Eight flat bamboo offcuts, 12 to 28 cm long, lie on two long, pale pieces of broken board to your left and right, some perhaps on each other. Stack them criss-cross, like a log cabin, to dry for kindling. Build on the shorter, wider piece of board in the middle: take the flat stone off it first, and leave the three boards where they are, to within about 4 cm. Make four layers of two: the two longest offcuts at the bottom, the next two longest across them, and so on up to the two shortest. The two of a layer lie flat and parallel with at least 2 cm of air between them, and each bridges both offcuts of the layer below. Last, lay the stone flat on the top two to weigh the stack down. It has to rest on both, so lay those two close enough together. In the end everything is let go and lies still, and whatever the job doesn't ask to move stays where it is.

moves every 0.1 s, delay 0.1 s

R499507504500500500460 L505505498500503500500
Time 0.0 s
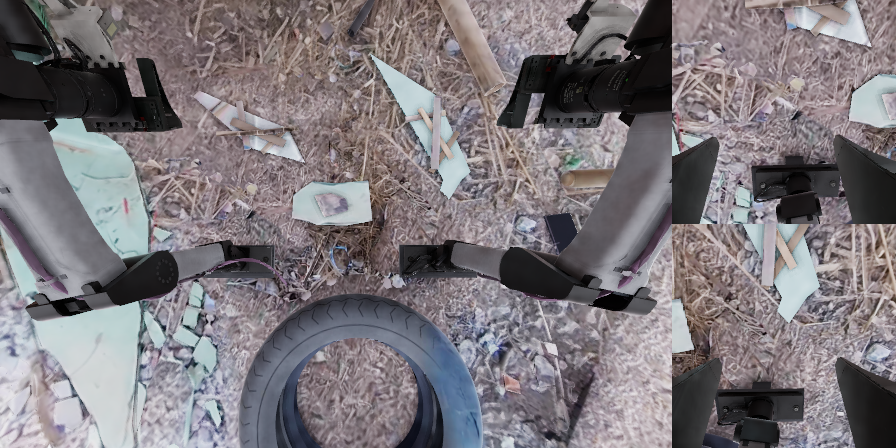C585 R592613312504588547600499493087 L417613312502590544600500496087

R498514507500501500460 L511511496500505500500
R498523511499501500476 L520518492501511501500
R496526512 L529518488504517501500
R494526513500502500500 L533518484505520501500
R494526512 L534519484505521501500
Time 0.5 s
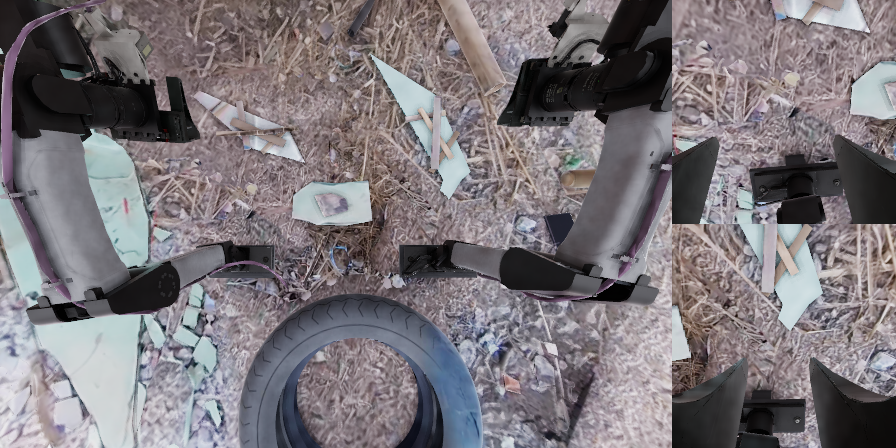C585 R592623317504589546600499493046 L424623310506591542599500484087

R495523510 L532518487504520500500
R495524510 L532520488503520500500
R495526512501502500500 L532521488503520500500
R494527512 L533522487503520500500
R494529512499502500500 L533521487504519499500
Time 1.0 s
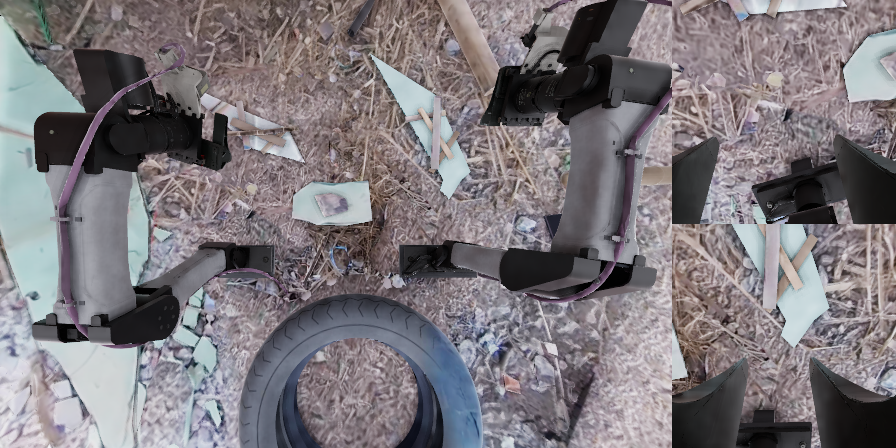C585 R591635323504588547600500492046 L437635305515591539592502460087

R494530512499502500500 L533522488504519499500
R495533513499503500500 L533523487503519499500
R495534512498503500500 L534524487503519499500
R495533512498502501500 L534524488503519499500
R495533512 L533523488503519499500
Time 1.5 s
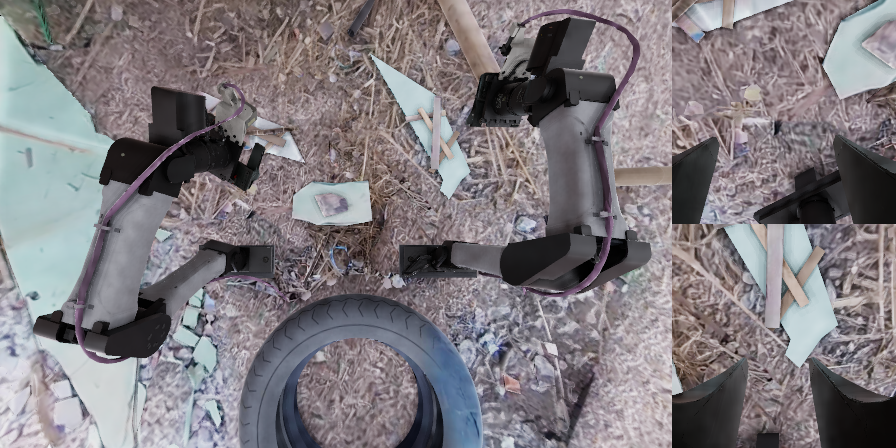C585 R589648329505589546600500490046 L451647301524590536580503440087

R496523508 L523514490502514499500
R495523507 L523515490502513499500
R495524511500502500500 L527517492504515498500
R494530512 L531524489503517498500
R495526507 L523517490502513499500
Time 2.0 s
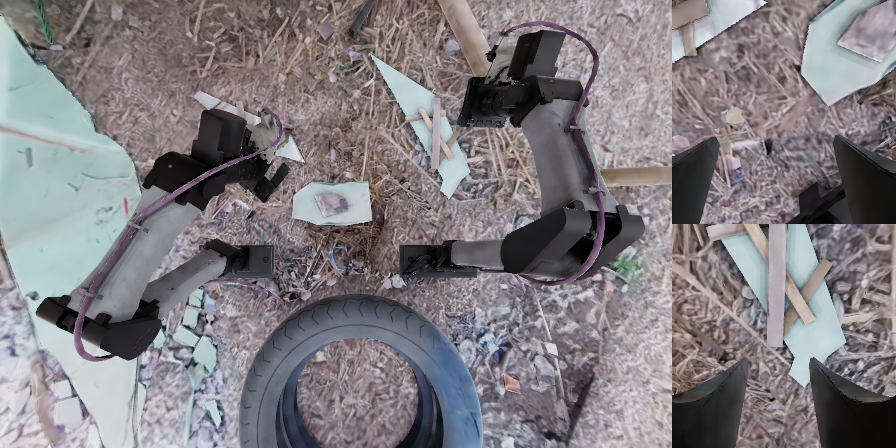C585 R589658333505588547599500489046 L462657297531589532567504426087

R496526506 L524517491501513499500
R496526509 L528521492502515499500
R495531510 L531528490501517500500
R495526505497501500500 L523523490499513500500
R496526505497502500500 L523522491500513500500
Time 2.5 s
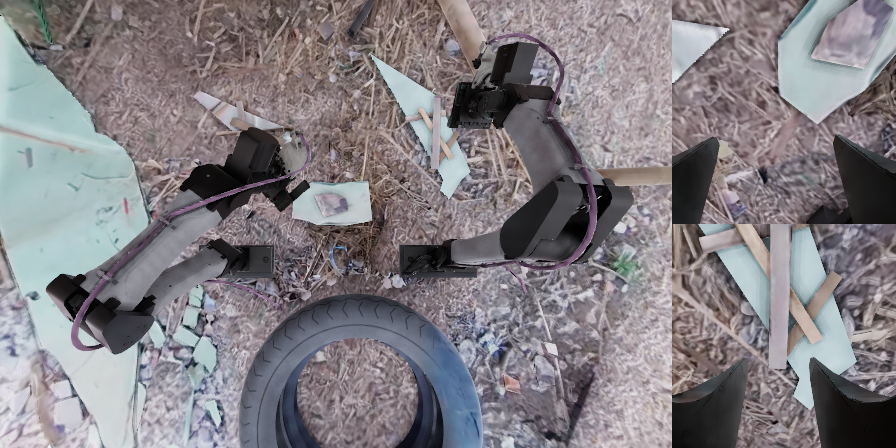C585 R588669337505589545599500489046 L472667294536589528553505416087

R496526508 L528524492501514499500
R495532509 L531530490500516500500
R496527504 L522524490499513501500
R496525502 L523523491499513500500
R497524503 L528524493501514499500
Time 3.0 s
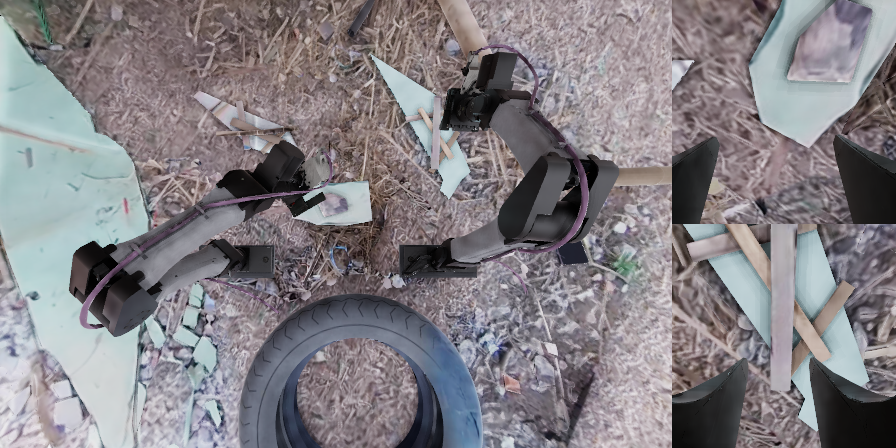C585 R587679340505589545599500488046 L482676293540589524541506409087

R496528504 L531530492500515499500
R496525501 L522524490499512500500
R496523499 L520521493499510500500
R497519500 L521518496500508499500
R497519500 L521519496499507500500
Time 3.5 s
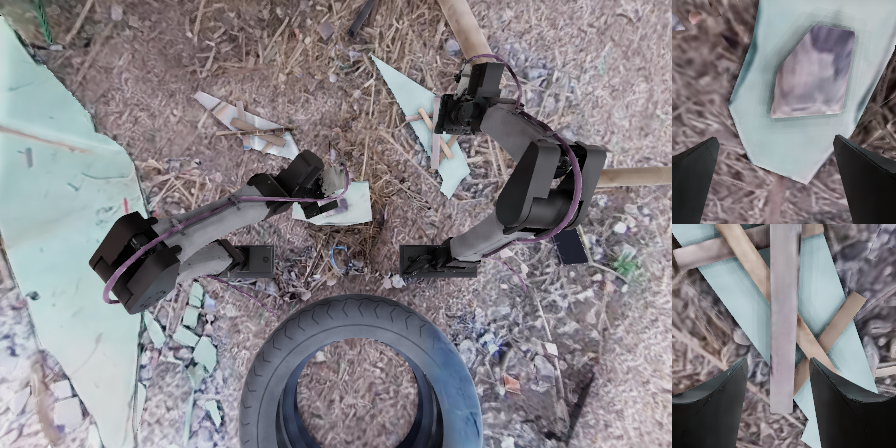C585 R587687342505589545599501488046 L492687291543588519529507405087

R497518499 L518516496499506500500
R497515499 L516510498500505498500
R497513499 L516505501501504497500
R497511500 L515503502501503498500
R497511499 L514504501500503498500
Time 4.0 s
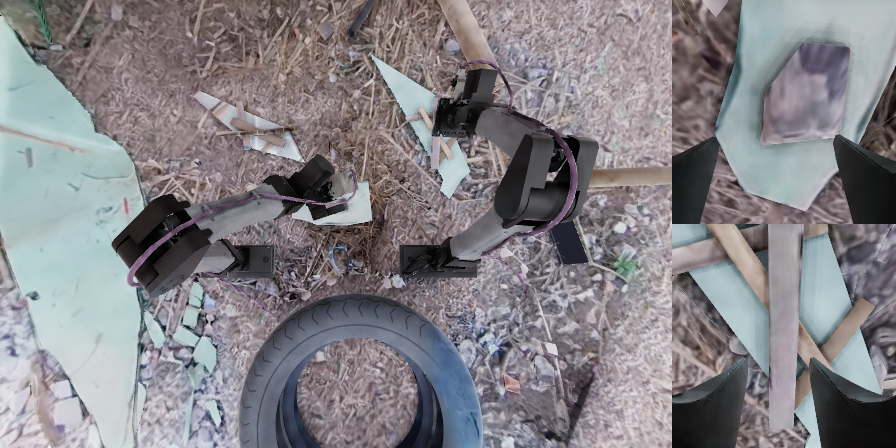C585 R587692342505589545599500487046 L496694290542589516526506403087

R497511499 L515502503501503498500
R497511498 L516499505501502497500
R497511498 L517499505501502497500
R497509498 L518497506502502496500
R497507499 L516495505502502496500
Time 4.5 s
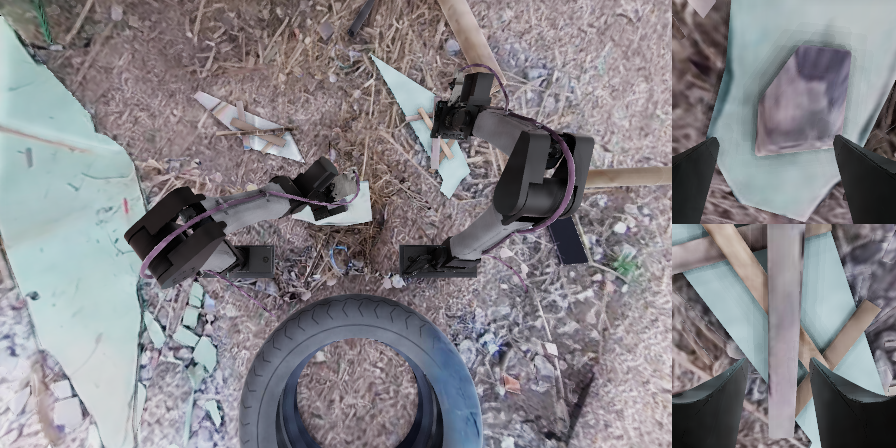C585 R587695341505589544599500487046 L497697291541590515525505403087

R497505499 L514493504502502497500
R497504500 L513492504502501497500
R497504500 L513492505502501497500
R497504500 L512493505501501497500
R497504500 L512493505501501497500
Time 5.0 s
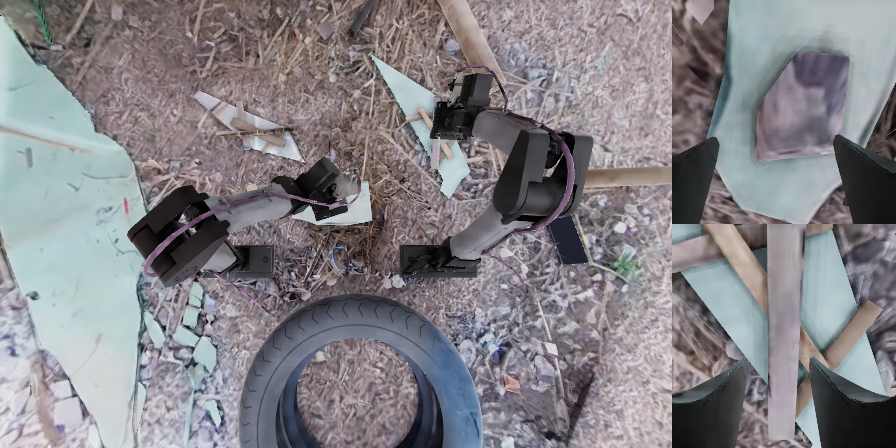C585 R587695341505590544599500487046 L498697290542590515524505403087

R497504500 L511493505501501497500
R498503499 L511493504501501497500
R499502499 L511493504501501497500
L511493504501501497500
L511493504501501497500
L511493504501501497500
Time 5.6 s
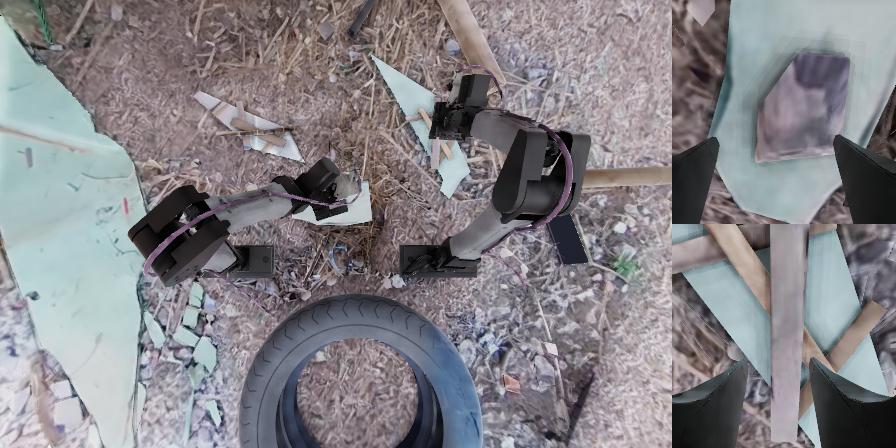C585 R586696341506590544599500487046 L498697291542589516524506403087

L509494503
L506497501
L504499499
L503499499
L503499499
L503499499
L503499499
L503499499
L503499499
L503499499
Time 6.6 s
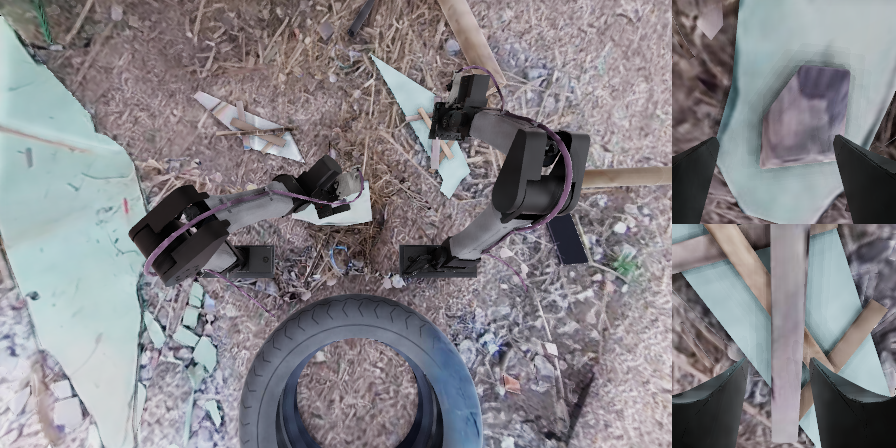C585 R586696341506590544599500487046 L500696292544589516524506403087

hold
hold
hold
hold
L502502499
L504503498500499501500
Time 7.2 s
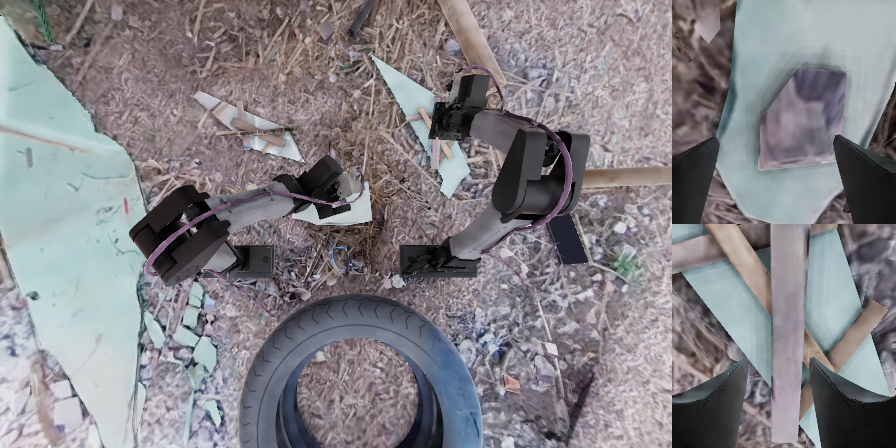C585 R586696341506590544599500487046 L501696292544588516523506403087

L505505497
L503504499499499502500
L502505500500498502500
L502505500500498502500
L502507498500498503500
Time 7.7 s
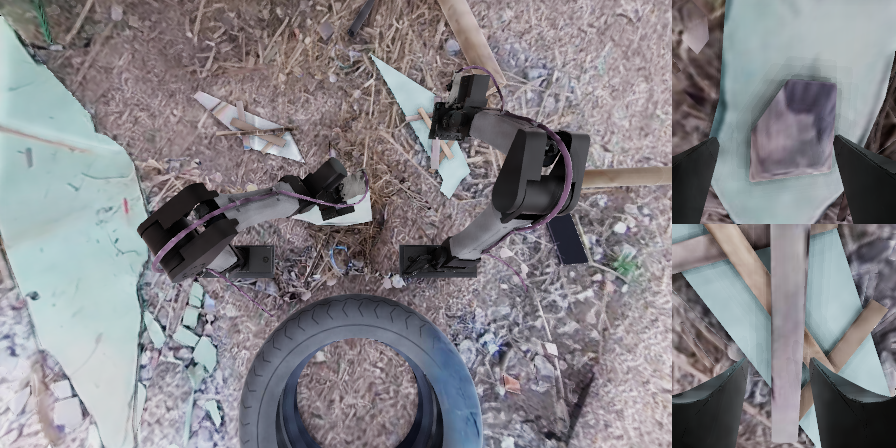C585 R586696341506590544599500487046 L504698290544589513523503403087

L501505500500497503500
L498505502500497503500
L495506502500498503500
L493507501500498504500
L492508501500498504500
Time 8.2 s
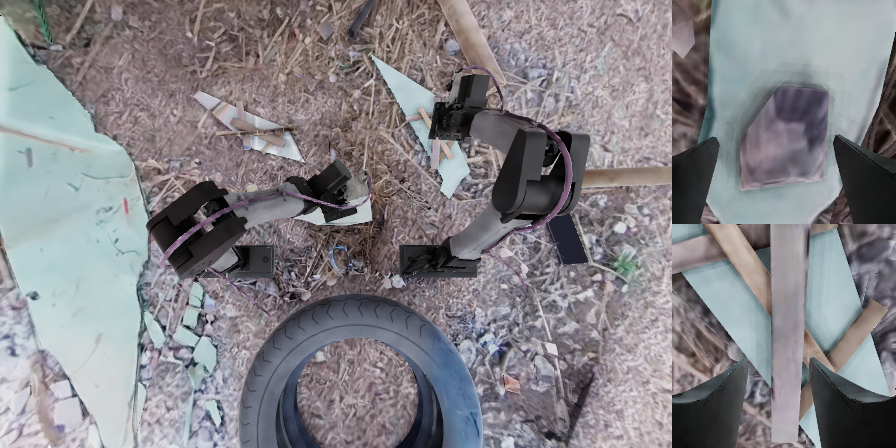C585 R586696341506590544599500487046 L505700289542590512523502403087

L492509501500498504500
L492509500500499504500
L492509500500499504500
L492509500500499504500
L492508500500499504500
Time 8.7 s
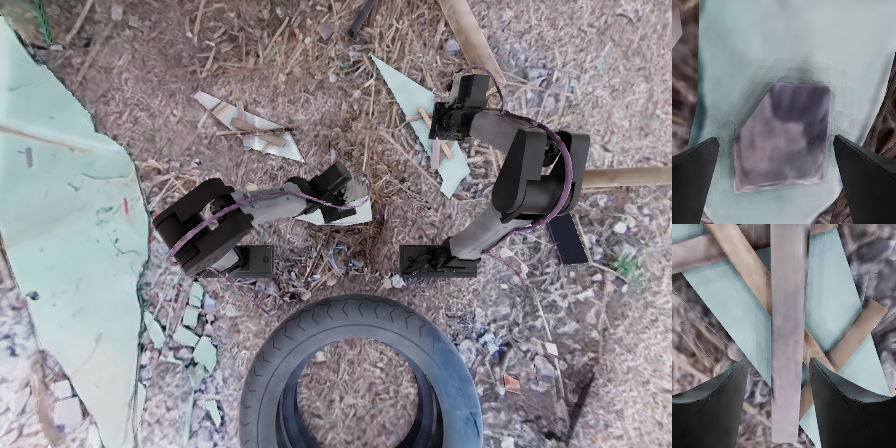C585 R586696341506590544599500487046 L503703288540591510523501403087

L492509500500499504500
L491509500500499504500
L491509500500499504500
L491508500500499504500
L491509499499499505500
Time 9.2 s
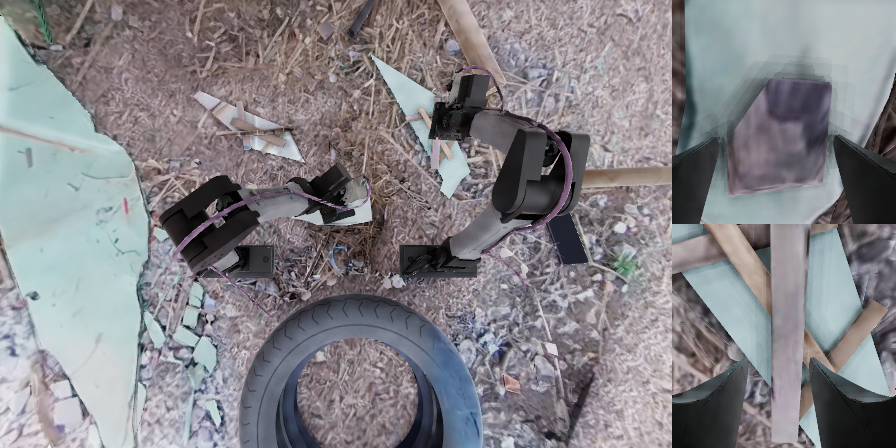C585 R586696341506590544599500487046 L502705287537592508523499403087

L491509499499499505500
L491509499499499505500
L490511498499499505500
L500500500500500500500
hold
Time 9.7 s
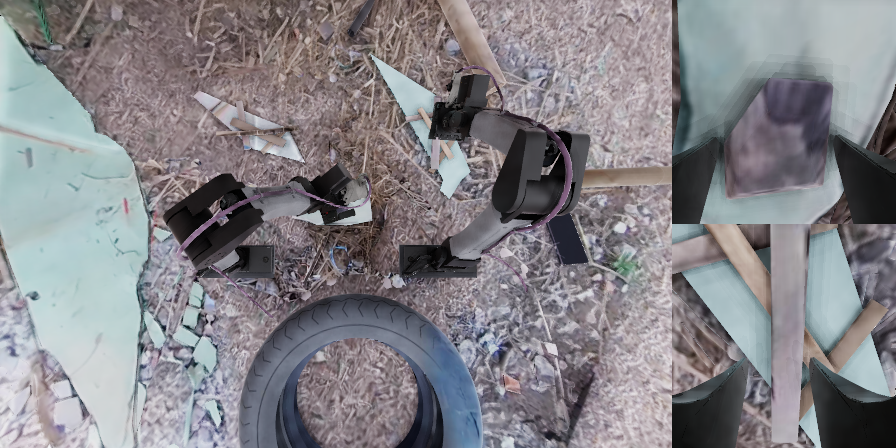C585 R586696341506590544599500487046 L502706287536593507523499403087

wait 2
R502502499499501500500
R504505499
R505506498498501500500
R507506498
R508506498498502500500
R508505499
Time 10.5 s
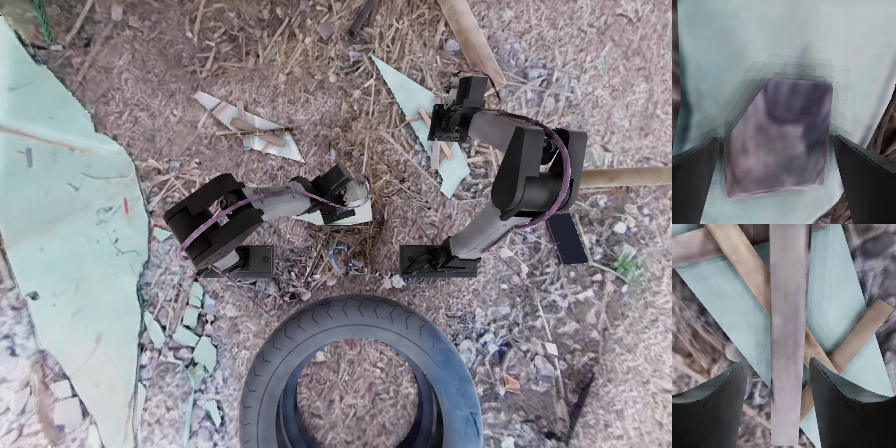C585 R586699341506591542599500487046 L502706287536593507523499403087

R507505499498501500500
R507505499
R507504499499501500500
R507505499498501500500
R506506498
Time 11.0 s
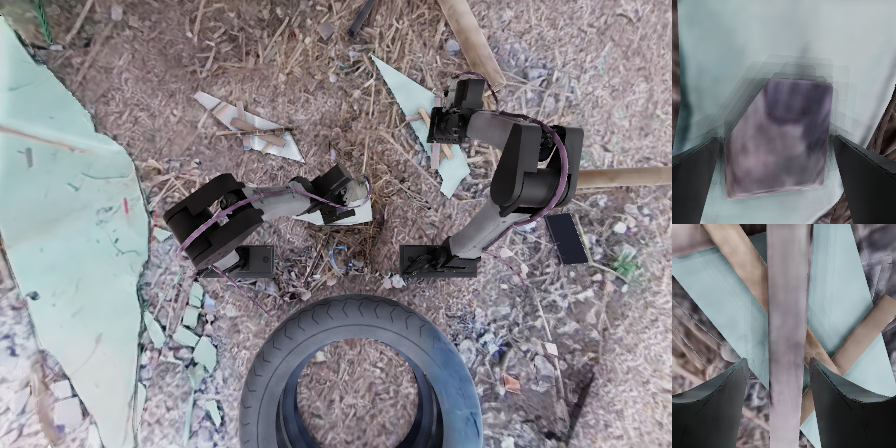C585 R586702339506592539599500487046 L502706287536593507523499403087

R506506498498501500500
R500500500500500500500
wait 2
R503500499
R503500499 L499501500500500500460
R502500500 L499501500500500500460
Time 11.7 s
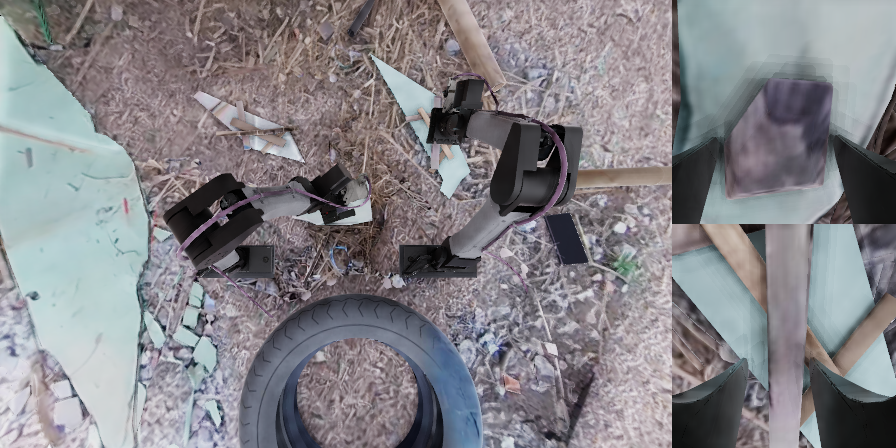C585 R586702339506592539599500487046 L502706287536593507523499403072

R502501500500500500460 L499501499500500500460
R502501500500500500460 L499501500500500501460
R502502499499500501473 L498501500500500501460
R501502499500500501475 L499501500
R501502499500500501475 L503487504502500498490
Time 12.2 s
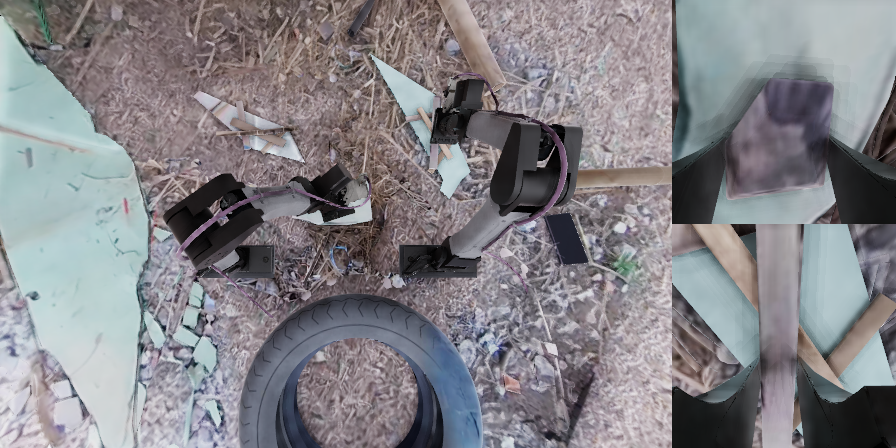C585 R587702339507592539599499486027 L502706287536593507523498403073

R501502499499500501475 L508473508503500496490
R501503498 L512460511505500494490
R501502498 L517459515506500491490
R500489505501500501490 L519458519508499490490
R498476512504500500490 L513461518506498492490
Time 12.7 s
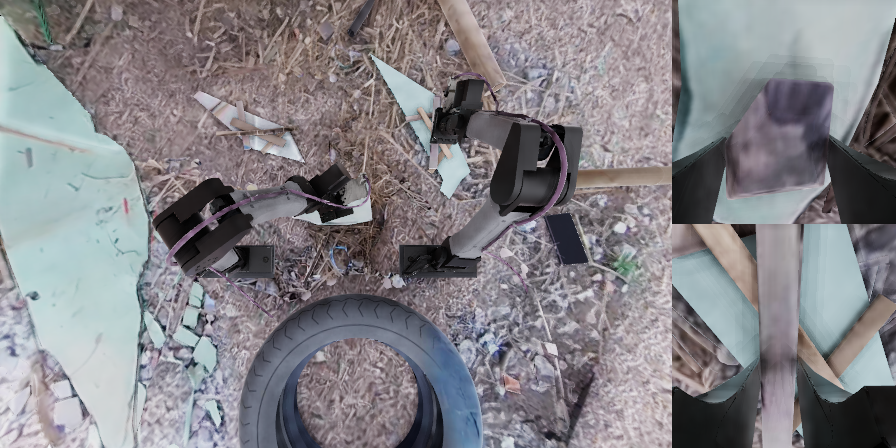C585 R587702340507592540599499486027 L502701286537593508523499403073

R498463520506500500490 L507462516505497494490
R491453516508493500490 L504458518505495493490
R482445513510487500490 L502454523506493492490
R473446504510480500490 L496454528507490492490
R468452496508476500490 L491456530507487493490
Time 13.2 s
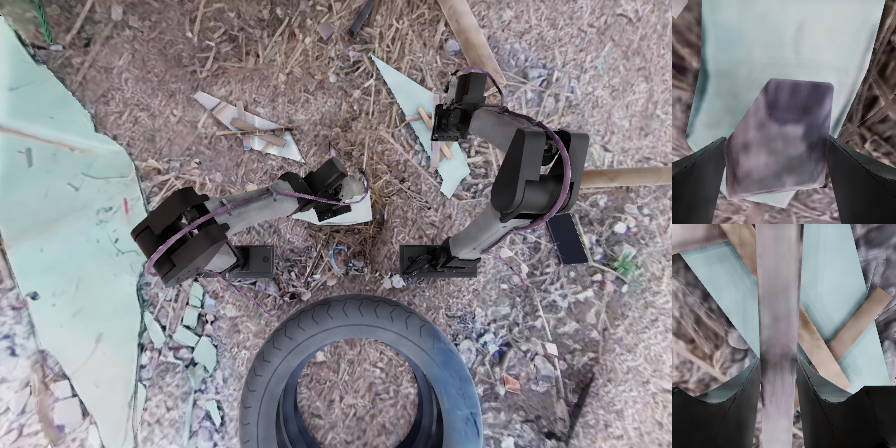C585 R583692340504591541600498494026 L498693287536593509527499404073

R474467493506480501490 L494464526506489494490
R474477484503479501490 L491469525506489494490
R471481477502478500490 L488472525505488495490
R473481480503480500490 L488474523505489495490
R471480481504479501490 L485478522505489496490
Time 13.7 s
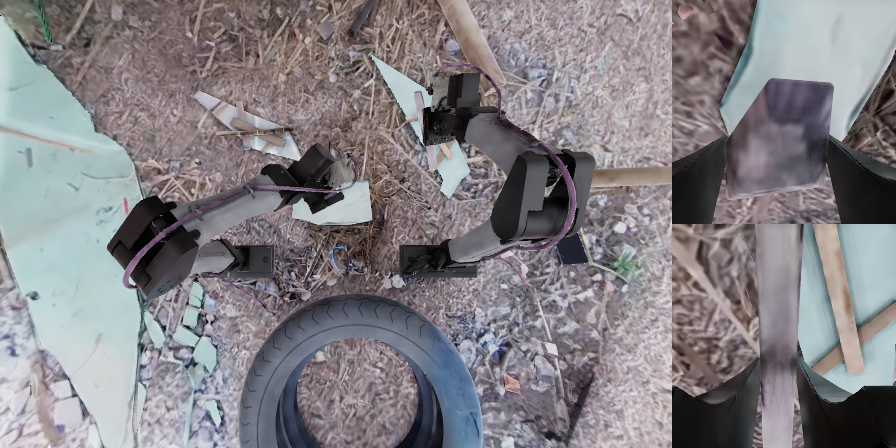C585 R571686333494591542598498520026 L492686294536592516540500408073

R471483478503479501490 L482481521504488496490
R474486478502481501490 L481484518503489497490
R471487476502480502490 L478488518503488498490
R470488474502479502490 L477491517503488498490
R472488475502480502490 L478491517503489498490
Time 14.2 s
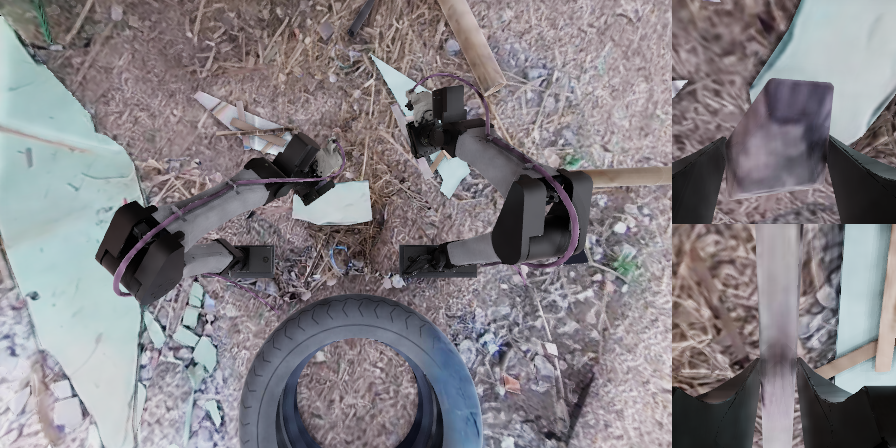C585 R561685323485591539591498541026 L484684299535591521551501414073

R471489475502480502490 L478491518504489498490
R470491473502479502490 L478491519504489498490
R472492474502481502490 L479491518504489498490
R471493473501480502490 L478492519504489498490
R470493472501480502490 L477494520505488498490
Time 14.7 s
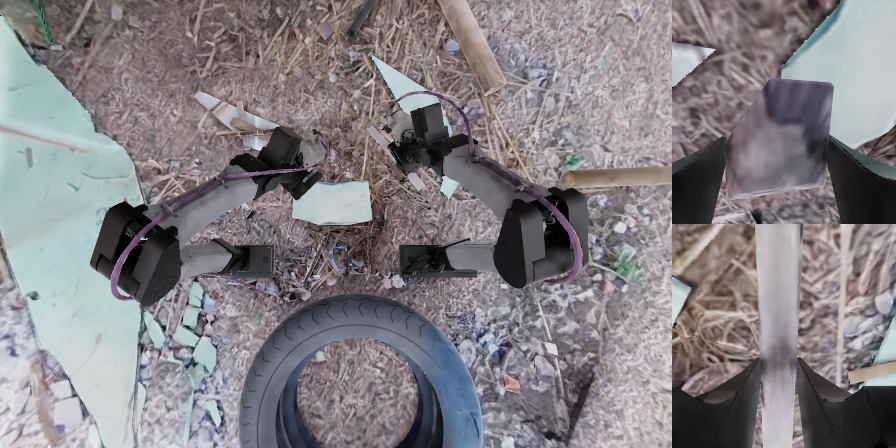C585 R550685312476591533578498562026 L475686304531592525561501421073

R472494474501481503490 L479494519505489498490
R470494473502481503490 L478496518504489498490
R468493473502480503490 L476497519504489498490
R469492477503481504490 L478497518504489498490
R469493478503481504490 L478500516503490499490
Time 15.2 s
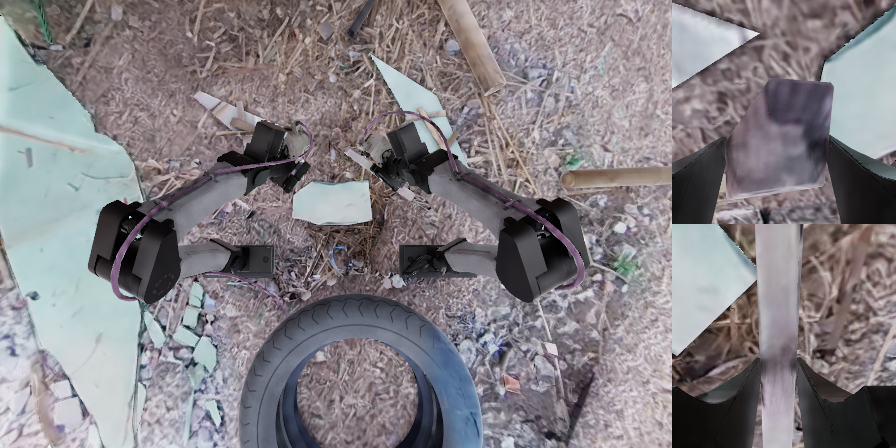C585 R538687300469592525560499580026 L466688309528591531572502430073

R467495476503481504490 L477503516503489499490
R468495477503482504490 L477505515502490500490
R467497477502482505490 L478509513501491500490
R466499477502481504490 L479512512500492500490
R467500476501482504490 L481511511500492500490
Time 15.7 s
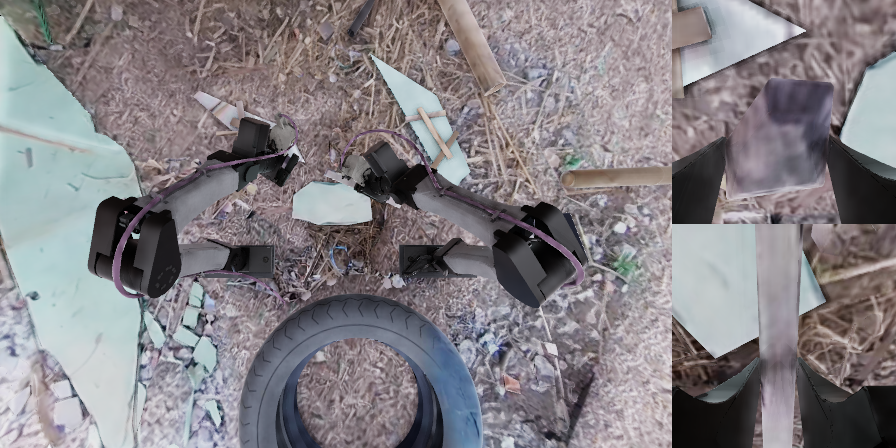C585 R525688291462591519540497592026 L458691314525590536579503439073

R468506475500482503490 L483511510500494500490
R467510476499482502490 L486511510501496500490
R467512475499482502490 L486512509501496500490
R476507483499487502490 L490508506
R476504490500491503490 L492507504
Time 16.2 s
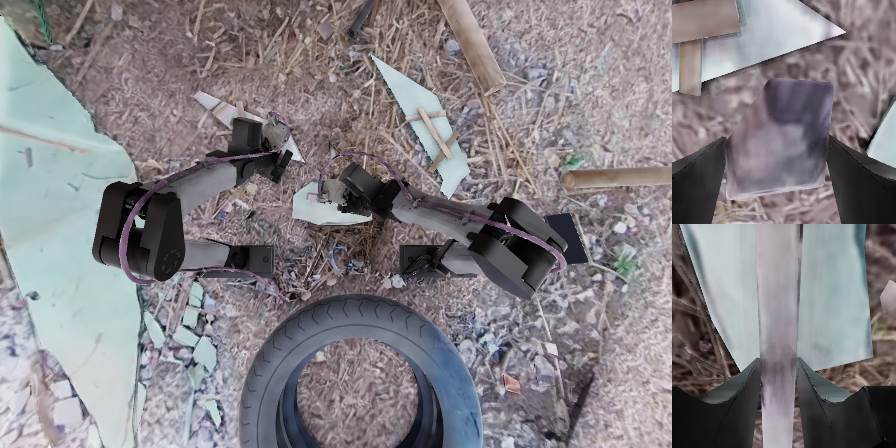C585 R514694280460591510519498598026 L453696316522590537583503444073

R476504495501494504490 L494506505
R474505495500495504490 L494506505
R476503497500497503490 L495506503
R478500498500498503490 L495505504
R479498501501499504490 L496505504
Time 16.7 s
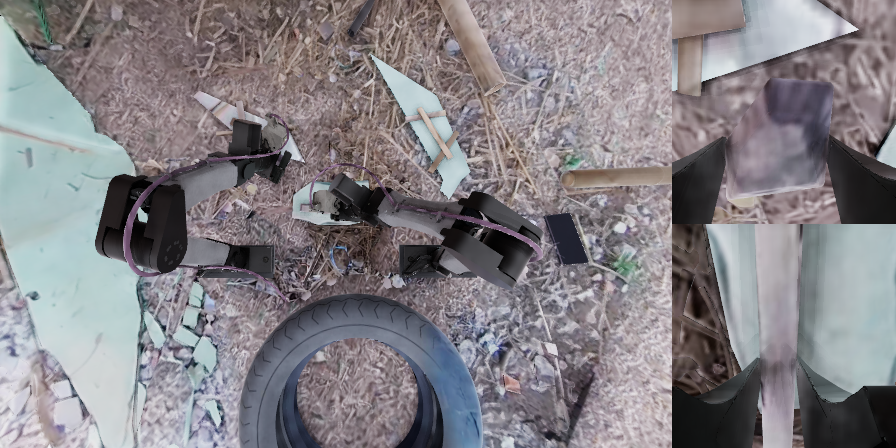C585 R509699277460591506513499599026 L453698317522590537583503445073

R481497504501500504490 L496505504
R482498505501500504490 L497505503
R483498506501500504490 L497505503
R483498505501500504490 L497505503
R484496505501500504490 L497504503
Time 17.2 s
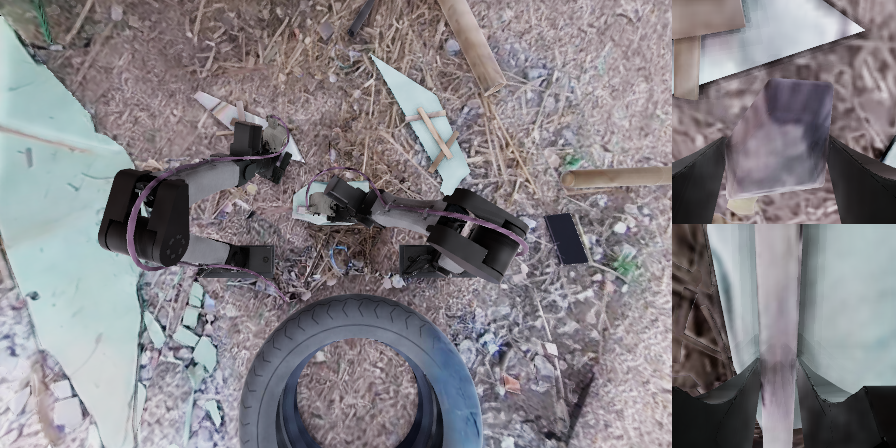C585 R507702277459591506513499599026 L452701317522590538583503445073

R485494505501500503490 L497502502
R486492505501500504490 L497501503
R486491505502500504490 L497500503
R487491504501500503490 L497499504
R488492504501500503490 L497499503
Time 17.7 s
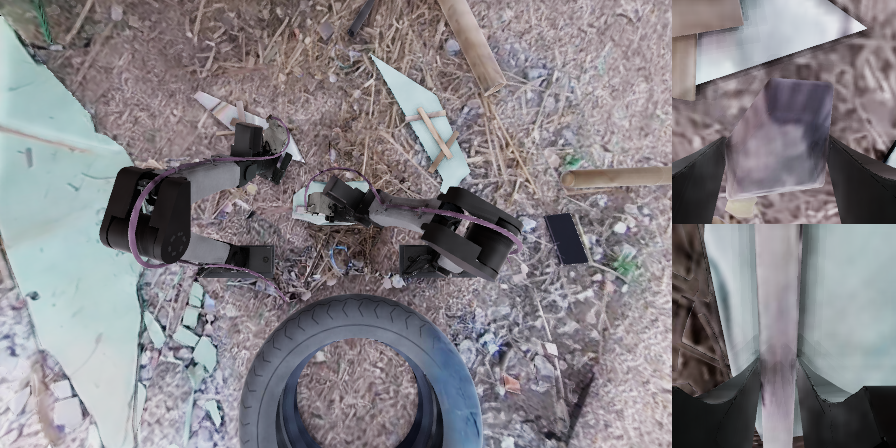C585 R506703277458591506513499599026 L452702317522590537583503445073

R488491504501500503490 L497499504
R489492504501500503490 L497499504
R489492504501500503490 L497499504
R489492504501500503490 L497499504
R489492504501500503490 L497499504
R489492504501500503490 L498499503
R491493503 L500499503
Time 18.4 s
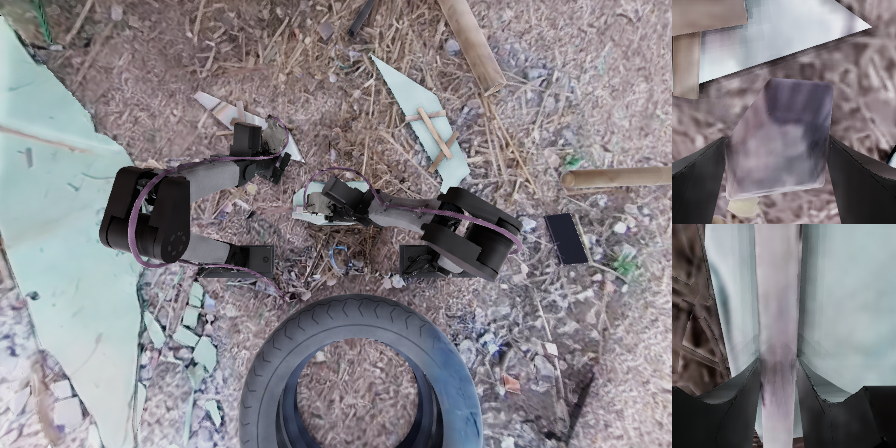C585 R504702277457590507513498599026 L451702317521590537583503445073

R495495501 L501499502
R498497500 L501499502
R498497500 L501499502
R498497500 L501499502
R498497500 L501499502
R498497500 L501499502
R498497501 L501499502
R498497501 L500499502
R498498500 L500499502
R499498500 L500499502
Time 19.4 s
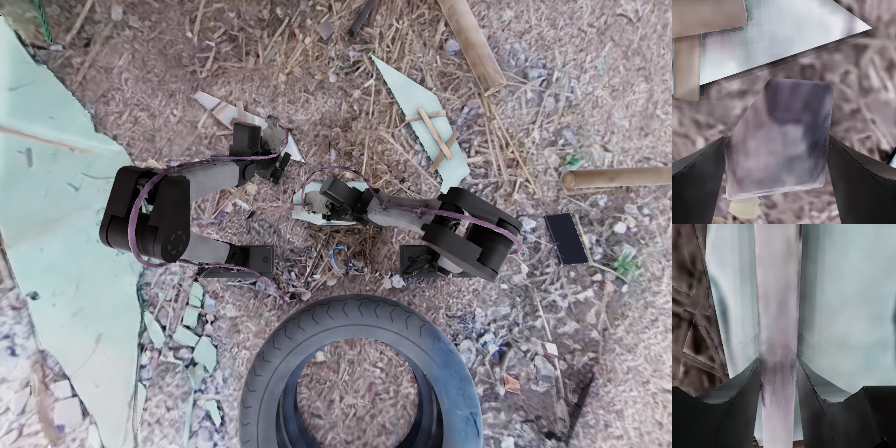C585 R503701278456590507513498599026 L452702317522590538583503444073

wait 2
L500498501
L500501500500500500490
L500504499499500501490
L499505497498500501490
L499507496497500501490
L499506496497499501490
L499506496
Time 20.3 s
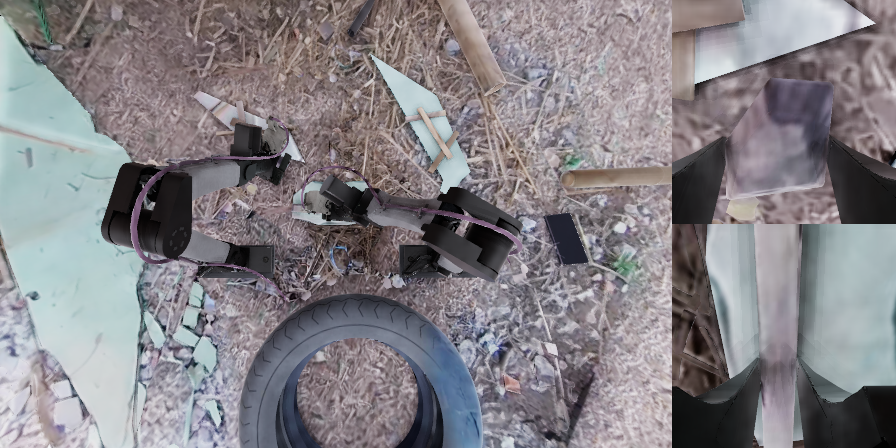C585 R503701278456590507513498599026 L451704316521591535583502444073

L499506496497500501490
L499507496497500501490
L499506496
L499506496497500501490
L499506496
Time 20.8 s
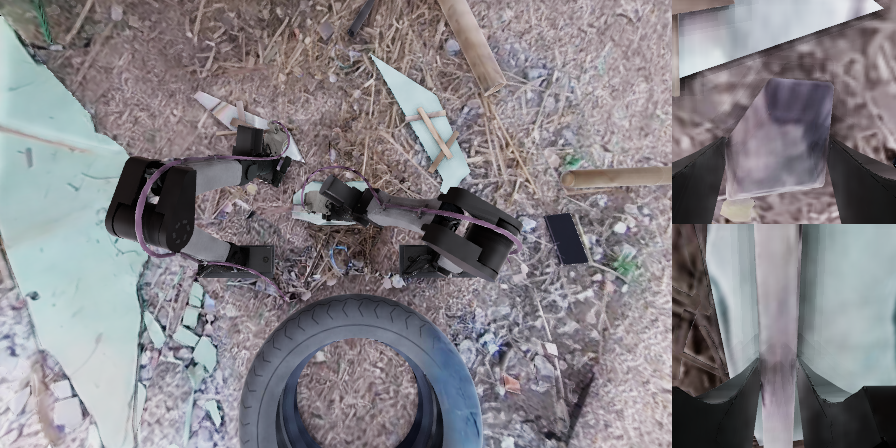C585 R503701278456590507513498599026 L451707315521592532583501444073

L499507495497500501490
L498507495497500501490
L498508494496500501490
L498510492495499502490
L500500500500500500490
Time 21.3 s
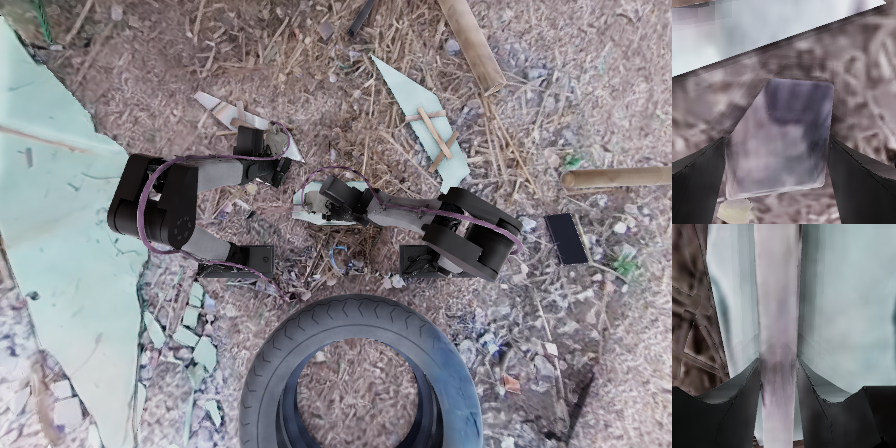C585 R503701278456590507513498599026 L451708314521593531583500444073

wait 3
R501503499
R502505499499500498490
R504507498
R504509498498500497490
R506512497498500496490
R507514496498500496490
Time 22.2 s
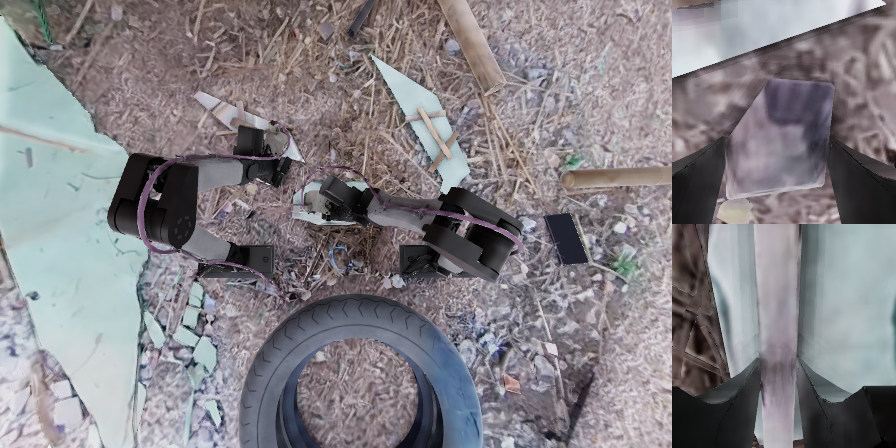C585 R503701278456590507513498599026 L451708314521593531583500444073

R508517496497500495490
R510519495497500494490
R510520495497500494490
R510519495497500494490
R510520495497500494490
R511520495497500494490
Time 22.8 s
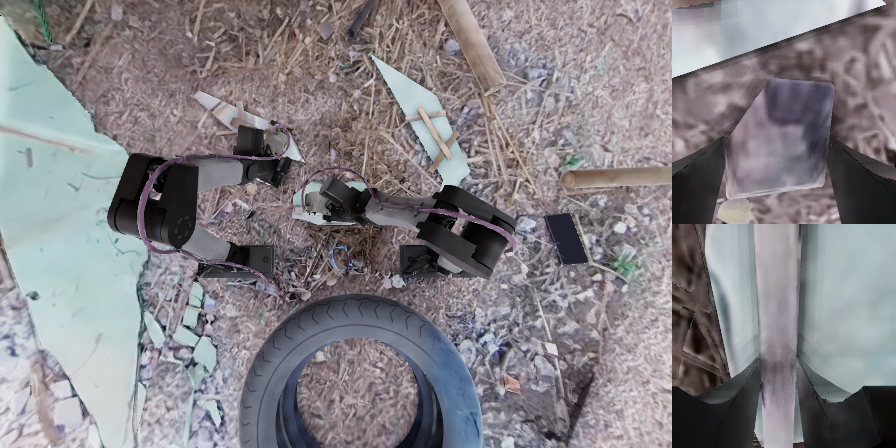C585 R504704277459591505513500599026 L451708314521593531583500444073

R511519494497500494490
R500500500500500500490
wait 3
R501501500500500500520 L500501499500500500515
R500501500500500500520 L500500499500500500515
R499499500500500500517 L500500499500500500514
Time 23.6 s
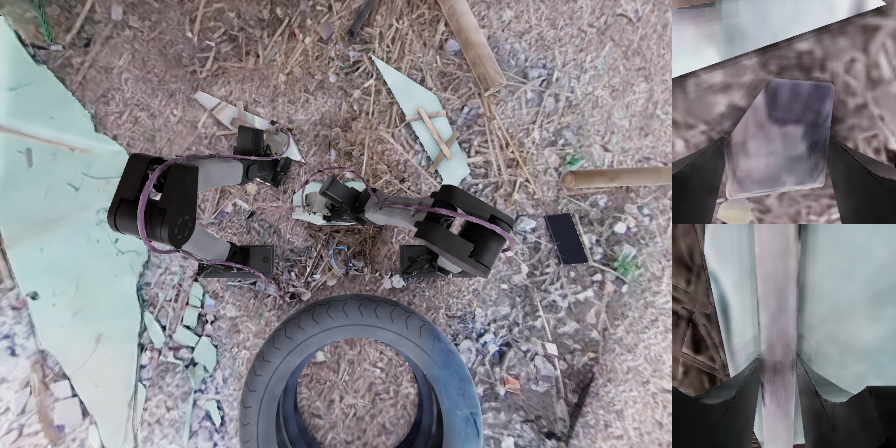C585 R504703277459591505513500599044 L451708315521593531583500444086

R499497501501500501500
R493486504503500504500 L500499500
R487477507504500507500 L500497501501500500500
R484469509506500510500 L502487509505500499500
R484466509506500510500 L504477516509500498500
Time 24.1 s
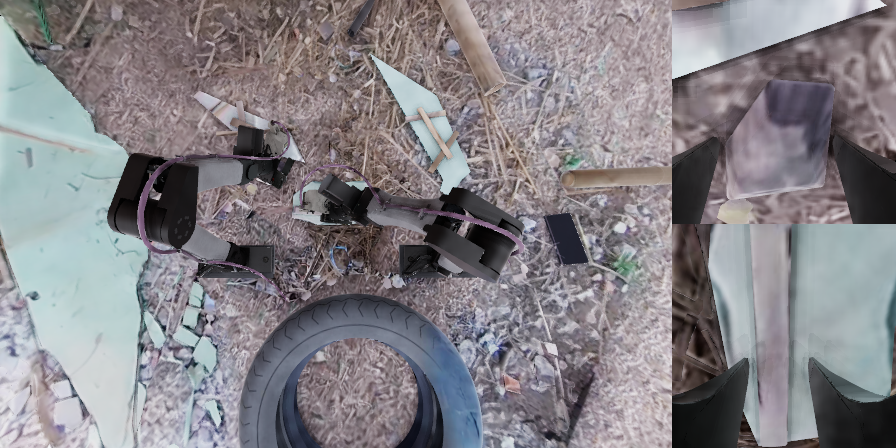C585 R500697279452588509513497599045 L451708315521593531583500444087

R503472511504505506500 L505469520511500497500
R521479514501510502500 L505468521512500497500
R530487513500513499500 L504472518510500498500
R539496518498515497506 L501476513506504499500
R544504519497514495506 L498477511503508500500
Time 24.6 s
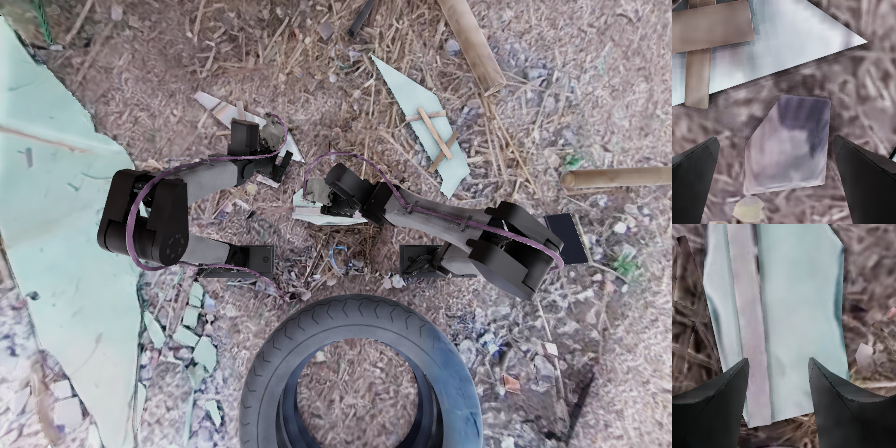C585 R503684285446583517522494597047 L452699319524588541583504444087

R547507523497514494500 L496475511502511500500
R536508515498510495500 L500476515504511499500
R535508514498509496500 L500477518505512498460
R539508516498508496500 L498480519503513499460
R545508520498510495500 L496480520502515499467
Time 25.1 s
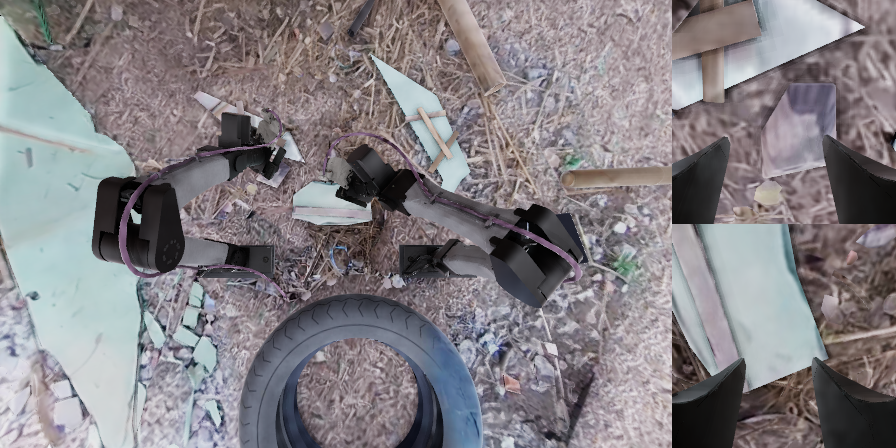C585 R516682295452584525539495592050 L449694320527590535576503435048

R534508513498506496500 L498483519503513499489
R533509513498506496500 L498488518503513499494
R535509515497506497500 L496493516500514500500
R540508521497508497500 L494494518499515500500
R530507515498505497500 L497494517500513500500
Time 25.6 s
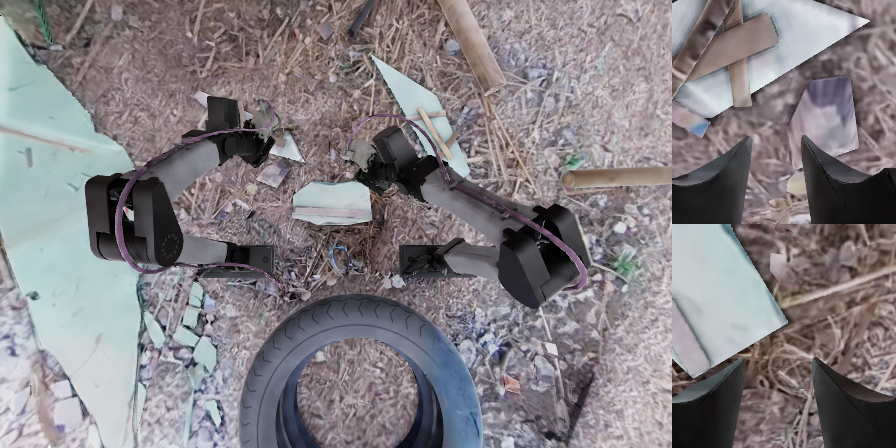C585 R531682304458586529551496586050 L446689326531590531565504424038

R527506517499505498500 L497494517501513499500
R529505522499506498500 L496495518501514499500
R535505527498508498500 L493495520500515500500
R527507520497505498500 L496496517501513500500
R526510518497504498500 L496496518501513500500
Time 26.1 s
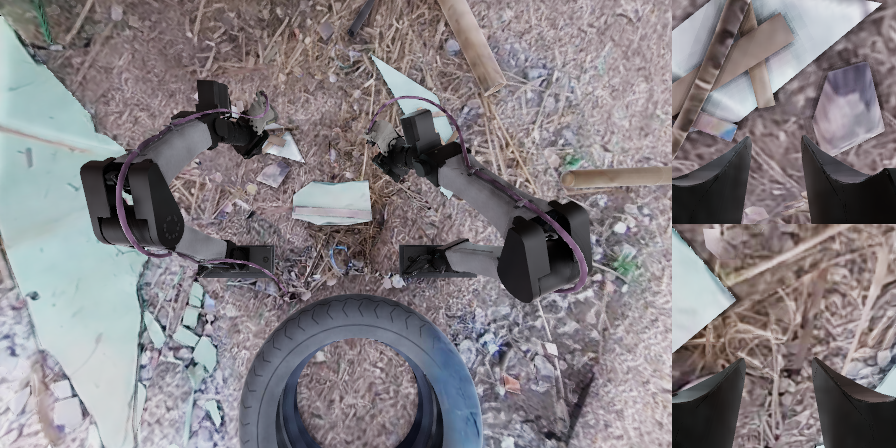C585 R543681313463586535561495579050 L443687331533591525553504416038

R529510520496505498500 L495497518500514499500
R535511525496507498500 L492498522500515500500
R527510519497505498500 L495498519501512499500
R526511518497505498500 L495499519502512499500
R528512520496506498500 L495499518501513499500
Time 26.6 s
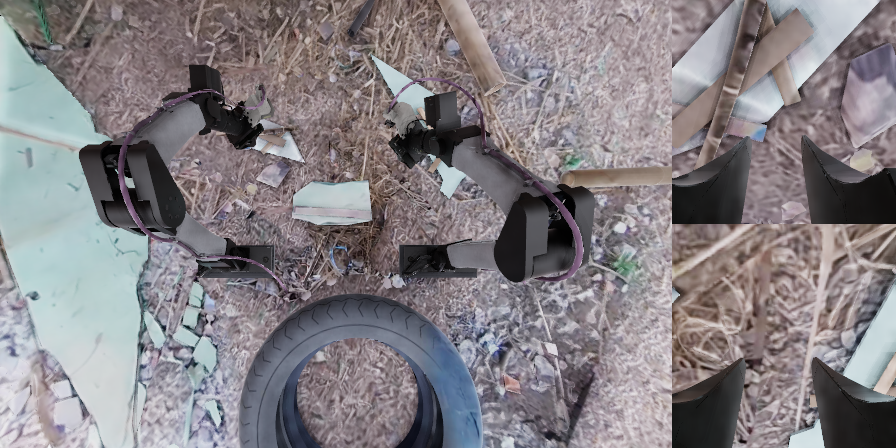C585 R553681322466587537568495573050 L440686336535592519541504409038

R535513525496508498500 L493500520500514500500
R528513518496506498500 L495501517501512499500
R527513517496506499500 L495502518501513499500
R529514520496507499500 L494502518500513500500
R535515525495509499500 L493503521501514500500
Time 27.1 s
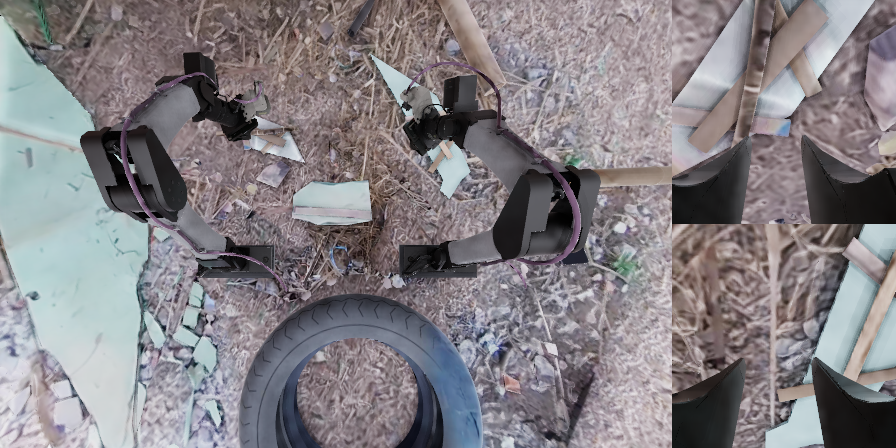C585 R565681333472587540576495564050 L437686341535593512526503404038

R528516517495507499500 L495504517501512499500
R527517517495507499500 L495506515501511499500
R530518518495508499500 L495508515501511500500
R535520523495510499500 L494510516501512500500
R529520516495508499500 L495509513500510500500
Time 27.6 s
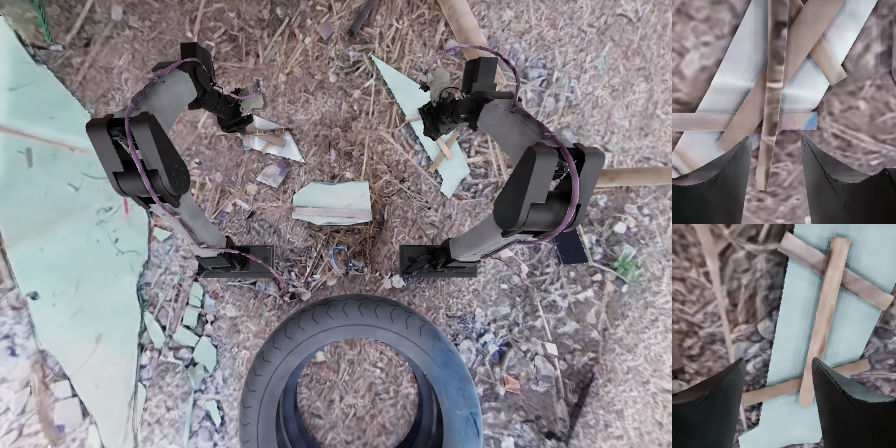C585 R577683343477588542584496555050 L434688346535593508512504401038

R523525511495507499500 L496513510500508499500
R519529508495507499500 L497516508500506499500
R519531507495507499500 L498518507500505499500
R519530507496507498500 L499517507499504499500
R515524505496506498500 L499512507
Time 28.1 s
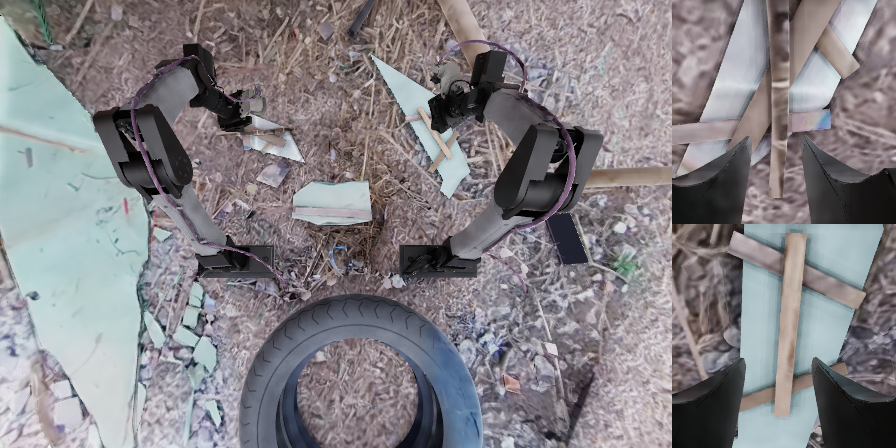C585 R583688348479589541587498549050 L433693347535593504504503400038

R512523502497505498500 L499511506
R509523500497504499500 L500510505
R508525497496503499500 L500512505
R508528494495503499500 L500514502
R507528494496503499500 L500515501
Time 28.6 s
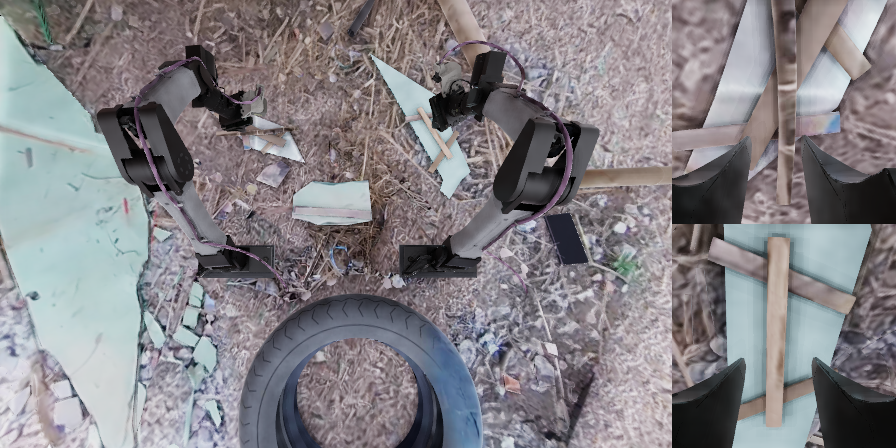C585 R584691350480588542588497548050 L433695349535593505503505400038

R507529493496503499500 L500515500
R507529490494503499500 L500515498
R507529486493503499500 L501513497
R506528485493502499500 L501512496
R506525486493502499500 L501512496497500499500
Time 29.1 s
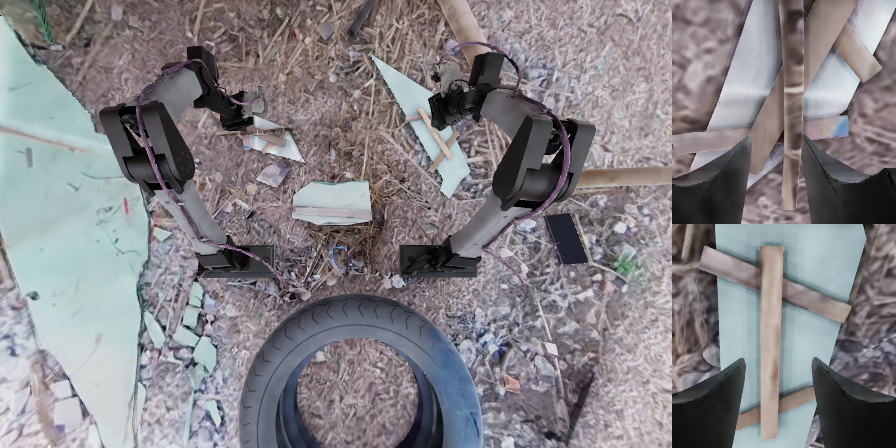C585 R584692352481587544588495548050 L432696350535593506503506400038

R506525486493502499500 L501512495497500499500
R507525486493503499500 L501512495497500499500
R506525486493503499500 L501512494496500499500
R506525486493502499500 L501511494496500499500
R506525486493502499500 L501511495496500499500
R506525486493502499500 L501511495497500499500
R506525486493502499500 L501511496497500499500
R506525486493502499500 L501511495496500499500
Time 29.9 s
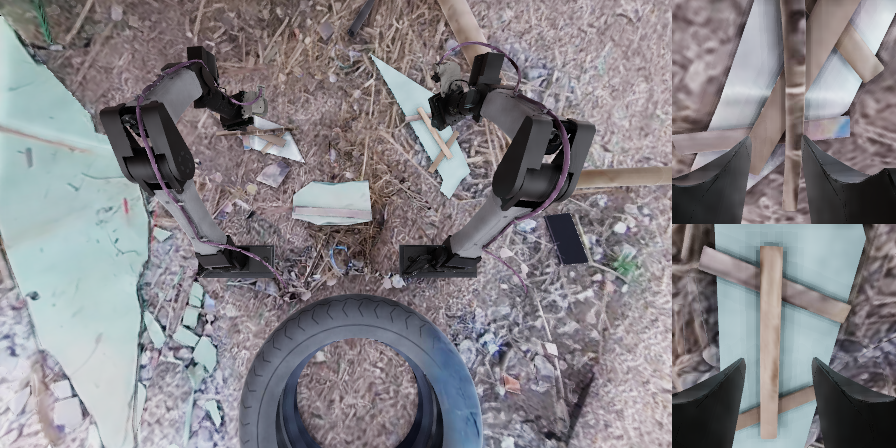C585 R585693352481588544588496547050 L432696350535593507503506400038

R506521487494502500500 L501511495496500499500
R504512493497502500500 L501511495497500499500
R502504498 L501511496497500499500
L501511495496500499500
L501511495496500499500
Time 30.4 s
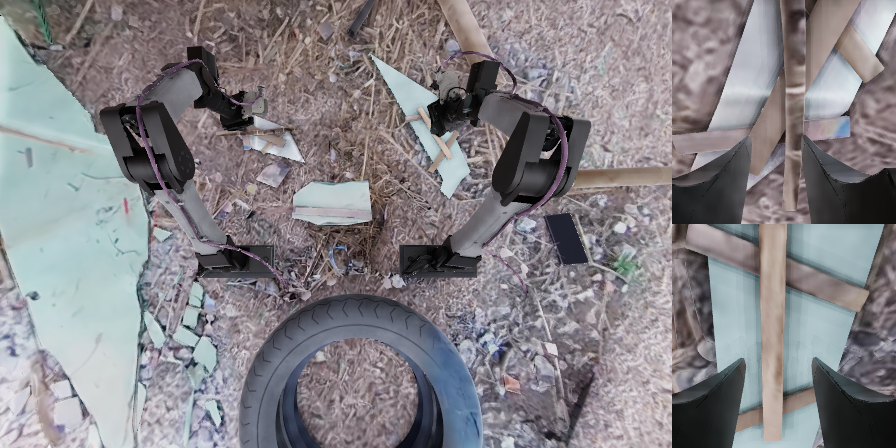C585 R586698349482590539589498546050 L432696350535593507503506400038

L501511495497500499500
L501511496497500499500
L501511495496500499500
L501511495496500499500
L501511495497500499500
L501511496497500499500
L501511495496500499500
L501511495496500499500
L501511495497500499500
L500513495496499499500
L500516494495498499500
L500518494494498499500
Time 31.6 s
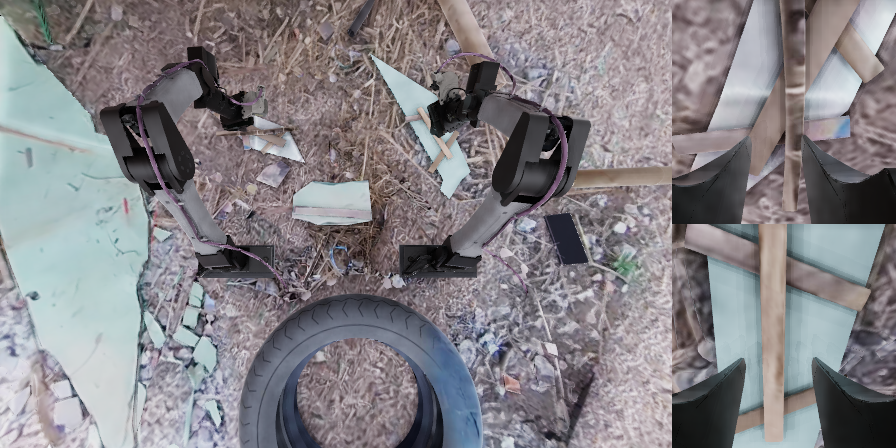C585 R586698348482590540589498546050 L432696350535593506503506400038

L500520493494498499500
L499519493494498499500
L499517494495497499500
L499517494494497499500
L500518493494498499500
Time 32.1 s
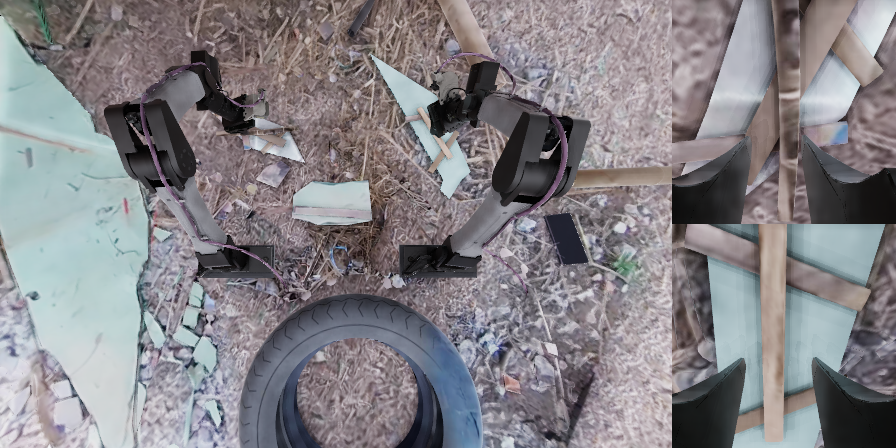C585 R586698348482590540589498546050 L432700349535593504503503400038

L500518492494498498500
L500517493494497499500
L500517493494498499500
L500517493494498499500
L500517493494498499500
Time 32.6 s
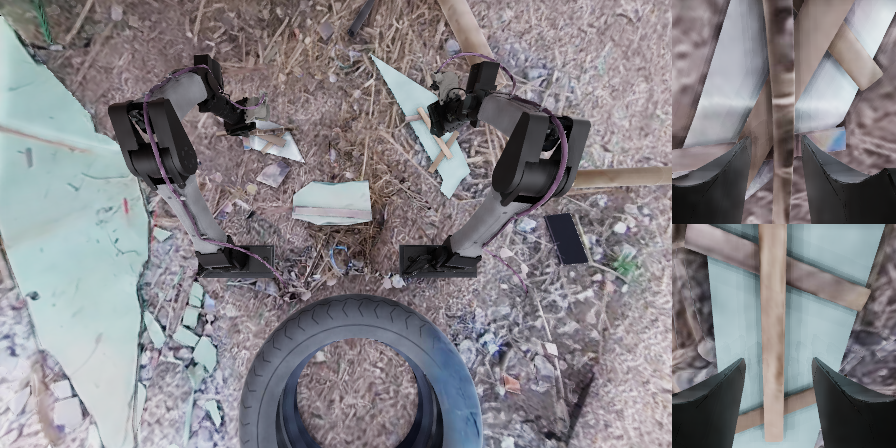C585 R586698348482590540589498546050 L432703347536593501503500400038

L500516494495498499500
L500518493494498499500
L501521491493498498500
L500500500500500500500
hold
L500500499
L500499498
L500498498
L500497499
L500498499
L500498499500500500463
L500498499500500500463
L500499498499500500478
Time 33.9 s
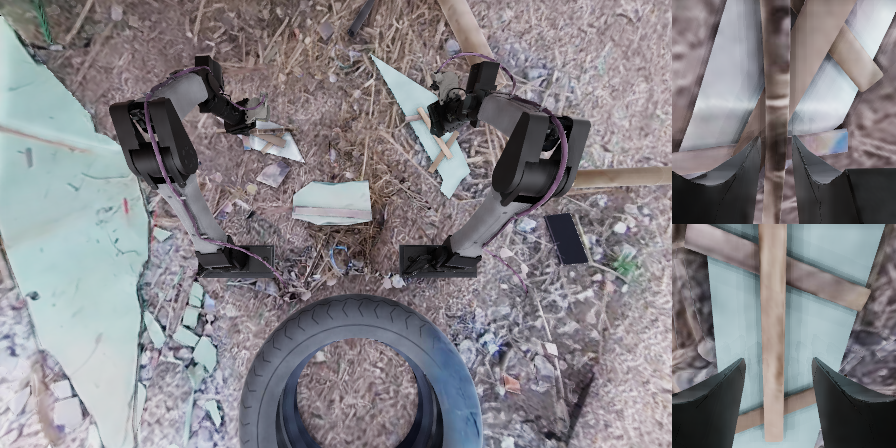C585 R586698348482590540589498546050 L432703348536593501503500400023

L500499498499500500478
L500499498499500500478
L500500498
L501481509503500500490
L501462519506500500490
L510450515508500500490
L519443511509501500490
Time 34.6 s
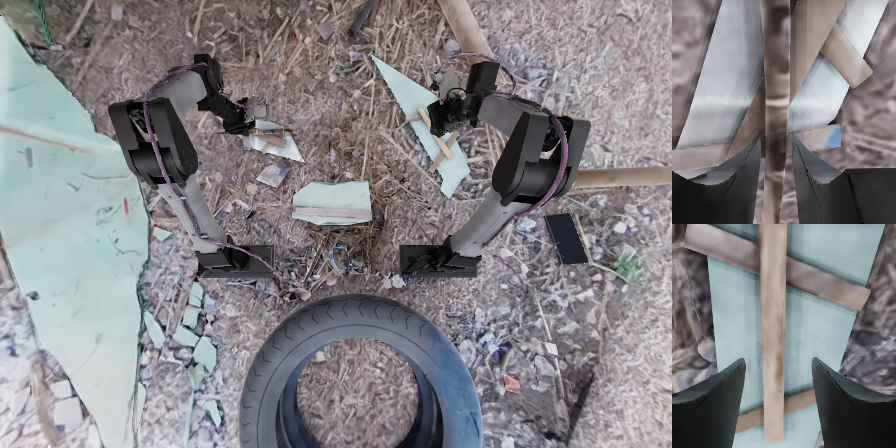C585 R586698348482590540589498546050 L432699348536593501503500400023

L527450496507501499490
L536461486504502499490
L538473477
L538481472500500498490
L536485470500500498490
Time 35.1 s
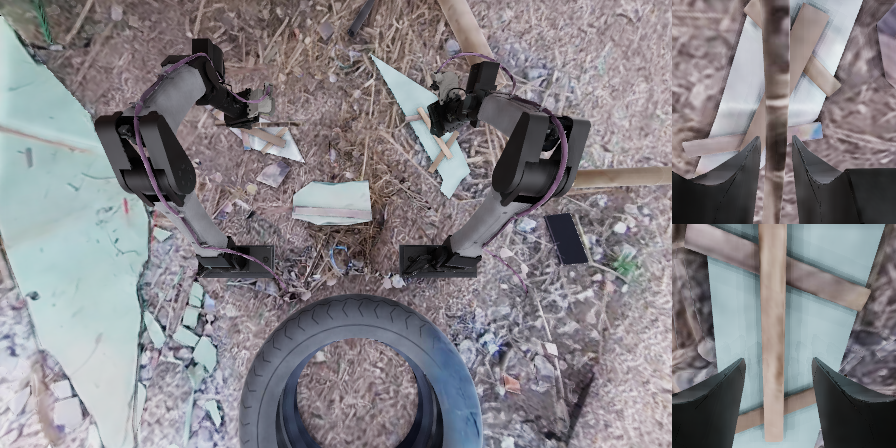C585 R586698348482590540589498546050 L443685343536593504498505400023

L537485470
L527488480
L526491479500499498490
L527495475
L534496467498500498490
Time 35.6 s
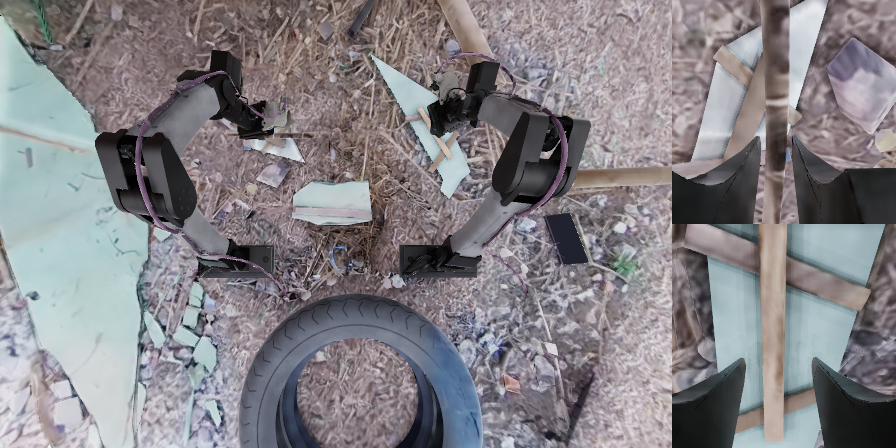C585 R586698348482590540589498546050 L453683332536593504496506400023

L528494476
L526495477
L528498475499498498490
L533499467
L526497475
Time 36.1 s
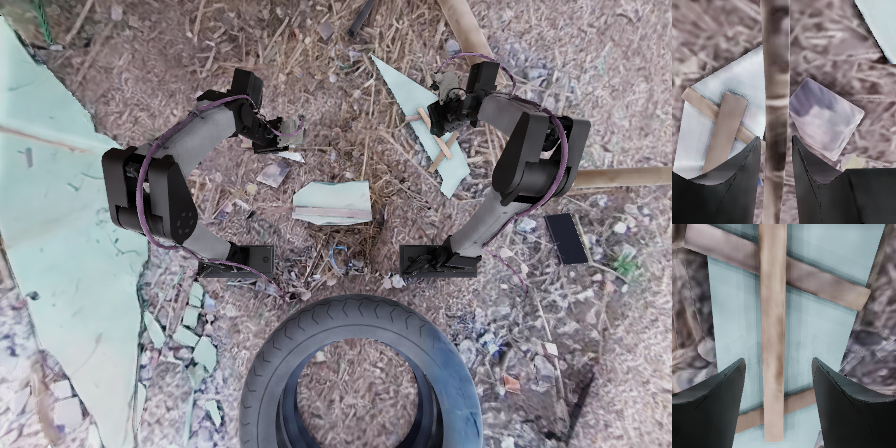C585 R586698348482590540589498546050 L465683321537593502493505400023

L525499475498498499490
L526501475
L532504468498499499490
L524501476
L523503476498498500490
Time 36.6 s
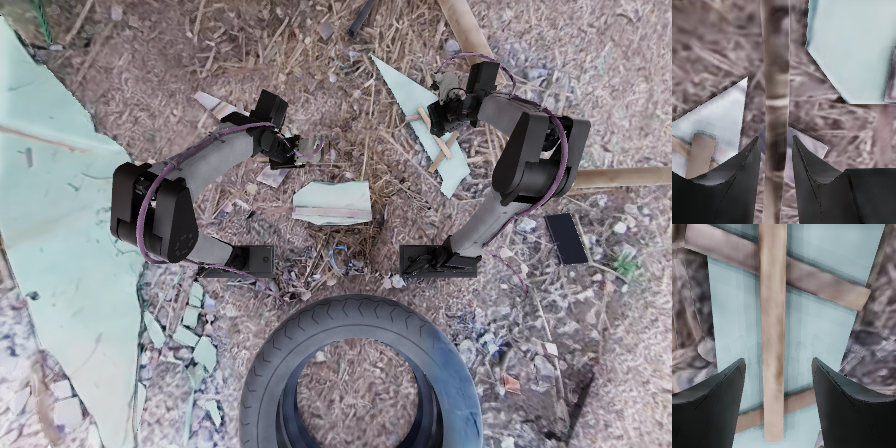C585 R586698348482590540589498546050 L475685311538593499491503400023

L525506476
L530509469498499500490
L521505476498498500490
L522506479498497500490
L527509481500497499490
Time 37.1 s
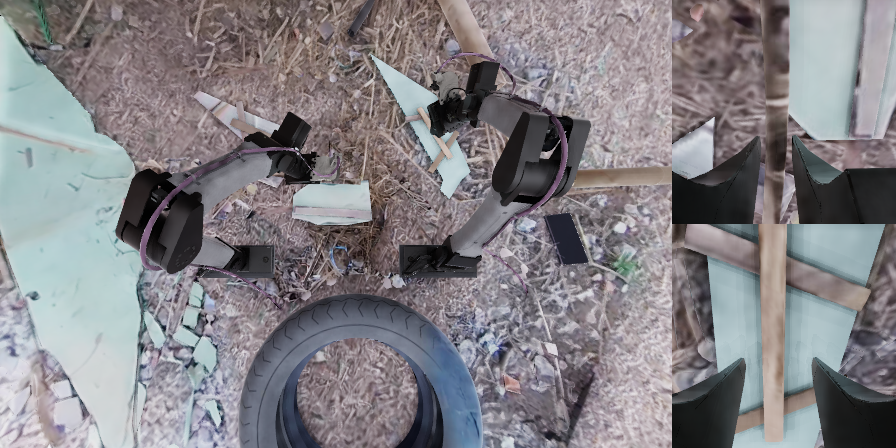C585 R586698348482590540589498546050 L484689303537593499489503401023

L530512478
L519511481497497501490
L513515486497496502490
L512519489497497502490
L512522488496498503490
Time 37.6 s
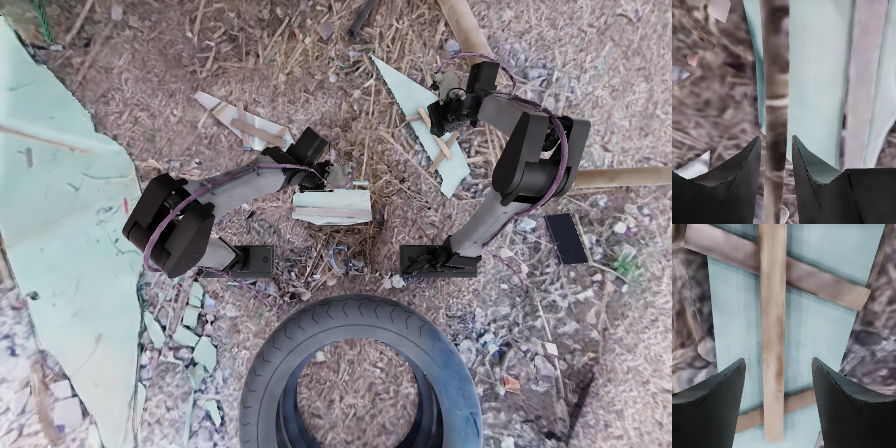C585 R586698348482590540589498546050 L494691299540591502489507401023

L509521488496498503490
L508517490497498503490
L506515492497498502490
L504515494497498502490
L504516495497498502490
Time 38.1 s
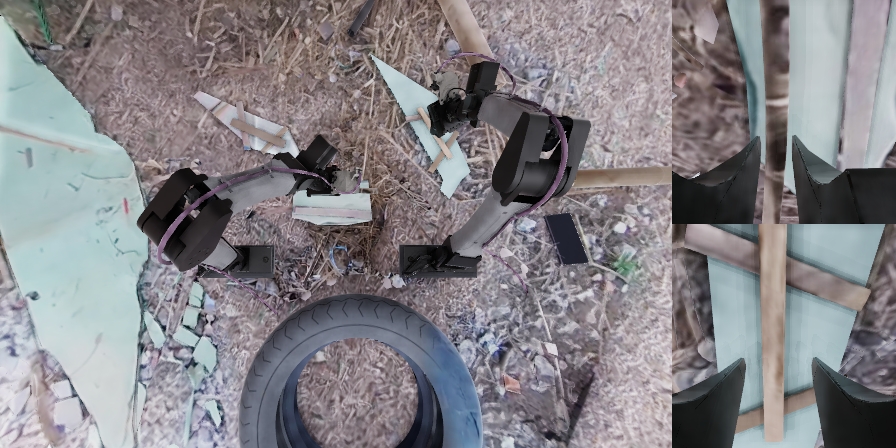C585 R586698348482590540589498546050 L497696297540592501490506401023

L504516495497499502490
L504516494497499502490
L504512495497499502490
L503509495498499502490
L503506495
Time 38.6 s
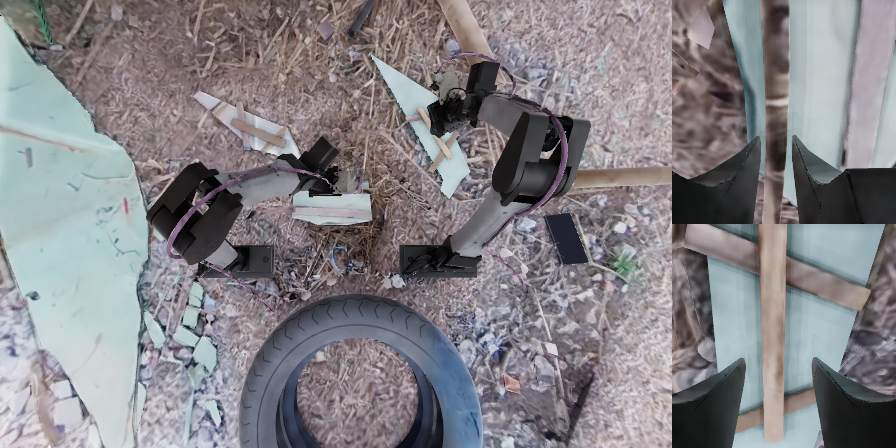C585 R586698348482590540589498546050 L498699297539592500490505401023

L503505495
L503506496
L503506496
L503505496
L503506496
L503506496
L503505496
L503506495
L503505496
L503506496
L503505496
L503505496
L503505496
L503505496
L503505496
L502505497
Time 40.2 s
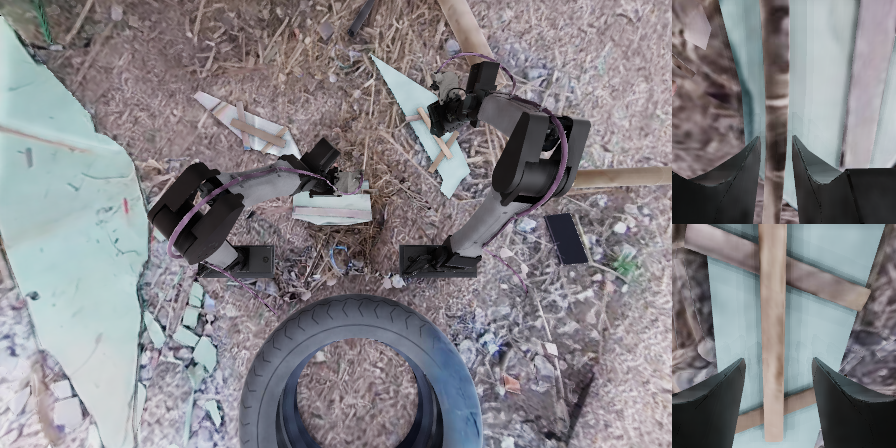C585 R586698348482590540589498546050 L498700296538593500490504401023

L502503499
hold
L502500501
L502500501
hold
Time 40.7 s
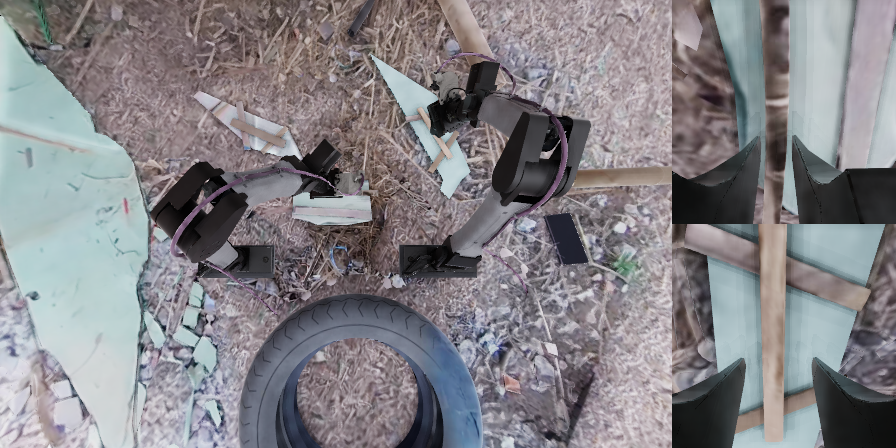C585 R586698348482590540589498546050 L498701296537593499491503400023

L502499501
L502498501
L501498501
L501499501
L501499501
L501501503499500500490
L500503505
L500504506499500501490
L498504505498500501490
L498505504
L497505503498501501490
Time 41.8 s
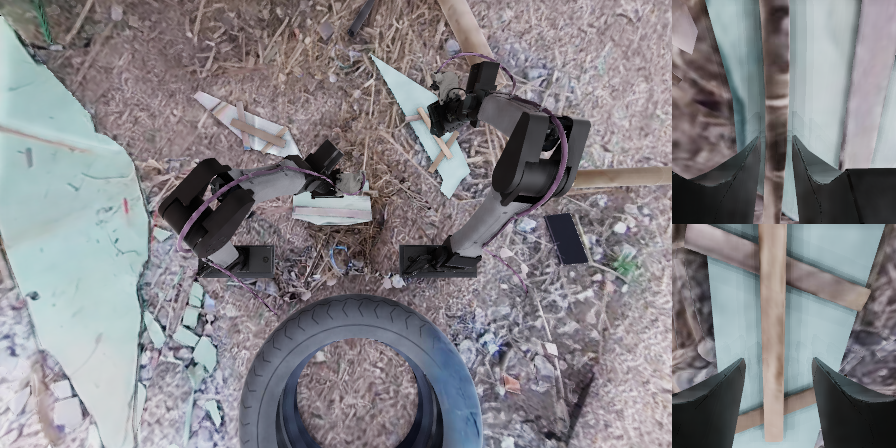C585 R586698348482590540589498546050 L498703296535593497491501400023

L496505502498501502490
L497504502
L497504502499501501490
L496504501499501501490
L495507500498501502490
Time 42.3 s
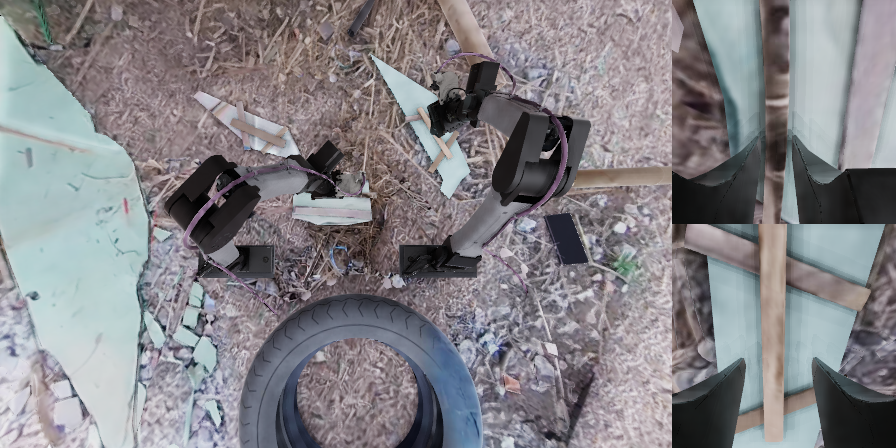C585 R586698348482590540589498546050 L498705295534594496491499400023

L494509499497501502490
L493510498497501503490
L500500500500500500490
hold
hold
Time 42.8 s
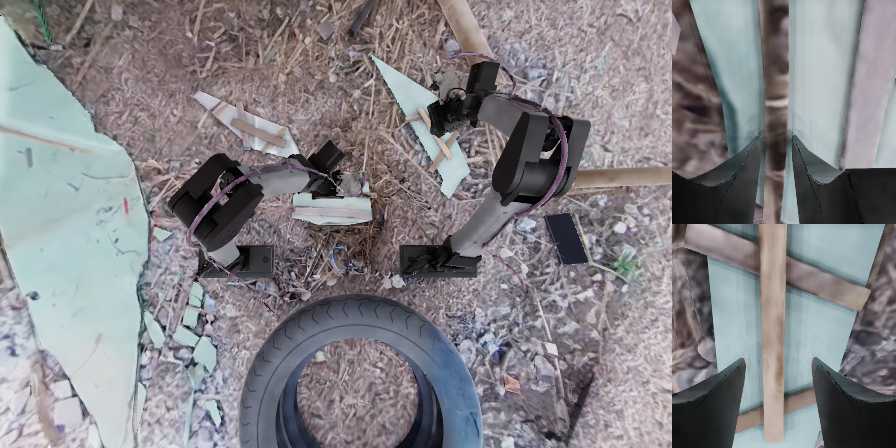C585 R586698348482590540589498546050 L498706295533594495491498400023

L498500502
R501502499 L498500501
R501505497499501500500 L498500501
R501506496 L498500501
R502508495497501500500 L498500501
R502510494497502500500 L498500501
R502511494497502500500 L498500501
R502512493496502500500 L498500501
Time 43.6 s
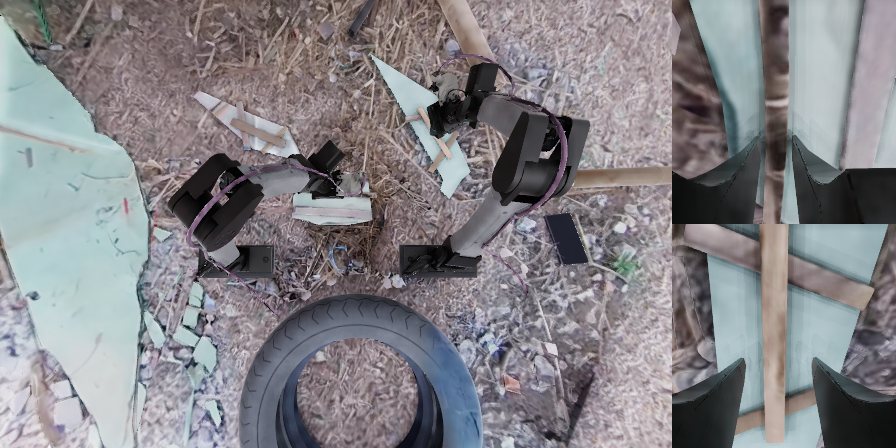C585 R586699348482590539589498545050 L498706295533594495491498400023

R502513493496502500500
R502513494496502501500
R501513494496502501500
R501513494496502501500
R501513494496501501500
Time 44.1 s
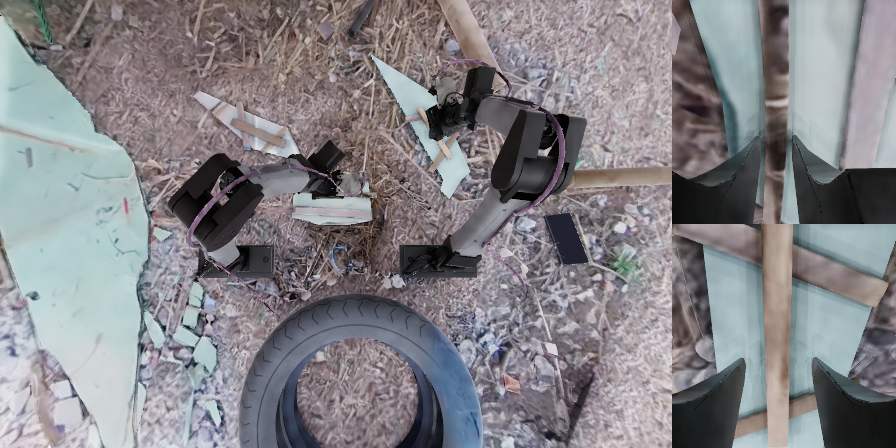C585 R586703346482591536589500545050 L498706295533594495491498400023

R501513494496501501500
R501512494496501500500
R500512494496501500500
R500512494496501501500
R500513493496501501500
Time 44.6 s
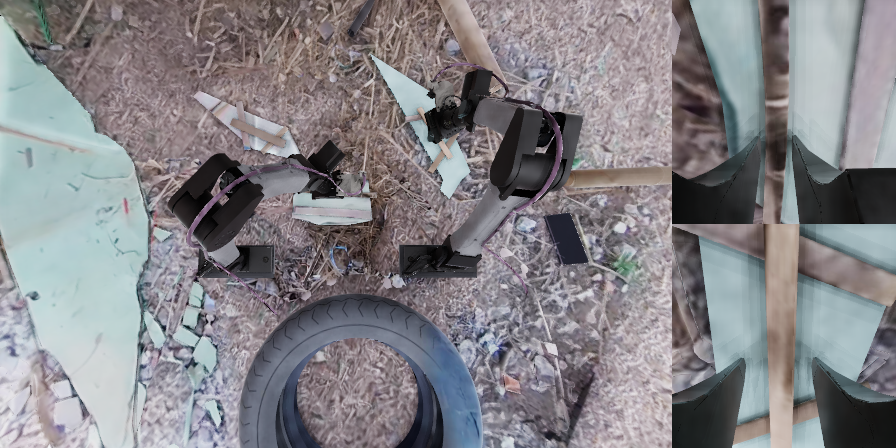C585 R586705345482592534589501545050 L498706295533594495491498400023

R500515492495501501500
R500500500500500500500
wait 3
R500501499500500500460 L499500500500500500514
R500501499500500500460 L499500500500500500513
R500502499499500500467 L500498500500500500512
R499502499499500500483 L502496501501500499500
R499503499499500500483 L507485507504500496500
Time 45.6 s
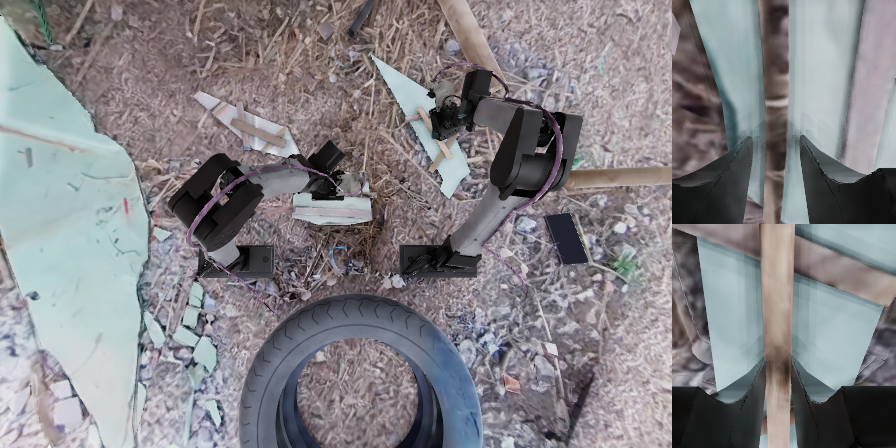C585 R586705345482592534589501545018 L498706295533594495491498400035

R499503499499500500483 L512473512506500493500
R499483509503500500490 L516461515509500490500
R499464520506500500490 L519452518511500488500
R494458517506502500490 L511458514509493491500
R489453516508503500490 L502468510505486495500
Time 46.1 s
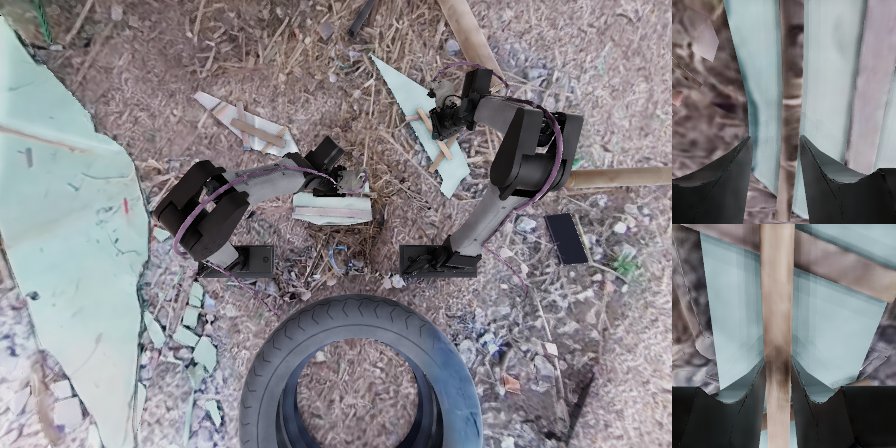C585 R586703346482593533590502544018 L501696299541591503492507401035

R486454509508505500490 L493477508502478498523
R481458504506505500490 L486483508500474499523
R476465494504506501490 L482485510499472499514
R473472484502507501490 L480484514500470499500
R472476480501508502490 L479485517500470499500
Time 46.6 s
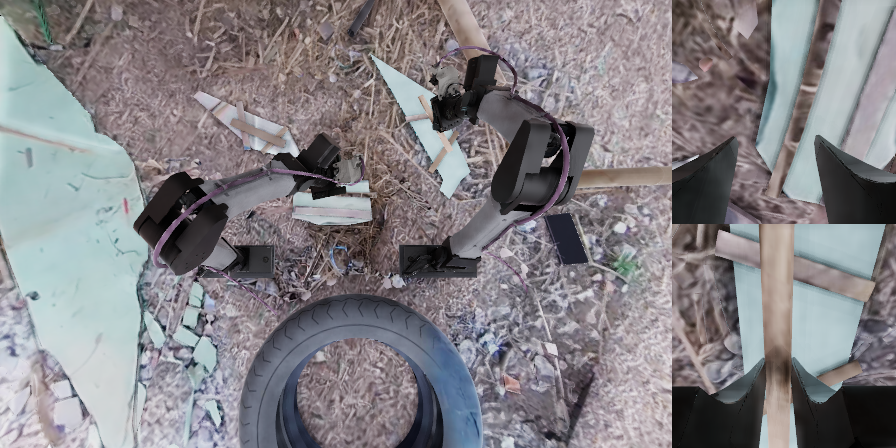C585 R580691345484590539592499539018 L496692302538592514520507402058

R471476480501509502490 L478486517500470499500
R472478480501510502490 L477487517500470499500
R472480479502510501490 L475488517500469499500
R472483477501510501490 L475488518500470498500
R472485478501510501490 L475489518500470498500
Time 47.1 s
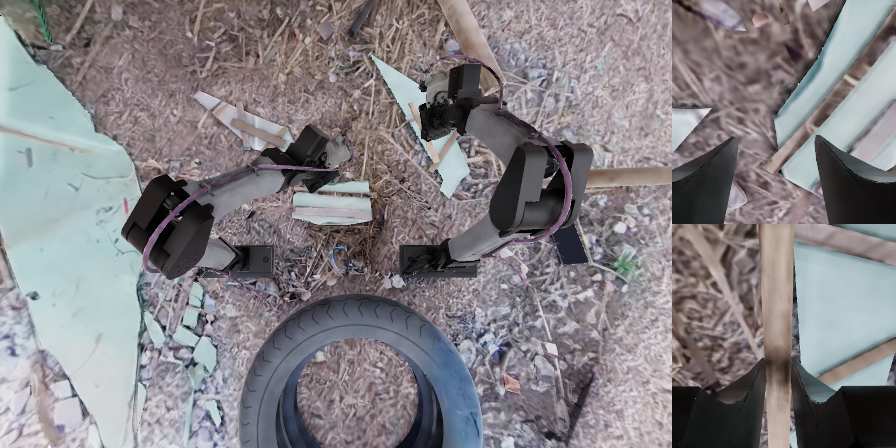C585 R569686335486591539595501531018 L488689308530592525553506415058

R473486479502510501490 L474489518500470499500
R473488478502510501490 L475489518500470499500
R473489477502510502490 L476488521501470498500
R473490478502510502490 L477487524502470498500
R474490478502510501490 L478486526503470498500
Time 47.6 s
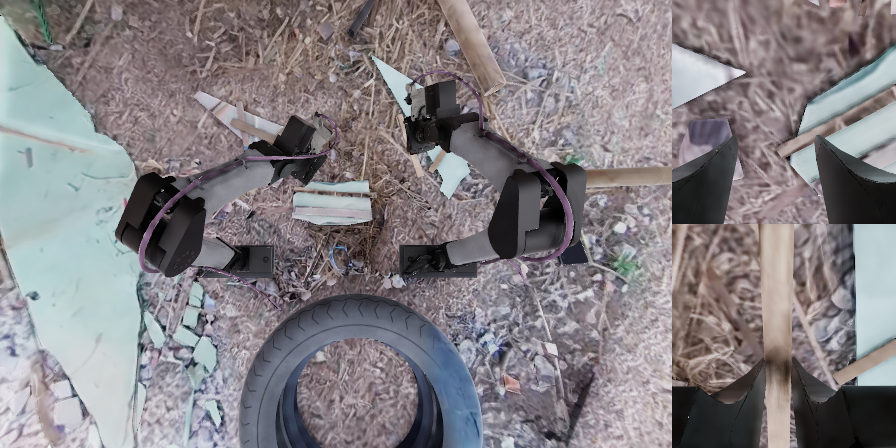C585 R557685325488592538597503523018 L476690313518593531579505439058

R474491478502510501490 L479485528503470497500
R474492478502511501490 L479485529504470497500
R475494477502511501490 L478488529503470498500
R475495477502511501490 L478490528502470498500
R476496477502511501490 L478493528502470498500
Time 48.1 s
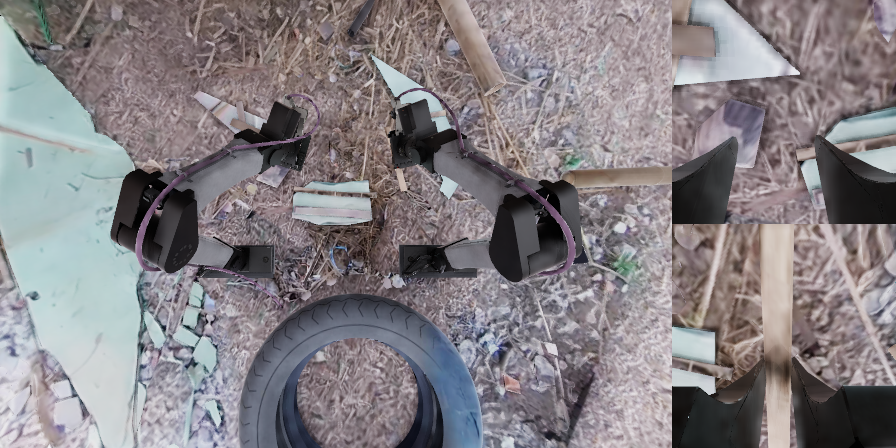C585 R546685314491592538599503516018 L466687321507593536596504471058

R476496478502511500490 L477495527502470499500
R476497477502511500490 L476496527501470499500
R477498477502511500490 L476495527502470499500
R478498476502512500490 L476495528502470499500
R478498478502512500490 L476496527503470499500
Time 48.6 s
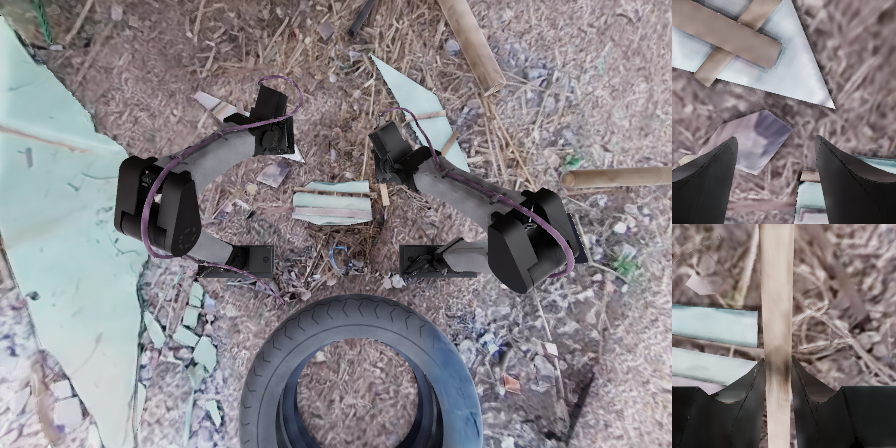C585 R535686304494592538600503508018 L457687328495594535600503506058

R477499479502512500490 L476496528503470499500
R476501481503511500490 L475497527503470499500
R475502482503511500490 L475497527503470499500
R475506483502511500490 L475498527503470499500
R474506485502511500490 L475498527503470500500
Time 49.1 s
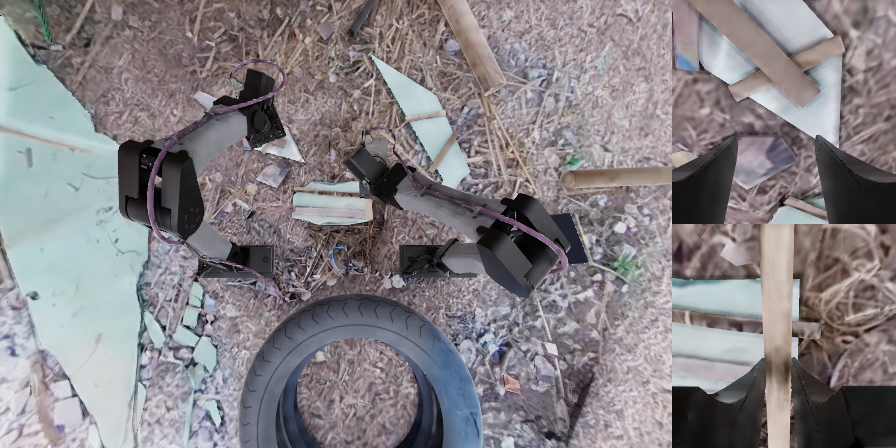C585 R525689294498593538600503500018 L447688335484594531591502541058

R472505488503511501490 L476499526504470500500
R469504491504510502490 L476499526504470500500
R471505494504509501490 L476500525504470500500
R474506497504507501490 L475501526504470500500
R476507499504506501490 L476503524504470500500
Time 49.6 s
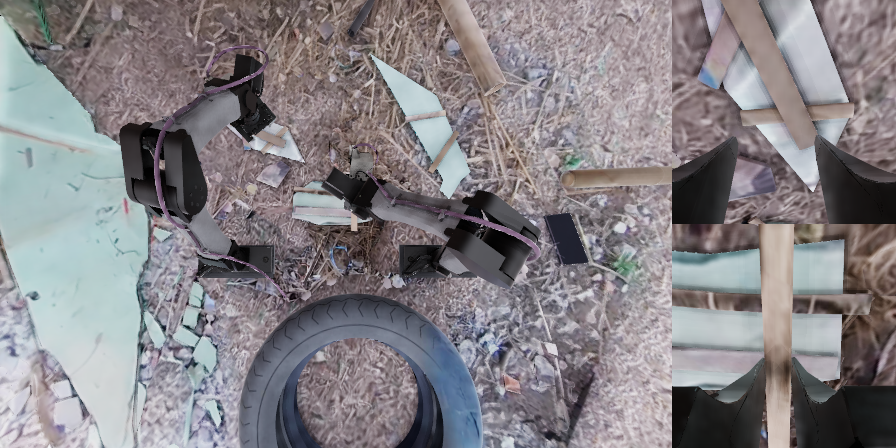C585 R516694287501593537600502492018 L439689342476594524571501570058

R477508499504505501490 L477504523504470501500
R478506502505503502490 L481509519504475501500
R481503505505503502490 L485512517504480501500
R486501507504502502490 L488513513503485502500
R487499507504502501490 L490512510503490502500
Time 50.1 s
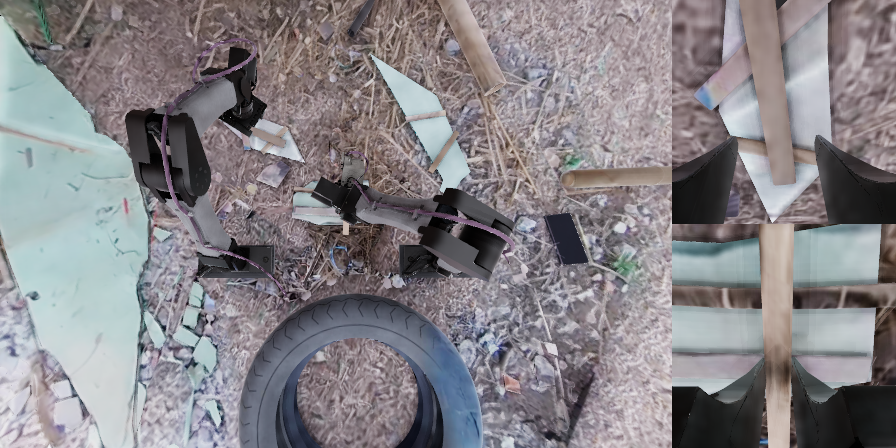C585 R512699285503593538599502488018 L434694346471594517549500587058

R488499507504501501490 L492510509503493502500
R488498506504501501490 L492508507502496502500
R489498506504500501490 L492510504500497503500
R489498506504500501490 L492512502500497503500
R489498506504500501490 L493513502500497503500
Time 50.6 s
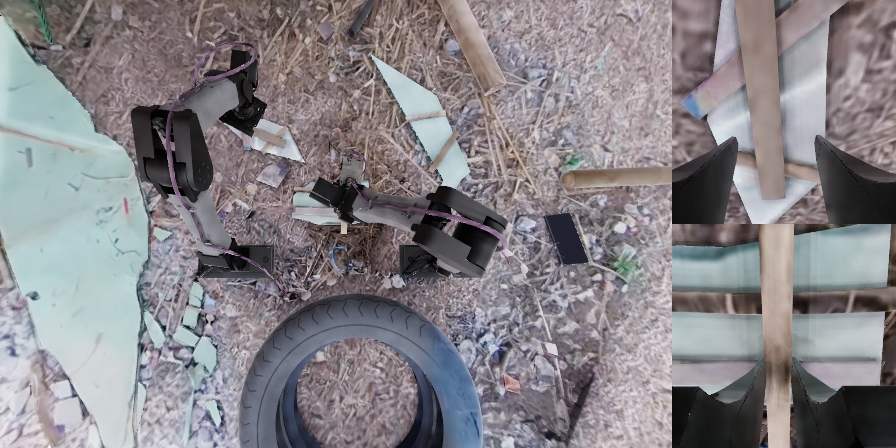C585 R511700286503593538599501488018 L434697348470594518546497589058

R489497506504500501490 L493511500500498503500
R489496506504500501490 L492510498499498503500
R489495506504500502490 L492508497498498503500
R490495505504500502490 L493507497498498503500
R491496505504500501490 L492507497498498503500
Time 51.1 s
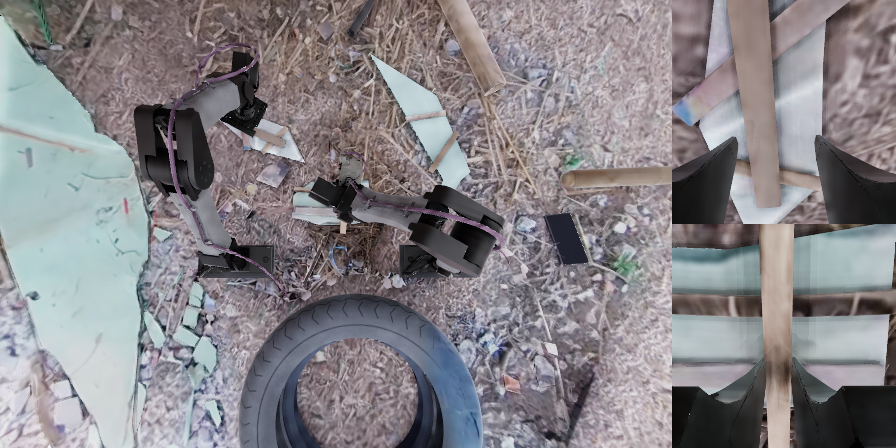C585 R510700286503592538599502488018 L434699349470593519546496589058

R492496504504500501490 L493506498498498503500
R492496504504500501490 L493506498498498503500
R492496504504500501490 L493505498499498503500
R493496504503500500490 L493504499499498502500
R493496504503500500490 L493504498499498502500
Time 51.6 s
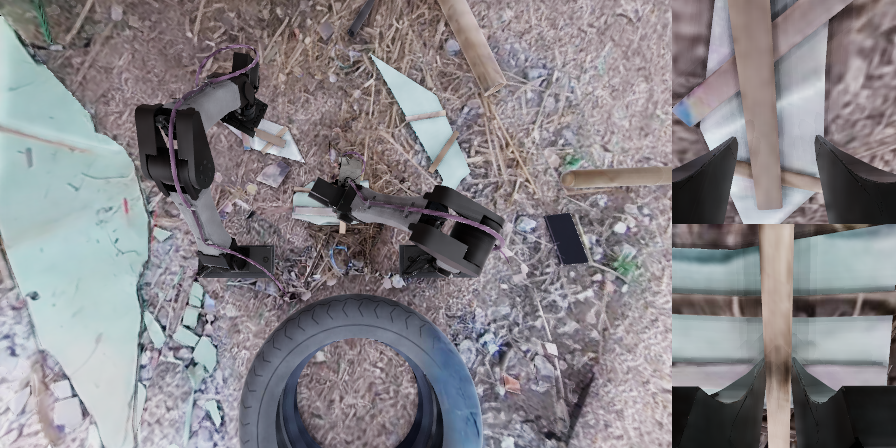C585 R510700286503592538599502488018 L434699349470594519546497589058

R493496504503500500490 L493504498499498502500
R493496504503500500490 L493504498499498502500
R493496505503500501490 L493504498499498502500
R493496504503500501490 L493504498499498502500
R493496504503500500490 L493504498499498502500
R493496504503500500490 L495504498
R493496504503500500490 L497504498
R493496504503500500490 L499503499
R493496505503500501490 L499503499
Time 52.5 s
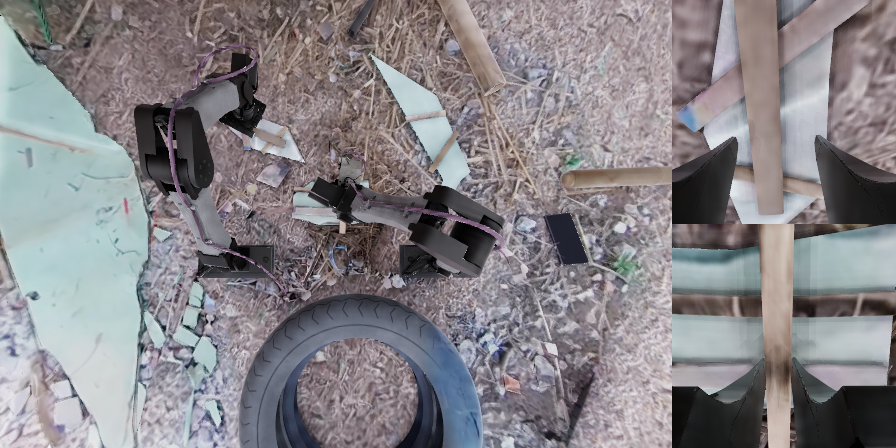C585 R510700286503592538599502488018 L432700348468593518544498590058

R493496504503500501490 L499502499
R493496504503500500490 L499502499
R493496504503500500490
R493496504503500500490
R493496505504500501490
R493496504503500501490
R494496504
R494496504
R494496504
R494497503
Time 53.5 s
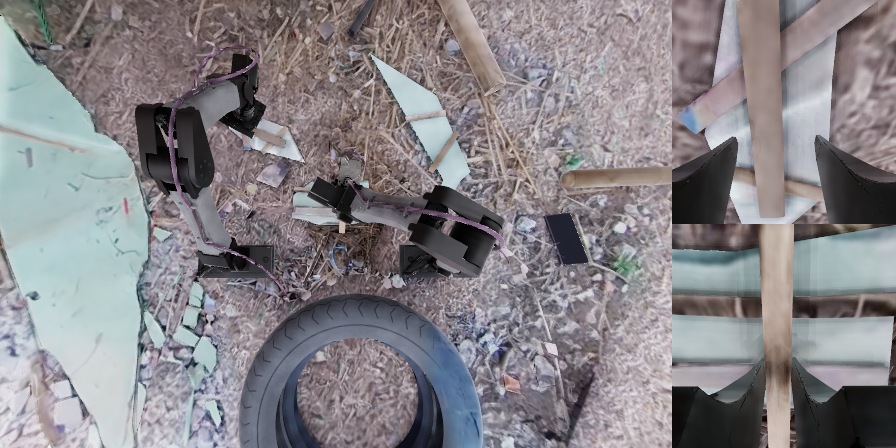C585 R510700286503592539599502488018 L432700348468593518544498590058

R494497503
R496497503
R497498502
R497498502
R497500504502500499490
R497503506
R497504507501500498490
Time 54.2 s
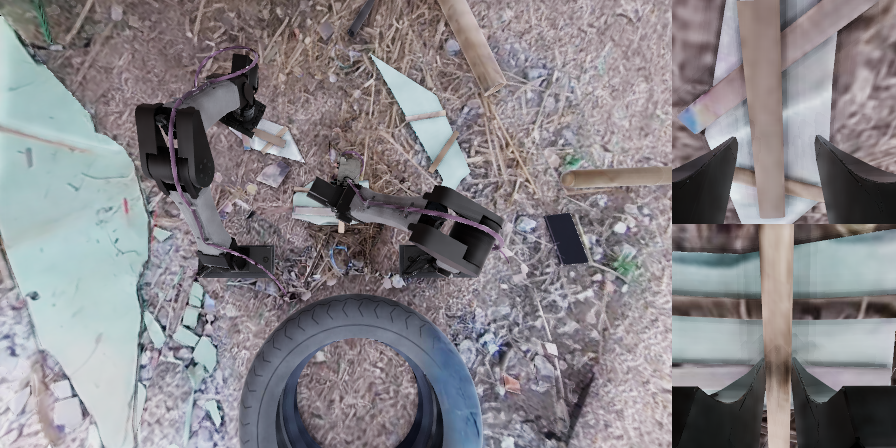C585 R509700287503592539599502488018 L432700348468593518544498590058

R499505505
R500505505500500497490
R502505504
R502506503500500497490
R504506502500500497490
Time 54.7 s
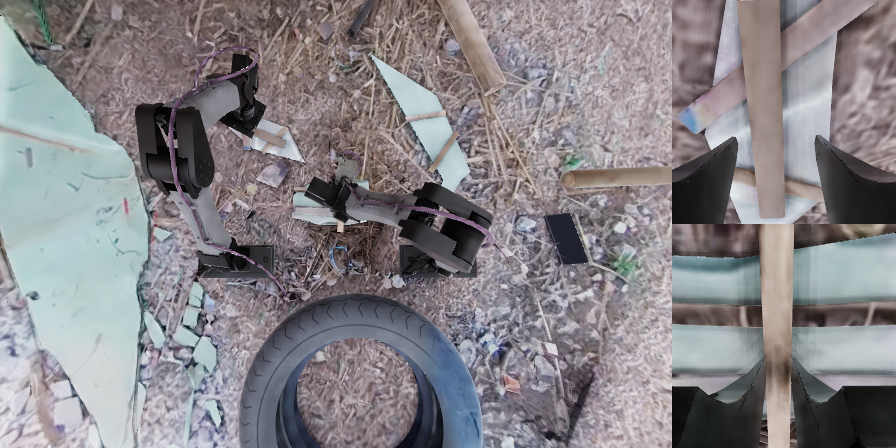C585 R508703287505592538599500488018 L432700348468593517544498590058

R504507502500500496490
R505507502500500496490
R500500500500500500490
R500500500
hold
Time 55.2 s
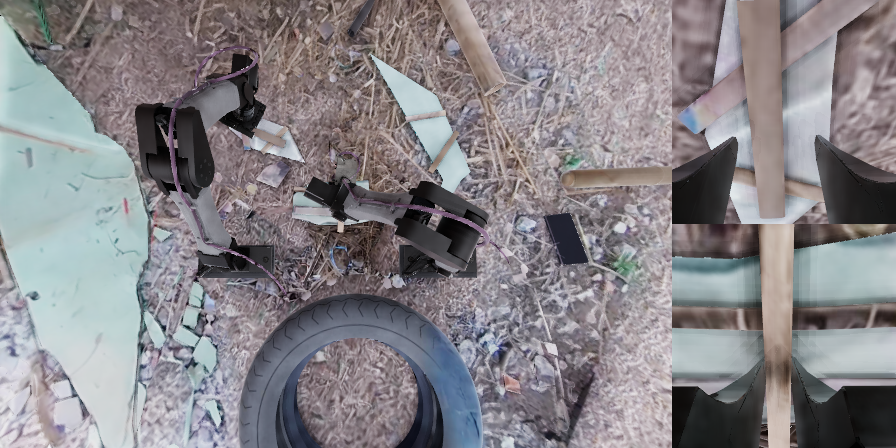C585 R508704287506592538599499488018 L432700348468593517544498590058

hold
L501502498499500500500
L502504497499499501500
L503506496498499501500
L504506495
L505506495498499500500
L505505495
L504506495498499500500
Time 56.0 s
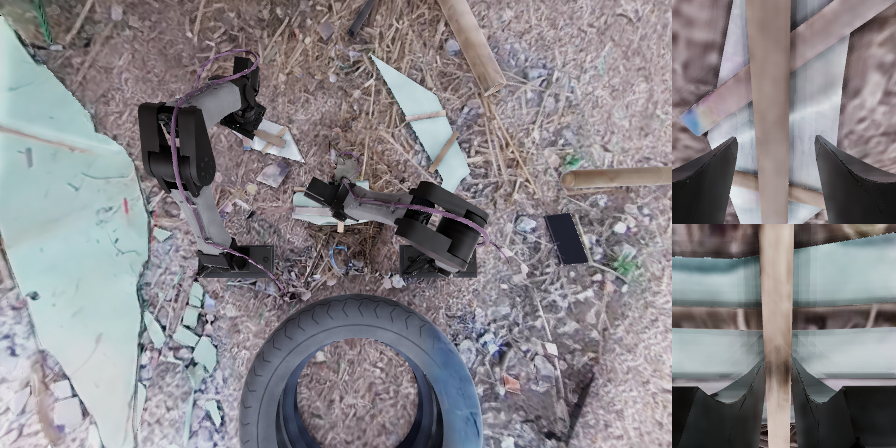C585 R508704287506592538599499488018 L432703347467593515542500591058

L504507495
L504508496498500500500
L504508496
L504508496498501500500
L504507496498501501500
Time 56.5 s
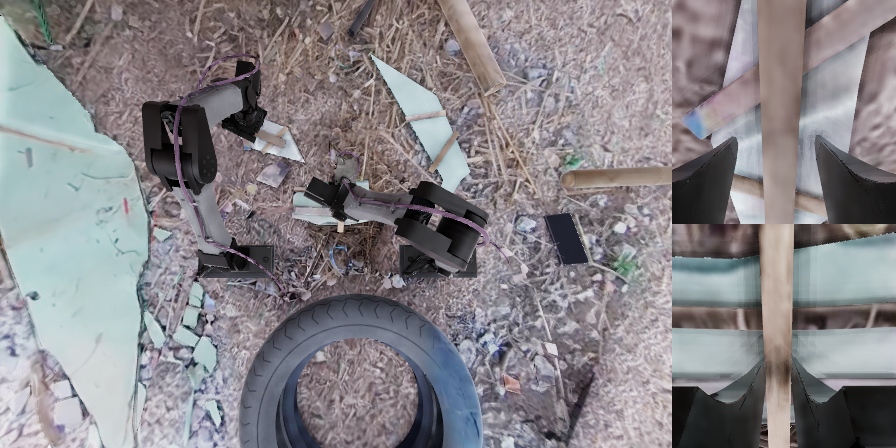C585 R508704287506592538599499488018 L431705345467594512540503591058

L504507496497501501500
L504508496
L500500500500500500500
hold
L501499500
L503498500
L503497499
L503497500
L503496500
L504495500
L504494500
L503494500
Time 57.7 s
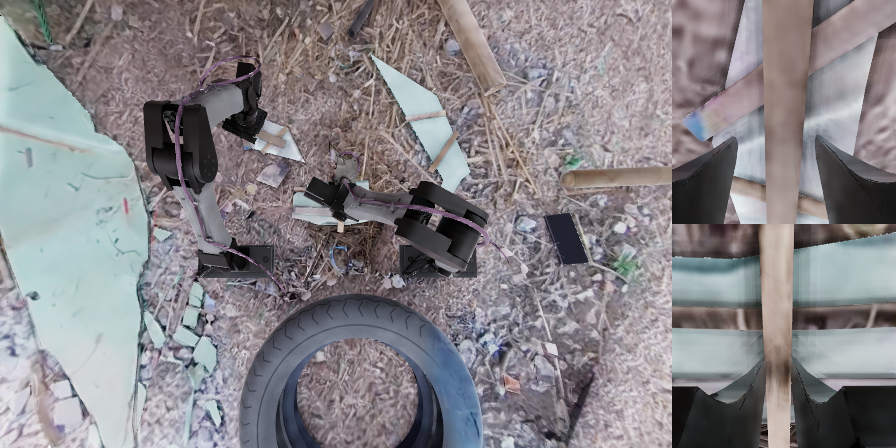C585 R508704287506592538599499488018 L431706345466594511539504592059

L503494500
L503494501
R500500500500500500520 L503494501500501500460
R500500500500500500520 L503495501500501500460
R499498500500500501516 L503495502501502500460
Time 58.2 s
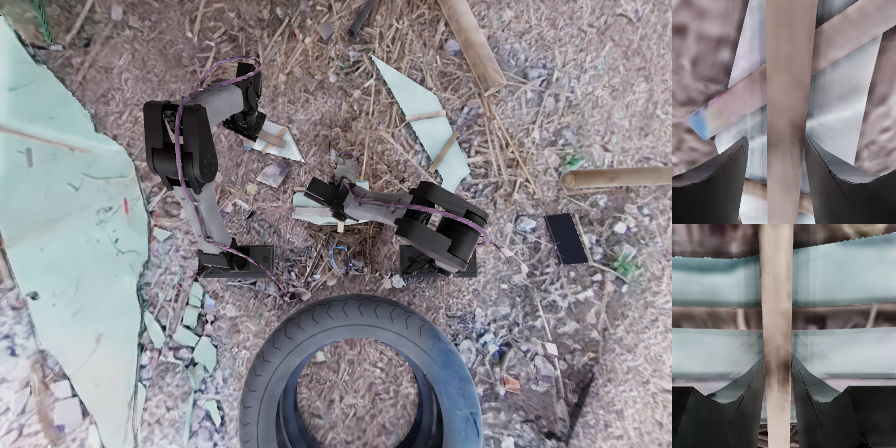C585 R508704287506592538599499488036 L431706344466594509539505592027

R498495501 L504495504502502500475
R491484504503500505500 L504496503501502500475
R484473508505500509500 L503496502501502500475
R479461511506500512500 L506477513505502499490
R476451513508500515500 L509457523508502499490
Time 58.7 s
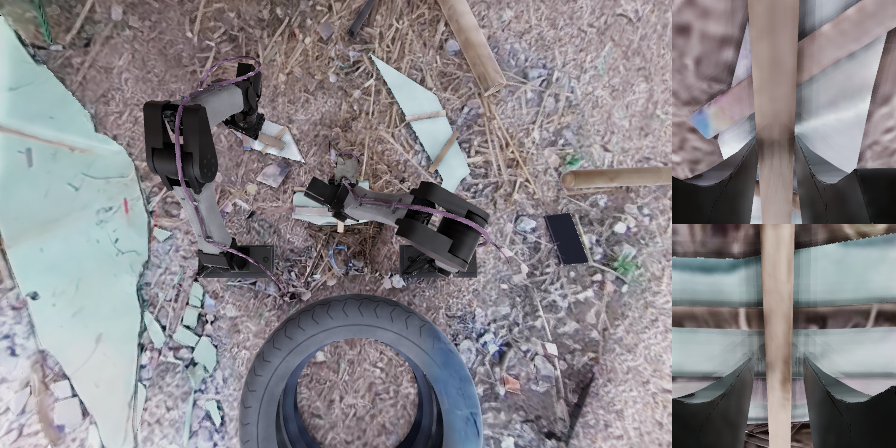C585 R507701288503592539599502488037 L431706343466594509539505592027

R493453513507503512500 L514448520509506499490
R515461512505506507500 L518444519511511498490
R525471510503507503500 L520447510510513499490
R536481512502508500517 L524452501508517499490
R540487514501507499517 L526459490506519499490
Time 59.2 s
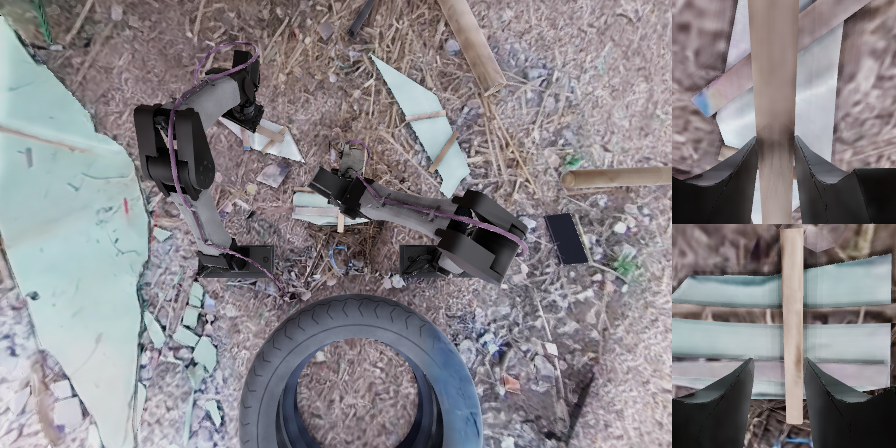C585 R509688292497590544598512483044 L435694346467593516546501589027

R545489516501507499510 L527465484504521500490
R532490511501504500500 L522471491504516499490
R531491509501503499500 L523473490505517499490
R534493510501503499500 L525475486505518498490
R542493514500504499500 L529474480504520498490
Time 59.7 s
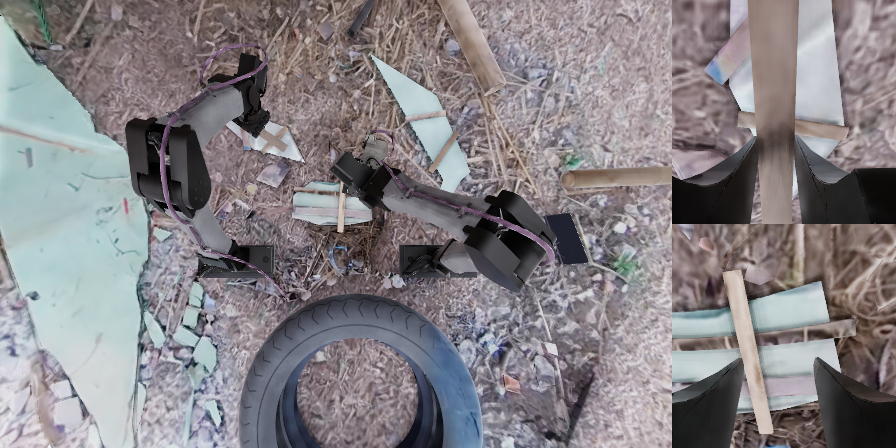C585 R524686298504590544596509472053 L440689338469593521561502579027

R530493509 L524475488504516498490
R529494509500501500500 L524478487504516497490
R532496509500501500500 L525481482503518497490
R540496513500503500500 L530482475503520497490
R527495509 L526481485504517497490
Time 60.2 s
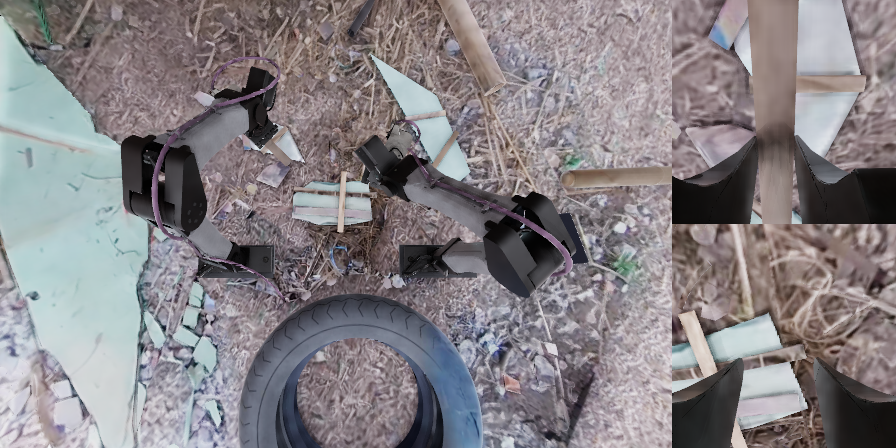C585 R539686304510590542593507464053 L447686330473593526574502567027

R525495510501500501500 L525482484504517497490
R528495512501501501500 L525485481503517497490
R537496516501503500500 L529486474502520497490
R525496510 L525485484503516497490
R525497510501500500500 L525486483503516497490
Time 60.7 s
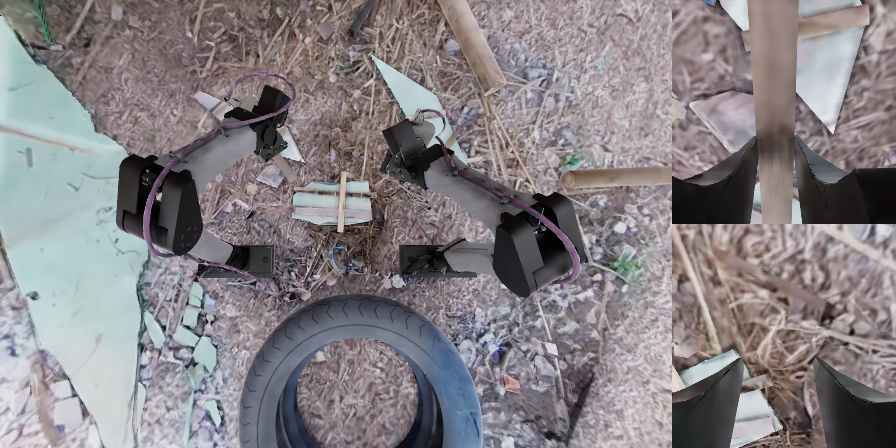C585 R552685311514590541590505457053 L454685321479593530585503552027

R529497512501500501500 L526488480503517497490
R537498516501502500500 L530489473503520496490
R525498510 L524488482503516496490
R523499510501499500500 L524489482503516496490
R526500514501500500500 L526492480503517496490
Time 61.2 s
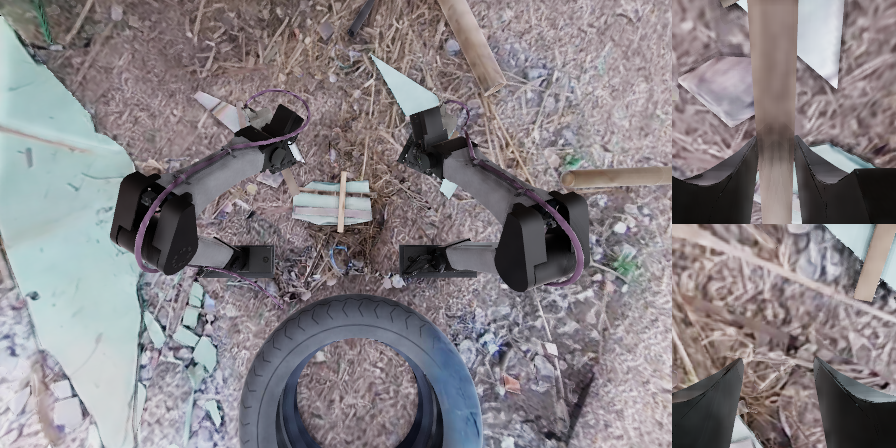C585 R564685316517590541588505453053 L461686314484593533593503538027

R535501518500503500500 L530494473502520497490
R524501514 L524492481502515496490
R522498519502500500500 L526492482502515496490
R525497523503501500500 L529492480503517495490
R533498526502503500500 L534494475503520495490
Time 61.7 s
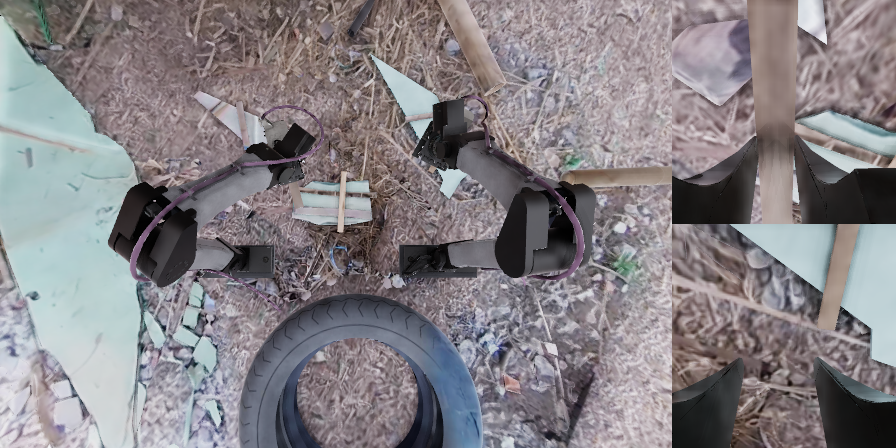C585 R577687321521590538585502447053 L468688305490593535598503520027

R523498519 L525492482502515495490
R522499520502500500500 L526495483502515495490
R526501522502501500500 L530499481502516495490
R533502525502503500500 L535502476502519495490
R524501519 L527500481501515496490
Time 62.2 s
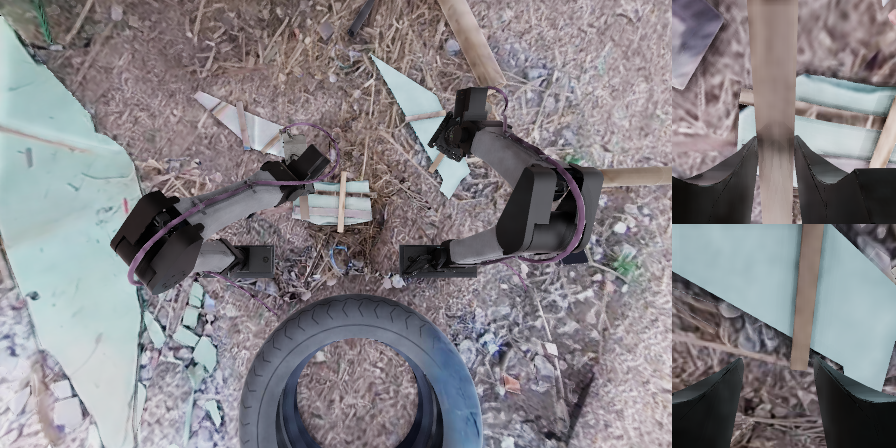C585 R590689327525590535581500441053 L478690297499593538600501502027

R516505516503500500500 L523505485500511497490
R511509514503500500500 L522509488500509497490
R511511512 L521513488500508498490
R510510510 L517512487499506499490
R508504511502500501500 L514507490499505499490
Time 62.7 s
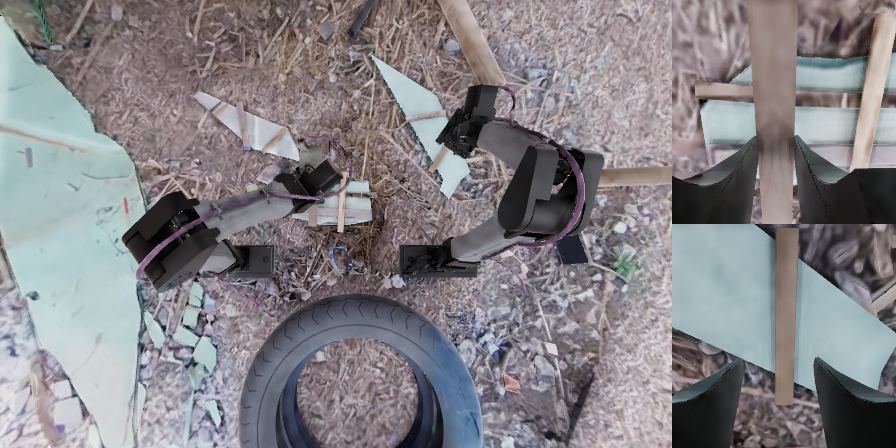C585 R596695330527590534579499439053 L485694293503592538600500492026

R504503510 L512505494500503498490
R502503509503499501500 L512504497500502497490
R500505507503499501500 L511504498500502498490
R500506505 L511504497
R500508502 L512503498500502497490
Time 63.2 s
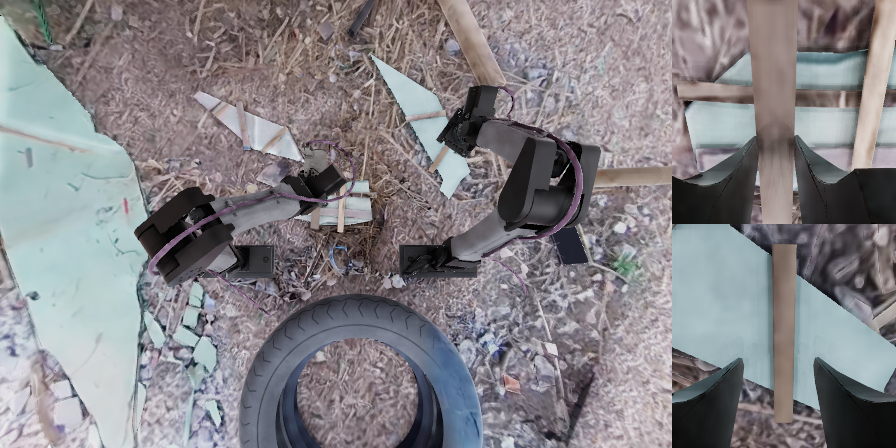C585 R597697332527590535579500438053 L486698293503593537600501491026

R500509500 L514501499501502497490
R499507499 L512499499501502497490
R499506497 L511498499501502497490
R499504497 L511495500501502497490
R499503497 L510495499501502497490
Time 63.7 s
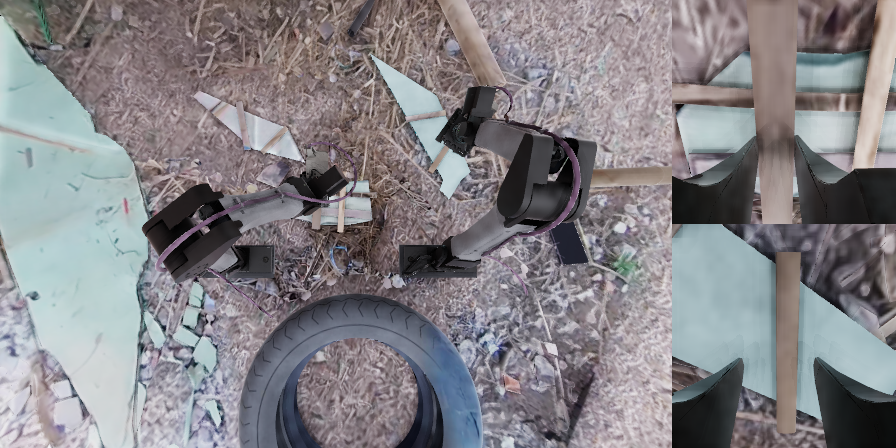C585 R597699333527589536579501438053 L487700293503593537600500491026

R499503497 L510495499501502497490
R499503497 L510495499501502497490
R499503497 L510495499501502497490
R499503497 L510495499501502497490
R499503496 L509495500501502497490
R500503496 L507496500
R500501498 L505496501
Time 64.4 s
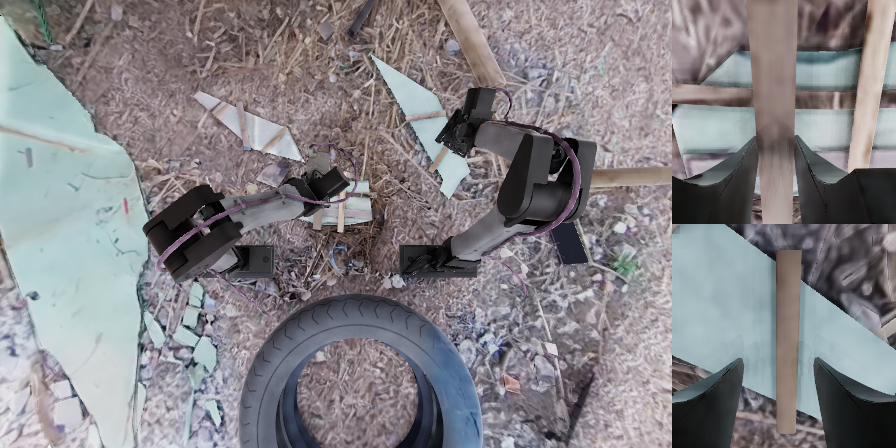C585 R597699333526590536579501439053 L488700292504593538600499490026

L505496500
L504496500
L504496500
L504496500
L504496500
L504496500
L504496500
L504496501
L504497501
L503496501
L503496501
L503497501
L503497501
L503496501
L503496501
L504499501500500500490
L506501500499500501490
L507503500
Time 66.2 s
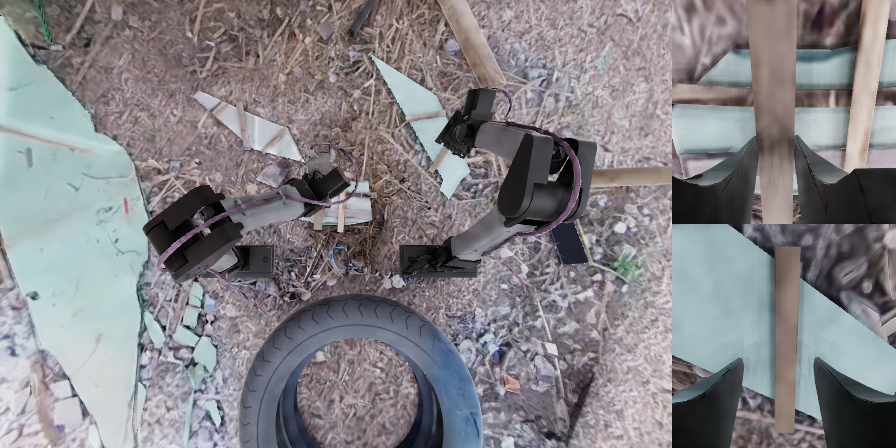C585 R597699332526590536579501439053 L489699292505593537599499489026

L504507499498500502490
L499511497497500504490
L499511497497499504490
L498510498498499503490
L498510498498499503490
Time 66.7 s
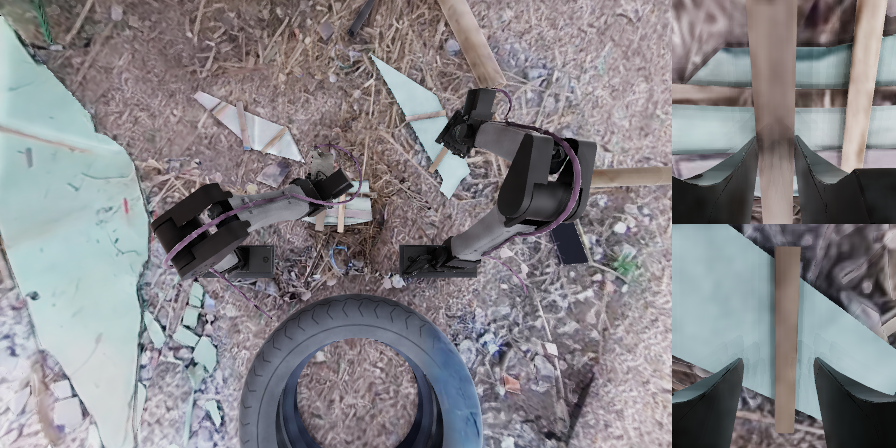C585 R597700332526590536579501439053 L490701291503593536599501489026

L497510498498499503490
L496511498498500504490
L496511498498500504490
L495511498498500504490
L495512497497500504490
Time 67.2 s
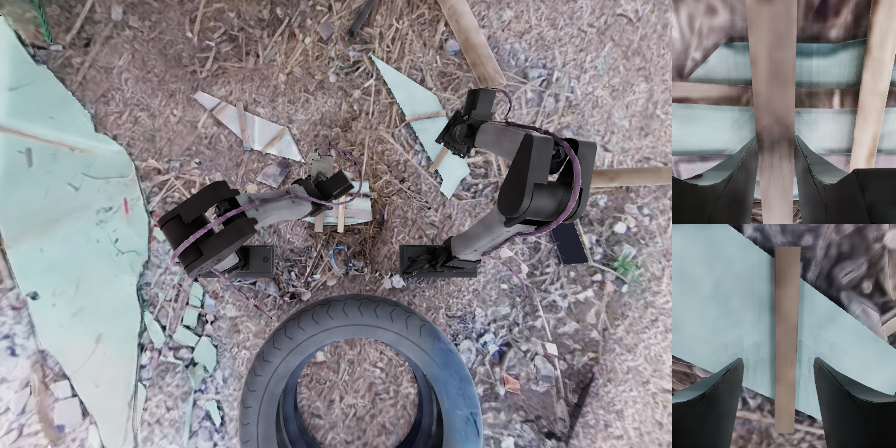C585 R597700332526590536579501439053 L489704290501594534599503489026

L495512497497500504490
L495512497497500504490
L495511497497500504490
L494512497497500504490
L500500500500500500490
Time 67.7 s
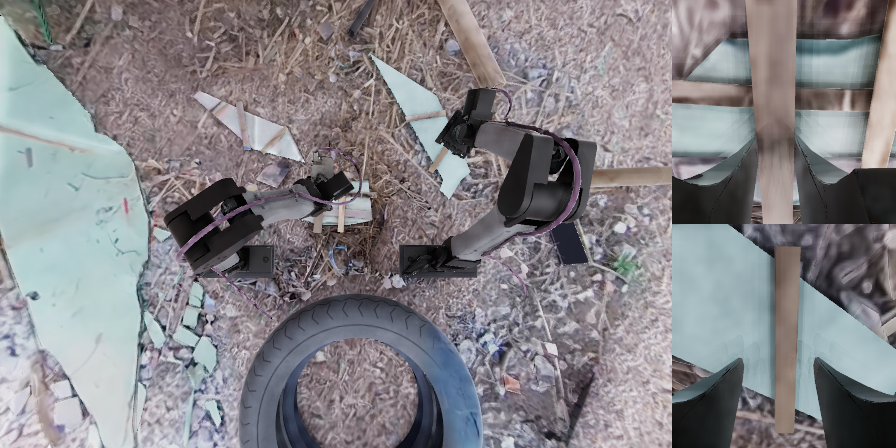C585 R597700332526590536579501439053 L488706290499595533599505489026

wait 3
R500503499
R500506498498501500500
R500507496
R499509496497501500500
R499512494496502500500
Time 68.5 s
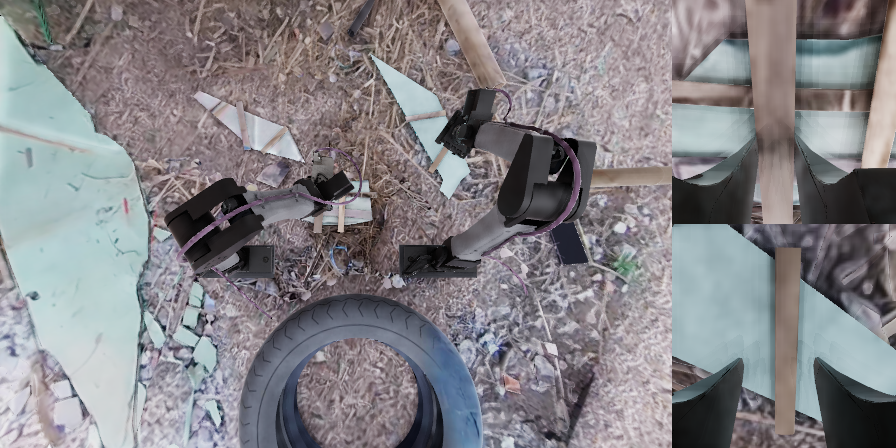C585 R597700333526590536579502439053 L488706290499595533599505489026

R499513494495502501500
R499515492494502501500
R499516492494502500500
R499514493495502500500
R499514493495502500500
R499514493495502500500
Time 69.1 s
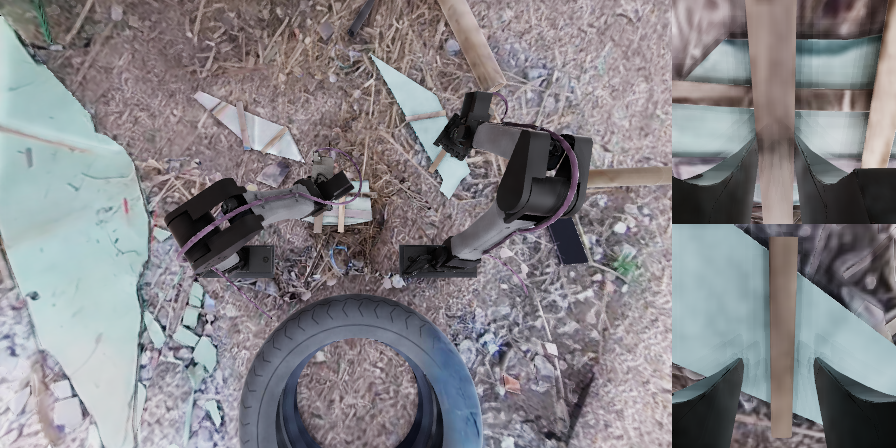C585 R596703331525591533579500439053 L488706290499595533599505489026

R499515492495502501500
R499515492495502500500
R499515492495502500500
R499515492494502501500
R499517490494502501500
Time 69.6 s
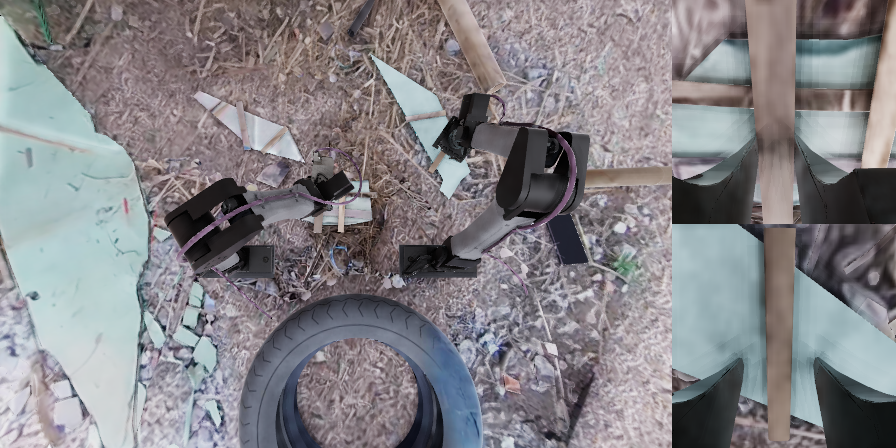C585 R596705330525592531579499439053 L488706290499595533599505489027

R500500500500500500500
hold
R500500499
hold
R500500499500500500460 L500501500500500500519
R500501499500500500460 L500500500500500500519
R500501499500500500464 L501498500500500500517
R500501499499500500482 L502497501501500499500
R500502499499500500483 L508486505503500495500
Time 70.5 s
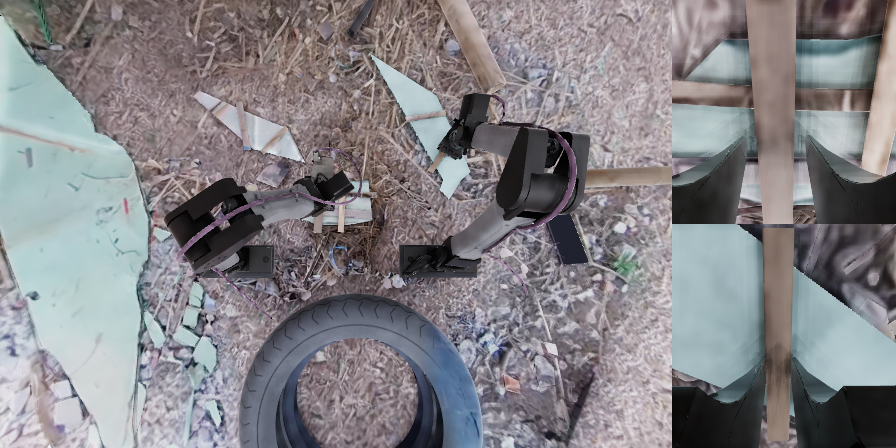C585 R596705330525592531579499439019 L488706290499595533599505489044

R500502499500500500483 L514476509505500492500
R499483510503500500490 L518467512507500489500
R498464521506500499490 L520463513507500488500
R493458520507496499490 L502467515505498492500
R490457522509491499490 L485471517503497496500
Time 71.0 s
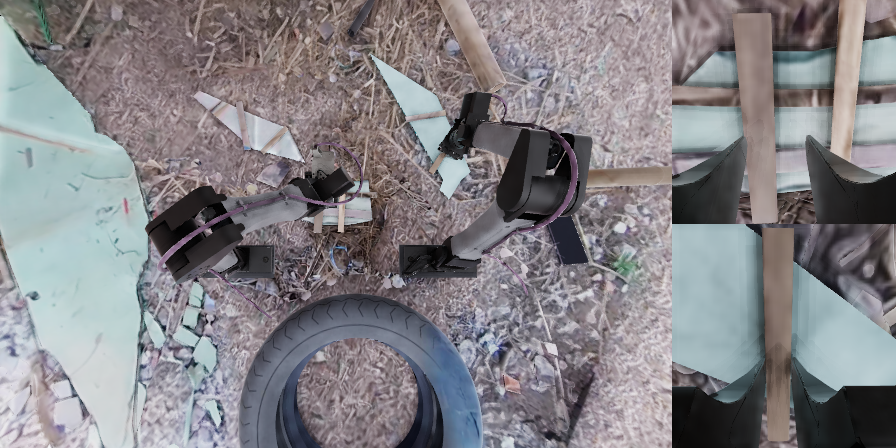C585 R597700331525591532579499439019 L493696293509592539599495489044

R487466513506489499490 L475477517501497499500
R477472504503482499490 L468485521501497501511
R470472499502477499490 L467491522500498502510
R465474492502473499490 L465494524499499502506
R463480484500472499490 L465494524499499502500
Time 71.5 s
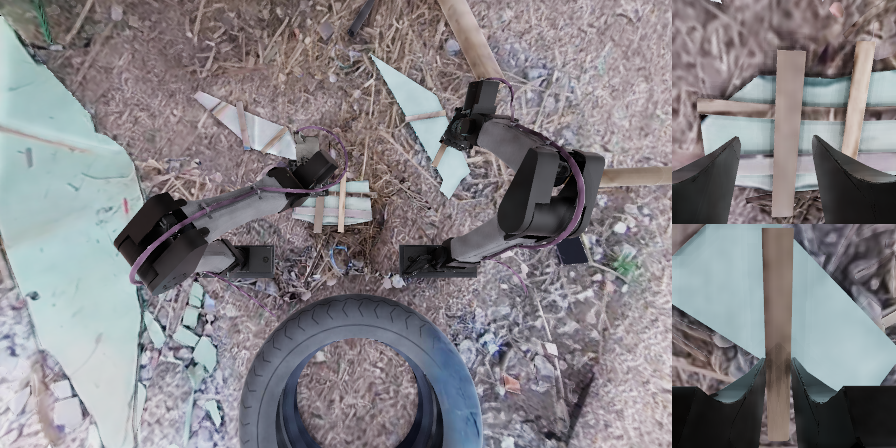C585 R590688333519589542590501456019 L482689301507591541600494497054

R462489477498472499490 L466495524
R461493475497471499490 L467496524499501502500
R461494474497471499490 L468496525499501502500
R461494473498471499490 L469495526499501502500
R461496473498471500490 L471495528
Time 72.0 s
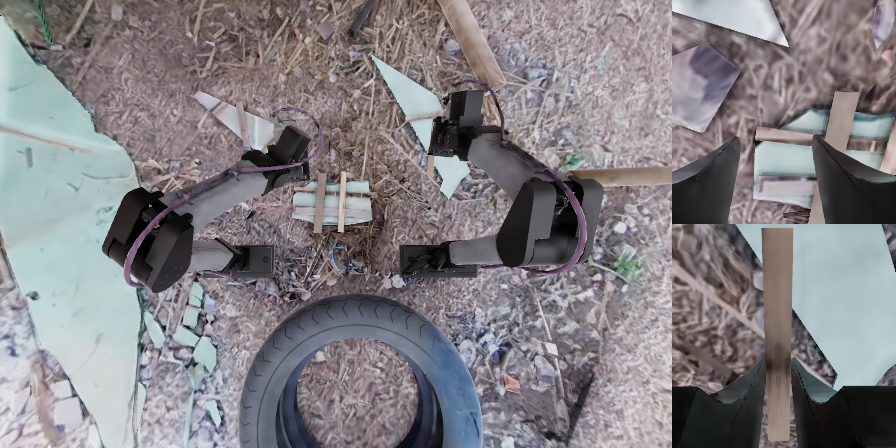C585 R575685323505590544599499490019 L468689311503592540600496502054

R461497472498472500490 L472494531500501501500
R461498471497472500490 L473494534
R461499470497472500490 L473497534500501501500
R461498472498472500490 L472500533
R460497473499472500490 L472500533499501501500
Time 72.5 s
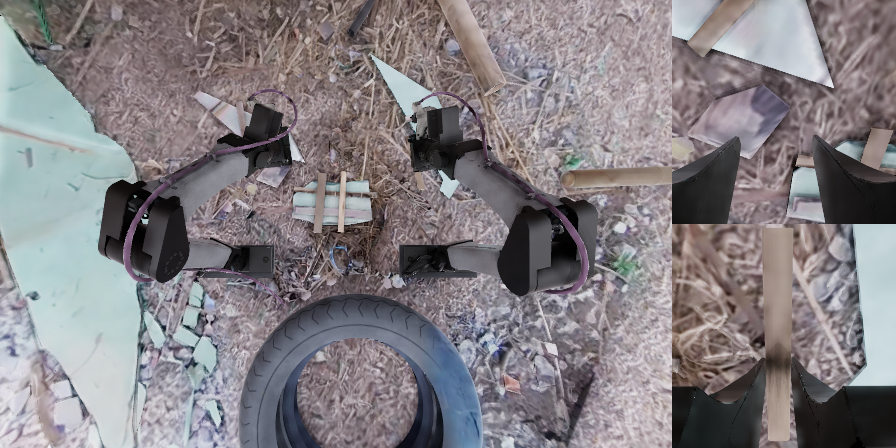C585 R560685313491591541597499525019 L456687321500592539600497505054

R460496473500472500490 L472499535500501501500
R460497473500472501490 L472500535500501501500
R461498472499473501490 L471501534500501501500
R461499472499473500490 L471502534500500500500
R460500471499473500490 L471502534499500500500
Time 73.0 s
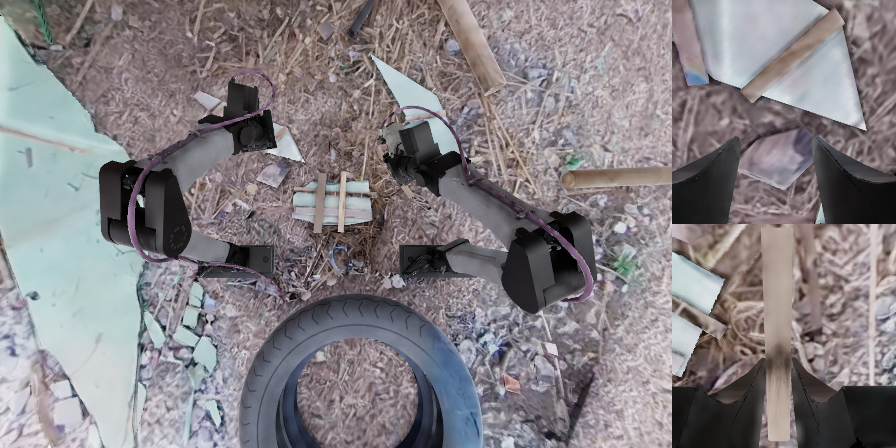C585 R544684304477590536582498558019 L444687333497592540600499509054

R460500471499473501490 L470503534499500500500
R461502471499473501490 L470504534499500501500
R461503471499473500490 L470505533
R472503479499481500490 L479504524
R471505481499481500490 L479505523500501500500
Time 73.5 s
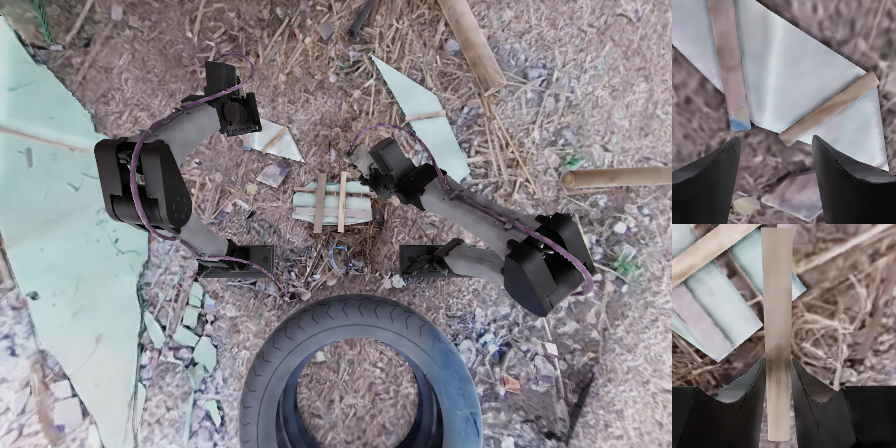C585 R529684293466590526558498582019 L433688345495592539599500512054

R466506481499480500490 L477507525499500500500
R470505484499483501490 L479507522
R466503485499482502490 L479510520
R460502485500480502490 L480511520499500500500
R463502486500482502490 L483510519
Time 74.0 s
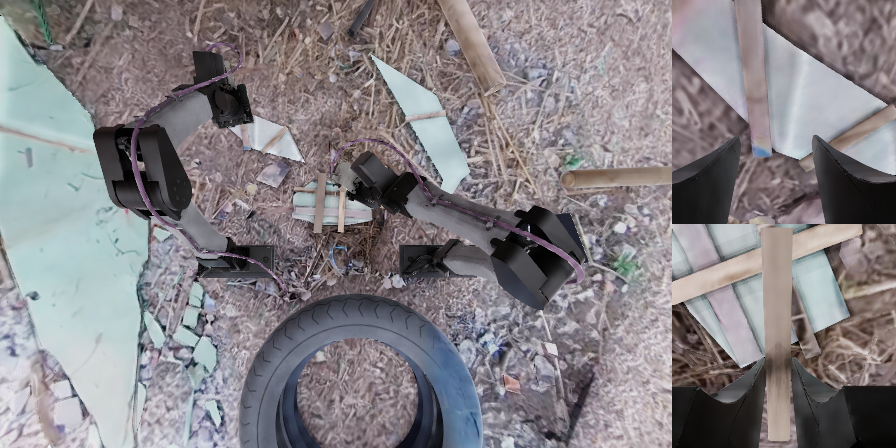C585 R519687286462591517539498592019 L427690352494592539599501514054

R462506486500482502490 L484513516
R460507486500482502490 L485515515500500500500
R462508486499482502490 L486515515
R466509488499487502490 L488515513
R469509492500491502490 L490512511
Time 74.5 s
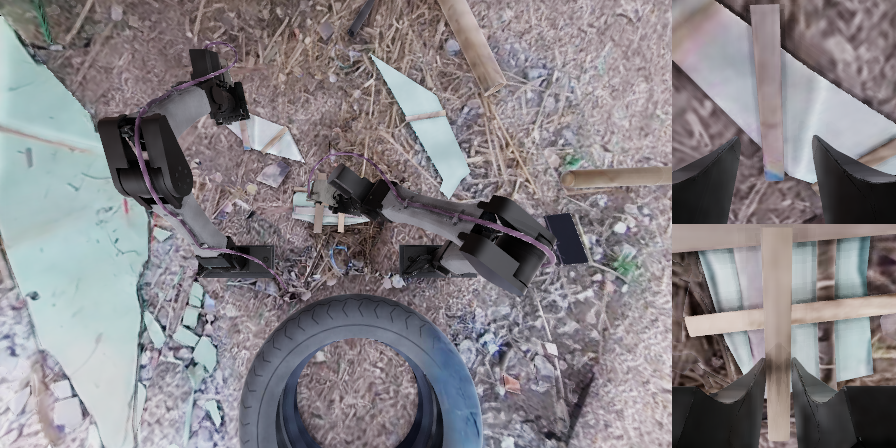C585 R507692281459591509519499598019 L423695355493593537599501515054

R471509492499494502490 L492511510
R475509493499495501490 L492510509
R479507494499497501490 L493510508
R481506496 L493511507
R483505497 L493511507
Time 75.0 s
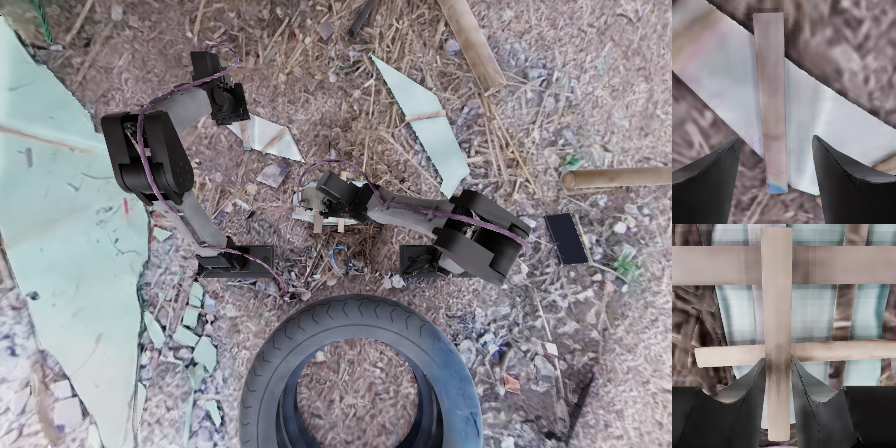C585 R501696279458590507513498599019 L422697356493592538599501515054

R484506498 L493512506
R484506498 L493513505
R484507498 L494513504
R485505498 L494513503
R488503498 L494511502
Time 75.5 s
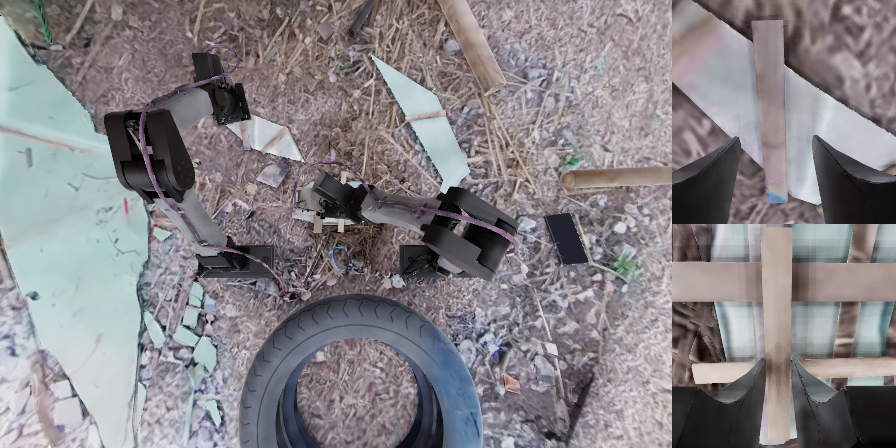C585 R499699279458590507513498599019 L422699357493592539599501515054

R489501498 L494511501
R489500498 L494510501
R489500498 L494510501
R489500498 L494510501
R489500498 L494510501
R492500498 L494510501
R496500499 L495508501
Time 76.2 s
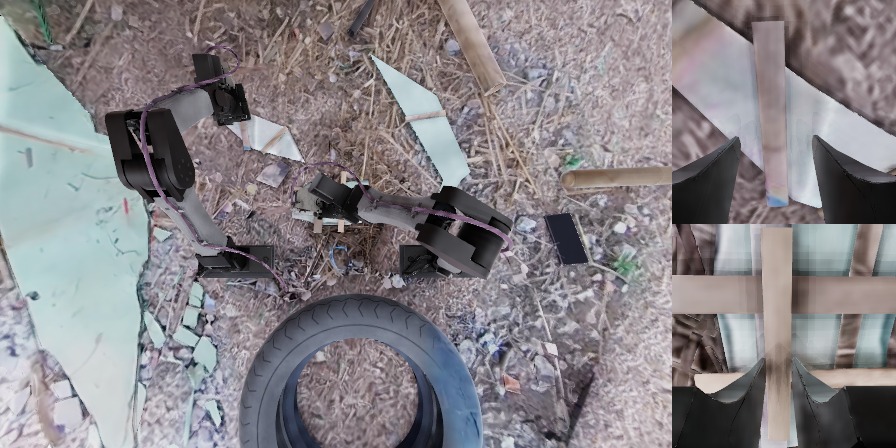C585 R497699279457590507513499599019 L421701356493592538599501515054

L497502503
L499498505
L500496505
L500497505
L500497504
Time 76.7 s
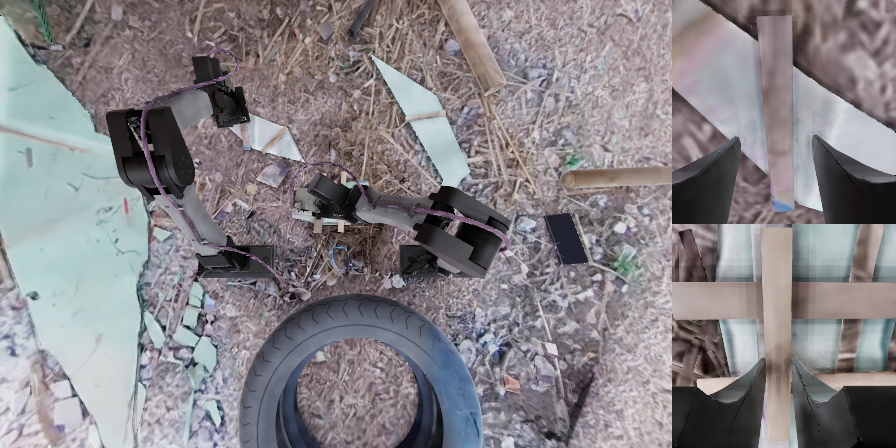C585 R496699279457590507513499599019 L421702356494593537599501514054

L500497504
L500497504
L500497504
L500497504
L500498504
L500499502
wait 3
R502503499
R503506498499499498490
R504507498
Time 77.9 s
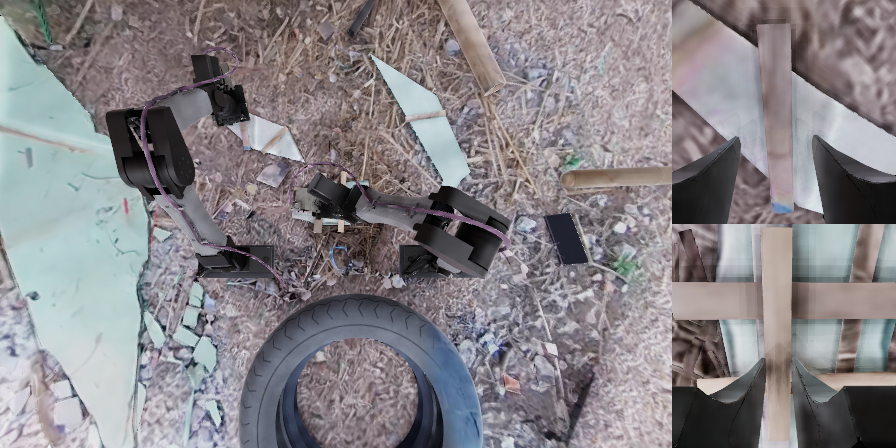C585 R496699279457590506513499599019 L421702357494592538599501514054

R504508498499500497490
R504508498
R504508497499500498490
R500500500500500500490
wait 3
L500502498499499500500
L500504496498498500500
L501506495498498500500
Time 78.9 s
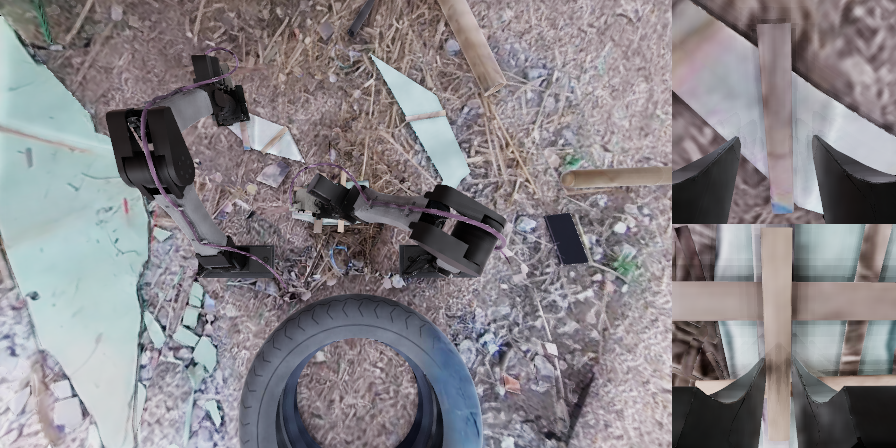C585 R496700278458591506513500599019 L421702357494592538599501514054

L501507494498497500500
L501508492497497500500
L502508491497497500500
L502510491497497500500
L502511490496498500500
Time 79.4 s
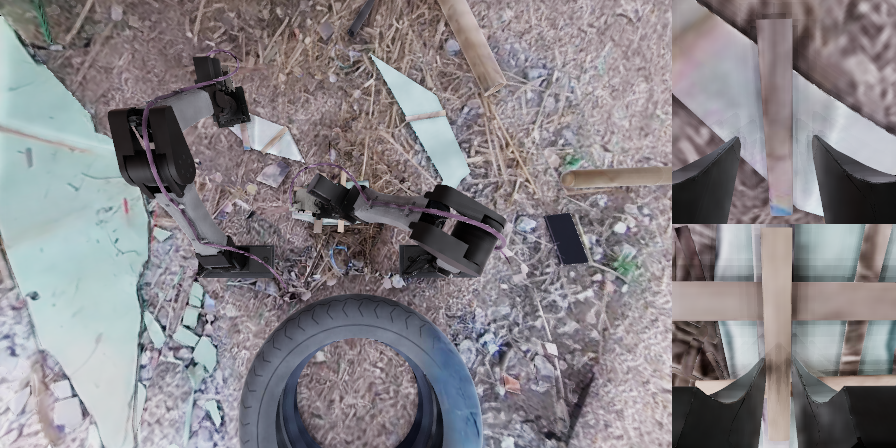C585 R496700278458591506513500599019 L421704357494593537599500516054

L501512489496498500500
L501513489496498500500
L501512489496498500500
L502513489496499500500
L502513488496499500500
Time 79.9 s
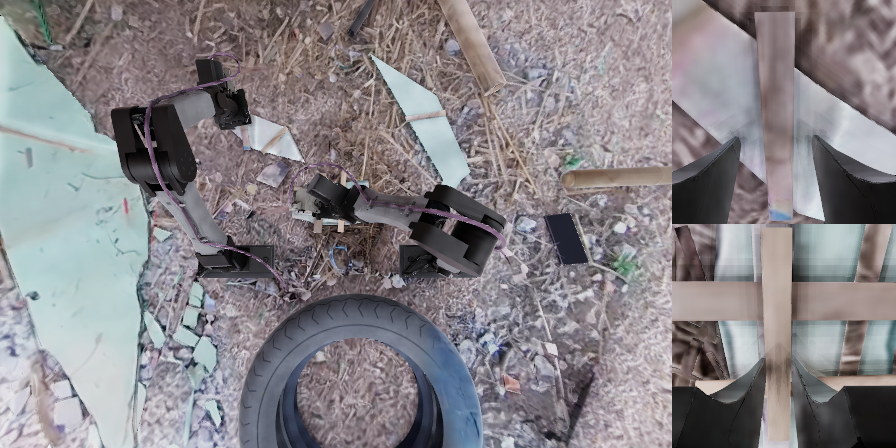C585 R496700278458591506513500599019 L421706356494594535599500516054

L502515487495499500500
L502518486494499500500
L500500500500500500500
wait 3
R500500500500500500519 L499501499500500500460
R500500500500500500519 L500502499500500500460
R499498500500500501516 L500502499499500500463
R498496501 L500503498499500500479
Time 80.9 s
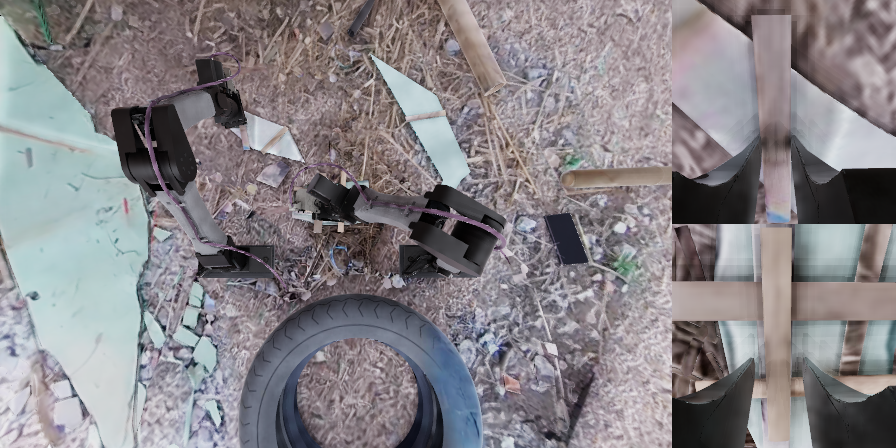C585 R496700278458591506513500599036 L421706356494593536599500516022

R493484504503500505500 L500503498499500500479
R486472507504500508500 L500503497499500500479
R482459509506500512500 L501482508502500500490
R478449511508500515500 L502462518506500501490
R488454510506507512500 L507457516507504501490
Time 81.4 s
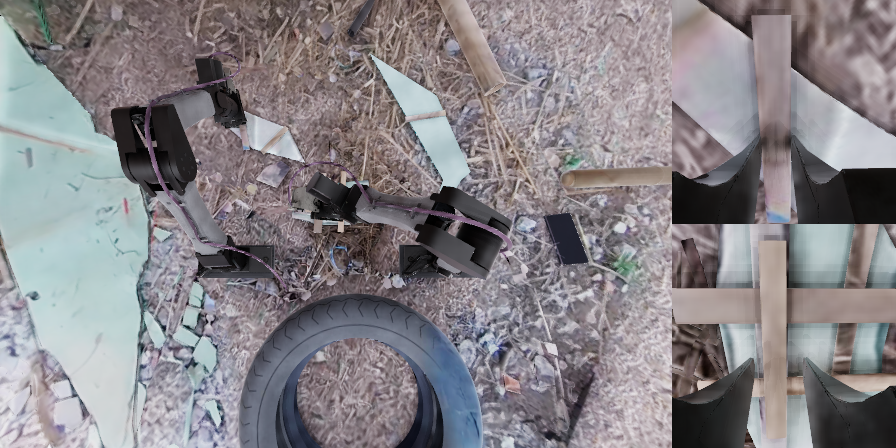C585 R494694280453588509513497599036 L421704357494593535599500516022

R498465509504514507500 L511458509506508501490
R510476511502522503515 L515459499505512501490
R519481514501526501515 L520458498506516501490
R526485517500529500509 L525459494506519501490
R531489520499530499500 L528465487503521501490
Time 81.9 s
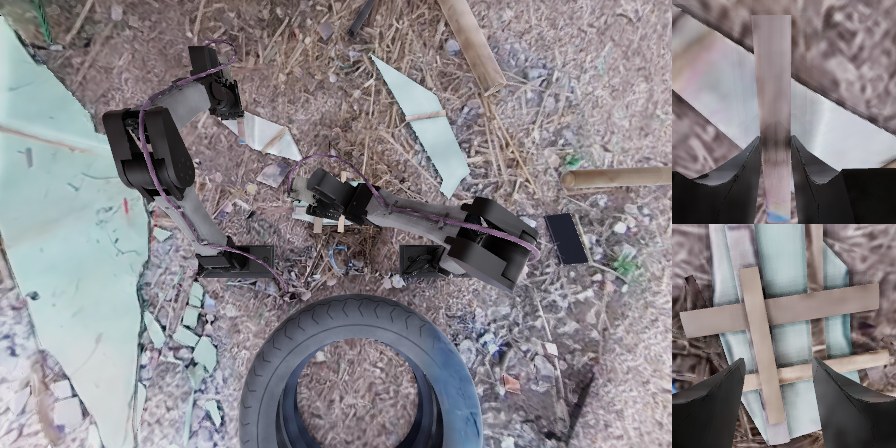C585 R494684283450584521533495594051 L424694359497592540600501506022

R535493523498531498500 L529474480501522500490
R537494526499532499500 L529479477501522500490
R537493527499531499500 L530481474500522500490
R538493526499531499500 L530481474501522500490
R538494527500531500500 L530483474501522500490
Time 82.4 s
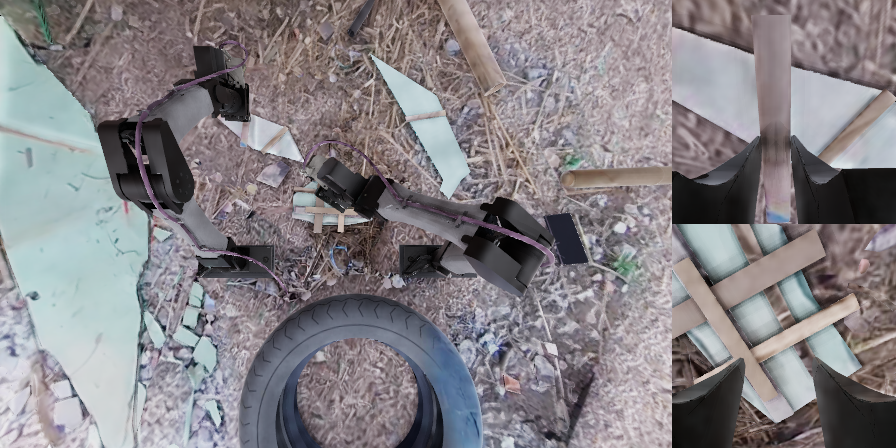C585 R505683293463586534564497577051 L433690352506592538598501482022

R537493528500531500500 L530484473501522500490
R538494528500531500500 L530486472501521500490
R538494528500530500500 L530487471500521500490
R536493529501530501500 L529488471500521500490
R536493530501530501500 L529489471501522500490
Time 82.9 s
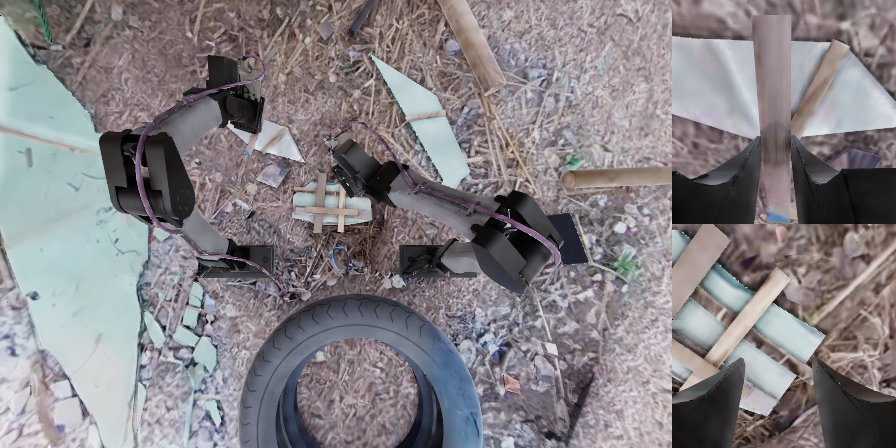C585 R518684303479588543587497549051 L443689344514593533591501459022

R534492532501530501500 L529490470501522499490
R533492533501530501500 L529490470500522499490
R532493534501530501500 L529491470500521499490
R534497532500530500500 L529492469501521499490
R535499532500530500500 L529492468501521499490
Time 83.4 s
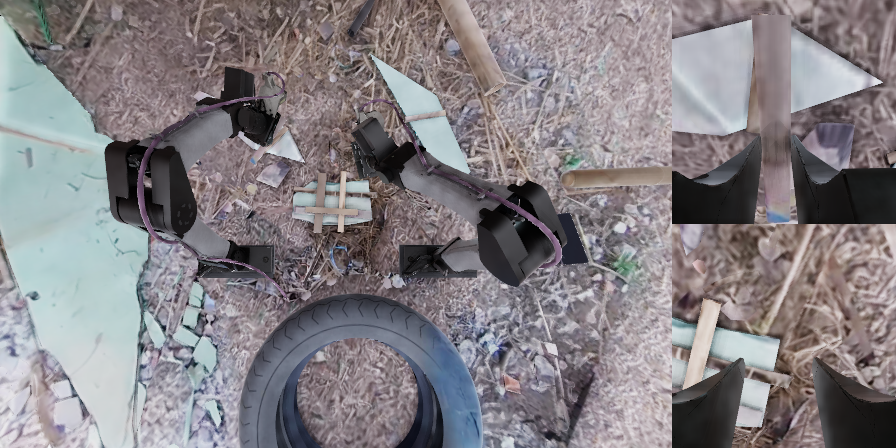C585 R530682314494588546599498516051 L453689334521594527579500438022

R535498532500530500500 L529491470501521499490
R536498532501530500500 L529490471501521498490
R536499532501530500500 L529491471501521498490
R536499532501530500500 L528491470501521498490
R536499531500530500500 L529492470501521498490
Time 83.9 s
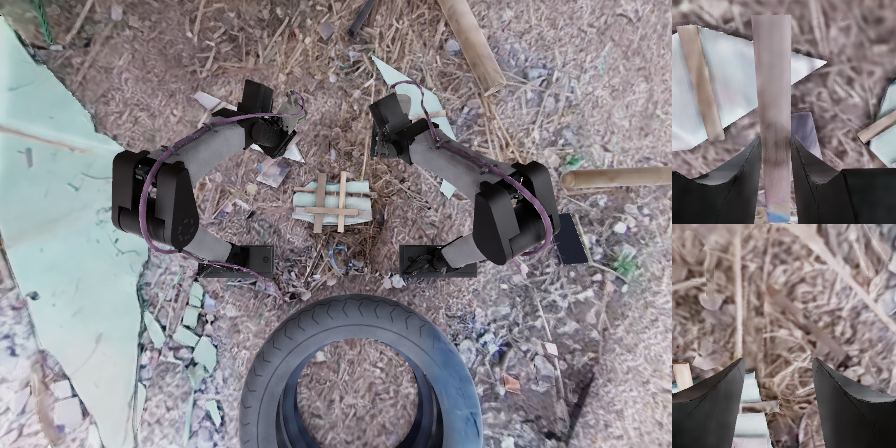C585 R543683326510589544598499480051 L464689325527594521561500421022

R536499531501529500500 L528493469501521498490
R536500531501529500500 L528494469501521498490
R536500531501530500500 L528495469501521498490
R536501530501530500500 L528495469501520498490
R536501530502530500500 L528496469501520497490
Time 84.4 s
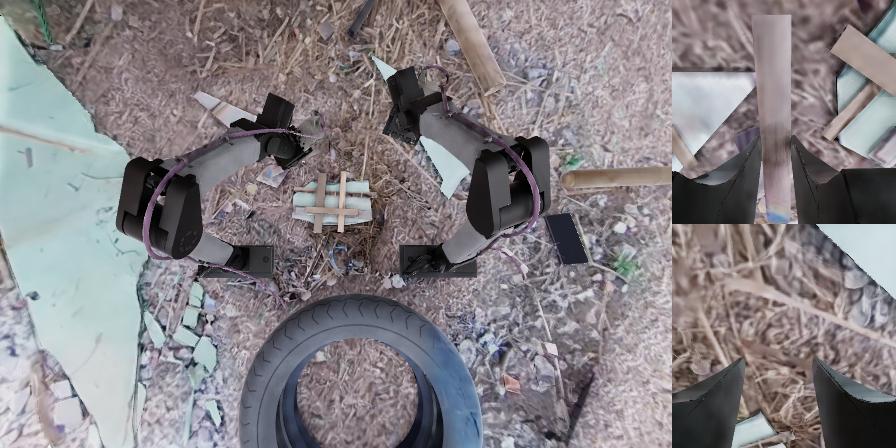C585 R555685337522591536585500447051 L475689316531594514540500408022

R536501529502530500500 L528496469501520497490
R536501529502530499500 L528497470501520497490
R536502529502530499500 L529498471501521497490
R536502529502530499500 L529501471501520497490
R536503527502531499500 L529504471500520498490
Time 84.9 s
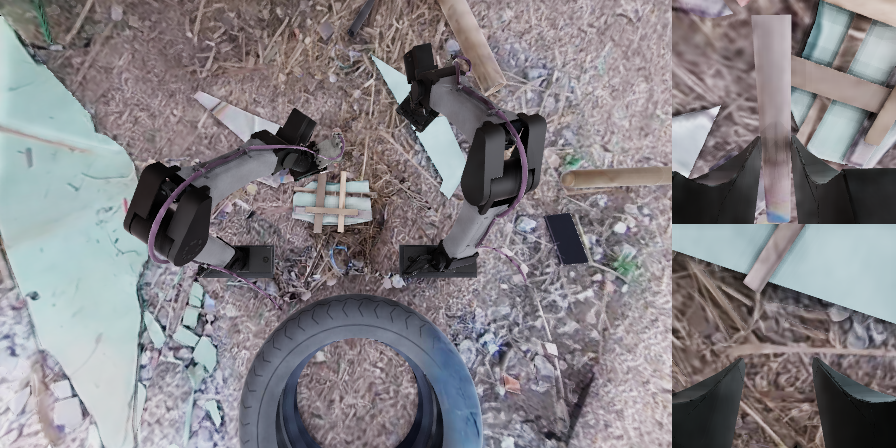C585 R566687349532591526562500421051 L486690307535593507517501402022

R536504527502531499500 L529509470499520498490
R535505526502531499500 L528514470498520499490
R534506525503530499500 L527518474498516499490
R533507523503530499500 L526518479498512499490
R525504515503522498500 L518511485499508499490
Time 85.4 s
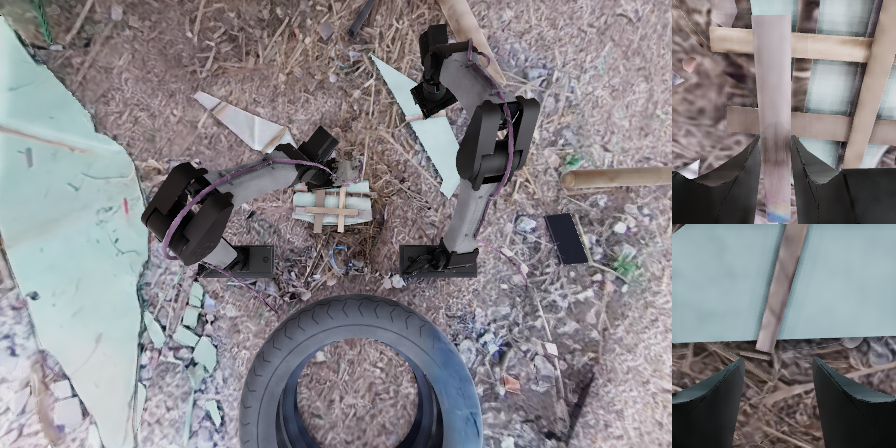C585 R576690358537592512531501405051 L498696299536593500497501400022

R521509511503517498500 L515508489499505499490
R518511507501513498500 L515505493500504498490
R519514506500512497500 L515507493499504499490
R518511502499510497500 L511504493499503499490
R516510500500507497500 L510502495
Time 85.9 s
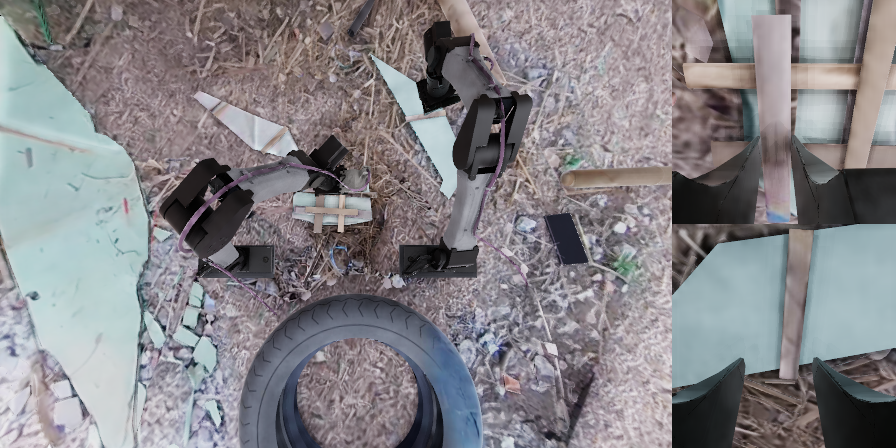C585 R579695362538592508516502401051 L501701297535594497492500400022

R514507499500505497500 L509500496
R514508498500504497500 L508502495
R514511498499503497500 L507502495
R514514495498503496500 L508501495
R514517493497503496500 L508501496
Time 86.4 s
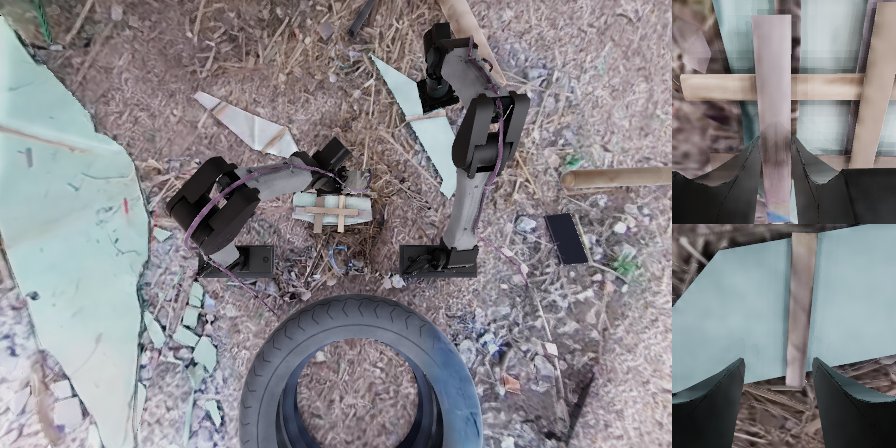C585 R579696363538592509514504401051 L502702297536593497492500400022

R514515493497503496500 L508500496
R514512492497503496500 L507499496
R514510492497503496500 L506498495
R514508492498503496500 L506497495
R514508492498503497500 L506497495
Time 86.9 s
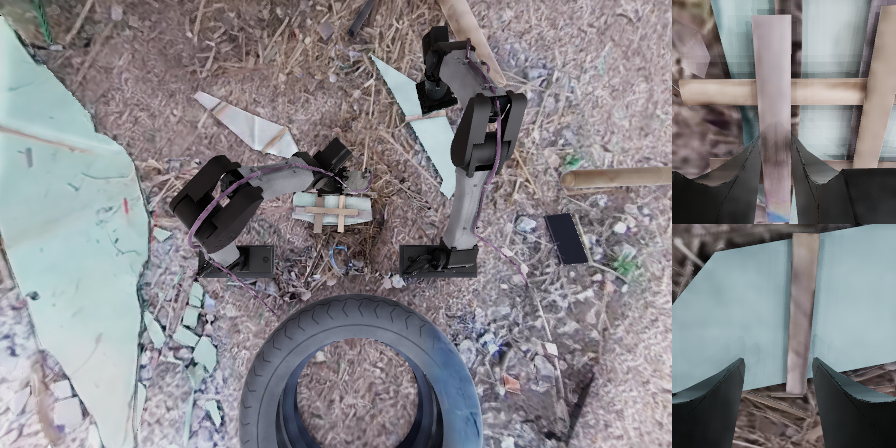C585 R579698363538592510514504401051 L503703297536593497491500400022

R514508491497503497500 L506497495
R514505492497503497500 L506497495
R514505493498503497500 L506497495
R514505493498503497500 L505497496
R514505493498503497500 L503497498
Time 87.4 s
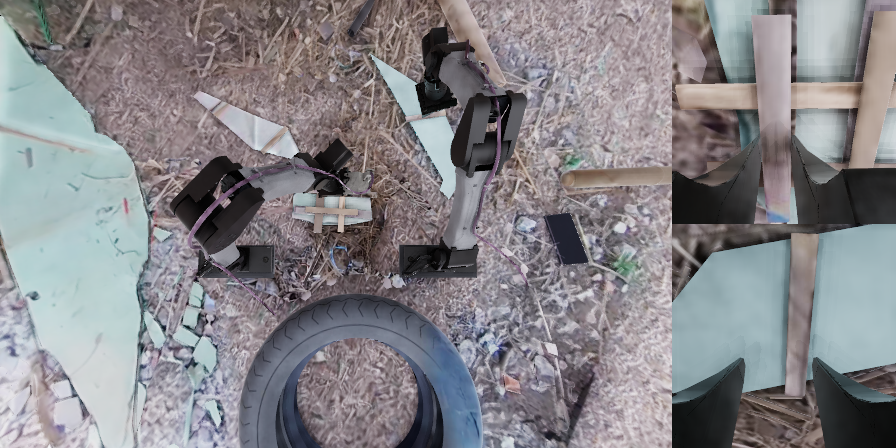C585 R579699363538592509514504401051 L504703296536593497491500400022

R514505493498503497500 L502498499
R514505493498503497500 L502498500
R514505493498503497500 L501498500
R514505493497503497500 L501498500
R512503494498502497500 L501498499
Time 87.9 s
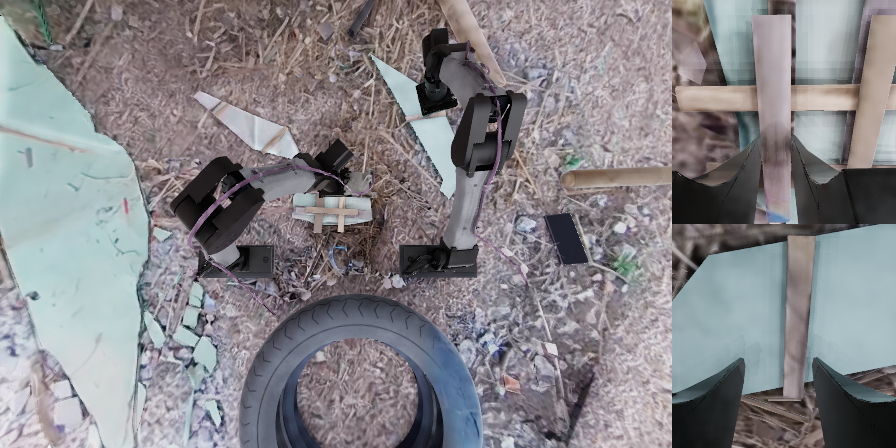C585 R581699362538592508513503401051 L504703296536593497491500400022

R508502496499501497500 L501498499
R504503496 L501498499
R503501497 L501498499
R503501498 L501498499
R502501498 L501498499
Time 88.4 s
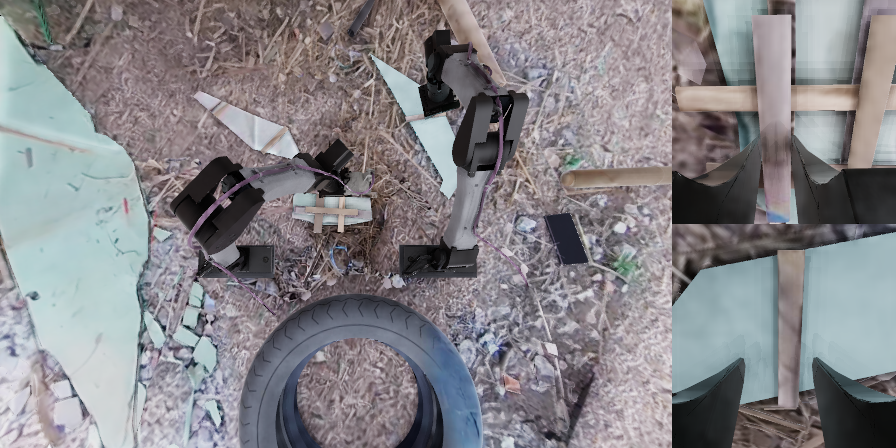C585 R582700361540592507512502401051 L504703296536593497491500400022

R502501498
R502501498
R502501498
R502501498
R502501498
hold
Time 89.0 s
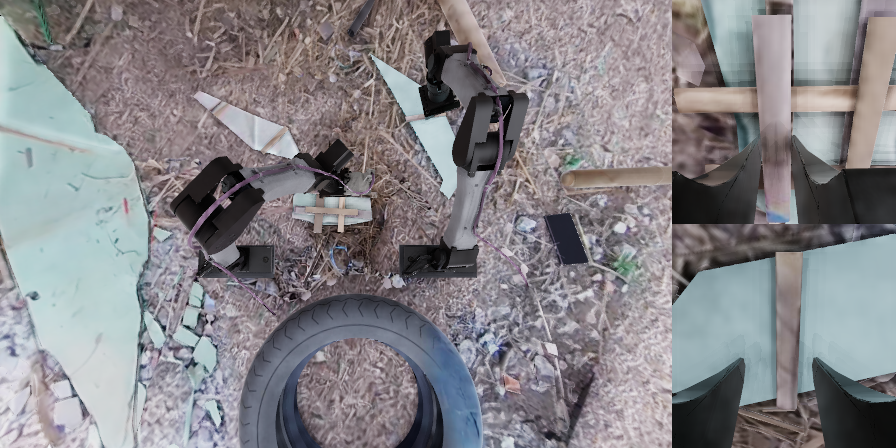C585 R583700361540591507512502401051 L504703296536593496491500400022

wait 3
R500502500499501500500
R499505499
R499506500498501500500
R499509499
R499509500498500500500
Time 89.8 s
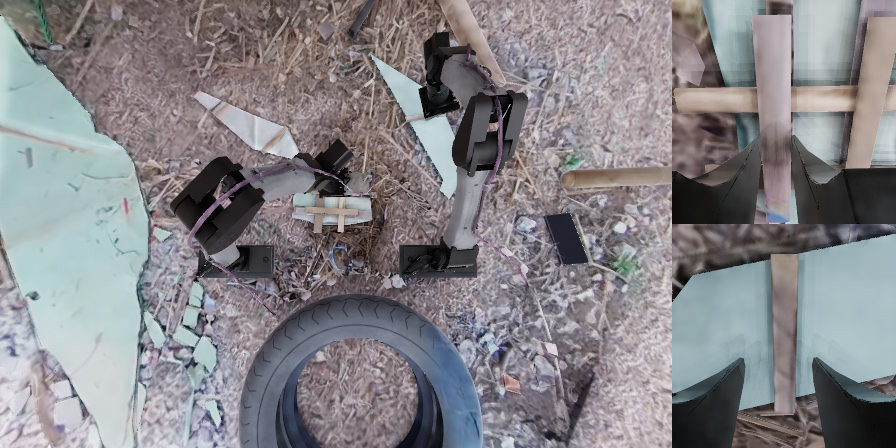C585 R583702360541591505511500401051 L504703296536593496491500400022

R499506501
R499506501498500500500
R499507500
R499507501
R499505501499500500500
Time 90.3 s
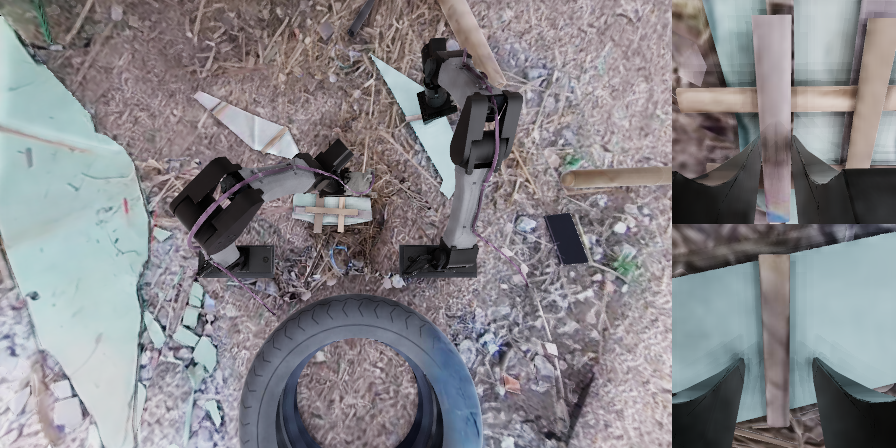C585 R583705359541591503511498401051 L504702296537593497491500400022

R500500500
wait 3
L499502498
L498503496499500501490
L498504496
L497504496
R500501501501500500460 L496504497499499501520
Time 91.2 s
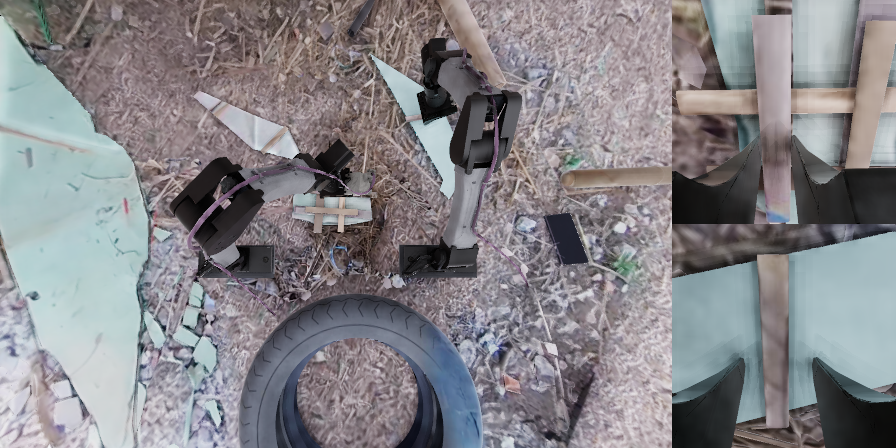C585 R583705359541591502511497401051 L505702296537593497490500400022

R500501501501500500460 L496504497499499501520
R500501500501500500466 L498502498499499501517
R500502499500500500482 L499499499500499500500
R500502499500500500482 L504487504503499497500
R500502499500500500482 L509475508505500494500
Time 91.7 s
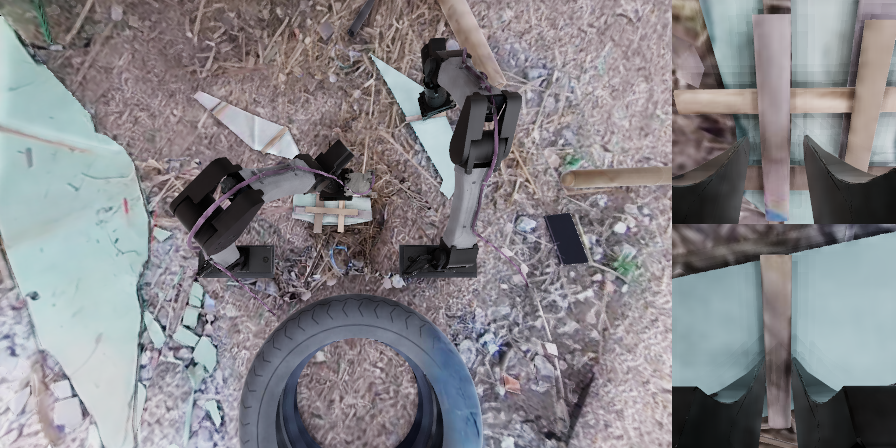C585 R583705359541591502511497401019 L505701296538593497491501400041

R498482508504500500490 L511466511507500492500
R496462517507500501490 L512463512508500491500
R489451512508494501490 L496469511505493495500
R482447504508489501490 L480474511501487499500
R484455498506489500490 L477487508499487502500
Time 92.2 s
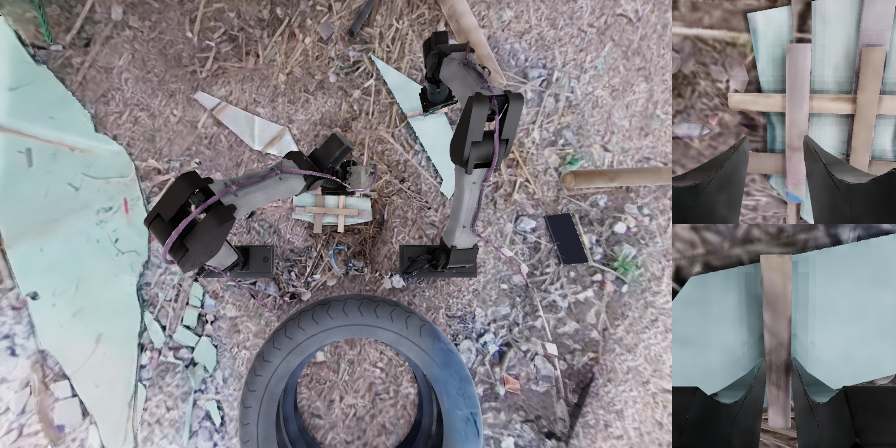C585 R582699360541591504512499401019 L508686299548588506493511401041

R477456491505485500490 L471498514498486503511
R473461483504482500490 L466505518498485505511
R474465479503482500490 L464505518497485505507
R471466477504480500490 L465503520498486504500
R470468474504480501490 L465503521498486504500
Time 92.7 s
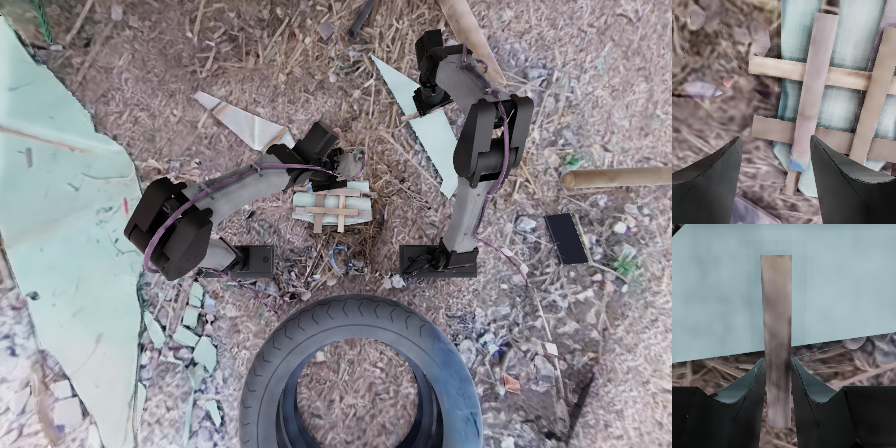C585 R573691354540591514530501405019 L499683305546588512509509401051

R472472472502481501490 L465504520498487504500
R471475471502480501490 L466505520498487504500
R470479469502480501490 L466505521499487504500
R470481467501480501490 L466505521498487503500
R469482467501480502490 L466505521498487503500
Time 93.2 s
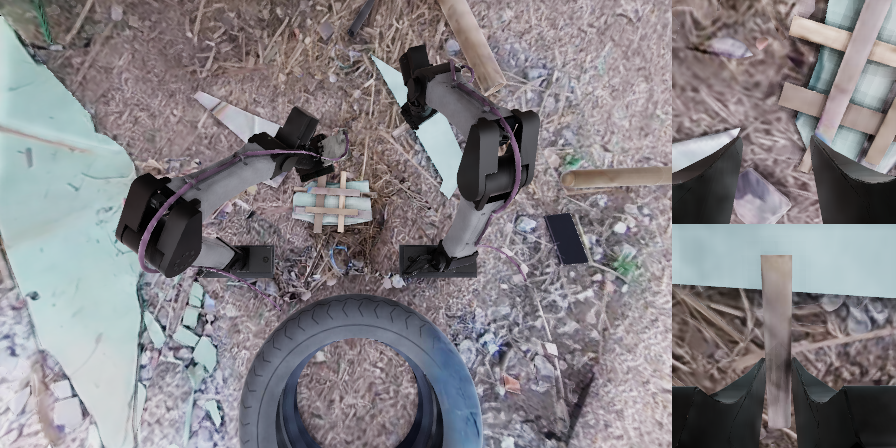C585 R563687342537590521551499414019 L488683313542589517523507403051

R469483467501480502490 L467505522498487503500
R469484466501480502490 L468505522498487503500
R468486466501480503490 L469506523498487503500
R468487465501481503490 L470507525498487503500
R469488464501481503490 L470507527498487503500
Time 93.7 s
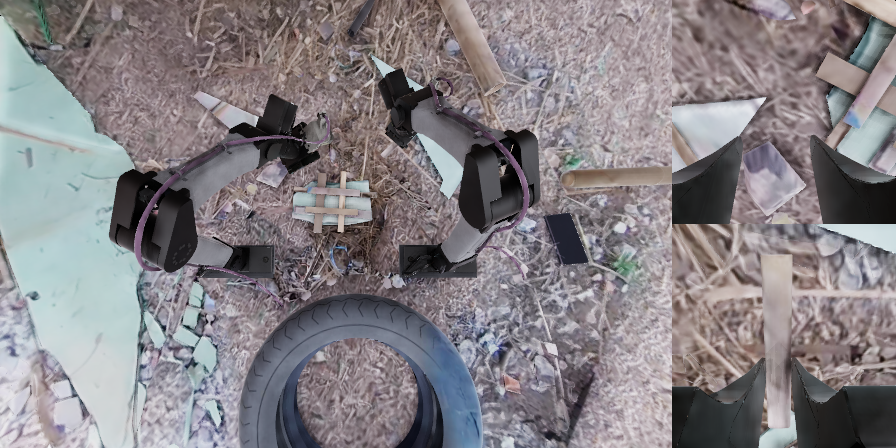C585 R552685329532591527569497428019 L477683320539589522537506407051

R469490464501481503490 L470511527497487503500
R469491464501481503490 L469514525496487504500
R469492464501481503490 L469515525496487504500
R468493464501481503490 L468515525496487504500
R468493465502481503490 L468515525496487503500
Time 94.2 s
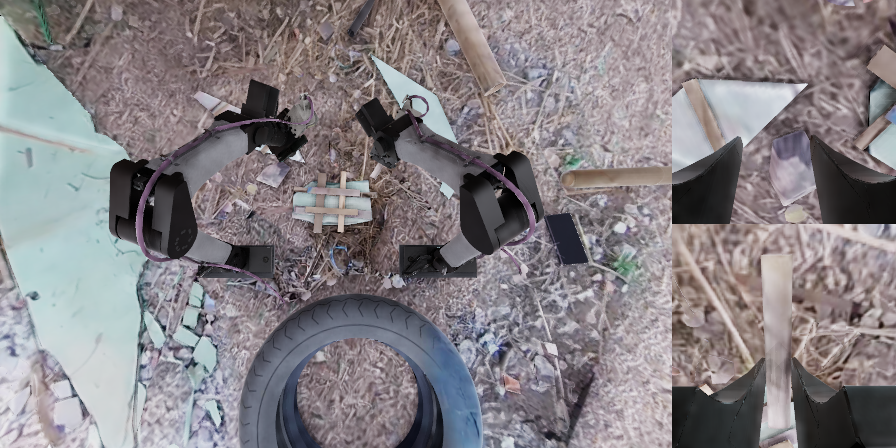C585 R539686315526591532584495446019 L468684330535590526550506413051

R468493465502481504490 L468516525496487503500
R468494466502482504490 L469517524495487503500
R467495466501482504490 L469519523495487503500
R467497466501482504490 L469520523495486503500
R477496476501487504490 L476517516496489503500
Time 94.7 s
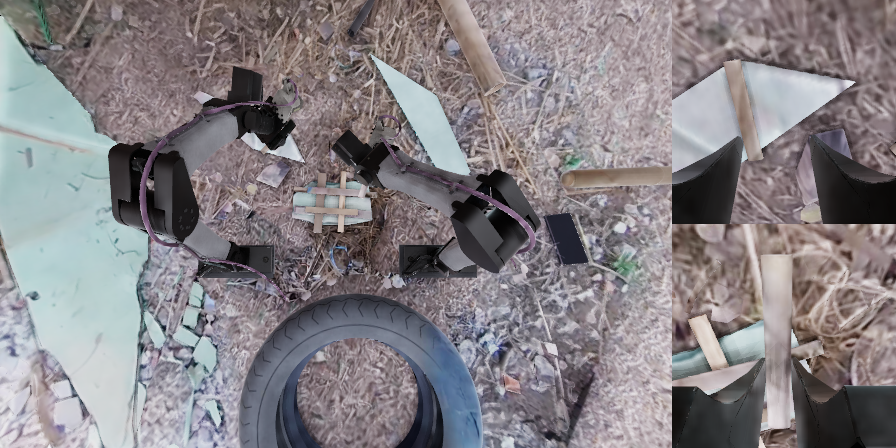C585 R526687302517591538594496467019 L459687338531591529561504421051

R478499477501488503490 L479519513496491503500
R475502476501487503490 L481522512497492503500
R471505471500485503490 L480525514497491503500
R480506477499489502490 L482523510497492503500
R486512482499493500490 L484522509497493502500
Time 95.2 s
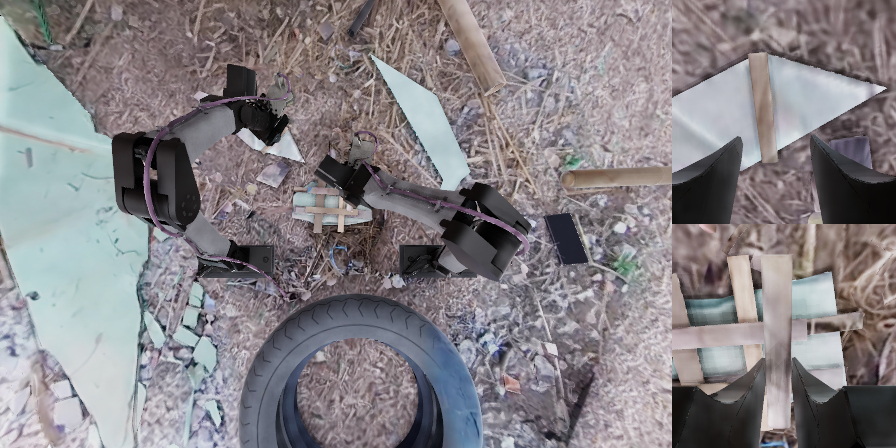C585 R515688294508591541598499482019 L454691341529591529567503426051

R487514486499495500490 L486521508497494502500
R486514486499496500490 L486523507497495502500
R487510489 L487522506497495502500
R487505493500498503490 L487521505497495503500
R486503497501499504490 L488521503496496503500
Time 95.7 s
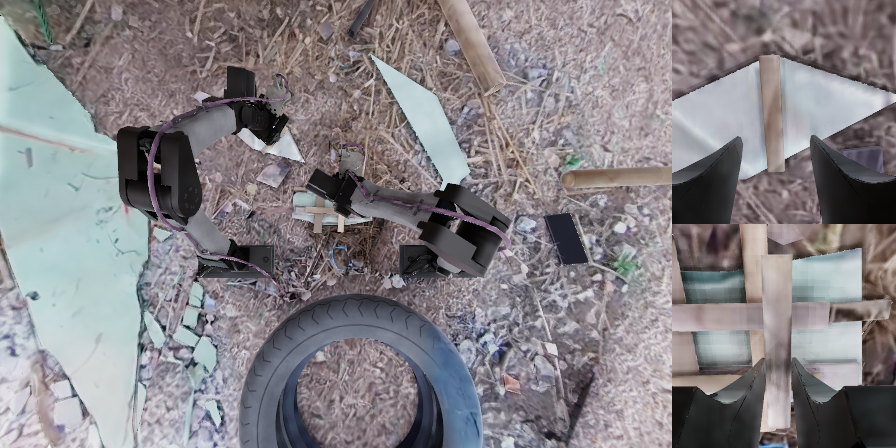C585 R512695290509591540599496487019 L453694343528591531568503427051

R487502499501499503490 L488522502496496503500
R488503499 L488522503497496502500
R487502500501499503490 L488522503497496502500
R486501501501499504490 L488523500496496503500
R487499501501499504490 L488523498496496503500
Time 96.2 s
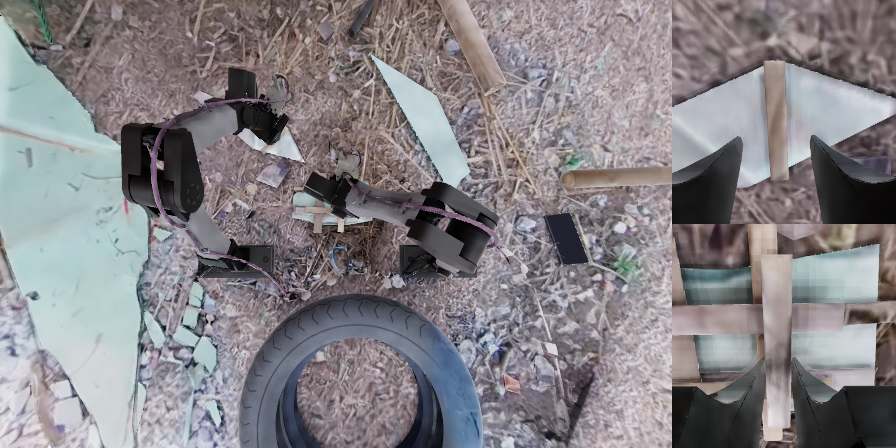C585 R510698289509591540599496487019 L453697344528591531569503428051

R489496500501499504490 L488520498496496503500
R490495500501499504490 L488519497495497503500
R490494500501499504490 L488519495495497503500
R490494500501499504490 L488519495495497503500
R490494499501499504490 L488519495495497503500
R490494499501499504490 L488519495495497503500
R490494499501499504490 L488519495495497503500
R490494500501499503490 L488519495495497503500
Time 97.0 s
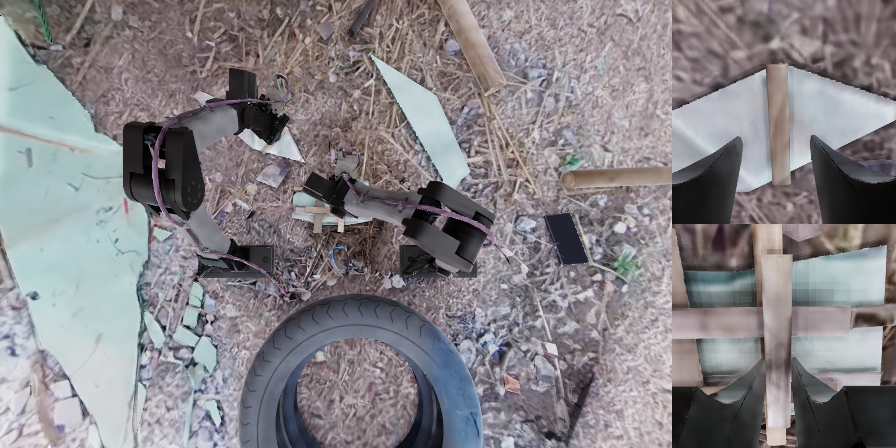C585 R510699290509591540599496487019 L453698345528591531569504428051

R490494500501499503490 L490515496496497502500
R492495500501499503490 L493508498498498502500
R495496499 L497503500
R496497499 L499502500
R496497499 L499502500
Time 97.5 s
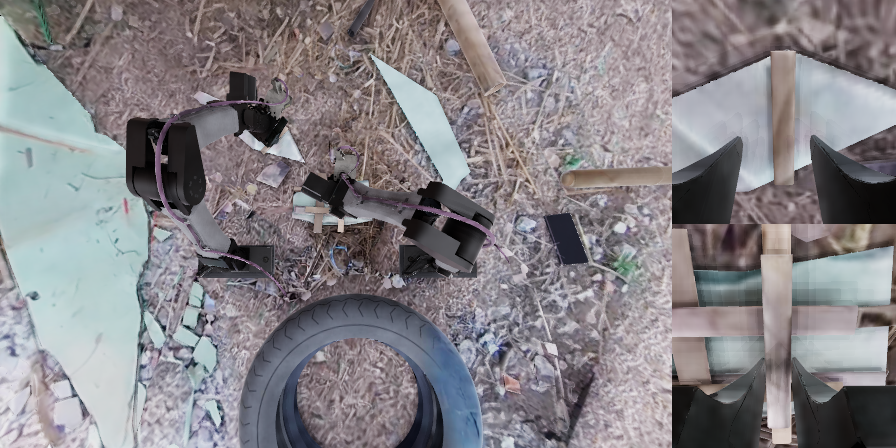C585 R508698290508591540599497487019 L450701344525592529571503429051

R496497499 L499502500
R496497499 L500502499
R496497499
R496497499 L500502499
R496497499 L500502499
R497497499 L500502499
R498497499
R498497500
R498497500
R499497500
R498497500
R498497500
R499497500 L500504500499500500500
R498497500 L500507499498500500500
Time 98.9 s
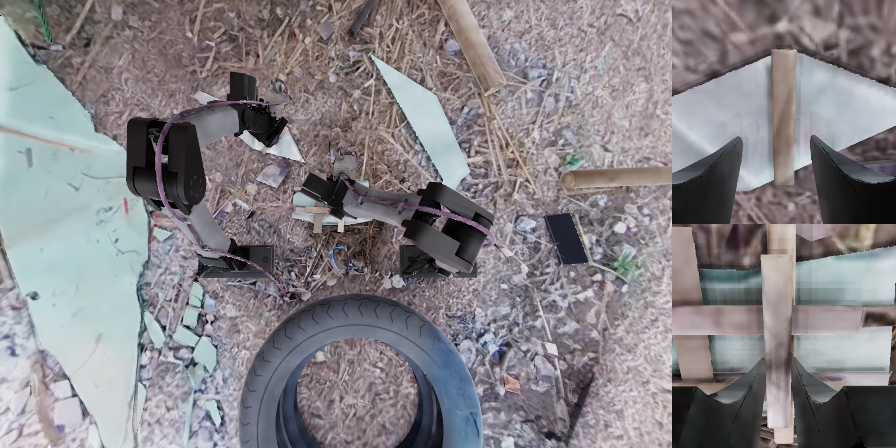C585 R508698290507591541599498488019 L450702344525593529571503430051

R498497500 L500507500
R498497500 L500505501498500500500
R499497500 L500504502
R499497500 L500503503499500500500
R498497500 L500503503
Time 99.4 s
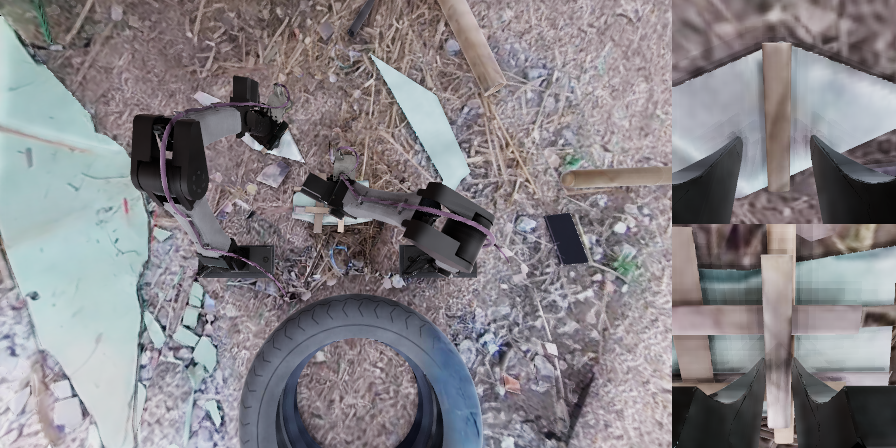C585 R508698290507591541599498488019 L450706342524594525571500429051

R499497500 L500503503499500500500
R499497500 L500505501
R499497500 L500500500
R499497500 L500500500500500500500
R498497500
R499497500
R499498499
R500500499
hold
R502501498499500499490
R503501497499500499520
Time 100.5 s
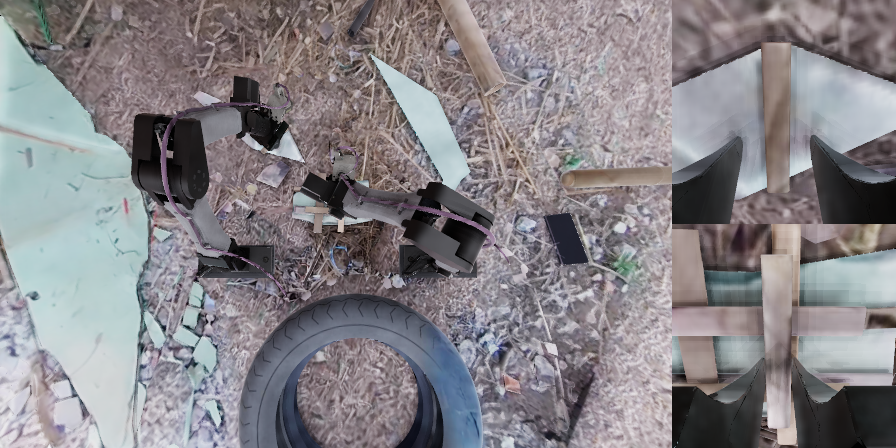C585 R507698290506591541599499488019 L450706342524594525571500430051

R502500498499500499520
R502498498499500500516 L500501500500500500460
R500496499 L500501500500500500460
R495485502502500504500 L500501499500500500466
R489474505504500508500 L500502499499500500483
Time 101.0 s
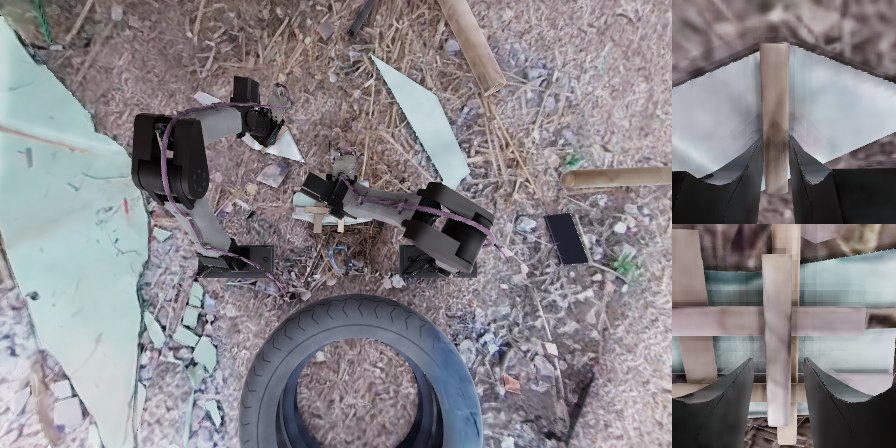C585 R507698290506591541599499488037 L450706342524594525571501430018

R485462507505500511500 L501502499499500500483
R483456507506500513500 L500502499499500500483
R500456505504503508500 L503483510503500499490
R516457503502505503500 L506464520506500499490
R529463507501509499540 L510454517507498498490
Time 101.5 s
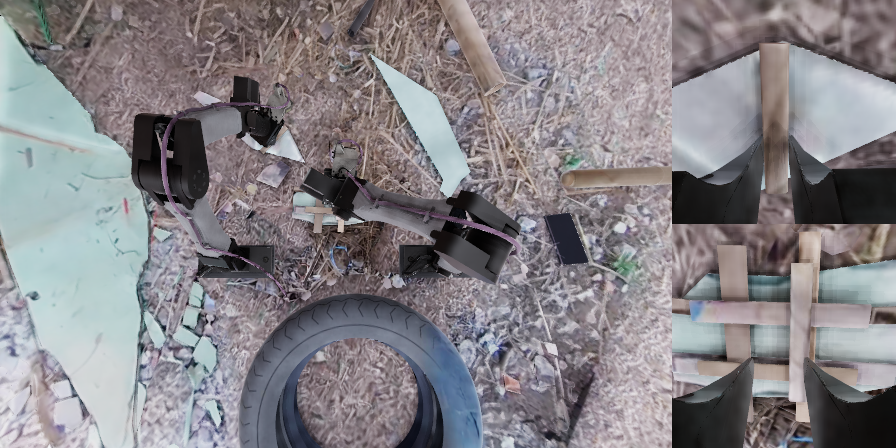C585 R506684291498589546599509487037 L450706342523594523571499430018

R532468512501512498540 L515447514509495498490
R533475517502513498532 L515446508508494498490
R532478518502513498511 L522448498508491498490
R534479518502513497506 L526452489507489497490
R536480518502514496500 L527456479505488497490
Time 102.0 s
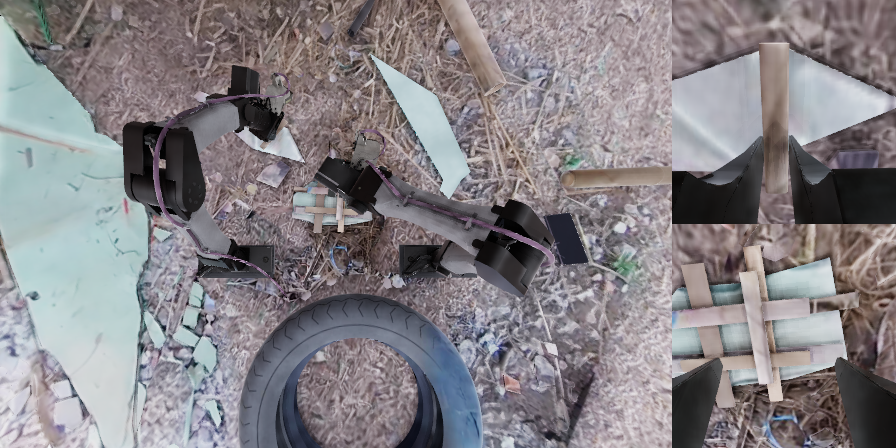C585 R519676293509590543596503473086 L454693341522593529577502436018

R532481518502513497500 L526464472503486497490
R528482518502512498500 L525472467502485498490
R527484517502511498500 L524476465502484498490
R519487512502507499500 L516479477503488498490
R516489510502505499500 L515482477503488498490
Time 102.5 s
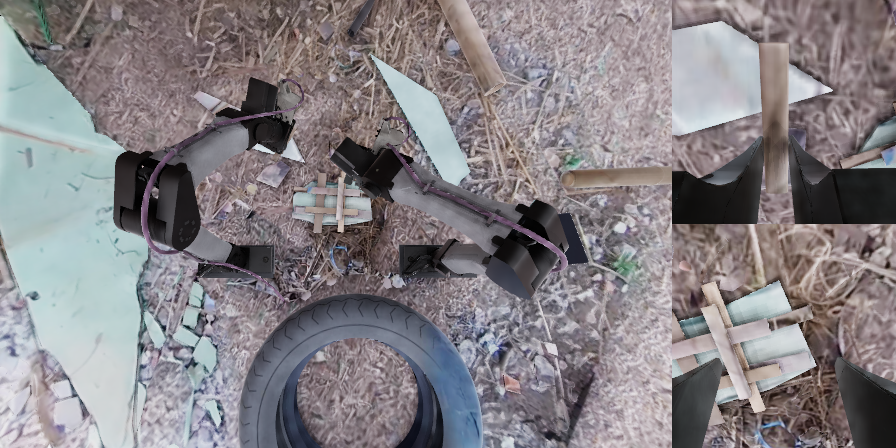C585 R530672298519589541592499460086 L464687328519593531586500448018

R515489509502504499500 L517485473502487499490
R518489510502505498500 L522486465502487498490
R515490508502504499500 L517485476503489498490
R510491506 L515487476503488498490
R507493505 L517489473503487499490
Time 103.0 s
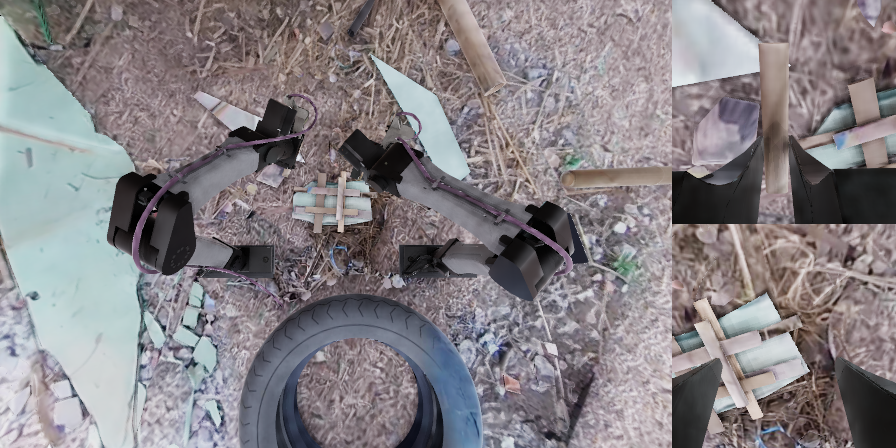C585 R533670300521589541590499456086 L470686317515594532592499460018

R507494504 L521492465502486499490
R506494504 L515490476503489498490
R506494504 L514492478503487498490
R506494504 L516495475503487499490
R506494504 L522498468503486499490
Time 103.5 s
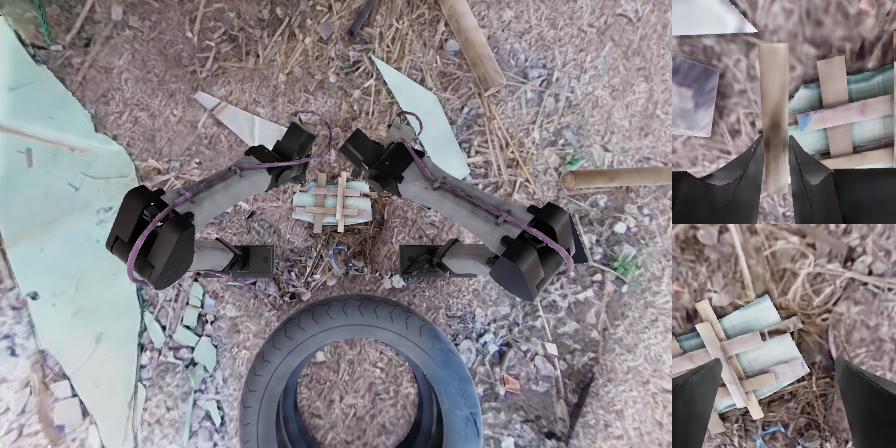C585 R533670300521589541590499456086 L477688304509594532596500471018

R506494504 L515496478503488498490
R505494503 L514500481503487498490
R503495502 L516505480503487499490
R501497501 L519509475503488500490
L512509481502490501490
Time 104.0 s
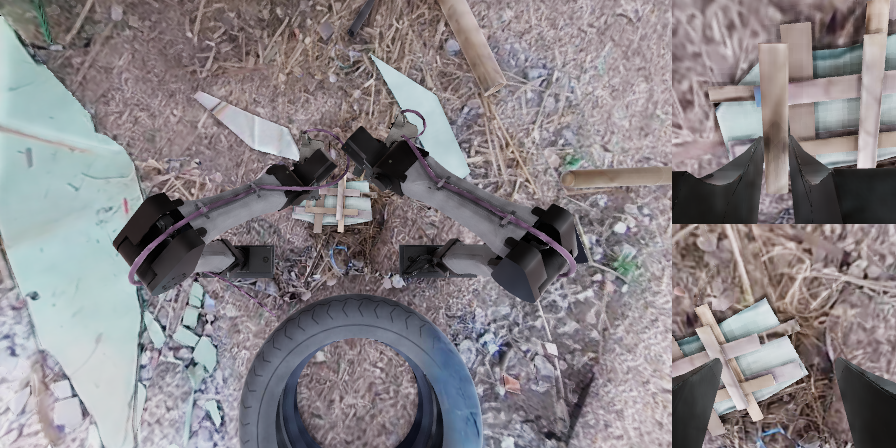C585 R535669301522588541589499455086 L485690293506594533598500482018

L509511489502492501490
L508511494502494501490
L510512495502496501490
L510509496503497500490
L510505498503498499490
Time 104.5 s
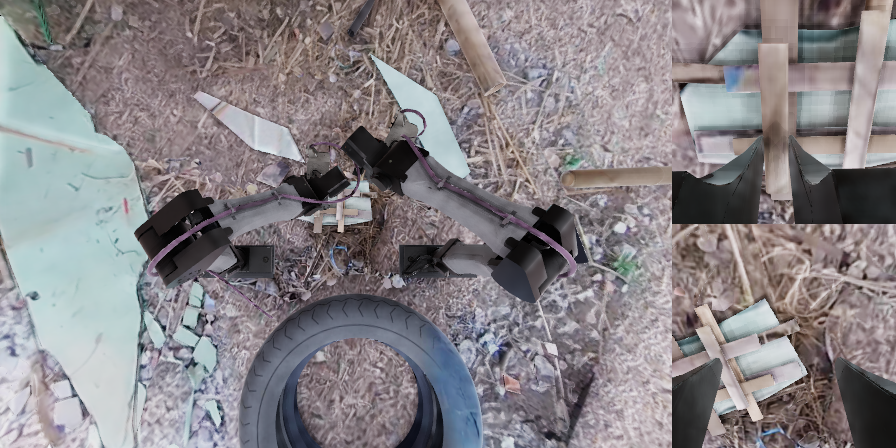C585 R535668301522588541589499455086 L488697289502594533599501489018

L508503501503499499490
L507503502
L506504502
L507504502
L507502502
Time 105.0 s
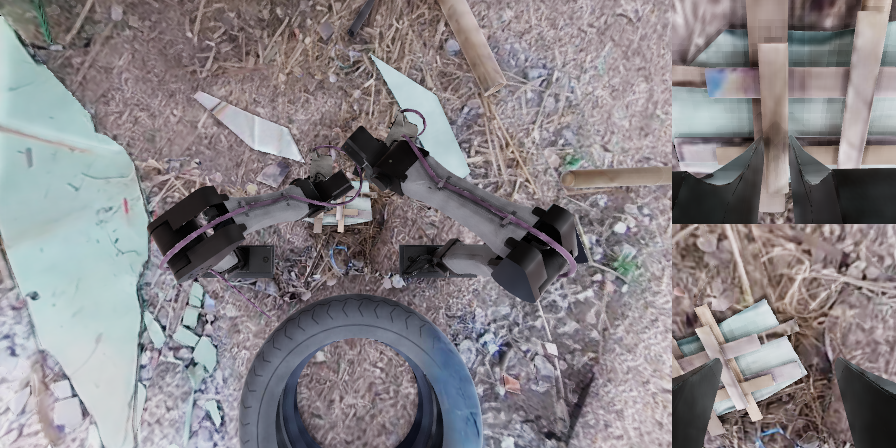C585 R535668301522588541589499455086 L490700289502594533600501491018

L506499502
L506496503503501500490
L506495503503501500490
L506495503503501500490
L506495503503501500490
L506495503503501500490
L506495503503501500490
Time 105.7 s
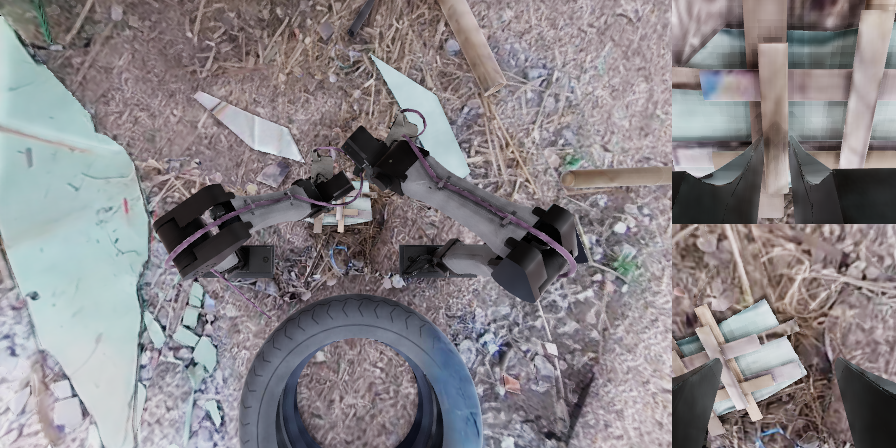C585 R535668301522588541589499455086 L490701289502594533600502491018

L505495503
L504496503
L503497502
L502497501
L502497501
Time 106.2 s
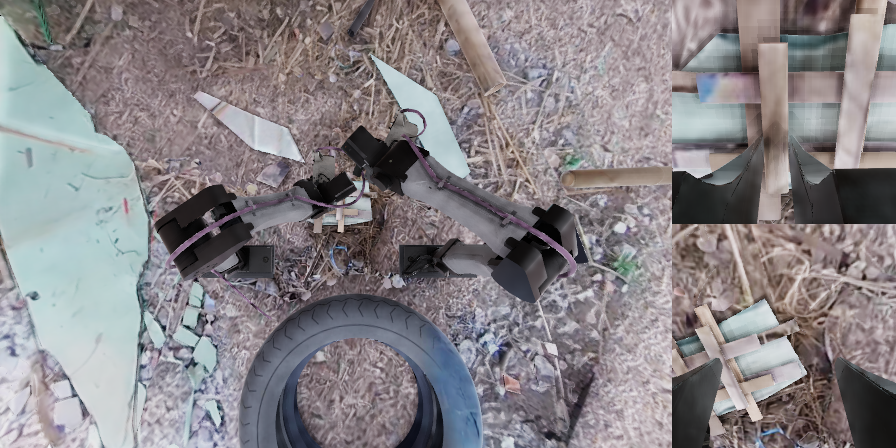C585 R535668301522588541589499455086 L491701289502594535600502490018

L502497501
L502497501
L502497501
L502497501
L501498501
L501498501
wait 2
R509500504500503500500 L500500499
R518499507500506500500 L499502499
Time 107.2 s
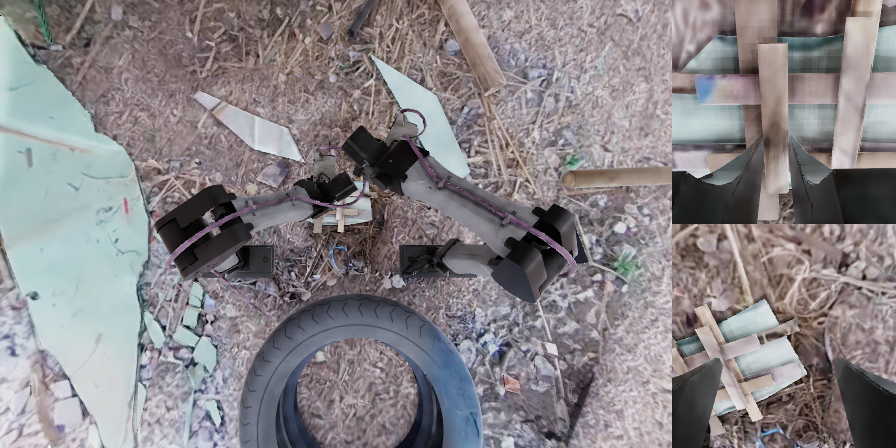C585 R535668301522588541589499454086 L491700290502594535600502490018

R530499511500510500500 L498503499499500501490
R537499511499512499500 L497503499
R536502508498511499500 L498503499
R538505506497510498500 L498503499500500501521
R539505506497510499500 L498503499500500501521
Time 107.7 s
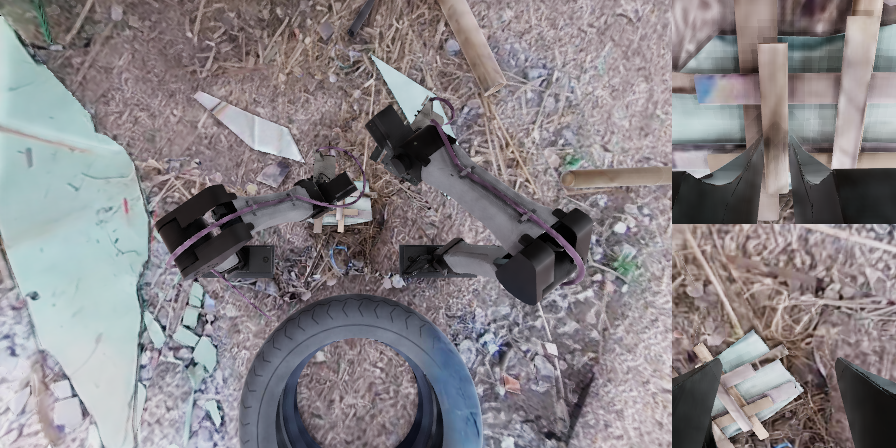C585 R549665308528588539580501439086 L491701289502594535600502490020

R543506506497511499500 L498502499499500501518
R531507501497508499500 L498502499
R530508501496508499500 L500501499500500500500
R532507504496509500500 L501499500
R533507505496509500500 L500498500500500499500
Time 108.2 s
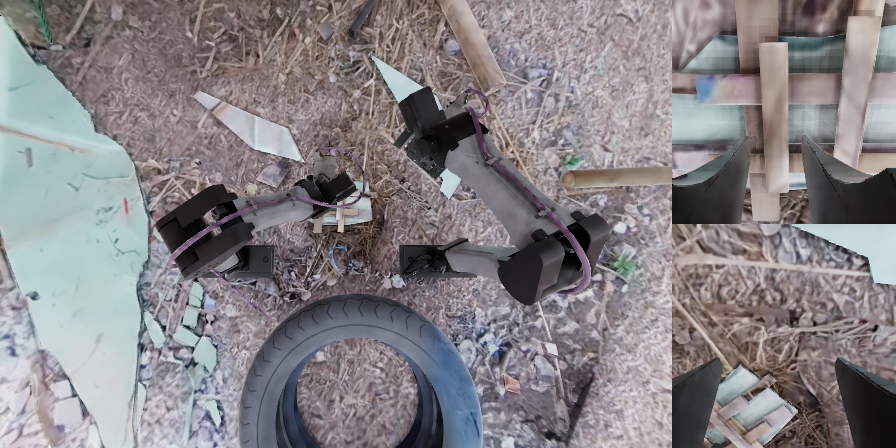C585 R565664313535588533568500426086 L491701289501594535599502490038

R528506505497506500500 L506488504502500496500
R523506506497504501500 L511478507504500492500
R513506505498502501500 L516467509506500489500
R503506504 L519457512508500486500
R496506503499498502500 L503458512507504490500
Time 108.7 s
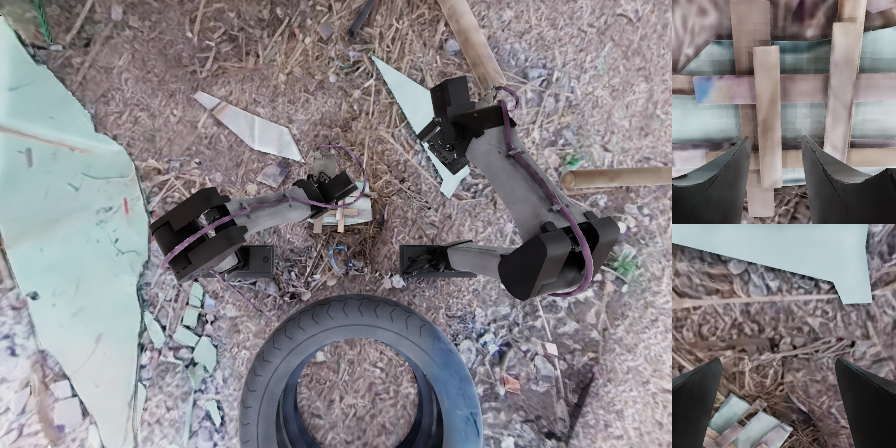C585 R575664314539588528561498421086 L494695291508592539599496490038

R496506502499498502500 L484463510505508496500
R496506502 L476473506502510500500
R496506502 L465485509501511503540
R496506502 L459494511500513504540
R496506501 L455497513499515505532
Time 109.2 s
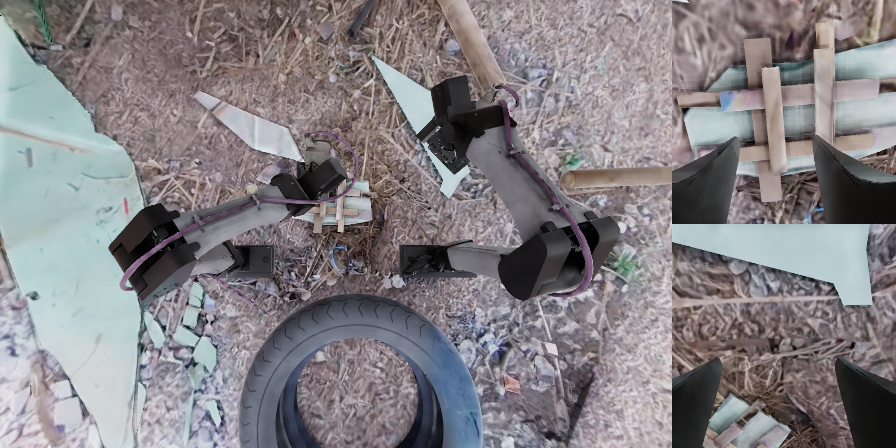C585 R575664314539588528562498421086 L487684297513589543598494483077

R496506502 L458497515500516504510
R496506502 L461498515501518503506
R496506502 L462500514501518503500
R496506501 L462502515501519503500
R495506501 L463504516501519503500
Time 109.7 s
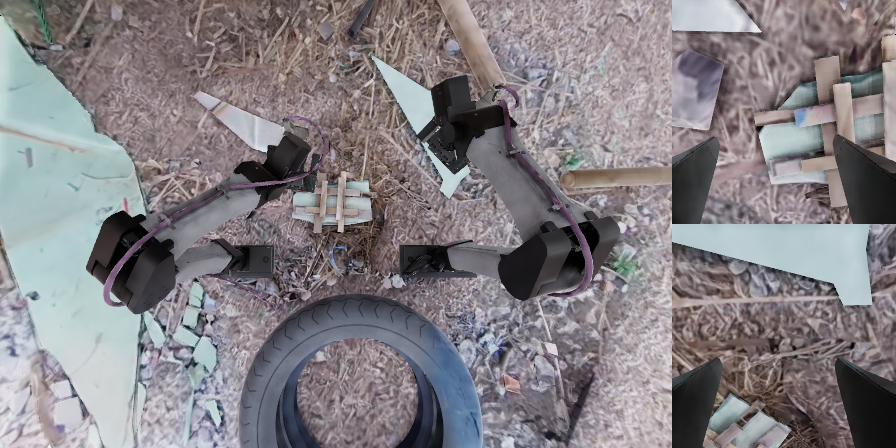C585 R575664315539588529562499421086 L471683307514589543596499471087

R496506500 L464505515501519503500
R497506500 L465507514501520503500
R497506500 L466511514501520502500
R497506500 L468514513501520502500
R497506500 L480515504499517502500
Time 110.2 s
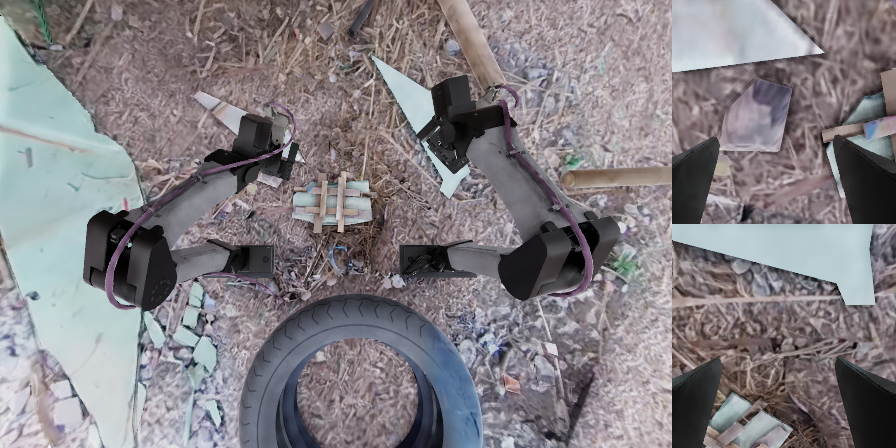C585 R575664314538588529562499421086 L456683318516588545591504458087

R497506500 L488521498498515501500
R498506499 L493524497498512500500
R498505499 L491527496498509500500
R499503499 L491525494497508499500
R499503499 L494519493497507499500
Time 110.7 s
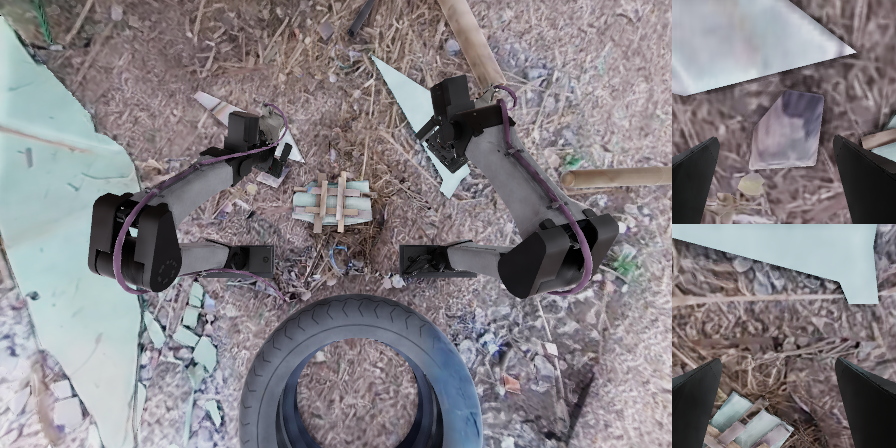C585 R574665315537588529562499422086 L452690320519588544586507449087

R500502499 L497517492498506498500
R500502499 L499516492498505498500
R500502499 L499517490497503498500
R500502499 L498517490497503498500
R500502499 L498516490497503498500
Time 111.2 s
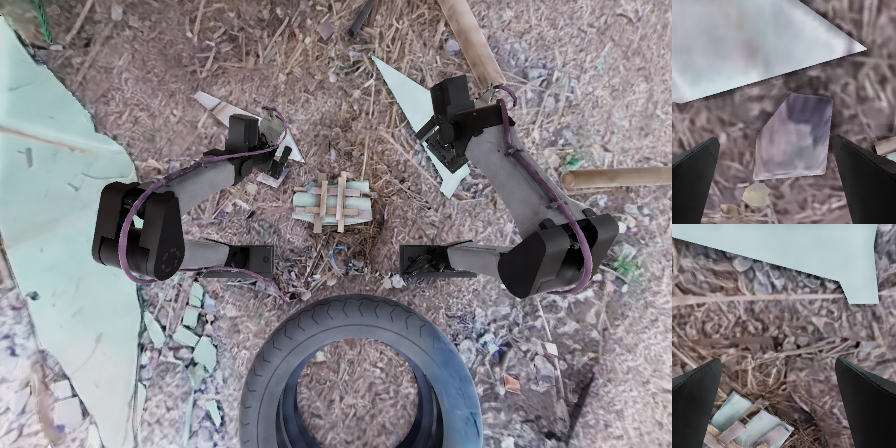C585 R574665315537588529562499422086 L452694321519588543584508447087

R500502499 L498516490497503498500
R500502499 L499513490497502498500
R500502499 L499510490497502498500
R500502499 L499508491498502498500
L499507491498502498500
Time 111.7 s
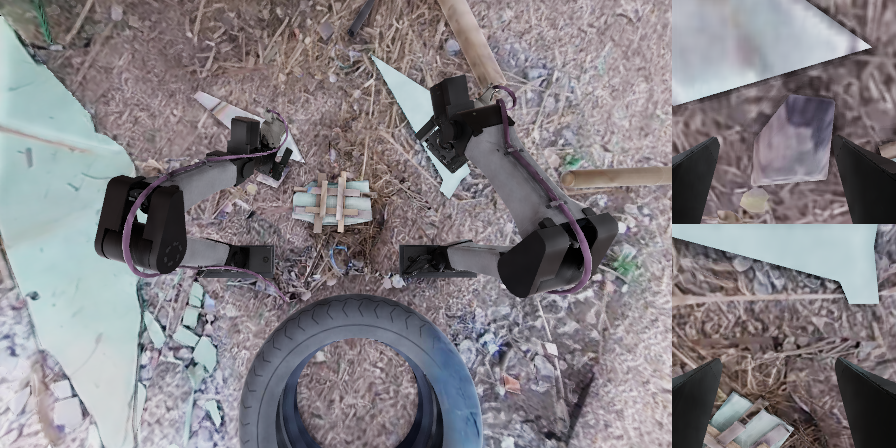C585 R574666315537588528562499422086 L452696321519588543584507446087

R500501498 L499507491498502498500
R500501498 L498507491497502498500
R500501498 L499507491497502498500
R500501498 L499507491498502498500
R500501498 L499507491498502498500
R500501498 L499507491497502498500
R500501498 L499507491497502498500
L499507491498502498500
R500501498 L499507491498502498500
L499507491498502498500
L499506491498502498500
L499506491497502498500
L499506491497502498500
L499506491498502498500
L499506491498502498500
L499506491497502498500
L499506491497502498500
L499506491498502498500
L499506492498502498500
L499506491498502498500
L499506491498502498500
L499509490496502498500
L498512489495502498500
L498513489495501498500
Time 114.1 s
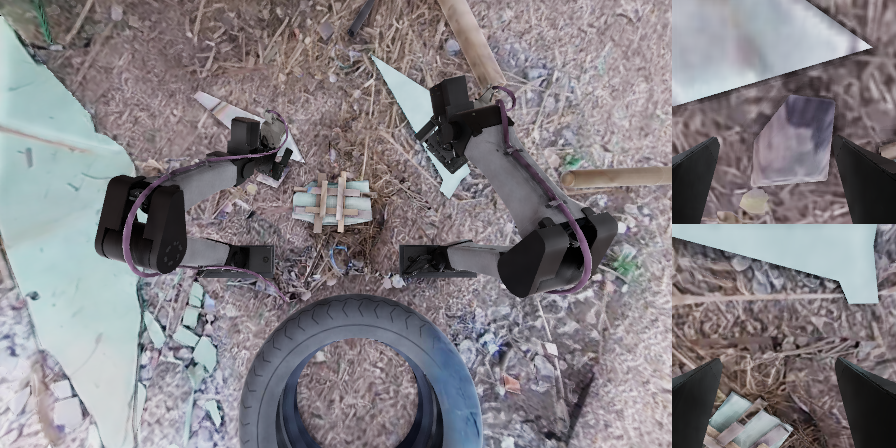C585 R574666315537588528562499422086 L451697320519589542584507446087

L498513489495501498500
L499513489495501498500
L499513489495501498500
L499513489495501498500
L499512489495501498500
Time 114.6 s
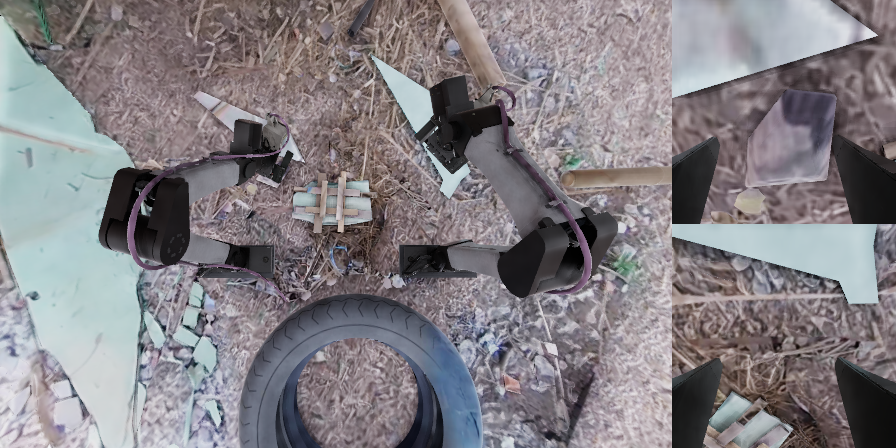C585 R574666315537588528562499422086 L451701318518591538584506446087

L499511490496501498500
L499511490496501498500
L499511489495501498500
L499511489495501498500
L499511489495501498500
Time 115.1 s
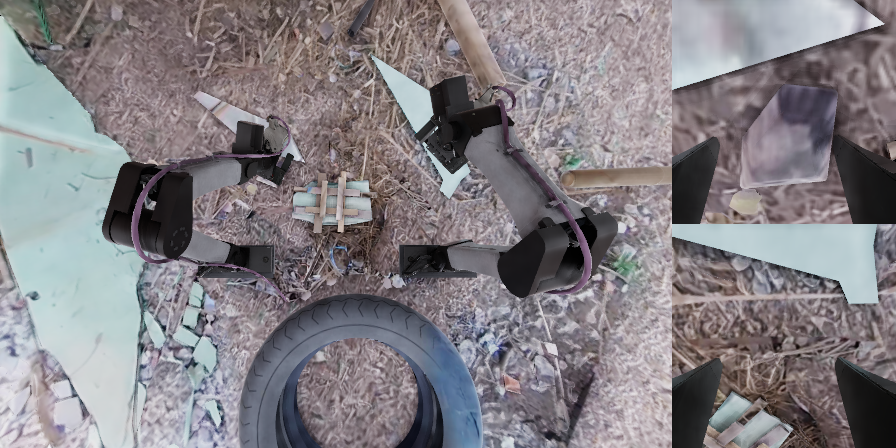C585 R574666315537588528562499422086 L451703317517592535584505446087

L499511489495501498500
L499511489496501498500
L499510489496501498500
L499511489495501498500
L499511488495501498500
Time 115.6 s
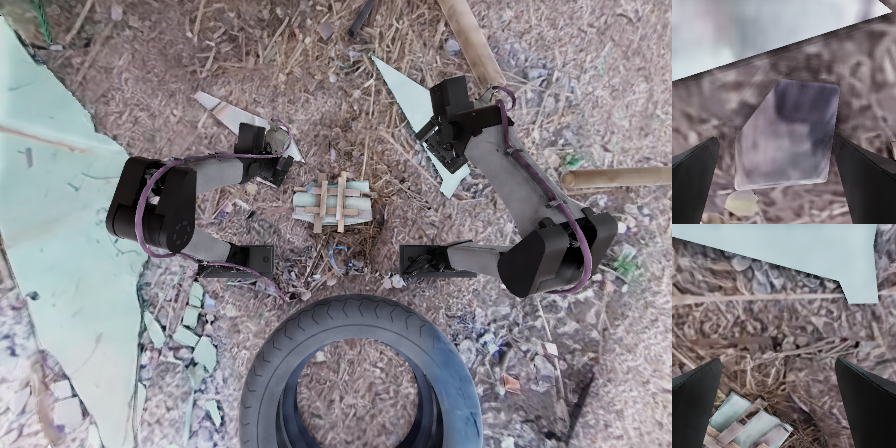C585 R574666315537588528562499422086 L450706315516593532584504446087

L499511488495501498500
L499510489495501498500
L499511488495501498500
L499512487495501498500
L500500500500500500500
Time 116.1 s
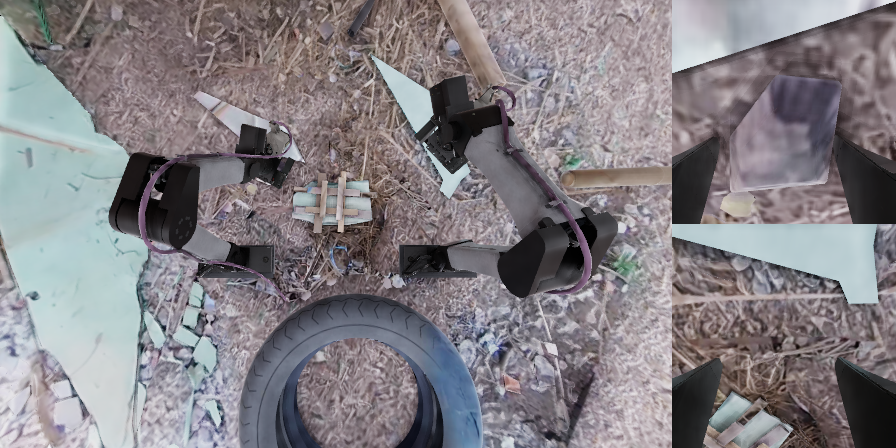C585 R574666315537588528562499422086 L450708314516594530584503446087

hold
L499499500
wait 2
L501498504502500498500
L502497509504500498500
L502497508504500498460
L501498505502500498460
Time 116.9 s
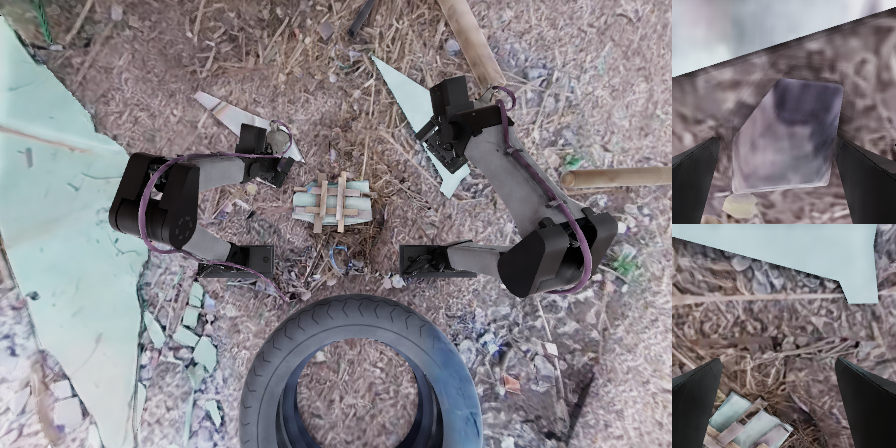C585 R574666315537588528562499422086 L450707315516594531584504446072

L501499503501500499460
L502499502501500499460
L501499502501500499460
L501500502
L504478511505500497490
L507457520510500496490
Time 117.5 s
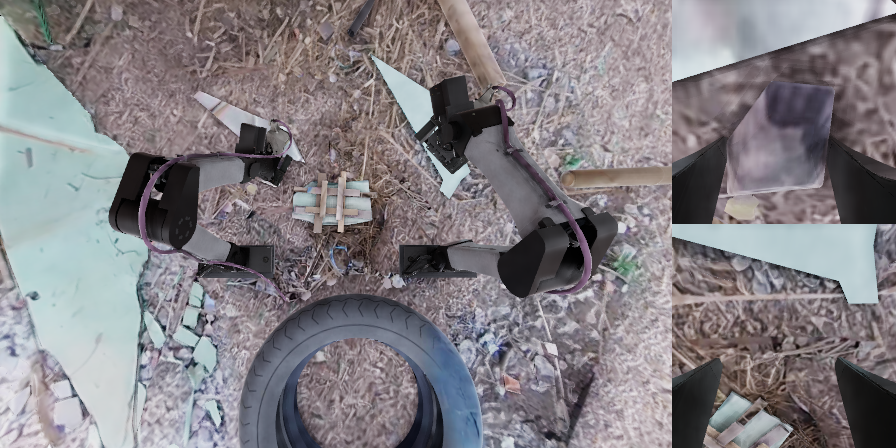C585 R574666315537588528562499422086 L450707315515594531584504446073

L511441516511503495490
L517430516513506495490
L527430504511513495490
L536435493509520495490
L540447487508523495490
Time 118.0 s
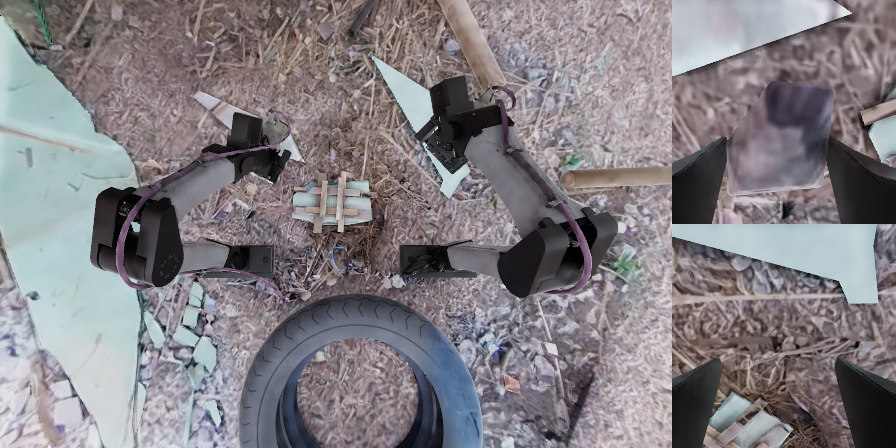C585 R574666315537588528562499422086 L454688313518593532580505440073

L542456488508524494490
L536467491507520494490
L537474488506521494490
L540477484505522494490
L536478487504519494490
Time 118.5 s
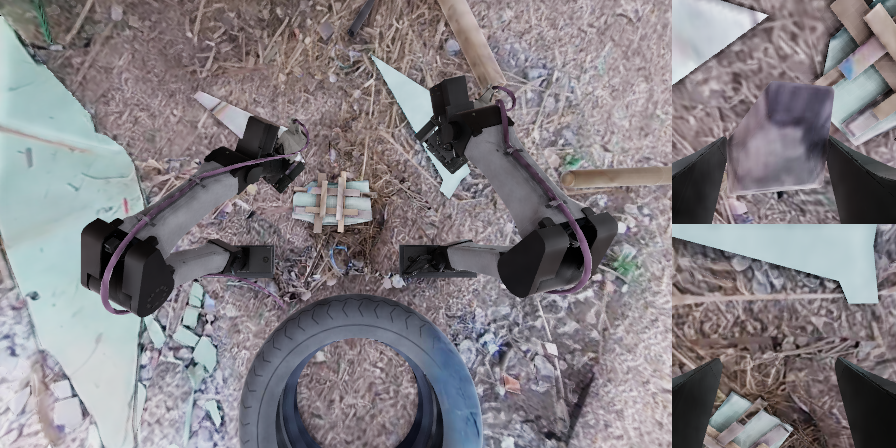C585 R574666315537588528562499422086 L467680305526593527561506421073

L538480487504520493490
L540483486504521493490
L537485487503519493490
L539490485502519493490
L541495485502520494490
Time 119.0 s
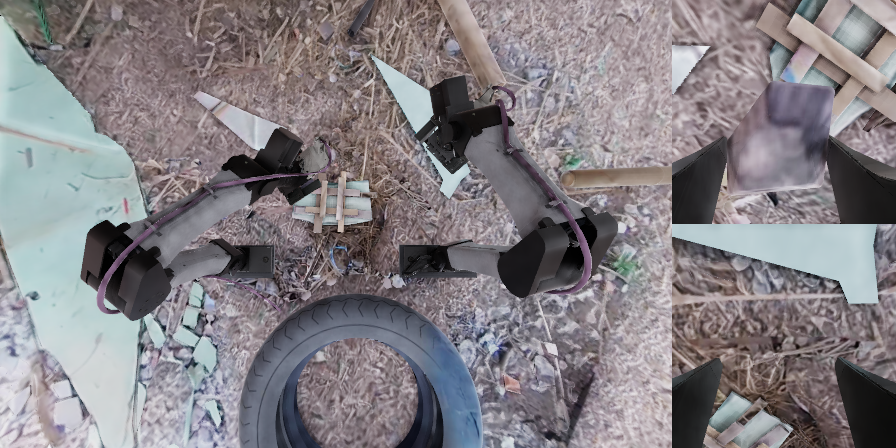C585 R574666315537588528562499422086 L478679297532592521543505410073

L540498485501519494490
L540505487500519495490
L541509488500518495490
L543511488500518495490
L532505491499514495490
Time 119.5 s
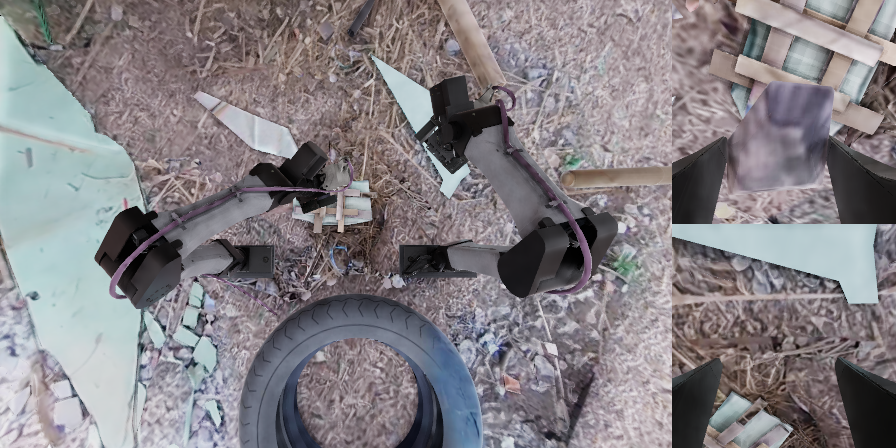C585 R574666315537588528562499422086 L492685291536593512523504403073

L528504496500510494490
L527503500501507493490
L527505500500507494490
L523505498499506495490
L521502499500505495490
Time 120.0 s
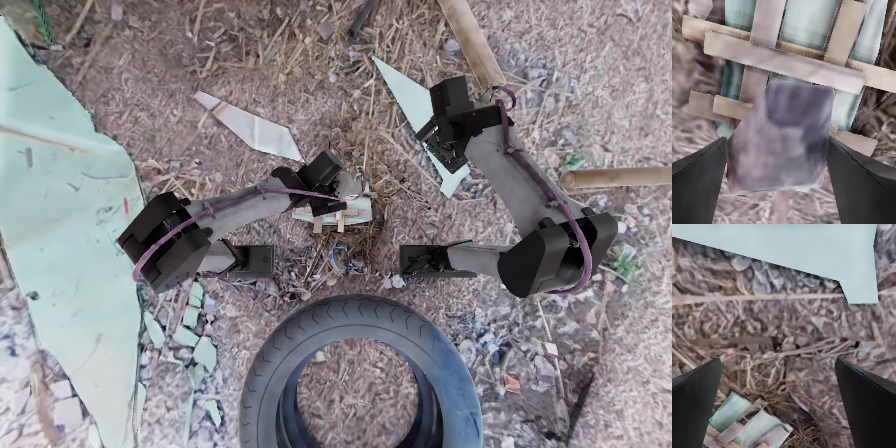C585 R574666315537588528562499422086 L498691290536593509516503401073

L520499500500505494490
L519498501500504494490
L517499502500503494490
L517499501500503494490
L516500500500503495490
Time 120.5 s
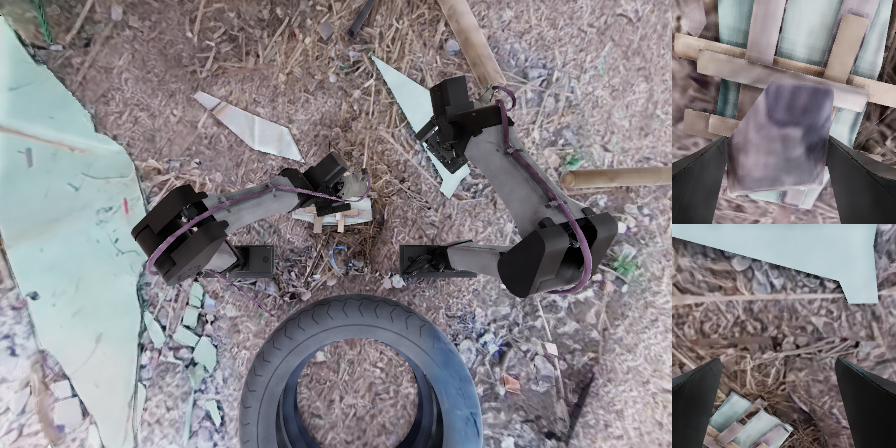C585 R574666315537588528562499422086 L501694290537592509515504401073

L515498500499503495490
L513496500499503495490
L513493500500503495490
L513491501500502494490
L513491501500502494490
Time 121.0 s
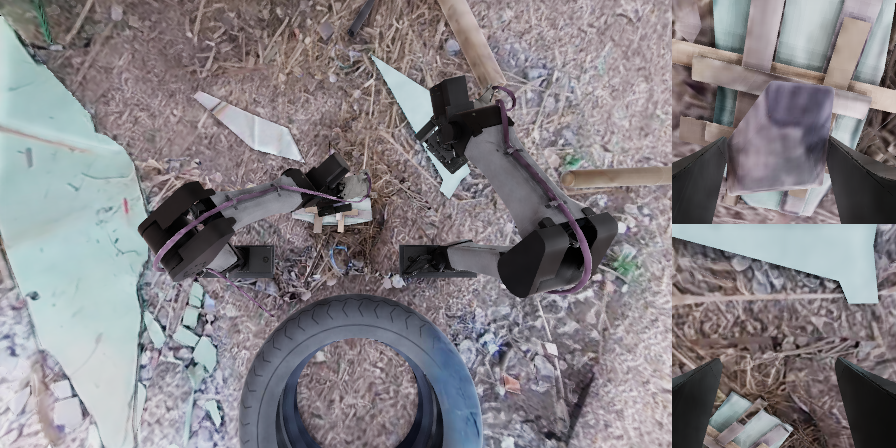C585 R574666315537588528562499422086 L501695290537593509514504401073

L513492501500502494490
L513492501500502494490
L512492500500503494490
L512492500500503495490
L512492500500503495490
L512492500500502495490
L512492500500502495490
L512492500500502495490
L512492500500502495490
L512492500500502495490
L510493500499502495490
L507495499499502496490
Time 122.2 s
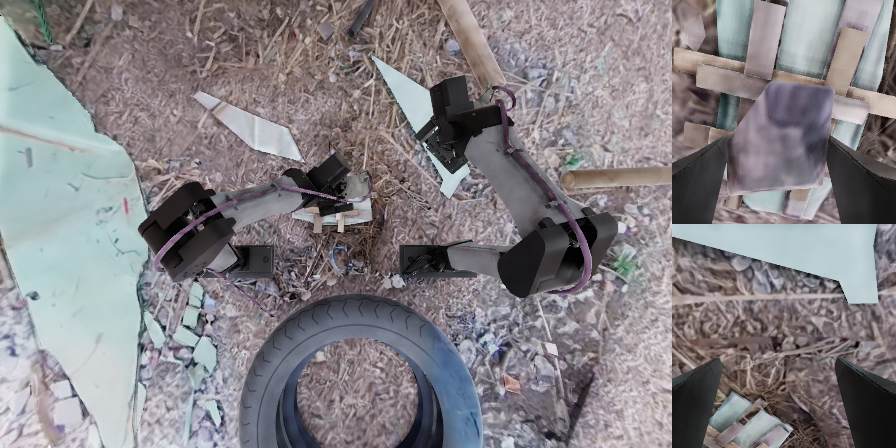C585 R574666315537588528562499422086 L503694290539591509513504401073

L504497499
L503497500
L502497500
L502497500
L502497500
L502497500
L502497500
L502497500
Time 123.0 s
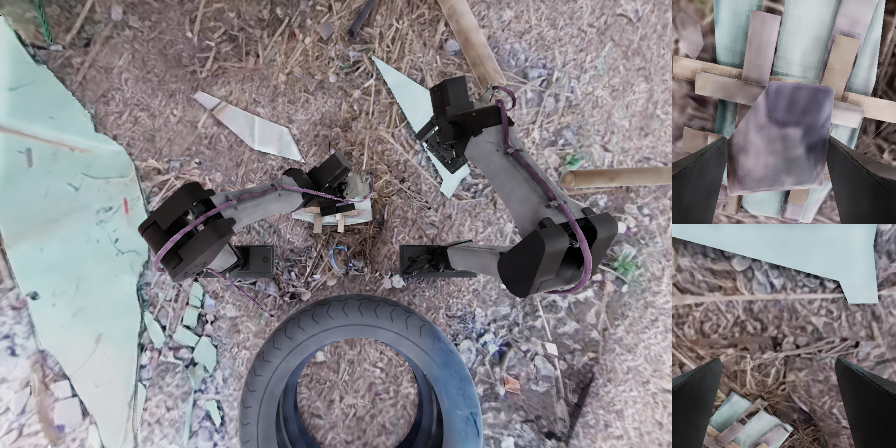C585 R574666315537588528562499422086 L504694290541591507513503401073

L501498501
L501498501
L500498501
L500498501
L500498501
L498500501
L496503500500500501490
L493505500
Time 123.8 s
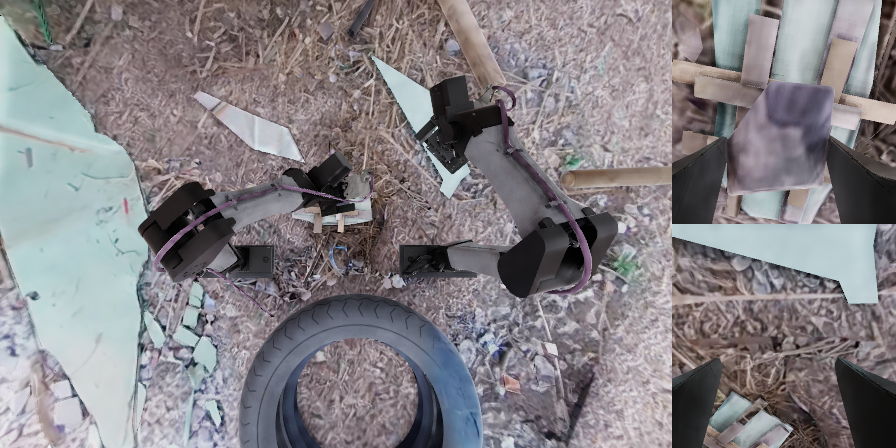C585 R574666315537588528562499422086 L505694290542591507512502401073

L492507499499500503490
L490510497498500503490
L490511497498500504490
L489514496497500505490
L489517495497500505490
L488517495497500505490
L488516494497500505490
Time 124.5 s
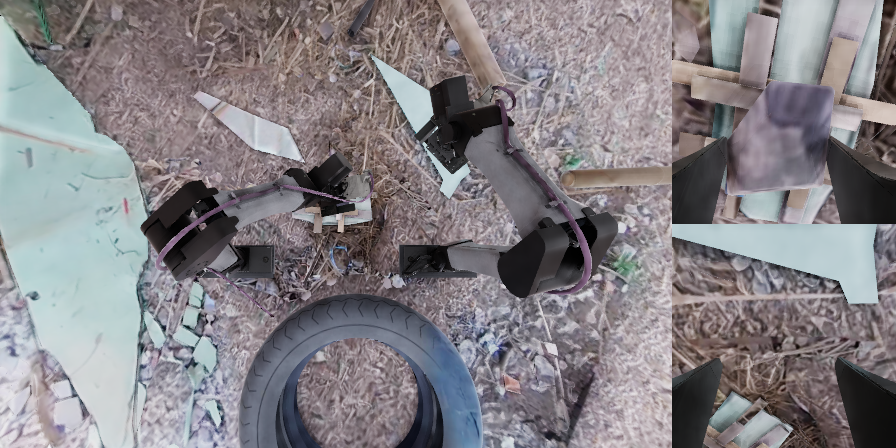C585 R574666315537588528562499422086 L504695289540591506512501401073

L488517494497500505490
L488518494496501506490
L487519494496500506490
L487518494496500506490
L487516494497501506490
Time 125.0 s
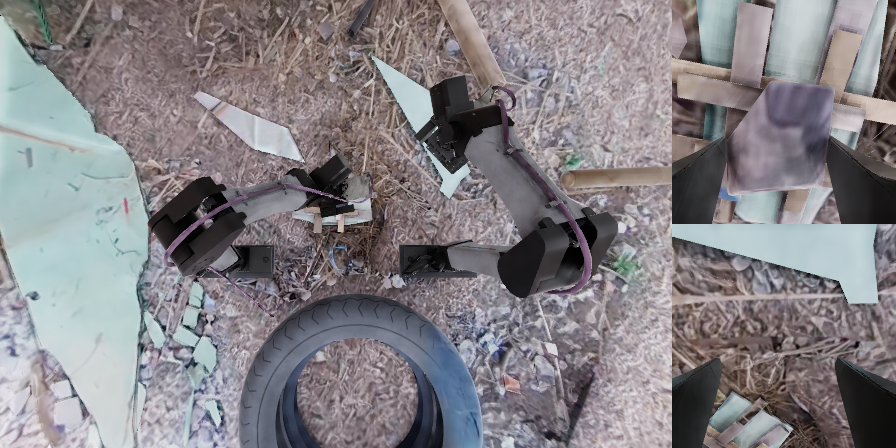C585 R574666315537588528562499422086 L503699289538593504512500401073

L488516493497501506490
L487518493496500506490
L485520493496500507490
L500500500500500500490
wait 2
L498501500
L498501501500500500516
L498501500500500500516
L498501500500500501514
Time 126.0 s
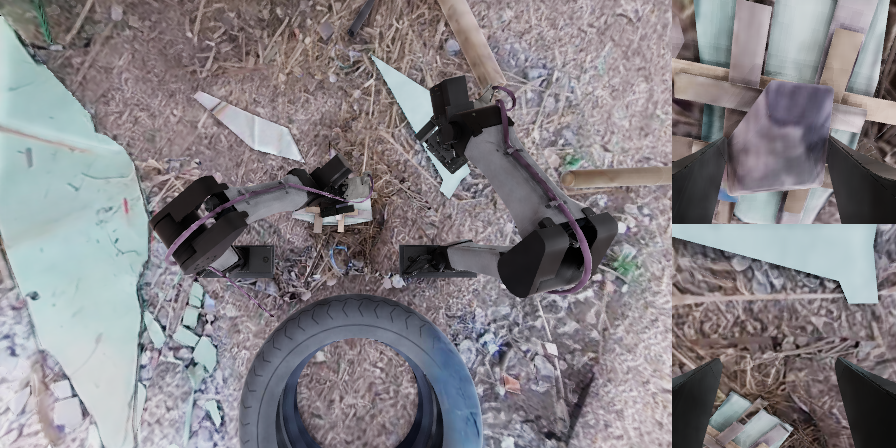C585 R574666315537588528562499422086 L504699289539592504512500401086

L496502499
L497500500500499501500
L496499500
L501487503502499498500
L505476507505499494500
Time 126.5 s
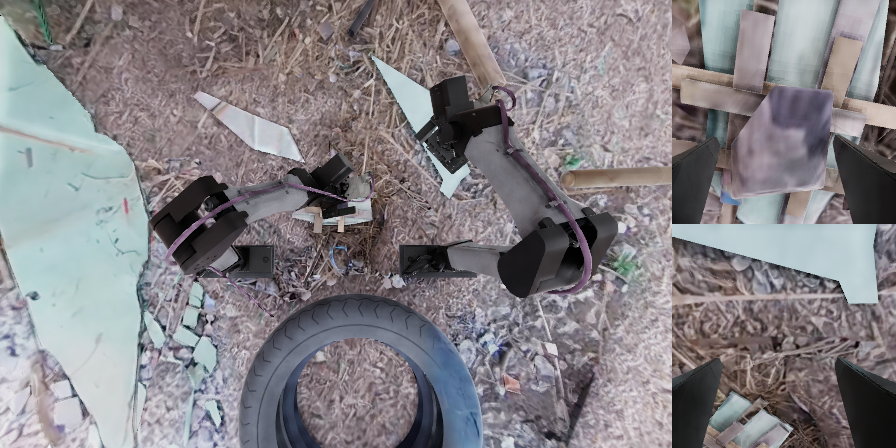C585 R574666315537588528562499422086 L505698290540592505512500401087

L508466509507500492500
L509461510508500491500
L494458499505499491500
L478456488501500492500
L465462477498500490500
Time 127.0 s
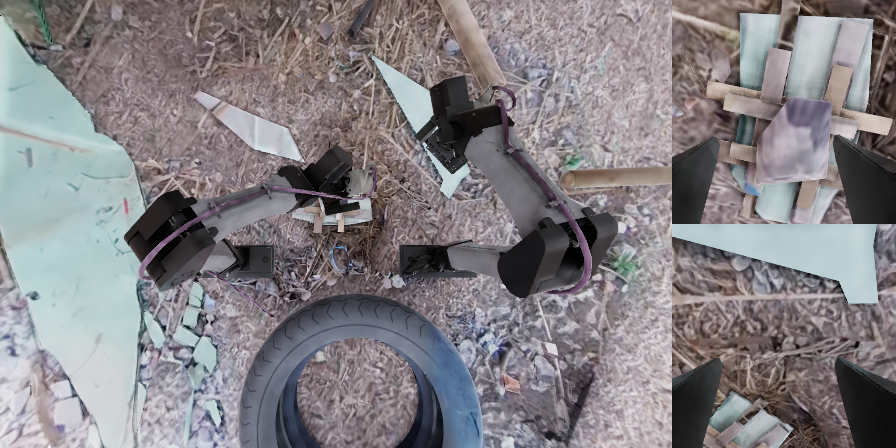C585 R574666315537588528562499422086 L508679291553584513512508401087

L457474473495500489500
L463492476494500493500
L474503481494501497500
L482510485495502500500
L482513486495501501500
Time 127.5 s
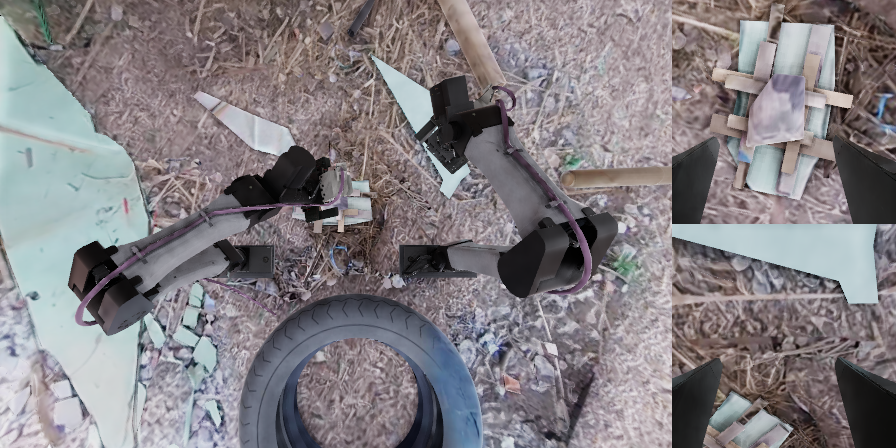C585 R574666315537588528562499422086 L499667286565575511513504401087

L481512488496500501500
L482511489496500501500
L484512491497500502500
L486514492497500503500
L487515493497500504500
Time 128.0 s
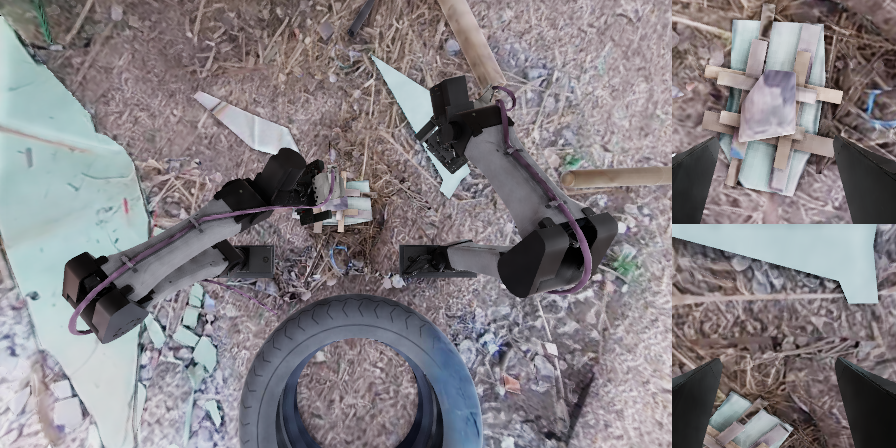C585 R574666315537588528562499422086 L497666284568573510512502401087

L487516494497500504500
L487516494497500505500
L487516494497500505500
L488516495498499505500
L489515495498499504500
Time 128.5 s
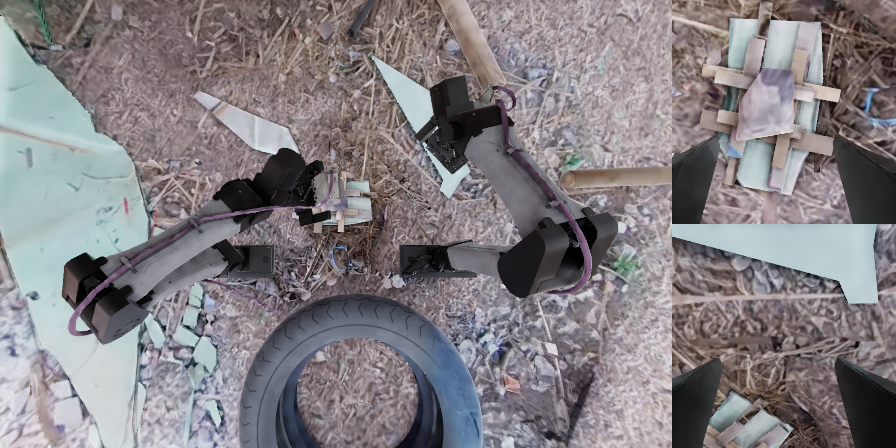C585 R574666315537588528562499422086 L497666283568573510512502401087

L488515495498499504500
L488515495498499504500
L488515495498499504500
L489515495498499504500
L489515495498499504500
L491511497498499503500
L492509499499499503500
L492509499499499503500
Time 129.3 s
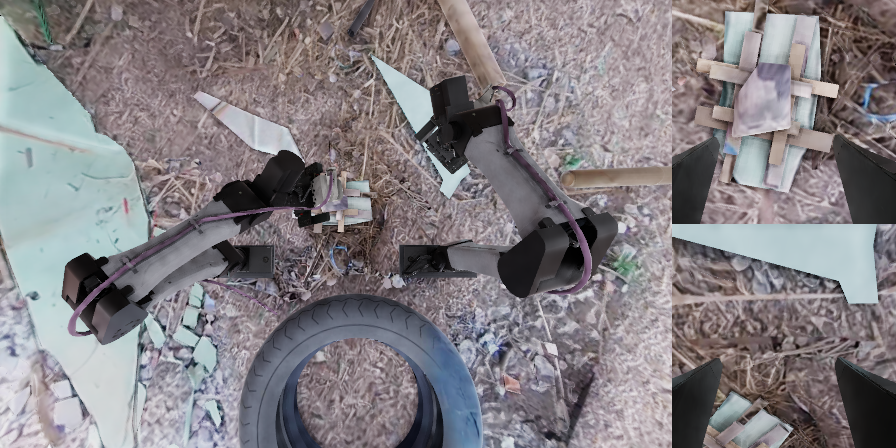C585 R574666315537588528562499422086 L496668283567574509512501401087

L492509499499499503500
L492509498499499503500
L493509498499500503500
L494507498
L494507499
L494507499
L495506499
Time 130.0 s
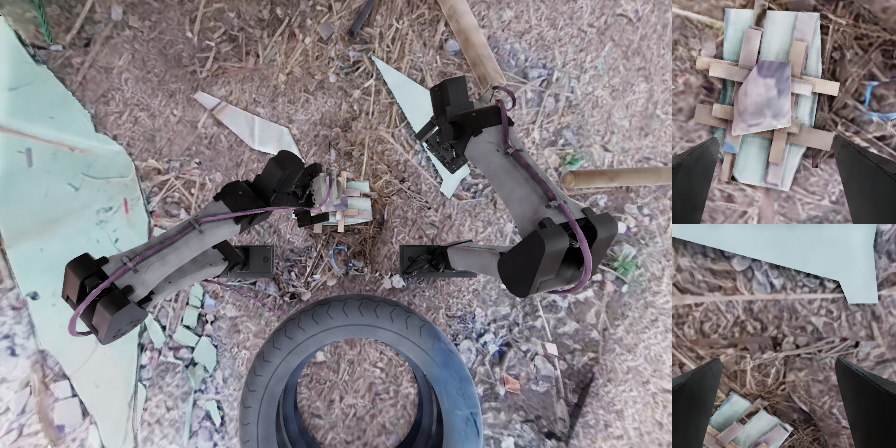C585 R574666315537588528562499422086 L495668283567574509512501401087

L495506498
L495506498
L495506498
L495506498
L495506498
L496506499
L497504499
L498503500
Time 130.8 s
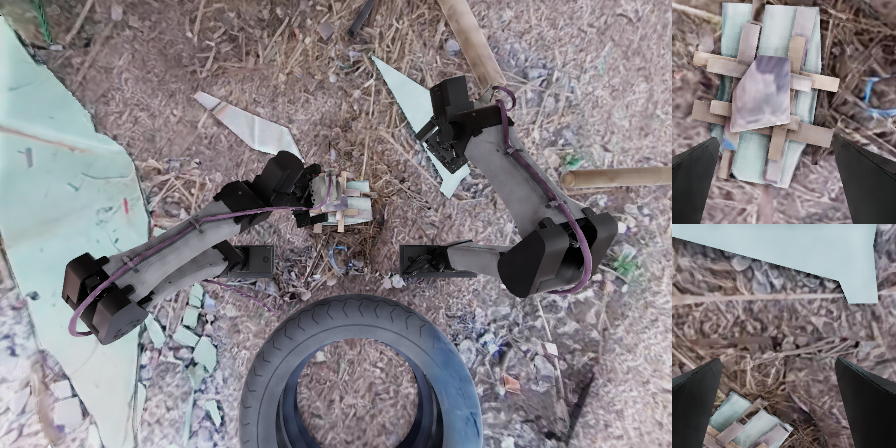C585 R574666315537588528562499422086 L495669282566575508512500401087

L498502500
L498502500
L499502500
hold
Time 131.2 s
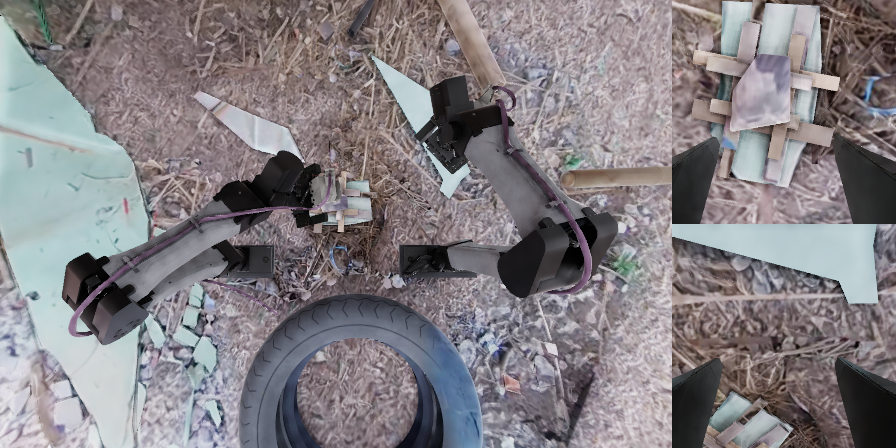C585 R574666315537588528562499422086 L494669282566575508512500401087

done
